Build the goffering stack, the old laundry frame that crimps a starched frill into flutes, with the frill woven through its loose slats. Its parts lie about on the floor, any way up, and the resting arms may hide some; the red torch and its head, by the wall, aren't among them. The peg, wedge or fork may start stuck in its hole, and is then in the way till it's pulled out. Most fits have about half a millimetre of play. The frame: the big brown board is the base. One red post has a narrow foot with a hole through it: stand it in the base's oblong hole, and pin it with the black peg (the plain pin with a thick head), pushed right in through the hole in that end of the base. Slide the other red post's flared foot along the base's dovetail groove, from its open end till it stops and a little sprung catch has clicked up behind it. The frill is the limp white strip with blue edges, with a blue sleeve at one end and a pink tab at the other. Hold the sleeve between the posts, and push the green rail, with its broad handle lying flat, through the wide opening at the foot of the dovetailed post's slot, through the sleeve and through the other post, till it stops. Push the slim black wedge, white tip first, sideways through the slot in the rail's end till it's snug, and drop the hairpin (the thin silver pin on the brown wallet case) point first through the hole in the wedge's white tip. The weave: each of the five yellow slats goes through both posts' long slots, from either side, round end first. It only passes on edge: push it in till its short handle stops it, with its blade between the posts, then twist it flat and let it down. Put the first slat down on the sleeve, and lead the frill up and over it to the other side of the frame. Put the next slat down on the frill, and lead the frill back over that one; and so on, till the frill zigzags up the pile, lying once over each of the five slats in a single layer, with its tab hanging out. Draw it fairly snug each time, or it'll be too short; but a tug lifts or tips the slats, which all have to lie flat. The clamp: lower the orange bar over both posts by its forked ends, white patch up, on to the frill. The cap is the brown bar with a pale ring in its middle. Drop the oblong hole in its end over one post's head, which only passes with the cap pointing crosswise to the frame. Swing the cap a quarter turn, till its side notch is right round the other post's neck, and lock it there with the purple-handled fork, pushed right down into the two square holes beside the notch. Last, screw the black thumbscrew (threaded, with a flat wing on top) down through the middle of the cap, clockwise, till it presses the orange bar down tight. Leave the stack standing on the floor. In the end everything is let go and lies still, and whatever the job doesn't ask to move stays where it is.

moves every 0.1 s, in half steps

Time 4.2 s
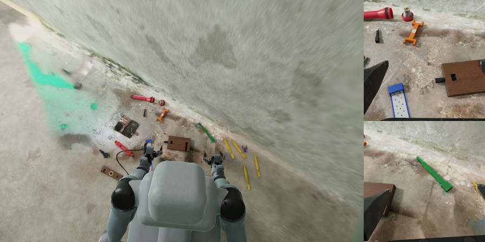C572 R556836305496560580600502503102e568758161 L456831319522555581597499475101e416759176

R489500505486502502460 L502498502495512507460
R477500509472504502460 L502496502488526514460
R457502530474506501460 L500492512490530517460e421506548
R444516535478506503460e498572567 L500498516494526515469
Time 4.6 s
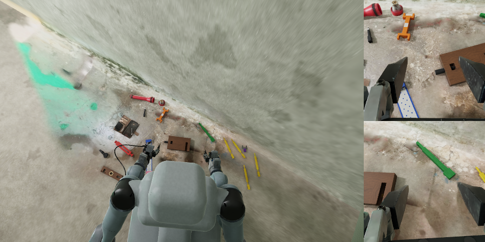C572 R551839307498573568600503499056e566766168 L457832319529563572591505459056e407760182

R449524529482504504468e514560563 L503504510493520509481
R453532526484500500480 L503512510493520509490
R451542524482502500493 L503520512493522511500
R451544524484498498500e593544613 L502522514493522511500
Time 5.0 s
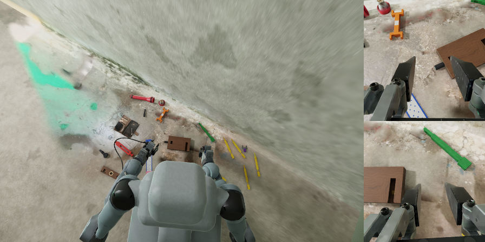C572 R541846312499581558600505495030e577776184 L458835321535569564584508446042e397762192

R453546526486498498500 L505528511493524509500
R453548526486500498500 L506534513493524509500
R455548524486502500500e508536592 L504536514493522509500
R457550524484502500500e499534589 L504538514495524507500e455502572
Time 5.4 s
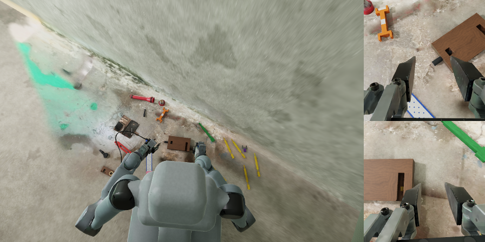C572 R532855316499587549600504494030e581784203 L460841323541574554573509432042e389764204

R459552525484502498500 L504542514495526507500e455500576
R459550523486502498500 L502544514493522507500
R458554519484504500500e477524577 L506546515493522507500
R462558521480504499500e478520585 L506548515495526507500
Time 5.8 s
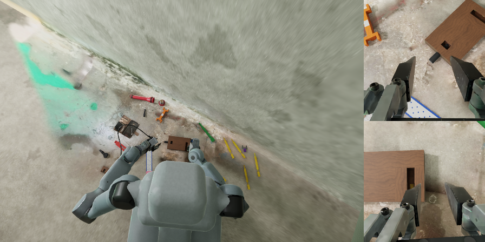C572 R524864319500592540600504491030e577789216 L461848325545577544561509422042e383764216

R469554524482502498500 L504546516495524507500
R472558522478504499500 L504554516495526507500
R478568515471506498500 L508560517495532505500
R488548516481504496500e490500582 L500548514495522505500
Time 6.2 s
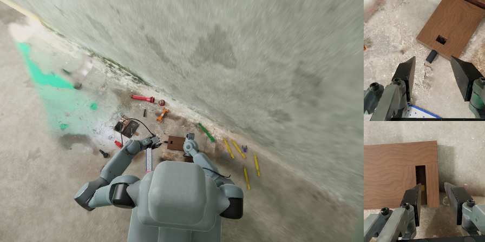C572 R517877324501597523599502487030e571792233 L463859328551581531542508410042e382767232

R499522508494502497500 L500550516495522505500
R506508499 L510560513494532503500
R504502500e528490527 L508568519494536503500
Re537486536 L504562518494532503500
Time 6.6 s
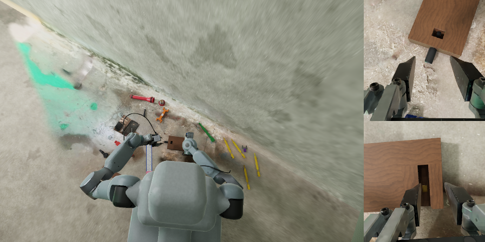C572 R516879324502598521599501486030e573791240 L466870330555582515520505402042e385771245

R509500505 L501542512496520500500
L501534510496518500500
Re526488529 L502534504496522500500
Re533482538 L505530507498520498500
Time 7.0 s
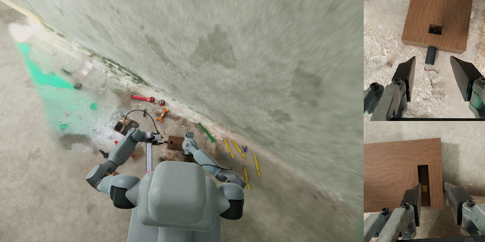C572 R516879324502598521599501486030e578789244 L467876331557582505505503400042e390774254

R509500505 L501526506498514500500
L500522502496512500500
Re520486528 L504516501498514498500
Re527482535 L502516504498514498500
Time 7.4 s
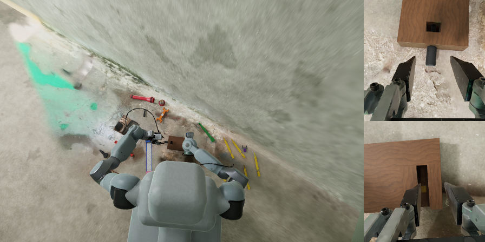C572 R517879324502598521599501486030e581787249 L468880332558581498495501400042e393775260

R504498503 L502518502498514498500
L502516502498514498500
Re513488523 L500512502498508500500
Re513488523 L498506502
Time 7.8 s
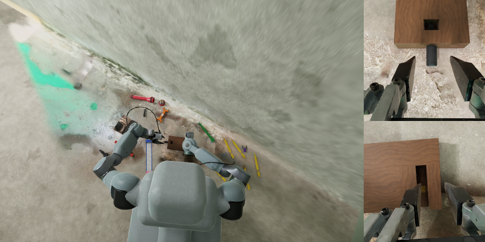C572 R517879324502598521599500486030e584785252 L468882332558581493487500401042e396776264

R503498506
hold
hold
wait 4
R502516500 L506512501
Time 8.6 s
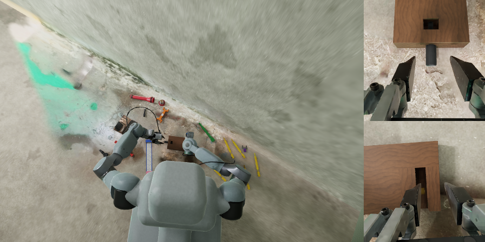C572 R517879324502598521599500487030e584784254 L468883332558581492487500401042e397776265

R502530500 L510524501
R504538500 L512530499
R502538502e494496519 L510532499
R502538502498502500500e495496521 L510532501
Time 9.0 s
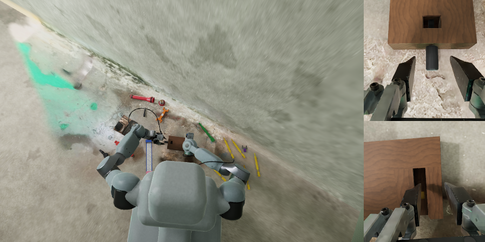C572 R517886324502598521599501486030e584784255 L471888332558581492487500401042e400778266

R505536505 L512530500
R502522504500500498469 L504518500500502500460
R502508500500500498469 L500506500500502500460
R498500500500500500480 L498500502500500500469
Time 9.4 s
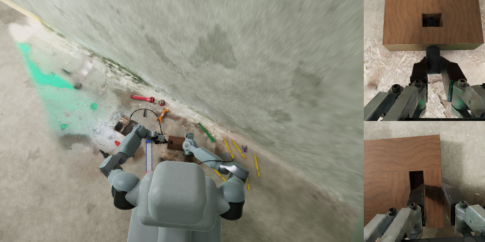C572 R518890325503598520599500486021e583784256 L472891331558581492486500401015e403780267

R500500502500500500480 L498500502500500500485
R500500502500500500480 L498500502500500500485
L498500502500498500485
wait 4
L494500501
L488500501
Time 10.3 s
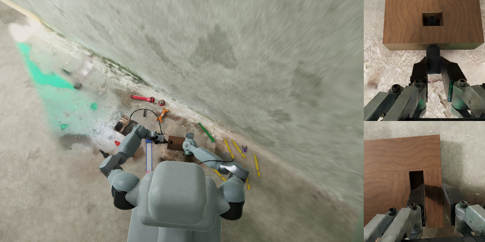C572 R518890325503598520599500486021e583784257 L471891332558581492486500401015e403779267

L476500503
L470500506
Re506492515 L467500506
Re508490517 L467500506
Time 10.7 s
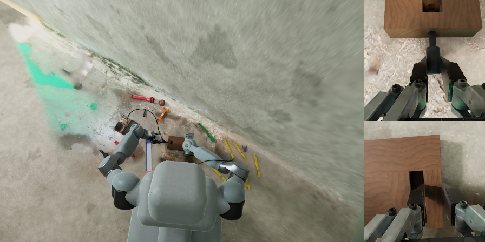C572 R518890325503598520599500486021e583784258 L467891332559581492486500401015e402779267

L465500506
L467500506
L476500505
L480500504
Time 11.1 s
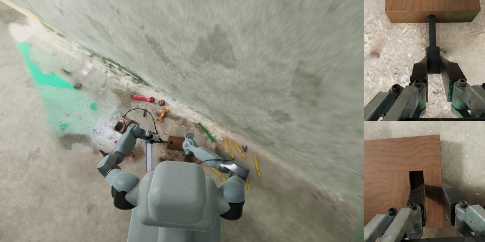C572 R518890325503598520599500486021e583783259 L462892333559581492486500401015e400778268

L480498502
L478498503
L482500504
Re505494511 L488502503
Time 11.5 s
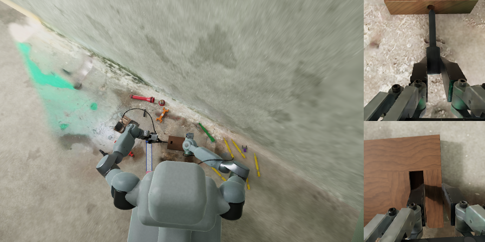C572 R518890325503598520599500486021e584783259 L458892333558581492486500401015e400777268

Re505492511 L489502505
L492502503
L494506503
L498504502
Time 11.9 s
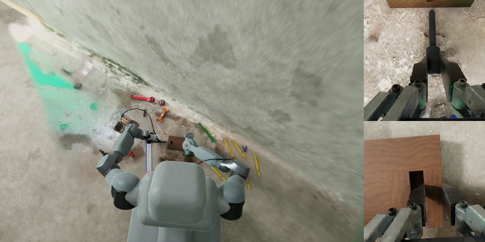C572 R518890325503598520599500486021e584782260 L457893333558581492487500401015e400777268

hold
L500498504
L500498504
hold
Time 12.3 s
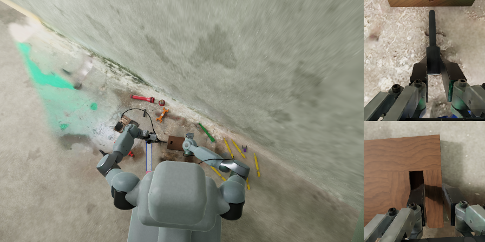C572 R518890325503598520599500486021e584782260 L457893334558581492487500401015e400777269

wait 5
R500500500500500500514 L500500500500500500522
R500500500500500500509 L500500500500500500522
R500500500500500500507 L500500500500500500519
L500500500500500500506
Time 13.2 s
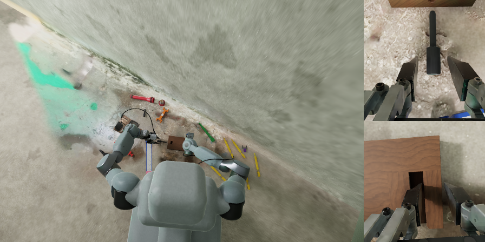C572 R518890325503598520599500486028e584782260 L457893334558581492487500401035e400777269

hold
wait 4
R498466498 L494478501
R497430494 L486454502
R496438499501484508531 L482440504
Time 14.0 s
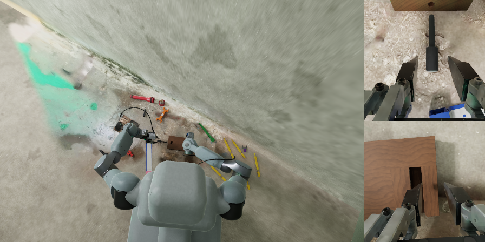C572 R518882324502598520599501488032e588781260 L455887334558581492487499401036e396775267

R494464501502468514531 L488440503
R508482497501462512522 L498460500507490491524
R507482495503462512507 L498478500514478482524
R509482493504462514500e562444525 L486494488514474480517
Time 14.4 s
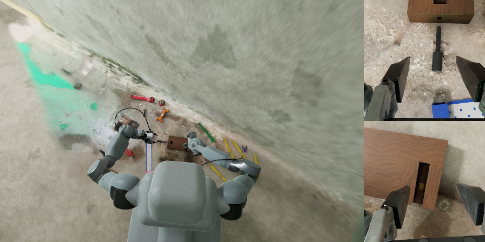C572 R518878323487597520599511513059e598774260 L454880335565576503497507400057e390773259

R513484490503462512500e562436530 L482494488514472480500
R517482492507462511500 L479492493514470480500
R512484486508462513500 L474494489512470480500
R518486482507464511500e547440518 L468496488510468483500
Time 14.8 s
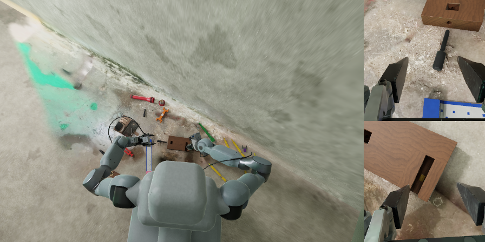C572 R520875321472594519590519540059e609762264 L450878335572564525520516403059e387772246

R518486484507464511500e541436523 L463496491510468483500
R521486487510462513500 L460496487510468483500
R520488485512464513500 L456498489508466485500
R522492485514468512500 L458500485506466485500
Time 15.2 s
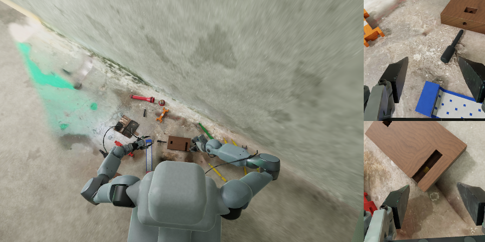C572 R522872318458589517574523563059e616752266 L443876334571553547544519412059e387772235

R522492485514468512500 L456500485506466485500
R524494485514468512500e520466499 L450502486506464485500
R525494489516468512500e518470500 L448502484504464487500
R523496489516468512500 L446502485504464487500
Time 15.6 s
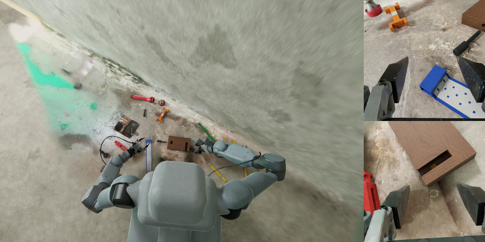C572 R525870314445582515554521582059e620746265 L433875333562543566566517427059e389773225

R523496489518470512500 L446500487504464487500e530512448
R521496491520470514500 L444504487502462488500e536512447
R521498491520470514500 L442502487502462488500
R520500496520472514500 L440502487501462490500
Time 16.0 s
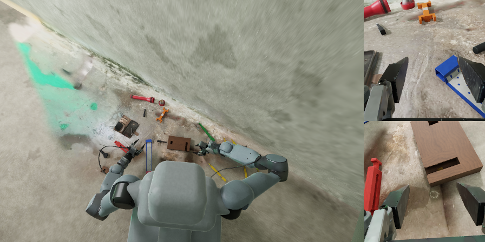C572 R527868312433573512532513594059e622744264 L423875331546536581584512447059e395775216

R518502496520474514500 L442502487499462492500
R516504496522474513500 L446502487499462490500
R509506495524474513500 L446500489501464490500e545512458
R506506499513486506500 L444502489499464492500e549512458
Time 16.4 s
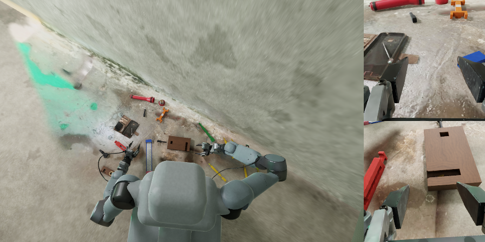C572 R529868312424565510514501599059e621746264 L411876329525534590596506471059e402777209

R506506499 L440502489497460492500
Re501506492 L442500491497460492500
Re501506492 L450500490497462492500
L451500492497464492500
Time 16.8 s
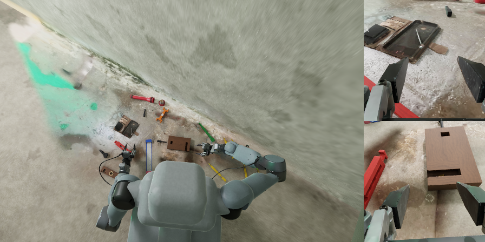C572 R529868312424564510513500599059e621747263 L400877327501536593600500499059e410778202

R504502500 L451500492495464493500
R504502500 L451502494495462493500e542508481
L455502494495462493500e540510485
L457502495493462493500
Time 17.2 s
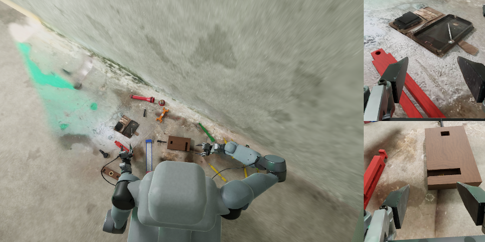C572 R529868311424564510513500599059e621747263 L390879325478541589597496526059e417780199

L458500499493464495500
L464502501493464495500
L466504502491464495500e511510511
L470502504491464495500e502510518
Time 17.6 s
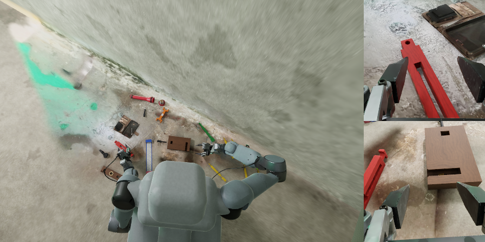C572 R529868311424565510513500599059e621747263 L381881323457548577586496551059e422782200

L481502506491470495500
L493502507495480495500
L493502507496482497500
L482504502492478497500e487508524
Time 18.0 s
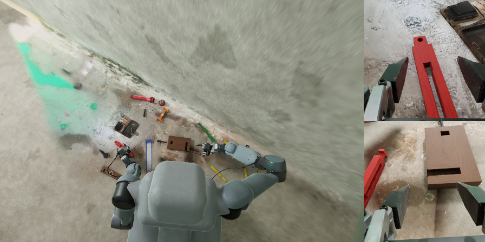C572 R529868311424565510513500599059e621747263 L378882323446553565576497565059e424784203

L487502508494476497500e482510531
L497496510496490500500
L503504508494486497500
L494512501489476495500
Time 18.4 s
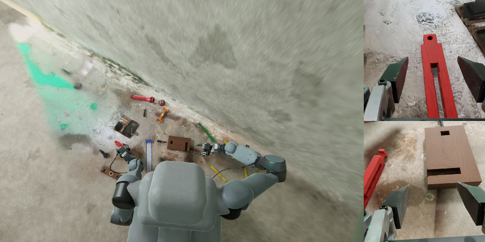C572 R529868311424565510513500599059e621747263 L377883323439557555566500575059e423786208

L495504511494478497500e495514539
L495500509498490498500e481504523
hold
L504504498
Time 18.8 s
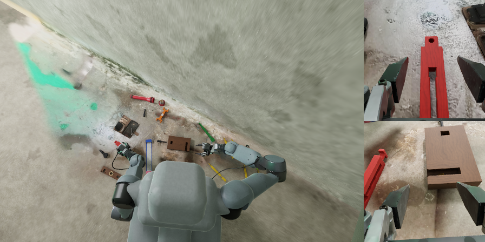C572 R529868311424565510513500599059e621747263 L376883325436559549561500579059e423787213

L504502498
hold
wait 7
L494514503
L491528507
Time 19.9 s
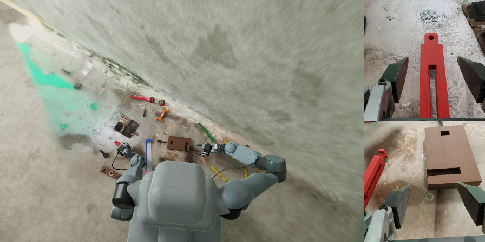C572 R529868311424565510513500599059e621747263 L376885325436559549561500579059e422788213

L485534512
L483532512e478504535
L481532512e474502535
L481530512
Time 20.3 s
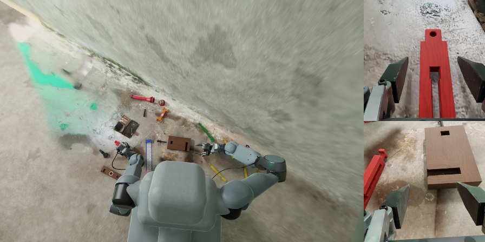C572 R529868311424565510513500599059e621747263 L373891327436559549561500579059e420789219

L491520509500500500460
L494508503500500500460
L498502502500500500460
L498500500500500500467
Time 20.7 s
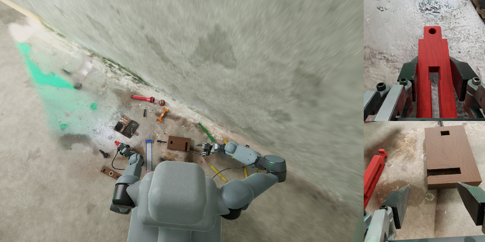C572 R529868311424565510513500599059e621747263 L372893327436559549561500579034e420789221

L498500500500500500467
L498500500500500500467
L498470500
L498440500
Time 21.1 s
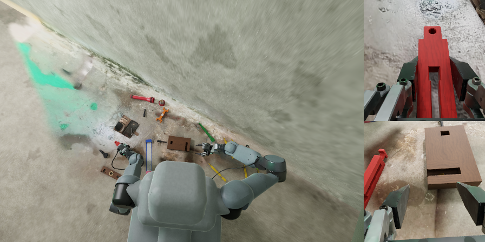C572 R529868311424565510513500599059e621747263 L372890327436560549561501579034e419789220

L497450506
L497476510
L498496502
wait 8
L508490501498498484490
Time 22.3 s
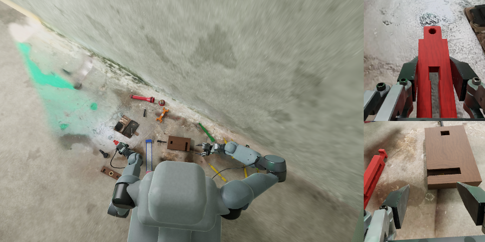C572 R529868311424565510513500599059e621747263 L373886327438561548561499579034e417787216

L518482502494498470490
L532466510496498466490
L546464510498498466490
L562468508498498466490
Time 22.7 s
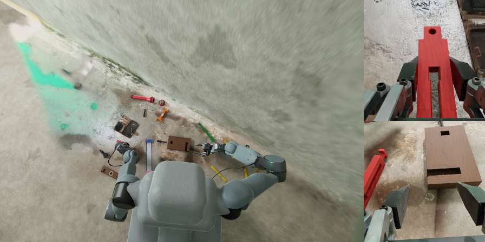C572 R529868311424565510513500599059e621747263 L381882327454577544557488581034e415785212

L565470508496496468490
L552478510497498478490
L556480509498498482490e497500504
L565484504493496479490e497502506
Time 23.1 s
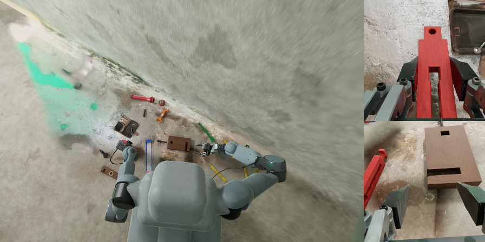C572 R529868311424565510513500599059e621747263 L392879327466585540552482583034e416785211

L574482509495498478490
L574480513495498478490
L576484509495498478490
L572482513495496478490
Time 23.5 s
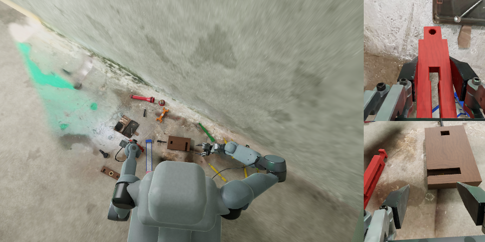C572 R529868311424565510513500599059e621747263 L407876327479591535547478585034e419786213

L576484509493496479490e502506518
L576484511496496480490e495506521
L574484511496498482490
L580488508494498481490
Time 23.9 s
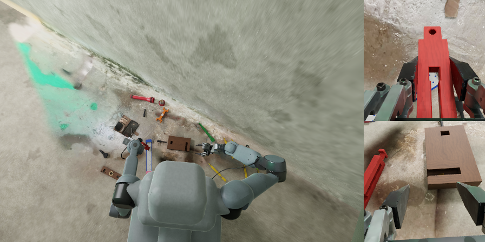C572 R529868311424565510513500599059e621747263 L421874328491595530541476588034e420788216

L580488510494498481490
L580488508494498481490e497506527
L580490508494496481490e488504530
L573490507492498483490
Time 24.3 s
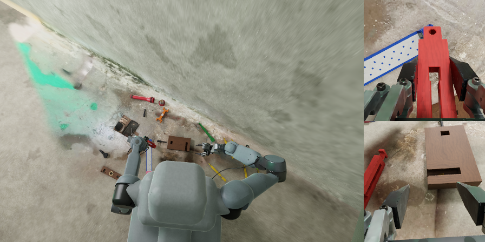C572 R529868311424565510513500599059e621747263 L436872329504597524535476591034e421790221

L577492506492498481490
L579494506491496479490e498506534
L579496506489496479490e487504538
L571496505490498483490
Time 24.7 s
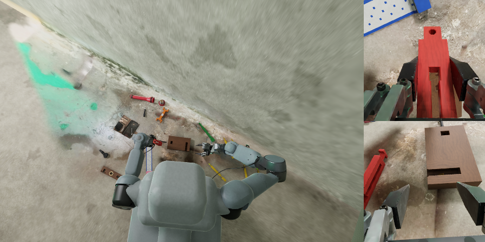C572 R529868311424565510513500599059e621747263 L452870329517597518528478593034e422791227

L575498505490498481490
L579500502487496477490e497504541
L571500505487496479490e481500543
L563502506485496480490
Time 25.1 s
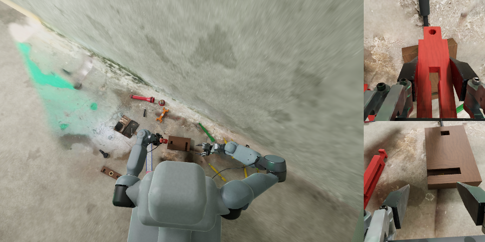C572 R529868311424565510513500599059e621747263 L467870330531594510522482596034e422792234

L569504501483496478490
L553504503488496483490e491498537
L541506505488496483490e473494540
L530512500486498484490
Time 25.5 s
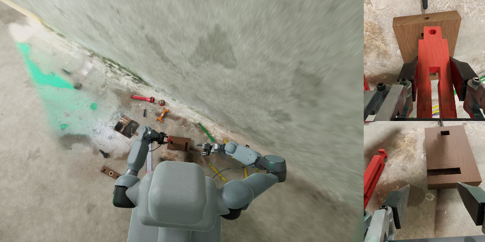C572 R529868311424565510513500599059e621747263 L477870330544590502517489598034e421792241

L532512500486498484490
L520508499491498489490e479492527
L514508502490498487490e468488532
L506514499486498488490
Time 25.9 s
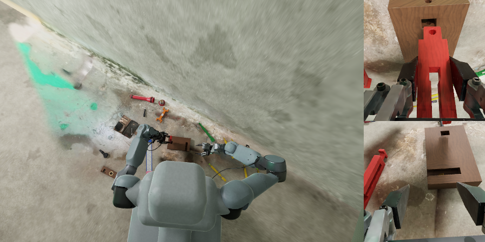C572 R529868311424565510513500599059e621747263 L482871330553584496514495599034e418791247

L510518501486498486490
L508512501491498489490e487494526
L500510502e480492517
L494514499
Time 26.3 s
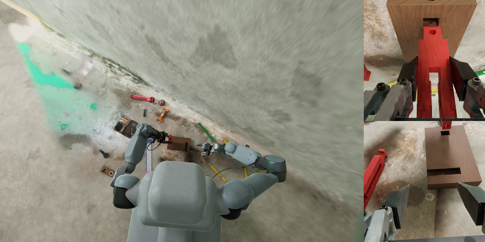C572 R529868311424565510513500599059e621747263 L483873330558581493513500599034e417790251

L502514498
L502514498
L504508500
L504504500
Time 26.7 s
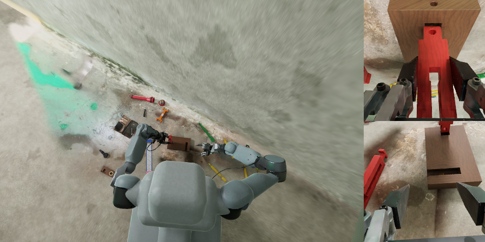C572 R529868311424565510513500599059e621747263 L482875330558581492513500599034e417790251

L504502501
hold
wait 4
L502502498
L502504498
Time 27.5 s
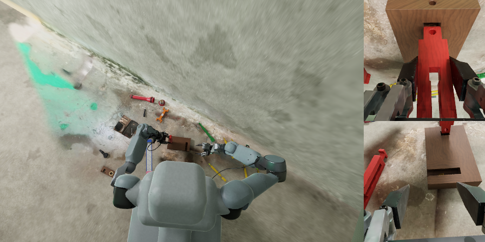C572 R529868311424565510513500599059e621747263 L483876330558581492513500599034e417790251

L502508498
L500510498
L500508498e491496505
L500506500e491496505
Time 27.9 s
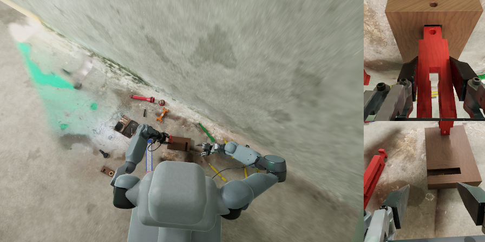C572 R529868311424565510513500599059e621747263 L483877330559581492513500599034e417790252

L500508500
L500506498
L500504498
hold
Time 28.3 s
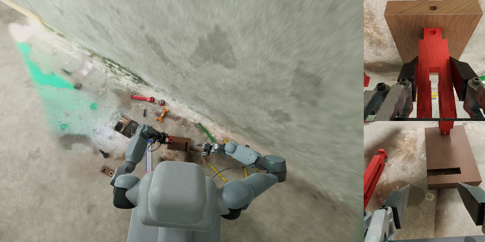C572 R529868311424565510513500599059e621747263 L483878330558581492513500599034e417790252

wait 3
L502506498
L500512498
L500510498
L500512498
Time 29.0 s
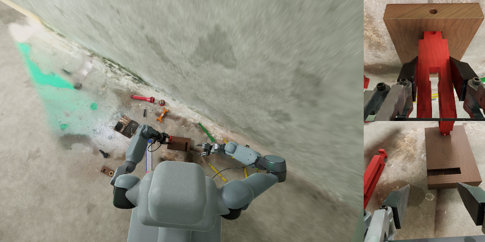C572 R529868311424565510513500599059e621747263 L483880330559581493513500599034e417790253

L502514500
L502512498
L500510498
L500510500
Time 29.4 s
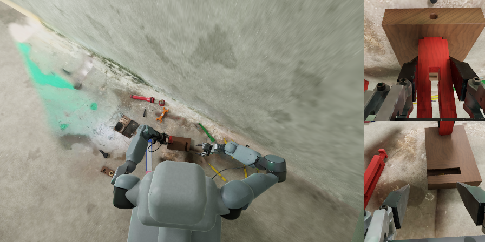C572 R529868311424565510513500599059e621747263 L483882330558581493513500599034e418790253

L500506500
hold
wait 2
L502502500500500500522
L502502500500500500522
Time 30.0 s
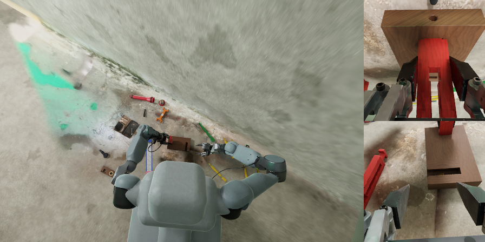C572 R529868311424565510513500599059e621747263 L483882330559581492513500599041e418790254

L500502498500500500520
L498500500500500500507
hold
hold
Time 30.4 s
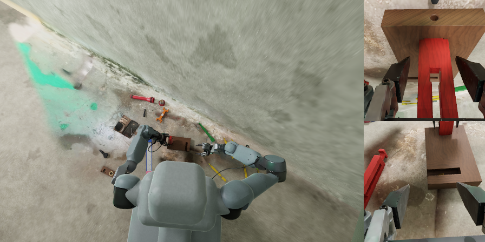C572 R529868311424565510513500599059e621747263 L483883330559581492513500599055e418790253

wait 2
L480464502
L462430505
L457410513
L467408510
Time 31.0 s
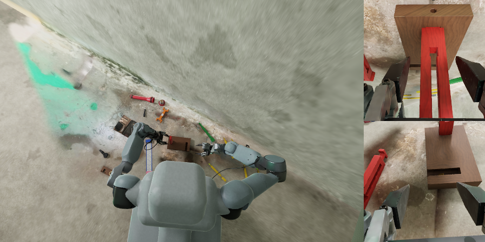C572 R529868311424565510513500599059e621747263 L477870330558581491513501599055e412788252

L457444509502500504486
L435482512503500508486
L431504509501500508490
L435522508501500506500
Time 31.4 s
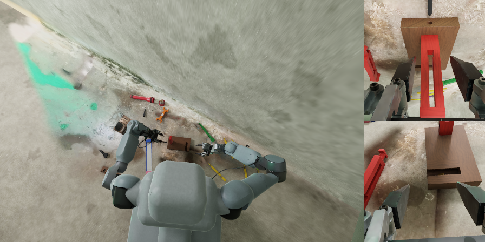C572 R529868311424565510513500599059e621747263 L466866332555583493514500599042e407785251

L438536508501498506500
L443540509501498506500
L459526507
L474526505499498504500
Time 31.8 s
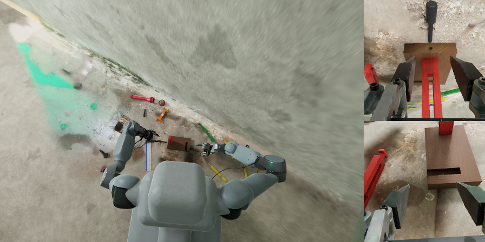C572 R529868311424565510513500599059e621747263 L457873334552585493513500599042e405784252

L482532504
L488532501500500504500
L492528499
L494520501
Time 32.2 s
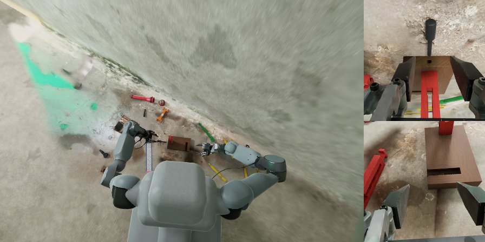C572 R529868311424565510513500599059e621747263 L454878334551586494513500599042e406785254

L494518501
L494516501
L496514499500500502500
L496514499
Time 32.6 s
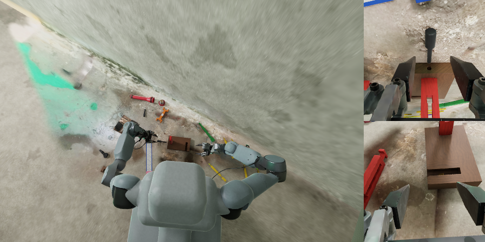C572 R529868311424565510513500599059e621747263 L453881334550586494513499599042e406785255

L498514498
L498510498
L500502500
hold
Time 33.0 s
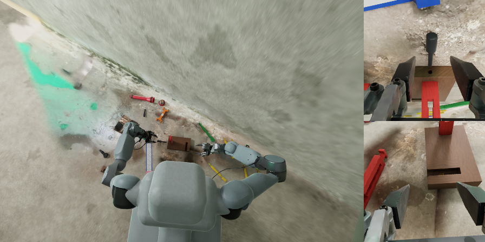C572 R529868311424565510513500599059e621747263 L453883334550586494513500599042e407785255

hold
L508514501
L516528498498502498500
L518536496
L512536497
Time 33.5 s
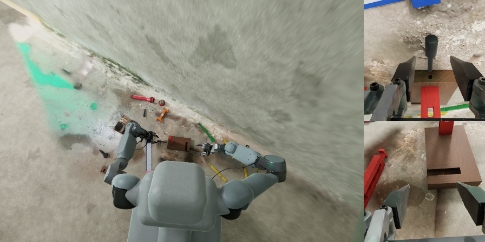C572 R529868311424565510513500599059e621747263 L455887334551586493514500599042e409786257

L506524497
L505520495
L504518500
L506518497
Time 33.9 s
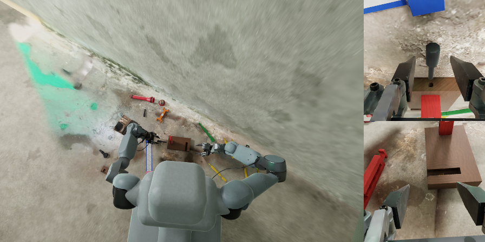C572 R529868311424565510513500599059e621747263 L456891334551586493514500599042e411786259

L506516499
L504512500
L502506500500502500460
L500502498500502500460
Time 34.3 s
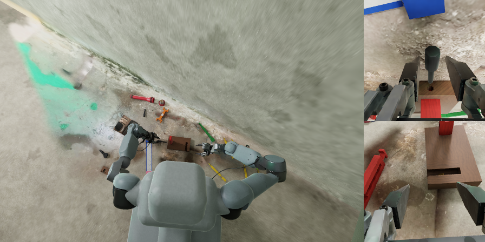C572 R529868311424565510513500599059e621747263 L457893334551586492514500599023e412786260

L500502498500500500469
L500502498500500500485
L500502498500500500485
L500500498500500500485
L498492498
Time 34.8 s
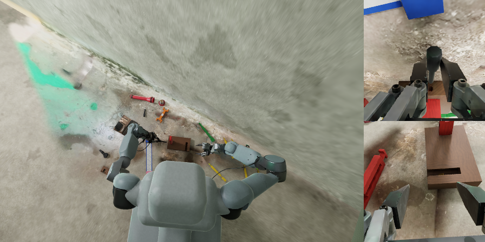C572 R529868311424565510513500599059e621747263 L457893334551586492515500599015e412786260

L498486496
L498488498
L498494500
hold
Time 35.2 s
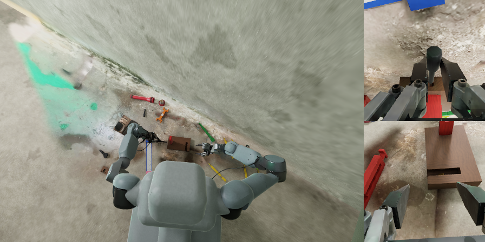C572 R529868311424565510513500599059e621747263 L458891334551586492515500599015e411786259

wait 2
L502500500
L508500499500496502490
L512500499
L516500496500496502490
L510500499
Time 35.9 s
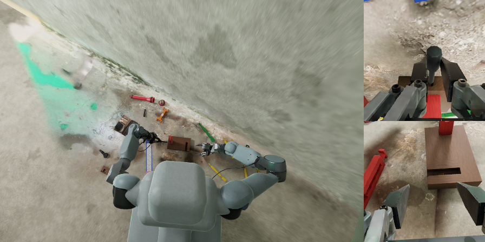C572 R529868311424565510513500599059e621747263 L459891333549587494512501599015e412787257

L506500499
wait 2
L504500501
L508500501
L510500501
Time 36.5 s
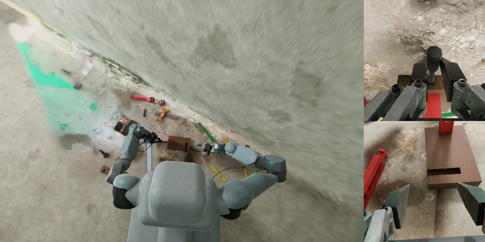C572 R529868311424565510513500599059e621747263 L460891333549587494511500599015e412787257

L510500499
L510500499
L512502499
L512502499
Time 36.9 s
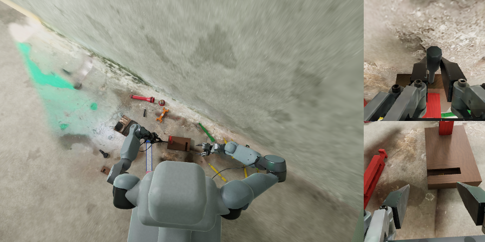C572 R529868311424565510513500599059e621747263 L461891333549587494511500599015e412787257

L512500499
L510500499
L510500499
L510500499
L508500499
L508500499
L508500501
L506500501
L506500499
L506500499
L506500501
L506500501
L506500499
L506500499
L506500501
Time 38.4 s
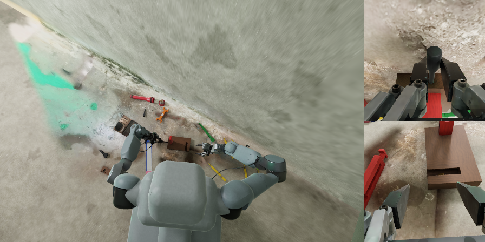C572 R529868311424565510513500599059e621747263 L461891333549587494511501599015e413787256

L502500502
L496500500502502498490
L492500503
L486500502
L486500502
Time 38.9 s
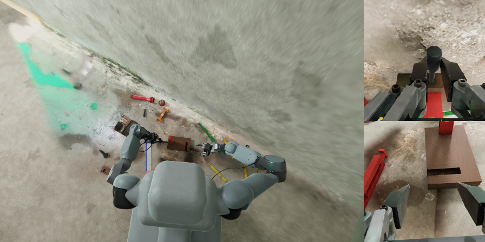C572 R529868311424565510513500599059e621747263 L461891333550586494513499599015e412787256

L490500501
L494500501
L496500502
L496500502
L496498502
L496498500
hold
L496500502
L496500500
L496500500
L496500500
L496500502
L498500500
L502498500
L504498500
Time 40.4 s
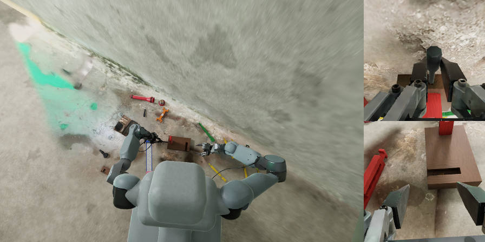C572 R529868311424565510513500599059e621747263 L460891333550586494512500599015e412787257

L506498499
L508500497
L510500499
L508500499
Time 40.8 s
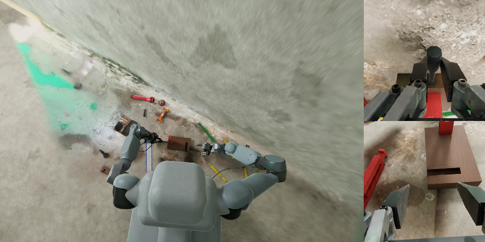C572 R529868311424565510513500599059e621747263 L461891333550587494512500599015e412787256

L506498499
L506498499
L506498499
L504500500
L504500501
L504500500
L504498500
L504498500
L504500501
L504500501
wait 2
L498498502
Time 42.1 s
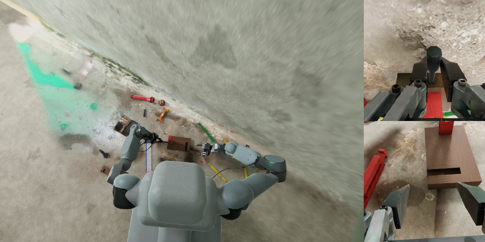C572 R529868311424565510513500599059e621747263 L461891333550587494512500599015e413787256

L492500501500502500490
L486500502
L482500502
L484500504
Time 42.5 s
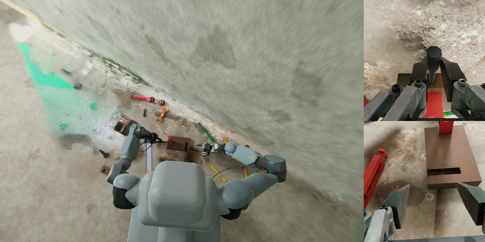C572 R529868311424565510513500599059e621747263 L461891333550586494513500599015e412787257

L488500503
L492500501
L492500499
L494500499
L492500499
L492500501
L492502501
L494502499
L494500499
L494500501
L494500501
L492502499
L492502497498498502490
L490504497
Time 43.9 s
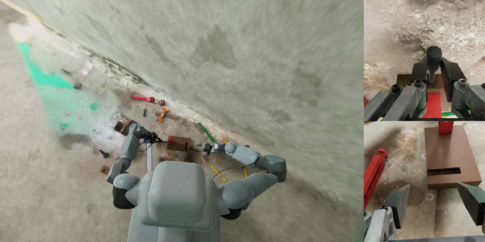C572 R529868311424565510513500599059e621747263 L460891333550586494513500599015e412787257

L494502497
L496502497
L500502496
L502502498
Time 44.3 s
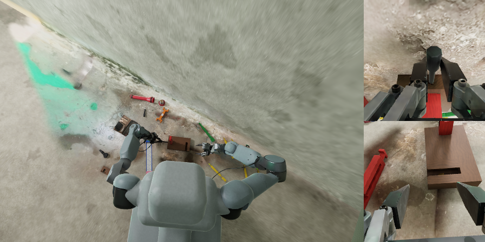C572 R529868311424565510513500599059e621747263 L460891333550587494513500599015e412787257

L504502498
L504502498
L504502498
L506502497
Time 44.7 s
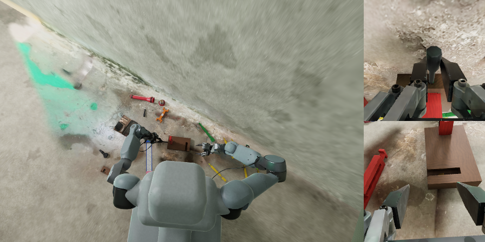C572 R529868311424565510513500599059e621747263 L461891333549587493513500599015e413787257

L504500498
L504500498
L504502498
hold
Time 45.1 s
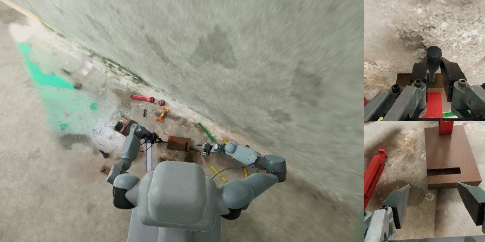C572 R529868311424565510513500599059e621747263 L461891333549587493513500599015e413787257

hold
hold
hold
hold
L504500498
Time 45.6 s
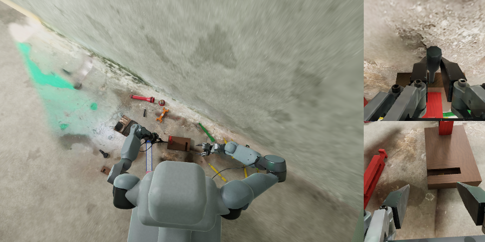C572 R529868311424565510513500599059e621747263 L462891333549587493512500599015e413787257

L508500497
L514500496
L518500496
L516500496
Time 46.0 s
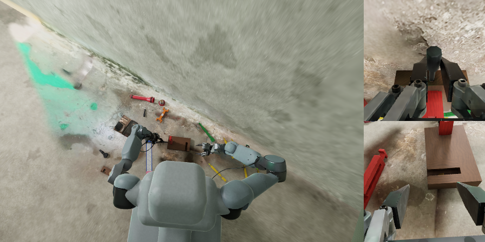C572 R529868311424565510513500599059e621747263 L464891332549587494512500599015e414788256

L512500497
L508500497
L508500497
L514500496
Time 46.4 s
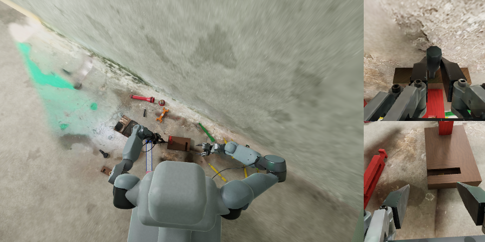C572 R529868311424565510513500599059e621747263 L466891332549587494512500599015e414788256

L518500496
L518500496
L516500496
L512500497
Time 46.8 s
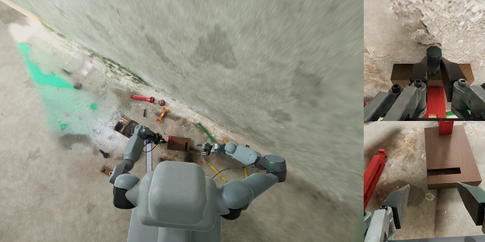C572 R529868311424565510513500599059e621747263 L468891332549587494512500599015e415789256

L516500496
L514500496
L516498496
L510498497
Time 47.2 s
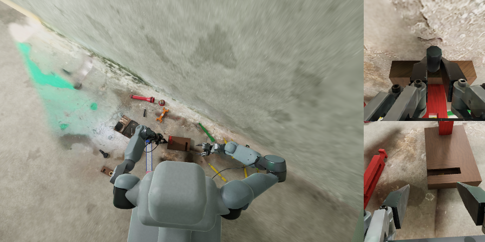C572 R529868311424565510513500599059e621747263 L470892332549587494512500599015e416789255

L510498497
L508500497
L508500497
L508498497
L508498497
L508500497
L508500497
L508498497
L508498497
L508500497
L508500497
L508498497
L506498497
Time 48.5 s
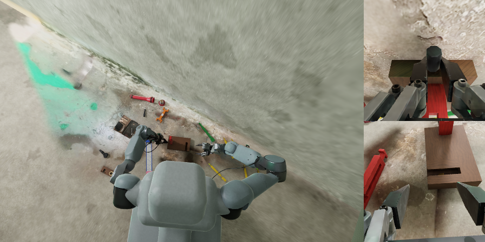C572 R529868311424565510513500599059e621747263 L471892331549587494512500599015e416789255

L506498497
L504498498
L504498500
L504500500
L504500500
L504500498
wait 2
L504498500
L508498499
L508500499
L506500499
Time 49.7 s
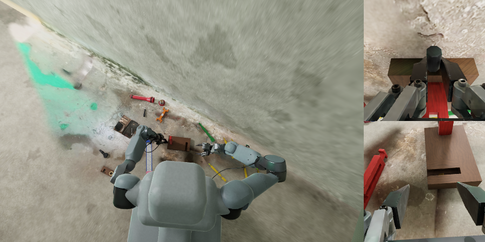C572 R529868311424565510513500599059e621747263 L472892331549587494512500599015e417789255

hold
hold
L502500500500500500522
L502498500500500500522
L502498500500500500519
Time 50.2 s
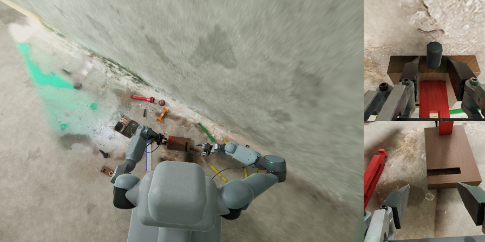C572 R529868311424565510513500599059e621747263 L473891331549587494513500599033e417789255

L494500501500498500506
L494502501
L492502501
L492502503
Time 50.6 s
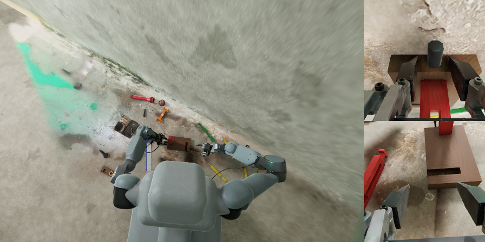C572 R529868311424565510513500599059e621747263 L473891331550586493512500599036e417789255

L482474504
L472446505
L469428510
L475426511
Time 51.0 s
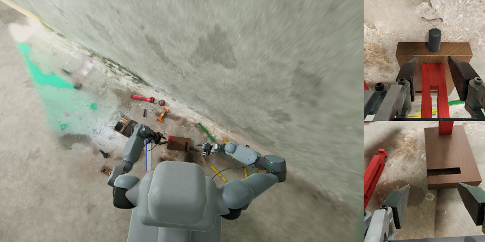C572 R529868311424565510513500599059e621747263 L470881331550586493512501599036e413788252

L485450492508514497505
L487472477515528494505
L487488461517532494500
L491488459517532494500
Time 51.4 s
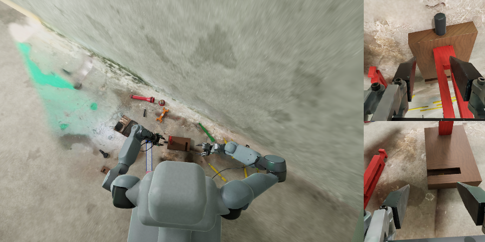C572 R529868311424565510513500599059e621747263 L469875326553585492530490595040e406786248

L495488458517532494500
L497488460517532494500e460478483
L499490458517534492500e458476483
L499490458519534492500
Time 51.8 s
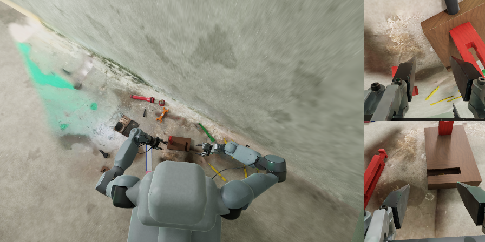C572 R529868311424565510513500599059e621747263 L470872318556582490551476583040e399782244

L501492460519532492500
L502492455519532494500
L505492457519530494500
L509492457519532492500e452464502
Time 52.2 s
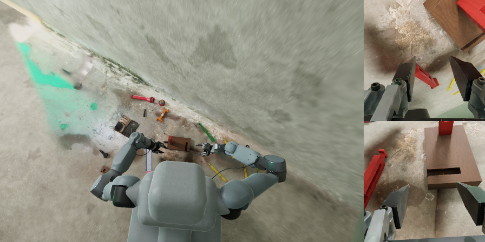C572 R529868311424565510513500599059e621747263 L473871309559580488565461565040e394778241

L511494456519532492500e447458511
L507496457519532494500
L515494458519532490500
L511496458521532491500e439434558
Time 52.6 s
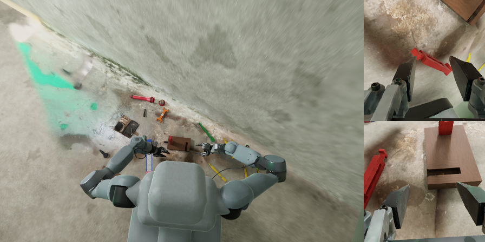C572 R529868311424565510513500599059e621747263 L476869301562577487574448543040e383769245

L509496459521532491500
L519496455521532489500
L519496459521530489500
L517496462521530491500
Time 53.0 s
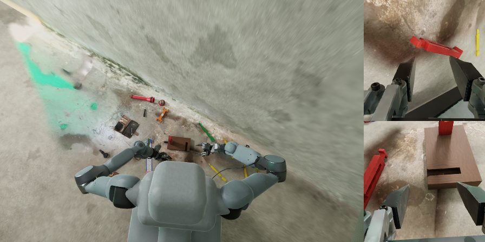C572 R529868311424565510513500599059e621747263 L480869292565575484576437517040e378762251

L520498463521530489500e489480524
L522498467523530489500e491482527
L518500467523528489500
L522498467523528489500
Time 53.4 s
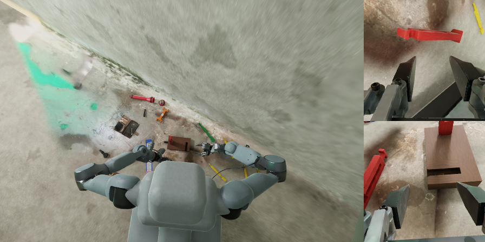C572 R529868311424565510513500599059e621747263 L486869285567572482571431490040e377760255

L522502469523528489500e499490526
L525500473523528487500e500490534
L521504473525528487500
L521506475525526489500
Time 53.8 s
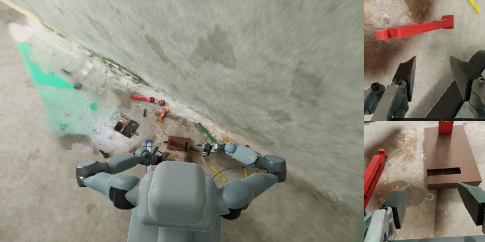C572 R529868311424565510513500599059e621747263 L491869278570568480560428464040e377760259

L523508475523526489500
L528504480525526487500
L524508483525526487500e511506525
L524510483525526487500e513506525
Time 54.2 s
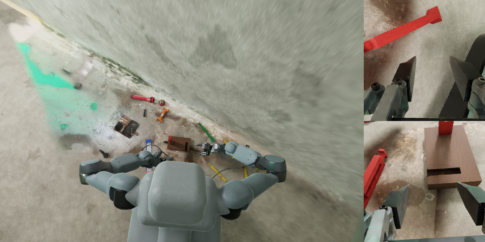C572 R529868311424565510513500599059e621747263 L498870273573565478544431442040e380762262

L523512487525526487500
L523510487525524487500
L521512491527524487500
L523512493527524487500
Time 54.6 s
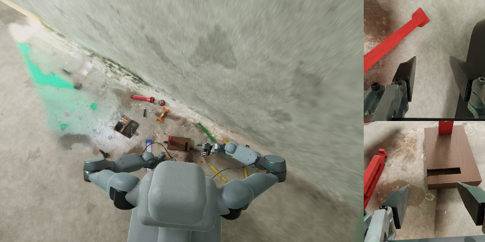C572 R529868311424565510513500599059e621747263 L504871270575561476524440423040e383764265

L524516497527524487500
L522516499527524487500
L521518503527522487500
L521518505527522487500
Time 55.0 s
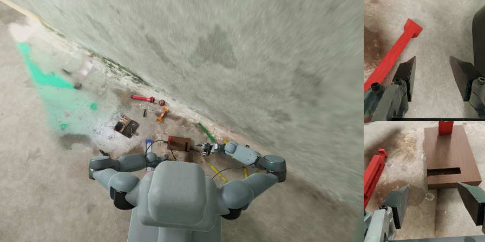C572 R529868311424565510513500599059e621747263 L510873269577558474504455411040e388768268

L519518508527522487500
L518520512527522487500
L516522516527522487500
L516524518526522485500e531522506
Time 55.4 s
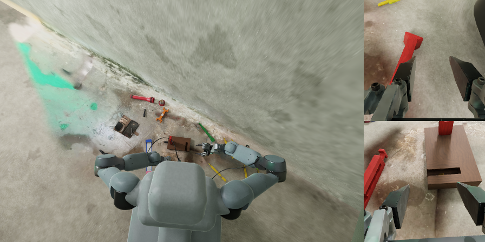C572 R529868311424565510513500599059e621747263 L515876269579554472484473405040e394772271

L513524523527520487500e529520504
L509522525523514489500
L507518521517512492500
L502514520513508494500
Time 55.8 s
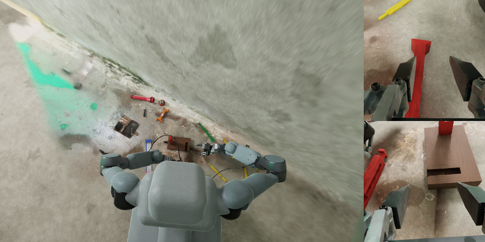C572 R529868311424565510513500599059e621747263 L518879272581551470472489405040e399775272

L500514518511508495500
L500514516511508495500
L502512518511508495500
L500512516511506495500
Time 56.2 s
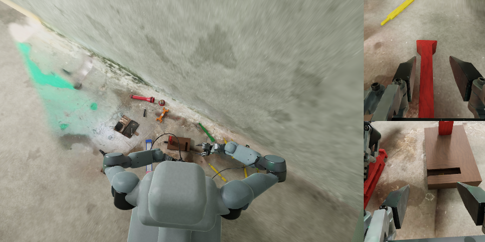C572 R529868311424565510513500599059e621747263 L520881274581549469466498406040e402776274

L498510514510504497500
L495508509
L495504507
L495502507
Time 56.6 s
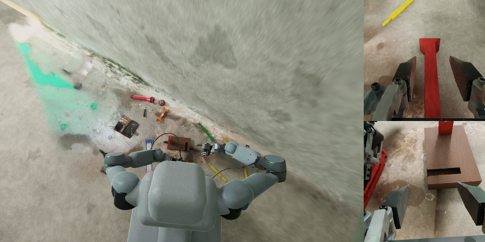C572 R529868311424565510513500599059e621747263 L520882275581549470465501406040e403777274

L495502507
L495502505
L495502505
L495502505
L495502505
L495502505
L497502504
L497502504
L496500502
L498500502
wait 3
L508512501
L516524498
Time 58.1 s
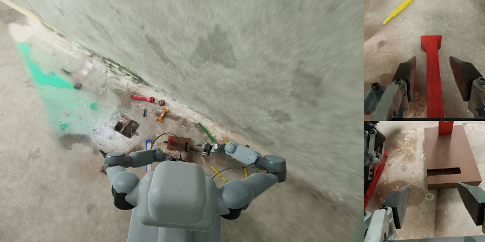C572 R529868311424565510513500599059e621747263 L521883276581550470465501406040e405778274

L522532495
L519534490
L517536488
L517534488
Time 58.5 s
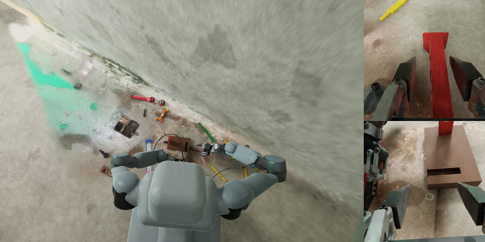C572 R529868311424565510513500599059e621747263 L525888275582549470465501406040e411781274

L507522491500500502460
L499510494500500502460
L496504497498500502470
L498504496498500502484
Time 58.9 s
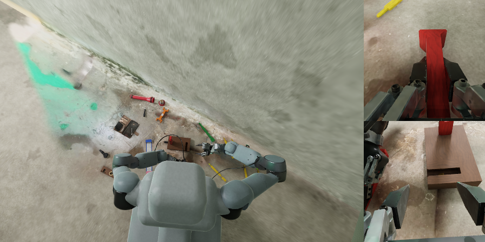C572 R529868311424565510513500599059e621747263 L526891274581550470465501406016e413782274

L498502496500500500484
L498502496500500500484
L498472496
L498442496
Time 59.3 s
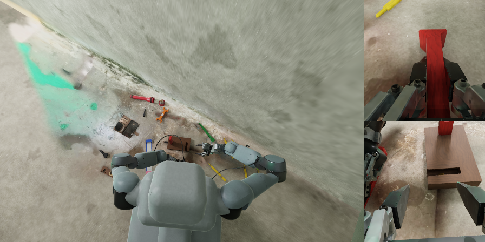C572 R529868311424565510513500599059e621747263 L525889274581551470465500406016e411781274

L504450500
L512474500
L506494499
L502496500
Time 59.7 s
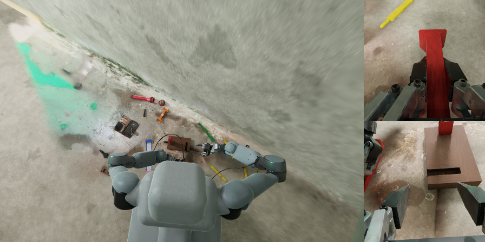C572 R529868311424565510513500599059e621747263 L525884274581550470465501406016e407779274

L502496500
L504498500
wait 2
L500492502515502504490
L499484504529504506490
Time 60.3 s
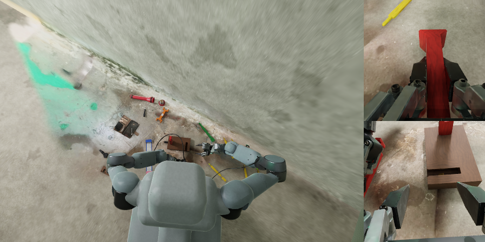C572 R529868311424565510513500599059e621747263 L525884275579555474464507407016e406778274

L502472502535508506490
L504472501535510506490
L503474506533510508490
L499476508533510508490
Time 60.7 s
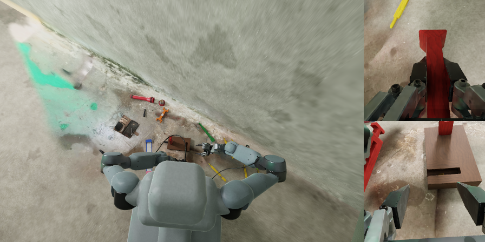C572 R529868311424565510513500599059e621747263 L524881277574565485458528414016e400774275

L498478512533512508490
L496480515532512510490
L494482519532512512490
L494484519532512512490e492492503
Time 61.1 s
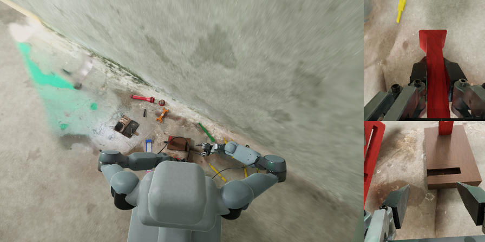C572 R529868311424565510513500599059e621747263 L522879282567574496448543427016e397771277

L492486519532512514490e495494505
L491488521530512514490
L491488521528514515490
L489492524528516517490
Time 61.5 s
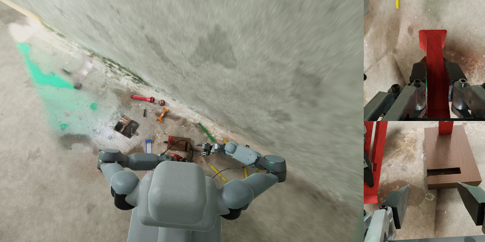C572 R529868311424565510513500599059e621747263 L519878288558581508436551442016e398770280

L491494523529516519490
L493494523527516519490
L493496523527516519490
L491498525527516519490
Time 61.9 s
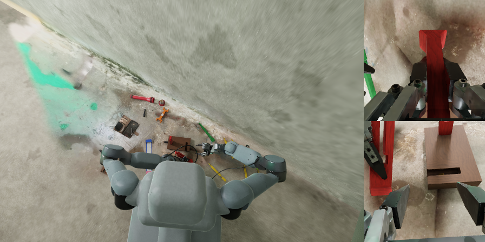C572 R529868311424565510513500599059e621747263 L516877294547586519423551461016e401769285

L491500521525518521490
L489502524523518523490e526506515
L491502525523518523490e529512508
L493506521521516524490
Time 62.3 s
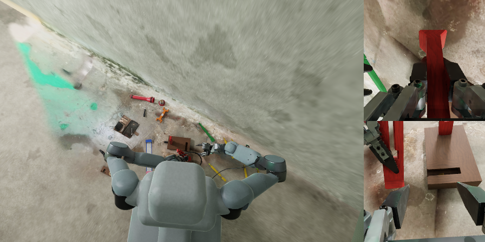C572 R529868311424565510513500599059e621747263 L514878299535589529412542479016e407770289

L492508519521516526490
L491510521521516526490
L490512519521518526490e539516503
L488514518520518528490e537522493
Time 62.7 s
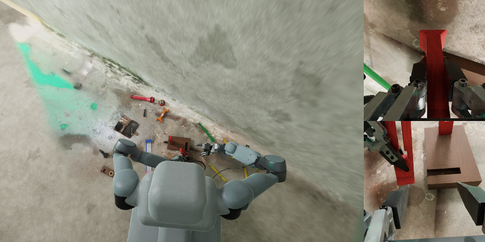C572 R529868311424565510513500599059e621747263 L512879303525589539404529495016e416771293

L489518509516514528490
L495516509516516528490
L495518507516516530490
L495518507516516528490e549524488
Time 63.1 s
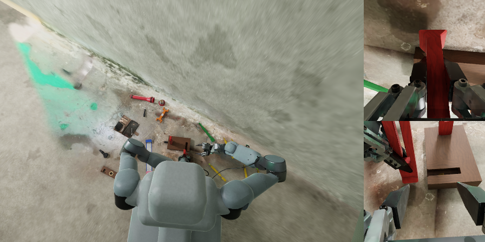C572 R529868311424565510513500599059e621747263 L511882305511588547401508507016e427774295

L499514504510512519490e526522481
L494512503503502508490
L499504510
L502500514
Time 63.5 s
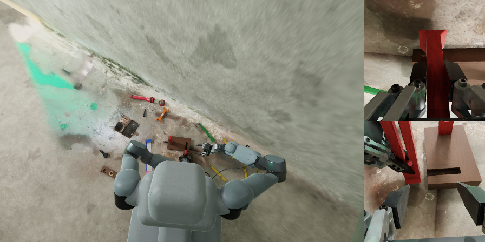C572 R529868311424565510513500599059e621747263 L510884306506586550401500513016e430777292

L502500514
L501500512e495506493
L501500506e495506491
hold
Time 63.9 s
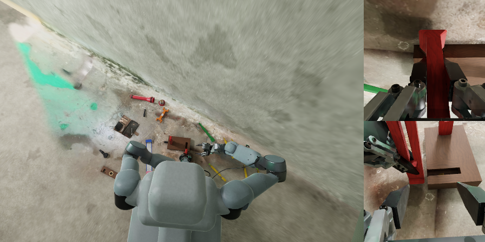C572 R529868311424565510513500599059e621747263 L511884308507586551401500513016e429777292

L496502499
hold
hold
hold
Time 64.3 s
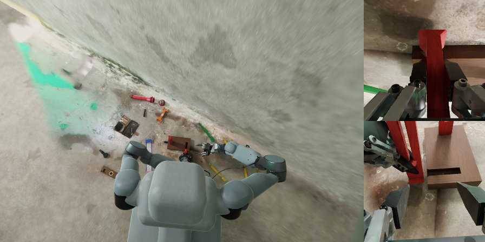C572 R529868311424565510513500599059e621747263 L511884308506586551401500513016e429777291

hold
L500500504
L501500508
L501500510
L501498512
L502498514
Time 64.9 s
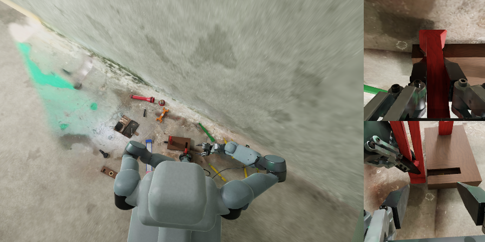C572 R529868311424565510513500599059e621747263 L511884309506586550401500513016e429777292

L502498516
L502498514e495504493
L502498514e493504491
L501500512
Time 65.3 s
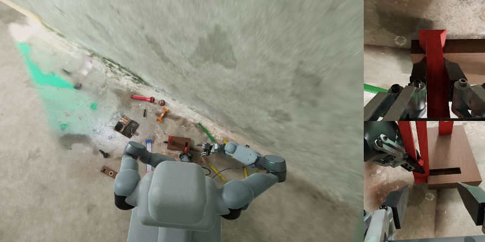C572 R529868311424565510513500599059e621747263 L511884311506586550401500513016e428777291

L502500514
L501500512
L502500514
L502500518
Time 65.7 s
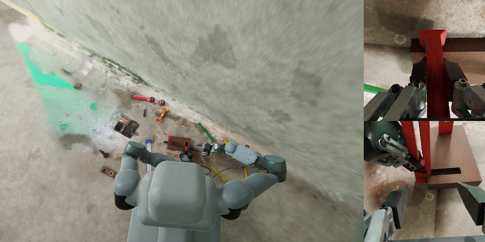C572 R529868311424565510513500599059e621747263 L511884312506587550401500512016e428777291

L503500522
L503500524
L502500528e495502495
L500500500500500500490
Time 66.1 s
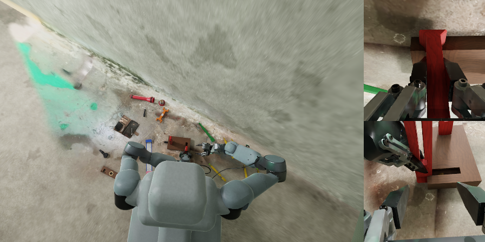C572 R529868311424565510513500599059e621747263 L511884313506587550401500513016e428777291

L500500500
L499500494
hold
hold
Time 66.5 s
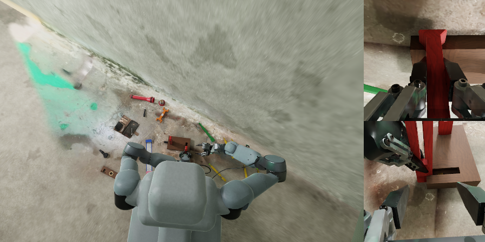C572 R529868311424565510513500599059e621747263 L511884313506587549401499513016e428778290

hold
L502500504
L503500506
L503500508
L503500510
L503500512
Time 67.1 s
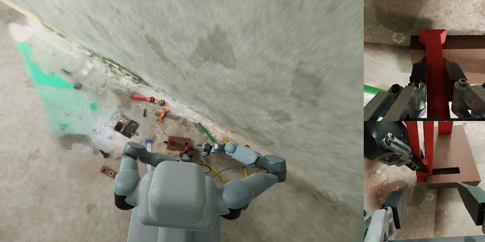C572 R529868311424565510513500599059e621747263 L511884313506587549401499512016e428778290

L504500514
L504500516
L500500500500500500490
L500500500
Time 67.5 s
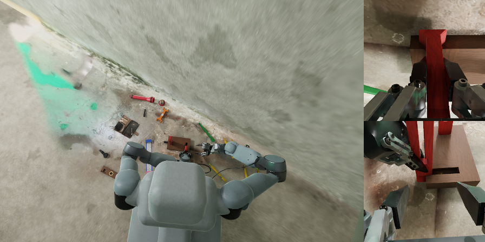C572 R529868311424565510513500599059e621747263 L511884313506587548401499513016e427778290

L501502492
L501500492
L501500494
L499500494
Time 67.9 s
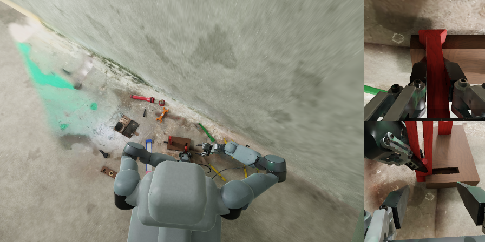C572 R529868311424565510513500599059e621747263 L511884313505587549401499512016e427778290

L499500494
L501500494500500500518
L501500494500500500518
L501500494500500500516
L501500494500502500505
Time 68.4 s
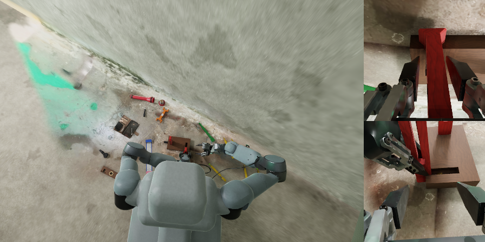C572 R529868311424565510513500599059e621747263 L511884313505587549401499512032e427778290

L501500494
L500502496
hold
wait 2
L497496474
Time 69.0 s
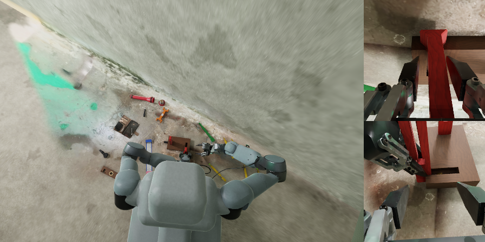C572 R529868311424565510513500599059e621747263 L511884312506587549401499513032e427778290

L496490450
L482490440498506500500
L467488450498512500500
R479516497 L447490480498516500492
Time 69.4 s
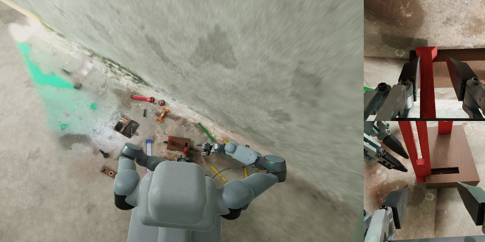C572 R529868312424565510513500599059e620747263 L506882302508587548402499518032e422777289

R461532493 L444492501500520498492
R446542489 L450494533502518500494e435464510
R450544488500502502500 L461500543500518500500e449466510
R453544494 L481502559502516498500
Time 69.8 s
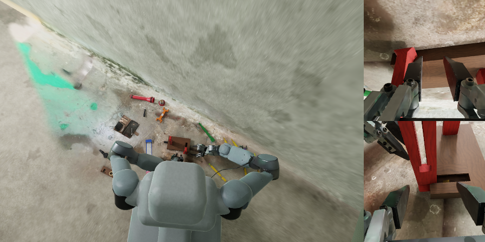C572 R519876310424564511514500599059e615754266 L498882307516587546405500532025e411771291

R453544494 L487504570504516500500
R462532501 L498512567502514500500
R478522501 L500514561502508502500
R490514503 L500510544
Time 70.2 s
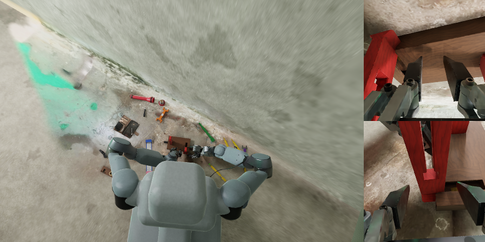C572 R513881310424564511514500599059e609759268 L497884318520587545408500540025e409767294

R486514502 L503508522
R480516502 L501510510
R480518502 L499510504
R484516504e485518496 L500506502
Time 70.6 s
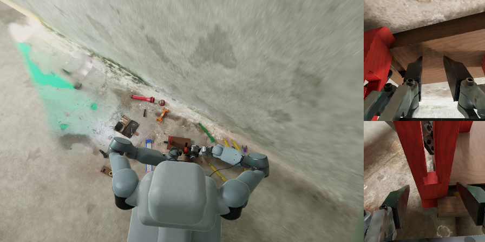C572 R510884310424564511514500599059e607762269 L497886320520587546408500540025e410767295

R488512503e489516493
R492506501500500500460 L502502502
R496502500500500500460 L500504502
R498502500500500500460 L500504502
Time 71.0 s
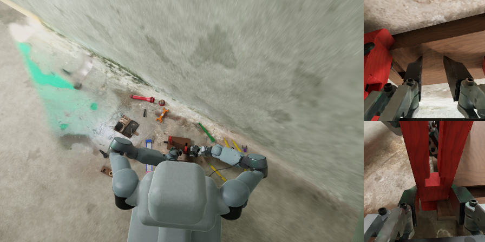C572 R509885311424564511514500599034e606763268 L497887320520587546408500540025e411767295

R498502500500500500467 L500504502
R498502500500500500466 L502504500
R498502500500500500466 L500506500
L500506500
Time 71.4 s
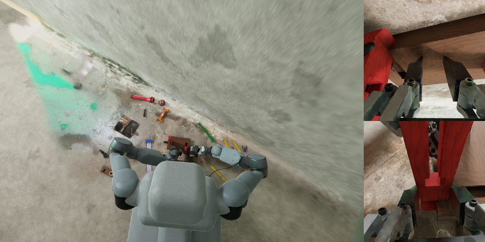C572 R508885311424564511514500599034e606763268 L498887320520587546408500540024e411767294

L500508500
L498512498
L495518495
L495516495
L495516495
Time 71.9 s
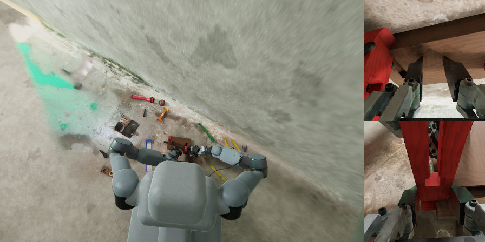C572 R508885311424564511514500599034e606764268 L498886320520586547408500540024e411768294

L495516495
R500500500 L500500500500500500500
L500500500
L501500508
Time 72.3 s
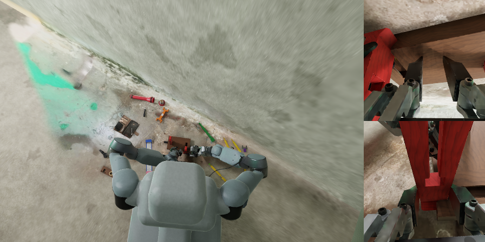C572 R508885311424564511514500599034e606764268 L498886320520586547408500540024e410768294

L501498506
L502496504
L502496504
L502496504
L502498504
L500500504
L500500504
L500502504
R500500500502502500490 L502502504
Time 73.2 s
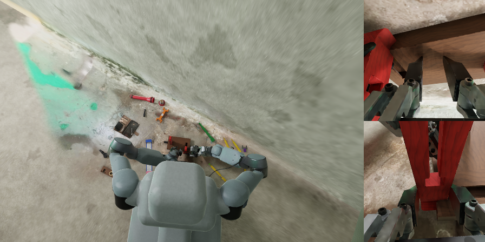C572 R508885311424564511514500599034e606764268 L498887320520586546408500540024e411768294

R500500502 L502502504
R501500506 L502502502
R501500510502502500490 L500504500
R501500512 L500504500
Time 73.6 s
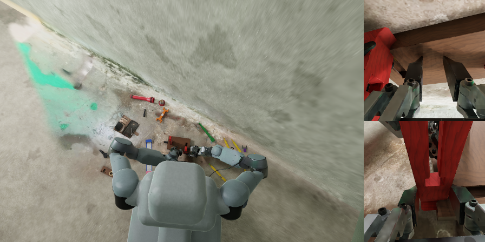C572 R508885311424564512515499599034e606764268 L498887320520586547408500540024e411768294

R502500516 L500506498
R502500518 L498506498
R503500522 L498508498
R503500526 L498506498
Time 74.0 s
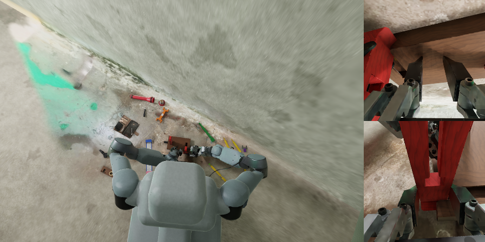C572 R508885311423563511514500599034e605764268 L498887320520586547408500540024e411768294

R506500530 L498506498
R506500533 L498506498
R507500539504504500490 L498506498
R507498543506504497490 L498506498
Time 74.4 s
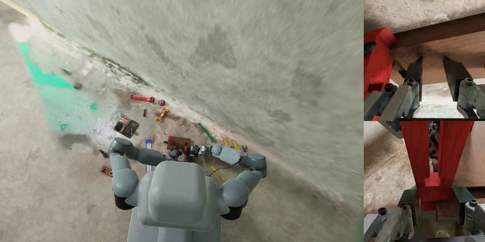C572 R508885311423563509512500599034e605764268 L498887320520586547408500540024e411768294

R508500547506506497490 L498506498
R508498551506506497490 L498506498
R507498543504506500490 L498506498
R506498532 L498506498
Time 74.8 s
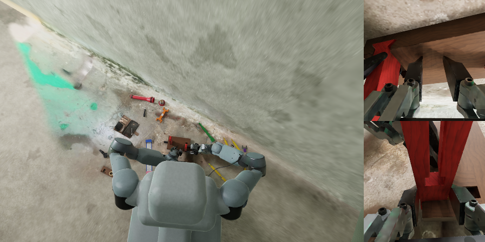C572 R509885316424563512514499599034e604764270 L498887320520586547408500540024e411768294

R506498533 L498506498
R506498530 L498506498
R506498533 L498506498
R507498539 L498506498
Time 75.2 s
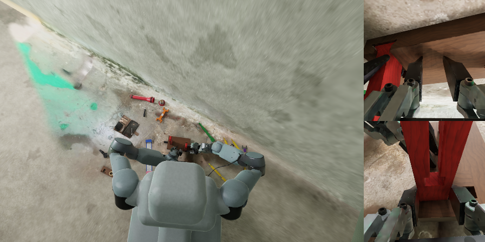C572 R509885316423563510513500599034e603764270 L498887320520586547408500540024e411768294

R507498543 L498506498
R508498547504506498490 L498506498
R508498551506506497490 L498506498
R509498553506506497490 L498506498
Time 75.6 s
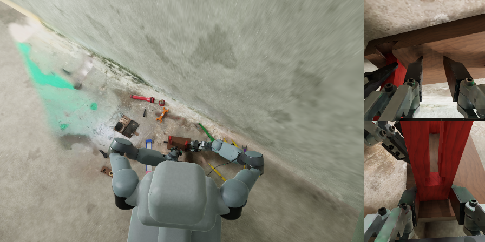C572 R510885321424564512514499599034e602764272 L498887320521586547408500540024e411768294

R500500500500500500490 L500500500
R500500500 L500500500
hold
hold
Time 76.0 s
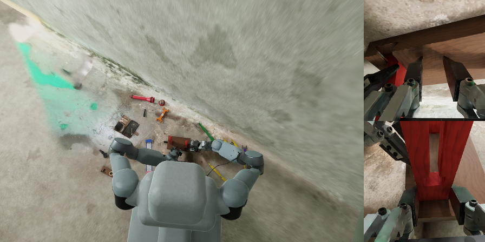C572 R510885321424564512514499599034e602764272 L498887320520586547408500540024e411768294

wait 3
L500502500
L500504500
L500504500
L500506500
R500500502502498500490 L500506500
R500500504 L500508500
R501500508 L498508500
R501500510 L498508500
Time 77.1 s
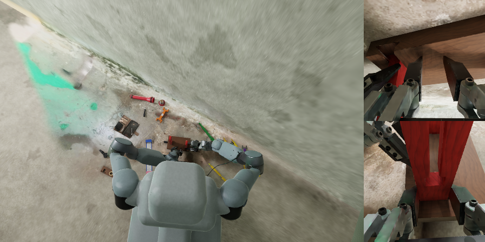C572 R510885322424563511513499599034e601764272 L499887320520586547408500539025e411768294

R500500500 L500500500
L500500500
hold
hold
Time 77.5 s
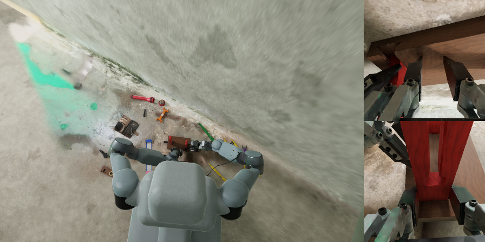C572 R510885321424564511513498599034e601764272 L499887320520586547408500539025e411768294

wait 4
L498504502
L498504502
L498504502
L498506502
L498506502
L498508500
L498508500
L498508500
L500500500
L500500500
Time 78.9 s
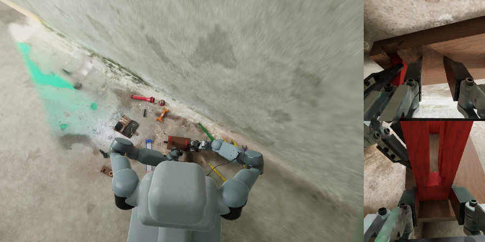C572 R510885321424564511513498599034e601764272 L499886320520586546408501539025e411768294

L498494502
L498492502
L500492502
L499498504
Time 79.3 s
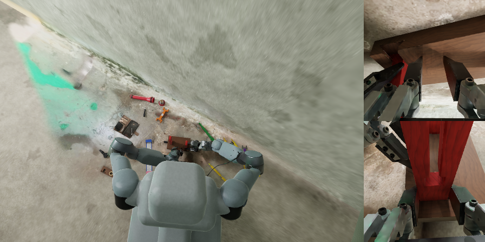C572 R510885321424564511513498599034e601764272 L499886319520586546408500540025e411767295

L499498504
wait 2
L486454504496492502475
L475408507493484505475
L484378514492480501484
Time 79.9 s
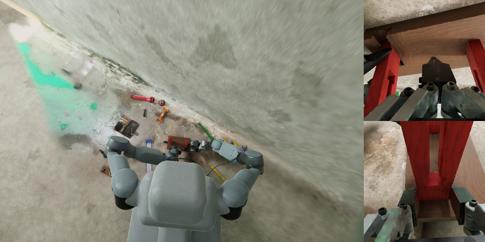C572 R510885321424564511513498599034e601764272 L494878320514588545406498534000e408764296

L491376511492480501500
L489380511490478501500
L490378515488476501500
L491378523486474500500
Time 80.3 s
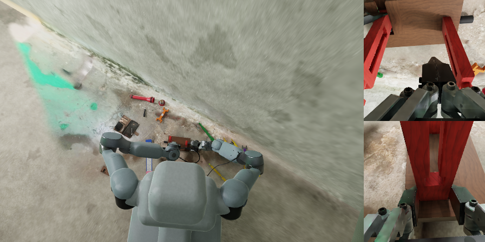C572 R510885321424564511513498599034e601764272 L490853322503593537401497515000e402756300

L494380529486472500500e490466519
L494390533486468500500
L498400534484468498500
L503418538483468494500e507448539
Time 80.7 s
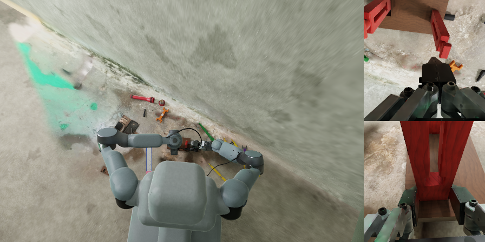C572 R510885321424564511513498599034e601764272 L488833326496597523400497493000e402749304

L505430542485466494500e510428547
L504450544485466496500
L505466540483468496500
L508486535481468492500e511470521
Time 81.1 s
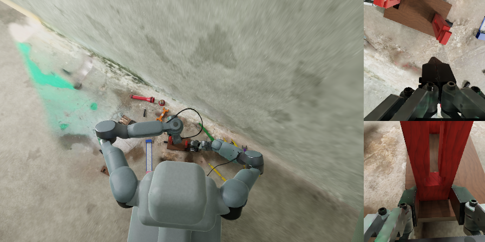C572 R510885321424564511513498599034e601764272 L489824332496600509404499471000e404741310

L513494539483466490500e510470519
L515512538483466490500
L518524532481468490500
L522540528480468488500e515502508
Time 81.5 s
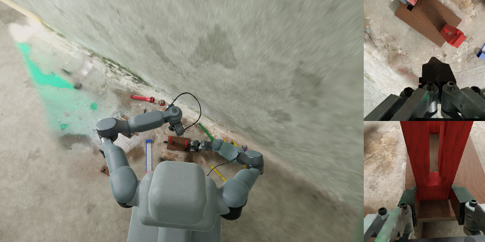C572 R510885321424564511513498599034e601764272 L493826337504600494413501450000e406739312

L523552525480468486500e515502508
L517564526482470488500
L521570522482472486500
L515556510487480490500
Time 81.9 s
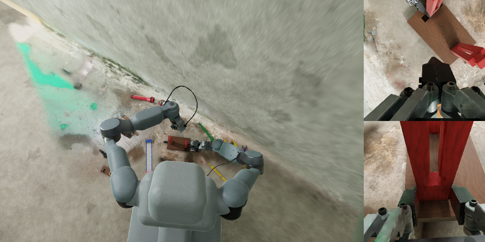C572 R510885321424564511513498599034e601764272 L498838341516597484425501434000e409743312

L513554510489482491500e514518498
L523562509489482489500e520522498
L517572508489482491500
L514576502489482489500
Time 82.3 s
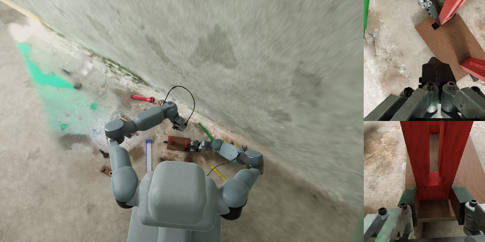C572 R510885321424564511513498599034e601764272 L503849343526594479433502426000e413748311

L517574504489482489500
L517576504489480489500
L512550502493486493500
L508552501493488495500
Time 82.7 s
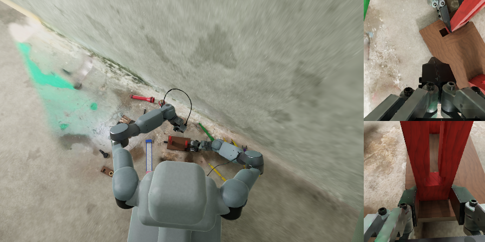C572 R510885321424564511513498599034e601764272 L506861343535591476441501419000e417756308

L518560502493488491500
L518576498491486489500
L504554498493488495500
L506550501495488495500
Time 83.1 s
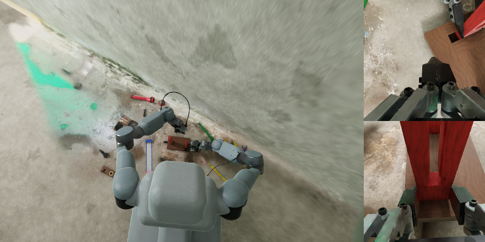C572 R510885321424564511513498599034e601764272 L510872343542587475448501415000e423762306

L516554502495488493500
L507546493494492497500
L501542496496492497500
L506538503497492494500
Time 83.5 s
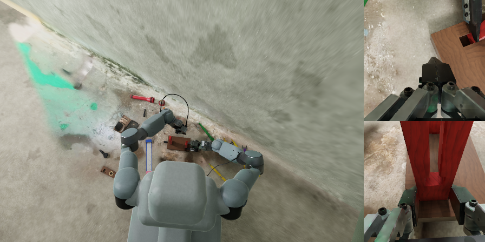C572 R510885321424564511513498599034e601764272 L512880343548585475452501412000e429766304

L503534496496494497500
L500528496
L498524500
L500518496
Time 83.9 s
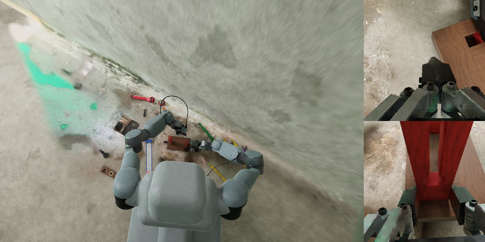C572 R510885321424564511513498599034e601764272 L513885343549583475454500411000e434768303

L495518495
L496518497
L499520494
L499520492
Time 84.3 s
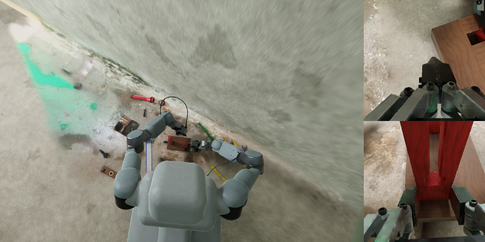C572 R510885321424564511513498599034e601764272 L513888343549583475454501411000e436769303

L497520492
L495520493
L495516493
L497510494
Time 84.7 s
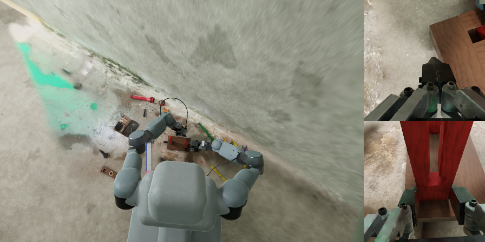C572 R510885321424564511513498599034e601764272 L513890342549583475454500411000e438770302

L498506496
L500504496
L500504496
L500504496
L500504496
L500504496
L500504496
hold
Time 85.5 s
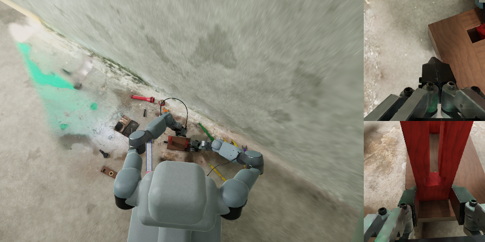C572 R510885321424564511513498599034e601764272 L513891342549584475454500411000e438770302

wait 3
R500500504
R501500508500498500490
R501500510
R501500512
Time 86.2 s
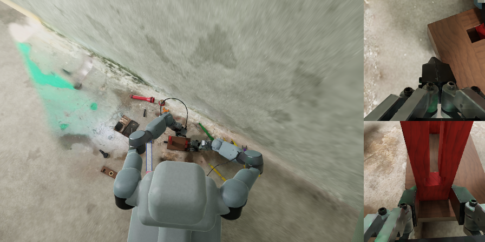C572 R510885322423563510512499599034e601765273 L513891342549584475454500411000e438770302

R502500514502500502490
R502500516
R502500520
R503500522
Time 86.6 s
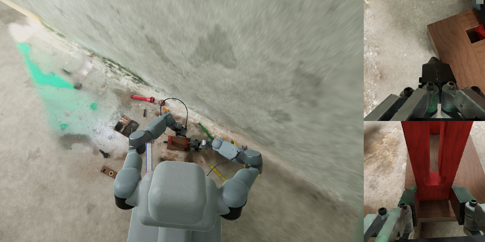C572 R510885322422563509511499599034e600765273 L513891341549584475454500411000e438770302

R503500526
R505500526
R505500524
R504500520
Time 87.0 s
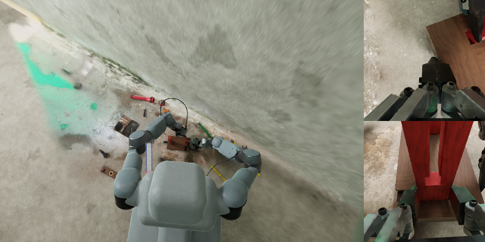C572 R510885325423563510512498599034e599765274 L513891341549584475454500411000e438770302

R504500514
R504500518
R504500520
R505500524
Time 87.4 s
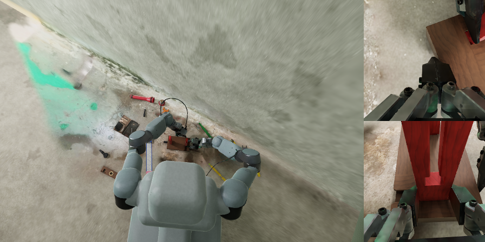C572 R510885326422562510511499599034e598765275 L513891341549584475454500411000e438770302

R504500520
R506500513
R506500513
R504500514
R504500514
R506500513
R506500513
R504500514
R504500514
R506500513
R506500513
R504500514
R504500514
R506500513 L502482518
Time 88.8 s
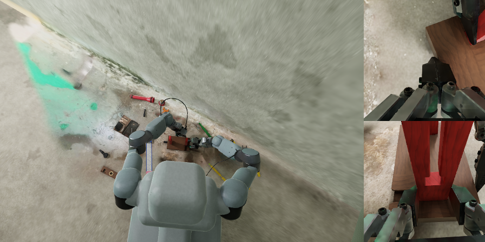C572 R510885327422562509511499599034e598766275 L512891341549584475454500411000e438769302

R506500513 L504462534
R504500514 L508444547
R504500514 L510438545
R506500513 L500458530501486506539
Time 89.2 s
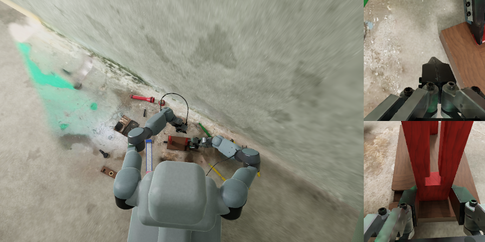C572 R510885327422562509511499599034e598766275 L513882349548585476456499410003e436766305

R506500513 L493476521500472512539
R504500514 L487484512498468512532
R504500514 L483484512498468512513
R506500513 L470484518499466510500
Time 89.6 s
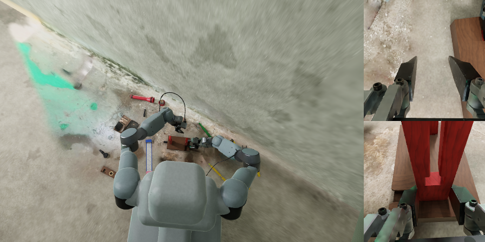C572 R510885327422562509511499599034e598766275 L508880353543589486479494402038e427765304

R506500513 L462484521499466510500
R504500514 L450486522499464510500
R504500514 L449484527499464508500
R506500513 L441484528501466508500
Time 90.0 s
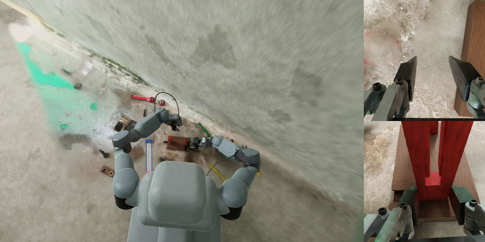C572 R510885327422562509511499599034e598766275 L497878358537593496506493400039e417765300

R506500513 L437486528501466508500
R504500514 L462488517500478502500
R504500518502504498490 L460490519500480502500
R505500522502506498490 L447490525502474504500
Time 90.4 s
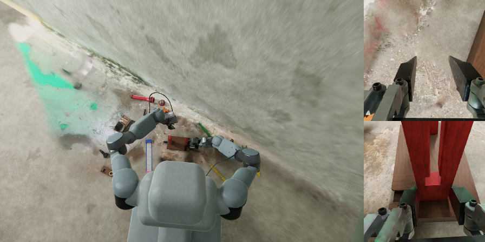C572 R510885327423563509511499599034e598766275 L486877362534594503524494403039e411765297

R505500522502506500490 L446492523502476504500
R505500524504508500490 L448492521500476502500
R505500526504508498490 L447490525502472502500
R505500528502508498490 L443492525502476504500
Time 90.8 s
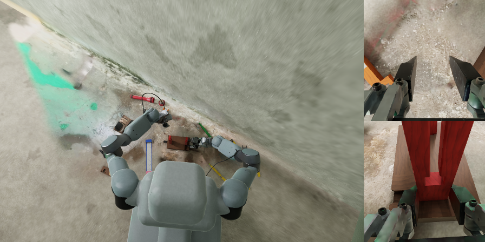C572 R510885328423562511513498599034e598766275 L476876367530595509540496408039e405765293

R500500500500500500490 L500500500500500500500
R500500500 L500500500500500500500
L492498503
L481498506
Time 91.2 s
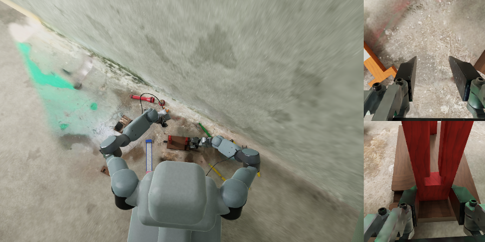C572 R510885328423562511513499599034e598766275 L472876367528595510543497410039e404765292

L498498502
L502496502
L504496501
R500500502500502500522 L495488507502484500500
R500500502500502500522 L485478510504468501500
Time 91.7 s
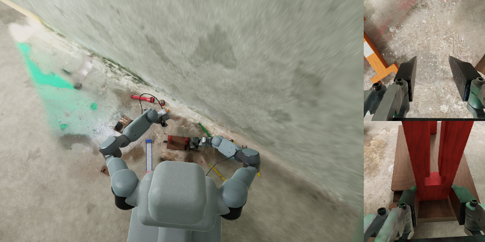C572 R510885328423562511513498599041e598766275 L472875368528595513551497414039e403765291

R500500502500502500520 L465476512504462501500
R500500496500500500507 L440478520507464507500
R517476492 L430484523507468505500
R537452487 L438492520504472501500
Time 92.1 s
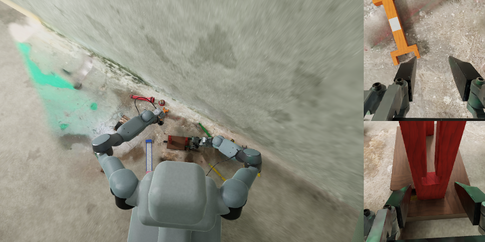C572 R512883328423563512514498599054e600764274 L461872372521595523571502430039e395757293

R537452489 L452494518504476500500e479486493
R523448489 L448496521504476500500e479484495
R516440484 L438496524506476499500
R519444490 L438498524506476499500
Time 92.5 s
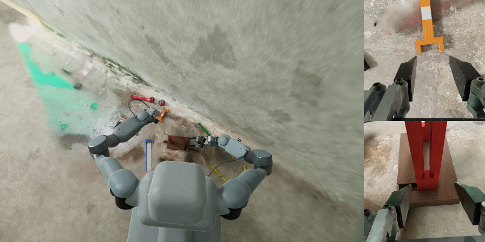C572 R520873328423563513515498599054e610756271 L450871376517594530582503444039e391755290

R521462489498510498500 L435504524506474499500
R525476491496520497500 L435504528506472497500e487490494
R527484489496522497500 L435504526506474497500e486484500
R539492489496522499500e530490452 L433506527506476501500
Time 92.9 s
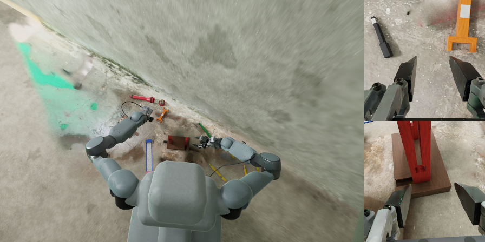C572 R526869328428566522528498596054e617751265 L438872381512592536592504460039e389754288

R555496489496524499500e530490448 L441510526508476499500
R567502492496524499500 L444512523508476497500
R564504494498522498500 L450514518505476495500
R564506496498522498500 L454514520507476495500
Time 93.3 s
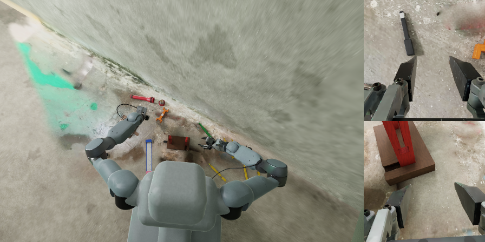C572 R538870328433567532542499591054e622749258 L430875385509591542596503474039e388756286

R568510494498522500500 L458516521508476497500
R543506493498512500500 L475512511504484498500e505502505
R548512496498514500500 L485512512505484495500e507504505
R559514503500520500500 L484516514508480497500
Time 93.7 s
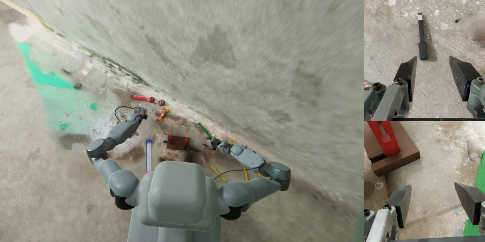C572 R550871329438567541555500584054e624747253 L423878388504588548599501489039e389758286

R576522498500522498500 L483524510507476495500
R550516494498514498500e505504473 L493518505503486496500
R542516499498516500500e501510474 L493504505502494500500
R543518503500518502500 L495496505
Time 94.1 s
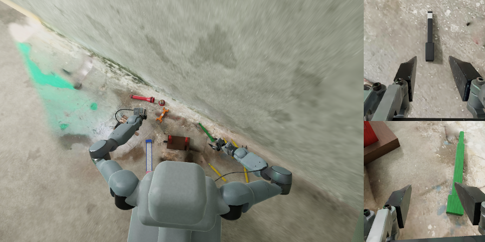C572 R561875330445568548565500576054e625748248 L422881389501587550600500498039e391760285

R546522500500518500500 L500496504
R538520499500514500500
R520512499500510502500
R512514500500510502500
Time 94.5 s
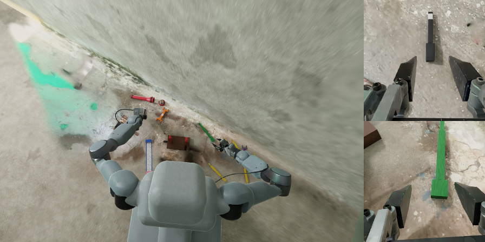C572 R569878331450568554573499569054e624750247 L422880389501587550600500498039e391760285

R506514501500512502500
R502516500500512502500
R502514500500510502500
R502512502500508502500
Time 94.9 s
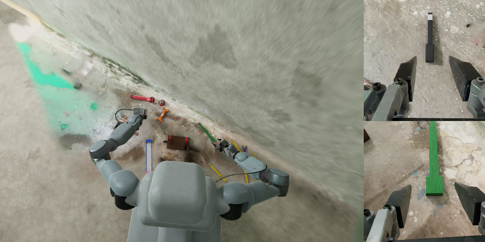C572 R570881332454567558578499563054e623752246 L422880389501587550600500498039e391760285

R504512501500510500500
R502512502500510500500
R496508497
R495504495
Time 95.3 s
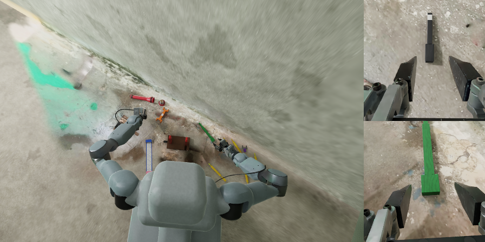C572 R571883333457567560581499559054e622754246 L422880389501587550600500498039e391760285

R498500496
R498500496
R496500497
R496500497
R496500497
R496500497
R496500497
R496500497
R496500497
R498498498
hold
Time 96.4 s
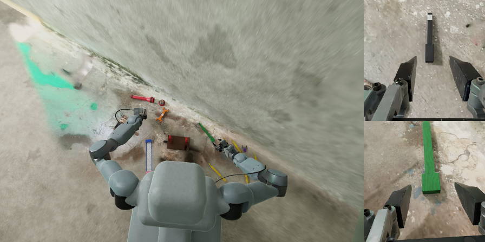C572 R571883332457567560581499559055e622754246 L422880389501587550600500498039e392761285

hold
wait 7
R493514507500500502500 L499516504500502500500
R488526514 L495530509498504500500
R486538516 L491540507
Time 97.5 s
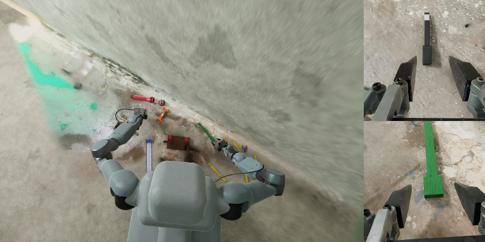C572 R569886334456566560581500559055e620757247 L423883391503587550600499496039e394762287

R492540515502500500500 L489542509499502504500
R494540515 L491542509
R496540513 L491540509
R499526508 L487524506
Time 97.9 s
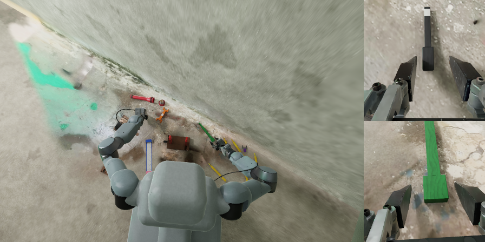C572 R567892337456566561581500559055e614763250 L423891393503587550600499495039e401765290

R502512504498500500460 L488510501500500502461
R504504500498500500460 L492502501500500500461
R502502500500500498460 L496502499500500500472
R500504498500500498473 L496502499498500502487
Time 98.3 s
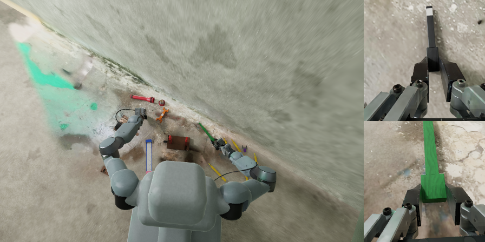C572 R567893338456566561581500559028e614764251 L422891393503587550600499495013e402765290

R500504498500500500473 L496502499498500502487
R500504498500500500473 L498502498500500502487
R500504498 L498504496
L500504496
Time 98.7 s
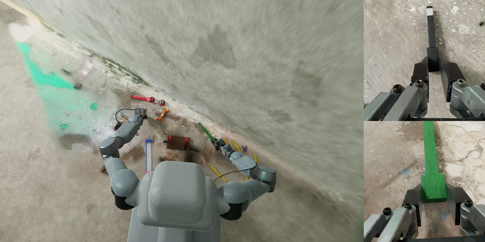C572 R567893338456566561581500559028e614764251 L421891393502587550600500496013e402765290

L499504494
L500504496
R500472498 L500474496
R500442498 L498444496
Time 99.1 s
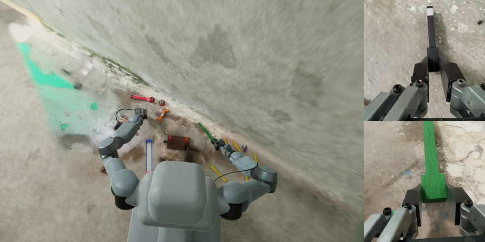C572 R568890337456566561581500559028e615762250 L421888392501587549600501496013e400764289

R498450502 L500454500
R491478505 L510480503
R492496501 L510500497
L501504496
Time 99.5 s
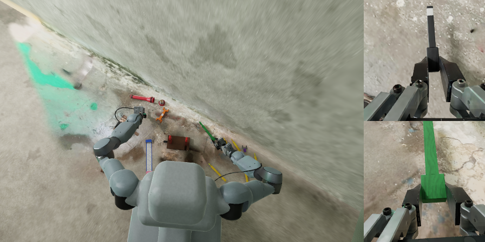C572 R567886337456566561581500559028e618758249 L421884393502587550600500495013e396762288

L500504496
L500504496
L500504496
L500504496
L500504496
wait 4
R499494494498484498490 L503494496505512507490
R497486488495468495490 L507486491512524515490
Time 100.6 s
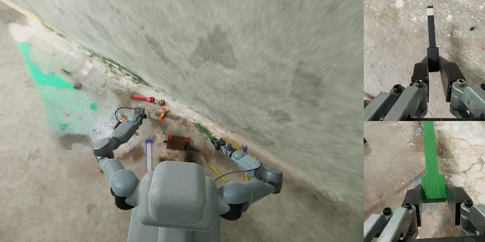C572 R565885336451567556575500566028e619757250 L421883393501585552599504490013e395761288

R504480487497464494490 L517482476514530518490
R504478483498464496490 L526484463514528518490
R498480472498464496490 L540484451514528518490
R498476472500464498490 L545486444512528519490
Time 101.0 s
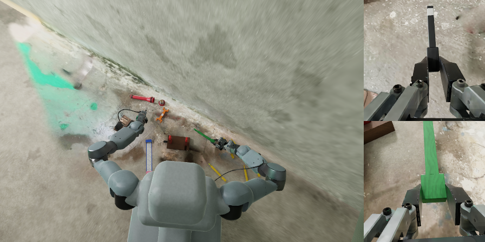C572 R565881331440569540555500583028e621753253 L425880386500579561594521473013e389759283

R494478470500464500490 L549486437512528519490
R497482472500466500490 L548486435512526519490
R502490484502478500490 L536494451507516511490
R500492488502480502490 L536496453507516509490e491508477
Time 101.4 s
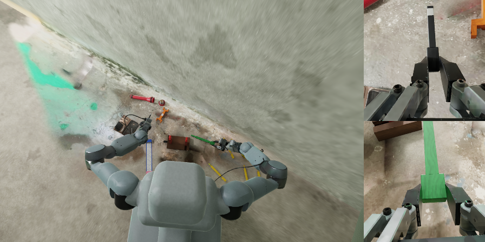C572 R564877325432569526536500593028e621751256 L433878376500574567585535461013e385758279

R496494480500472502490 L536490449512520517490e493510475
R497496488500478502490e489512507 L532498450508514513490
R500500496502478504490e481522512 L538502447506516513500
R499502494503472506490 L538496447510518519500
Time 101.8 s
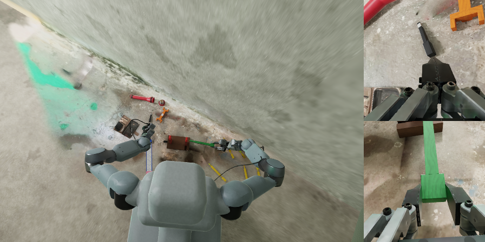C572 R562876321427567513518501598028e619752258 L438876367499569573575548455000e385760276

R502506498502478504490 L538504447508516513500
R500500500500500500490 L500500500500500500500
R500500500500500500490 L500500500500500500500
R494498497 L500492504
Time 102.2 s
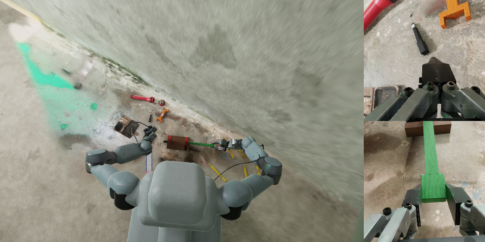C572 R562876321425566509512501599028e617754261 L440877363500567574572552453000e385761276

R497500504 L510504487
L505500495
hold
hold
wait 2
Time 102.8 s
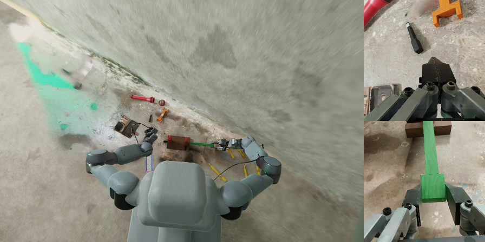C572 R562876321425566508511500599028e617754261 L441877362500568574571551452000e385761275

hold
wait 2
R502502502 L497488506495492491539
R504504503500500498490 L495476509488484481539
R498504502 L491470523487480477532
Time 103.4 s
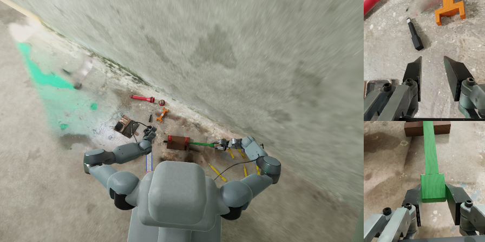C572 R562877321426566509512500599028e617755261 L440875362501572569579542455031e383759275

R492502503 L492472529489480475512
R486498502 L486484532487480477500
R484498500 L480490537487478479500
R488498500e501508490 L479500543487478479500
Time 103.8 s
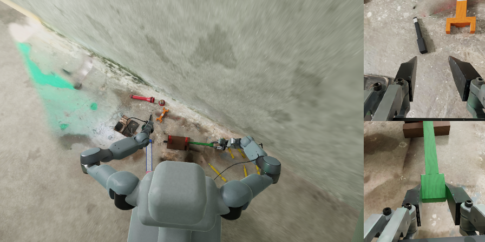C572 R561877322426567509511500599028e616755261 L438873368503579562590524464038e382757276

R496500499e500508488 L477508543488478481500
L479516541488478483500
L486518534488480485500
L487516526491484489500
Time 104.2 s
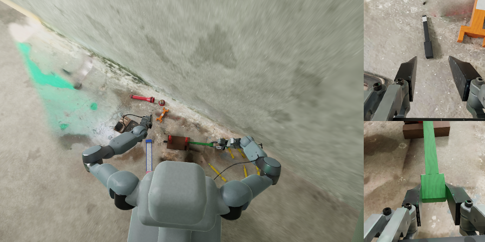C572 R560877322426566509511500599028e616756260 L435876374505583555596511476038e384758278

L490514519493488491500
L496516515495490493500
L496516513495492495500e514518500
L499514510495492495500
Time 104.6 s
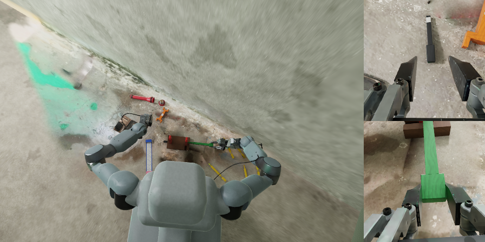C572 R560877322426567508511500599028e616756260 L434879377505585552598505482038e387760279

L497514506495492495500
Re499508488 L497516504495492495500
Re499508488 L497512504498494496500
R496498502 L499506504
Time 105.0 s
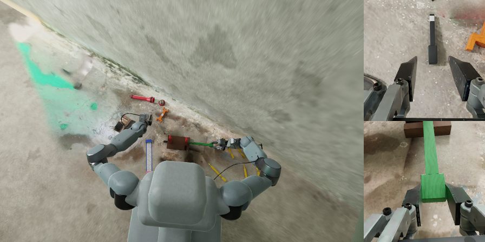C572 R560877322426567508511500599028e616757259 L433881378505586550599502486038e388762279

hold
hold
hold
R494498499 L504516503498500498500
R492498499 L507530505496500500500
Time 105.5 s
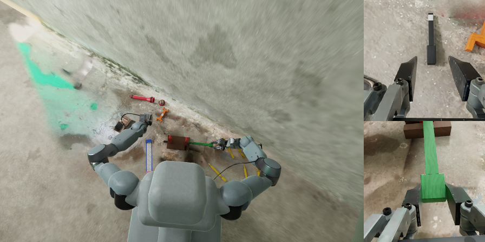C572 R559877322426567508511500599028e616757259 L434883378506587549599501486038e390763280

R496498499 L501536508
L499538508496500500500
R504500500 L493540509
L494538513
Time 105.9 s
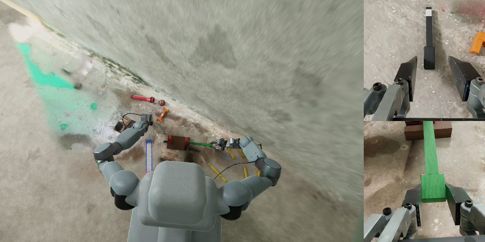C572 R559877322426566508511500599028e616757259 L435890380506588548599500486038e395766283

L493524507
L494508501500500502461
Re499506492 L494500501500500502461
Re499506492 L496500500500500502473
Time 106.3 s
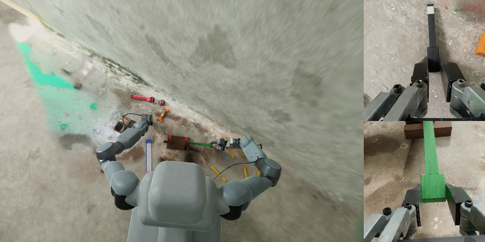C572 R559877322426567508511500599028e616757258 L435892381506588548599501486013e397767284

L498500500500500500487
L500500500500500500487
L500500500500500500487
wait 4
L498488500
L498478500
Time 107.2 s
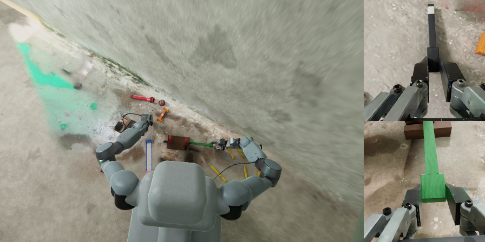C572 R559877322426567508511500599028e616757258 L434891380505588547599501486013e397766283

L500474502
L504478503
L504480501
L502482502
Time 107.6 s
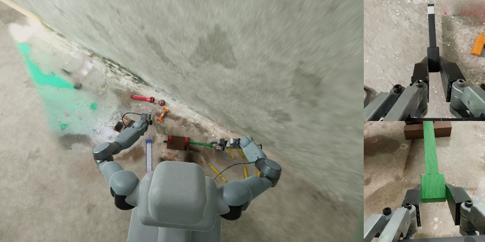C572 R559877322426567508511500599028e616757258 L434887380505588547599501486013e394765283

L500482502
L502482502
L500486502
L502492504
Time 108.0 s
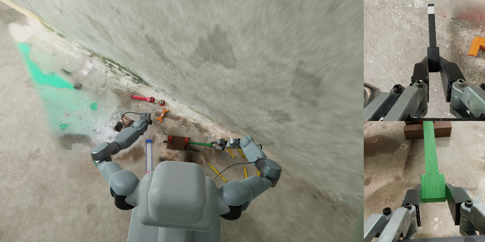C572 R559877322426567508511500599028e616757258 L434885380506588548599501486013e393764282

Re499506492 L502498502
Re499506492
hold
hold
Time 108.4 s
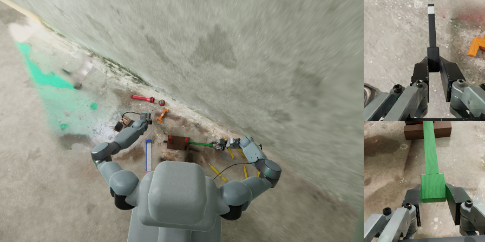C572 R559877322426567508511500599028e616758257 L434885380506588548599501486013e392763282

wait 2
R500502500 L502492498507512509490
R502502500 L505484491516524516490
R498502500 L515484474517528520490
R496502500 L519488459517528520490
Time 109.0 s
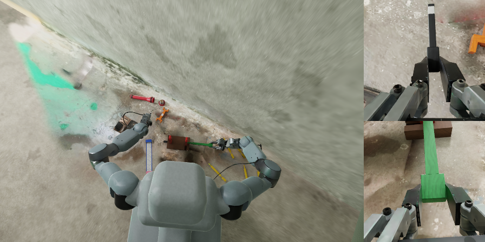C572 R559877322426567508511500599028e616758257 L435881379503582557595515473013e389762281

R492500501 L530488450517528520490
R488500501 L529488444515528520490
R488500501 L534490437513528523490
R490500501 L534492435515526522490
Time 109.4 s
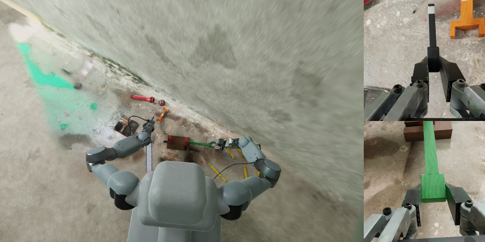C572 R557877322426567508511500599028e616759257 L439877371501575566584535459013e386761277

R494500501 L540498431515526522490
Re499506490 L537502427513524525490
Re499508490 L535508429513522527490e509524475
L540512431513524525490e515532474
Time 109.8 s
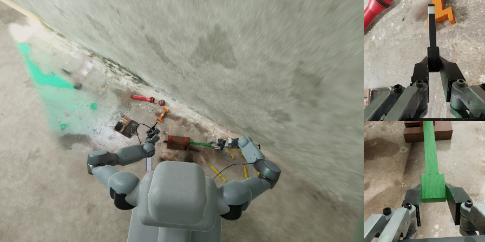C572 R556877322426567508511500599028e615759256 L446877359500566575568555451013e387764274

L534522433513522525490
L525524442514520529490
L517522460506512517490
L510526468506510515490
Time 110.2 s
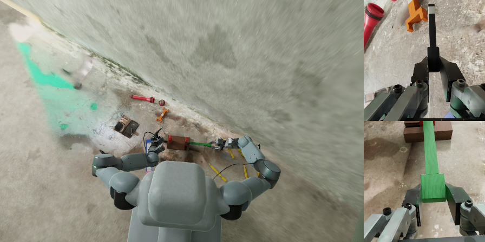C572 R556877322426567508511500599028e615760256 L451880349500561579554567449013e391769271

L503524479511512521490
L510532468506512519490
L503530477506508515490
L499524490506506513490
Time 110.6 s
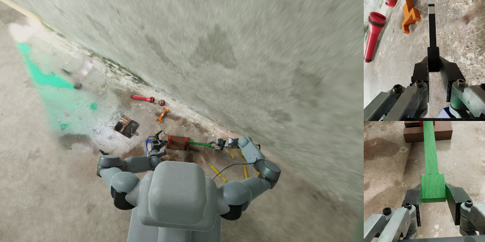C572 R556877322426567508511500599028e615760256 L452884347498554584541577451013e396774270

L499524492503506512490
L497520492503506510490
L497518492503506510490
L499518490503504510490
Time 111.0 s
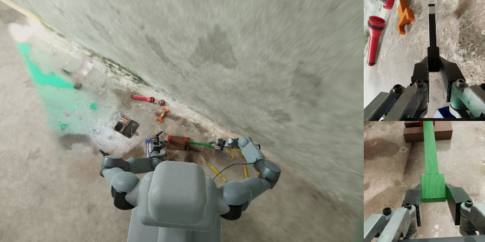C572 R556877322426567508511500599028e615760256 L452887346497552586534581452013e400776270

L501518492503504510490
Re499506490 L501514494501504506490
Re499506490 L497508494
L498504496
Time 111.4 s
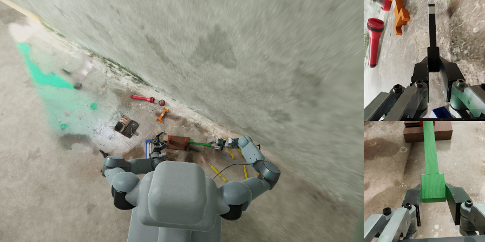C572 R556877322426567508511500599028e615760255 L453889346497551586531582453013e402778270

L498502496
L498502496
L498502496
L500502496
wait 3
R498500500500500500506
hold
R488500501
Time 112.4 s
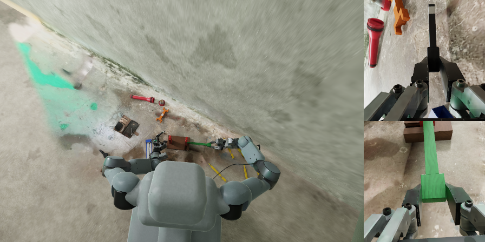C572 R556877322426567508511500599028e615761255 L453889345497551586531582452013e402778270

R480500502
R476500503
R480498502
R484500502
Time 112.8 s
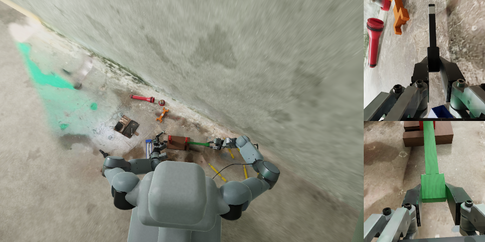C572 R553877323426567508512500599028e614761255 L453889345497551586531582452013e402778270

R484500502
R482500500
R482498500
R488498500
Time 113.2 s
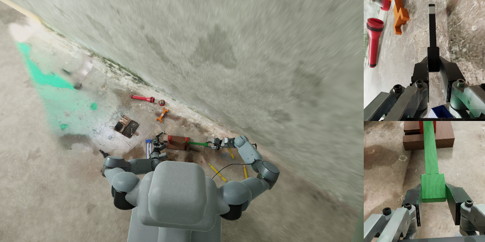C572 R550877323426567508511500599028e614761255 L453889345497551586531582452013e402778270

R494498501e495508495
Re495508495
hold
hold
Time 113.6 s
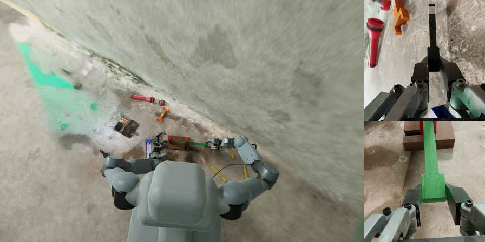C572 R549877323426567508511500599028e614762254 L453889345497551586531582452013e402778270

L500504500
L500506500
L500508500
L502508502
L502508502
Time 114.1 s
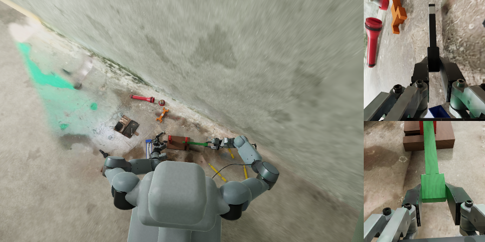C572 R549877323426567508511500599028e614762254 L452890345497551586531582452013e403778270

L500508502
L500506500502500500514
L500504500502500500507
L502502500500500500505
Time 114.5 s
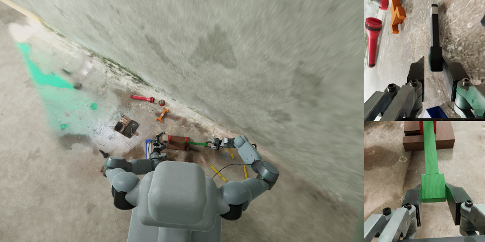C572 R549877323426567508511500599028e614762254 L452891345497550587531583453020e403779270

hold
hold
hold
L501498494
L500494488
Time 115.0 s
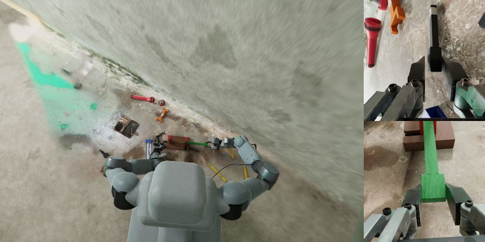C572 R549877323426567508511500599028e614762254 L453891345497551586531583453019e403779269

L500490486
L498490484
L500484484
L500478482
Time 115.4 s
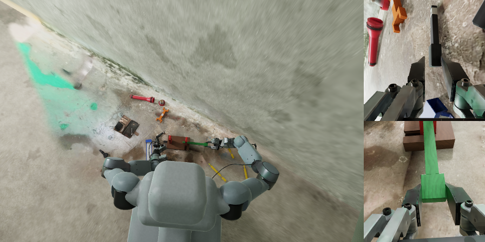C572 R549877323426567508511500599028e614762254 L453888342497551586530583452019e401778268

L502474482
L504474481
L502484488
L501494496
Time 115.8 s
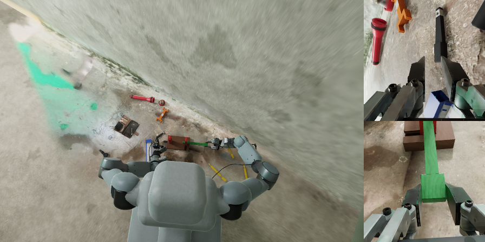C572 R549877323426567508511500599028e614762254 L453885339498551586531582452019e398776268

hold
hold
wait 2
L494488499486502500528
L490478497472506500528
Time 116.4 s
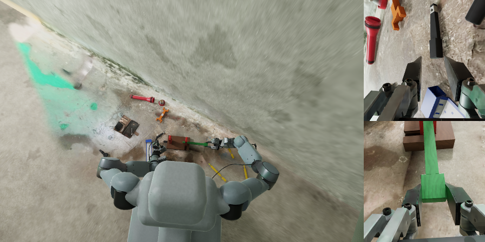C572 R549877323426567508511500599028e614762254 L451885337498557582529579446034e395773269

L487462508468510498520
L491462505468510498505
L482464500468510498500
L476466499467510496500
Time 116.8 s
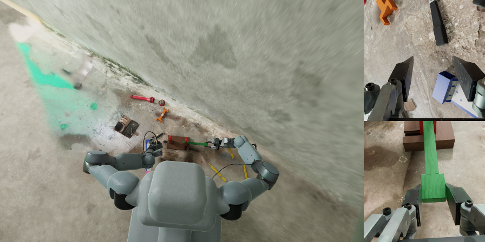C572 R549877323426567508511500599028e614762254 L447880336503576565526562426047e382757275

L468468502468510498500
L466472502468512498500
L464476504468512498500e471424528
L458482505469510498500e479430527
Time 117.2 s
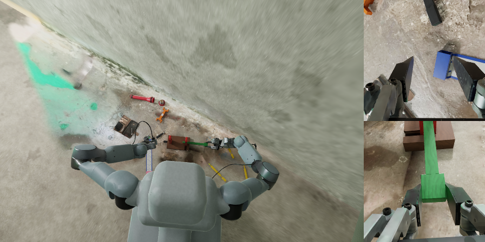C572 R549877323426567508511500599028e614762254 L440876335509590543520540411047e375742280

L463488507469512498500
L461494507470512500500
L471496514484506500500
L477502513484504500500
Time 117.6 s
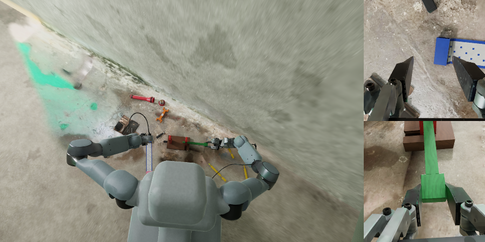C572 R549877323426567508511500599028e614762254 L434875334513596524514523404047e374735284

L479512497478508499500
L479506513482508500500
L485508510486506500500
L493512507486504500500
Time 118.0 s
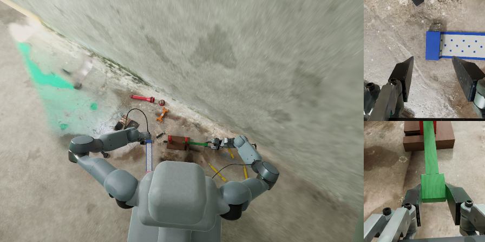C572 R549877323426567508511500599028e614762254 L432877333515598510510509401047e376734287

L493516505486504500500
L493514509488504500500
L491512507490504499500
L493506507
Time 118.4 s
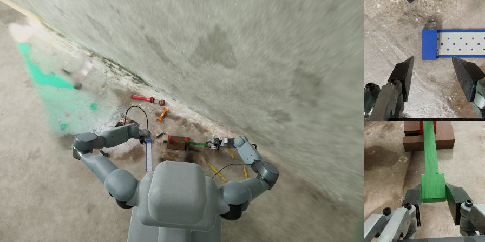C572 R549877323426567508511500599028e614762254 L431880333516599501507500400047e379735291

L495500507
hold
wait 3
L502514502
L504530501
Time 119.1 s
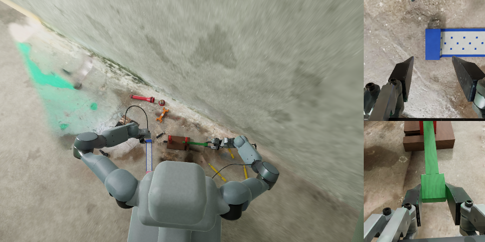C572 R549877323426567508511500599028e614762254 L432881334516599501506500400047e380736292

L504540500
L502540498
L500538500
L500538500
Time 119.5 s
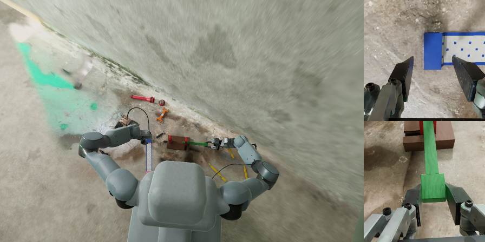C572 R549877323426567508511500599028e614762254 L432889334516599501506500400047e384741294

L498524502500502500460
L498510500500502500460
L498502502500500500463
L500502500500500500479
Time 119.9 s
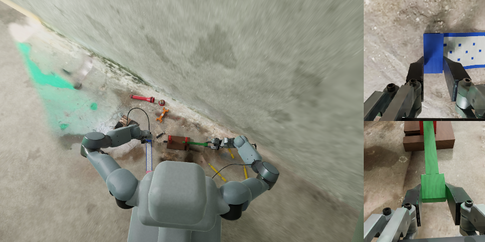C572 R549877323426567508511500599028e614762254 L432891335516599501506500400021e385742294

L500502498500500500479
L500502498500500500479
L500472498
L500442498
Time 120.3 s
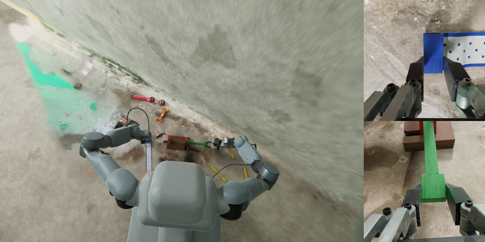C572 R549877323426567508511500599028e614762254 L432888334516599500506499400021e384741294

L502454504
L508482503
L506498497
hold
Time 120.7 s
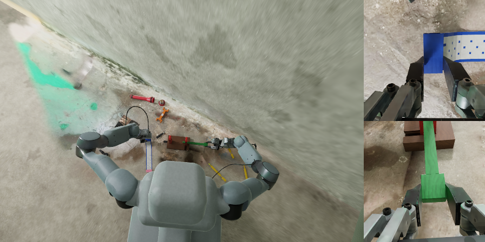C572 R549877323426567508511500599028e614762254 L432883334516599501506500400022e382738293

hold
hold
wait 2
L508466481
L513432462500502500490
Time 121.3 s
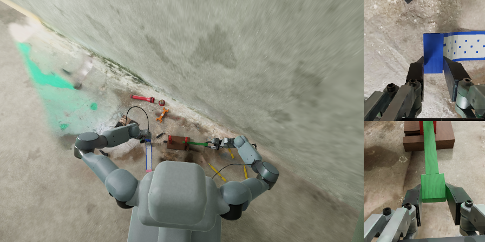C572 R549877323426567508511500599028e614762254 L432879332515599501506500400022e380735291

L522414453
L530414450500506498490
L536416447500506498490
L537418445
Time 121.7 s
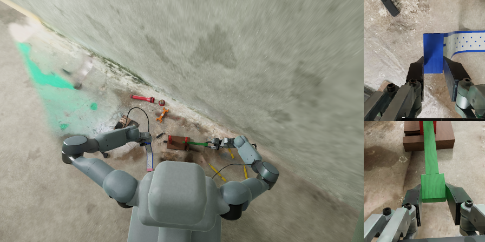C572 R549877323426567508511500599028e614762254 L436863323515599501504500400022e372726284

L541422440500504498490
L545426440500506498490
L553432439500506498490
L557438436
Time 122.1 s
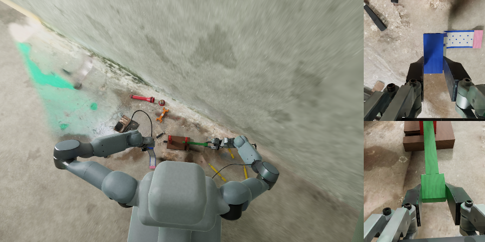C572 R549877323426567508511500599028e614762254 L444849311514599500501500400022e368720280

L559450440500504498490
L558458446
L545470458e528444561
L537474459500506500490
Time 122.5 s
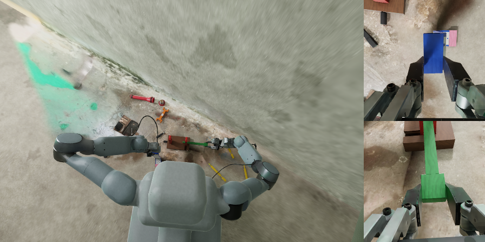C572 R549877323426567508511500599028e614762254 L454842301516599500500500400022e372713288

L545478454
L545480456e549464566
L547484458500506500490e557474569
L551488457
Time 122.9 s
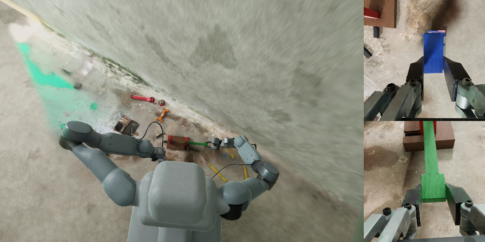C572 R549877323426567508511500599028e614762254 L464838293516599500499500400022e382707300

L551490459
L556496461500504500490e566506560
L564498466e581512566
L558502466
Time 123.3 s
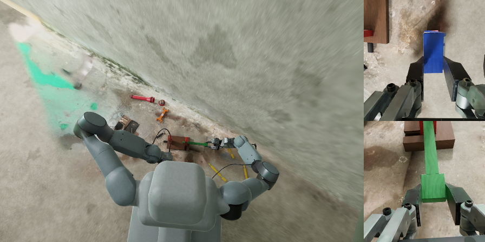C572 R549877323426567508511500599028e614762254 L475837286515599500497500400022e395709312

L559514485500504498490
L564526500500504498490e583522548
L556528511e586506546
L536534532502504500490
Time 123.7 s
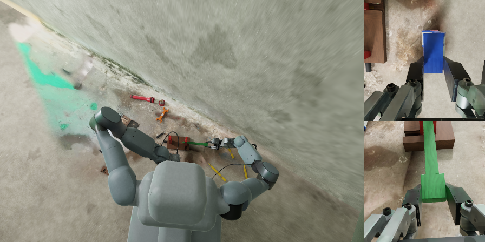C572 R549877323426567508511500599028e614762254 L486841286517599499494500400022e409713320

L524544547
L523544552500502502490e560492525
L519544552e566486524
L510546563
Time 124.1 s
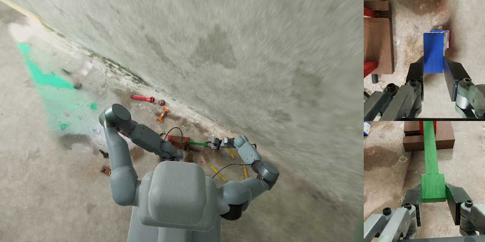C572 R549877323426567508511500599028e614762254 L491850294516599497492499400022e420712324

L504544560
L503546556502502502490e546496512
L505550556e552498512
L500544561
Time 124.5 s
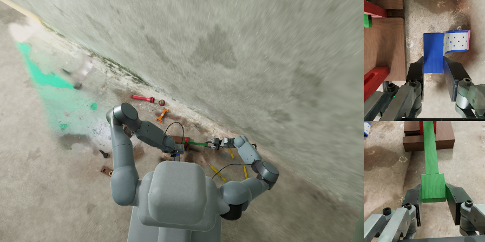C572 R549877323426567508511500599028e614762254 L492858304516599498491499400022e428713326

L500546561502500500490
L503554552
L500550550502502502490
L502552548
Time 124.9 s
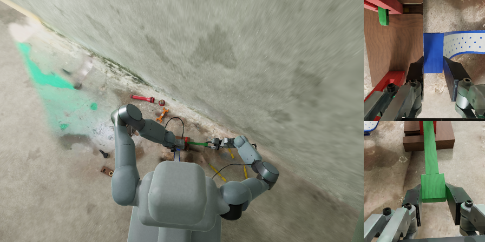C572 R549877323426567508511500599028e614762254 L493867314516599498489499401022e431717326

L504554544502502500490
L501554540e503548494
L497534527e493536493
L503514522
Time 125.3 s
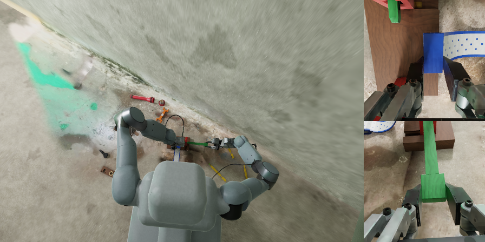C572 R549877323426567508511500599028e614762254 L493875320516599498488500401022e433724326

L505502524
L506500530
L508498529
L507498523e490508497
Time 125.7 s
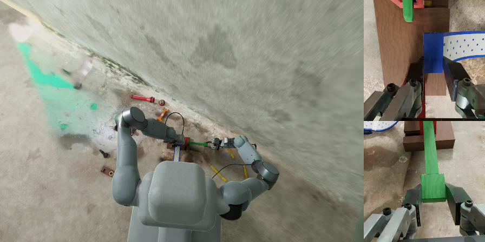C572 R549877323426567508511500599028e614762254 L493875324515599498488500401022e433724326

L507498521e487512496
L504502516
L504502518
L504500520
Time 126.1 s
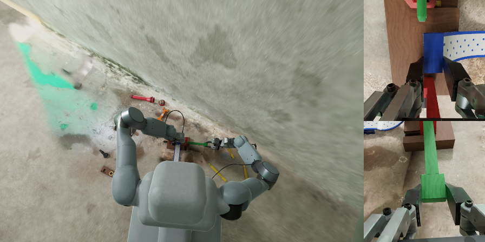C572 R549877323426567508511500599028e614762254 L494875327515599498488500401022e432725325

L506500517
L506500519
L506500515e494508497
L505500509e492508497
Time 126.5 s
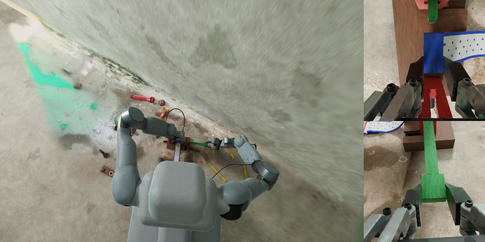C572 R549877323426567508511500599028e614762254 L494875330516599498488500401022e432725325

hold
hold
hold
hold
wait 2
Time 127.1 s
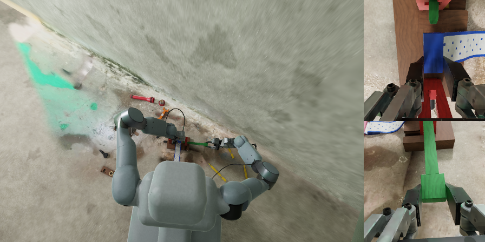C572 R549877323426567508511500599028e614762254 L495876330516599498488500401022e432726325

R498500500500500502500 L498498502498502502490
hold
R496500500 L501498506
R494500501
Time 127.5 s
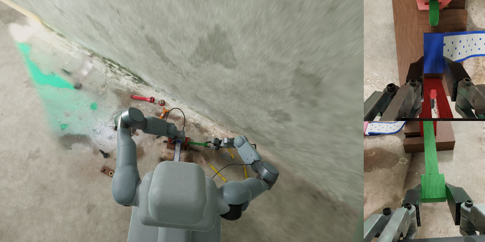C572 R549877323425566508511500599028e613762254 L495875330515599497488499401022e432726325

R490500501
R488500501
R490502501
R490502501
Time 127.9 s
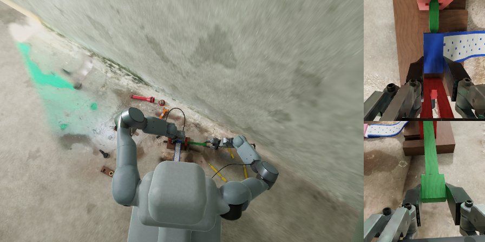C572 R547877323425566509511500599028e613763254 L495875330515599497488499401022e433726325

R484502502
R480502501
R476502501
R474502501
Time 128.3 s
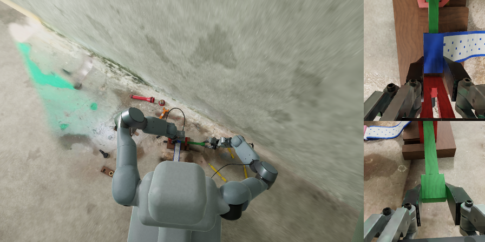C572 R543877324425566509511500599028e613763255 L494876330515599497488499401022e433726325

R472500502
R474500501
R474500501 Le492508497
R470500502 Le492508497
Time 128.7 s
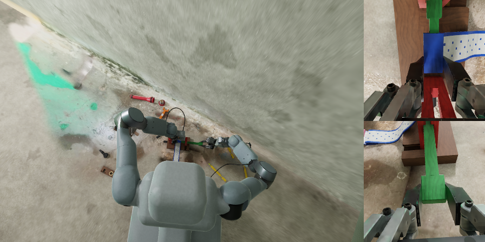C572 R539877324426566509512500599028e612764255 L494875330514599498487500401022e432726325

R472500503
R474500501
R476500501
R476500501
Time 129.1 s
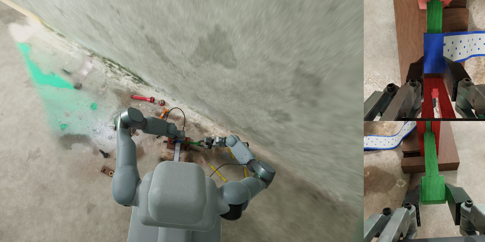C572 R534877325425566509512500599028e611765256 L494875330515599497487499401022e432726325

R484500500
R482500500
R478500501
R474498501
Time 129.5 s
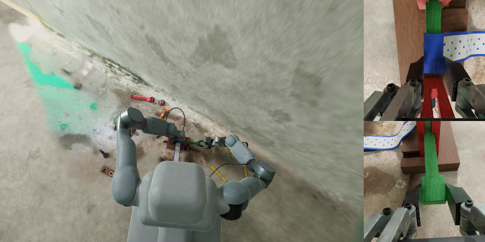C572 R534877325426567509512500599028e610765256 L494875330515599497488499401022e431726325

R470498502
R464498503
R460498503
R466494502
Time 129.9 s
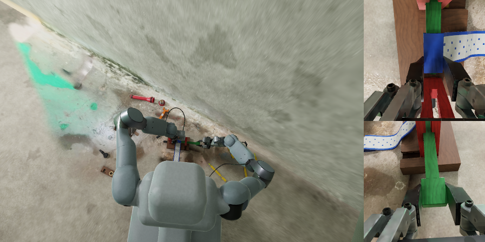C572 R533878325427567509512501599028e610766256 L494875330515599497488499401022e431726325

R470494502
R470492502e491510495
R474492501e493510495
R480494499
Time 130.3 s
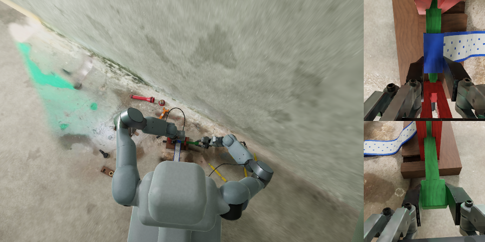C572 R530877325426567509512500599028e609767256 L494875330515599497488499401022e431726325

R492496499
R494498499
R494498499
R494498499
R494498499
R494498499
R494498499
R494498499
R496498499
R496498500
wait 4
L496500500
R498500502 L492500501
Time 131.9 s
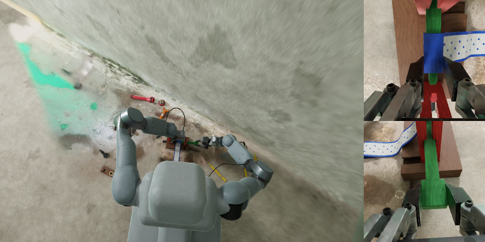C572 R529877325425566509512500599028e608767256 L494875330515599497488499401022e431726325

R490500503 L488500501
R486500504 L484500504
R484502504 L490498503
R482500504 L496498502
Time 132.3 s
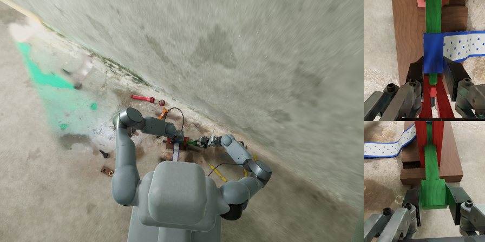C572 R526877326425566508511500599028e607768257 L492876330514599497488499401022e430726325

R486500504
R488500503 L506498501
R488500503 L508498501
R488500503 L508498501
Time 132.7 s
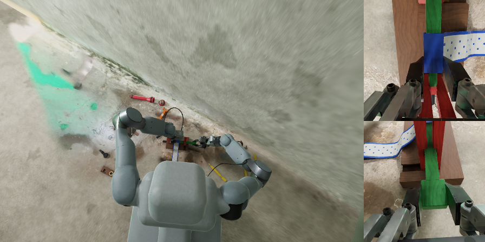C572 R524877326425566508511500599028e607768257 L491876330514599497488499401022e430726325

R488500501 L508498501
R492500503 L506498501
R494502503
R490502503
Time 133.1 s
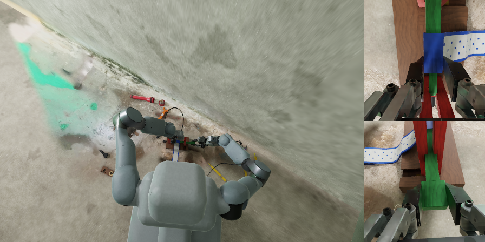C572 R522877326425566508511500599028e606769257 L492875330515599497488499401022e430726325

R488502503
R488502501
R494502501
hold
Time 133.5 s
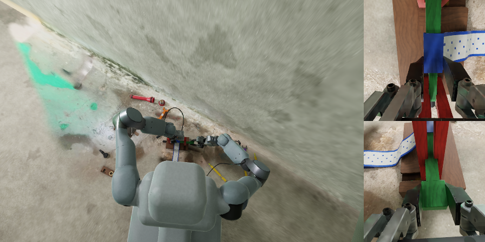C572 R520877327425566508511500599028e605769258 L492875330515599497488499401022e430726325

hold
hold
R494502503500498498504
R488502501
R484502502
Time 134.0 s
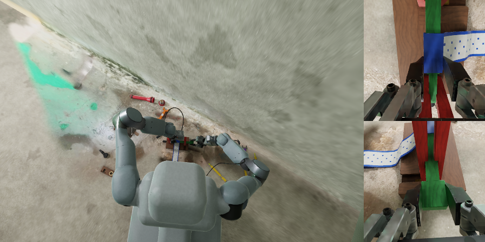C572 R519877327426566508511500599028e605769258 L492875330514599497488499401022e430726325

R484502502
R482500502
R480500501
R476500501
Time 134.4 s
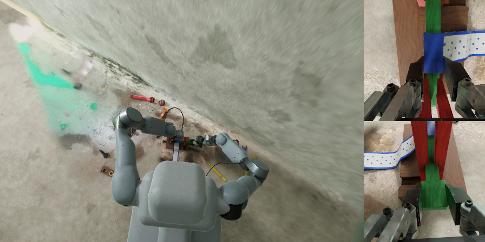C572 R517877327426567508511500599028e604770259 L492875330514599497488499401022e430726325

R472500503
R476500503
R478500501
R488500500
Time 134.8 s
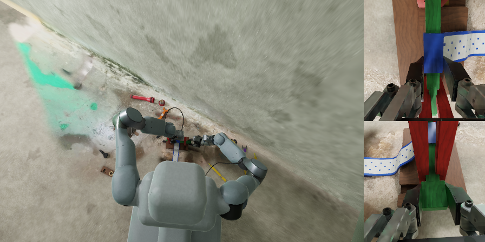C572 R514877328426566508511500599028e603770259 L492875330515599497488499401022e430726325

R492500499
R492500501
R492500501
R490500499
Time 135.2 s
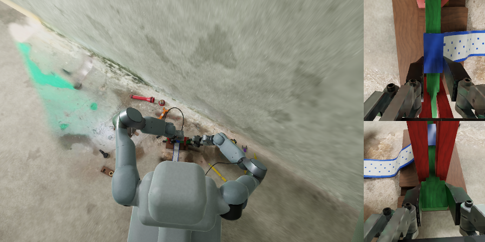C572 R513877328426566508511500599028e603771260 L492875330515599497488499401022e430726325

R494500499
R496500500
hold
hold
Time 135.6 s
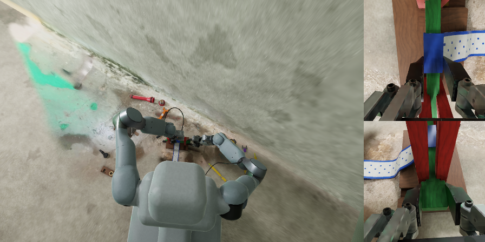C572 R512877328426566508511500599028e602771260 L492875330515599497488499401022e430726325

R498500500500500500522 L498500500498500502514
R498500500500500500522 L498500500498500502508
R500500500500500500517 L498500500500500500506
R510506501500502498505 L488504498
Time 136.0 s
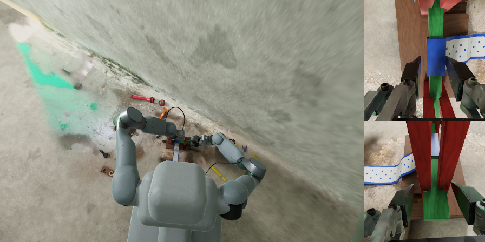C572 R510876327425565507510500600048e602771260 L494875331516599497487499401029e431726325

R516508502 L487506496
R516508502 L487506496
R516508502 L487506496
R516508502 L487506494
R514508500 L487506494
R524482499 L487472496
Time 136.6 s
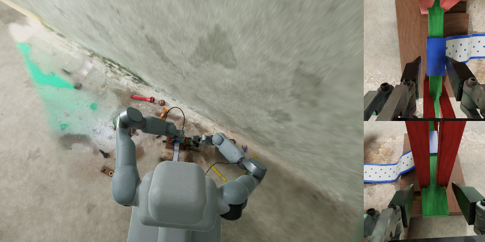C572 R511876327425566508510500599048e603770259 L493874331515599497487499401029e430724325

R534458498 L489438495
R534438498 L492418501
R520430499 L498416496
R528450480500510496493 L495422493
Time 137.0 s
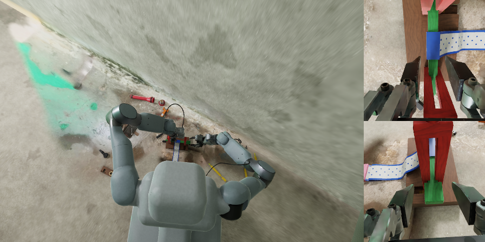C572 R518866327426567509513500599048e611764255 L493859331515599498487500401029e425713326

R544472462497522492493 L497426492
R535490455495516493495 L495450495
R529494456496510497500 L492462517502492498512e496456499
R537494457498512496500 L487464538503484496512e487458496
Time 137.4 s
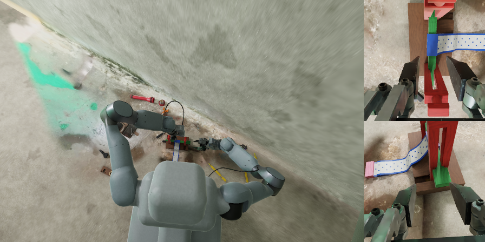C572 R526863319431570516524502597043e619758246 L493848333517598499491500400035e422705325

R555504443497514494500 L479460559505482495509
R549502441498510496500 L468472552505480491500
R545504444498510496500 L460482549505478491500
R550504447498510496500e522470451 L453488544505476491500e455484481
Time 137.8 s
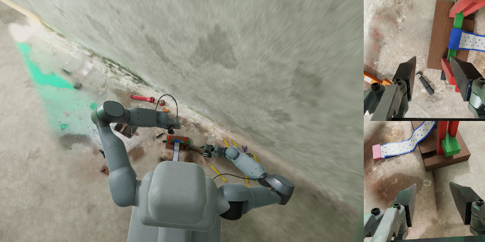C572 R537864308435573520533503594043e625751236 L488842345523597506505505400041e414700322

R549506443498510498500e520468451 L448498537505478489500e453492480
R550506445500510498500 L435510530503480492500
R551508443498508496500 L428520523501478492500
R549508443498508496500 L430530517503478490500
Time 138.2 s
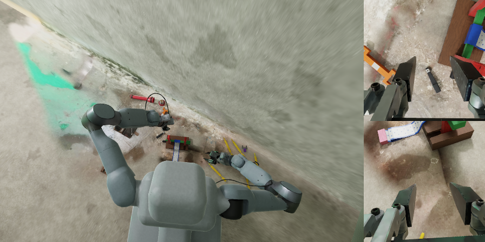C572 R547866298438575524539503592043e629744228 L479842352530594514520507402041e404701317

R550510445498510496500 L427540511503480490500
R549512441498510496500 L426546503501480490500
R549512441498508498500 L429550499501480492500e445544465
R549512441498508498500 L431554495499482492500e449548464
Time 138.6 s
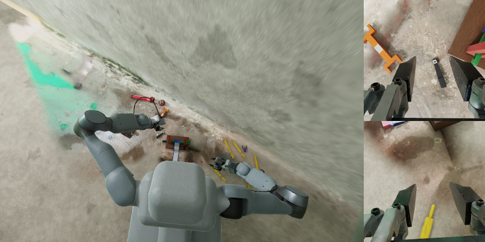C572 R556868287441576527545503589043e632737224 L466850354536591520534507406041e393708311

R553514443498510496500 L438556490499482488500
R555516443498510496500 L444558489501482490500
R555518443498510496500 L445564481501482490500
R557518442498510496500 L451566476499482490500
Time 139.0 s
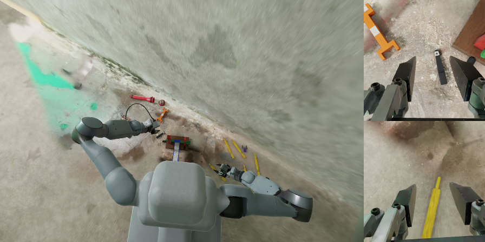C572 R566870277444577531552503586043e633731221 L457860352542587526545505411041e388717306

R557518440500510496500 L452568472499482490500
R557520440500510496500 L462570469499484490500
R555522441498510496500 L465572464499484490500
R557524442497512494500 L473572461499486490500e490564471
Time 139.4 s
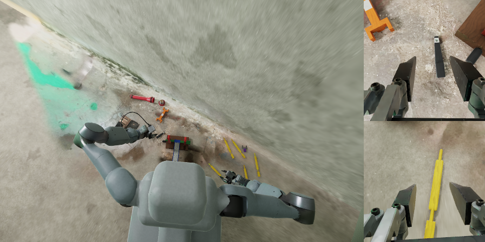C572 R576874266448578535558502581043e634729219 L452872348546583531555501416041e386727302

R554524447497514494500 L481568460497488492500e495562472
R546520452498512496500 L487558463497488492500
R536516463498508498500e496502482 L491544473499490494500
R529518472500510498500e496508480 L492528481
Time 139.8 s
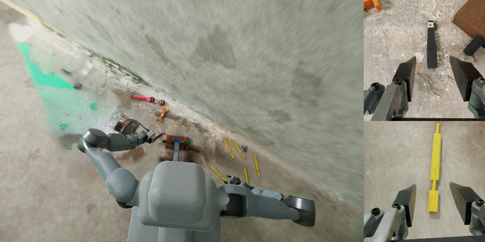C572 R584877258453580538564502577043e633729217 L451882342548581534560498420041e386736298

R520520481500512498500 L491514489
R514520484500510498500 L494504497
R513516488500508498500 L496504497
R511512489500508498500 L495504495
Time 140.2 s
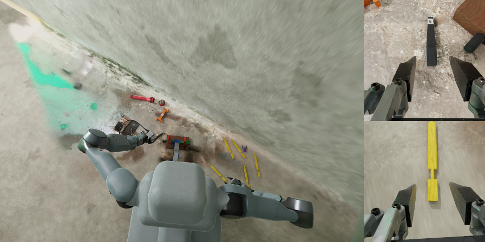C572 R587880255457580541570501572043e632731215 L451882342548581534561498420041e386737298

R511512489500506498500 L495504495
R509512489500506498500 L495504495
R511512491500506498500 L495504495
R507508491 L495504495
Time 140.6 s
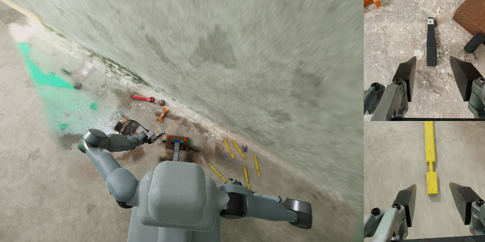C572 R589882254459581543572500569043e632732214 L451882342548581535561498420041e386737298

R505506495 L495504495
R502502498 L497504494
L498504496
L498502498
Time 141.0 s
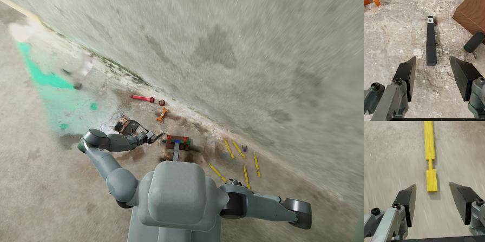C572 R589883253460581543573500569043e632733214 L450882342548581534561498421041e386737298

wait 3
R496514502500502500500 L502516500
R493528507 L506530503498500502500
R491536511500504500500 L511536505
R498536512 L511534511
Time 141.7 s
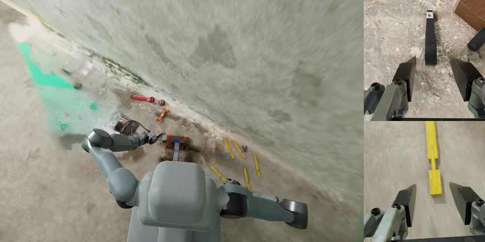C572 R587888254460580544574500568043e630738213 L452888342547582533561498421041e390741299

R497536510 L509534511
R500534512 L509536509
R501522508 L507520507
R505508505500500498460 L500508504500500502460
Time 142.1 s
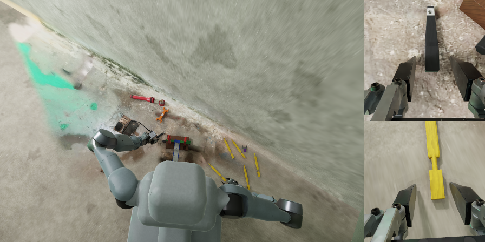C572 R586893256460581544574500567037e628743212 L453893344547582534561498421035e394746300

R506502501500498500460 L498502502500500502460
R504502503500498500468 L500500500500500500470
R506502503500500498485 L502500500500500500485
R502500504500500500485 L502500500500500500485
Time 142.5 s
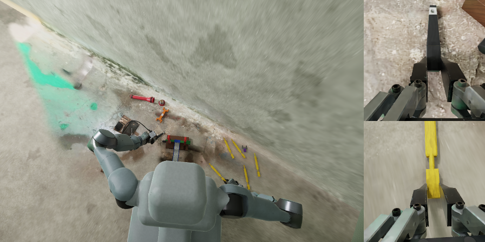C572 R586893256460581543574501568015e628743212 L453893344547582534561498421015e394746300

R502500502500500500485 L502500500500500500485
R504502501
R504502503
R504502503
R502500504
R502470504 L500470500
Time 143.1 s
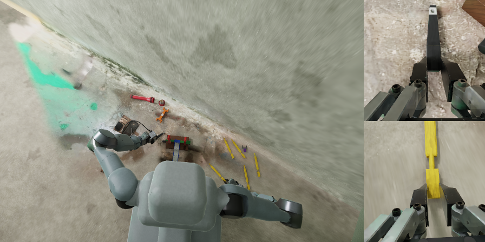C572 R586892256459581543574501568015e628742213 L453892343546582534561498421015e393745300

R502442502 L500440500
R502454502 L500450502e464466488
R494484501 L504480500e482492488
R496498500 L505498495
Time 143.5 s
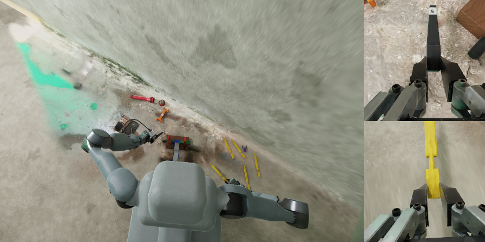C572 R586885256459580543574501568015e631736213 L453886344546582534561498421015e389740299

hold
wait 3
R501494506508494497490 L470488500500492500490
R499486508518488496490 L443476497500484502490
R499484508520486498490 L433474498500480502490
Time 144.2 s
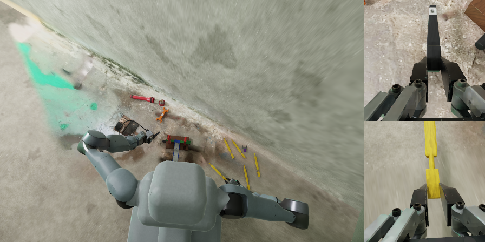C572 R586883257458578547570494572015e631736213 L446883343543582537566499425015e384737295

R500484512522486495490 L451468482500476500490
R495480521526484495490 L457464465500472500490
R494486515518488498490 L476472469498480500490
R495486525518488496490 L501476458500480498490e471492463
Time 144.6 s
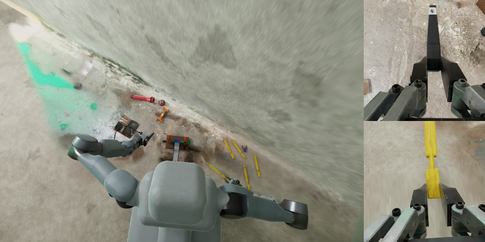C572 R585880261455571554561481576015e630737212 L438878338535583544578500438015e377733289

R491480537525486493490 L511470446502472500490e473500459
R490484532520492496490 L511482446500480498490
R490488530518492496490 L536486449500484496490
R489484538522488495490 L539486455504478498490
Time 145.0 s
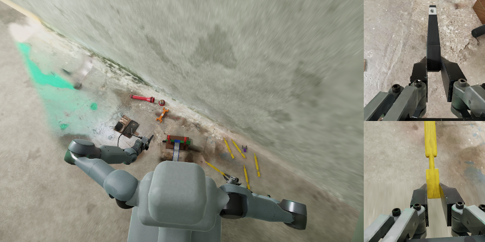C572 R582876267453565560554467577015e629738212 L439874330527582551587502451015e374734284

R489482542520490496490 L547490440500480496490
R492482545519492494490e493512491 L555496443500482496490
R486482548523490491490e491516489 L559498454502480498490
R484484546521492493490 L564502452502484498490
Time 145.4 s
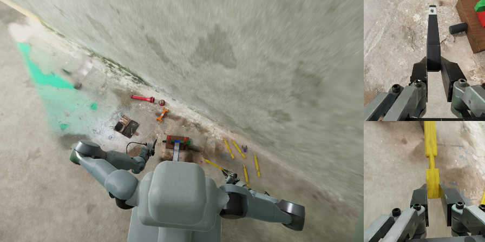C572 R579872276451557566547453575015e628741211 L449873320520581556593501464015e378742285

R486484546521492493490 L563506458502484498490e530560496
R487482554523492491490 L568508465504482498490e537568493
R486484552521492491490 L568510467501484496490
R484484552521492491490 L569514473501486496490
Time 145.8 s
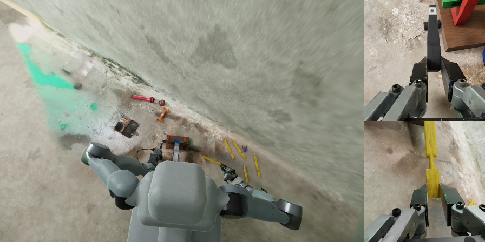C572 R576869285450550571539439569015e627744211 L462874313514579559597501476015e386754285

R485484554523492491490 L564518484504482498490
R484484552523494493490 L567520486504484498490
R483484559525494491490 L536512496502492500490e526538485
R480482565529492486490 L507506507e500514484
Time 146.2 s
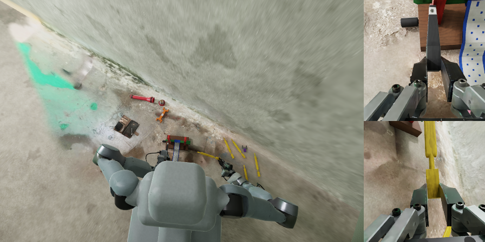C572 R571865296449540576531426560015e624750212 L472877311511578562599500483015e394764284

R486486550521496491490 L493502511
R486488550521496491490 L500502512
R481486557529494486490 L500502512
R486488546521498491490 L500500512
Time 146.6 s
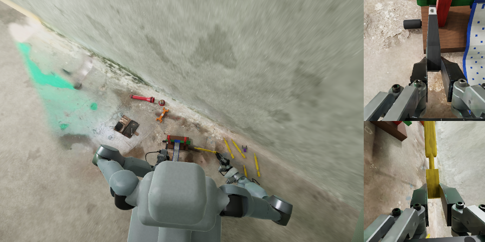C572 R567862306448530580523415547015e621756214 L472877313510578562599500484015e394764283

R487492542519498490490 L501498508
R482488549526496485490 L500500504
R475482560534498486490
R480488551532498486490
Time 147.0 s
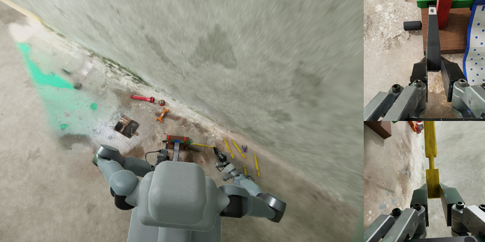C572 R563859315449518584514405529015e616762216 L472877313510578562599500484015e394764284

R492498529519500490490
R493500525519500488490
R489498522523500487490 Le495502493
R487498522519500490490 Le495502491
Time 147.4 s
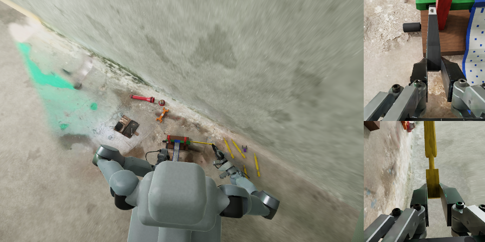C572 R560858320449510586506401515015e611769219 L472877314510578562599500484015e394764283

R490500515519500488490
R492500513523502487490 L496502499
R489502509521502489490
R490506503509500493490
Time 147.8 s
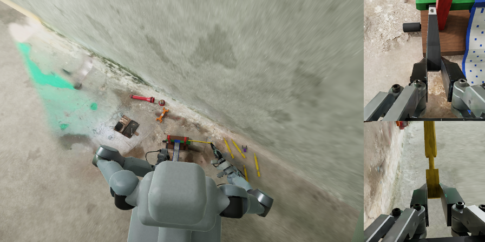C572 R558857322451501587499400501015e606773221 L472877314510578562599500484015e394764283

R492504503
R488502503
R484500502
R490500501
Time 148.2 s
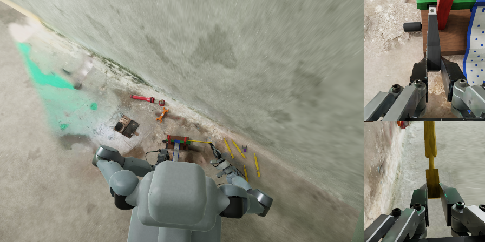C572 R556857323451502587497400501015e606774221 L472877314510578562599500484015e393764283

R492500501
hold
hold
hold
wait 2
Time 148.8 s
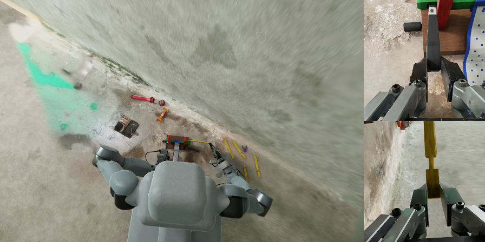C572 R556857323450502587498400501015e606774221 L472877314510578562599500484015e393764282

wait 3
L498502500
L496502500500502498490
L497502504
L499500506
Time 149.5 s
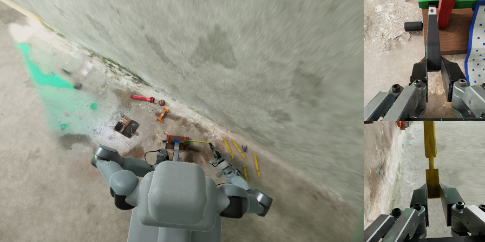C572 R556857323450502587498400501015e606774221 L471878314511578562599500483015e392764282

L503500508
L503500510
L505498511
L505498511
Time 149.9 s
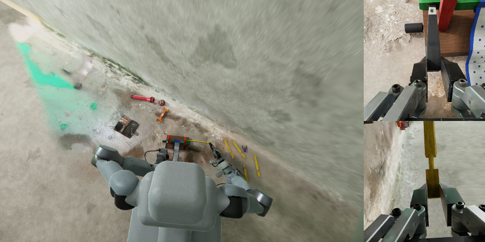C572 R556857323450502587498400501015e606774221 L471878315511578561599500483015e393764283

L505498511
L506498513
L506498513
L505496511
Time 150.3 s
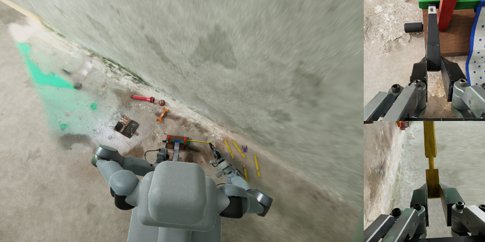C572 R556857323450502587498400501015e606774221 L471878315511579561599500483015e393763283

L505496511
L505494511
L505494511
L505496511
L505496511
L505494511
L505494511
L505494511
L505494511
L505494511
L503496510
L502498504
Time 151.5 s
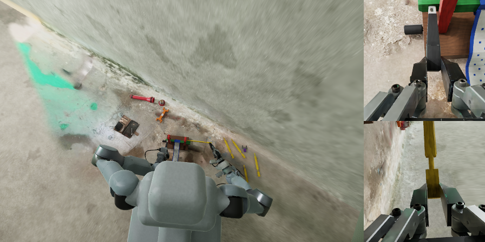C572 R556857323450502587498400501015e606774221 L471878316511578561599500483015e393763283

L502498504
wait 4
L504498501
L504498500500502500490
L504500503
L505500505
L505500505
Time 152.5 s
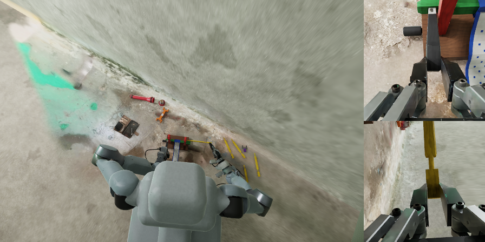C572 R556857323450502587497400501015e606774221 L472878317511578561598500482015e393763284

L503500508
L503500510
L503500512
L502500514
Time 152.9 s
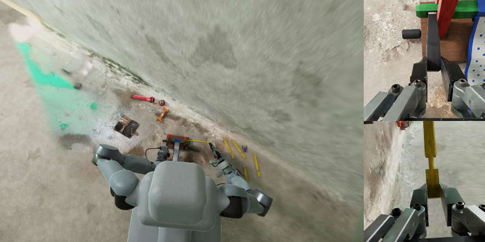C572 R556857323450502587497400501016e606774221 L473878319511578561598500482015e393763284

L502500516
L502500514
L502500514
L501500512
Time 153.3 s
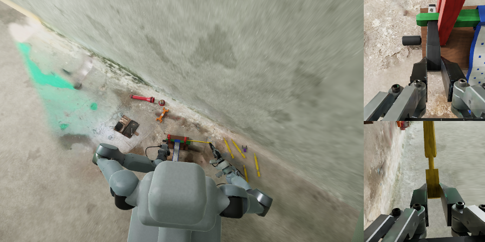C572 R556857323450502587497400501016e606774221 L473878322511578561598500482015e394763285

L501500512
L501500508
hold
hold
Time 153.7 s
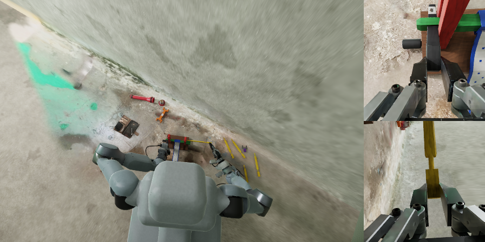C572 R556857323450502587497400501016e606774221 L473878324511578561598500482015e394762286

hold
L500502502500504500490
L498502502500506500490
L496500502
L498500502
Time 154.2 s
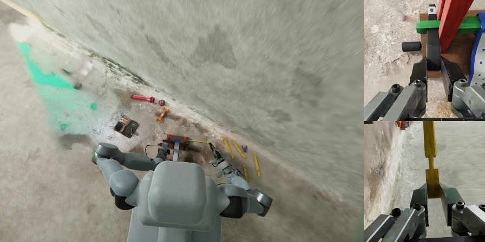C572 R556857323450502587497400501016e606774221 L473878325513578561598500480015e393762286

L498502502
L499502504
L501500506
L501500506
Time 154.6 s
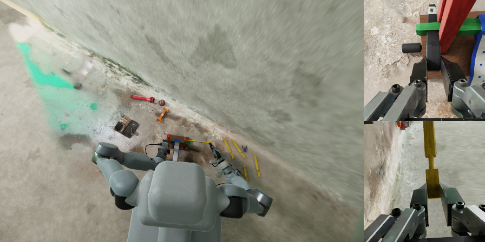C572 R556857323450502587497400501016e606774221 L473878326513578561598500480015e394761286

L501502506
L501502506
L500500504
hold
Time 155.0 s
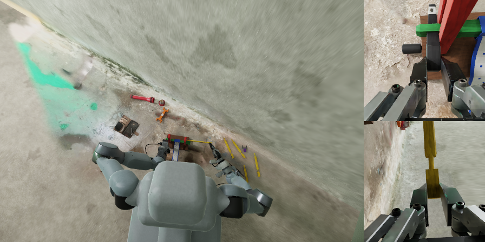C572 R556857323450502587497400501016e606774221 L473878326513578561598500480015e394761287

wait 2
L500502502500500500516
L500502502500500500516
L500500500500500500514
L495506489
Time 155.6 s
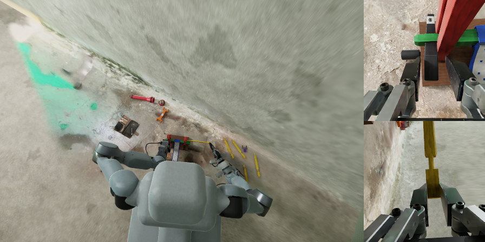C572 R556857323450502587497400501016e606774221 L474877328513577562598499480030e394761287

L492508487
L492508487
L494508487
L490478471
L487448457
L490432451
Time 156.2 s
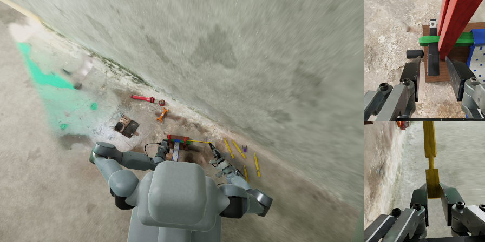C572 R556857323450502587497400501016e606774221 L473869326513577563598500480030e391758286

L496428452
L496456466497514510487e474480489
L493484477497526523487e488486500
L482500488497528527491
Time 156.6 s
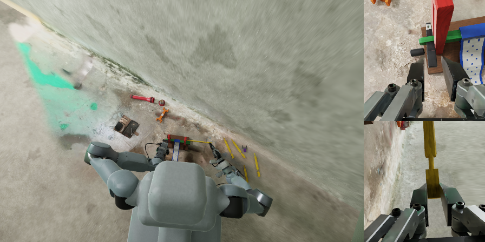C572 R556857323450502587497400501016e606774221 L472861322513578561595509469019e387754286

L481500492497530527500
L473504493497530527500
L471502496497530527500
L464504499497530527500
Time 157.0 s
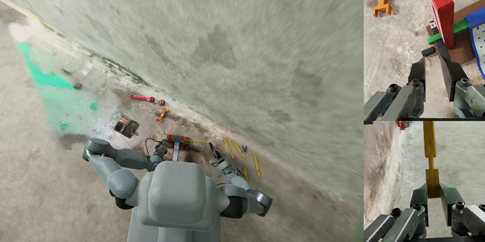C572 R556857323450502587497400501016e606774221 L469860324511581558582525449018e386749290

L462506501497530527500
L454508502497530527500e482470500
L452510504497532525500e480470499
L446512505495530525500
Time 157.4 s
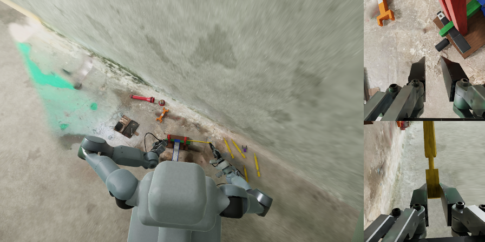C572 R556857323450502587497400501016e606774221 L462861326510583555563537432018e383742291

L443512509495530527500
L441512513497530527500
L437514512497530527500
L435516512497530525500
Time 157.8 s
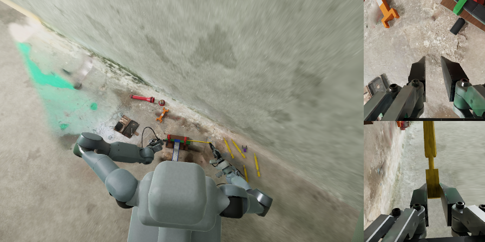C572 R556857323450502587497400501016e606774221 L453862331509585552539545420018e381735294

L433516514497532525500
L429518515495532527500
L428518517495530527500
L428518519497530525500
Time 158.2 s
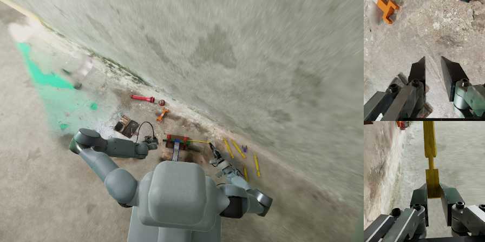C572 R556857323450502587497400501016e606774221 L442864336507587549512548413018e381727297

L430518517497532525500e518456532
L430520517495532525500e523456537
L430518519495532525500
L426518519495532523500
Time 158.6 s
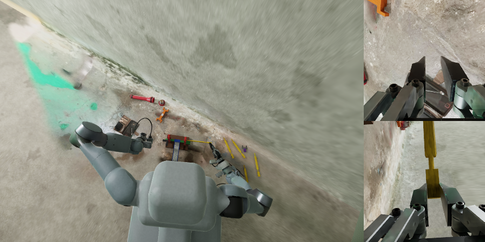C572 R556857323450502587497400501016e606774221 L431866341505589546483546413018e385719303

L428520517495532523500
L426520521495532523500
L430522519495532523500
L430520519497532523500
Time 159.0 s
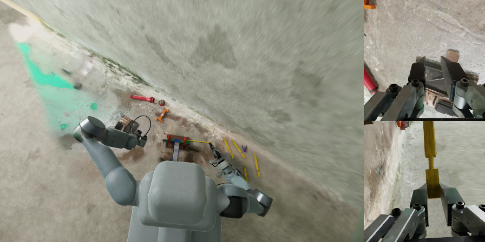C572 R556857323450502587497400501016e606774221 L420869346503590543457540419018e390715308

L434522516495532523500
L435522514495532521500
L438520518495534521500
L437522514495534521500
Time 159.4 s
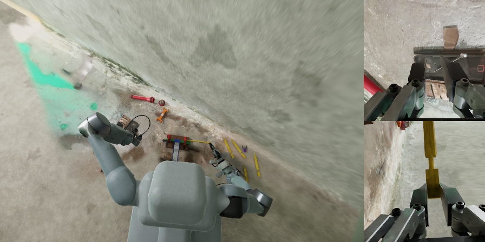C572 R556857323450502587497400501016e606774221 L412873350502592540436532430018e396714313

L441520515495534521500
L445522511495534521500
L448524506495534521500
L463518497496518513500
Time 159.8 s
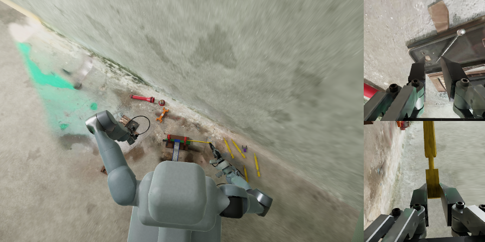C572 R556857323450502587497400501016e606774221 L404876355499593538416520449018e404715317

L467516496496518513500
L469518496494524513500
L469516498496520513500e506514501
L471514498496518513500e500514498
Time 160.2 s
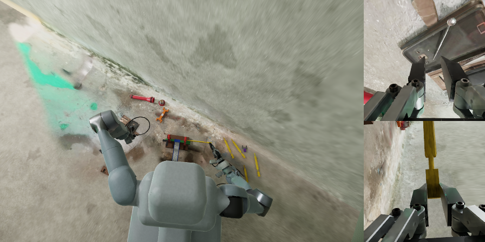C572 R556857323450502587497400501016e606774221 L400878357497594535408512462018e407717319

L477516493495520511500
L481516496495520509500
L481514492495514507500
L481514492495518511500
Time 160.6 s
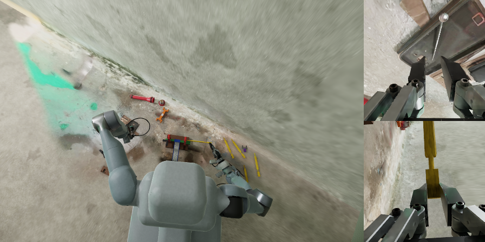C572 R556857323450502587497400501016e606774221 L399880358497594533404506474018e409719319

L483518492496524513500e506516501
L485516490495522511500e498514496
L487510490497508504500
L489506489
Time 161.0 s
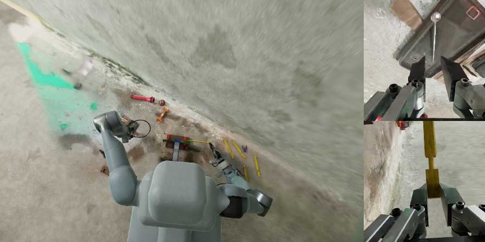C572 R555857323450502587497400501016e606774221 L398881358496595532401501486018e410720320

L491506489
L490506487
L490506487
L490506487
L490506487
L490506487
L491504491
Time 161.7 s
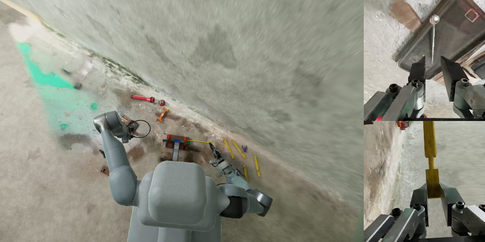C572 R555857323450502587497400501016e606774221 L397882357496595532401501486018e410721319

L493502495
L496502497
L496502497
L496502497
L496500499
L496500499
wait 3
L500514500
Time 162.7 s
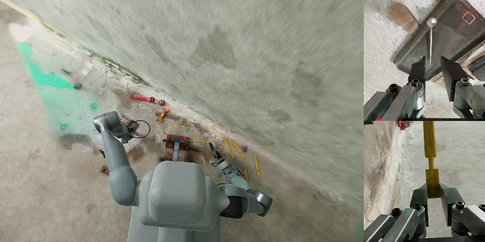C572 R555857323450502587497400501016e606774221 L396882357496595532401500485018e410722319

L502528500
L504538503
L507538511
L504536516
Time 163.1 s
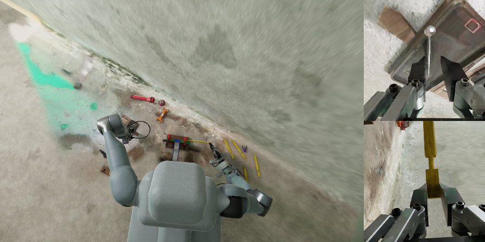C572 R555857323450502587497400501016e606774221 L396889357495595531401500485018e411728318

L504536516
L505522509500502502495
L505506505500502502495
L506502503502502500495e491502495
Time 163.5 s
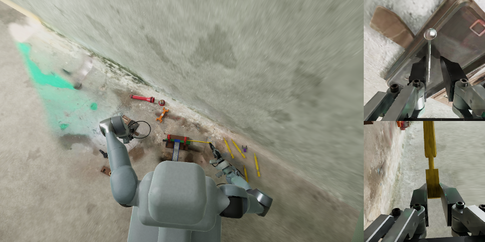C572 R555857323450502587497400501016e606774221 L395892358495595531401499486016e412732318

L506502503502500500508e491502495
L509502505502498498495
L511502505500500498495
L508502503500502498495
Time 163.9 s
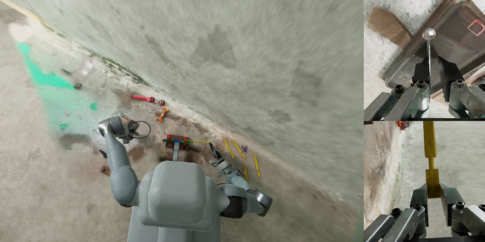C572 R555857323450502587497400501016e606774221 L395892358494595531401499485011e410731317

L511470505500502498495
L513440504502502498495
L507452505502500500495
L501484496
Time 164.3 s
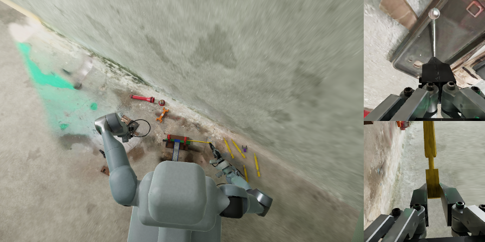C572 R555857323450502587497400501016e606774221 L396885360495594533401500486000e409725318

L503502492
hold
hold
L501508496498498500513
L499516492498494500513
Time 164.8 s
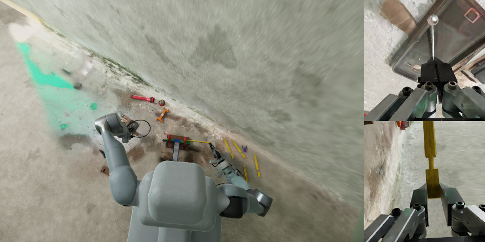C572 R555857323450502587497400501016e606774221 L396886358495595531401499485005e409725318

L499520494500494500510
L501520496
L502512500
L504510503502498500500
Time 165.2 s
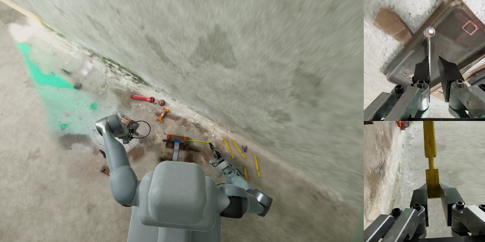C572 R555857323450502587497400501016e606774221 L395889357494595531402499483012e409729318

L505512507
L504514503500498500500
L502512504
L505510505
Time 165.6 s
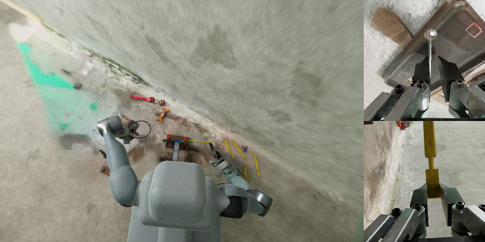C572 R555857323450502587497400501016e606774221 L395891358493595531402499481012e410731317

L505510505
L505510505
L505506505
L505504505
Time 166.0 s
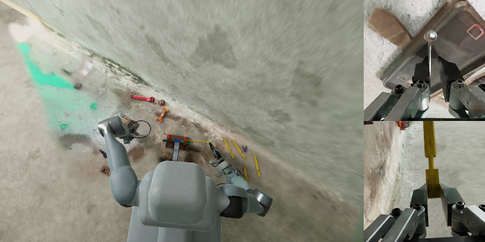C572 R555857323450502587497400501016e606774221 L395892358493595531402499481012e410732317

L505502505
L505502505
L505502505
L505502505
L505502505
L505502505
L505502505
L505502505
L505502505
L505502505
L505502505
L507502505
L509502507
L511502507
L513504506
L513502506502500500495
L511502509502500498495
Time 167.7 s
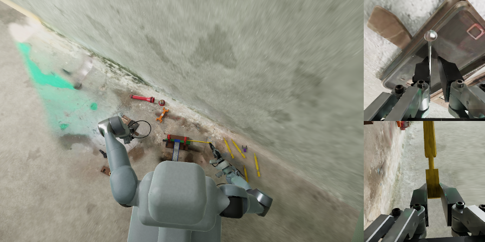C572 R555857323450502587497400501016e606774221 L395892358492595531402498481009e410732317

L511502507
L511500507
L507498505
L506498503
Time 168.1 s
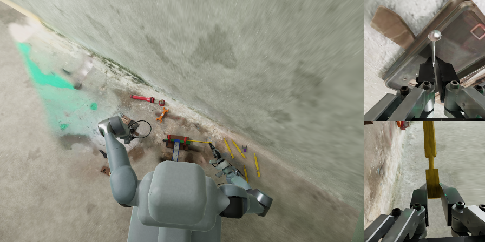C572 R555857323450502587497400501016e606774221 L396893358493595531402499481005e410732317

L506498503
L506498503500500500495
L504498503500500500495
L504500503
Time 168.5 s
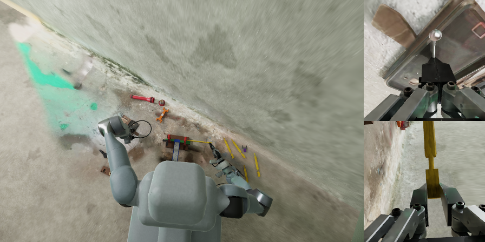C572 R555857323450502587497400501016e606774221 L396892358493595531402499481000e411732317

L504500501
L504500501
L504500501500500500508
L504494501
L504488501
L502466504
L498448500
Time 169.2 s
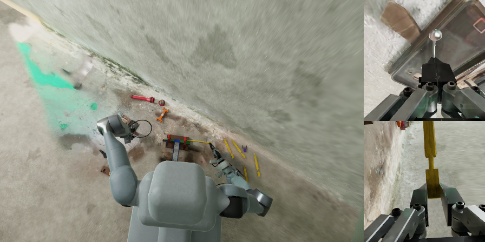C572 R555857323450502587497400501016e606774221 L397888359493595531402499481000e410728318

L496462500
L500488498
L499500494
L498500496
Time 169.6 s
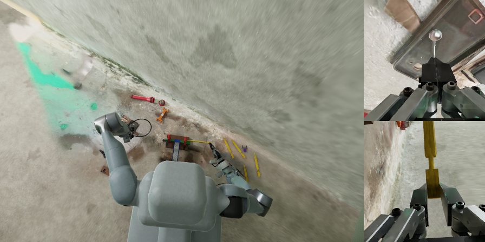C572 R555857323450502587497400501016e606774221 L397885359493595531402499481000e409724319

hold
hold
hold
R499502494500504502490 L502492500500490488500
R496502486500510504490 L508482499501480474500
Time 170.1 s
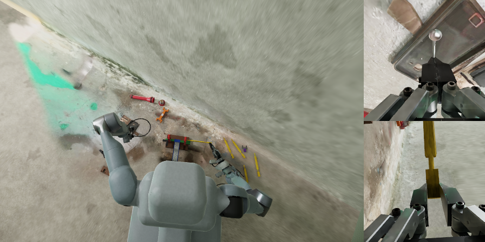C572 R556857322452501588498400500016e605774221 L397884358497595531403505477000e407723317

R495502489500506504490 L516476498500476468500
R495500495 L528474498498476468500
L540472499498476468500
L544472498498478470500
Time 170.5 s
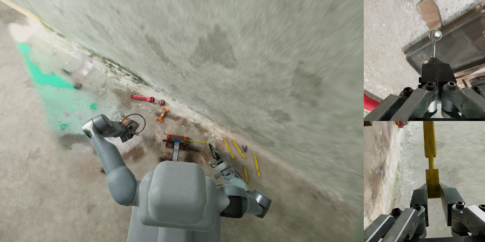C572 R555858321454500589500400500016e604775219 L402879357513594530411525461000e397719313

L552472494494478468500
L557470491492478469500
L562468494492478469500
L567468492492478469500e465492474
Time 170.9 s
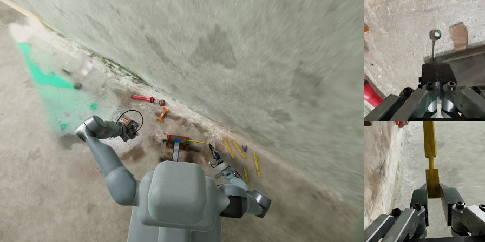C572 R555858321453500588500400500016e604775220 L412873354528592528426540446001e391717309

L571470489490478469500e466496472
L575470489490478467500
L577470488488480469500
L573474485486480471500
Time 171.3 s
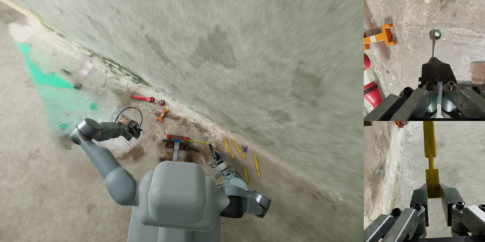C572 R555858321453500588500400500016e604775220 L426867352543586526445548432001e386716305

L549484490492488481500
L549484492492488481500
L561480486487484475500
L549484488490490483500
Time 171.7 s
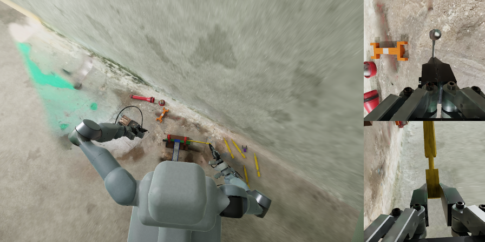C572 R555858321453500588500400500016e604775220 L437864349553581525459550424001e385717303

L549486488490490481500e490512487
L561480486485484476500e488518485
L545486492490490483500
L549486492488492481500
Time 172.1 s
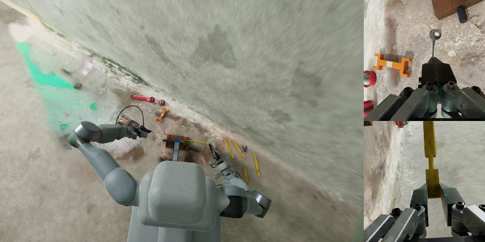C572 R555858321453500588500400500016e604775220 L446861347561576522472547416001e384719302

L561486488481486474500
L567486486478484472500
L563488486479486474500e499534490
L559490489478488472500e499540488
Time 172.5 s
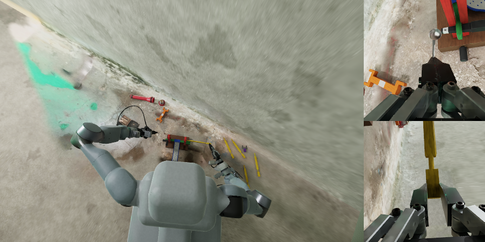C572 R555858321453500588500400500016e604775220 L459858344573566518489537408001e385724302

L556490493478486472500
L528498498486492486500
L528500497486494484500
L532498498481490480500e502544484
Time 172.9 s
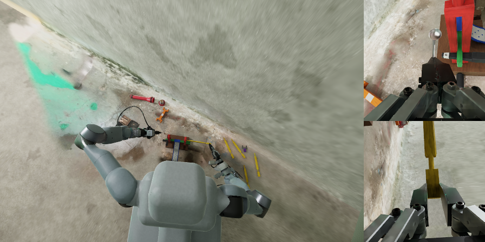C572 R555858321453500588500400500016e604775220 L466856342581557515500525403001e386730301

L524504495486494486500e493542477
L518502502484492484500
L517504504481492480500
L516508500486496486500
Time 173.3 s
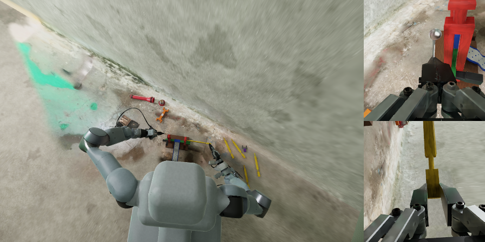C572 R555858321453500588500400500016e604775220 L471857341587549512507512401001e387738298

L508512501484494488500e503550475
L507510505480494482500e503564463
L503510506484492484500
L499512510495494493500
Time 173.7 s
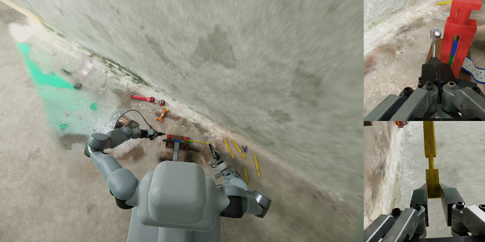C572 R555858321453500588500400500016e604775220 L472859341591541509510500401001e389748294

L505508505
L509506505e498520480
L508506501e495522476
L505502505
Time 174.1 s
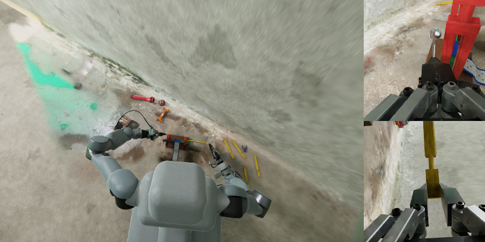C572 R555858321453500588500400500016e604775220 L473860341591540510511500401001e389751291

L499502504
hold
hold
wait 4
L508500499
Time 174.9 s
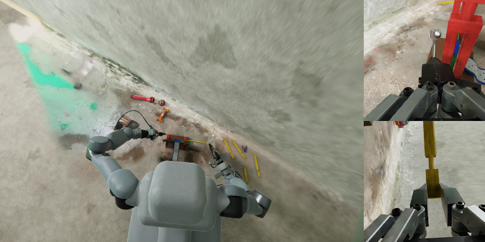C572 R555858321453500588500400500016e604775220 L473860341591541510511500401001e389752291

L516502498
L520504498
L520504496e500516484
L512504497e495518478
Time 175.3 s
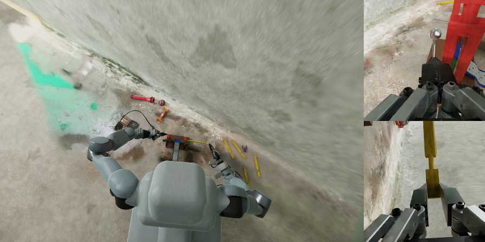C572 R555858321453500588500400500016e604775220 L476861341591541510511500401001e389753290

L512502500
L510504501
L512504499
L506502499e499510488
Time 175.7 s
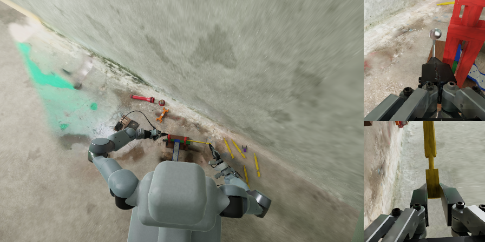C572 R555858321453500588500400500016e604775220 L478862341591540510511500401001e390755289

Le497508488
hold
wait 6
L500502498
L498506498
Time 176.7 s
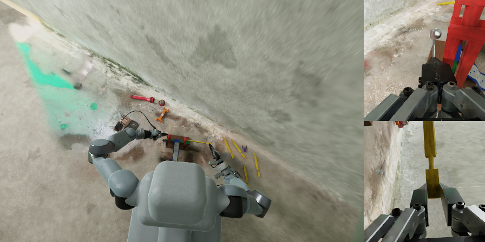C572 R555858321453500588500400500016e604775220 L478862341591540510511500401001e389756287

L498508498
L500510500
L502508500e504518483
L502510500e503522479
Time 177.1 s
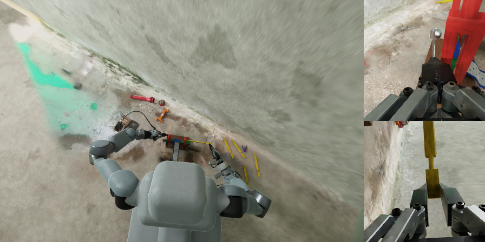C572 R555858321453500588500400500016e604775220 L478863340591541509510500401001e390758286

L500510502
L502510502
L502510500
L500510500
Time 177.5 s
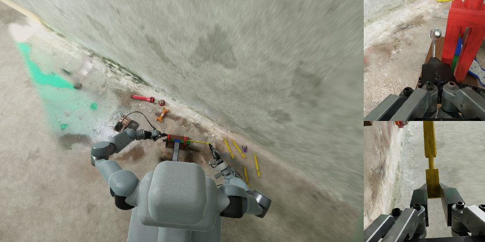C572 R555858321453500588500400500016e604775220 L478865340591541510511500401001e391760285

L500506500e502514488
Le500510488
hold
hold
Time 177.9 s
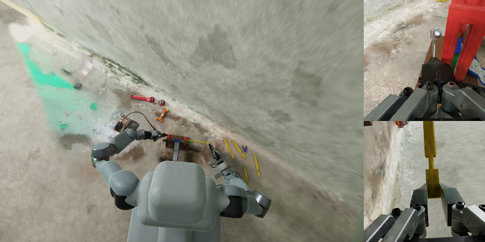C572 R555858321453500588500400500016e604775220 L478866340591540510511500401001e391762283

hold
L502506502
L502512502
L502514502
L500514502
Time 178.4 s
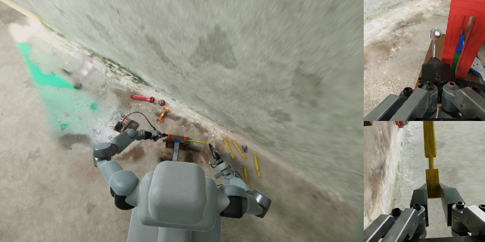C572 R555858321453500588500400500016e604775220 L478868341591540510511500401001e393764283

L500514502e512520486
L500514502e512522484
L500514504
L500514504
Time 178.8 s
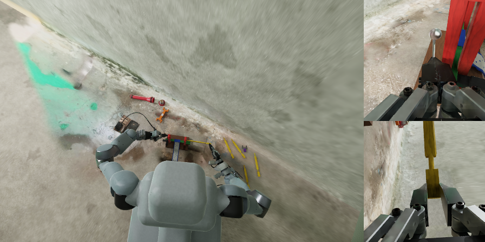C572 R555858321453500588500400500016e604775220 L478871341591541510511500401001e396767282

L500510502
L500504502
hold
hold
hold
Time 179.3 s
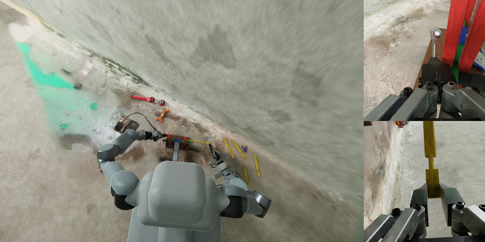C572 R555858321453500588500400500016e604775219 L478872341591541510511500401001e397768282

R494500501 L500500500500500500514
R490500499 L500500500500500500508
R484498500500502500490 L500500500500500500505
R480498501
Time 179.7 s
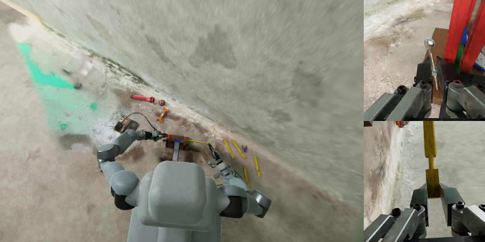C572 R553858321454501589499400500016e604775219 L478871341591541510511500401008e396767282

R486498500 L479486497
R494500501 L457474495e464488472
L443464495e453482466
L451456496
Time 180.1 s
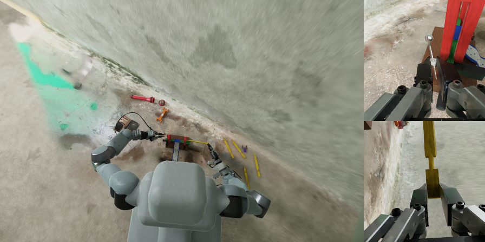C572 R552857321454500589500400500016e604775219 L470866340591541510511500401008e390764278

L470464490489494509540
L484476486478488519540
L502476471478486519540e443452465
L512476464478484517534e451456464
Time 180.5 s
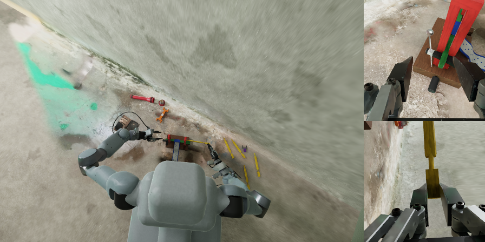C572 R552857322454500589500400500016e603776219 L464863338583554513523488403054e379755272

L516480454478482517523
L522482449478482519512
L528486438478482519500
L531490430480482517500
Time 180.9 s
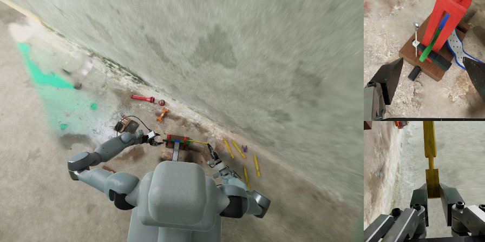C572 R552858322454500589500400500016e603776219 L466861330571568517541479411071e372747267

L535494425480480517500
L537496423480478519500
L541498422482478516500
L542500420482478516500
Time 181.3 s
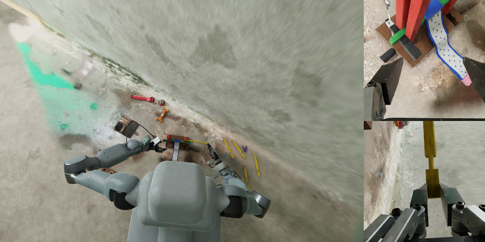C572 R552858321454500589500400500016e603776219 L471862317557580518559475423071e370746263

L541506422484476518500
L547504426486476516500e515540476
L547510426486476516500e523552475
L542514432486474516500
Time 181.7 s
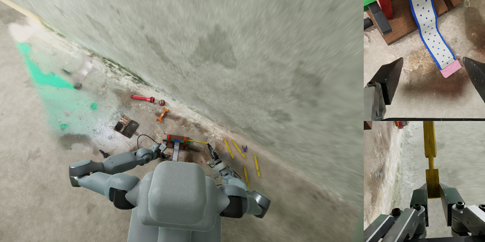C572 R552858321454500589500400500016e603776219 L477865304541589520576478439071e373754259

L540518436488472516500
L537522439490472517500
L535528443490472517500
L532530452490472515500e557564491
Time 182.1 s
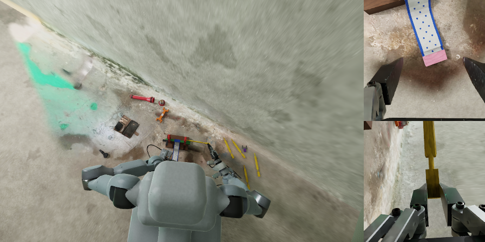C572 R552858321454500589500400500016e603776219 L484870293525595520590485459071e383767254

L519520473495482509500e535534506
L510524483497486510500
L504528487498482514500
L516526480495482511500
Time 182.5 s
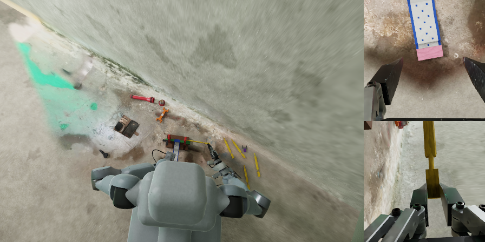C572 R552858321454500589500400500016e603776219 L487875289515597520595491471071e391775254

L504518487497490506500
L500516496499492506500
L498516498499490506500
L503516496499490506500
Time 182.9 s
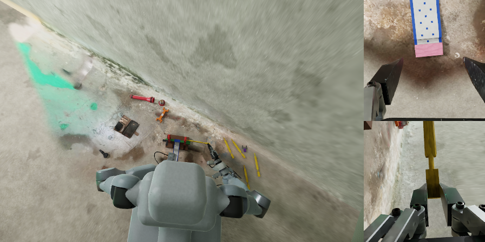C572 R552858321454500589500400500016e603776219 L487878288509598520597495478071e396779252

L500518498499490506500
L502518498499490506500
L498516498499490506500
L500512498499494504500
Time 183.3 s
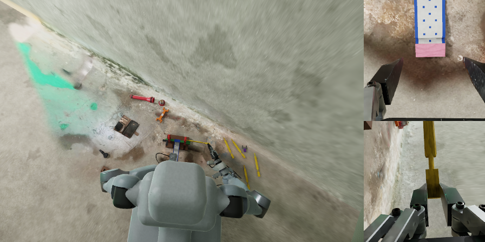C572 R552858321454500589500400500016e603776219 L487881288504598520599499484071e400782251

L500508498
hold
hold
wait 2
R488500501 L498514500
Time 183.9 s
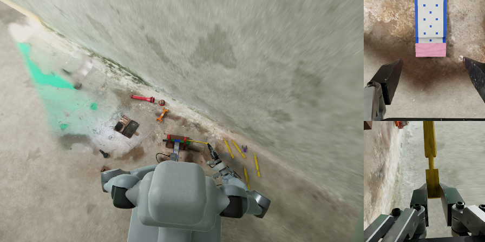C572 R552858322454501589499400500016e603776219 L488882288504598520599499485071e401783251

R478500505 L498528502496500502500
R470498506 L496538502
R470498506 L501538508
R461498507 L497538506
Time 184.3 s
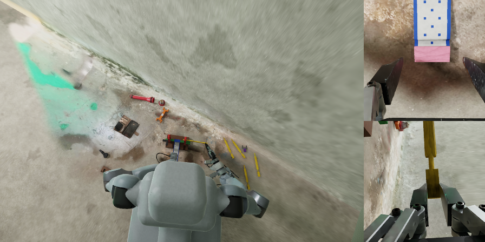C572 R547858322455501589499400501016e602777219 L488889288503598518599500485071e403784252

R449498508 L499538504
R443496509 L498524502498500500460
R443496511 L496510502500500500460
R445496511 L500500502500500500460
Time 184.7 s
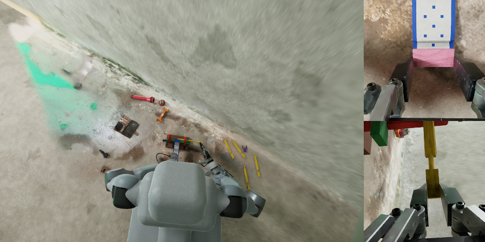C572 R536858324455501589499400501016e598780220 L487893289503598517599500485045e405784252

R445496511 L500500502500500500460
R445496509 L500500500500502500460
R445498509 L500500502500502500460
R459498507 L501482506
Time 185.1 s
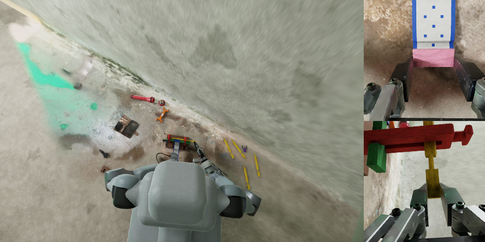C572 R526858325454501589500400501016e594782220 L487893289503598517599500485045e405784252

R476498505 L499468508
R491498505 L503466510e493498493
R488498503 L503480508e499500492
R484498504 L502492502
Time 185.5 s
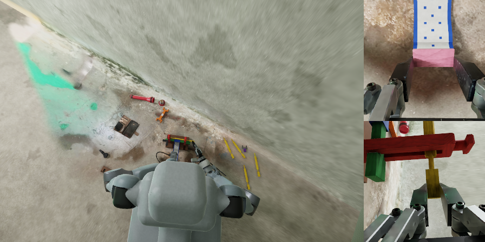C572 R522858326454501589500400501016e593783221 L487888290502598517599500485045e404784251

R480498504
R482498504
R484498504
R484498504
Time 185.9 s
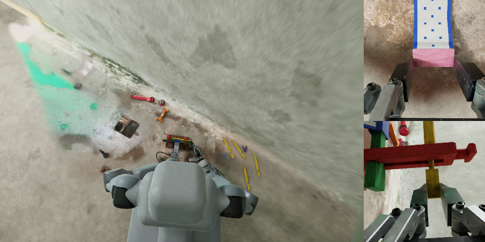C572 R519858327454501589500400501016e591784221 L487888290503598517599500485045e404784251

R484498504
R484498504
R490498503
R496498502
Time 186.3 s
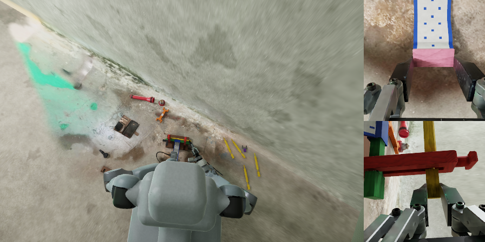C572 R517858327454501589500400501016e591784221 L488888290503598517599500485045e404784251

hold
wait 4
R500500502484498502490
R500498504470498504490
R500488500467498506490
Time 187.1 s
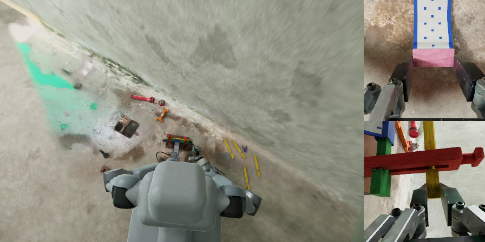C572 R518859328454513588500401515016e596781221 L488888290503598517599500485045e404784251

R494486499465500508490
R494486501465500508490
R492484501467498508490
R494486501467498508490
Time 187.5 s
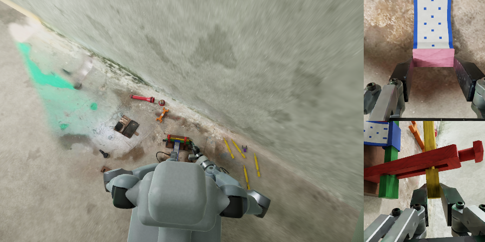C572 R517859327453534581504409540016e604775220 L488888290503598517599500485045e404784251

R496488502467500508490
R497488504467500508490
R497490504467500506490
R497492504467498506490
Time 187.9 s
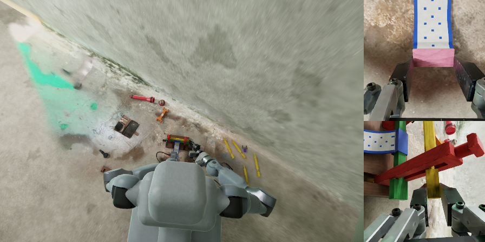C572 R517859327451552570508423563016e609771222 L488888290503598517599500485045e404784251

R497494504467500506490
R499498506467500506490
R499500506467500506490
R503502506467500506490
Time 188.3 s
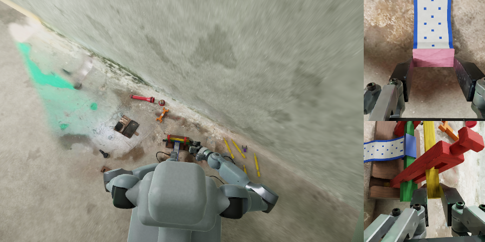C572 R516860327448566555511442580016e611770227 L488888290503598517599500485045e404784251

R503504506465500506490
R503506506464500504490
R503510508466500504490e486514532
R503512506467500506490e482516534
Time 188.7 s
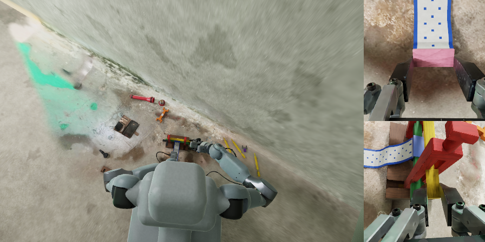C572 R516861327445575536513465593016e610771234 L488888290503598517599500485045e404784251

R505516505465502506490
R505518505464500504490
R505518505464500504490
R505522505466502504490
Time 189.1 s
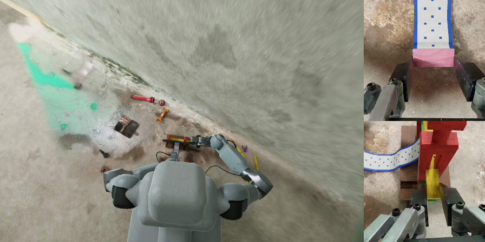C572 R516864327442580516514490599016e606773243 L488888290503598517599500485045e404784251

R504528503470502504490
R504530503484500502490
R506528503
R504524500
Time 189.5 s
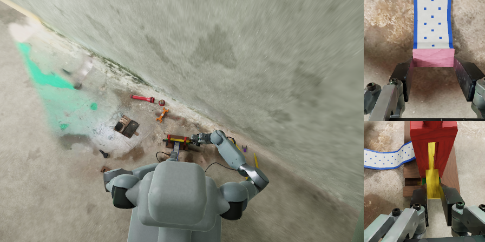C572 R517869327441580508514500599016e603775248 L488888290503598517599500485045e404784251

R500520500
R500518500
R500512500
R502510500
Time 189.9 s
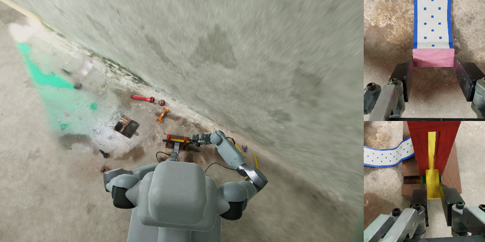C572 R517871327441580508514500599016e602775248 L488888290503598517599500485045e404784251

R500508500
R500510500
R500510500
R500508500
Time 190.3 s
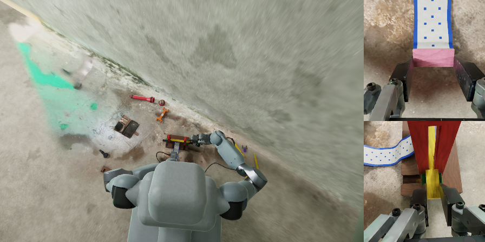C572 R517872327441580508514500599016e601776249 L488888290503598517599500485045e404784251

hold
hold
hold
R500502500500500500515 L499472490
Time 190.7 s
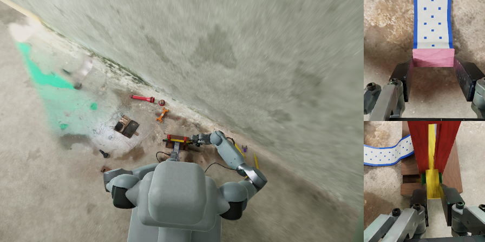C572 R517873327441580508514500599016e601776249 L487887290502598517599500485045e403784251

R500500500500500500515 L496444482
R500500500500500500513 L501438480502500498490
L504434487
L505428491
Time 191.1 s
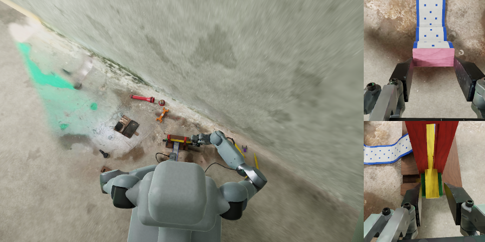C572 R517873327441580508514500599029e602776248 L486875287502598518599501485045e400782249

L506432497
R510478499 L507424505504500498490e493496491
R522458497 L505410511e496498497
R526444499 L511402525
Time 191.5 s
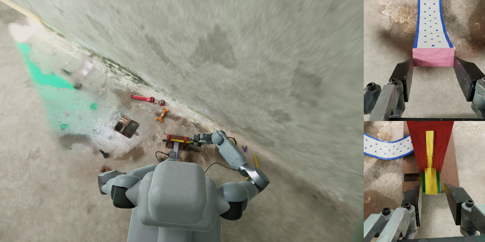C572 R520868327441580508514500599029e604774247 L486860287502598518599501485045e398780252

R520442496 L513402539
R519458492498512498512 L512414549506500497490
R527478491497522494512 L507426558508504501490
R525490487497522494509 L506444548506504501490e501418651
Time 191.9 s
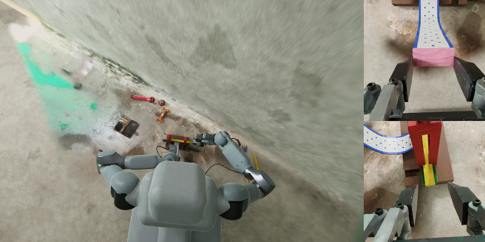C572 R525861326444582513524501597039e609770242 L488844295503598519599500486045e396769278

R540494481498522496500 L507448554506504501490
R560498476498524498500 L506452552
R567504473498522496500 L509454553
R563504474500520496500 L509460555
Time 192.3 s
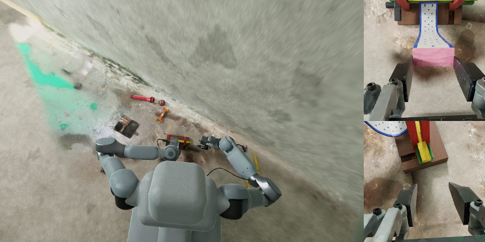C572 R535861322449583521539501592040e614766232 L489835304503598520599500485045e397759293

R563504472500520498500 L509466557
R569508469498518498500 L510466563e508452547
R569508471500518498500 L510468567e510446551
R569510473500518498500 L511474571
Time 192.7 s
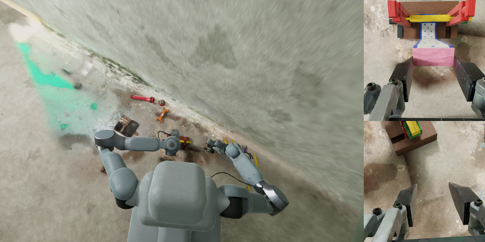C572 R549863317453584527551501586040e618761223 L491829316503598520599500485045e399750301

R567510471498516498500 L508478567
R569512473500516498500 L511484569e512458535
R571512475500516498500 L511486573e515450538
R571516469500516498500 L507490574
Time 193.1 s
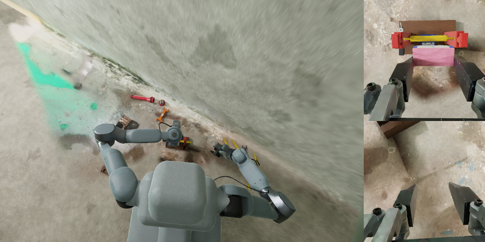C572 R562865312457584532560500580040e622755215 L494826328503598520599500484045e401743308

R573516473500516498500 L507498572
R573518471498516500500 L509504569e520466528
R573518475500516500500 L509504571e520460530
R577520472500516498500e502482469 L505510572
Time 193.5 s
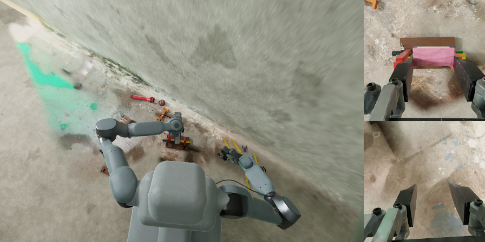C572 R575868307460584537569500573040e623750210 L496826341504598521599500484045e405738312

R575520470500518498500 L507518570
R573520473500518500500 L506522566
R573522473500518500500 L506528566e527488519
R577524474500520498500 L504532564e529490519
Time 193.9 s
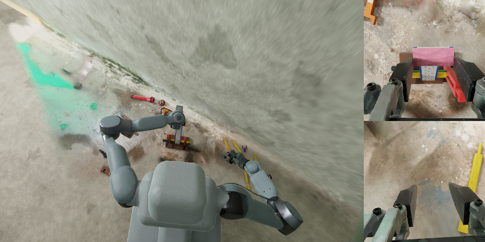C572 R589872303465584542577500563040e623747205 L498831354504598521599500484045e410737315

R575524474500520498500 L502534562
R571528475502522500500 L501544558
R572532477502526502500 L503552556
R562530476502524502500 L502552544
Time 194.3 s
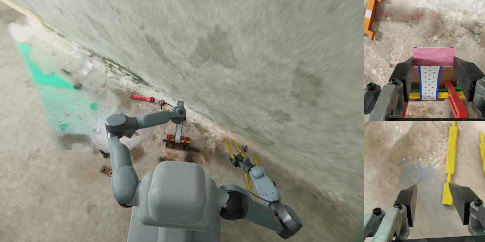C572 R602877299472583549586500550040e621748201 L500839365504598521599500484045e416738317

R549530488502524502500 L499558536
R534530496504526503500 L498566532
R524528497504524503500 L497564525
R516514496502512502500 L496566515
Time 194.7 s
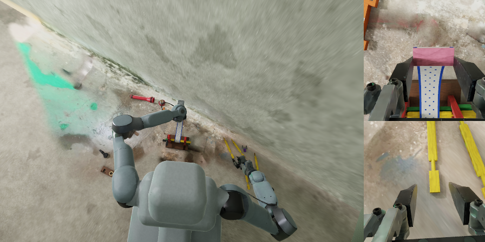C572 R608882298478581555593500537040e618752198 L501850371504598521599500484045e422743317

R508504497 L495568507
L494568497
L494542497
L496532497
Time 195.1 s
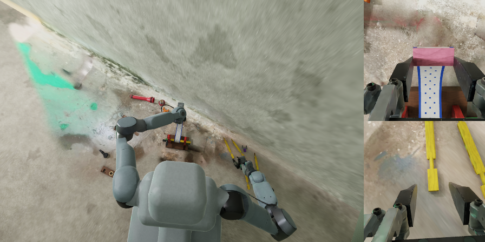C572 R608883297478581555593500536040e617753198 L500860371503598521599500485045e426747316

L497530494
L497534488
L497528490
L497522494
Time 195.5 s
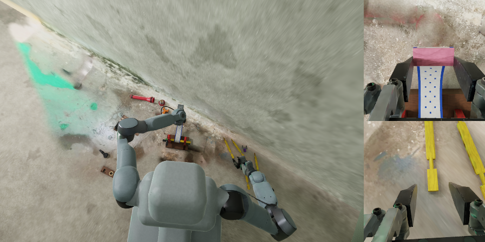C572 R608883298478581555593501536040e617753198 L500865369503598521599500485045e427749315

L498520496e508498503
L500518496e508498503
L498514498
L498514498
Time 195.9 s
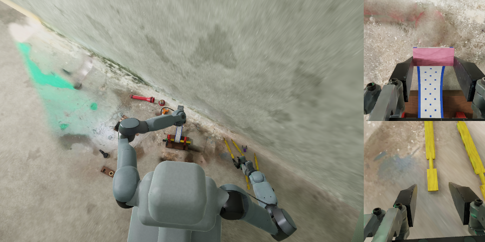C572 R608883297478581555593501536040e617753198 L500868369503598521599500485045e428749316

L498514496
L500510496
hold
hold
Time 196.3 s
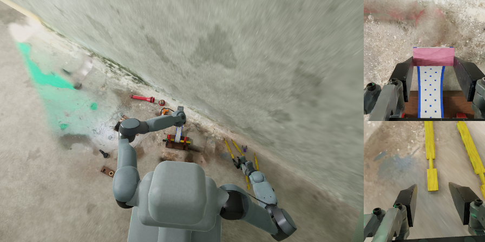C572 R608883297478581555593501536040e617753198 L500870368503598521599500485045e428750315

hold
R499514506
R497528510500502500500
R492536513
R492536513
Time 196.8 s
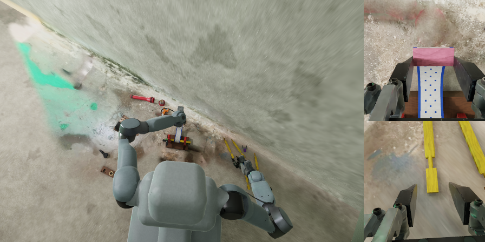C572 R608888299479581555594500535040e615757200 L500870368503598521599500485045e428750315

R494534515
R496534513
R495522507500500500460
R496510502498500500460
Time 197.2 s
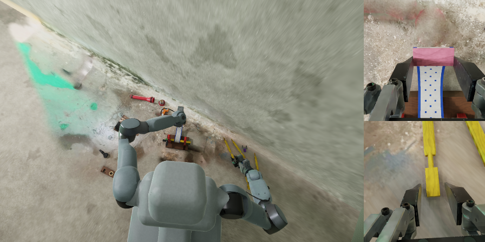C572 R608893301479581555594500535023e612762203 L500870368503598521599500485045e428750315

R498502502500500500470
R496502502500500500485
R496502500500500500485
R496502500500500500485
R496472500
R496442500
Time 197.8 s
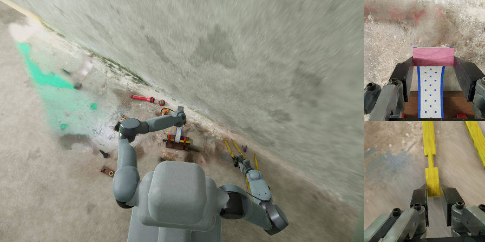C572 R608890301479581555594501535015e613760202 L500870368503598521599500485045e428750315

R497452504
R491480507
R492500499
R496500500
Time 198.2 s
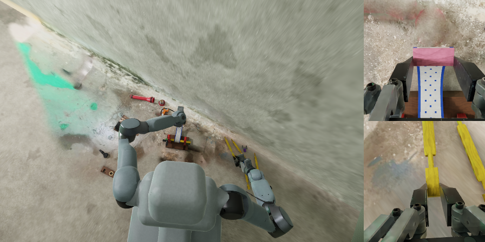C572 R608885301479581555594500535015e616756200 L500870368503598521599500485045e428750315

R496500500
R496500500
R494500501
R494500501
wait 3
R496494500502496484490
R496486502506492469490
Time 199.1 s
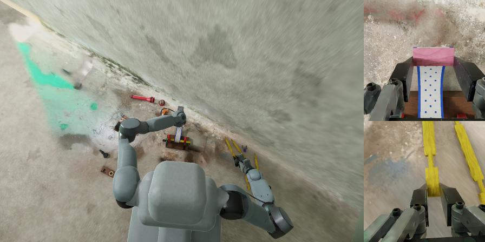C572 R608885301485582556593492536015e616756199 L500870368503598521599500485045e428750315

R480476504510488465490
R479474507512488464490
R471474510512488466490
R469474512512488468490
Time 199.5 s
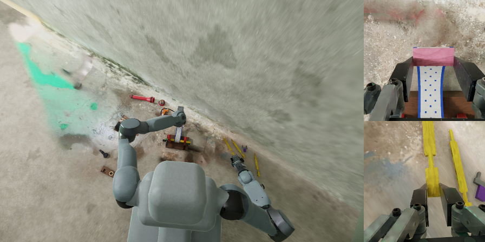C572 R606880303502579562584465542015e615754196 L500870368503598521599500485045e428750315

R461474513514486468490
R461476513514486468490
R455476514514484470490
R456476516517484472490
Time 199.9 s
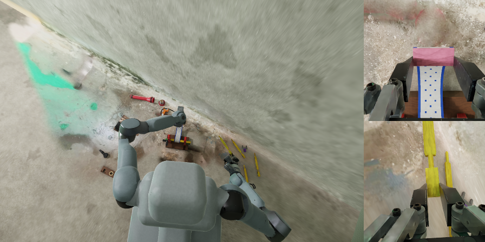C572 R599875306513570571568442545015e612757194 L500870368503598521599500485045e428750315

R456474520519482471490
R454476520519482471490
R452476520519480473490
R452480518519480475490
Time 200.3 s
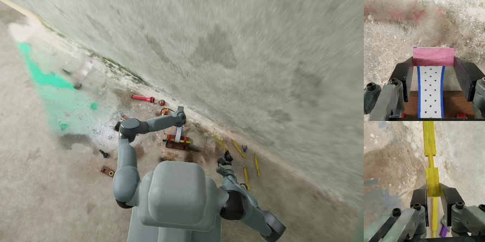C572 R590869310515556582548423543015e609761194 L500870368503598521599500485045e428750315

R454482518521478477490
R452482520521478477490
R454484520522476479490
R454484520522474481490
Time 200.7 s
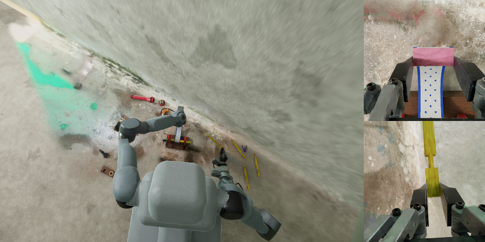C572 R580864314508539592528411536015e606765197 L500870368503598521599500485045e428750315

R456486518522474481490
R456486518522474483490
R456488518523472487490
R460490517521470487490
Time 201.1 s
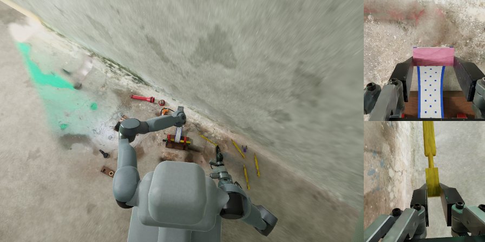C572 R570860318492523597512404524015e605769201 L500870368503598521599500485045e428750315

R464494515521468489490
R466494514521468491490
R485502508511482495490
R487502508511482495490
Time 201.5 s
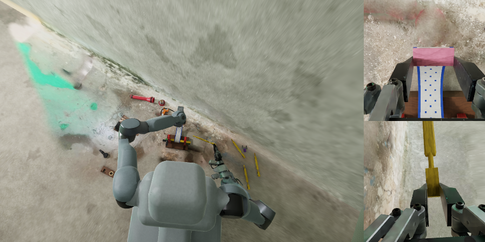C572 R563858320475512596503401513015e605771207 L500870368503598521599500485045e428750315

R476496505516476496490
R487500508512482497490
R491504505510480499490
R484502504512476500490
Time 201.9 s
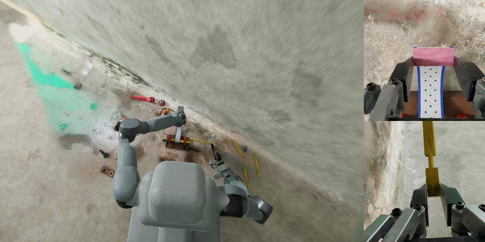C572 R559857321460503592502400504015e604774213 L500870368503598521599500485045e428750315

R495504507512480499490
R497506504506490497490
R492506503
R486504502
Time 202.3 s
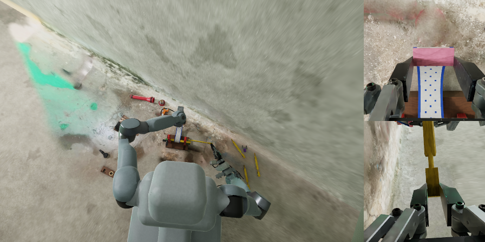C572 R558858322454500589500400500015e603776217 L500870368503598521599500485045e428750315

R484500502
R490500501
R494500501
hold
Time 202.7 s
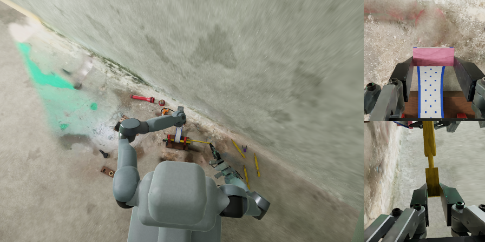C572 R556857322454499589501400500015e602776217 L500870368503598521599500485045e428750315

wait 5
R500500498
R498500496498498498490
R492500497
R488496500
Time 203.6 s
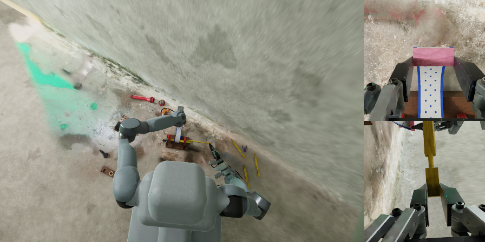C572 R555858322453501589500400501015e603776217 L500870368503598521599500485045e428750315

R490498501
R490498501
R486498502
R488498501
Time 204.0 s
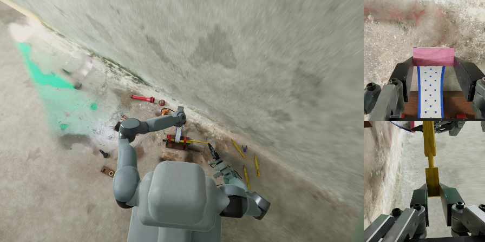C572 R553858322453501588499400501015e602776217 L500870368503598521599500485045e428750315

R494498499
hold
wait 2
R488498501
R478498503
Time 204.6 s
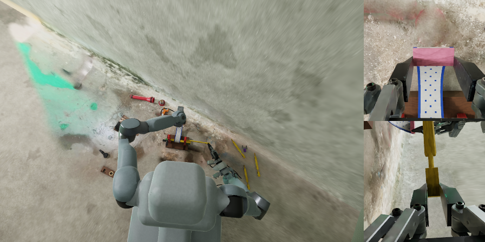C572 R552858322453501588499400501015e602776217 L500870368503598521599500485045e428750315

R468498504
R468498504
R458498505
R449498508
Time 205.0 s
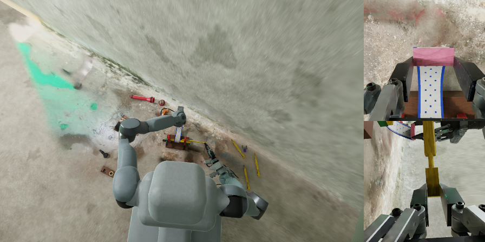C572 R545858323453501589499400501015e600778217 L500870368503598521599500485045e428750315

R441496509
R443496509
R443496509
R443496511
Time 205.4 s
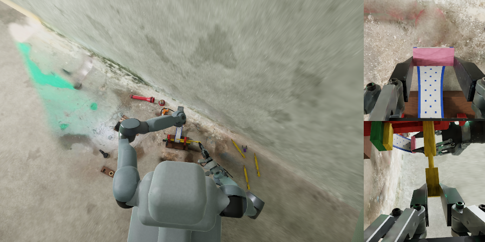C572 R534858324453501588499400501015e596780217 L500870368503598521599500485045e428750315

R443496511
R449496510
R465496506
R478496505
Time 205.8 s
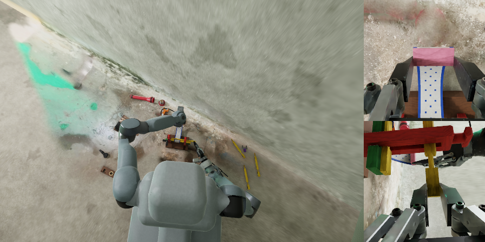C572 R525858326453501588500400501015e592783218 L500870368503598521599500485045e428750315

R484498504
R480498504
R478498505
R480498504
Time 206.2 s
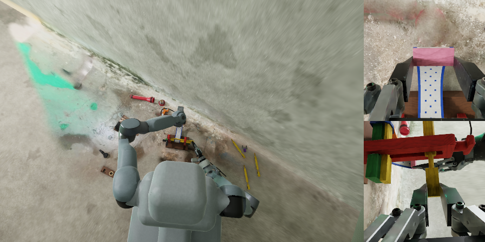C572 R522858326453501588500400501015e591784218 L500870368503598521599500485045e428750315

R482498504
R484498504
R484498504
R482498504
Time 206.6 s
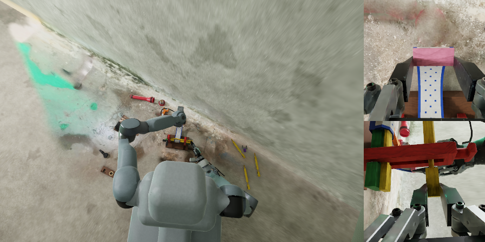C572 R519858327453501588500400501015e590784219 L500870368503598521599500485045e428750315

R482498504
R488498503
R494498503
hold
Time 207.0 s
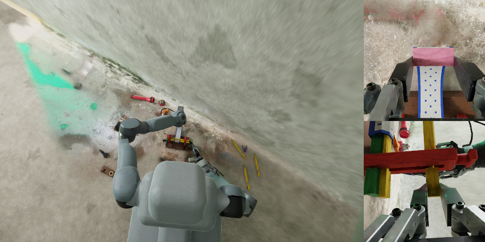C572 R518858327453501588500400501015e590784219 L500870368503598521599500485045e428750315

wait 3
R500498502486500502490
R499498504470500504490
R500490500467498506490
R496484500467498508490
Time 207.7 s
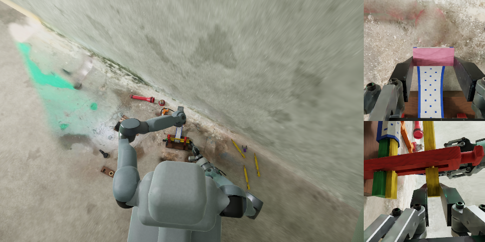C572 R517859327453518586501402521015e596780217 L500870368503598521599500485045e428750315

R498486500467500508490
R496486502467500508490
R496488500467500508490
R498488502467500506490
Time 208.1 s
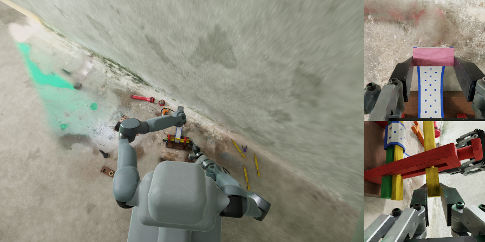C572 R517859327452538579506411546015e603775216 L500870368503598521599500485045e428750315

R498490502467498506490
R501490506468500506490
R501492506468500506490
R500494504467500506490
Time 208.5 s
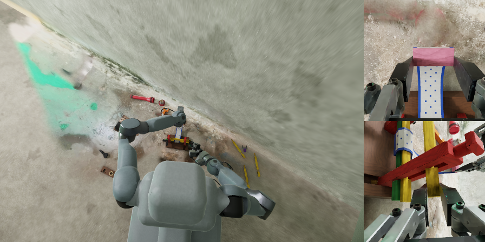C572 R517859327450554567510426567015e607772219 L500870368503598521599500485045e428750315

R503496506467500506490
R503498506467500506490
R503500506466500504490
R503502506466500504490
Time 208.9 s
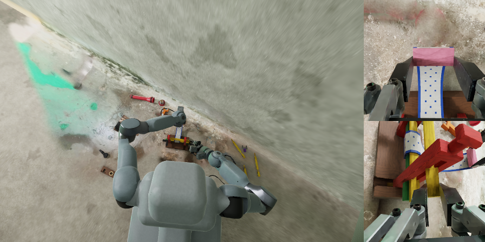C572 R517860327448568551512446583015e609771224 L500870368503598521599500485045e428750315

R503504506467500506490
R503506508467500506490
R505510505466500504490
R505510505466500504490
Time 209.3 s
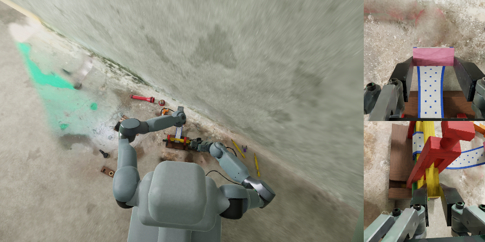C572 R517861327444576533514469594015e608773232 L500870368503598521599500485045e428750315

R505512505464500504490
R505514505464500504490
R504518503464502504490e474516548
R506520503466502504490e470516548
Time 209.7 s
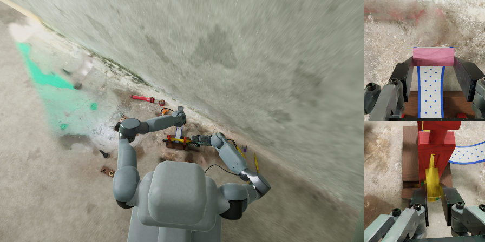C572 R517863327441580513514494599015e604775242 L500870368503598521599500485045e428750315

R506524503480502502490
R504526503492502501490
R504524500
R502518502
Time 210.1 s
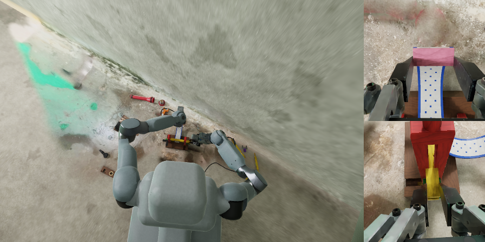C572 R517867327441580508515500599015e601777245 L500870368503598521599500485045e428750315

R502516502
R502514502
R502510502
R502510502
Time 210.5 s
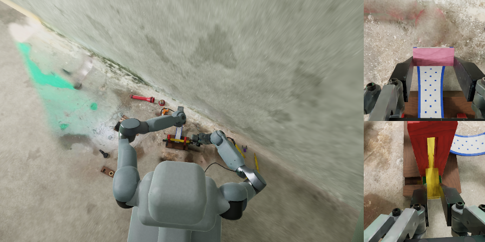C572 R517869327441580508515501599015e600777245 L500870368503598521599500485045e428750315

R502510502
R502506502
hold
hold
hold
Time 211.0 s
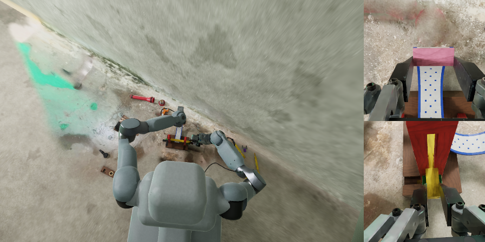C572 R517870327441580508515501599015e600778246 L500870368503598521599500485045e428750315

R502502502500500500515 L500470496
R502502502500500500515 L499440490
R502502500500500500513 L501432494
R500500498500500500505 L504432487
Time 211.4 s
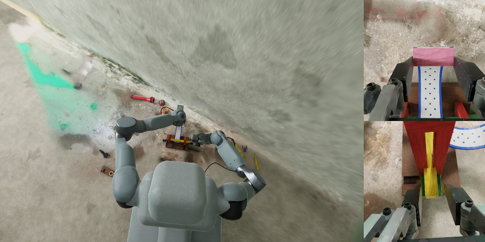C572 R517870327441580508515500599028e600777246 L499860366502598521599501485045e423746316

L501432474
L501436476
R512480497 L499432464
R522458495 L498424450
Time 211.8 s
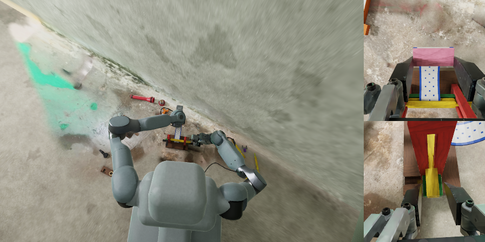C572 R518868327441580508515501599029e601777245 L497848359502598521599501486045e416741316

R526444499 L498424434e452486486
R520440498 L497430426e454490484
R533460492500510498512 L496448422
R549480486500522496512 L497456428
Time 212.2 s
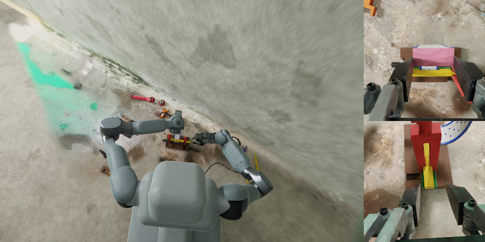C572 R524859327442581511520500598035e607772241 L495836346502598521599501485045e408739313

R550494482498524496509 L497464442
R552496479498518498500 L497470444
R564500482500516498500 L496476440
R576506478500516496500 L496478434e484478500
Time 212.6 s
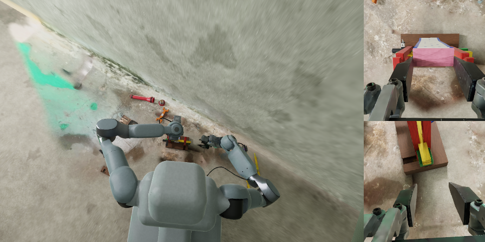C572 R536859323446582518533501594041e612768231 L494831335502598521599501486045e404738312

R546504484500510498500 L496488456e493470507
R543504487500508500500 L495492458
R557504485500510500500 L492494449
R578510478498512496500 L489498431
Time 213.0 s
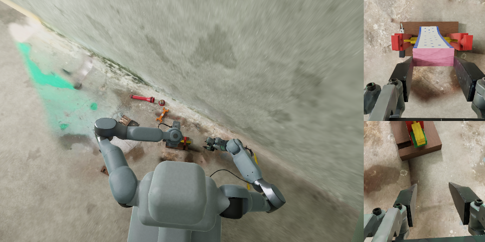C572 R547860320448582522540501592041e616764225 L493829326503598522599500485045e403735312

R549506486498508498500 L494500452e497482504
R547508486500508500500 L494504454e501480508
R560508482500510500500 L492506451
R582516476498512496500 L489512431
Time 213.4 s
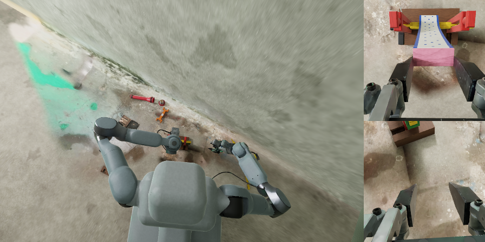C572 R557861317450583525545501589041e619760220 L491830316503598522599500485045e403733313

R551510488500508498500 L494508452
R549510486500508500500 L494514454e505490507
R560510482500510500500 L492522451e509494509
R584516477498512496500 L490528437
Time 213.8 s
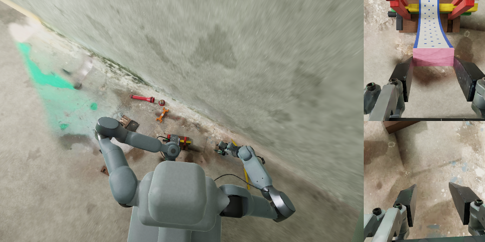C572 R568863314451583528551501586041e621756216 L490834307503598522599500486045e404734313

R551510486500506498500 L493518459
R551510486500506500500e502492482 L495526460
R560512482500510500500e503488479 L495536460e515508506
R580518478498514498500 L491546443e521512505
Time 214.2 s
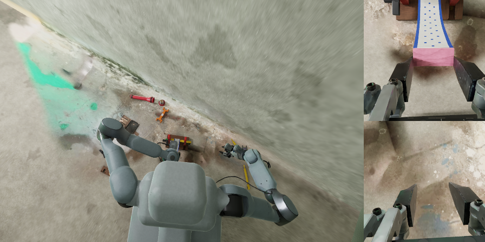C572 R579865311453583531556501583041e622753213 L489840299503598521599500485045e406737313

R551510486500508498500 L494526467
R553510487500506498500 L495532472
R560512482500508500500 L497546472
R582518476498512498500 L493560461e518528496
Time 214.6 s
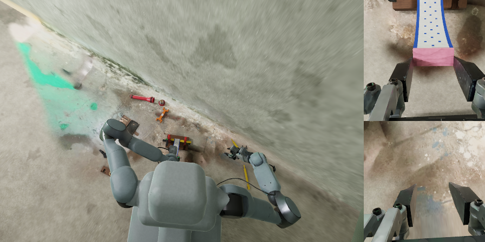C572 R589867308455583533560500580041e623750211 L488847293503598521599500485045e409741313

R552512483498508498500 L495538474e514510502
R551512486500508500500 L497540488
R561514486502510500500 L499552494
R582522478500512498500 L497566490
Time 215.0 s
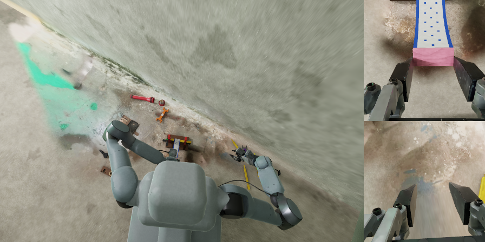C572 R600870305457583537565500576041e624749209 L488857291503598521599500485046e412745312

R553512485500508500500 L497542492
R553512485498510500500 L498542500
R560516482500512500500 L501552508
R578522478500514498500 L499566508
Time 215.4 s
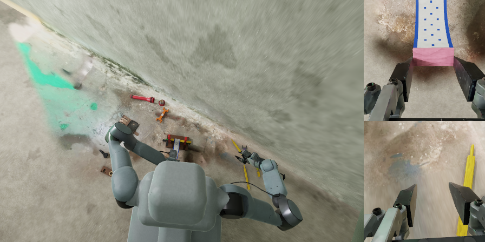C572 R611872303460582540570500571041e623749209 L488866291503598521599500485046e413750310

R548516484500508500500 L499542504
R549516486500510500500 L496516500e495510491
R553518489500514502500 Le491504493
R561522484500514500500
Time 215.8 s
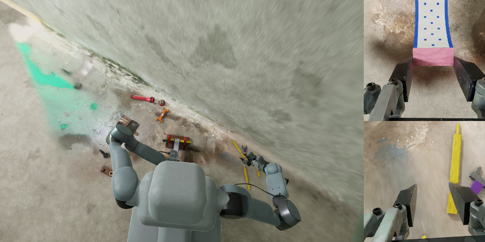C572 R621876300462582543575500566041e622751209 L487870291503598521599500485046e414752309

R551516490500512500500
R530508494500508500500
R522510499502508502500
R518514500502512502500
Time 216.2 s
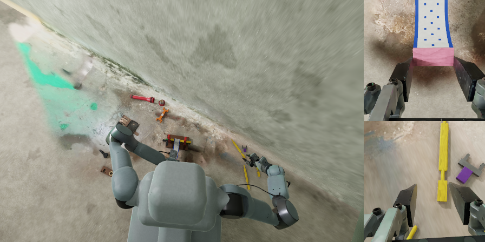C572 R627878299465582546579500561041e621753209 L487870291503598521599500485046e414752309

R522518495500512502500
R520512498500510502500
R518510498502508500500
R514508500502508500500
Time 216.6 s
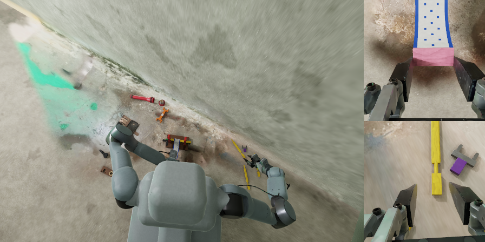C572 R630881299467581548583500556041e620756209 L487870291503598521599500485046e413752309

R514510498500508502500
R514510498500508502500
R512506500502506500500
R506502501
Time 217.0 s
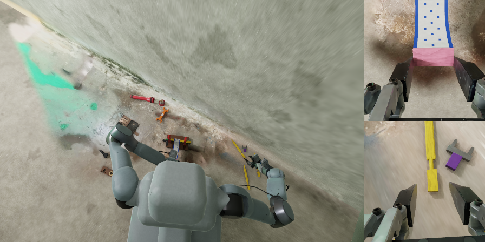C572 R632883298469581550585500553041e619757209 L487870291503598521599500485046e413752309

hold
hold
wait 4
R496514502
R493528507
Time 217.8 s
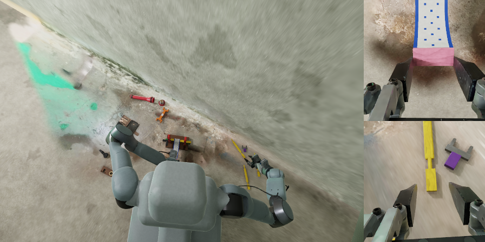C572 R632884299469581551585500552041e618759210 L487870291503598521599500485046e413752309

R491534511
R493534511498502500500
R495534511
R493534511
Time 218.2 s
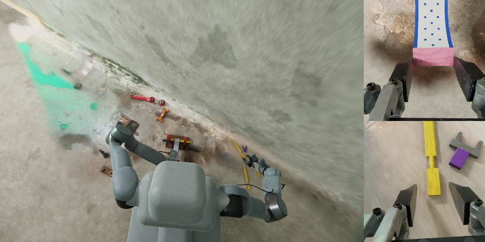C572 R630891301470581550586500551041e615764214 L487870291503598521599500485046e413752309

R497520506500500500460
R500506502500500500460
R502500500500498500470
R500500502500498500485
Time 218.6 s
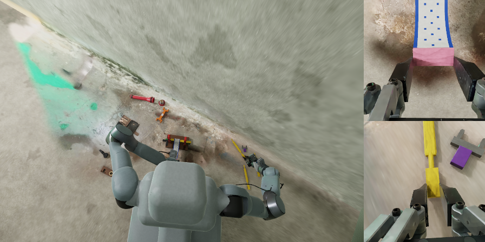C572 R630893302469581551586500551016e614766216 L487870291503598521599500485046e413752309

R500500500500500500485
R498500500500500500485
R498470500
R498440502
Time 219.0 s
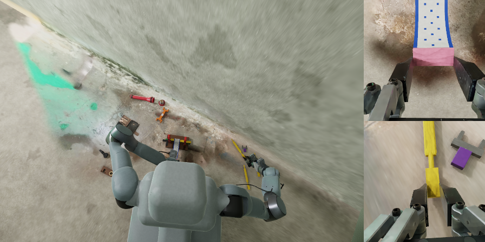C572 R630890301470581550586501551016e614764215 L487870291503598521599500485046e413752309

R500450504
R495480507
R492498501
hold
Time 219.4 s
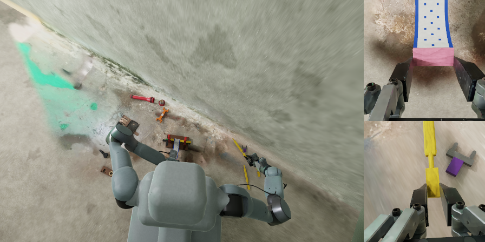C572 R630885302469581551586500551016e617760211 L487870291503598521599500485046e413752309

hold
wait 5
R498492500500496484490
R494482503502492469490
R473472507506488465490
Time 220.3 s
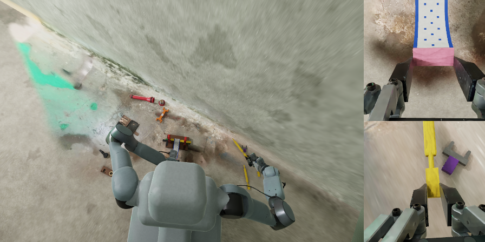C572 R631884302481584550584487553016e619755207 L487870291503598521599500485046e413752309

R461470511508486465490
R449470512510484467490
R445470515512484468490
R437470516514484470490
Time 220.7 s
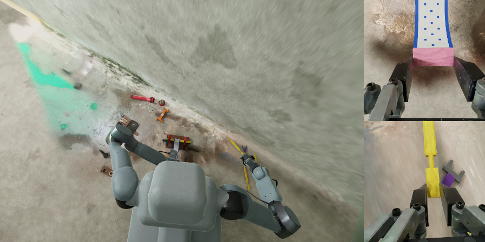C572 R624878304498583555572463559016e620749201 L487870291503598521599500485046e413752309

R434472516517482472490
R428472517517482474490
R425474515517482474490
R420474518519480475490
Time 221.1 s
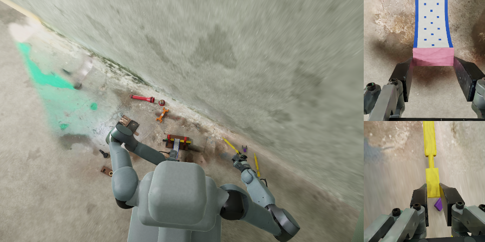C572 R612872308507575566553441561016e619749197 L487870291503598521599500485046e413752309

R420476520521480477490
R449488510513488488490
R451488510513488490490
R446478519520482483490
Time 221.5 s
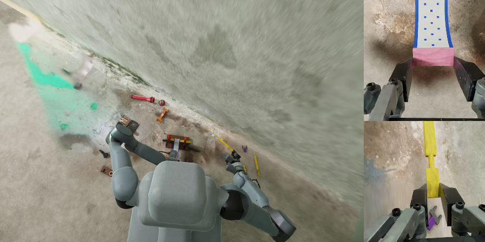C572 R601869311508566575538429559016e616753196 L487870291503598521599500485046e413752309

R449488510515488490490
R451490510515488490490
R442480521522482485490
R455492510513486492490
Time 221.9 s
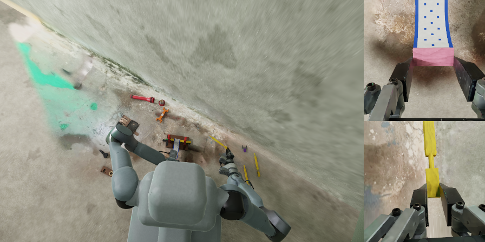C572 R590865313504555583526419553016e613757195 L487870291503598521599500485046e413752309

R457494507513486492490
R446484519523480487490
R430486517527476489490
R435490514527474491490
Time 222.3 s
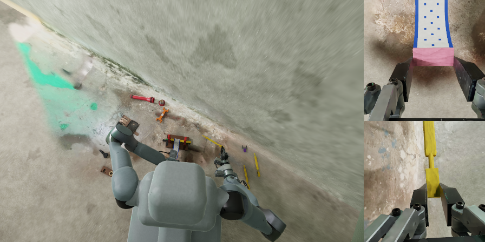C572 R578861317494541591512410541015e610761197 L487870291503598521599500485046e413752309

R443490513525474493490
R445492513525474493490
R451494512526474495490
R457498511524474497490
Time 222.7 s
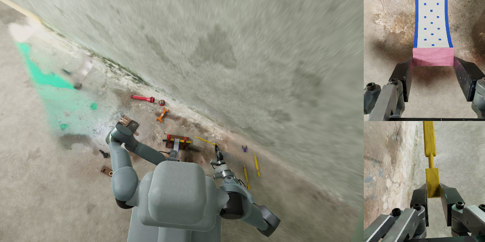C572 R566858319478523595502403524015e607767201 L487870291503598521599500485046e413752309

R479504507516484498490
R483504506516486498490e482524520
R474500505518480500490
R483502506514484500490
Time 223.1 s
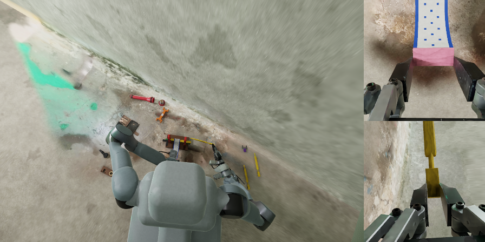C572 R561857321466511593499401511015e604772206 L487870291503598521599500485046e413752309

R491504505514484500490
R484502502516480502490
R488506503514482502490
R494508503506492499490
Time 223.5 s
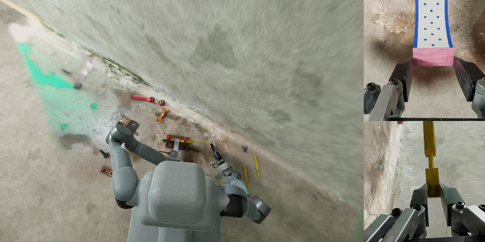C572 R558857321455501589500400501015e601776212 L487870291503598521599500485046e413752309

R492508503
R486504502
R482500502
R488500501
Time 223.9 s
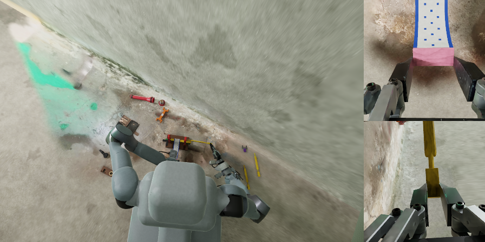C572 R556857322455501589499400501015e601776213 L487870291503598521599500485046e413752309

R494500501
R496502499
R496502499
hold
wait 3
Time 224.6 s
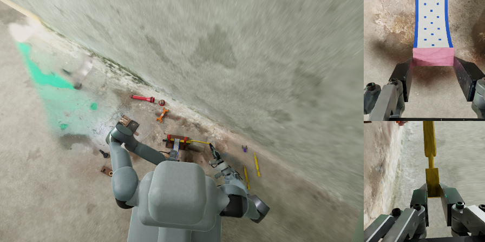C572 R556857322455501589499400501015e600777213 L487870291503598521599500485046e413752309

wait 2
R498500500502498500490
R494500501
R490500503
R486498504
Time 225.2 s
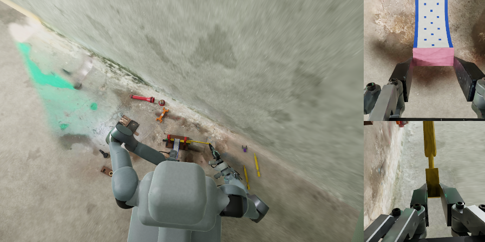C572 R555858321454501589499400500015e600777213 L487870291503598521599500485046e413752309

R484498504
R482496504
R488498503
R494498503
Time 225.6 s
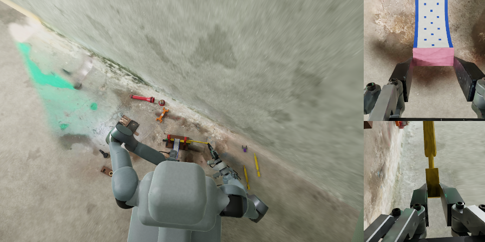C572 R552858322454501589499400500015e599778213 L487870291503598521599500485046e413752309

hold
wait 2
R488498503
R478498505
R470496506
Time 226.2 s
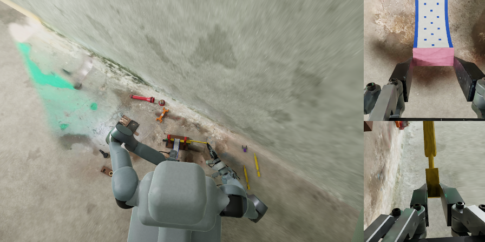C572 R550858323454501589499400500015e598778213 L487870291503598521599500485046e413752309

R470496504
R460498505
R448498506
R442498507
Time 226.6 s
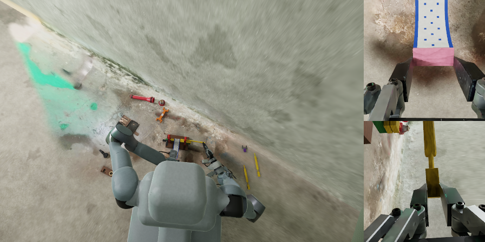C572 R541858324454501589499400500015e595780213 L487870291503598521599500485046e413752309

R445496509
R445496509
R443496509
R445496509
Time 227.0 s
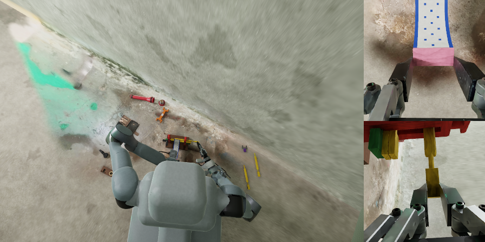C572 R530858325454501589499400500015e591783214 L487870291503598521599500485046e413752309

R451496508
R467496506
R478496505
R484498504
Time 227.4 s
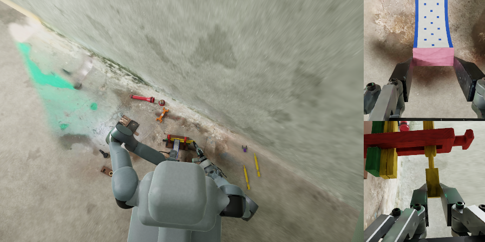C572 R524858326454501589499400500015e589784214 L487870291503598521599500485046e413752309

R482498504
R480498504
R482498504
R482498504
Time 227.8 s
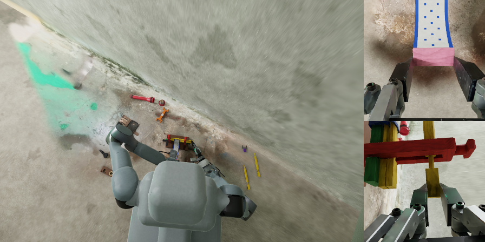C572 R521858327454501589499400500015e587785215 L487870291503598521599500485046e413752309

R486498504
R486498504
R486498502
R484498502
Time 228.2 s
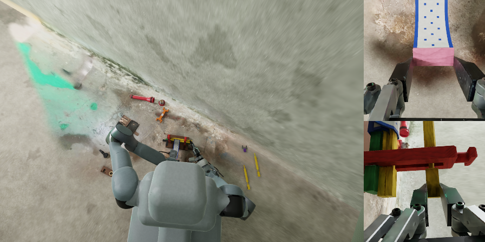C572 R518858327454501589499400500016e586786215 L487870291503598521599500485046e413752309

R490498503
R494498503
hold
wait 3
R500498502486498504490
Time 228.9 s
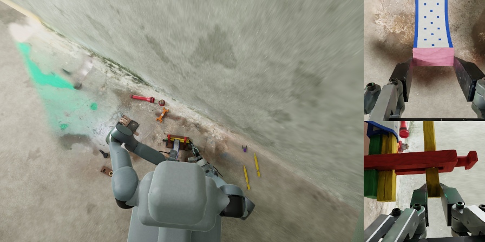C572 R517858328454502589499400502016e586785215 L487870291503598521599500485046e413752309

R500498502470498506490
R502490500467498506490
R496484500469500508490
R496484500469500508490
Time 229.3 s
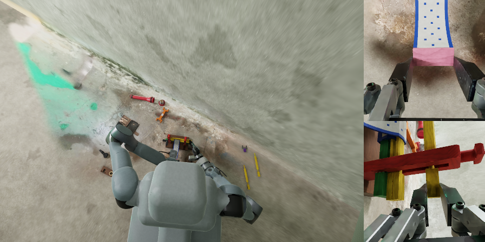C572 R517859328453522585503404527016e594780211 L487870291503598521599500485046e413752309

R496486500467500508490
R498486502467498506490
R496486502468498506490
R496488502468500506490
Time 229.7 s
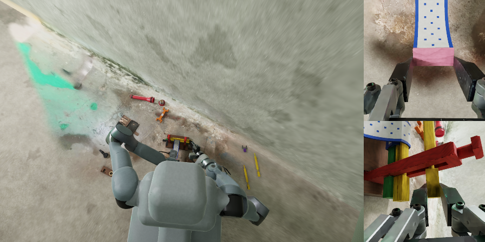C572 R517859327452541577507414550016e600776211 L487870291503598521599500485046e413752309

R496490502468500506490
R499490504468500506490
R501492506468500506490
R501492506467500506490
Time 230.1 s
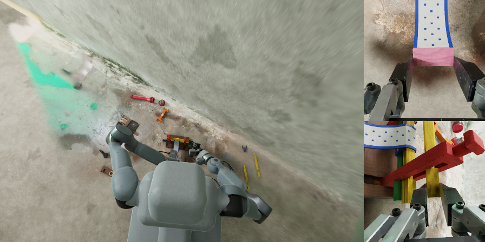C572 R517859327450557565510430570016e603775213 L487870291503598521599500485046e413752309

R501494506467500506490
R501496508468498506490
R503498506468498506490
R505502505468500504490
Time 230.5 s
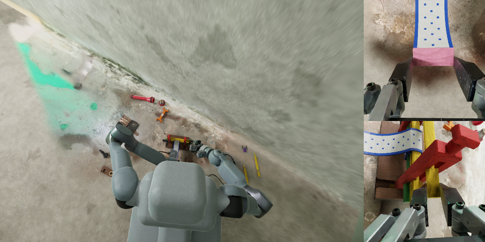C572 R516860327447568551512447584016e604775219 L487870291503598521599500485046e413752309

R503504506466500504490
R501504506466500504490
R503506506466500504490
R505508505466500504490
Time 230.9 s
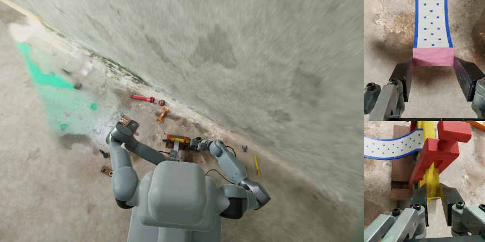C572 R516861327444577530513473595016e603777229 L487870291503598521599500485046e413752309

R505510505466502504490
R504512503466502504490
R502512504465500506490
R505518505478500503490
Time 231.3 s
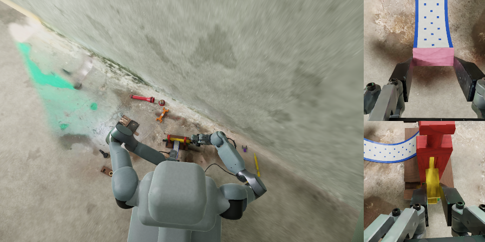C572 R516862327441580512514496599016e600779240 L487870291503598521599500485046e413752309

R505522505492502501490
R504522500496502500490
R502518500
R502514500496500500490
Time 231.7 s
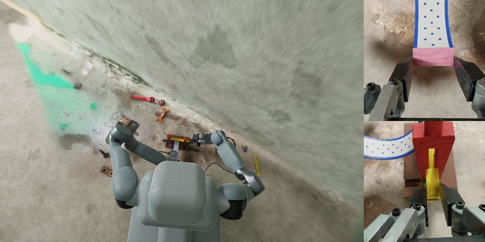C572 R517866327441580510515499599016e598780242 L487870291503598521599500485046e413752309

R500510500
R500508502
R500508500
R502508500
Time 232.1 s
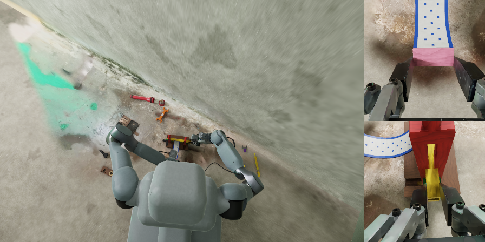C572 R517868327441580508515501599016e597780243 L487870291503598521599500485046e413752309

R502506502
hold
hold
hold
hold
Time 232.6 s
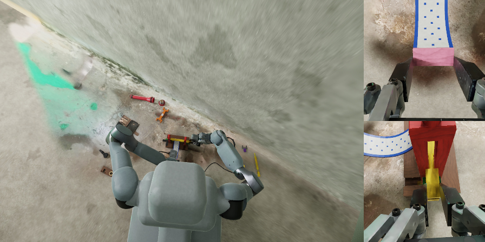C572 R517868327441580508515501599016e597780243 L487870291503598521599500485046e413752309

R500500500502500500515 L503470506
R500500500502500500515 L503442512
R500500500500500500513 L506440517
L507442523
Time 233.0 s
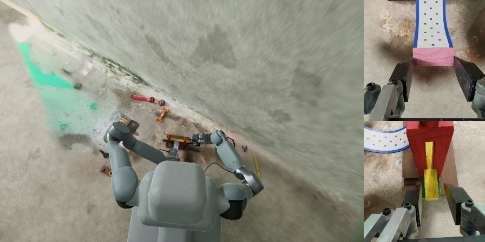C572 R517868328441580509515500599029e597780243 L487861293502598521599501485046e411747311

L507436527e477466507
L510444531e478470505
R509478495 L511444539500500498490
R522458495 L511436553
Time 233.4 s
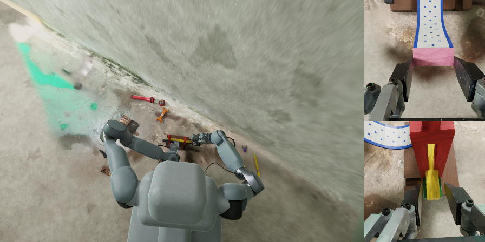C572 R518866327441580508515501599029e598779242 L488850299502598519599501484046e408741312

R526444499 L516432577
R520440498 L516442581
R519458490499510506512 L516454581
R524478483496520515512 L514462581
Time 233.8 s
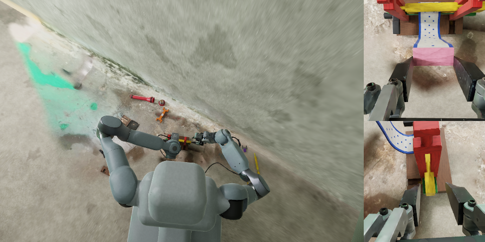C572 R522856326438578511519502598035e604776238 L491840313503598519599500484046e406733315

R526498479494520513509 L510472563
R538500469495520509500 L510478561
R549498460495522511500 L510482561
R559504452493522509500 L510482567
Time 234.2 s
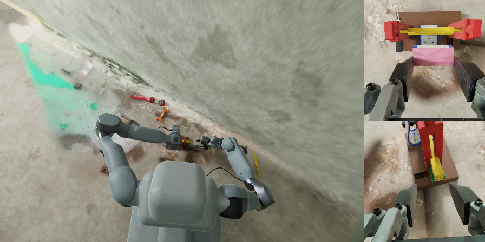C572 R530856320434573517534508594041e607773225 L493835324503598520599500484046e406729316

R557506455495518507500 L510488565
R557504453497516506500 L510496565
R560506450497518506500 L510498565
R540504465498512502500 L506498546
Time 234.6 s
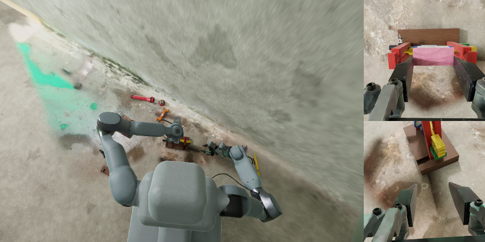C572 R541857311433571523544513589041e611767213 L494835335503598520599500484046e408727318

R538506465498510502500 L506504546
R546502462499512504500 L508512551
R562510450496516502500 L510516563
R542508464498510500500 L505510544
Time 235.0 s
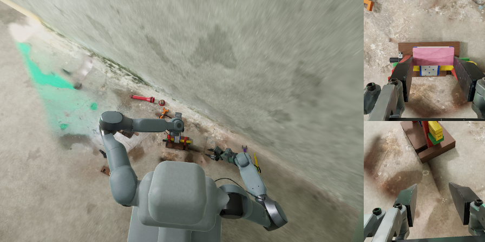C572 R549858304434569528552515584041e613762205 L496837344503598520599500484046e411727319

R540508465498510500500 L505516538e510518499
R550506462498512502500 L507528541e514524500
R562512448496514500500 L508536549
R542510464496510500500e498482468 L504522536
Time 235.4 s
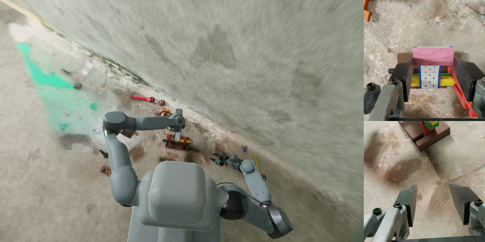C572 R558860296435569533558517580041e615756198 L497842352503598520599500484046e414731319

R540510465498508500500e496484470 L504528532
R548508462498512502500 L506540532
R562516448496514500500 L504548536
R544510466498510498500 L499534524
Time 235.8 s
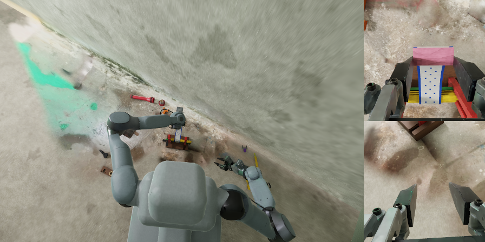C572 R567861289437569537564518575041e614752192 L498849358503598520599500484046e418734319

R544510466498510498500 L498538516e511528495
R549508460498512500500 L501550512e513536492
R562514448496512499500 L501560508
R544510464498508498500 L501538508
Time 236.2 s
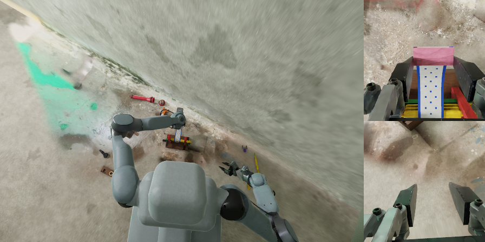C572 R576863282440569540569519570041e614748187 L498858360503598520599500484046e421740318

R544510466498510498500 L498540502
R550510462498512500500 L498550498
R560516450496514499500 L497562490
R540512465498510498500 L497542494
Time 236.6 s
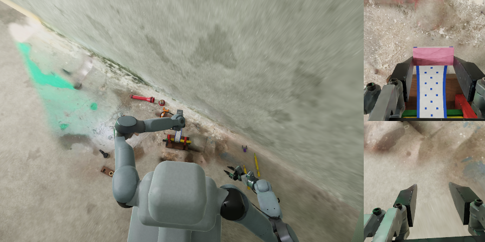C572 R585865274444570544574520564041e613745183 L498867359503598520599500484046e424744317

R540510465498510498500 L498518498e501520490
R550510462500512498500 Le495512493
R562516450498514498500
R540512463498510498500
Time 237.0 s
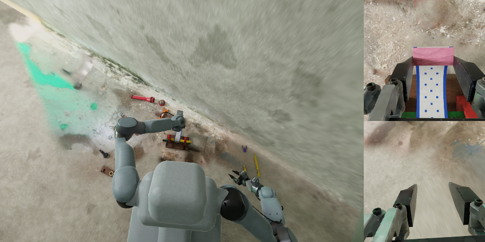C572 R594867267448571548579520558041e612743180 L498868359503598520599500484046e424746316

R542512464498510498500
R548512462498512498500
R560518448496514497500
R540512465498510496500
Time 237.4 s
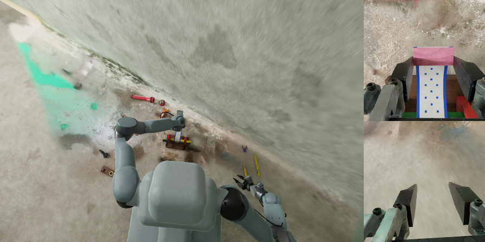C572 R603870260453572551584519551041e610742178 L498868359503598520599500484046e424746316

R540512465498512496500
R550512462500514496500
R562518448497516494500
R542514464498510496500
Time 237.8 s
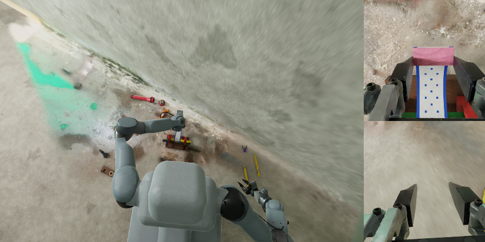C572 R612872252459574554588517543041e608742175 L498868359503598520599500484046e424746316

R540514467498512496500
R550516464497516494500
R560520452497520492500
R540512467497512494500
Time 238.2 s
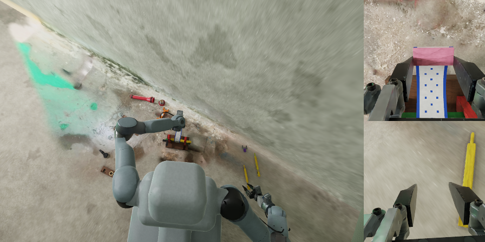C572 R621875246468576557593515534041e606742174 L498868359503598520599500484046e424746316

R535514471497512492500
R537516475499516492500
R534518467497516492500
R529514474497512492500
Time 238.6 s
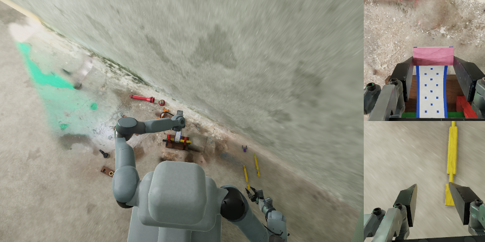C572 R628878241477578558596510525041e604743172 L498868359503598520599500484046e424746316

R526508483499510494500
R517506488500506496500
R513508490499508494500
R512510497499510492500
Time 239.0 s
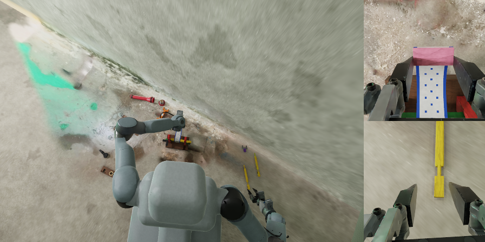C572 R632880239484579559598506519041e602744171 L498868359503598520599500484046e424746316

R505512493497510494500
R506510497497510494500
R510508497499510492500
R506508497499510492500
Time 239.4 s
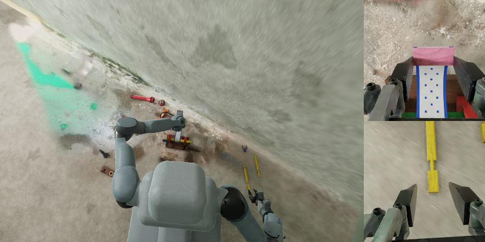C572 R633882238492580559599502512041e600744169 L498868359503598520599500484046e424746316

R502504498500506496500
hold
hold
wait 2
R499512506
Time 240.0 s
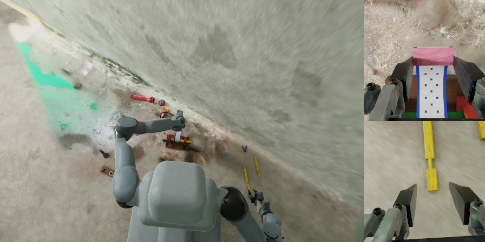C572 R634883238495581559600500509041e598745168 L498868359503598520599500484046e424746316

R498526512
R498534514500498502500
R499536510
R503536510
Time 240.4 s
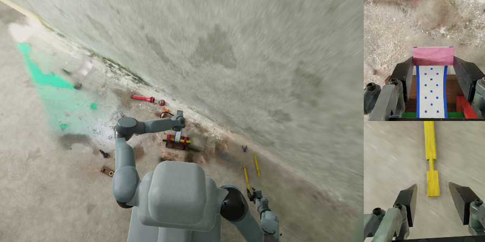C572 R633889240493580559599501510041e598751172 L498868359503598520599500484046e424746316

R499536510
R499522506498500500460
R500510500498500500460
R501504496500500500470
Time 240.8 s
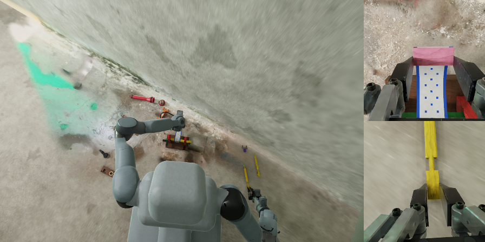C572 R633892242493580559599501510015e598754174 L498868359503598520599500484046e424746316

R502502498500500500485
R502502498498500500485
R500502498498500500485
R500472498
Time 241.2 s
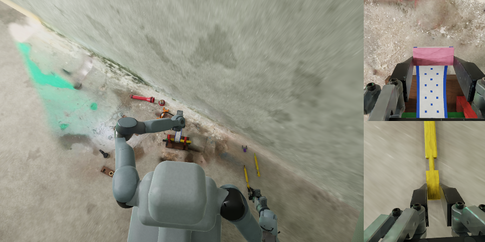C572 R633892241493581559599501510015e598753174 L498868359503598520599500484046e424746316

R500442498
R502452502
R499480506
hold
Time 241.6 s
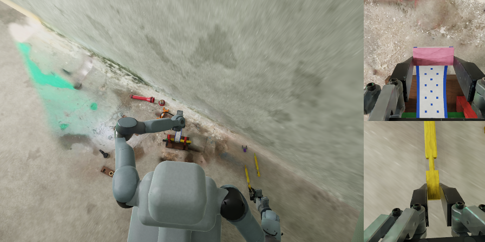C572 R633885241493581559599501511015e599747170 L498868359503598520599500484046e424746316

hold
hold
R501492526498494484490
R499482553496486470490
R479472577498480470490
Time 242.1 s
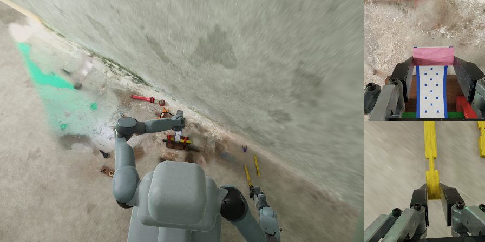C572 R634883247502583556598487516015e600745169 L498868359503598520599500484046e424746316

R470472578500480472490
R473480556500486482490
R468482552502486484490
R471482558503484477490
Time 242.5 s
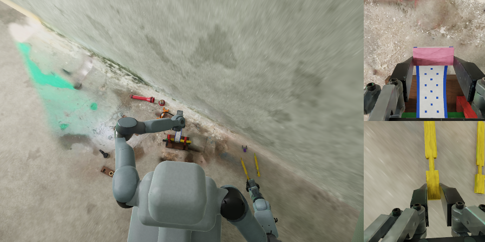C572 R630880258509582556592471527015e601743169 L498868359503598520599500484046e424746316

R465482561504484481490
R462482563504486483490
R462482563505484479490
R456480568508484481490
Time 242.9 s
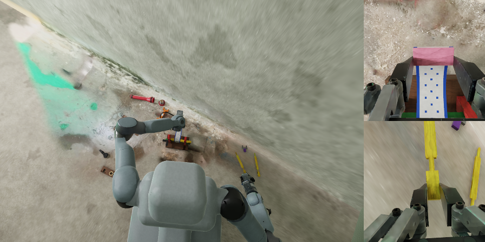C572 R623876270515579560583457535015e601745170 L498868359503598520599500484046e424746316

R454482564508486483490
R454484564508484483490
R452484565508484483490
R471490540505490489490
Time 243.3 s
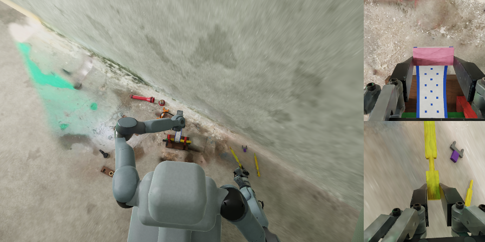C572 R616873281518574565573446541015e600749173 L498868359503598520599500484046e424746316

R467490540507490491490
R464488549508486485490
R449484561510484483490
R467490538507490491490
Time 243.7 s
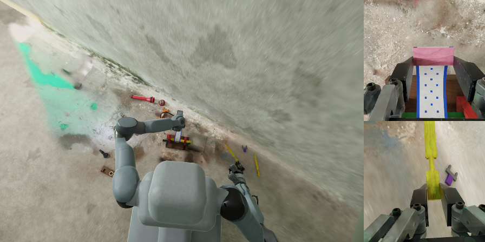C572 R609871290519568571563437544015e600753175 L498868359503598520599500484046e424746316

R464490537507490493490
R460488547510486487490
R451486557512484484490
R448486555512482484490
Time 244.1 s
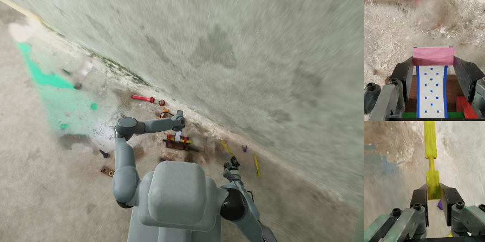C572 R601867300518561577552428545015e599757178 L498868359503598520599500484046e424746316

R450488553514480486490
R452490548513482488490
R451492546512482486490
R448490549516480486490
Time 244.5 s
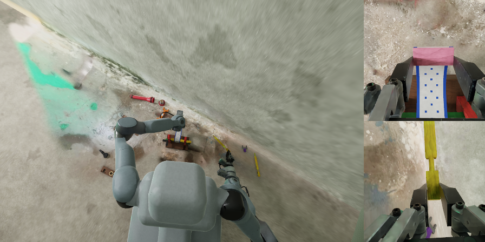C572 R591864310512551585538418544015e598762183 L498868359503598520599500484046e424746316

R457494540513484488490
R454494536513482490490
R447488541519478488490
R460494531513482490490
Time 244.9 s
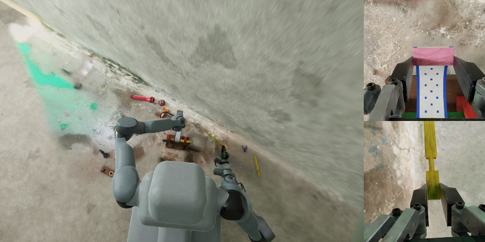C572 R581862318504540591525411538015e597767188 L498868359503598520599500484046e424746316

R459498527513480490490
R450492533521474489490
R445494529523472489490
R448498523523472489490
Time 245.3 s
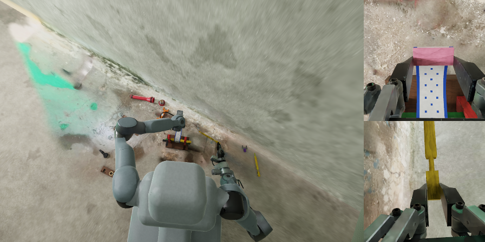C572 R571859324489526596512405528015e597771194 L498868359503598520599500484046e424746316

R451498514523470489490
R457500507521470491490
R463504497521470493490
R468504490521470493490
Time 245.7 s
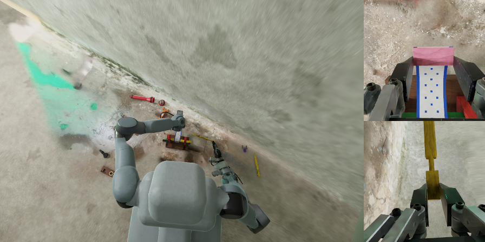C572 R561857325469510595502401512015e597775202 L498868359503598520599500484046e424746316

R485510490511482495490
R493510489508486497490
R486502484510484497490
R490506483510484497490
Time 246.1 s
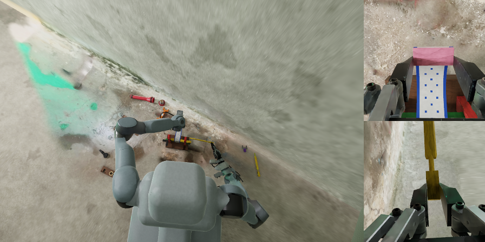C572 R558857322458504591498400503015e598777207 L498868359503598520599500484046e424746316

R490506485508486499490
R497506494504492500490
R494506499
R488504501
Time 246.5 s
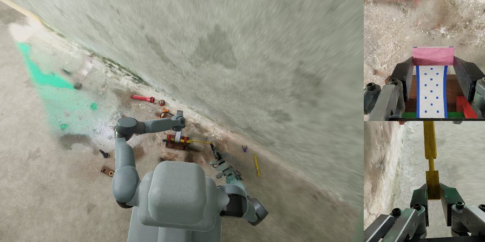C572 R557857321454501589498400500015e598778210 L498868359503598520599500484046e424746316

R484502502
R484500502
R488500501
R492500501
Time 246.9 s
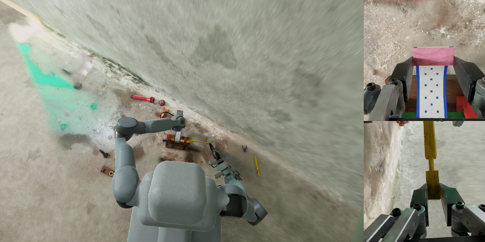C572 R555857322454501589498400500015e597778210 L498868359503598520599500484046e424746316

R496502499
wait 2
R496502499
R492502497
R486502500
R484500502
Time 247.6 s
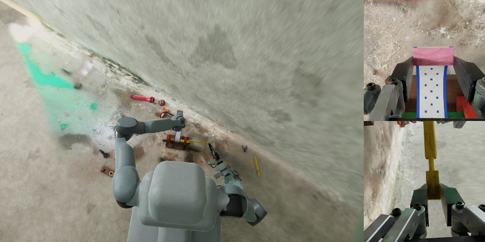C572 R554858321454502589498400501015e596778209 L498868359503598520599500484046e424746316

R484500502
R484500502
R488500501
R494500501
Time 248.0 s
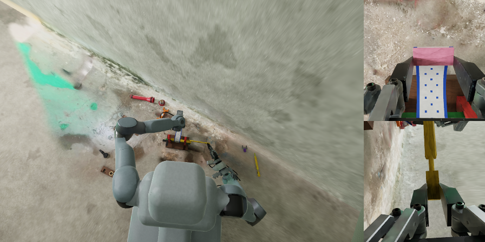C572 R552858322454501589498400501015e596779209 L498868359503598520599500484046e424746316

hold
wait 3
R490500501
R478500503
R470498504500498502490
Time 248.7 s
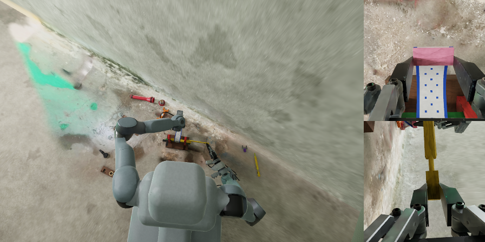C572 R549858322454502589498400501015e595779209 L498868359503598520599500484046e424746316

R470498506
R461498507
R449498508
R441496509
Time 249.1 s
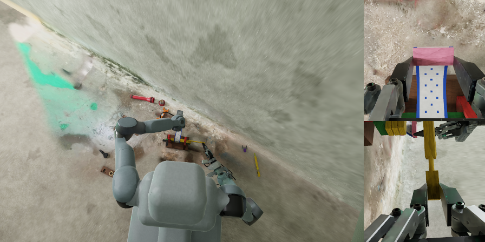C572 R541858323453502588498400501015e592781210 L498868359503598520599500484046e424746316

R443496509
R443496511
R443496511
R443496511
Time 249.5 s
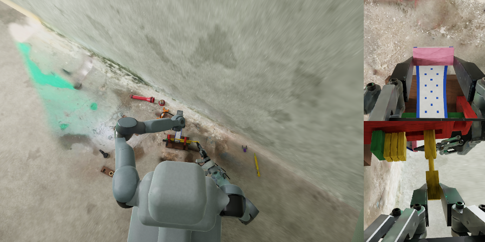C572 R530858325453502588498400501015e588784210 L498868359503598520599500484046e424746316

R449496508
R465494506
R478496505
R484498504
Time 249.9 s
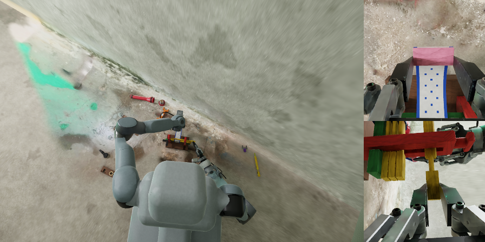C572 R524858326453501588498400501015e585785210 L498868359503598520599500484046e424746316

R480498504
R480498504
R480498504
R482496504
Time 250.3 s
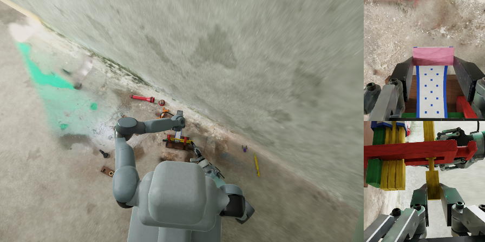C572 R520858326453501588498400501015e583786211 L498868359503598520599500484046e424746316

R484498504
R484498504
R482498504
R484500504
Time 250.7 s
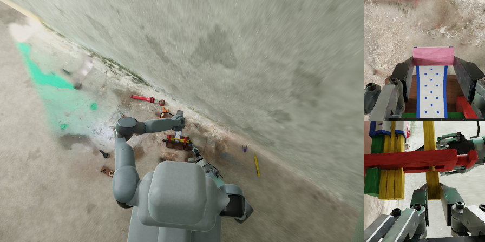C572 R517858327453501588499400501015e582786211 L498868359503598520599500484046e424746316

R490498503
R496498502
hold
hold
R498498502486500502490
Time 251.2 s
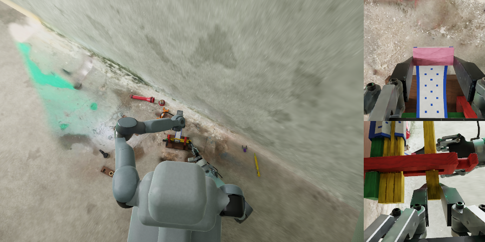C572 R516858327453503588498400503015e582786211 L498868359503598520599500484046e424746316

R498498502470500506490
R498488502467500508490
R498484502469500508490
R496482502469500508490
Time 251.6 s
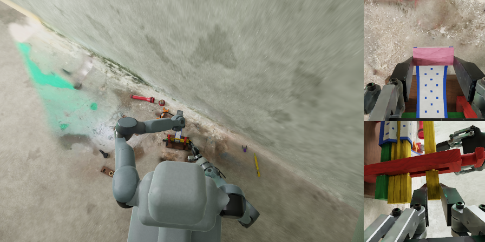C572 R517859327453523585502404527015e589782206 L498868359503598520599500484046e424746316

R498484502468498506490
R496484502468498506490
R498486502468500506490
R496488502469500508490
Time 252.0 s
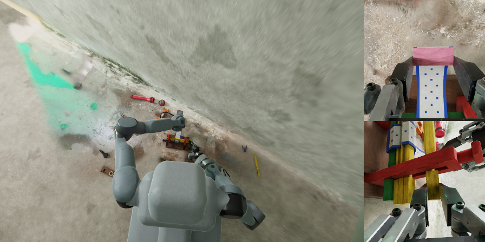C572 R516859327452542577506414550015e594778205 L498868359503598520599500484046e424746316

R499488504468500506490
R501490506468500506490
R499490506468500506490
R501492506468498506490
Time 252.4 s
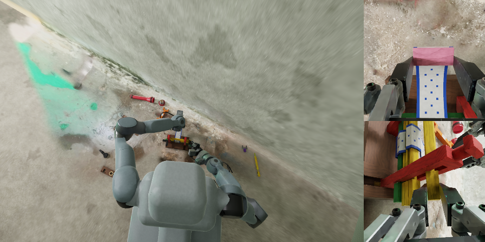C572 R516859327450557565510429570016e597778208 L498868359503598520599500484046e424746316

R501494506470498504490
R501496506470500504490
R501496506468500506490
R501498506467500506490
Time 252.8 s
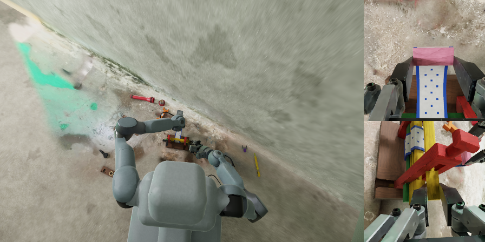C572 R516859327448569550512448585016e598779214 L498868359503598520599500484046e424746316

R501500506466500504490
R499502506466500504490
R501504506467500506490
R503506506467500506490
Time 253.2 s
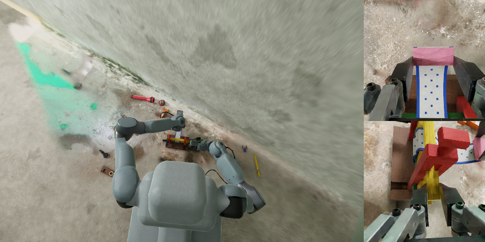C572 R516859327445577531513471595015e597781224 L498868359503598520599500484046e424746316

R503506506466500504490
R503508506466500504490
R502508504466500504490
R502514504476502503490
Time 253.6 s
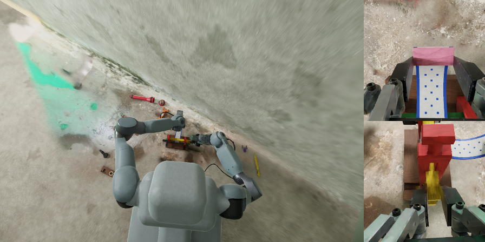C572 R516860327442580513513494599015e594783235 L498868359503598520599500484046e424746316

R502518504488502501490
R502520498490500501490
R500516500492500501490
R500512502
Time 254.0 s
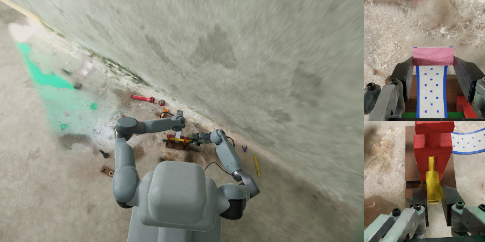C572 R516864327442581508514500599015e593783239 L498868359503598520599500484046e424746316

R500510500
R500508500
R498508500
R498504500
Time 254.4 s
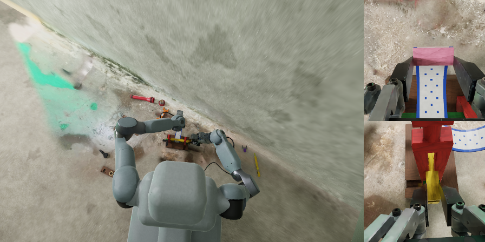C572 R516865327442581508514500599015e592783239 L498868359503598520599500484046e424746316

hold
hold
hold
R500502500500500502515 L499470492
R500502500500500502515 L498442486
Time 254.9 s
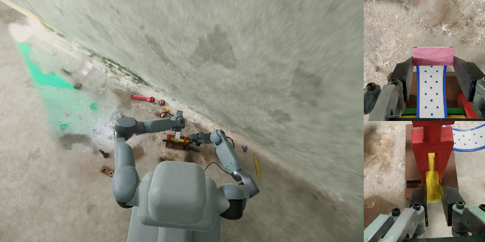C572 R516865327441581508514500599021e592783239 L497865358502598520599501485046e422745316

R500500502500500500513 L503432490
L503436479
L500436466e461486491
L501442464e465492490
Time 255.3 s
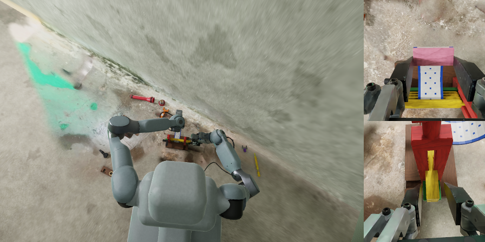C572 R516865327441580508514500599029e593783239 L496853354502598521599501485046e415740316

R512480499 L500444450
R522458497 L495442428
R524448499 L496446424
R518452498 L497458428
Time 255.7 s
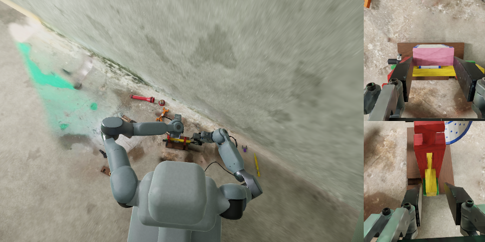C572 R519858327441581508514500599029e596781238 L495843342502598521599501485046e409738314

R512460497 L496470438
R519476494500512498513 L496476436
R527488489500524496513 L493482428
R526494483500524496509 L493488430
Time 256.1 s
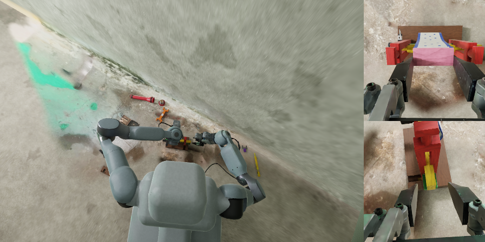C572 R524854326444582514524500597040e599780232 L493838330503598521599500485046e405738312

R539496477501522496500 L493500428
R557498471501522496500 L493508428
R566504463500522496500 L493512426
R562504466502520498500 L494522432
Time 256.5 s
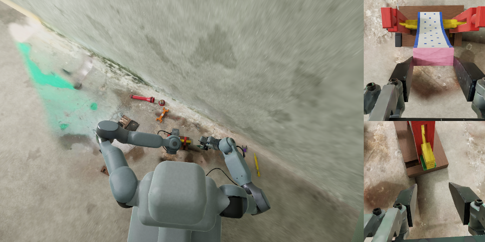C572 R533854321448583521537499593041e601777221 L491839319503598521599500485046e403740310

R564506464502518498500 L492530438
R568506463502518498500 L492536436e503512496
R541502477500512500500 L495524458e504500503
R541504477500510500500e499488458 L496530468
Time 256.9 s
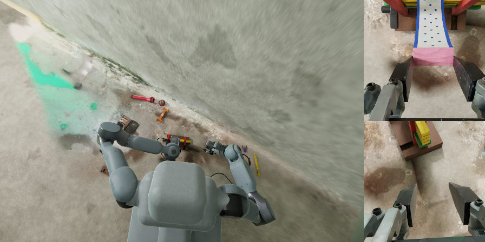C572 R545855315452583528548498587041e604772208 L490845308503598521599500485046e404743309

R553504473502512500500e497482448 L497542472
R568510463502516498500 L495556456
R541506477500510500500 L496536468
R543506476500508500500 L498540482
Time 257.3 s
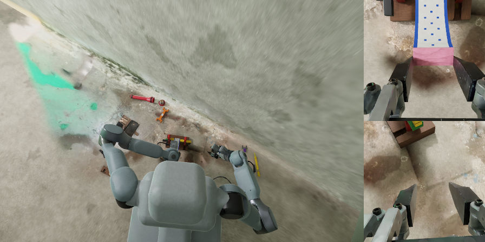C572 R554857310455583533556497583041e603769199 L489853303503598521599500485046e405747307

R555506473502510500500 L499554494
R572514461502514498500 L496568486
R545508476500510498500 L497542490
R545510474500508500500 L500542500
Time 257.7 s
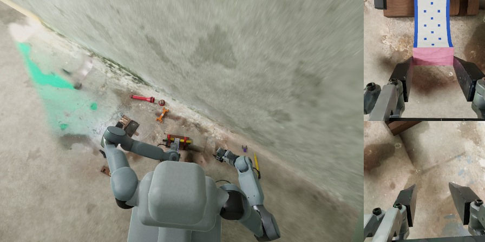C572 R564858304457583537561496579041e603765192 L489863302503598521599500485046e407752306

R557508473502510500500 L503552512
R574516461500514498500 L500566512
R545510476500510500500 L499542508
R545510476500508500500 L498516502
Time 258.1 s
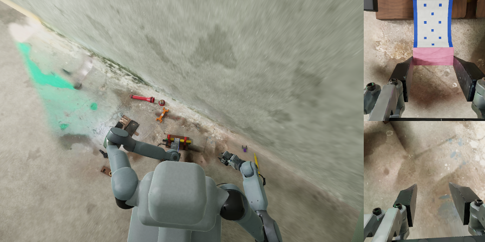C572 R574860299460582540567496574041e603761186 L489872304503598521599500485046e409755305

R555510473502510500500
R572516463500514500500
R545510474500510500500
R545510474500508500500
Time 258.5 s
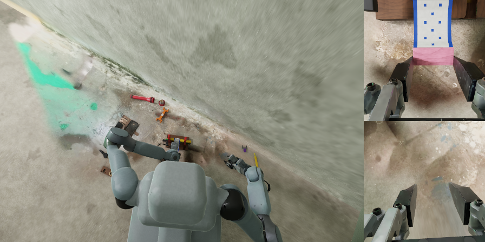C572 R584862294463582544572495570041e602758182 L489872304503598521599500485045e409755305

R553510471502510500500
R572518463502514500500
R545512474500510500500
R547512474500510500500
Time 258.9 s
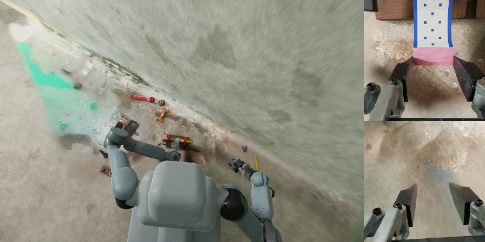C572 R594864289466581547576495565041e600756178 L489872304503598521599500485045e409755305

R555510473502510502500
R572518461502514500500
R547512474500510500500
R545512474500510500500e503490496
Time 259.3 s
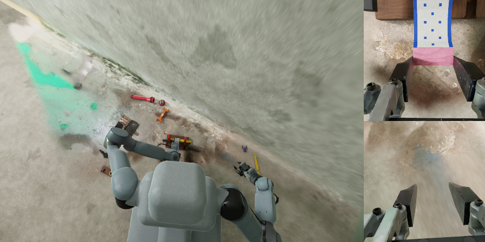C572 R604866284469580551581494559041e599755176 L489872304503598521599500485045e409755305

R555510473502510502500e506490497
R572518461502512500500
R547512474500508500500
R545512474500510502500
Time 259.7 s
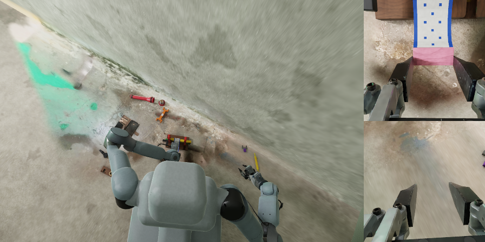C572 R614868279471579554584494553041e600754176 L489872304503598521599500485045e409755305

R555512473502512502500
R572520463502516500500
R545512476502510502500
R545512476502510502500
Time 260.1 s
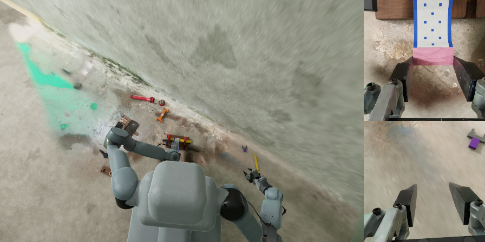C572 R624871274475578557588494547041e599755176 L489872304503598521599500485045e409755305

R557512475504512501500
R570518465502516502500
R545514476500510502500
R546514478502512502500
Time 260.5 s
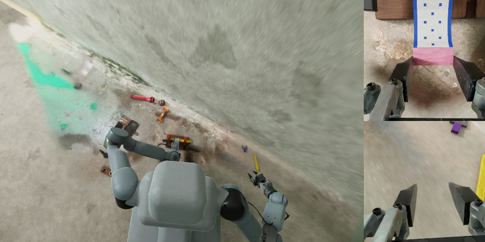C572 R634873269478576561592495539041e599757178 L489872304503598521599500485045e409755305

R558516477506514503500
R570522465504518503500
R547516474502512502500
R542514479502514502500
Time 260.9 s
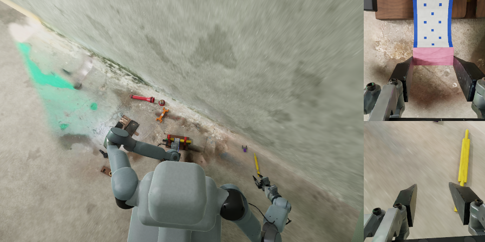C572 R644877264483574565595496530041e599760182 L489872304503598521599500485045e409755305

R542514485506516503500
R544516480504516503500
R538516481504514503500
R532510486504510501500
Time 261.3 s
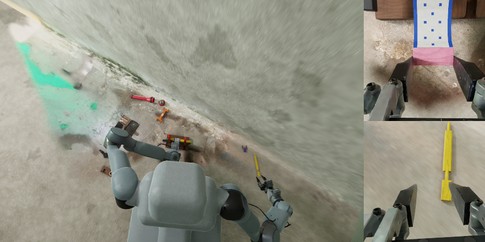C572 R651879262487571569598497521041e599764186 L489872304503598521599500485045e409755305

R521508489502506500500
R515508494502508502500
R514508500504512503500
R514510498504512503500
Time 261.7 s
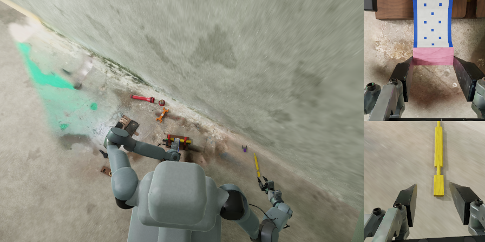C572 R654881261490570571599498515041e599766189 L489872304503598521599500485045e409755305

R512510497504510503500
R514508498504512503500
R514510498504512503500
R510506497504508501500
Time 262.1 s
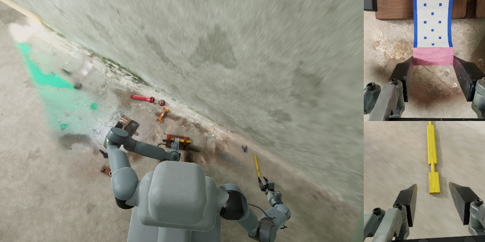C572 R656883261494567574600500508041e598769191 L489872304503598521599500485045e409755305

R506502497
hold
hold
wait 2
R501510508
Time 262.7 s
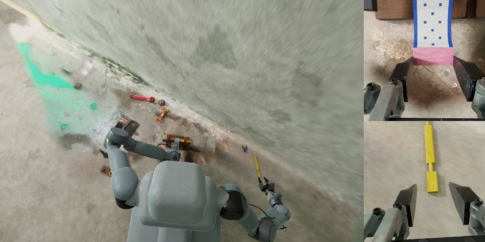C572 R657883260495567574600500507041e598770193 L489872304503598521599500485045e409755305

R500524516
R498532518
R500532516
R502532514
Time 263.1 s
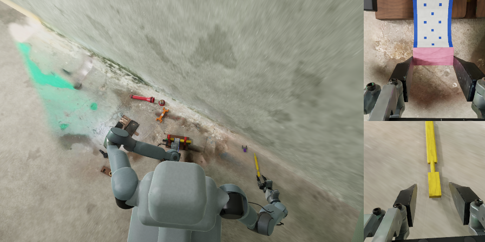C572 R656889264495566575600500507041e599773201 L489872304503598521599500485045e409755305

R504532514
R505520505498502500460
R506508499498502500460e501502506
R503502496498500500470
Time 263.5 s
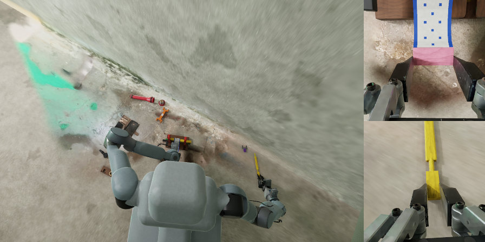C572 R656892266495567574600500507016e601775207 L489872304503598521599500485045e409755305

R502500498498500500485e499498492
R502500498498500500485e497498490
R502498498500500498485
R502470498
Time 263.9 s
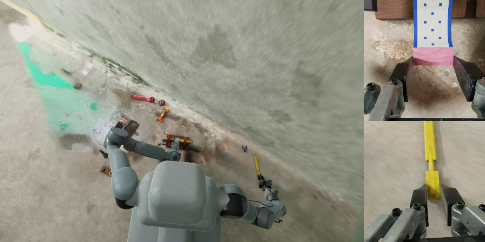C572 R656892265495567574600500506016e600774205 L489872304503598521599500485045e409755305

R500440498
R499450504
R498476512
R499496506
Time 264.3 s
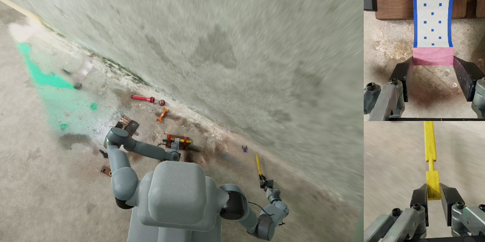C572 R656885266495567574600500507016e598770194 L489872304503598521599500485045e409755305

hold
hold
R494482503489494489490
R487464508479488478490
R465448527480478472490
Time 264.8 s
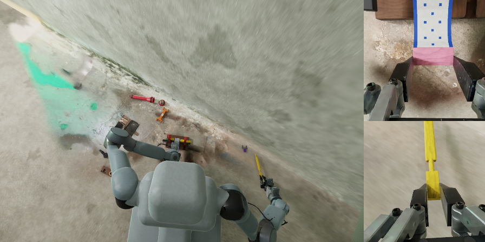C572 R656882265499575566599491511016e597765185 L489872304503598521599500485045e409755305

R453448540484476472490
R443454545490476471490
R435458546492474469490
R429466545494476470490
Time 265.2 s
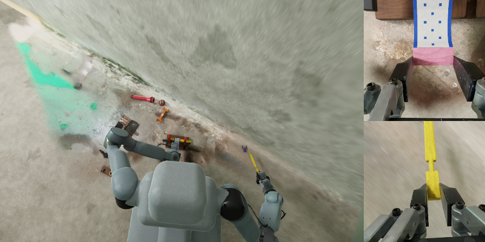C572 R647874272507580560592471528015e595757174 L489872304503598521599500485045e409755305

R429468547499476474490
R446478535500484484490
R448482533502484484490
R444482535503482477490
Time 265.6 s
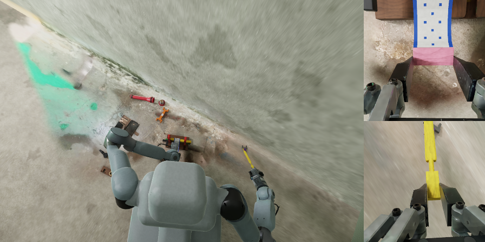C572 R637870279512579561582457539015e593755171 L489872304503598521599500485045e409755305

R445486531502484484490
R444486533504484483490
R442484537505480479490
R441488532506482485490
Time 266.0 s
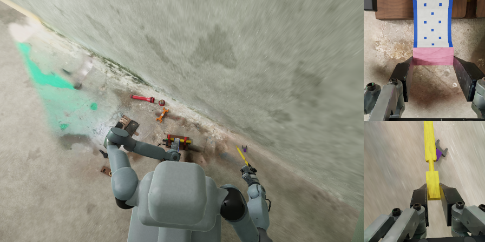C572 R626867285515575564570446547015e591754169 L489872304503598521599500485045e409755305

R443488531508482485490
R440488536508480481490
R441490532506482485490e504500503
R444488535510482485490e507502505
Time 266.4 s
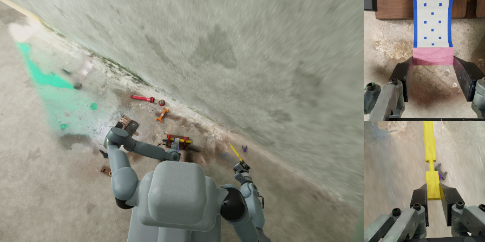C572 R616865291516569570556435552015e590755169 L489872304503598521599500485045e409755305

R442488537512478482490
R445492531509482489490
R446492533511482489490
R440490538514478484490
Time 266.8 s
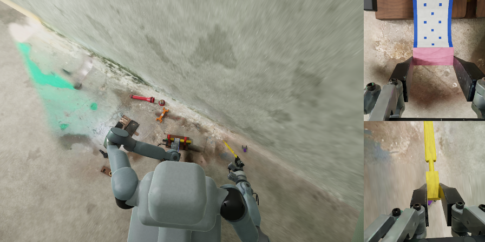C572 R605862298513562578540425553015e591757171 L489872304503598521599500485045e409755305

R449496529513482488490
R449498527513480490490
R443496531515476488490
R453498524511482491490
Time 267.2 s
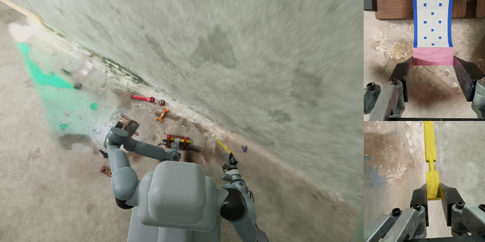C572 R594861304506553585526417550015e591760174 L489872304503598521599500485045e409755305

R455498524513480490490
R445496531517474490490
R460500521511482495490
R462500521513480494490
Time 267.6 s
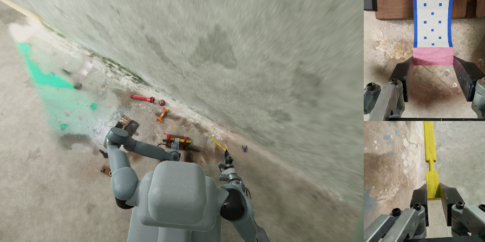C572 R585860309496544590515411544015e592763178 L489872304503598521599500485045e409755305

R447498527519472492490
R441500530521468491490
R445502529519468494490
R451502526520468496490
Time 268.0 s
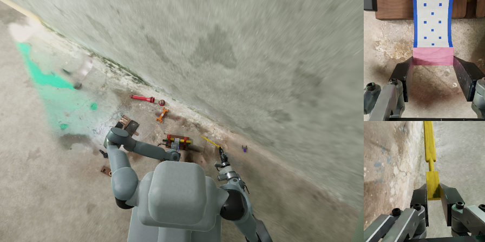C572 R573858315477530593502405531015e594768185 L489872304503598521599500485045e409755305

R453502524522468497490
R458506519520468498490
R462508517520470499490
R483506510512482500490
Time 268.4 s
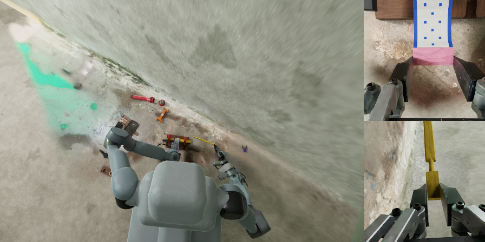C572 R564857320458516589496401516016e596774197 L489872304503598521599500485045e409755305

R485510508510482501490
R474504505512476502490
R485506510510480503490
R489508505508480503490
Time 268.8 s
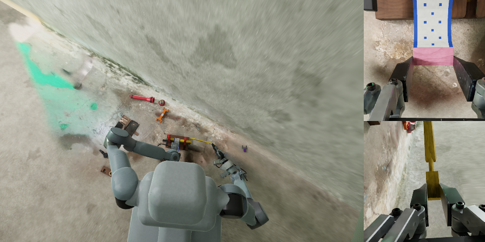C572 R560857321445507583497400506016e597777206 L489872304503598521599500485045e409755305

R486508502510480503490
R489506505511482505490
R494508503504488503490
R496508502
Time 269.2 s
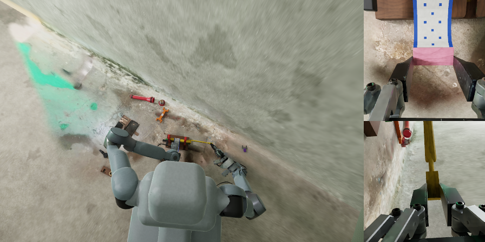C572 R557857322437501577499400500016e596780216 L489872304503598521599500485045e409755305

R492506499
R488504500
R484500500
R490500499
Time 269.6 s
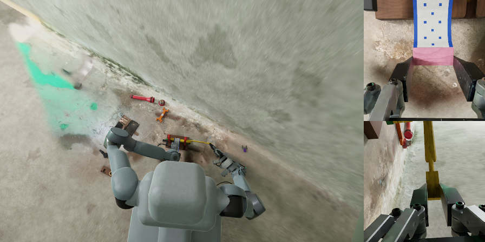C572 R555857322436501577499400501016e596780216 L489872304503598521599500485045e409755305

R496500500
hold
hold
R494500501
R490502501
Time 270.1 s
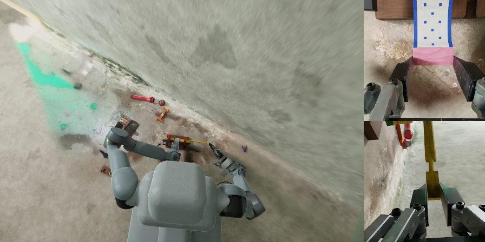C572 R555858322436501577499400501016e596780216 L489872304503598521599500485045e409755305

R486500502
R486500500
R486500500
R486500502
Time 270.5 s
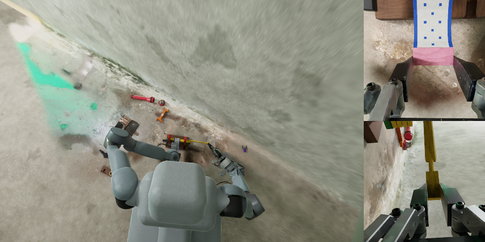C572 R552858322436501577499400501016e595781215 L489872304503598521599500485045e409755305

R492500501
hold
hold
hold
R488500501
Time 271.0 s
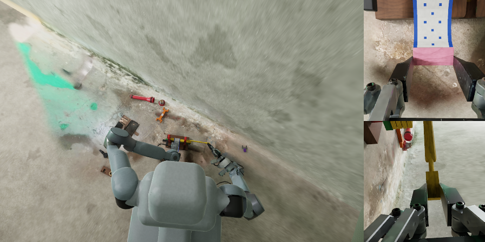C572 R551858322436501577499400501016e594781215 L489872304503598521599500485045e409755305

R476500503
R470498504
R470498504
R461498507
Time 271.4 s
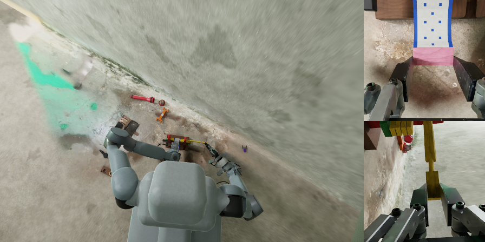C572 R546858323436502577498400501016e593782214 L489872304503598521599500485045e409755305

R449498508
R442496507
R444498507
R444498507
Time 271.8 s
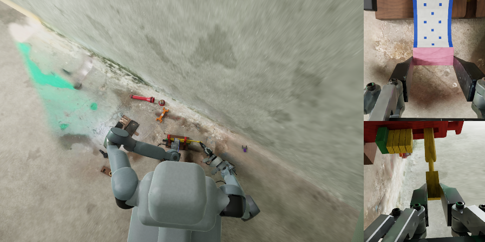C572 R535858325436501577499400501016e589784213 L489872304503598521599500485045e409755305

R442498507
R442498507
R448498506
R466498504
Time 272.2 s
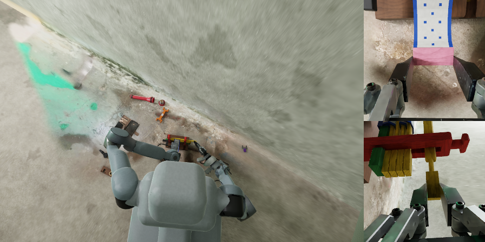C572 R525858326436501577499400501016e585786213 L489872304503598521599500485045e409755305

R478498503
R482500502
R480500502
R480500502
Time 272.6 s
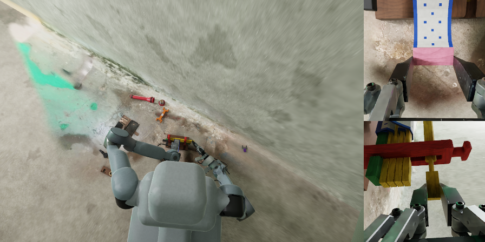C572 R522858327436501577499400501016e583786213 L489872304503598521599500485045e409755305

R480500502
R480498502
R484498502
R484498502
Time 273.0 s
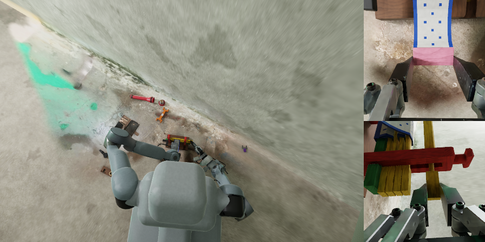C572 R519858327436501577499400501016e582787213 L489872304503598521599500485045e409755305

R484500502
R482498502
R488500501
R494498501
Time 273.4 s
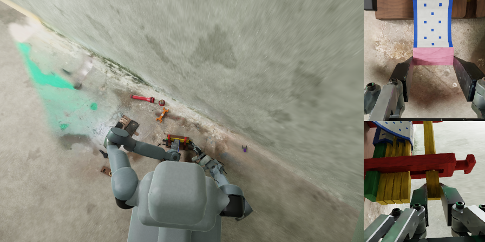C572 R516858327436501577499400501016e581787213 L489872304503598521599500485045e409755305

hold
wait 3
R500500502486498502490
R500500502470498504490
R502490502465500506490
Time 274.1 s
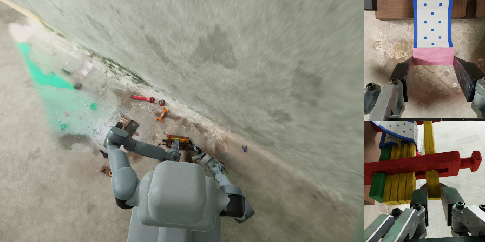C572 R517859327436512576500401516016e583786210 L489872304503598521599500485045e409755305

R498486500467500506490
R496486502467498506490
R498488502467498506490
R500488502467500506490
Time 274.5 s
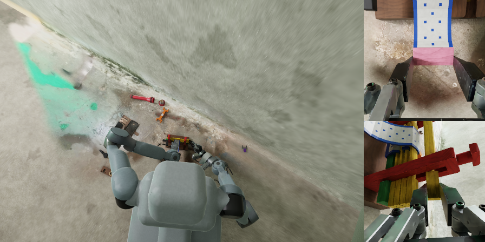C572 R516859327435527571504408538016e586783206 L489872304503598521599500485045e409755305

R500488500467500506490
R498490502467500506490e527488507
R499492504467500506490e528490517
R498494502466498504490
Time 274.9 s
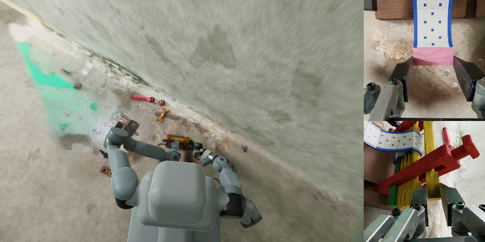C572 R516859327434543561508423563016e590781206 L489872304503598521599500485045e409755305

R499492504466498504490
R503494506466498504490
R501494506467500506490
R503496506467500506490
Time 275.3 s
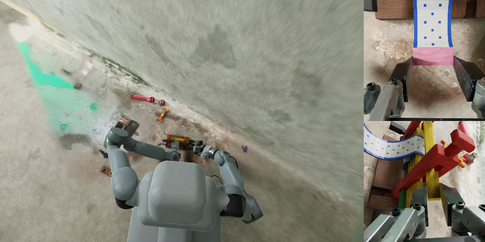C572 R516858327431555548511443581016e592781212 L489872304503598521599500485045e409755305

R503498506466500504490
R503500506466500504490
R503500506464500504490
R503504506464500504490
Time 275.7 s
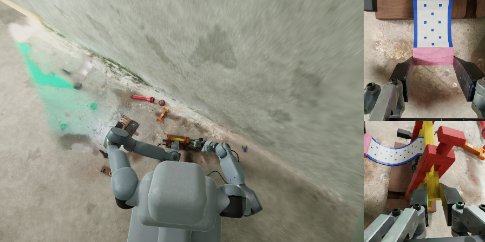C572 R516858327429563533513466593016e593783220 L489872304503598521599500485045e409755305

R503504506464500504490
R500506504464500504490
R500506504464500504490
R502512504470500506490
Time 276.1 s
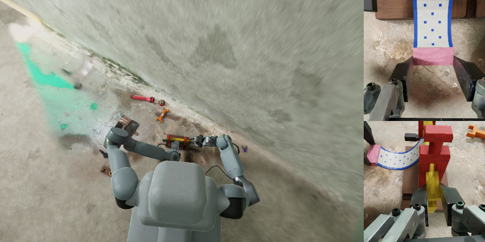C572 R516859327427566516513490599016e591784230 L489872304503598521599500485045e409755305

R502516504478500503490
R502518502482502502490
R500512502492502501490
R502512502
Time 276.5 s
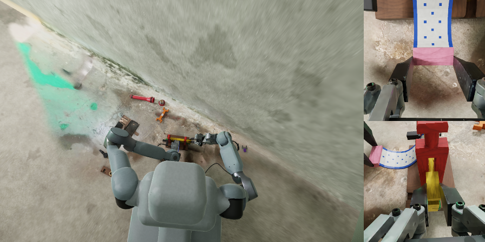C572 R516861328426567510513500599016e590785236 L489872304503598521599500485045e409755305

R500510500
R500510500
R500506502
R500504502
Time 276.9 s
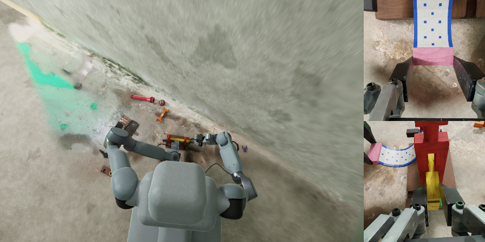C572 R516863327426567510514500599016e589785236 L489872304503598521599500485045e409755305

hold
hold
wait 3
R500500500500500500515 L500470500
R500500500500500500515 L500440502
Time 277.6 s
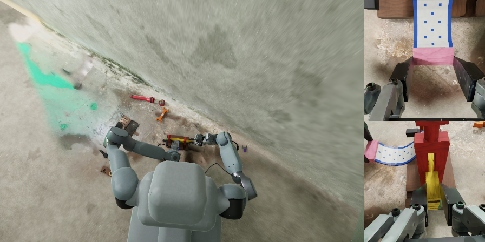C572 R516863328426567510514500599016e589785236 L489871303503598520599501484045e409754305

R500500500500500500513 L505438505
R500500500500500500505 L506440517
L507436523e480474504
L510442529e482478504
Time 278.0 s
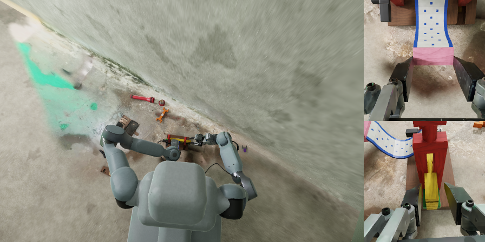C572 R516863328426567510514500599029e590785236 L490857307502598520599501484045e406748307

R514482498 L511444541500498498490
R528462497 L513440557
R532454496 L516444579
R522454497 L516458577
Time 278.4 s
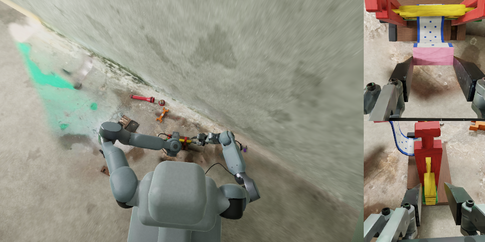C572 R520856327426567510514500599029e593783234 L492847317503598519599500485045e405743310

R514464496 L510474561
R508480497e522488501 L510480565
R503494496e517490504 L511486571
L510488567
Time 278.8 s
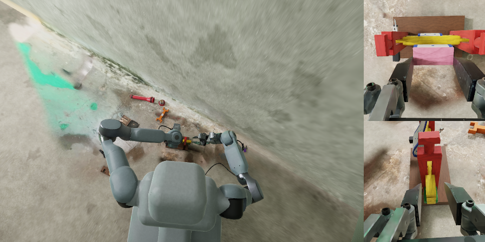C572 R522853327426567510514500599029e596782233 L494844329503598519599500485045e406739312

L510500565498498498490
L510514567492498501490
L508514567
L507526560492498501490
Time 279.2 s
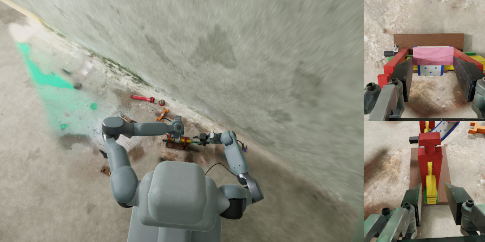C572 R522853327426567510514500599029e596781233 L495846339502599516599500485045e410739314

L506544552486500502490
Re509494507 L506540550490498501490
Re511492507 L503550536488496501490
L501564524486498502490
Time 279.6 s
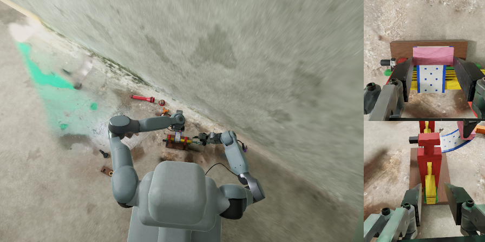C572 R522853327426567510514500599029e598780234 L497856347501600506599500484045e418741316

L501556520488498501490
L499558506494498501490
L498560496
L496562484
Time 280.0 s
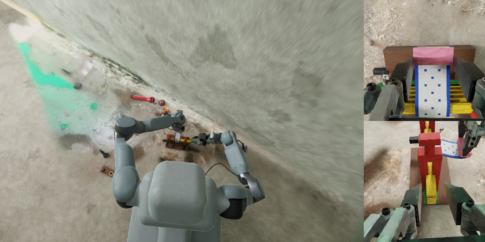C572 R522853327426567510514500599029e598780234 L497867348501600502599499485045e423746316

L497536490
L497524490
L497522488
L498526484
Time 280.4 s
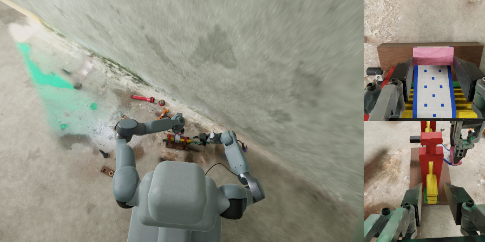C572 R522853327426567510514500599029e598780234 L496873345501600501599499485045e424749315

L499520490
L500516496
L500516498
L500518496
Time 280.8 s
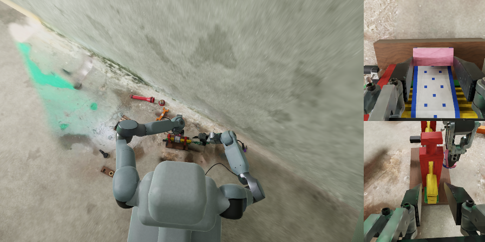C572 R522853327426567510514500599029e598780234 L496875343501600501599499484046e424751314

L500518496
L499520492
Re507494507 L499514494
Re507494507 L500510496
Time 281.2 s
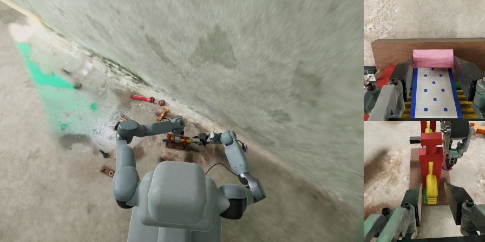C572 R522853327426567510514500599029e598780234 L496877342501600502599499485046e425752313

L500508498
L500506498
L500506498
L500506498
L500506498
L500506498
L500506498
L500506498
L500506498
L500506498
L500506498
L500506498
R512496499500516496514 L500508496500498502514
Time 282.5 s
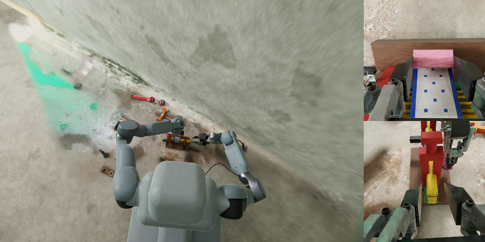C572 R522853327427567512516500599031e599779233 L496877343501600502599499485046e425751314

R524492497499532492514 L500508496498498502514
R544496484499534494510 L502484514498500502513
R556498481501534496500 L503456536
R548502484500524496500 L505456542
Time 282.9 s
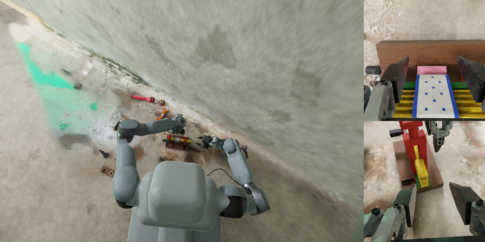C572 R531853325435570528538499592042e601777219 L496873345499600501599501485058e426750315

R546504482500518498500 L506456530
R559506487502522498500 L502452516
R576516480501526496500 L504440520
R544510484500516498500 L506460515
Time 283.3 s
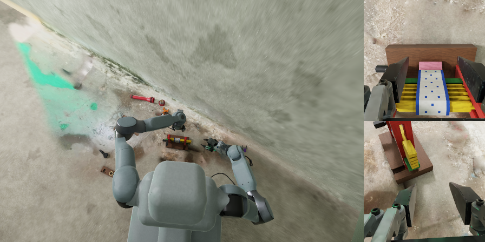C572 R542854323441571538552497586042e602774209 L497864349499600501599501485058e423745317

R544510484500512498500 L492482519507506495485
R559510487502516500500 L479492525513510492485
R576516480502520498500 L468492530517512492489
R553514485500516498500 L480494519511510495500e472476502
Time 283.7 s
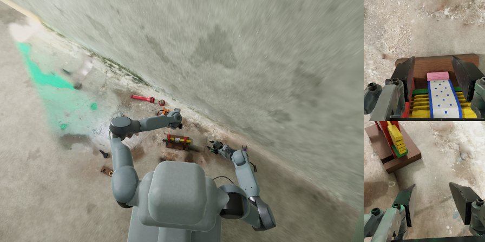C572 R553856320446571545561496579042e603771202 L493862354505599510598498479044e417743316

R553516485500514500500 L472502522509508495500e476476501
R563516484502516500500 L461506541511510495500
R576524478502520498500 L442512550514508496500
R550516484500514500500 L460510533508504499500
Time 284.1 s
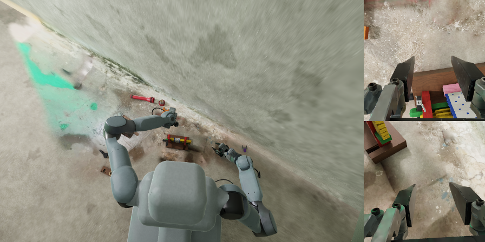C572 R564858318451571551568495573042e602769197 L487863361509598517596496472044e412739315

R551516486500512500500 L464512531508504499500
R561518486502516500500 L461514541510508497500
R576526478502520500500 L441520548512506497500
R550518482500514502500 L454516534508504499500
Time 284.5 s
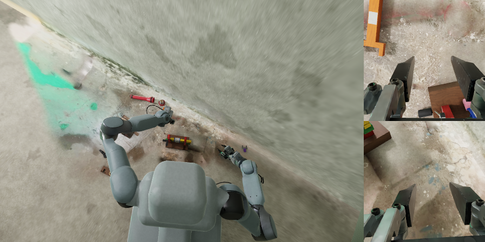C572 R576862315457570557576494564042e601767192 L479866369513596523594495467044e408739313

R552518483500512500500 L459518529506504499500
R561518486504516501500 L460522537508506497500e494494499
R576526480504520501500 L443528545512506499500e492496497
R552522483500514500500 L452518534508504501500
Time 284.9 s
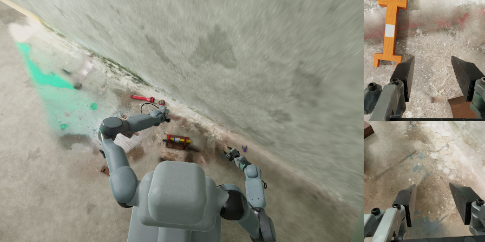C572 R587865313463568563582493556042e599767190 L472870376516595528593495462044e407738313

R553520485500512500500 L460520533508504499500
R561520486504516501500 L461526539512508497500
R576528480504520501500 L447536543514508498500
R552522481500514502500e498500496 L457526528508504501500
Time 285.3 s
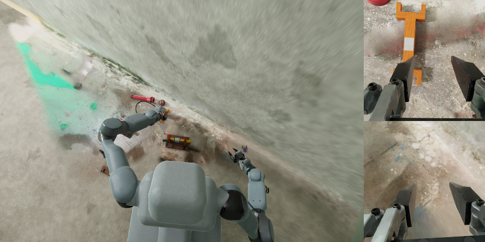C572 R598868311469566568588493547042e597768189 L465875383520592535590497457044e406740312

R552522483502514502500e500500500 L467530526510504501500
R563522486504516501500 L480536531516508496500
R576530480502520502500 L469550528518510498500
R553520487502514502500 L472536518512506500500
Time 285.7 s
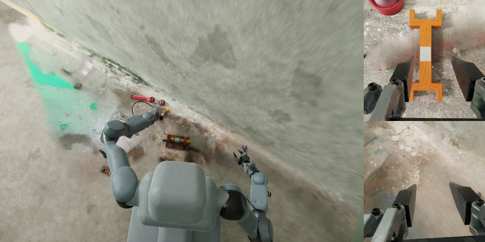C572 R609871309475564572592493539042e597768189 L462880389524587542588499452044e408745311

R553522487504516501500 L485516508
R561524488506522503500 L499502504
R571532485506524503500
R549522488504516501500
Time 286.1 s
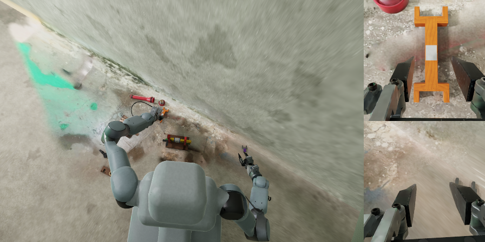C572 R621876307484560578597493525042e594772191 L460882390524587544587500451044e409746310

R541520491504516503500
R540520495509518505500
R539524493506518503500
R531520492504514503500
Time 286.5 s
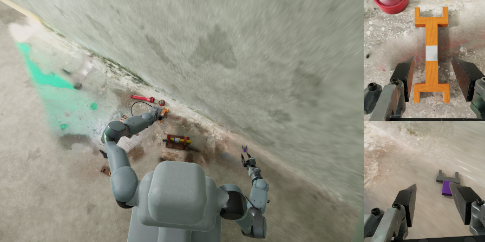C572 R628879306491556582599495514042e591775194 L460882390524587544587500451044e409746310

R526512497504512501500
R520514498504512501500
R512514499506514503500
R510514501506514503500
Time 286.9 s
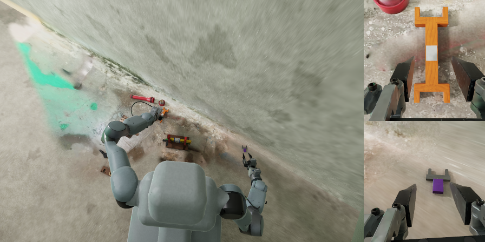C572 R631882307498553585600496505042e589778197 L460882390524587544587500451044e409746310

R512514500504512503500
R514512502506512503500
R512510500506512503500
R503510496502508502500
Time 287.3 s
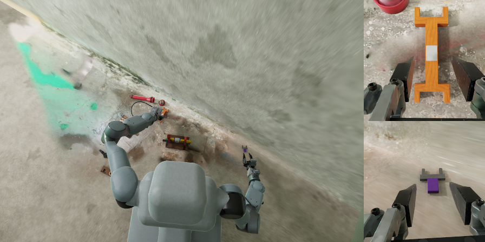C572 R633883307503550587600498498042e586780199 L460882390524587544587500451044e409746310

R501504496
hold
hold
hold
hold
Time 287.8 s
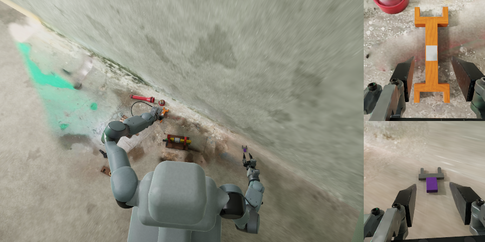C572 R634884307504550587600498497042e586781199 L460882390524587544587500451044e409747310

hold
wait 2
R501512510 L500514504
R501524520498500500500 L503526508500502500500
R499532524 L503534510
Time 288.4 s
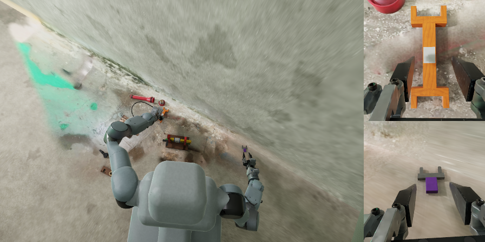C572 R634886309504550587600498497042e586782203 L461885391525587543587500450044e412749310

R499534522 L498534512
R501536520 L496536513
R501536520 L498536512
R501524512 L495522509
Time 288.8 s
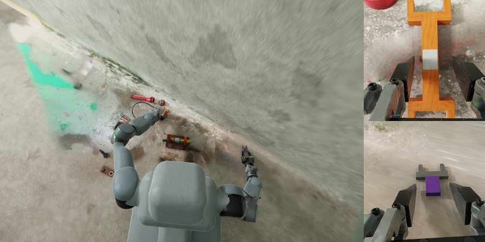C572 R634892314504550587600498497042e587785212 L463892392525587543587500450044e419755310

R500512502498500502460 L493506505500498502460
R500504496498500502460 L493498505500500500460
R501504496498502500468 L496498502500500500467
R501504496498500500483 L495498505500500500483
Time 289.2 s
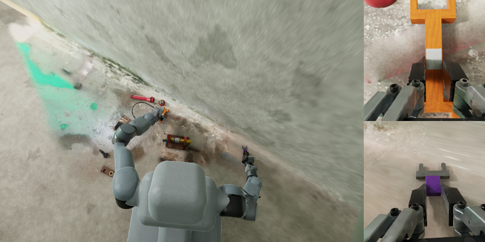C572 R634892314504550586600498497018e587785213 L462893393525587543587500450018e420756309

R500504498498500500483 L496498502500500500483
R500504498498500500483 L496498502502498500483
R500504498
R500504496
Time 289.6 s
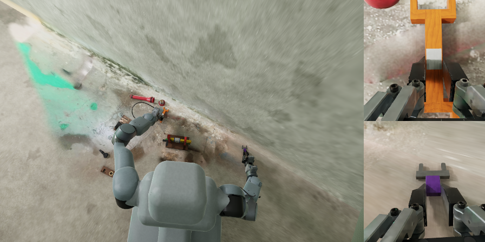C572 R634892314504550586600498496018e587785212 L462893393525586544587500450018e419755309

R500504496
R500504496
R500472496 L498468502
R500442498 L500438502
R500446504 L505448505
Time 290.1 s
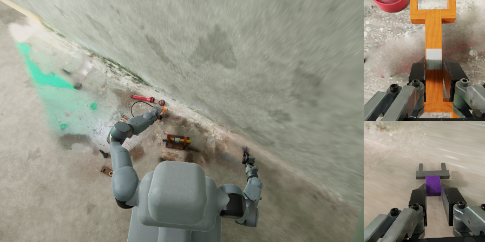C572 R633888312504553585600499496018e586783206 L460886393524586544587501451018e414751310

R502466516506498499490 L514480502
R501488510 L511502493
R505494505 L503502496
R505494505
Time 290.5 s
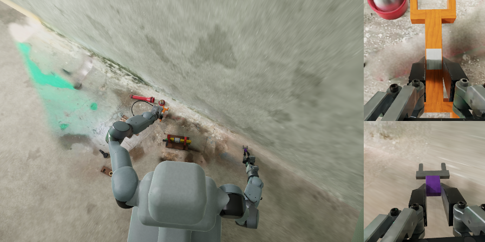C572 R633887313503552585600499497018e587782204 L462885393525586544587500451018e413749311

R505492505
R505492507
R505492507
R505492505
R505492505
R505492505
R505492507
R505492507
R505494505
R505494505
R504494503
R502494504
R502494504
R502494504
R503494506
R503494506
R502496504
R502496504
R502496504
R502496504
R502496504
R502498502
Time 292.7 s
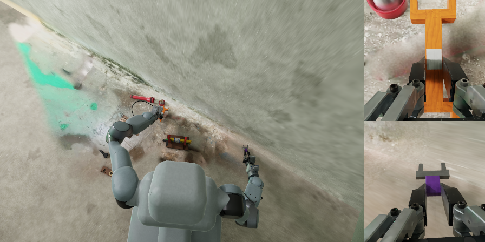C572 R634886314503551586600499497018e587782204 L462885393525586544587500451018e413749311

hold
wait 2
R498494500498492486490 L503472494497516504490
R496486500495484472490 L508442485495530507490
R494488503496488480490 L506448499498520502490
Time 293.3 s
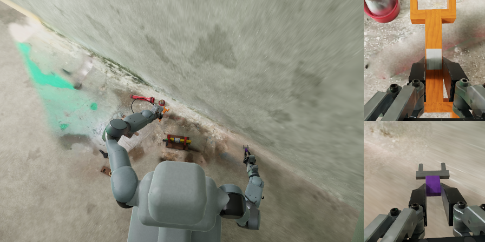C572 R634885313504552585599489502018e588781203 L462881391526588539581501442018e411744312

R489488505496490484490 L515454488498516500490
R486488502493488479490 L521454461496524502490
R486486502495486478490 L522442467498524502490
R482484504496486480490 L526442466498522502490
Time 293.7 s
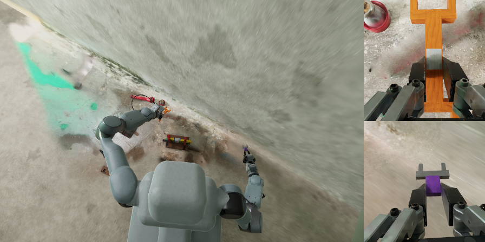C572 R632882314505555583596474511018e590778199 L465870386530589533572502430018e405734313

R480484502496486480490 L531446456496522500490e465462492
R478482503496484480490 L530446454498522500490e465466490
R476482505493484479490 L533446456498520498490
R476480505493486479490 L536444453498522500490
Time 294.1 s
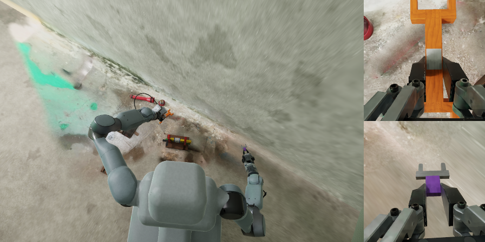C572 R629879314505558581589461522018e592775195 L470860376534590527560501420018e399727312

R473478507496486480490 L532448452498520500490
R470480506495484478490 L530452448500520500490
R468478506495484478490 L531454446500522498490
R468478506496484480490 L531456446498520498490
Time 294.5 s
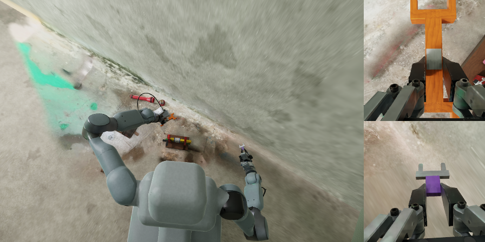C572 R624875315505560580580449533018e593772191 L476851366537591521548500412018e395720311

R467476506496484480490 L532456448498520500490e481478490
R466476504493484479490 L533456445500522500490e483480490
R463476507494484481490 L538456447500520496490
R463474509496484480490 L537458445500522496490
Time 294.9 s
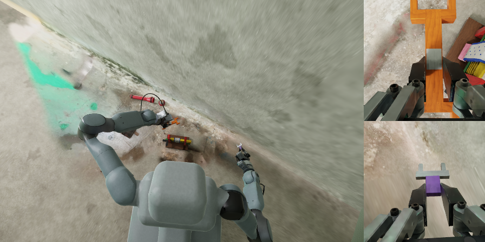C572 R619871316506563577567440544018e596768188 L482843355540590515535500406018e392715310

R461474507496482480490 L533464441500524498490
R460476505496484480490 L531466442500522498490
R457472507495482478490 L533468441500524496490
R451470508493480479490 L534472437500528496490
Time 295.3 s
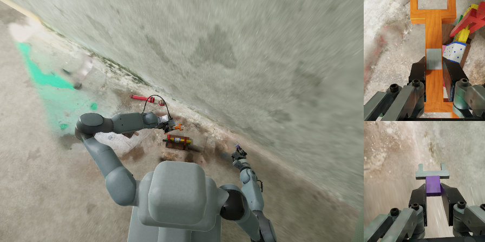C572 R612867317507565575551433554018e599765187 L488837344543590507519499402018e392711310

R459474507496484482490 L528480450500524498490
R453470508496482480490 L527492454500526496490
R444468507491476475490 L528500452501532494490
R433458512491472473490 L521518461501536494490
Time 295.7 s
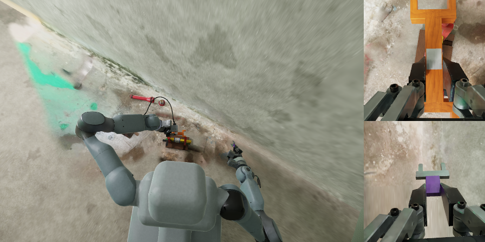C572 R603861318507569572531430564018e604761187 L494836334547588498497499400018e394710311

R431456515493474473490 L515532474501536492490
R429458513493474475490 L501532494500520496490
R427458513493472475490 L494524501
R429458515493472475490 L499512504
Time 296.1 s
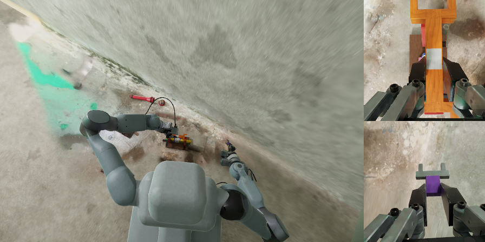C572 R591854320508572569504431572018e610757192 L495840331549587492485499401018e397712314

R427458515493472475490 L500510502e498514498
R429458515493472475490 L500506502e496512497
R429460513493470477490
R431460513493470477490 L501498506
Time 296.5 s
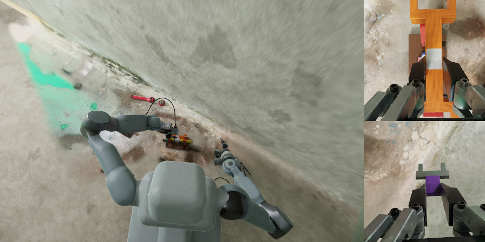C572 R579847322508575566476438574018e615756200 L495842331549587491485499401018e397713313

R433460512493472477490e498522532 L500500504
R431460515493472477490e490530532
R429464513491472479490
R433464512491470479490
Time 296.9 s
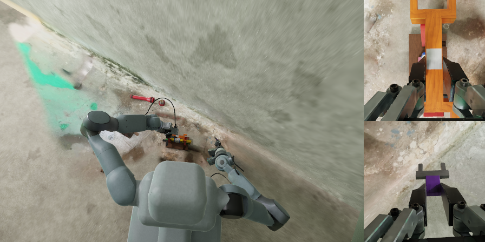C572 R568841324510578562451450571018e615761208 L495842331549587492485499401018e397713313

R435464512493468479490
R437468512493468479490
R439470512491470479490
R443470511491470479490
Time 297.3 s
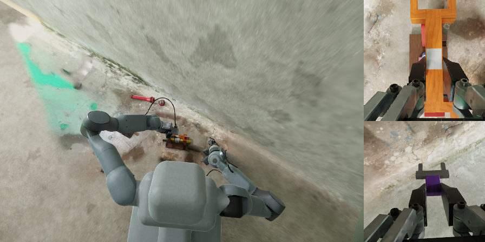C572 R558835325510581558429465561018e614765219 L495842331549587492485499401018e397713313

R445470513494468481490
R449474510492468481490
R455478510492470481490
R469484508497482488490
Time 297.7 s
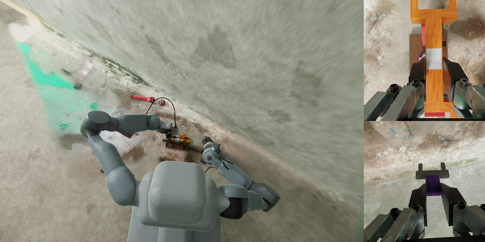C572 R550831327510583555414479547018e612769228 L495842331549587492485499401018e397713313

R472488505497482488490
R472490503494478487490
R473488507497480488490
R480492504495482491490
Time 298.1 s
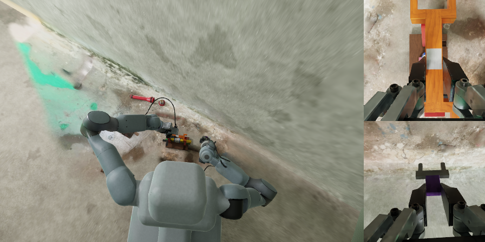C572 R546830327510584553407489535018e610771234 L495842331549587492485499401018e397713313

R480494502495482489490
R482492504495482489490
R484496502497486492490
R486496504495480489490
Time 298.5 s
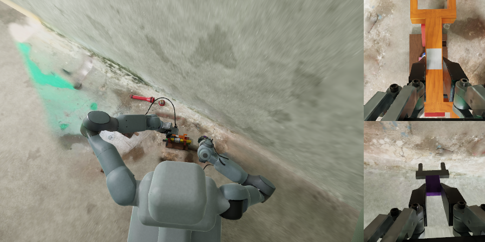C572 R543829327511585551403498524018e609771239 L495842331549587492485499401018e397713313

R484498502492472485490
R487496506495482491490
R494500501500494496490
R496500500
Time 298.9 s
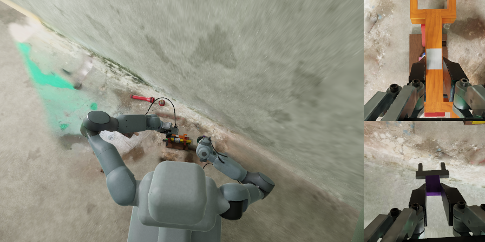C572 R542828328511586550401505514018e609771242 L495842331549587492485499401018e397713313

R496500499
R496500499
R496500499
R496500499
R496502499
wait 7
L500502498502498500490
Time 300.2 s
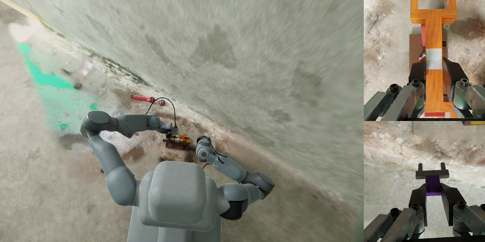C572 R541828328510586550401504513018e609771242 L495842332549587492485500401018e397714313

L498506496
L499512492
L501516494
L500520498
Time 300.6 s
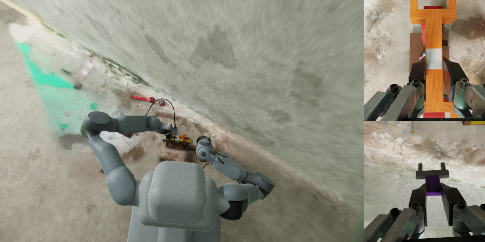C572 R541828328510586550401504513018e609771242 L495844331549587493486500401018e397715313

L500520498
L500520498
L500520496
L500520498
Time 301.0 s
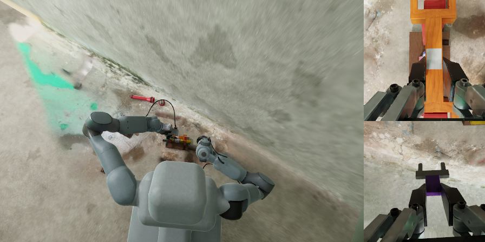C572 R541828328510586550401504513018e609771242 L495847331549587493486500401018e398717314

L498522498
L498520498
L498518496
L500514496
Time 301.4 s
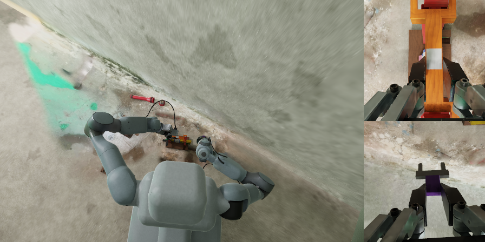C572 R541828328510586550401504513018e609771242 L495850331549587493486500401018e399719314

L500514496
L500516498
L500514498
L498508498
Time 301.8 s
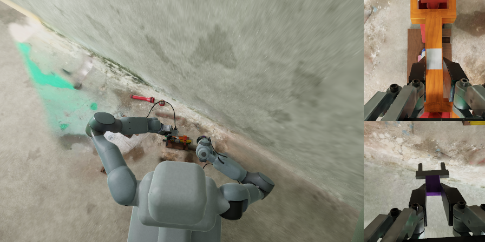C572 R541828328510586550401504513018e609771242 L495853331549587493486500401018e400721314

L498504498e496508497
hold
hold
hold
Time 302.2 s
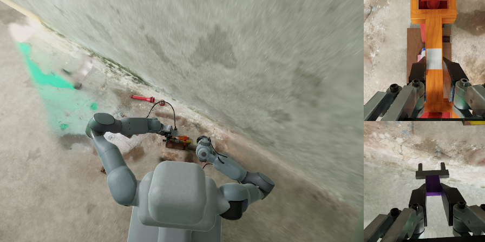C572 R541828328510586550401504513018e609771242 L495853331549587493486500401018e400722314

hold
L500512500
L500524500
L502522500
L502518500
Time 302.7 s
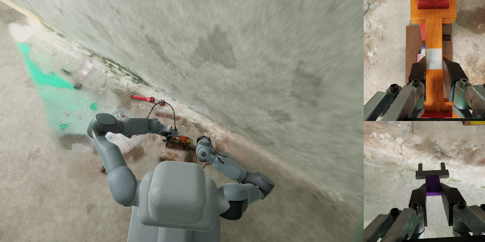C572 R541828328510586550401504513018e609771242 L495856331549587493486500401018e401724314

L502516500
L500516500
L500516500502500498490
L500514500
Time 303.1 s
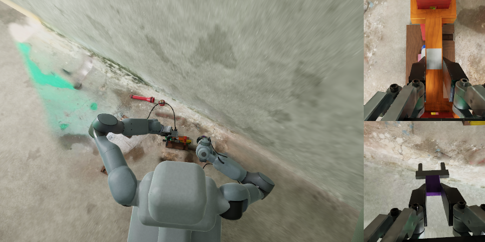C572 R541828328510586550401504513018e609771242 L495859331550587493486501401018e402725314

L500512498
L500510500
L502510500
L500506500
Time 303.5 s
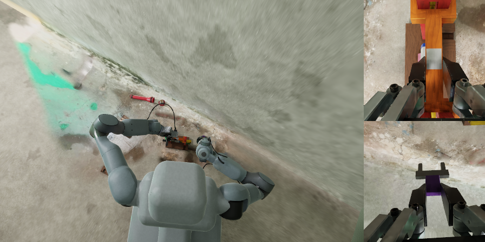C572 R541828328510586550401504513018e609771242 L495861331550586494486501401018e402727314

hold
hold
hold
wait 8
L500500500500500500516
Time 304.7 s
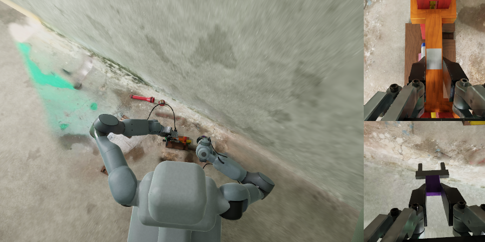C572 R541828328510586550401504513018e609771242 L495861331550586494486501401018e402727314

L500500500500500500516
L500500500500500500514
L500500498500500500505
hold
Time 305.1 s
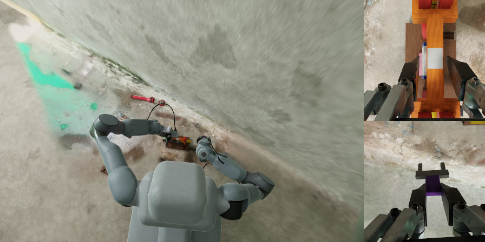C572 R541828328510586550401504513018e609771242 L495861331550587494486501401032e402726314

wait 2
L488476500
L474450503
L467436508
L470434504
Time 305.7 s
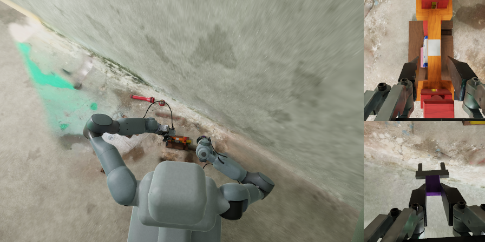C572 R541828328510586550401504513018e609771242 L490852332550587494486501401033e396720312

L474436499
L474434501
L460448489503504508540e456468467
L446462474506508515540e457470465
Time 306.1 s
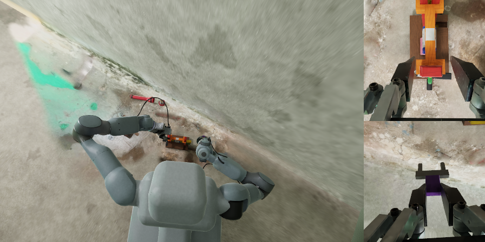C572 R541828328510586550401504513018e609771242 L481842331545589495484502401052e388712307

L456470467506508513531
L456480467505506511512
L445494461503504510500
L438500457501504510500
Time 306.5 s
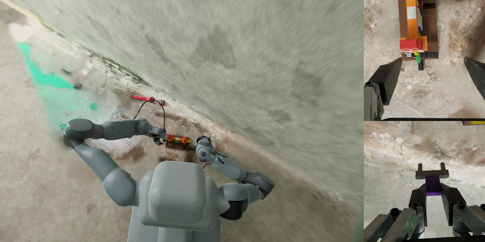C572 R541828328510586550401504513018e609771242 L470839325538593496480504402073e381708300

L438504457501504508500
L440506459501504508500e460498453
L438508457501502508500e459502449
L442508457501502506500
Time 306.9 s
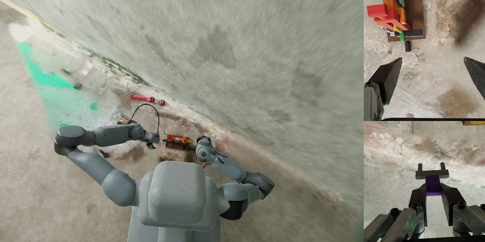C572 R541828328510586550401504513018e609771242 L457841318532595497477505403073e374707291

L440510457501504506500
L440512459501502506500
L440514459501502506500
L440514457501502506500
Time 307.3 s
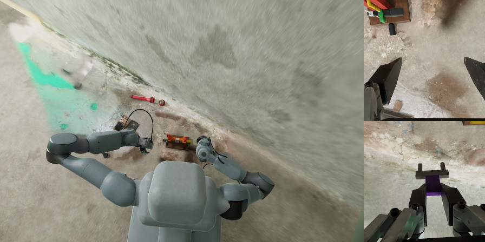C572 R541828328510586550401504513018e609771242 L445843310527596498474505403073e368706282

L440514459501502506500
L442514459501502506500
L442516459501502506500e474510435
L442516459501502506500e473512433
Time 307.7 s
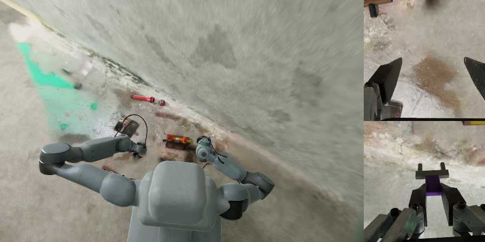C572 R541828328510586550401504513018e609771242 L434846304523597499472505404073e364706272

L442518459500502504500
L443518461501502506500
L438520459501500506500
L441520463501502506500
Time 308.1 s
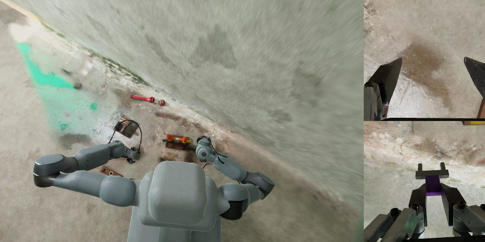C572 R541828328510586550401504513018e609771242 L421850295519598500470505405073e360708258

L437522462501502506500
L439522463501502506500
L437524462501500508500
L439526461501500508500
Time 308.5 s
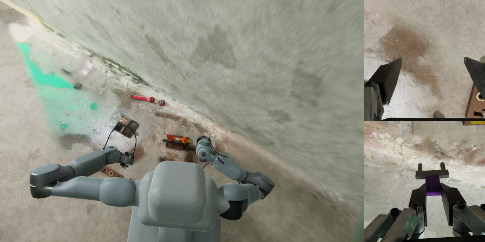C572 R541828328510586550401504513018e609771242 L409855288514599501467506406073e358709248

L438526457499500506500
L436528458499502506500
L436530460501502508500
L436530460501502508500
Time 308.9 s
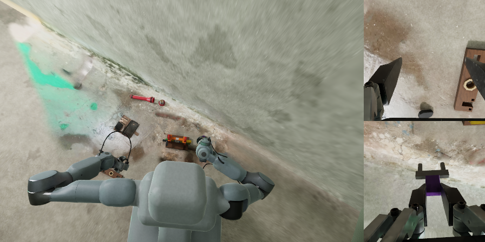C572 R541828328510586550401504513018e609771242 L397860281509600502465505406073e358709243

L438530459499502508500e500492504
L436532460499502508500e500492516
L437532462501504510500
L437536462501504510500
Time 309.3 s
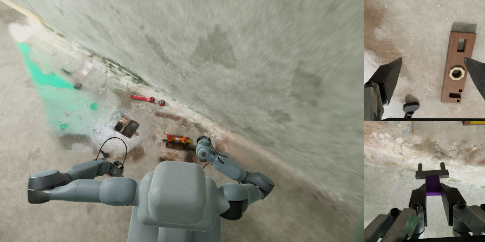C572 R541828328510586550401504513018e609771242 L385866274504600503463505407073e358708245

L441540461499504510500
L443538463499504510500
L460524473499502508500
L471524477499502508500
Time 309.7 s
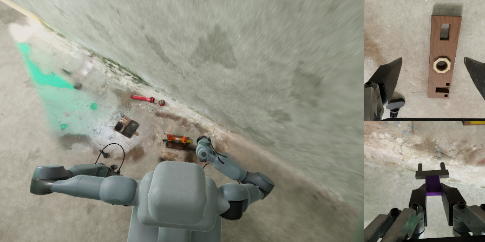C572 R541828328510586550401504513018e609771242 L377873269498600504461503408073e359709253

L478528487501502508500
L480528484499504508500
L480522482497504506500
L484518488499502504500
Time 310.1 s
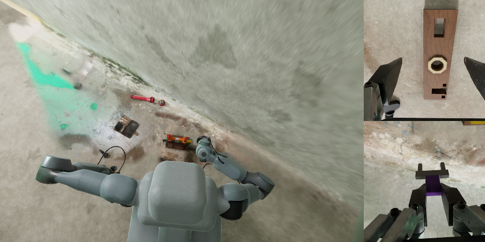C572 R541828328510586550401504513018e609771242 L374877267494600504458501409073e361713262

L485514492500500504500
L489514491500502504500
L489514495500502504500
L491512495500502504500
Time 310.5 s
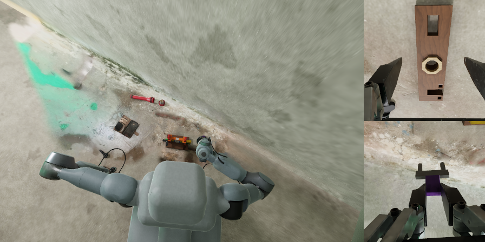C572 R541828328510586550401504513018e609771242 L372880266492600504457501410073e362715266

L492510497
L494506499
L496504502
hold
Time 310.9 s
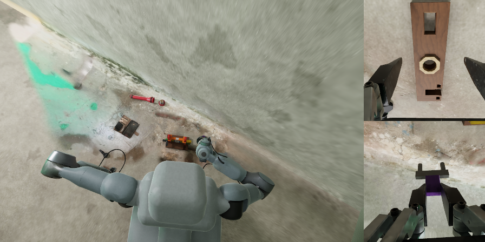C572 R541828328510586550401504513018e609771243 L371881265491600505457500410073e363716268

hold
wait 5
Re515482520
Re527464541
R504498501e533452550
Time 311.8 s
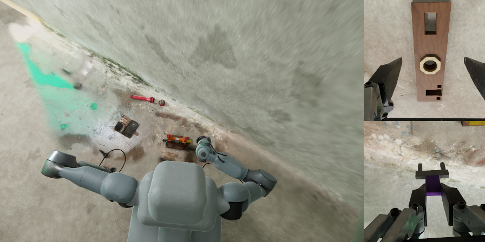C572 R541829328510586550401504514018e612767247 L371881265491600505457500410073e363717268

R504498501e529452551
R504498501e527450551
R504496503e523448552
R502496504e519448552
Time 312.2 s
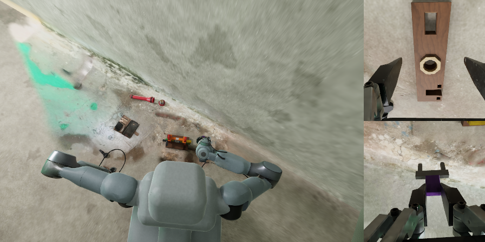C572 R541828328510586549401504514018e616757257 L371881265491600505457500410073e363717268

R502498502e517446552
Re512444551
R506498501e510444549
R504498503e506442550
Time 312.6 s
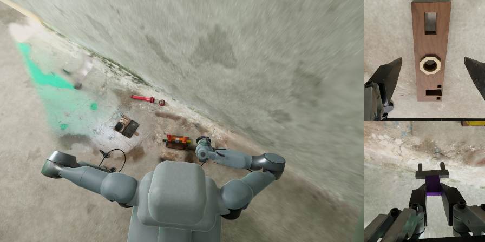C572 R541829328510586549401504514018e618746268 L371881265491600505457500410073e363717268

R504498503e502442550
R504498501e498442549
R502498502e496442549
Re492442549
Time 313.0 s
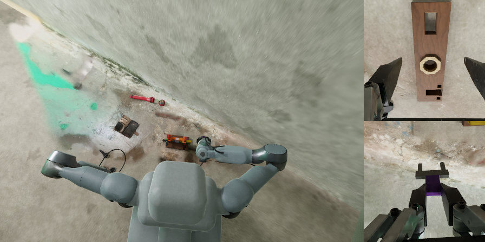C572 R541829328510586549401504514018e618735278 L371881265491600505457500410073e363717268

R500496504e488442548
R502498502e486440546
R502498502e481440545
R504498501e479442543
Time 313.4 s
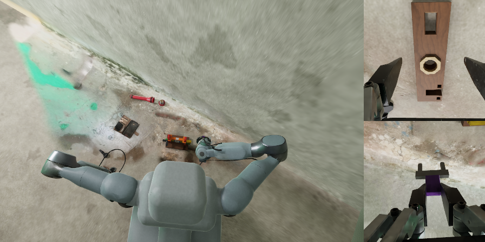C572 R541829328510586549401504514018e614724287 L371881265491600505457500410073e363717268

R502496504e475442541
R502498502e480456531
R502498502
hold
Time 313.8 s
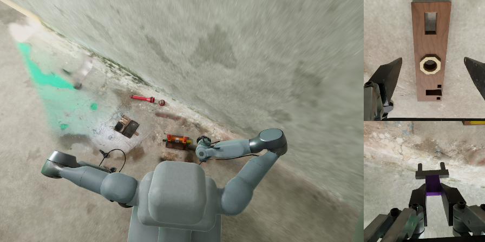C572 R541828328511586550401504513018e611718292 L371881265491600505457500410073e363717268

hold
hold
L500514502498500502500
L500528502
L500536504
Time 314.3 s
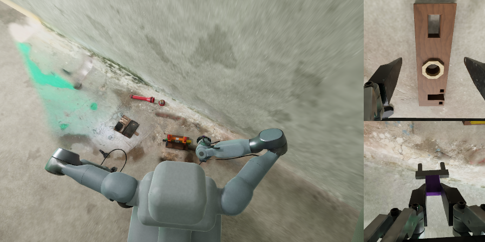C572 R541828328511586550401504513018e611717292 L371885266490599504457500410073e365720272

L494536499
L494538499
L496538500
L496522499500502500460
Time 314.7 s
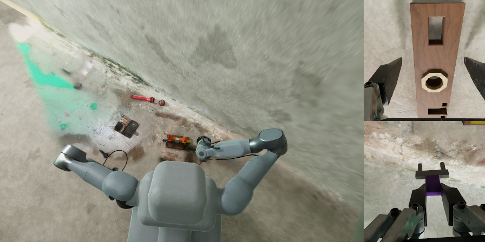C572 R541828328510586550401504513018e611717292 L371892266490599504457500410069e368727276

L496506499500502500460
L498500498500500500460
L498500498500500500460
L498500498500500500460
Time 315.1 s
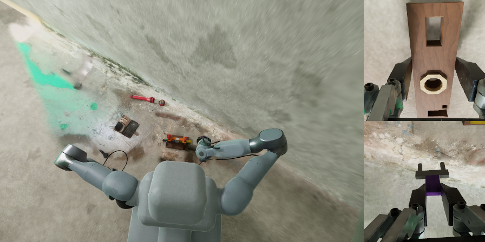C572 R541828328510586550401504513018e611717292 L371892266490599504457500410048e368727276

L500500498500500500460
L498470498
L498440498
L500454498
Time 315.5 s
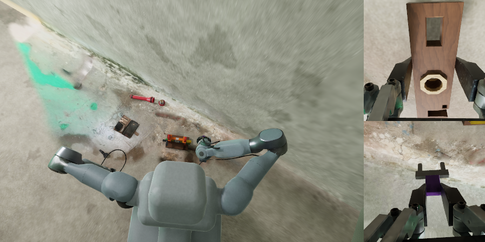C572 R541828328510586550401504513018e611717292 L369887266490599504456499410048e365722273

L510484499
L508498499
hold
hold
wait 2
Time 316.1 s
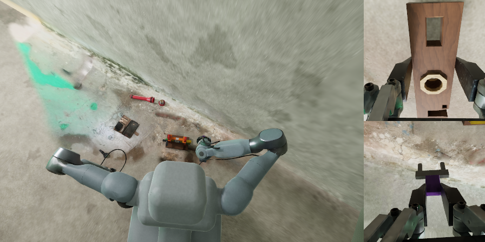C572 R541828328510586550401504513018e611717292 L370885266490599504457500410048e364720272

hold
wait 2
L525490509504490498490
L553478520507480495490
L567476524509476493490
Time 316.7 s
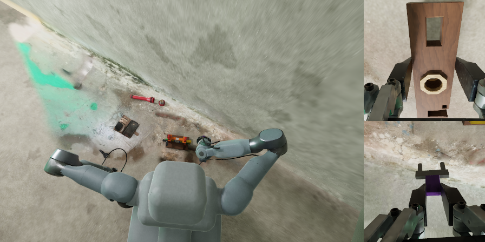C572 R541828328510586550401504513018e611717292 L376882268491599506465503406048e363719270

L572474527509476493490
L572472525507476493490
L570472526507478491490
L570472526509478489490
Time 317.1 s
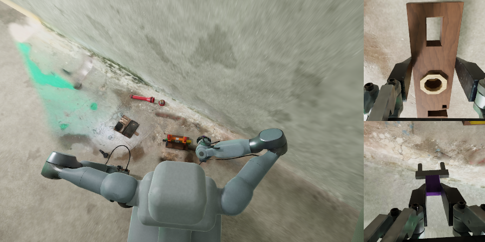C572 R541828328510586550401504513018e611717292 L387878271494599509479508403048e362717267

L568470526509476489490
L564470524507478491490
L564470526507478489490
L566468528506476487490
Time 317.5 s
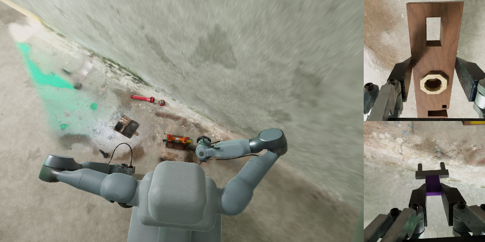C572 R541828328510586550401504513018e611717292 L401871276499599514499514401048e361715263

L558472527507480489490
L560470529507480489490
L562468528507476489490e496502484
L558472525507478489490
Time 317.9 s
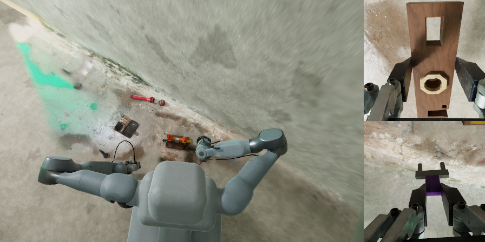C572 R541828328510586550401504513018e611717292 L412865281503598518516518403048e361715261

L557472523506478487490
L560468525504476487490
L553470524505480489490
L555470523505478491490
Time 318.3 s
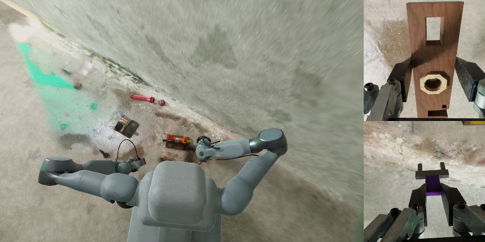C572 R541828328510586550401504513018e611717292 L422860286507597522533519407048e361715261

L559468523503474490490
L555472521503482490490
L552472526501478492490
L558468527499472492490
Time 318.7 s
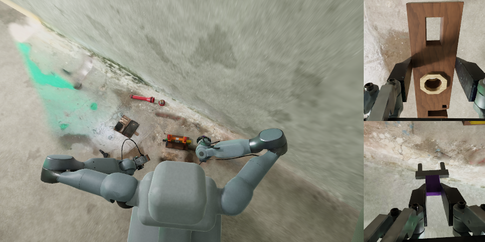C572 R541828328510586550401504513018e611717292 L431854290508597524550517415048e361717264

L554472526501480494490
L549472524499480494490
L554468526495472495490
L548470528499480494490
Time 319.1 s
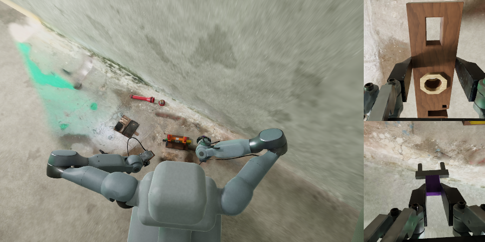C572 R541828328510586550401504513018e611717292 L441849294507597523565513425048e364721270

L552468532498480496490
L555464533490470499490
L573452549490468497490
L567452552490468497490
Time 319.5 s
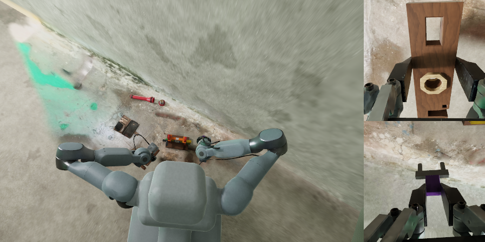C572 R541828328510586550401504513018e611717292 L451842299503599515579507440048e369725280

L567452554488468498490e546502581
L564452559486468500490e553494586
L557454565488474501490
L552460562488476501490
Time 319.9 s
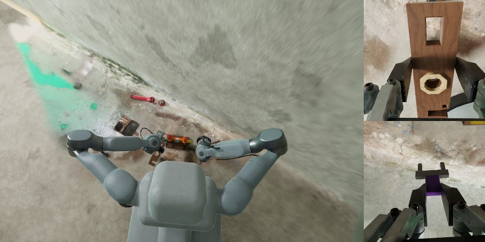C572 R541828328510586550401504513018e611717292 L463833307501600503590501457048e379725295

L540470549492480501490
L541486555492478501490
L545496557488474500490e551492552
L540498560492478499490e546490547
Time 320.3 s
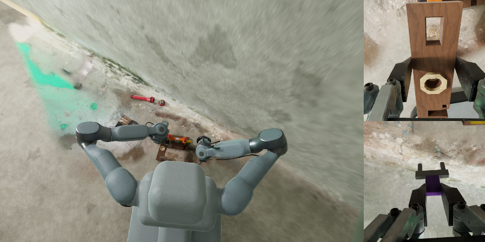C572 R541828328510586550401504513018e611717292 L473830315501600495596497471048e388725304

L523516552496484502490
L512534535495486505490
L511536525495488505490
L507530521494490503490
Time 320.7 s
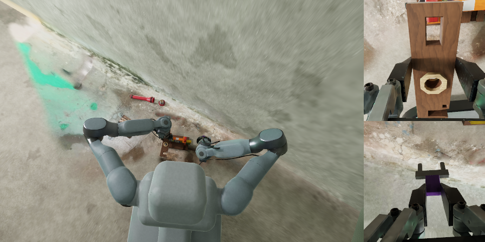C572 R541828328510586550401504513018e611717292 L476835322500600491598499480048e394726309

L506524517496492502490
L504520516496492502490
L505516509498494500490
L503510508
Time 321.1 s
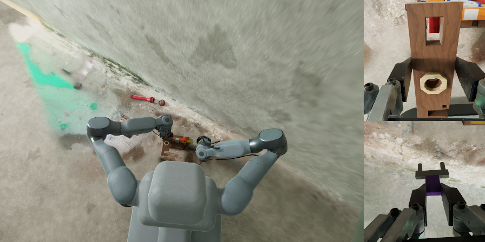C572 R541828328510586550401504513018e611717292 L476839324499599489599499484048e397728311

L502508504
L504512501
L502514500
L502516500
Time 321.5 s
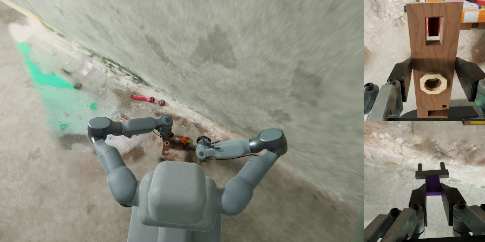C572 R541828328510586550401504513018e611717292 L477840325499599490599499484048e397729311

L500510500
L500506498
hold
hold
L502508498
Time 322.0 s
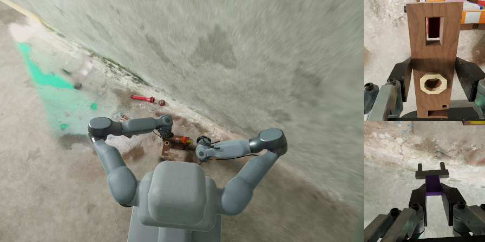C572 R541828328510586550401504513018e611717292 L477841325499599490599499484048e398730311

L503512494498500500490
L501512494
L502510498
L500510500
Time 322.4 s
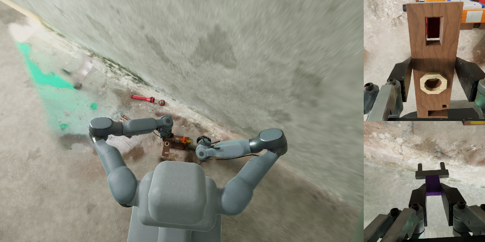C572 R541828328510586550401504513018e611717292 L477843324499599489599499484048e398731311

L500510498
L500510498
L500510498
L500506500e500514496
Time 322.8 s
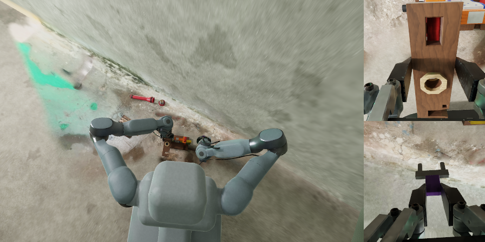C572 R541828328510586550401504513018e611717292 L477845324499599489599499484048e398731311

Le499512494
hold
hold
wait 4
L500506500
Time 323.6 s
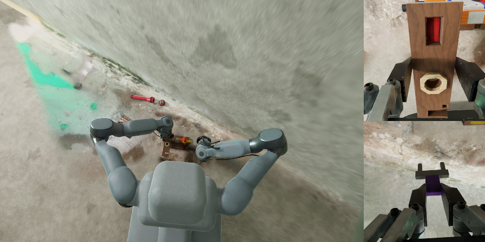C572 R541828328510586550401504513018e611717292 L477845324499599489599499484048e398733310

L500512498
L502510498
L502512498
L502514498
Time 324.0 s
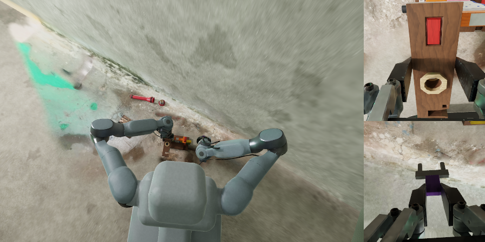C572 R541828328510586550401504513018e611717292 L477847324499599489599499484048e399734310

L500512496
L500510496
L502510498
L502508498
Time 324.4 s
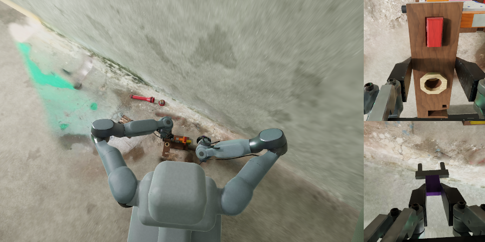C572 R541828328510586550401504513018e611717292 L477849324499599489599499484048e399735310

L502504498
hold
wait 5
L504502498498488500490
L510502499498474502490
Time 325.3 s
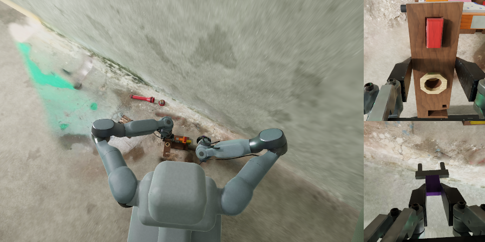C572 R541828328510586550401504513018e611717292 L477849324500599489599499487048e399735310

L510502499498468502490
L510502499500468500490e494532483
L510502499500468500490e491536477
L510502499500466500490
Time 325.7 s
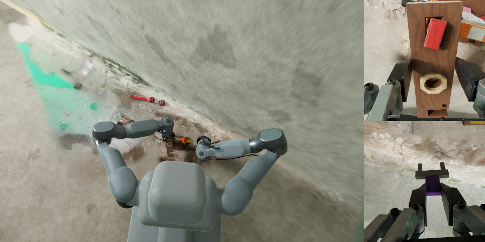C572 R541828328510586550401504513018e611717292 L480849325501599489599500513048e399740307

L510502499498466500490
L510502501498468498490
L508502501500468500490e493536475
L508502501500468500490e492542471
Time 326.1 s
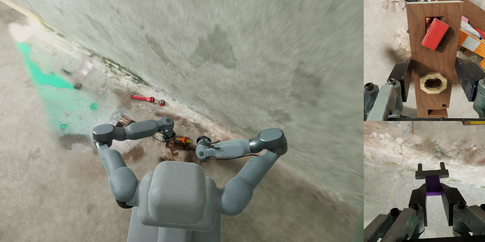C572 R541828328510586550401504513018e611717292 L482849325504599490594500535048e398744305

L510502501500466498490
L508502503500466498490
L508502501498468500490
L508502501498468500490e499536474
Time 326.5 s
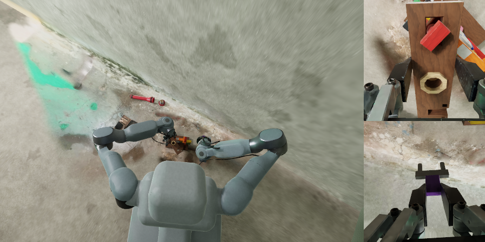C572 R541828328510586550401504513018e611717292 L483849326506599491583500556048e398749302

L508502503500468500490e500542468
L508502503500466498490
L508502503498468498490
L508502503498468498490
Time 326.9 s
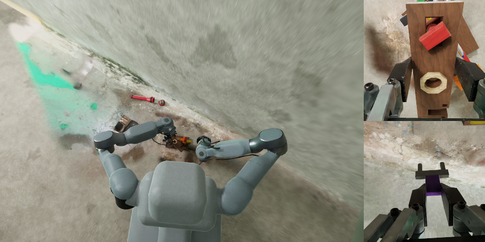C572 R541828328510586550401504513018e611717292 L485849328509599493567500574048e398754298

L504502501500480500490e504526481
Le502520484
L503502496
hold
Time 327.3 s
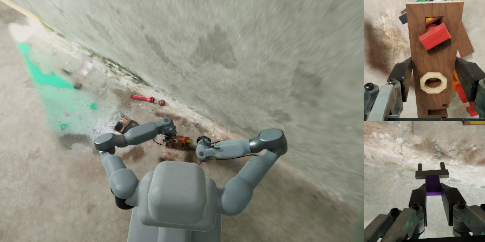C572 R541828328510586550401504513018e611717292 L485849328509599493563499577048e398757296

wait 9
L506502499498488498490
L512500500498478496490
L510502499498484496490
L508502497498486496490e505530475
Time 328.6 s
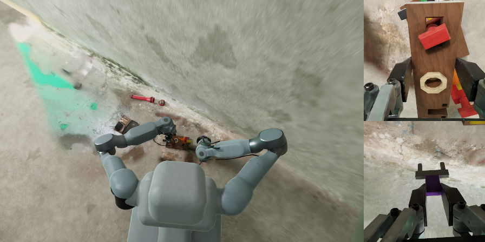C572 R541828328510586550401504513018e611717292 L486849329511599494554499584048e398758294

L508502499498482496490e506534471
L508502497498488498490
L506500497
L504500498
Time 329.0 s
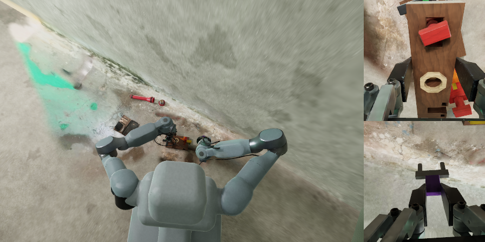C572 R541828328510586550401504513018e611717292 L487849329512599494549499587048e399762291

hold
hold
L500498500498498496490
L500498500495496493490
L499498504497488494490
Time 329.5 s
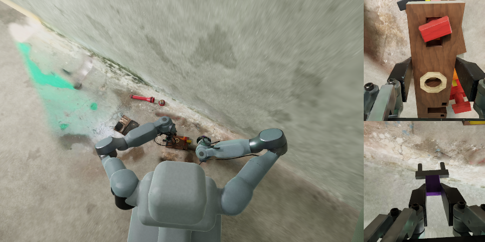C572 R541828328510586550401504513018e611717292 L488849328515599492547500588048e399763290

L497500508500480498490e503524475
L501500508500476500490e508532471
L503500510500472500490
L501500506500482500490
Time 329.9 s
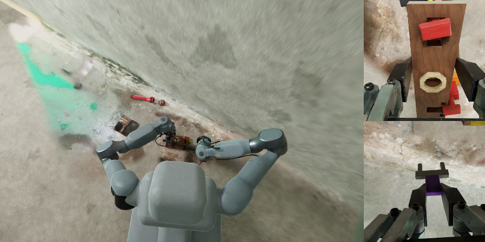C572 R541828328510586550401504513018e611717292 L488849329516598494533501594048e399767286

L501500506502494500490
L499500506
L499500506
L501500506
L501500506
L499500506
L499500506
L501500506
L501500506
L499500506
L499500506
L501500506
L497500506
L493502505500500500490
L495502505
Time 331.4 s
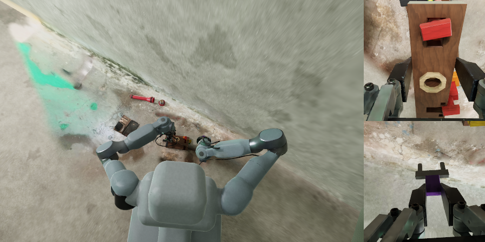C572 R541828328510586550401504513018e611717292 L488849329516598494532500595048e399767286

L495500505e499506492
L495500505e499506490
L497502504
L497502504
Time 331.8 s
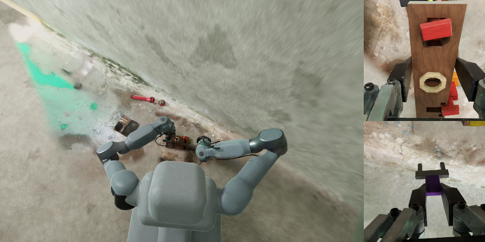C572 R541828328510586550401504513018e611717292 L488849330517598494532501595048e400768285

L494500503
L494500503
L496500502
L496500502
L496500502
L496500502
L496500502
L496502502
L494500503
L492500503502500500490
L492500503
L494500501
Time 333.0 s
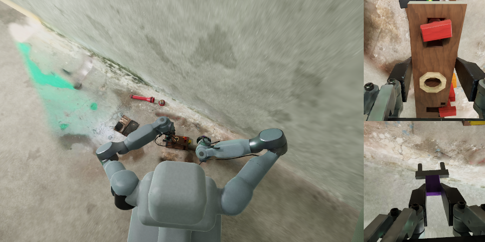C572 R541828328510586550401504513018e611717292 L487849330517598495532500595048e399768284

L496500500e499506490
L496500500e501508490
hold
hold
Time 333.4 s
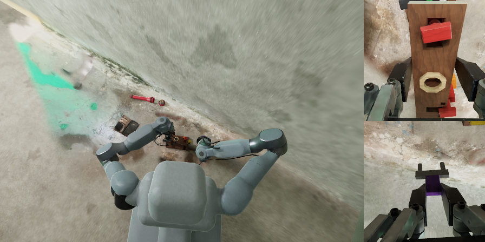C572 R541828328510586550401504513018e611717292 L486849330517598495532500595048e399769283

hold
hold
L502500502500496500490
L504502503500490498490
L504502503500488498490
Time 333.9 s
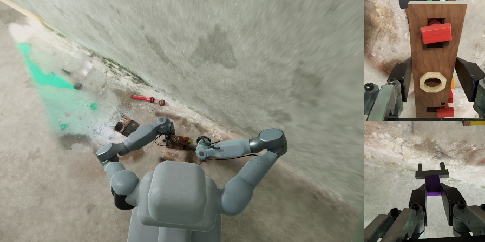C572 R541828328510586550401504513018e611717292 L487849330517598495528500596048e400769283

L504502503500488500490
L504502503500488502490
L504502503500488502490
L502502504500490500490e510516487
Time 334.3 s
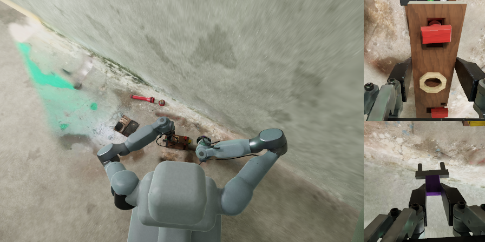C572 R541828328510586550401504513018e611717292 L487849331517599497520500598048e401770282

L502502504500490500490e508516483
L502502502500490500490
L500500502500492500490
L500500502500494500490
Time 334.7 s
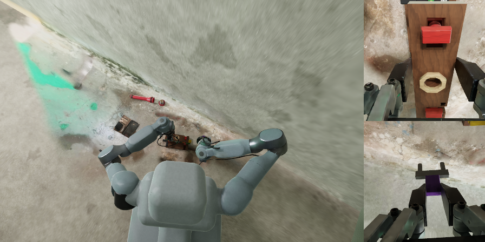C572 R541828328510586550401504513018e611717292 L487849332517599497514500599048e402772280

L502502502500494500490
hold
hold
hold
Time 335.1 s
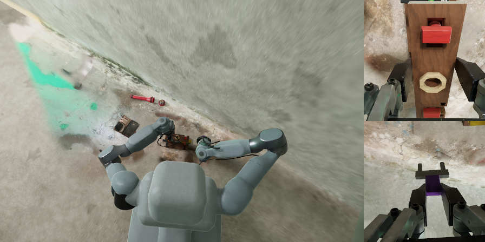C572 R541828328510586550401504513018e611717292 L487849332517599498512500599048e402773280

hold
L500500502
L500500502502498500490
L500500502502496500490
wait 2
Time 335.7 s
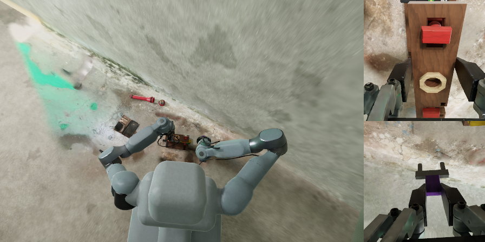C572 R541828328510586550401504513018e611717292 L488849332517599499510500599048e402773279

hold
hold
hold
L500500502500498500522
L500500502500498500522
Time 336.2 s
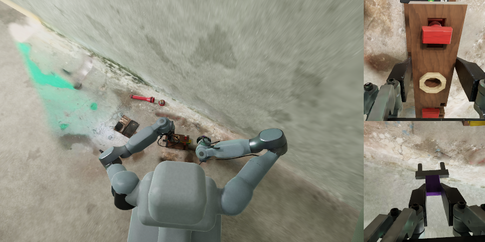C572 R541828328510586550401504513018e611717292 L487850332517599499510500600056e402774279

L500500502500500498519
L502496502500500498506
L502496502
L502498502
L502498502
L472490505
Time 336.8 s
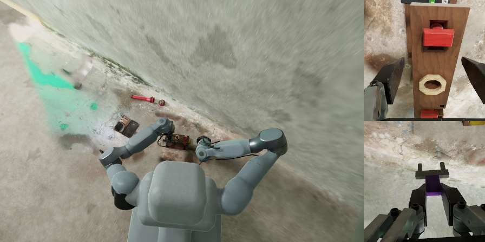C572 R541828328510586550401504513018e611717292 L487850332517598498509500600068e402774278

L445480511
L453482512
L459492509501500494500
L450502504498500486500
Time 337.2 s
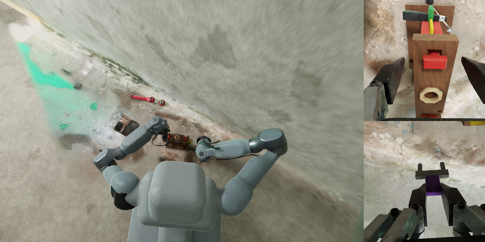C572 R541828328510586550401504513018e611717292 L477848333520598498510500600068e396771274

L421506510500496486500
L453502508501496492500
L458516501499498490500e492514451
L457528497499498480500e496520434
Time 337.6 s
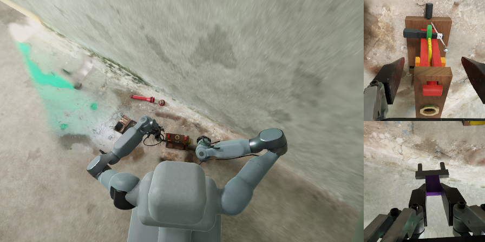C572 R541828328510586550401504513018e611717292 L467851334529596498509499600068e390771265

L435540494498494480500
L456552489497494478500
L482560488497494474500e529536442
L493564479495494476500e545548442
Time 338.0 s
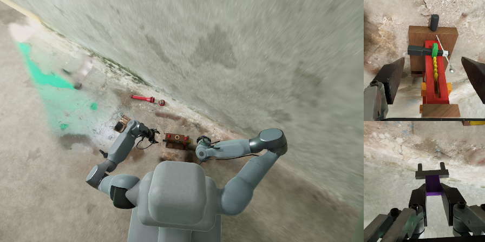C572 R541828328510586550401504513018e611717292 L460861331545589498507499600068e391775253

L499538488496494486500
L508522499499496492500
L525514505501498490500e542532485
L530518498499498488500e552536479
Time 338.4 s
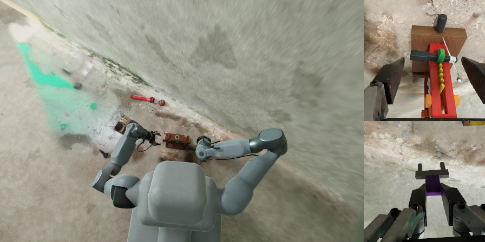C572 R541828328510586550401504513018e611717292 L462867330550587498505500600068e397780248

L524516497499496490500
L514512500501498494500
L514508502501500494500
L514506502499500494500e533520492
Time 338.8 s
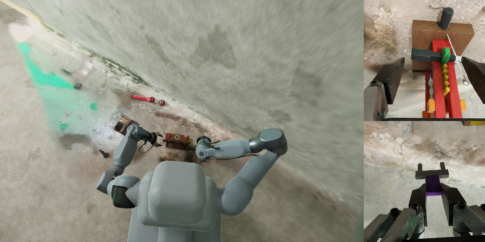C572 R541828328510586550401504513018e611717292 L466870329555584497504501600068e402783246

L512506502499498494500e537522489
L516504502501496494500
L508506501500498496500
L508502503
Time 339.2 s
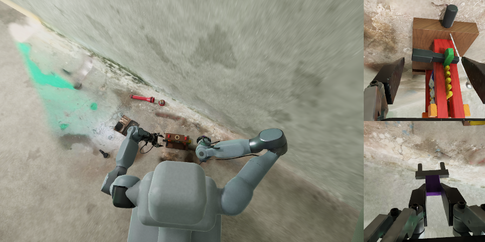C572 R541828328510586550401504513018e611717292 L468872328557582498503501600068e406786244

L505498505e510506501
L505494507
L505494507
L503494506
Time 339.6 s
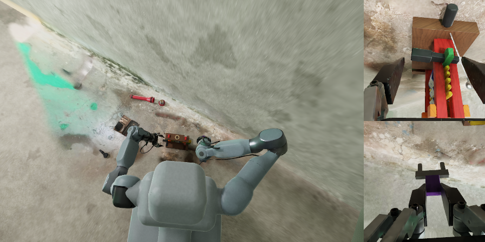C572 R541828328510586550401504513018e610718293 L468872328557582497503501600068e408787245

L503494506
L503494506
L503496506
L503496506
L502496504
L500496504
L501496506
L500496504
L502496504
R474500505 L502496504
R449500510498500502490 L502496504
R433500514 L502496504
R437502516 L502496504
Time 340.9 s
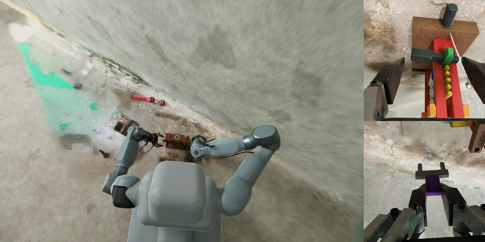C572 R532828329510587549401504513018e604720298 L468872328557582497503501600068e408787245

R437504514 L500496504
R437506516 L500496504
R439508516 L500498504
R447508513500502502490e445508531
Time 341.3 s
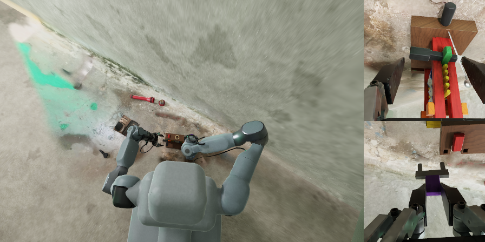C572 R519829331509587549401503513018e593724305 L468872329557582498503501600068e408787245

R463506511e459500523
R473508511
R477512509
R478514505
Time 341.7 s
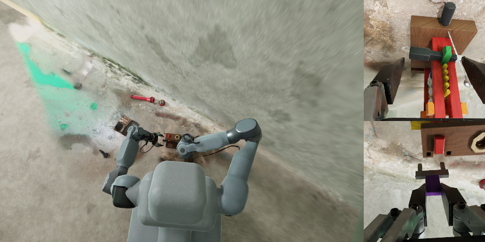C572 R513831333509587549401503513018e586725308 L468872329558582498503501600068e408787245

R483512506
R487510506
R490508503
R494508503
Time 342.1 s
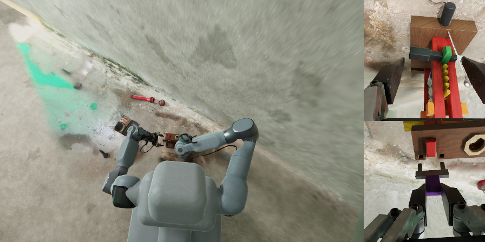C572 R511833333509587549401503513018e584727309 L468872329558582498503501600068e408787245

R498510502
R500512502
R500512500
R500508500
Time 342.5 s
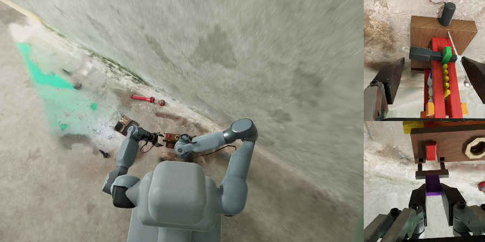C572 R511835333509587549401503514018e583728309 L468872329558582498503501600068e408787245

R498504502
hold
hold
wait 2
R500502500500500502490
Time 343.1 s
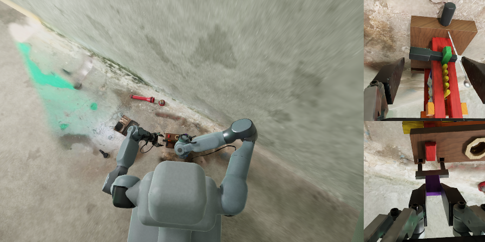C572 R510835333509587549401502514018e583729309 L468872329558582498503501600068e408787245

R502504498499502504490
R504508498
R502508498
R500508500
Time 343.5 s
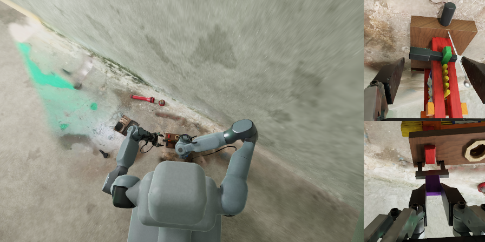C572 R511836333508587548401501514018e584729308 L468872329558582498503501600068e408787245

R502508502
R502508500
R502506500
R500504500
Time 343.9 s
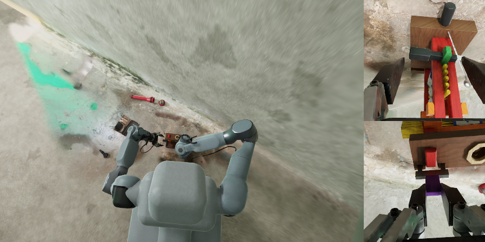C572 R511838333508587548401501514018e584730308 L468872329558582498503501600068e408787245

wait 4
R500504502
R500510502
R500512500
R502512500
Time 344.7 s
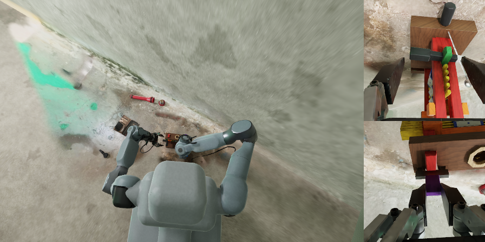C572 R511840333508587548401501515018e583731308 L468872329558582498503501600068e408787245

R500510500
R500508500
R502508498e507516491
R502510498e509518491
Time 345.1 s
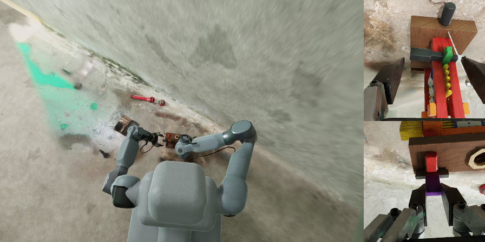C572 R511840334508587549401501515018e584732307 L468872329558582498503501600068e408787245

R502510498
R502508498
R501506496
R501506496
R501506496
R502504498
R502504498
R502504498
R501504496
R501504496
R502504498
R502504498
R501504496
R501504496498498500514 L506504499
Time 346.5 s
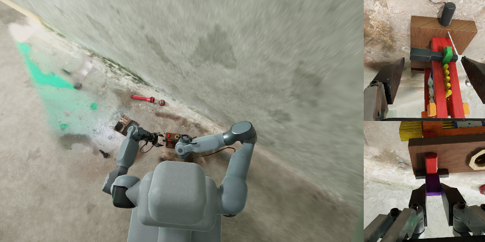C572 R511841334508587549401501515018e584734307 L468872329558582498503501600068e408787245

R502504498498498500512 L510510499502502500500
R502504498498500500510 L512514499
R504502498 L510514499
R500474488 L510514499e520510498
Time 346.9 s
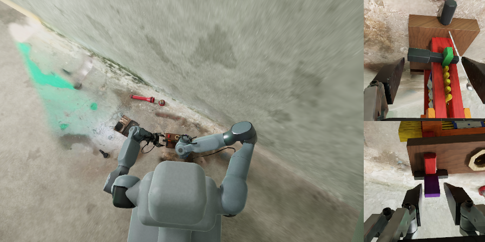C572 R511841333508587548401501514028e584733307 L470874329558582498504500600068e409787245

R499446476 L510514499e522510495
R495428474 L510514499
R495428474 L506514499
R496452484499482504540 L504508500502500500460
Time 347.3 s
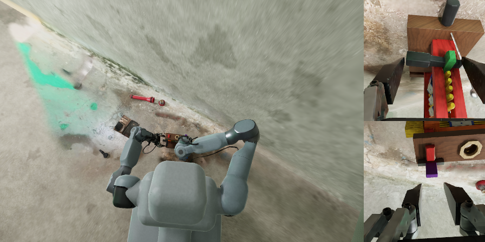C572 R510829329506587548401500512033e587727307 L472876329558582498503500600063e412789245

R499476490497466508540 L502504500502500500460
R511492493497464508533 L500502500500500502460
R511496493497464508514e561452472 L500502500500498502460
R515502492499462508505e561452468 L500502500500500500460
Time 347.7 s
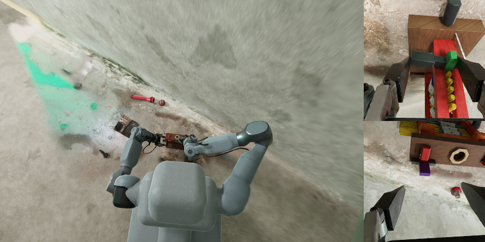C572 R510827328487588546401493486070e599719302 L473877329558582498504500600054e413789245

R520504496501462508500 L500502500500500500460
R525510493501464508500
R524512495503464510500
R528518495503466510500
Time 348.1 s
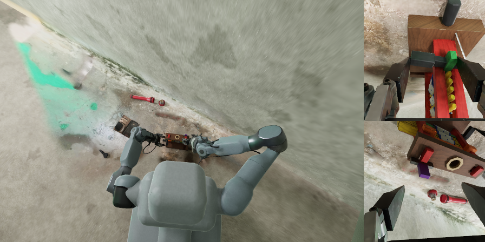C572 R512829327468585542410486459071e610713294 L473877329558582498504499600053e413789245

R530522496505466509500
R530524500507466509500
R532528500507468509500
R532528502509468509500
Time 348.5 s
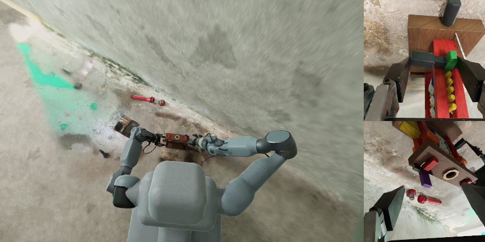C572 R515833326450579536425482436071e616710287 L473877329558582498504499600053e413789245

R533528504511468511500
R529528506511470511500
R531532506513472510500
R525532505514470512500
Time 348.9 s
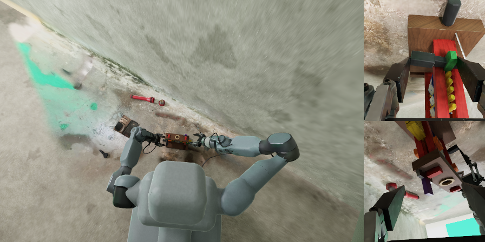C572 R519837326435570529445483418071e618712285 L473877329558582498504499600053e413789245

R525532505514470512500
R521530507518472512500
R517526506516474512500
R513520504509484507500
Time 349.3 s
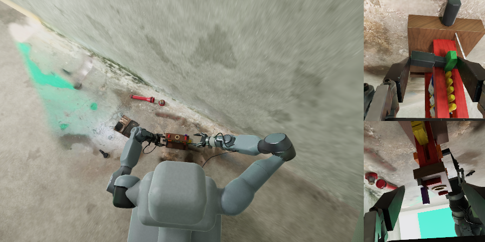C572 R521842326424561522464488408071e617717286 L473877329558582498504499600053e413789245

R509518509511486507500
R500514504514480512500
R502516504511484511500e501542490
R503514508515484510500e502550484
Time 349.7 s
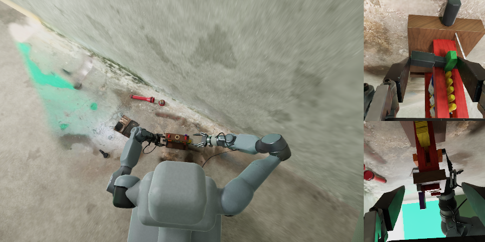C572 R521844326417553516477494403071e615724286 L473877329558582498504500600053e413789245

R497510508518482516500
R501510510511488511500
R503508508504496501500e502524488
R503502506e508512485
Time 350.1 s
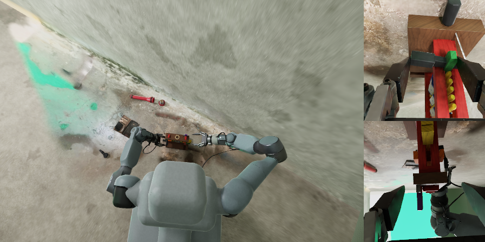C572 R520845327413547513485500401071e615730285 L473877329558582498504500600053e413789245

R500500504
hold
hold
hold
L500502500500500500518
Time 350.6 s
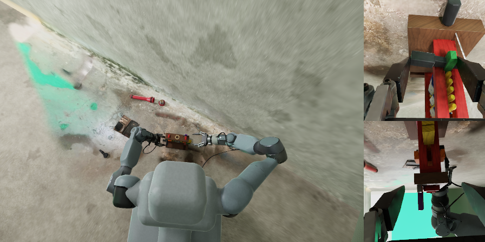C572 R520845327413547513485500401071e615731284 L473877329558582498504500600054e413789245

R500500502 L500502500500500500518
Re510510483 L500502500500500500516
Re510510483 L500500500500500500505
L474498503
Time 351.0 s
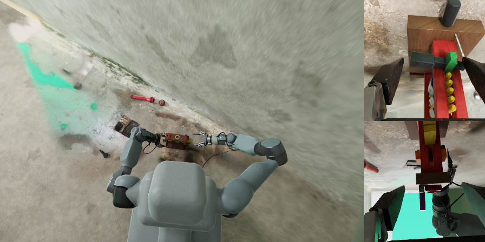C572 R520845328413547514484500401071e616732282 L472877329558581498503499600070e412789246

L450498506
L432518519500504502460
Re513516474 L439532526500508502460
Re514520470 L453534524498508500460
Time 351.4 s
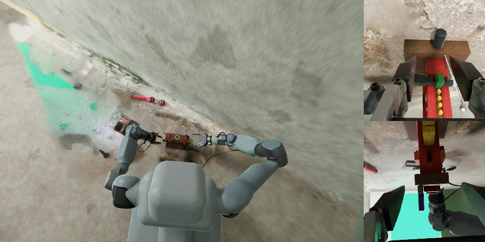C572 R520846327413548513485500401071e617733280 L462880333558582497507499600035e410787250

R500498504 L474536515498508500460e515500542
R498498502 L491536509498508502470e523504535
L505530507498506500485
Re508514481 L501524508
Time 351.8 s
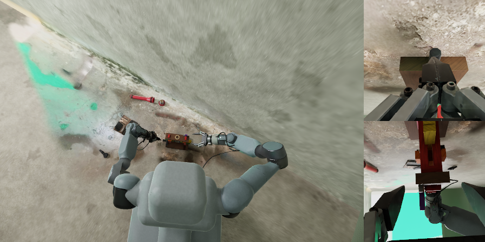C572 R520846327413547513485500401071e618735278 L460887335557582493512499599000e413787257

Re509516477 L499520506500504500500
L500518502
L500516504
L500512502498502500500
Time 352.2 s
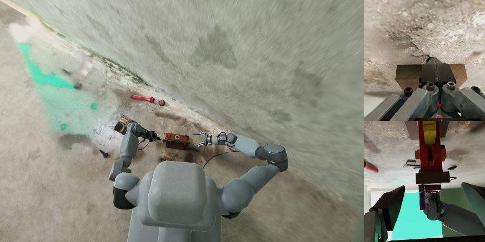C572 R520845327413547513485500401071e619737275 L461890336557582493514499599000e415787261

Re506512483 L506506499
Re506514481 L512500499
L510500497
hold
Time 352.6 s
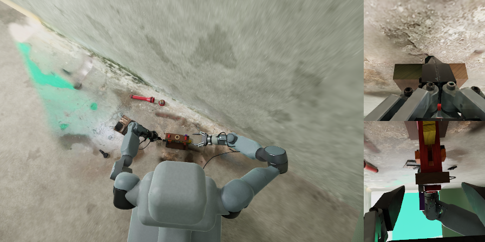C572 R520845327413547513485500401071e620738273 L462890336557582492514500599000e416787262

hold
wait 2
R490504501502500500500
R480510502
R472512503
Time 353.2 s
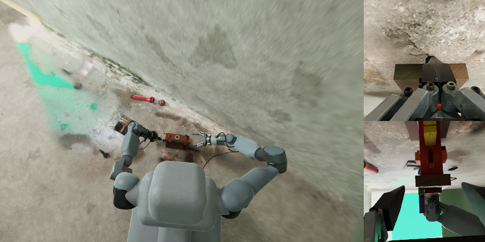C572 R518847328413547514485500401071e619739273 L462890336557582492515500599000e416787262

R474510503
R480508504e493520495
R488504503e497518488
R488502503
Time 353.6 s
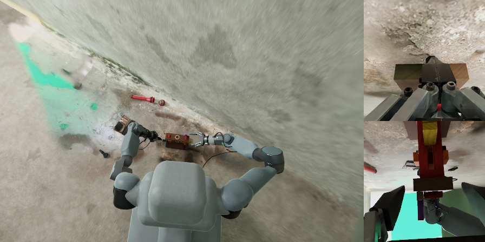C572 R515848328413547514485500401071e618742273 L462890336557582492515500599000e416787262

R488506503
R484508502
R482506502
R490502503502500500460
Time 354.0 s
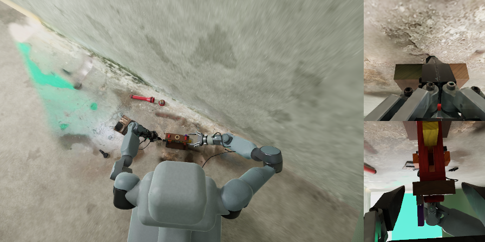C572 R513850328413547514485501401066e616744274 L462890336557582492515500599000e416787262

R494500503502500500460e499510494
R496500500500500502460e499508492
R498498500500500502460
R498498502500500500460
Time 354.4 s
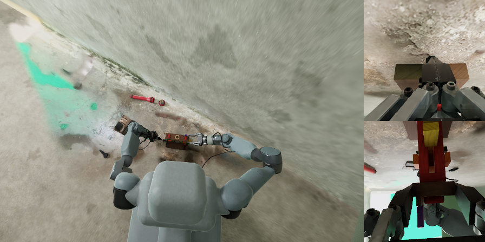C572 R513850328413547514485501401048e616745273 L462890336557582492515500599000e416787262

R498498500500500500460
hold
hold
R496498500
R496498500
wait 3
L502500498
L504502498
L506502497
L508500499
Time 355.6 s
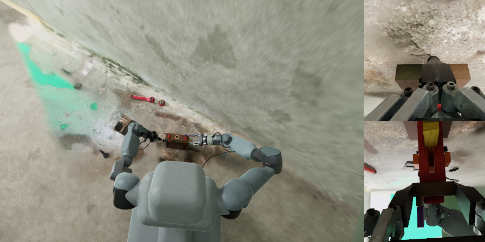C572 R513850328413547514485501401048e616745273 L462891335557582491515500599000e416788261

L508500499
L510500501
L510500501
L510500501
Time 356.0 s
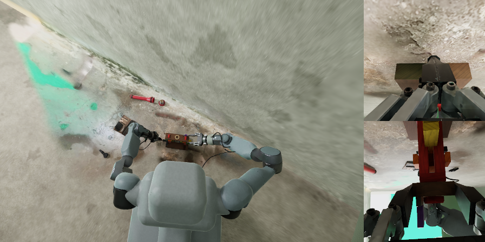C572 R513850328413547514485501401048e616745273 L463891335557582491515500599000e416788261

L508500501
L508500501
L508498501
L506498499
L506498499
L506498499
L506498501
L506498501
L506500499
L506500499
L506498501
L506498501
L506500499
L480480504
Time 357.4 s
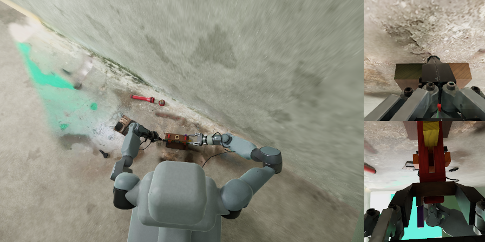C572 R512850328413547514485501401048e616745273 L463890335557582491515500599000e416788260

L457458507
L446462507513500510540
L448478504525500523540
L451484482525502523540
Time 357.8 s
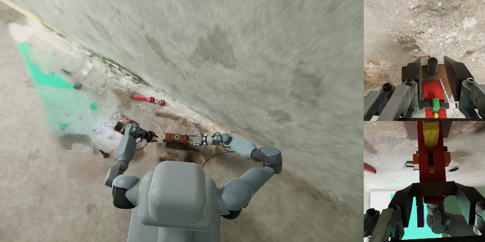C572 R512850328413547514485501401048e616745273 L454885335549587500515492598033e409786252

L439480479525504521539
L442484485518502518527
L446486485514502514515
L439486483516502514500
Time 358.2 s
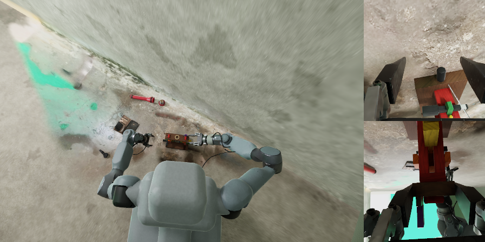C572 R512850328413547514485501401048e616745273 L444882332539592510519481596065e402783239

L420488476516500518500
L424490473514500516500
L426490475514502516500
L425490477512502517500
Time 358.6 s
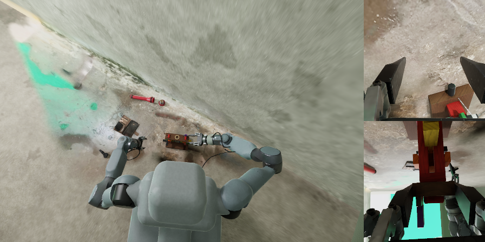C572 R512850328413547514485501401048e616745273 L429881326528594520522474594065e394778228

L426490475512500515500
L425490477512500515500
L422492474510500517500
L422490475510502517500e484470454
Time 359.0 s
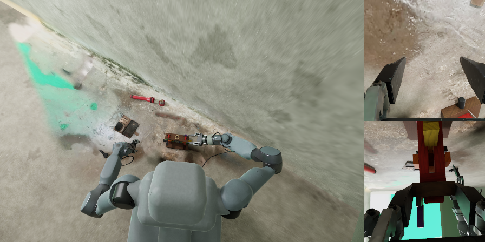C572 R512850328413547514485501401048e616745273 L415879321518594527526469591065e389771219

L424490475510502515500e486470453
L424492475512500515500
L422494474510500515500
L422494472510500515500
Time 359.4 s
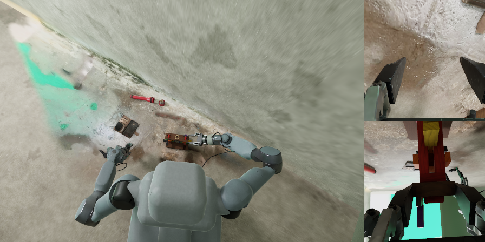C572 R512850328413547514485501401048e616745273 L402878316510593534530464589065e387765211

L423492477510500517500
L422496474508500517500
L424496475510502517500
L420496476510502517500
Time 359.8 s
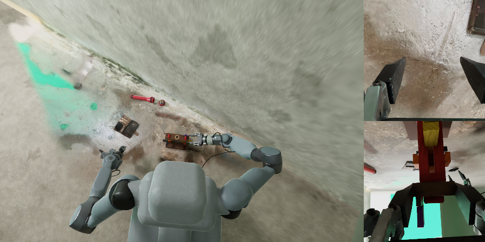C572 R512850328413547514485501401048e616745273 L388877312500591542535461585065e385759204

L420498472508500517500
L418498474508500519500
L418498474508500519500e507486473
L418502474508500519500e511492474
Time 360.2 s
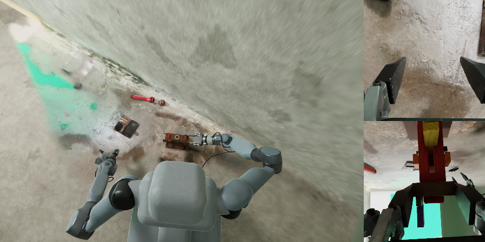C572 R512850328413547514485501401048e616745273 L374877307489587548541460582065e385755199

L418504474511498521500
L424504473511498521500
L451504482505498511500
L458506487504500514500
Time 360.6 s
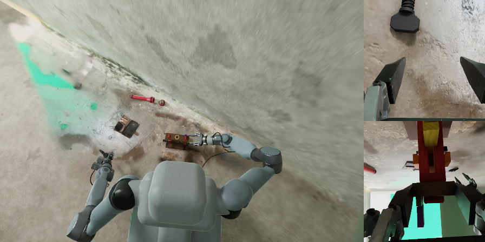C572 R512850328413547514485501401048e616745273 L362878303479582553545460580065e386755196

L455502494508500517500
L460508489506500515500
L467508490503500512500
L471504498505500509500
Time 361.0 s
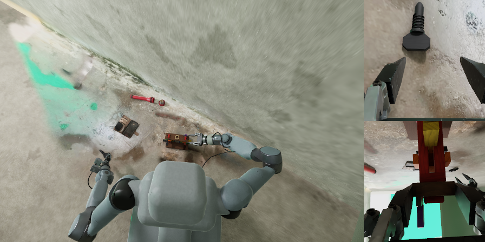C572 R512850328413547514485501401048e616745273 L355878302472577557549461578065e388756195

L478506499505498511500
L482510498506498513500
L486510502506500513500
L484510500506500513500
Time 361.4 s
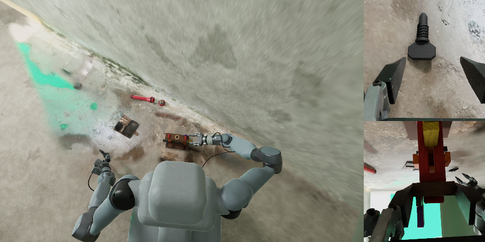C572 R512850328413547514485501401048e616745273 L352880301465572560552462576065e390759196

L484508500506500513500
L486508500503500510500
L490504501
L494500503
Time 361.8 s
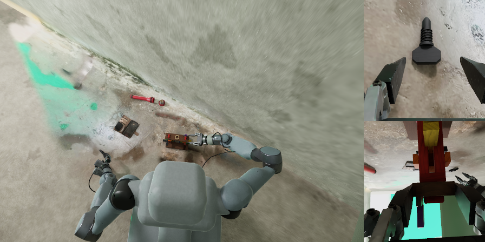C572 R512850328413547514485501401048e616745273 L351881301462569561554463576065e392761196

L497498504
L497498504
L496498502
L496498502
L496500502
L496500502
L496498502
L494498503
L494498503
L496498502
L494498503
L490508503500500498489
L488516503502500498489
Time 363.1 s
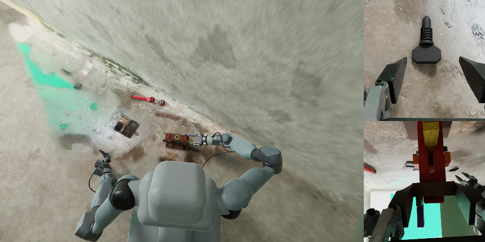C572 R512850328413547514485501401048e616745273 L351882301463569562554462575060e392761197

L485520506502500498492
L487524508
L487524512500502498500
L490524513
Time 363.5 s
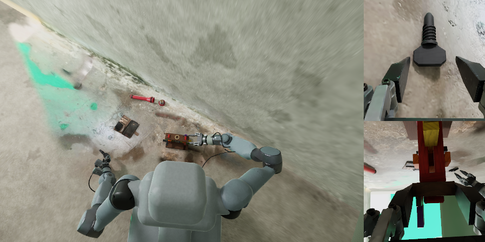C572 R512850328413547514485501401048e616745273 L349887303465570562554461575055e393764200

L487524512
L490522515
L493514511500500502460
L495504505500500500460
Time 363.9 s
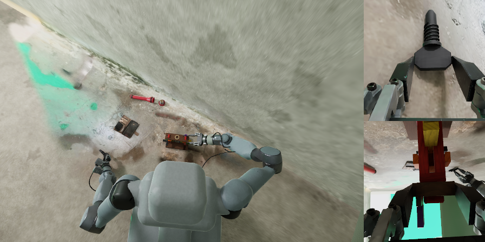C572 R512850328413547514485501401048e616745273 L348890305464569563554461574044e393767203

L496500500500500500460
L496500500500500500460
L496500500500500502460
L494500501500500502460
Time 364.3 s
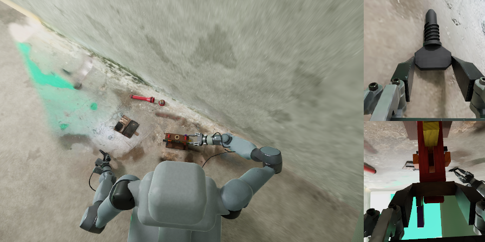C572 R512850328413547514485501401048e616745273 L348890305464569563554460574043e393767203

L496470500
L496440500
L493448505
L495476511
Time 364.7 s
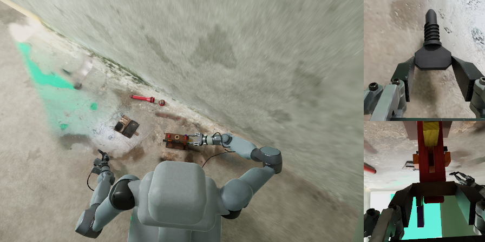C572 R512850328413547514485501401048e616745273 L348883305464569563554461574043e391762199

L497494504
L494496503
L494496503
L494498503
L494498503
L494496503
L494496503
L494498503
L494498503
L494496503
L494496503
L506474503500498484490
L517452506500496470490
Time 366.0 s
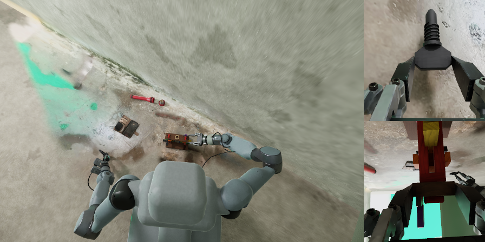C572 R512850328413547514485501401048e616745273 L351881304470573562549457575043e390760198

L534428518502496468490
L559424523502494466490
L580424524502496468490
L584424528500496472490
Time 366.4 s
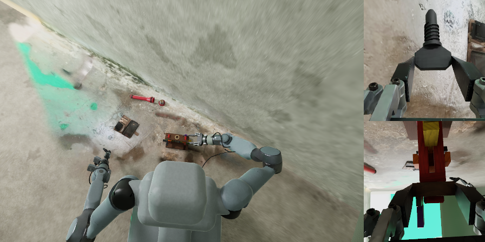C572 R512850328413547514485501401048e616745273 L364868306485579560533447578043e388752192

L592428529499496474490
L596430528499498474490
L584442524499498478490e518502482
L567452522500498484490e520508485
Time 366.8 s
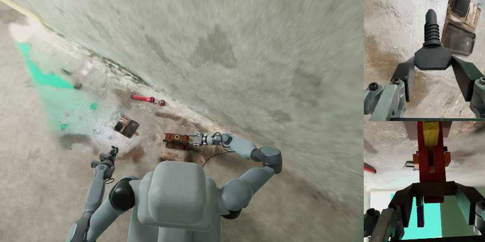C572 R512850328413547514485501401048e616745273 L382858310498582558522444580043e389750188

L563458520500496486490
L537468520501500492490
L538470517501500492490
L548468514499498490490
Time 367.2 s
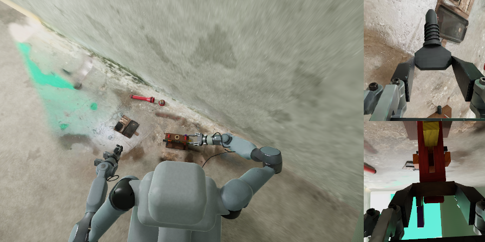C572 R512850328413547514485501401048e616745273 L392852312504582557516443581043e391751187

L563460520498496486490
L538474517501498492490
L539472519501500492490
L550472514497498488490
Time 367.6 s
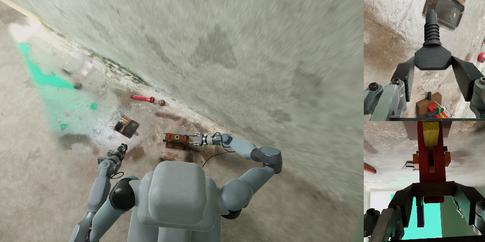C572 R512850328413547514485501401048e616745273 L401847314509583555510444582043e392752187

L565462522499498488490
L542474515501498492490
L544476513499498492490
L552474514497498490490
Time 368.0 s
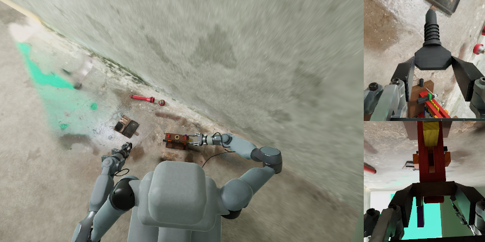C572 R512850328413547514485501401048e616745273 L411842316514583554504445584043e393754188

L569464522498498486490e514528512
L542476515499498492490e513522506
L544476515499498492490
L554474515497498488490
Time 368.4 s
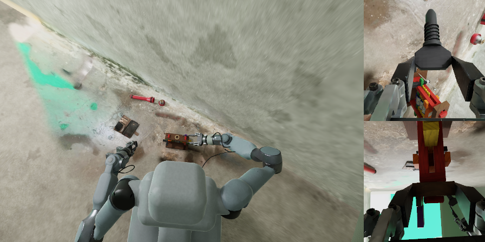C572 R512850328413547514485501401048e616745273 L422838318519583552498447585043e395758190

L571466519498498486490
L542478515499500492490
L546478512499500492490
L552476516497498490490
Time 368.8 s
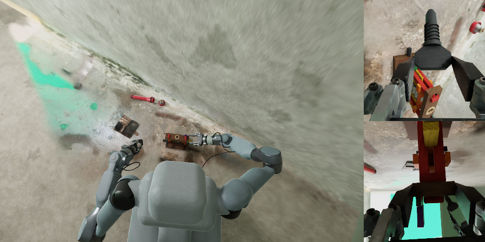C572 R512850328413547514485501401048e616745273 L433833320524583550494450586043e396762193

L571468519496498486490
L542478515499498492490
L544480513499498492490
L556478513495498489490
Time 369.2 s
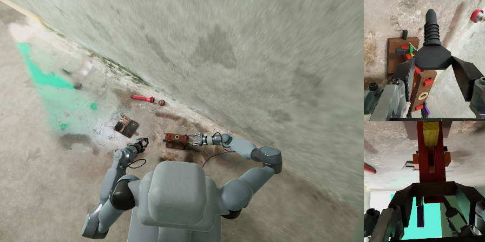C572 R512850328413547514485501401048e616745273 L443829321529583548488453588043e398767197

L571470519494498485490
L542478517499500492490e517528522
L544482513499500492490e521528522
L556480513495496489490
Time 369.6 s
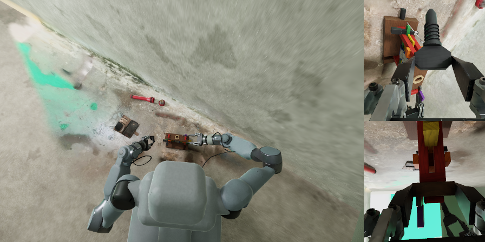C572 R512850328413547514485501401048e616745273 L452826323534582546484457589043e400772202

L571472519494496485490
L546480514497500490490
L544484513497500490490
L556484513492496487490
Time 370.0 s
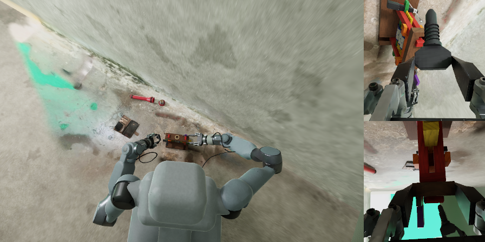C572 R512850328413547514485501401048e616745273 L465822325541580543478463590043e404778209

L571480517492496483490
L544486515495498491490
L542492513493498489490
L556492513490496483490
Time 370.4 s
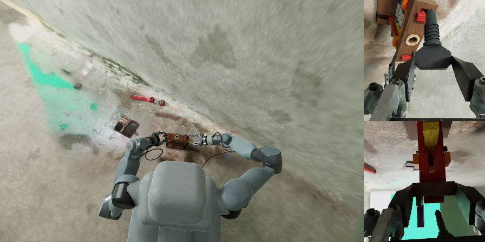C572 R512850328413547514485501401048e616745273 L476819328548578539473471592043e409784216

L571488517488496481490
L565494516485496480490
L554500515485496480490
L540506511486496484490
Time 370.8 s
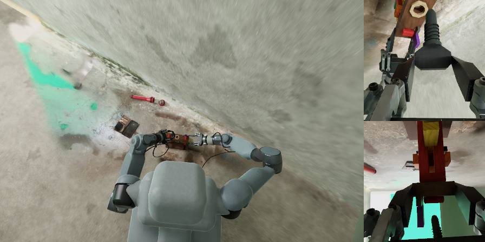C572 R512850328413547514485501401048e616745273 L489818330558574533467484593043e417789223

L523504509493498491490
L515512508491498489490
L515518504488498485490e509504511
L507520507488496487490e507504511
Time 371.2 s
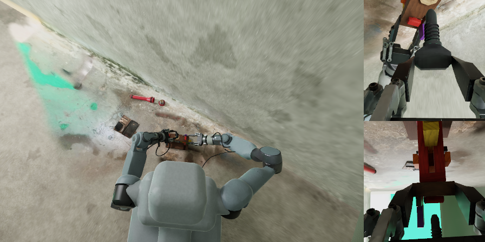C572 R512850328413547514485501401048e616745273 L494820330565570528465495594043e420790225

L501518508489496491490
L499510508493498495490
L497510506
L497514504
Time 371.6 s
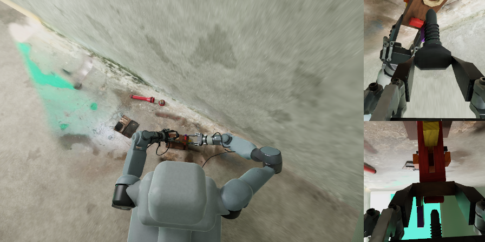C572 R512850328413547514485501401048e616745273 L495822331567569526465499594043e421791226

L495516505
L494518503
L496512502
L496506500
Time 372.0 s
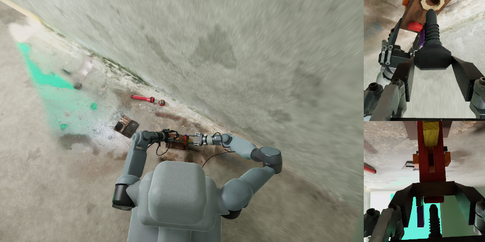C572 R512850328413547514485501401048e616745273 L495824331567569526464499593043e422791225

L496502502
L496502502
L496502502
L496502502
L496502502
L496502502
L496500502
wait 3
L498502502
L496506502
L496508502500498500490
L496508502
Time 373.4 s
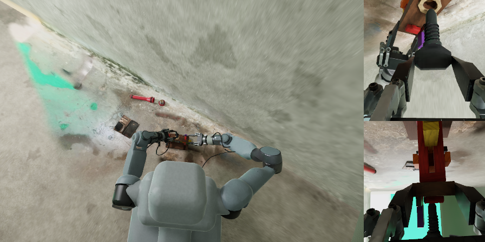C572 R512850328413547514485501401048e616745273 L494825331567569527464499593043e422791225

L498512498
L500514498
L502516498
L502516498
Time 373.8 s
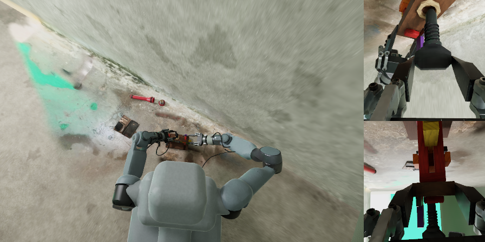C572 R512850328413547514485501401048e616745273 L493827332567569527463499593043e422791225

L501516496
L501516496
L502516498
L502516498
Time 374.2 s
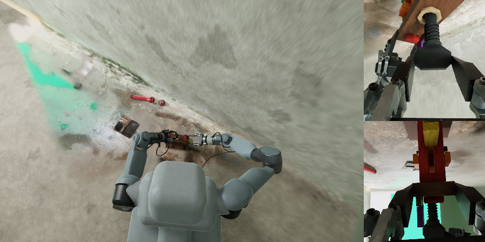C572 R512850328413547514485501401048e616745273 L493830332567569527463499593043e423791224

L502510498
L502506498
L502502498
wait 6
L504502498
L504502498498500502490
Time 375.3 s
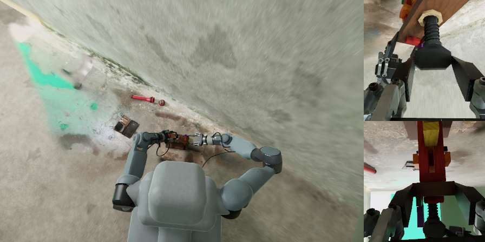C572 R512850328413547514485501401048e616745273 L493831331567570527463499593043e423791224

L504502498499500504490
L504500500
L504502500
L502506500
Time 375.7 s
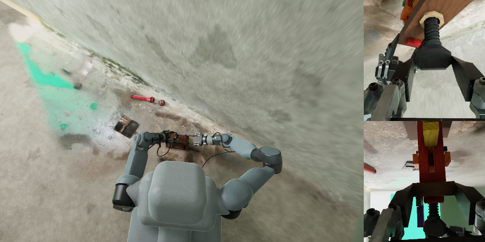C572 R512850328413547514485501401048e616745273 L494832331566571527463499593043e423791224

L500508500
L500510500
L500510500
L500512498
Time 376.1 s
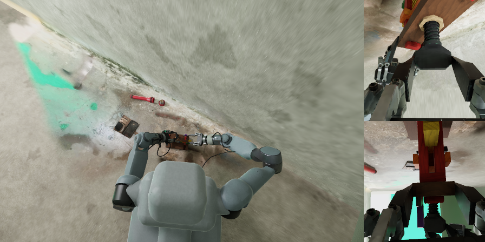C572 R512850329413547514485501401048e616745273 L494834331565571527463499593043e423791224

L502508498
hold
hold
hold
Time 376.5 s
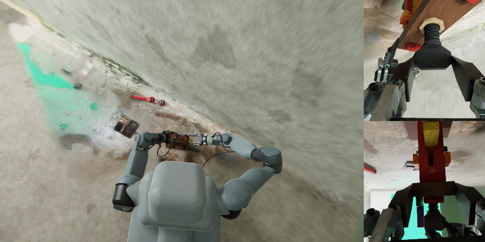C572 R512850329413547514485501401048e616745273 L494834331565571527463499593043e424791224

L500500500498500502523
L500500500498500502523
L502498500500502500521
L498498502500500500507
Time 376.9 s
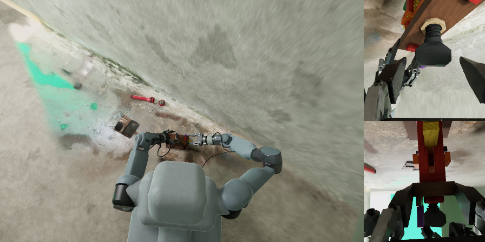C572 R512850328413547514485501401048e616745273 L494835331565571526463500593064e423791224

hold
hold
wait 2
L498498500499514508500
L500500500496528517500
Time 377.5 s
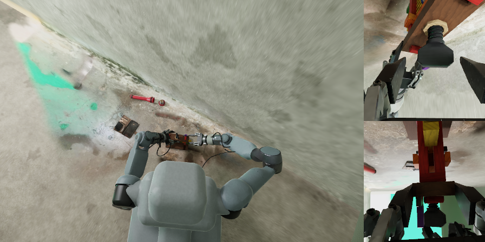C572 R512850328413547514485501401048e616745273 L494835330564574521469500595065e421791228

L501498506496532519500
L502500504496532519500
L500502502497532521500
L500502504499532520500e452474601
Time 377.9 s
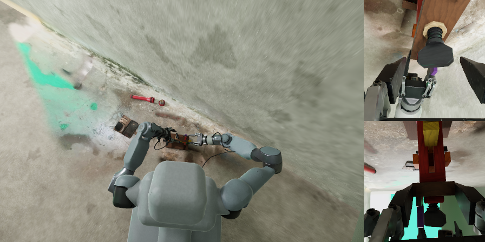C572 R512850328413547514485501401048e616745273 L494834330556583505492500600065e414789247

L500502504501532520500e450466599
L496504502501534522500
L502502500503534522500
L500502504505532522500
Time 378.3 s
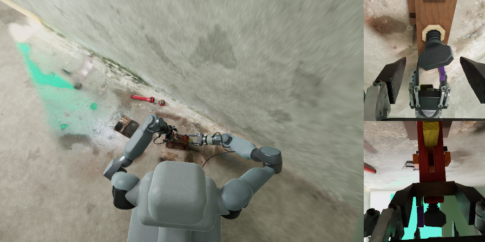C572 R512850328413547514485501401048e616745273 L494835330543590494515499599065e408783265

L500502502504532520500e470448595
L498502502505534522500e470438597
L494504503507534521500
L500502500506534519500
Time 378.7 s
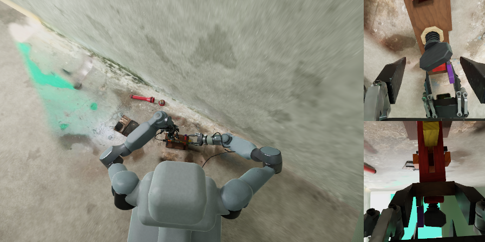C572 R512850328413547514485501401048e616745273 L494835330528595489538499593065e404773282

L496502502509532521500e495444575
L497500504511532521500e499442575
L496502502512534519500
L498502502512534517500
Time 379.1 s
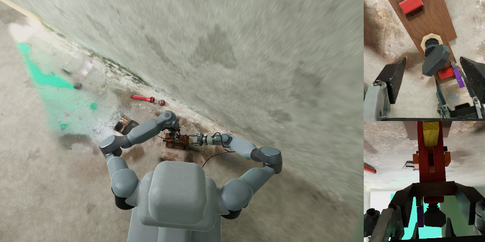C572 R512850328413547514485501401048e616745273 L493835331512599492558499582065e405763294

L502502500512534517500e515456553
L502500502514534516500e515454553
L502498500512536513500
L504500500509536509500
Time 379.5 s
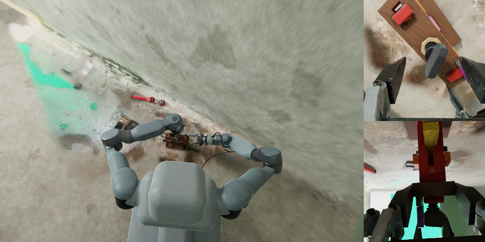C572 R512850328413547514485501401048e616745273 L493836332501600499576500565065e407756303

L504500500504536503500
L504500498500538500500e498460529
L504500500500538500500e496452531
L495500507502538502500
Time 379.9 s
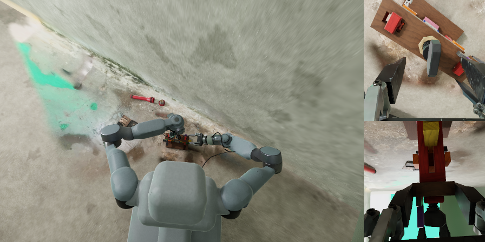C572 R512850328413547514485501401048e616745273 L494836331501600500591500542065e407750307

L498502500500522502500
L498500500500506500500
hold
hold
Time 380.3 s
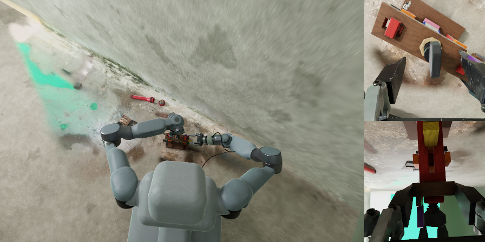C572 R512850328413547514485501401048e616745273 L494836331500600500593500537065e407749308

hold
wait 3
L498506498500502500460
L498512498500506502460
L496512499500504502469
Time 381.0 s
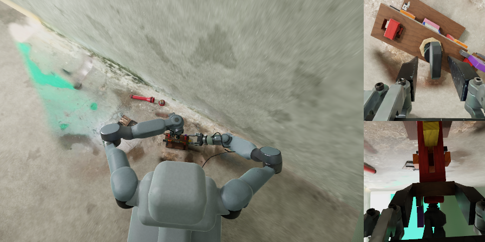C572 R512850328413547514485501401048e616745273 L494836331500600500594500535031e407749308

L498508498500500500471e501486510
L500504498500500500480e499484510
L496500502500500502488
hold
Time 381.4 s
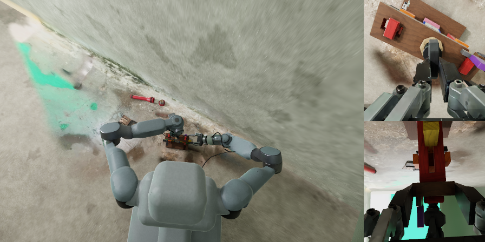C572 R512850328413547514485501401048e616745273 L494837331500600500594500535010e407747309

hold
hold
L498502500500546500500
L498502500500594500500
L498502500500610500500
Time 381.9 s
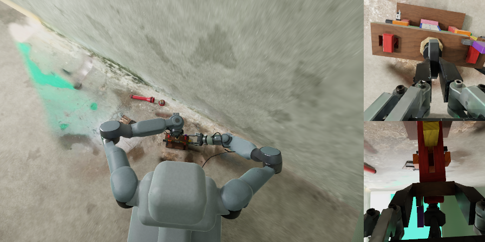C572 R512850328413547514485501401048e616745273 L494837331500600499600499491010e408742312

L498502500500610502500
L500502500502610502500
L500502500500610500500e592260593
L492502499500612502500e641236581
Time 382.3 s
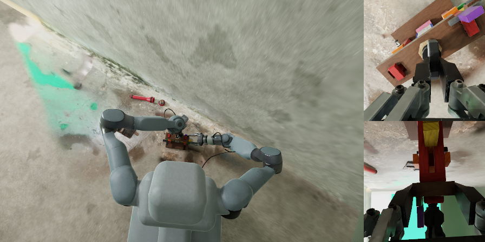C572 R513850329413547514484501401048e616745273 L495838332501600501569500428011e416720321

L488500500500624504504e667266548
L481500494499638506490e648326522
L481500494499646506495e626374504
L483500492499648506494e602414495
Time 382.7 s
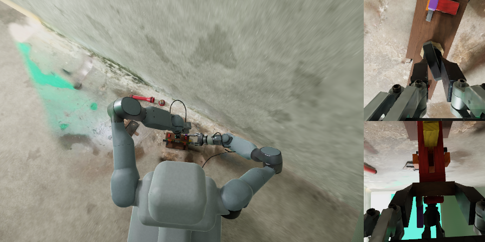C572 R513850329413547514484501401048e617745273 L496838332502600501501501400014e436693326

L483500492499646506493e578442494
L483500492499644508493e560460493
L485500494499638506495e542474495
L490500497500628504495
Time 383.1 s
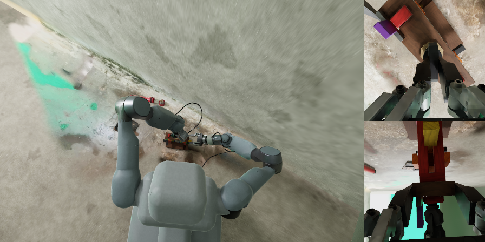C572 R512850328413547514485501401048e616745273 L495838331501600500419501442010e447686325

L492502501500616502500
L494502501500610502500e502500500
L496502500500610502500e478514505
L500502500500606500500
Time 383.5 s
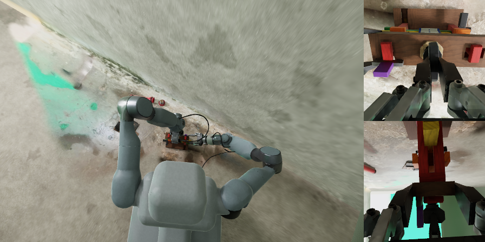C572 R512850328413547514485501401048e616745273 L494839331500600500402500521010e449684325

L500502498500608500500
L498502498500610500500e480512504
L498502498500608500500e457526509
L502502498498608500500
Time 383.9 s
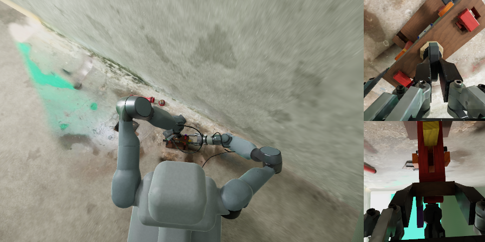C572 R512850329413547514485501401048e616745273 L493839331500600500439500580010e448685325

L501502496498610500500
L502502498500610500500e492508503
L500502498500608500500e488508503
L503502496498612500500
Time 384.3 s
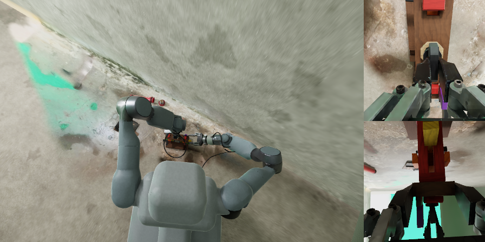C572 R512850328413547514485501401048e616745273 L493839332500600500525500597010e449685325

L501502494498616500500
L501502496500612500500e526490495
L500502496500610500500e500502500
L501502494498560500500
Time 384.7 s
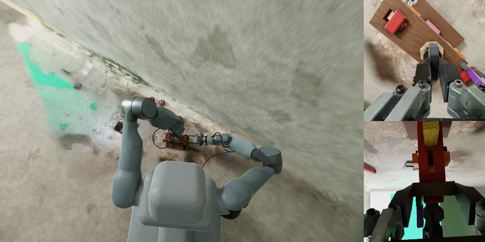C572 R512850328413547514485501401048e616745273 L494840332500600501585499552010e454683324

L501500492498514500500
L501500494
L499500494
L501502494
L501500494
L501500494
L499500494
L499502494
L501502494
L501500494
L501500494
L501500494
L501500494498502500540
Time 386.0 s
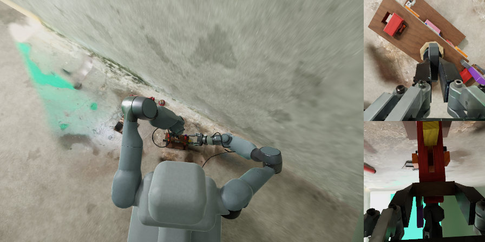C572 R512850328413547514485501401048e616745273 L494840332500600500587500550014e454683324

L499502494498502500540
L500502498500500500540
L500500500500500500525
L500500498500500500513
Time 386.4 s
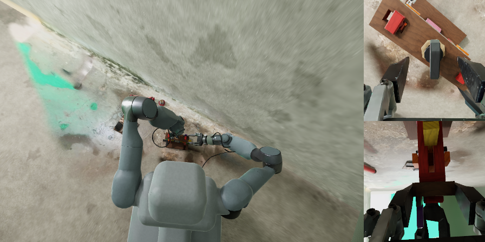C572 R512850328413547514485501401048e616745273 L494840331500600500587500549059e454683324

L502500498500500500505
hold
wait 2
L502500500500456500500
L500500500500410500500
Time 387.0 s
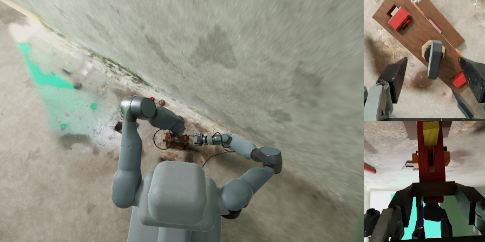C572 R512850328413547514485501401048e616745273 L493839332499600500574500568062e450685325

L502502498500394498500e395566517
L505504495500396498500e393576513
L509504489498394496500
L509502491498396498500
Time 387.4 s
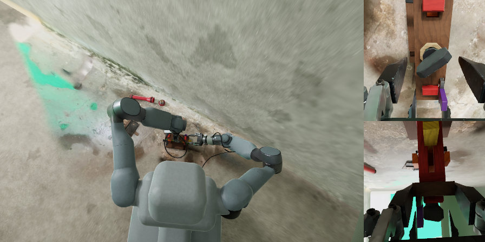C572 R512850328413547514485501401048e616745273 L493839331499600500504500600062e432697326

L505502493498396498500e453548496
L504502500500394498500
L500500504502390500500
L496502500500384502500e484520498
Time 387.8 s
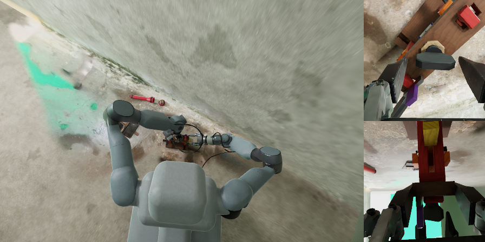C572 R512850328413547514485501401048e616745273 L494839331501600500435501576062e425706326

L498502498500384502500e486520498
L494502503500388502500
L496502500500392500500
L500502500500394500500
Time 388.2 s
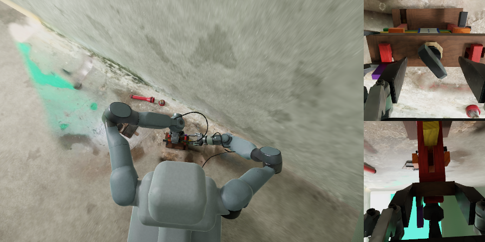C572 R512850328413547514485501401048e616745273 L494839331500600500400500505062e421711324

L500502498500394500500
L500502498500394500500e461564481
L500502498500394500500e461572477
L503502494498394498500
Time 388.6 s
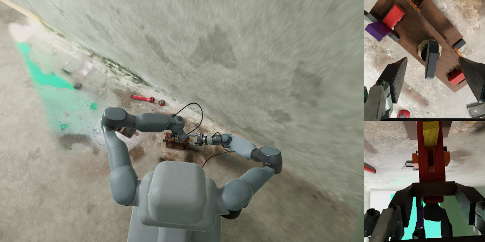C572 R512850328413547514485501401048e616745273 L493839331499600500426499433062e416720322

L504502498500394498500
L502502502500394498500
L479500523505376507500e636306541
L454500538508348515500e614340524
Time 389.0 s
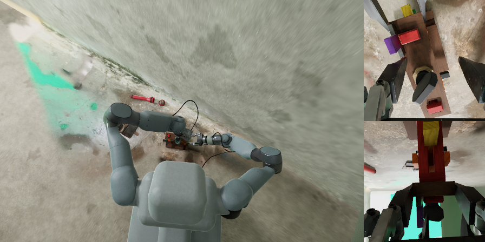C572 R512850328413547514485501401048e616745273 L502839325508600494462497408062e423711325

L441502548507324521500e580384514
L432502551505306526500e545426506
L423502548503292528500e520458501
L418504539498282531500e500484498
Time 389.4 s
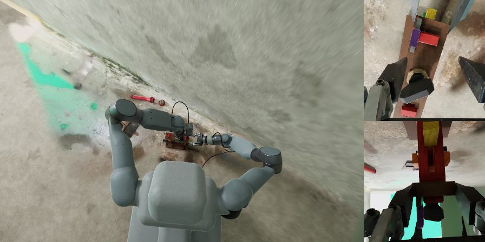C572 R512850328413547514485501401048e616745273 L505839329513599497520495402062e428704326

L415504527494274531500e475516495
L411506513488268530500
L411506499481266527500e431580482
L415508482477272523500e400642462
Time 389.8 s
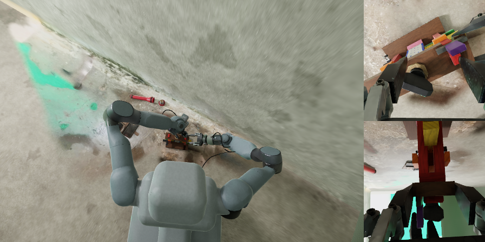C572 R512850329413547514485501401048e616745273 L502839335509599506590494457062e423710324

L427508467474286517500e396676445
L445506467479320511500e417666436
R502506482498496500460 L462508483487392506500e452602454
R503506490498498500460 L482510486492462501500e481540478
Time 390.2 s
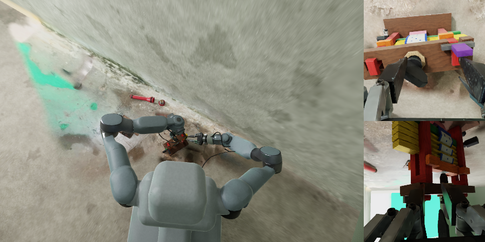C572 R512849329413547514485501401015e616745273 L494838333500600501588499548062e410732317

R501504494500500500478 L497510488496494500500
R502502502500500500492 L497510488
L495510489
L495510489
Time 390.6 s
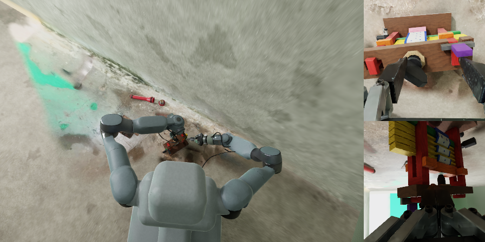C572 R513850328413547513485501401000e616745273 L494838333501600501587499549062e410733317

L495510489
L497510488
L497510488
L495510489
L495510489
L495510489
L497510488
L497508488498514500500
L495508489498530500500
L493496491498536502500e493520489
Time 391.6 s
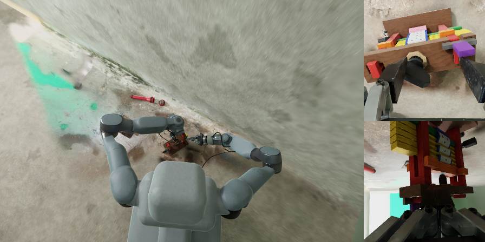C572 R513850328413547513485501401000e616745273 L494839332500600501593500536062e410733317

L496480497498534502500e490522487
L503466496498534498500
Re504508485 L502454500500538500500
Re504510483 L499466504502538500470
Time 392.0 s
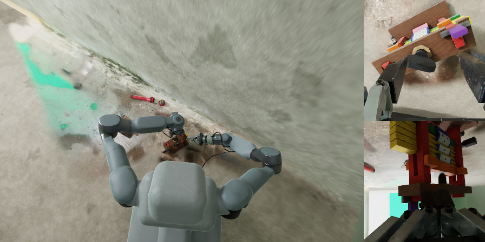C572 R512849329412546513486501401000e616746273 L494832331500600499599500510058e408733316

L499482504502538500470e496496499
R502502502 L494496497500538500478e496500497
R498500502 L497496494498538500494
R497500504 L496496497500538500500
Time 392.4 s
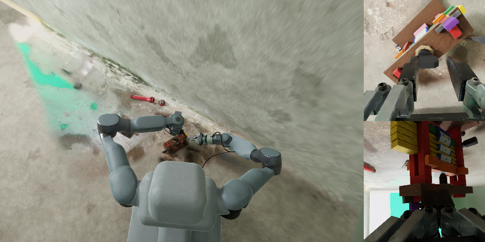C572 R512849329413547513485501401000e616746272 L494830331500600499598500482032e408731316

R495498505 L496496499500538500500
R493498507 L495498493500540500500
R495498507 L493500495500538502500
R495498507e499510492 L491502491500538502500e505464511
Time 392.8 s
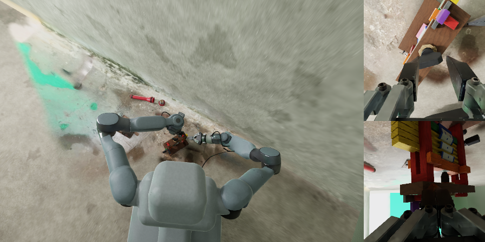C572 R510849330413547513486501401000e616747272 L493830330500600499590500456032e408728317

R495498507e501510490 L493500493500540500500e506458513
R497500504 L491500493500540502500
L493502491500538502500
L495504489500538500500e546382532
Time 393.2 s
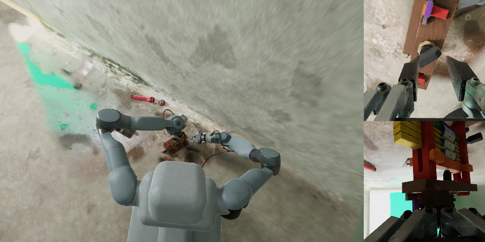C572 R510848331412546513485501401000e615748272 L494830327501600499574498433032e411718320

R502504498 L487500496500540502500e565362532
R502504498 L478502503502540504500
L480506499500540504500
L485506490500540504500e555428507
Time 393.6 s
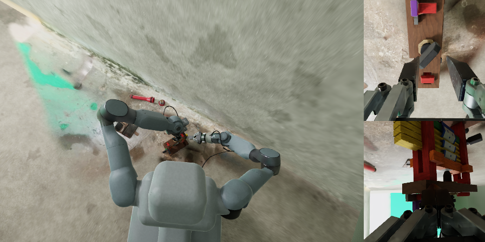C572 R510849331413547513485501401000e615748271 L493830326501600499551499414032e421698324

L485504494500540504500e551440504
Re503506490 L485506494500538502500
Re502508488 L487508496500538502500
L491508491498538500500e536468499
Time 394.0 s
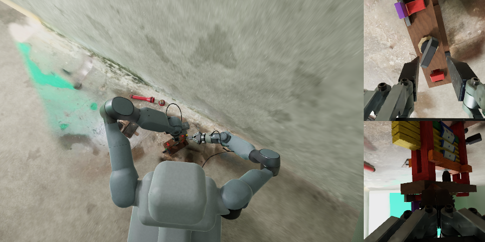C572 R509849331412547513486501401000e615749270 L492832325501600499525499403032e428691325

L493508493498538502500e548460500
L488506500500538502500
L492508499500538500500
L492510499500538502500e544472496
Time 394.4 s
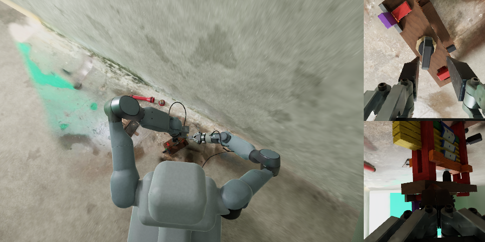C572 R510849331413547513485501401000e615749270 L491833324500600498497498400032e435685325

L494510497500538502500e550474498
L493504505502522502500
L491502505
hold
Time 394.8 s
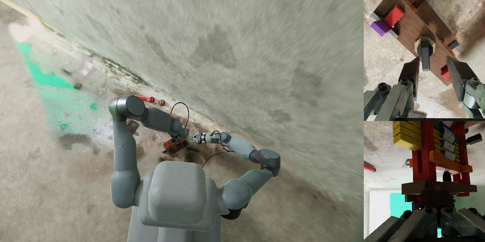C572 R510849331413547513485501401000e615749270 L490834324499600499484499401032e441683324

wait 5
L501506508500496500493
L500510514502490498493
L500518514502492498495
L500520504
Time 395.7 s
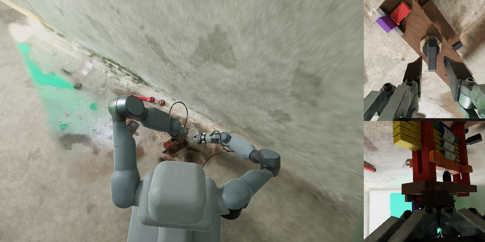C572 R510849331413547513485501401000e615749270 L490836326500600500488500401026e440684325

L500516502
L500514500
L500514502
L500518500
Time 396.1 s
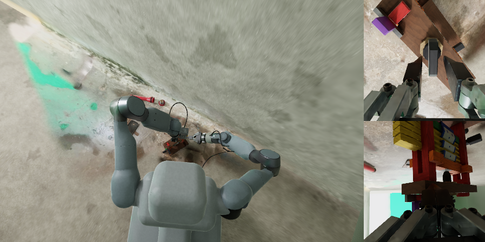C572 R510849331413547513485501401000e615749270 L490839326501600500488500401026e441687325

L500512500
L500506500500500502481
L502502502500500502481
L502502500498500500487
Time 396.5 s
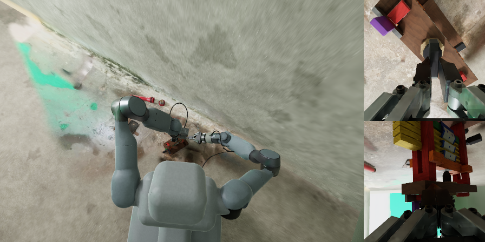C572 R510849331413547513485501401000e615749270 L490840326500600500488500401010e441688326

hold
hold
hold
L500502500500514500500
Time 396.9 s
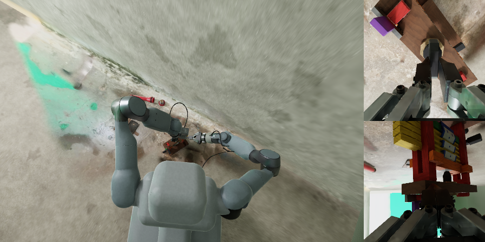C572 R510849331413547513485501401000e615749270 L490840326500600499486499401010e442687326

L500502500500530500500
L500502500500536500500
L500502498500536500500e502500500
L500502498500536500500e490508501
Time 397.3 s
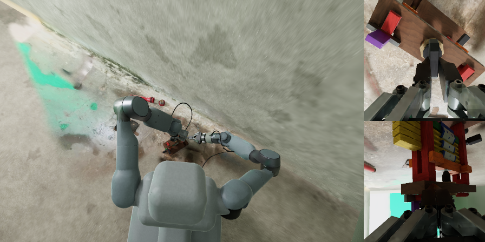C572 R510849331413547513485501401000e615749270 L490840327500600500464500407010e445686325

L501502496500536500500
L501502496500536500500
L500502498500536500500e488508501
L500502498498536500500e474516503
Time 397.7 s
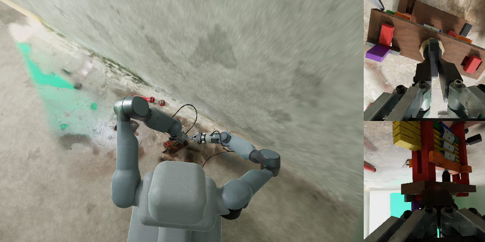C572 R510849331413547513485501401000e615749270 L490840327500600500438500422010e444686325

L501502496498534498500
L501502496500536498500
L500502496500536500500e486512502
L500502496500536502500e474520503
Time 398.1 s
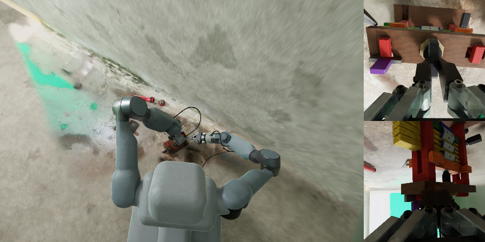C572 R510849331413547513485501401000e615749270 L490840327500600500419500441010e443687326

L501502496498534500500
L501502496498536500500
L500502498500536500500e482514502
L498502496500536500500e468522504
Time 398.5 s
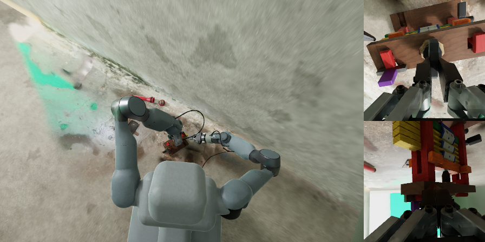C572 R510849331413547513485501401000e615749270 L490840327500600500406500465010e441689326

L501502494498534498500
L501502494498536500500
L500502496500536500500e484514502
L498502496500536500500e472522502
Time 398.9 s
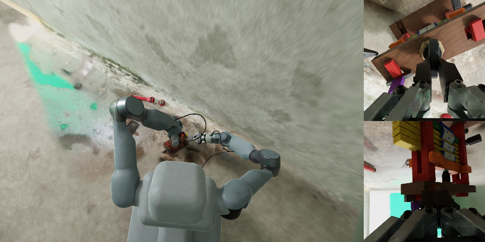C572 R510849331413547513485501401000e615749270 L490840327500600500400500491010e438690326

L501504494498534500500
L501504494498536500500
L498504496498536500500e482516500
L498504496500536500500e472524502
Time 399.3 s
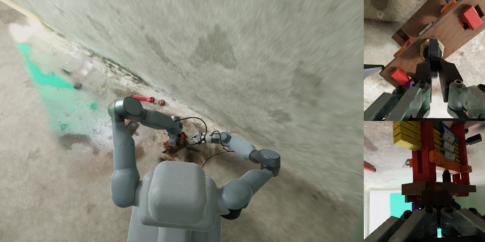C572 R510849331413547513485501401000e615749270 L490840327500600500402500518010e436692326

L499504494500534500500
L499504494498520500500
L497504494e494508501
L496504497e490508501
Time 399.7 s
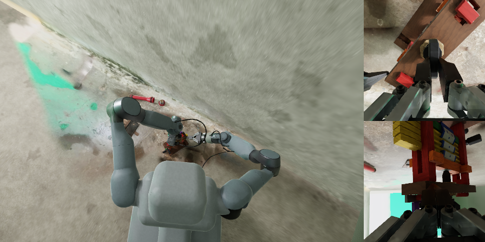C572 R510849331413547513485501401000e615749270 L491840327500600500405501530010e434693326

L497504494
L497504494
L497504494
L497504494
L497504494
L497504494
L497504494
L497504494
L497504494
L497504494
L498504496500514500500
L498504496500528500500
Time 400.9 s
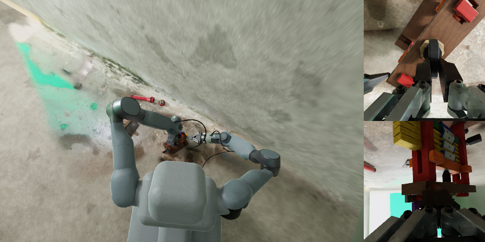C572 R510849331413547513485501401000e615749270 L491840327501600500407501536010e433694326

L497504494500532500500e486514500
L497504494500534502500e480520501
L497504494498532500500
L497504494498532500500
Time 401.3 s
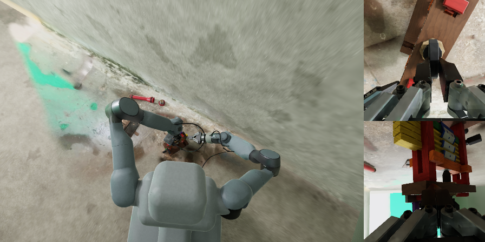C572 R510849331413547513485501401000e615749270 L491840327501600500419501558010e432696326

L496502497498532500500
L496502497500534502500e488512500
L496502497500534502500e486514500
L498502496498534500505
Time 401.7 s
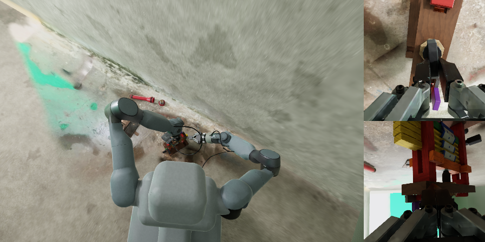C572 R510849331413547513485501401000e615749270 L491840327500600500435500576011e431696326

L498502496498534500500
L496502497500532500500
L496502497500534500500
L496502497500534502500
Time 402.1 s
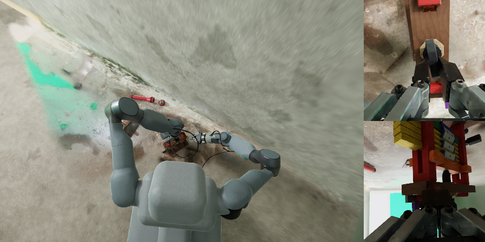C572 R510849331413547513485501401000e615749270 L491840327501600500456501590012e432695326

L496502497500520502490e520486501
L496502497e514490500
L496502497
L496502497
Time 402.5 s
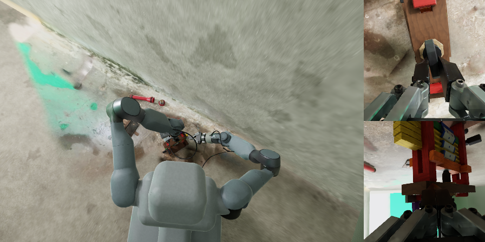C572 R510849331413547513485501401000e615749270 L491840327501600500461500592012e434694326

L496502497
L496502497
L498502498
L498502498
L498502498
L498502498
L498502498
L498502498
L498502498
L498502498498514500490
L498502498498528500490
L498502498500534500490
L498502498500534502490
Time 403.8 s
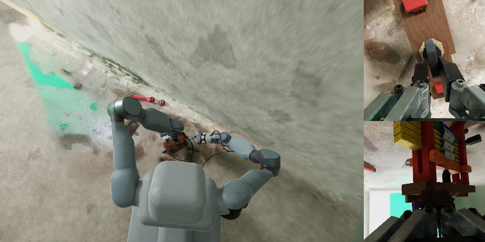C572 R510849331413547513485501401000e615749270 L491840327501600500480500598012e436692326

L496502499500534502490e528482498
L496502499500534500490
L496502499500520500490
hold
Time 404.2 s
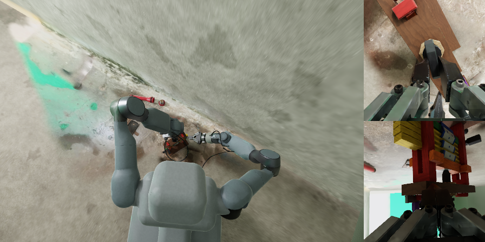C572 R510849331413547513485501401000e615749270 L491840327501600500498500600012e440689326

hold
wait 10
L498502498498516500490
L498502498498532500490
L496502499500538502490
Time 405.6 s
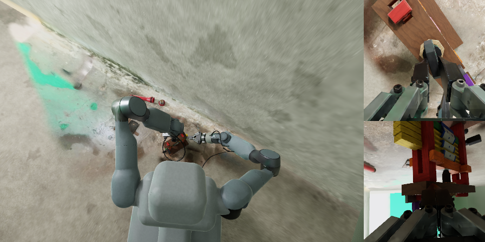C572 R510849331413547513485501401000e615749270 L491840327501600499513500599013e442688326

L496502499500538502490
L498502498500538500490e494504501
L498502498500538500490e482510502
L500502498498520500490
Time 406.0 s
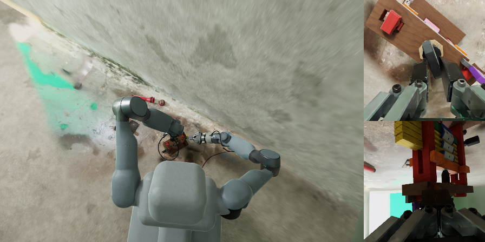C572 R510849331413547513486501401000e615749270 L490840327500600500537500593014e443687326

hold
hold
hold
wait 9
L502502498500500500522
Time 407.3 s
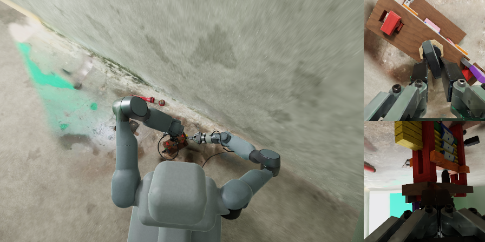C572 R510849331413547513485501401000e615749270 L490841327500600500539500592015e443688326

L502502498500500500522
L502502498500500500518
L508498499500500498506
L508498499
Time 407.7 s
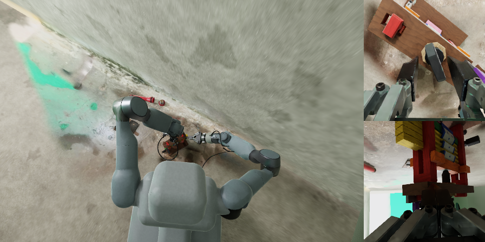C572 R510849331413547513485501401000e616749270 L489841326499600500539501592035e443687326

L508498501
L508498501
L508498501
L508498501
R517498490 L505472505
R534496480 L503448508
R528498482 L505458511e469478492
R524500485 L506464513e465488494
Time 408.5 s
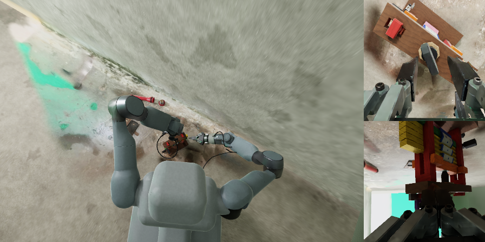C572 R515848329413547514485501401000e618747268 L488835328499600499539501592035e439683324

R524496485 L501466512
R533498488 L502462518
R519500490 L504476514
R513500490500500500530 L502484514
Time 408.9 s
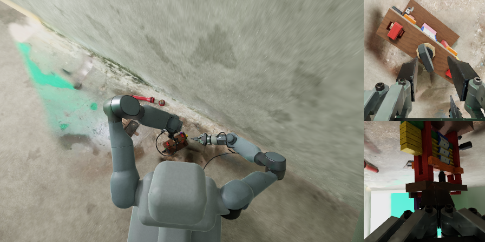C572 R520847328413547514485501401002e620746266 L487830330499600499539501592035e436680323

R513498492500500500530 L500486514
R517500492500500498524 L499484520e479496497
R513500492500498500508e506504483 L499486520e479500497
R511500493e504506483 L502488518
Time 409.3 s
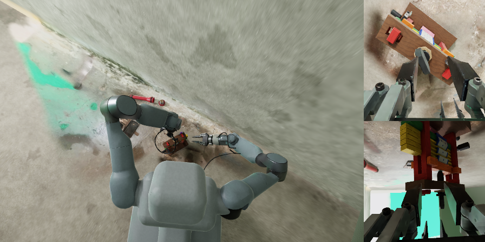C572 R522847327413547514485501401029e621745264 L486828332499600499539501592035e433679322

R514502496 L502488514
R518502496 L500486518
R514502496 L502488514
R508502497 L503494510
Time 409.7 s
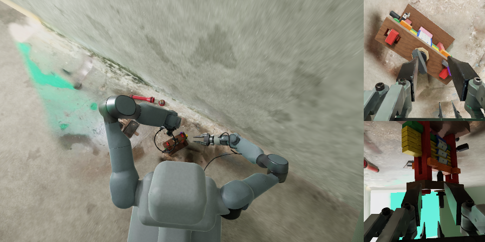C572 R524847327413547514485501401029e622746263 L485826334499600499539501592035e433678322

R503502496 L505496505
R501502496 L505496505
R501502496 L503496506
R501502496 L505496505
R501502496 L502498504
R501502496 L502498504
L502498504
L502498504
L502498504
L502498502
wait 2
L478494485503490494464
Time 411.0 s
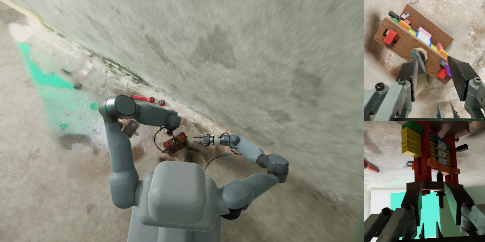C572 R524847327413547514485501401029e622745262 L485826334500600499539501592035e432678322

L454488470505478489464
L446490456503478492475
L452508452503482490495
L451522450502480488500e443504481
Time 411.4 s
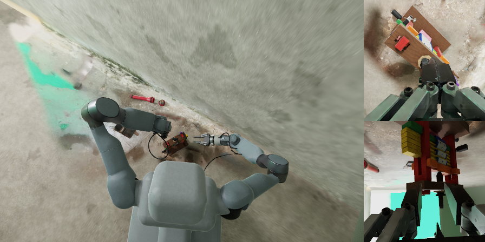C572 R524847327413547514485501401029e622745262 L476825329509599506523493597000e415678317

L449528448501478490500e456504483
L454534453501482492500
L458544455501480490500
L460548453499480490500
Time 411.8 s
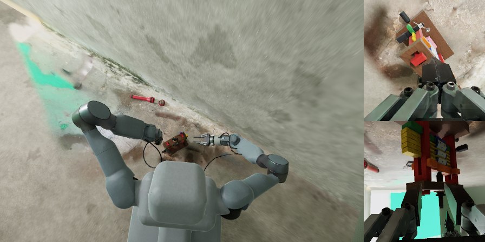C572 R524847327413547514485501401029e622745262 L467832322515598510508489599000e405683314

L464554454499482490500
L469558460501482490500
L469558460499484490500
L471560461499484490500
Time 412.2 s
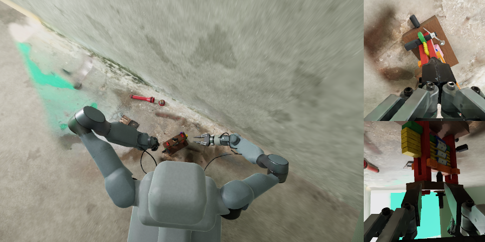C572 R524847327413547514485501401029e622745262 L462843315522597513495488599000e396694311

L472566469499482490500
L474564469497482492500
L477566475499484492500
L481570476501484490500
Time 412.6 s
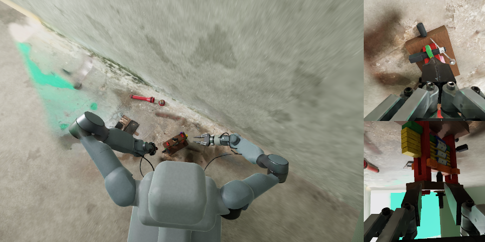C572 R524847327413547514485501401029e622745262 L457855310527595516482489598000e391706309

L481568476499484490500
L488568481499482490500
L492572487500482488500
L492570485499484488500
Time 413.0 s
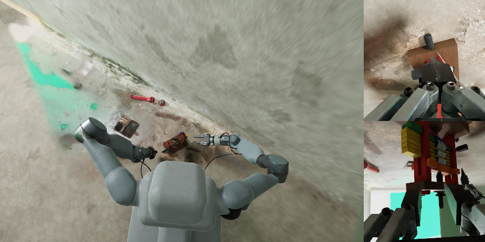C572 R524847327413547514485501401029e622745262 L456869307533592519470491595000e390720307

L493572489499482488500
L502572498499480488500
L501568496499484490500
L508554501499486490500
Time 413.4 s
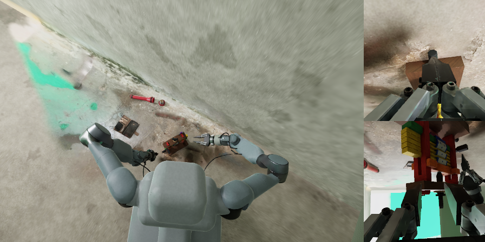C572 R524847327413547514485501401029e622745262 L456882306539589523458495591000e391732304

L508544503499488492500
L508530503499492494500
L508524503499494494500e500526488
L511522505499494494500e500524488
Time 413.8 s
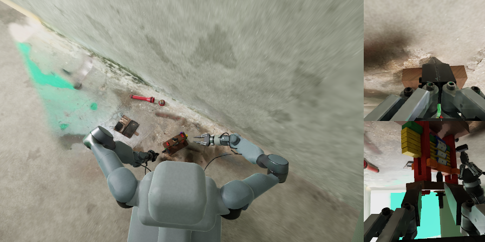C572 R524847327413547514485501401029e622745262 L458887306542588525452498588000e392738303

L509520505500494496500
L506516503498494496500
L510512503498494496500
L511508505
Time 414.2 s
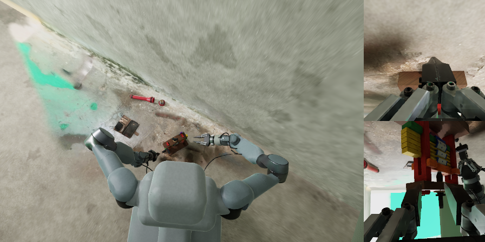C572 R524847327413547514485501401029e622745262 L459890307542587525449500586000e392741302

L513504504
L513502504
L511502505
L508500501
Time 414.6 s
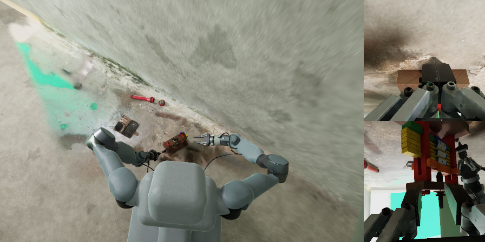C572 R524847327413547514485501401029e622745262 L461890308543587525449500586000e393742302

L504500501
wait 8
L504500501
L509500505502502498500
L511500509
L507502509
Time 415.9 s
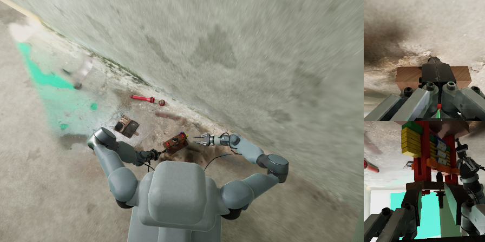C572 R524847327413547514485501401029e622745262 L462890309544586526449500586000e394743302

L507502505
L504500503
L502500502
L502500502
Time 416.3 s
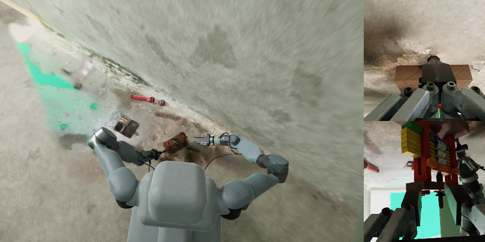C572 R524847327413547514485501401029e622745262 L463891310544586526449500586000e395743303

L504500503
L504500503
L507500505
L507498505
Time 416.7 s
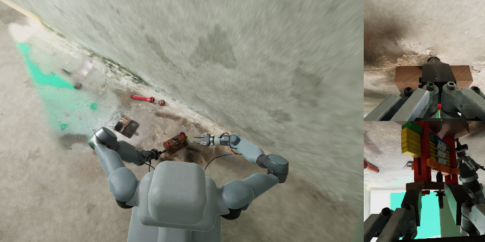C572 R524847327413547514485501401029e622745262 L463891310543587525449500586000e395743303

L507498505
L507498505
L507498505
L507496505
L507496505
L507496505
L507496505
L507496505
L506498503
L506498503
L506498503
L504498503
L504498503
L507496505
L509496505
L509496505
L509496505
L509496505
L507496505
L507496505
L509496505
L509496505
L507496505
L507496505
L509496505
L509496505
L507496505
L507496505
L491488493
L474480483
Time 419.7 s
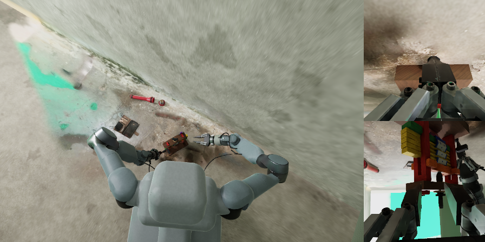C572 R524847327413547514485501401029e622745262 L463889310544586526450500586000e394742303

L471464479500500500540
L471458475498500502540
L490448481498500502540
L498448486498500502533
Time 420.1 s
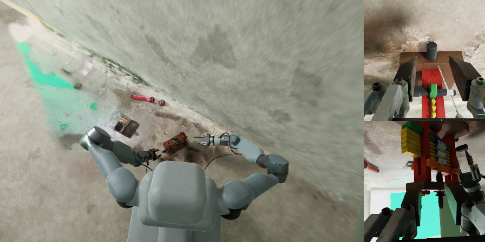C572 R524847327413547514485501401029e622745262 L461882308544586526449499586039e389736302

L511448493498500500520
L512452499496500500511
L504472498
L495492493e489494489
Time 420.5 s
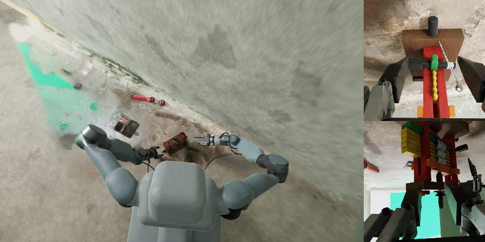C572 R524847327413547514485501401029e622745262 L464872310544586526450500586059e386729302

L488506485e491504489
L491506489
L491504491
L491504489
L489506489
L489506491
L489506491
L489506491
L489506491
L489506491
L489506491
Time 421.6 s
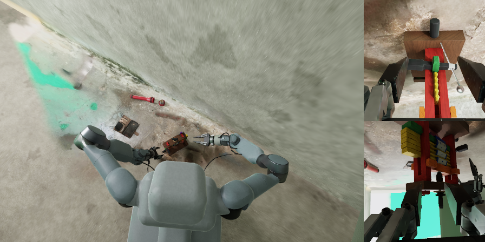C572 R524847327413547514485501401029e622745262 L464872309544586525450500586059e385729301

L491504493
L493504495
L496502497
L496502497
L496502497
L496502497
L498502496
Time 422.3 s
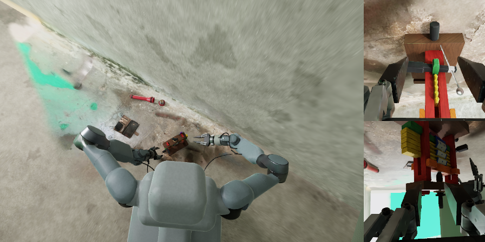C572 R524847327413547514485501401029e622745262 L463872308544586525450500586059e385729301

hold
hold
hold
hold
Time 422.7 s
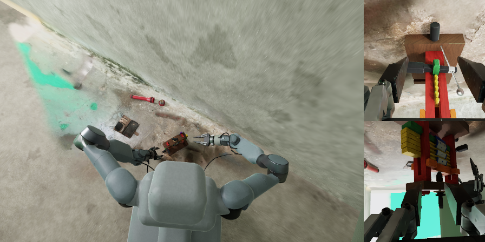C572 R524847327413547514485501401029e622745262 L463872308544586525450501586059e385729300

hold
hold
hold
hold
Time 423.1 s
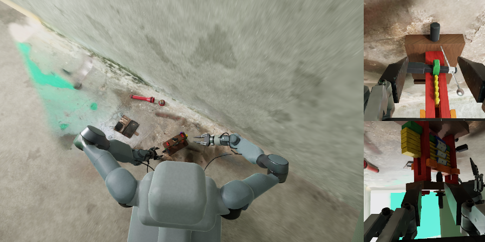C572 R524847327413547514485501401029e622745262 L463872308544586525450501586059e385729300

hold
hold
hold
hold
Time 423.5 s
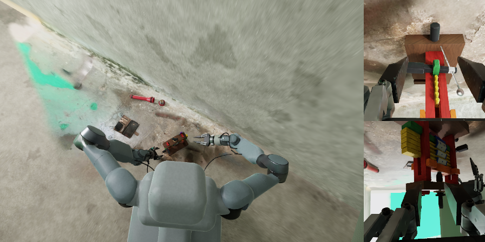C572 R524847327413547514485501401029e622745262 L463872308544586525450501586059e385729300

done
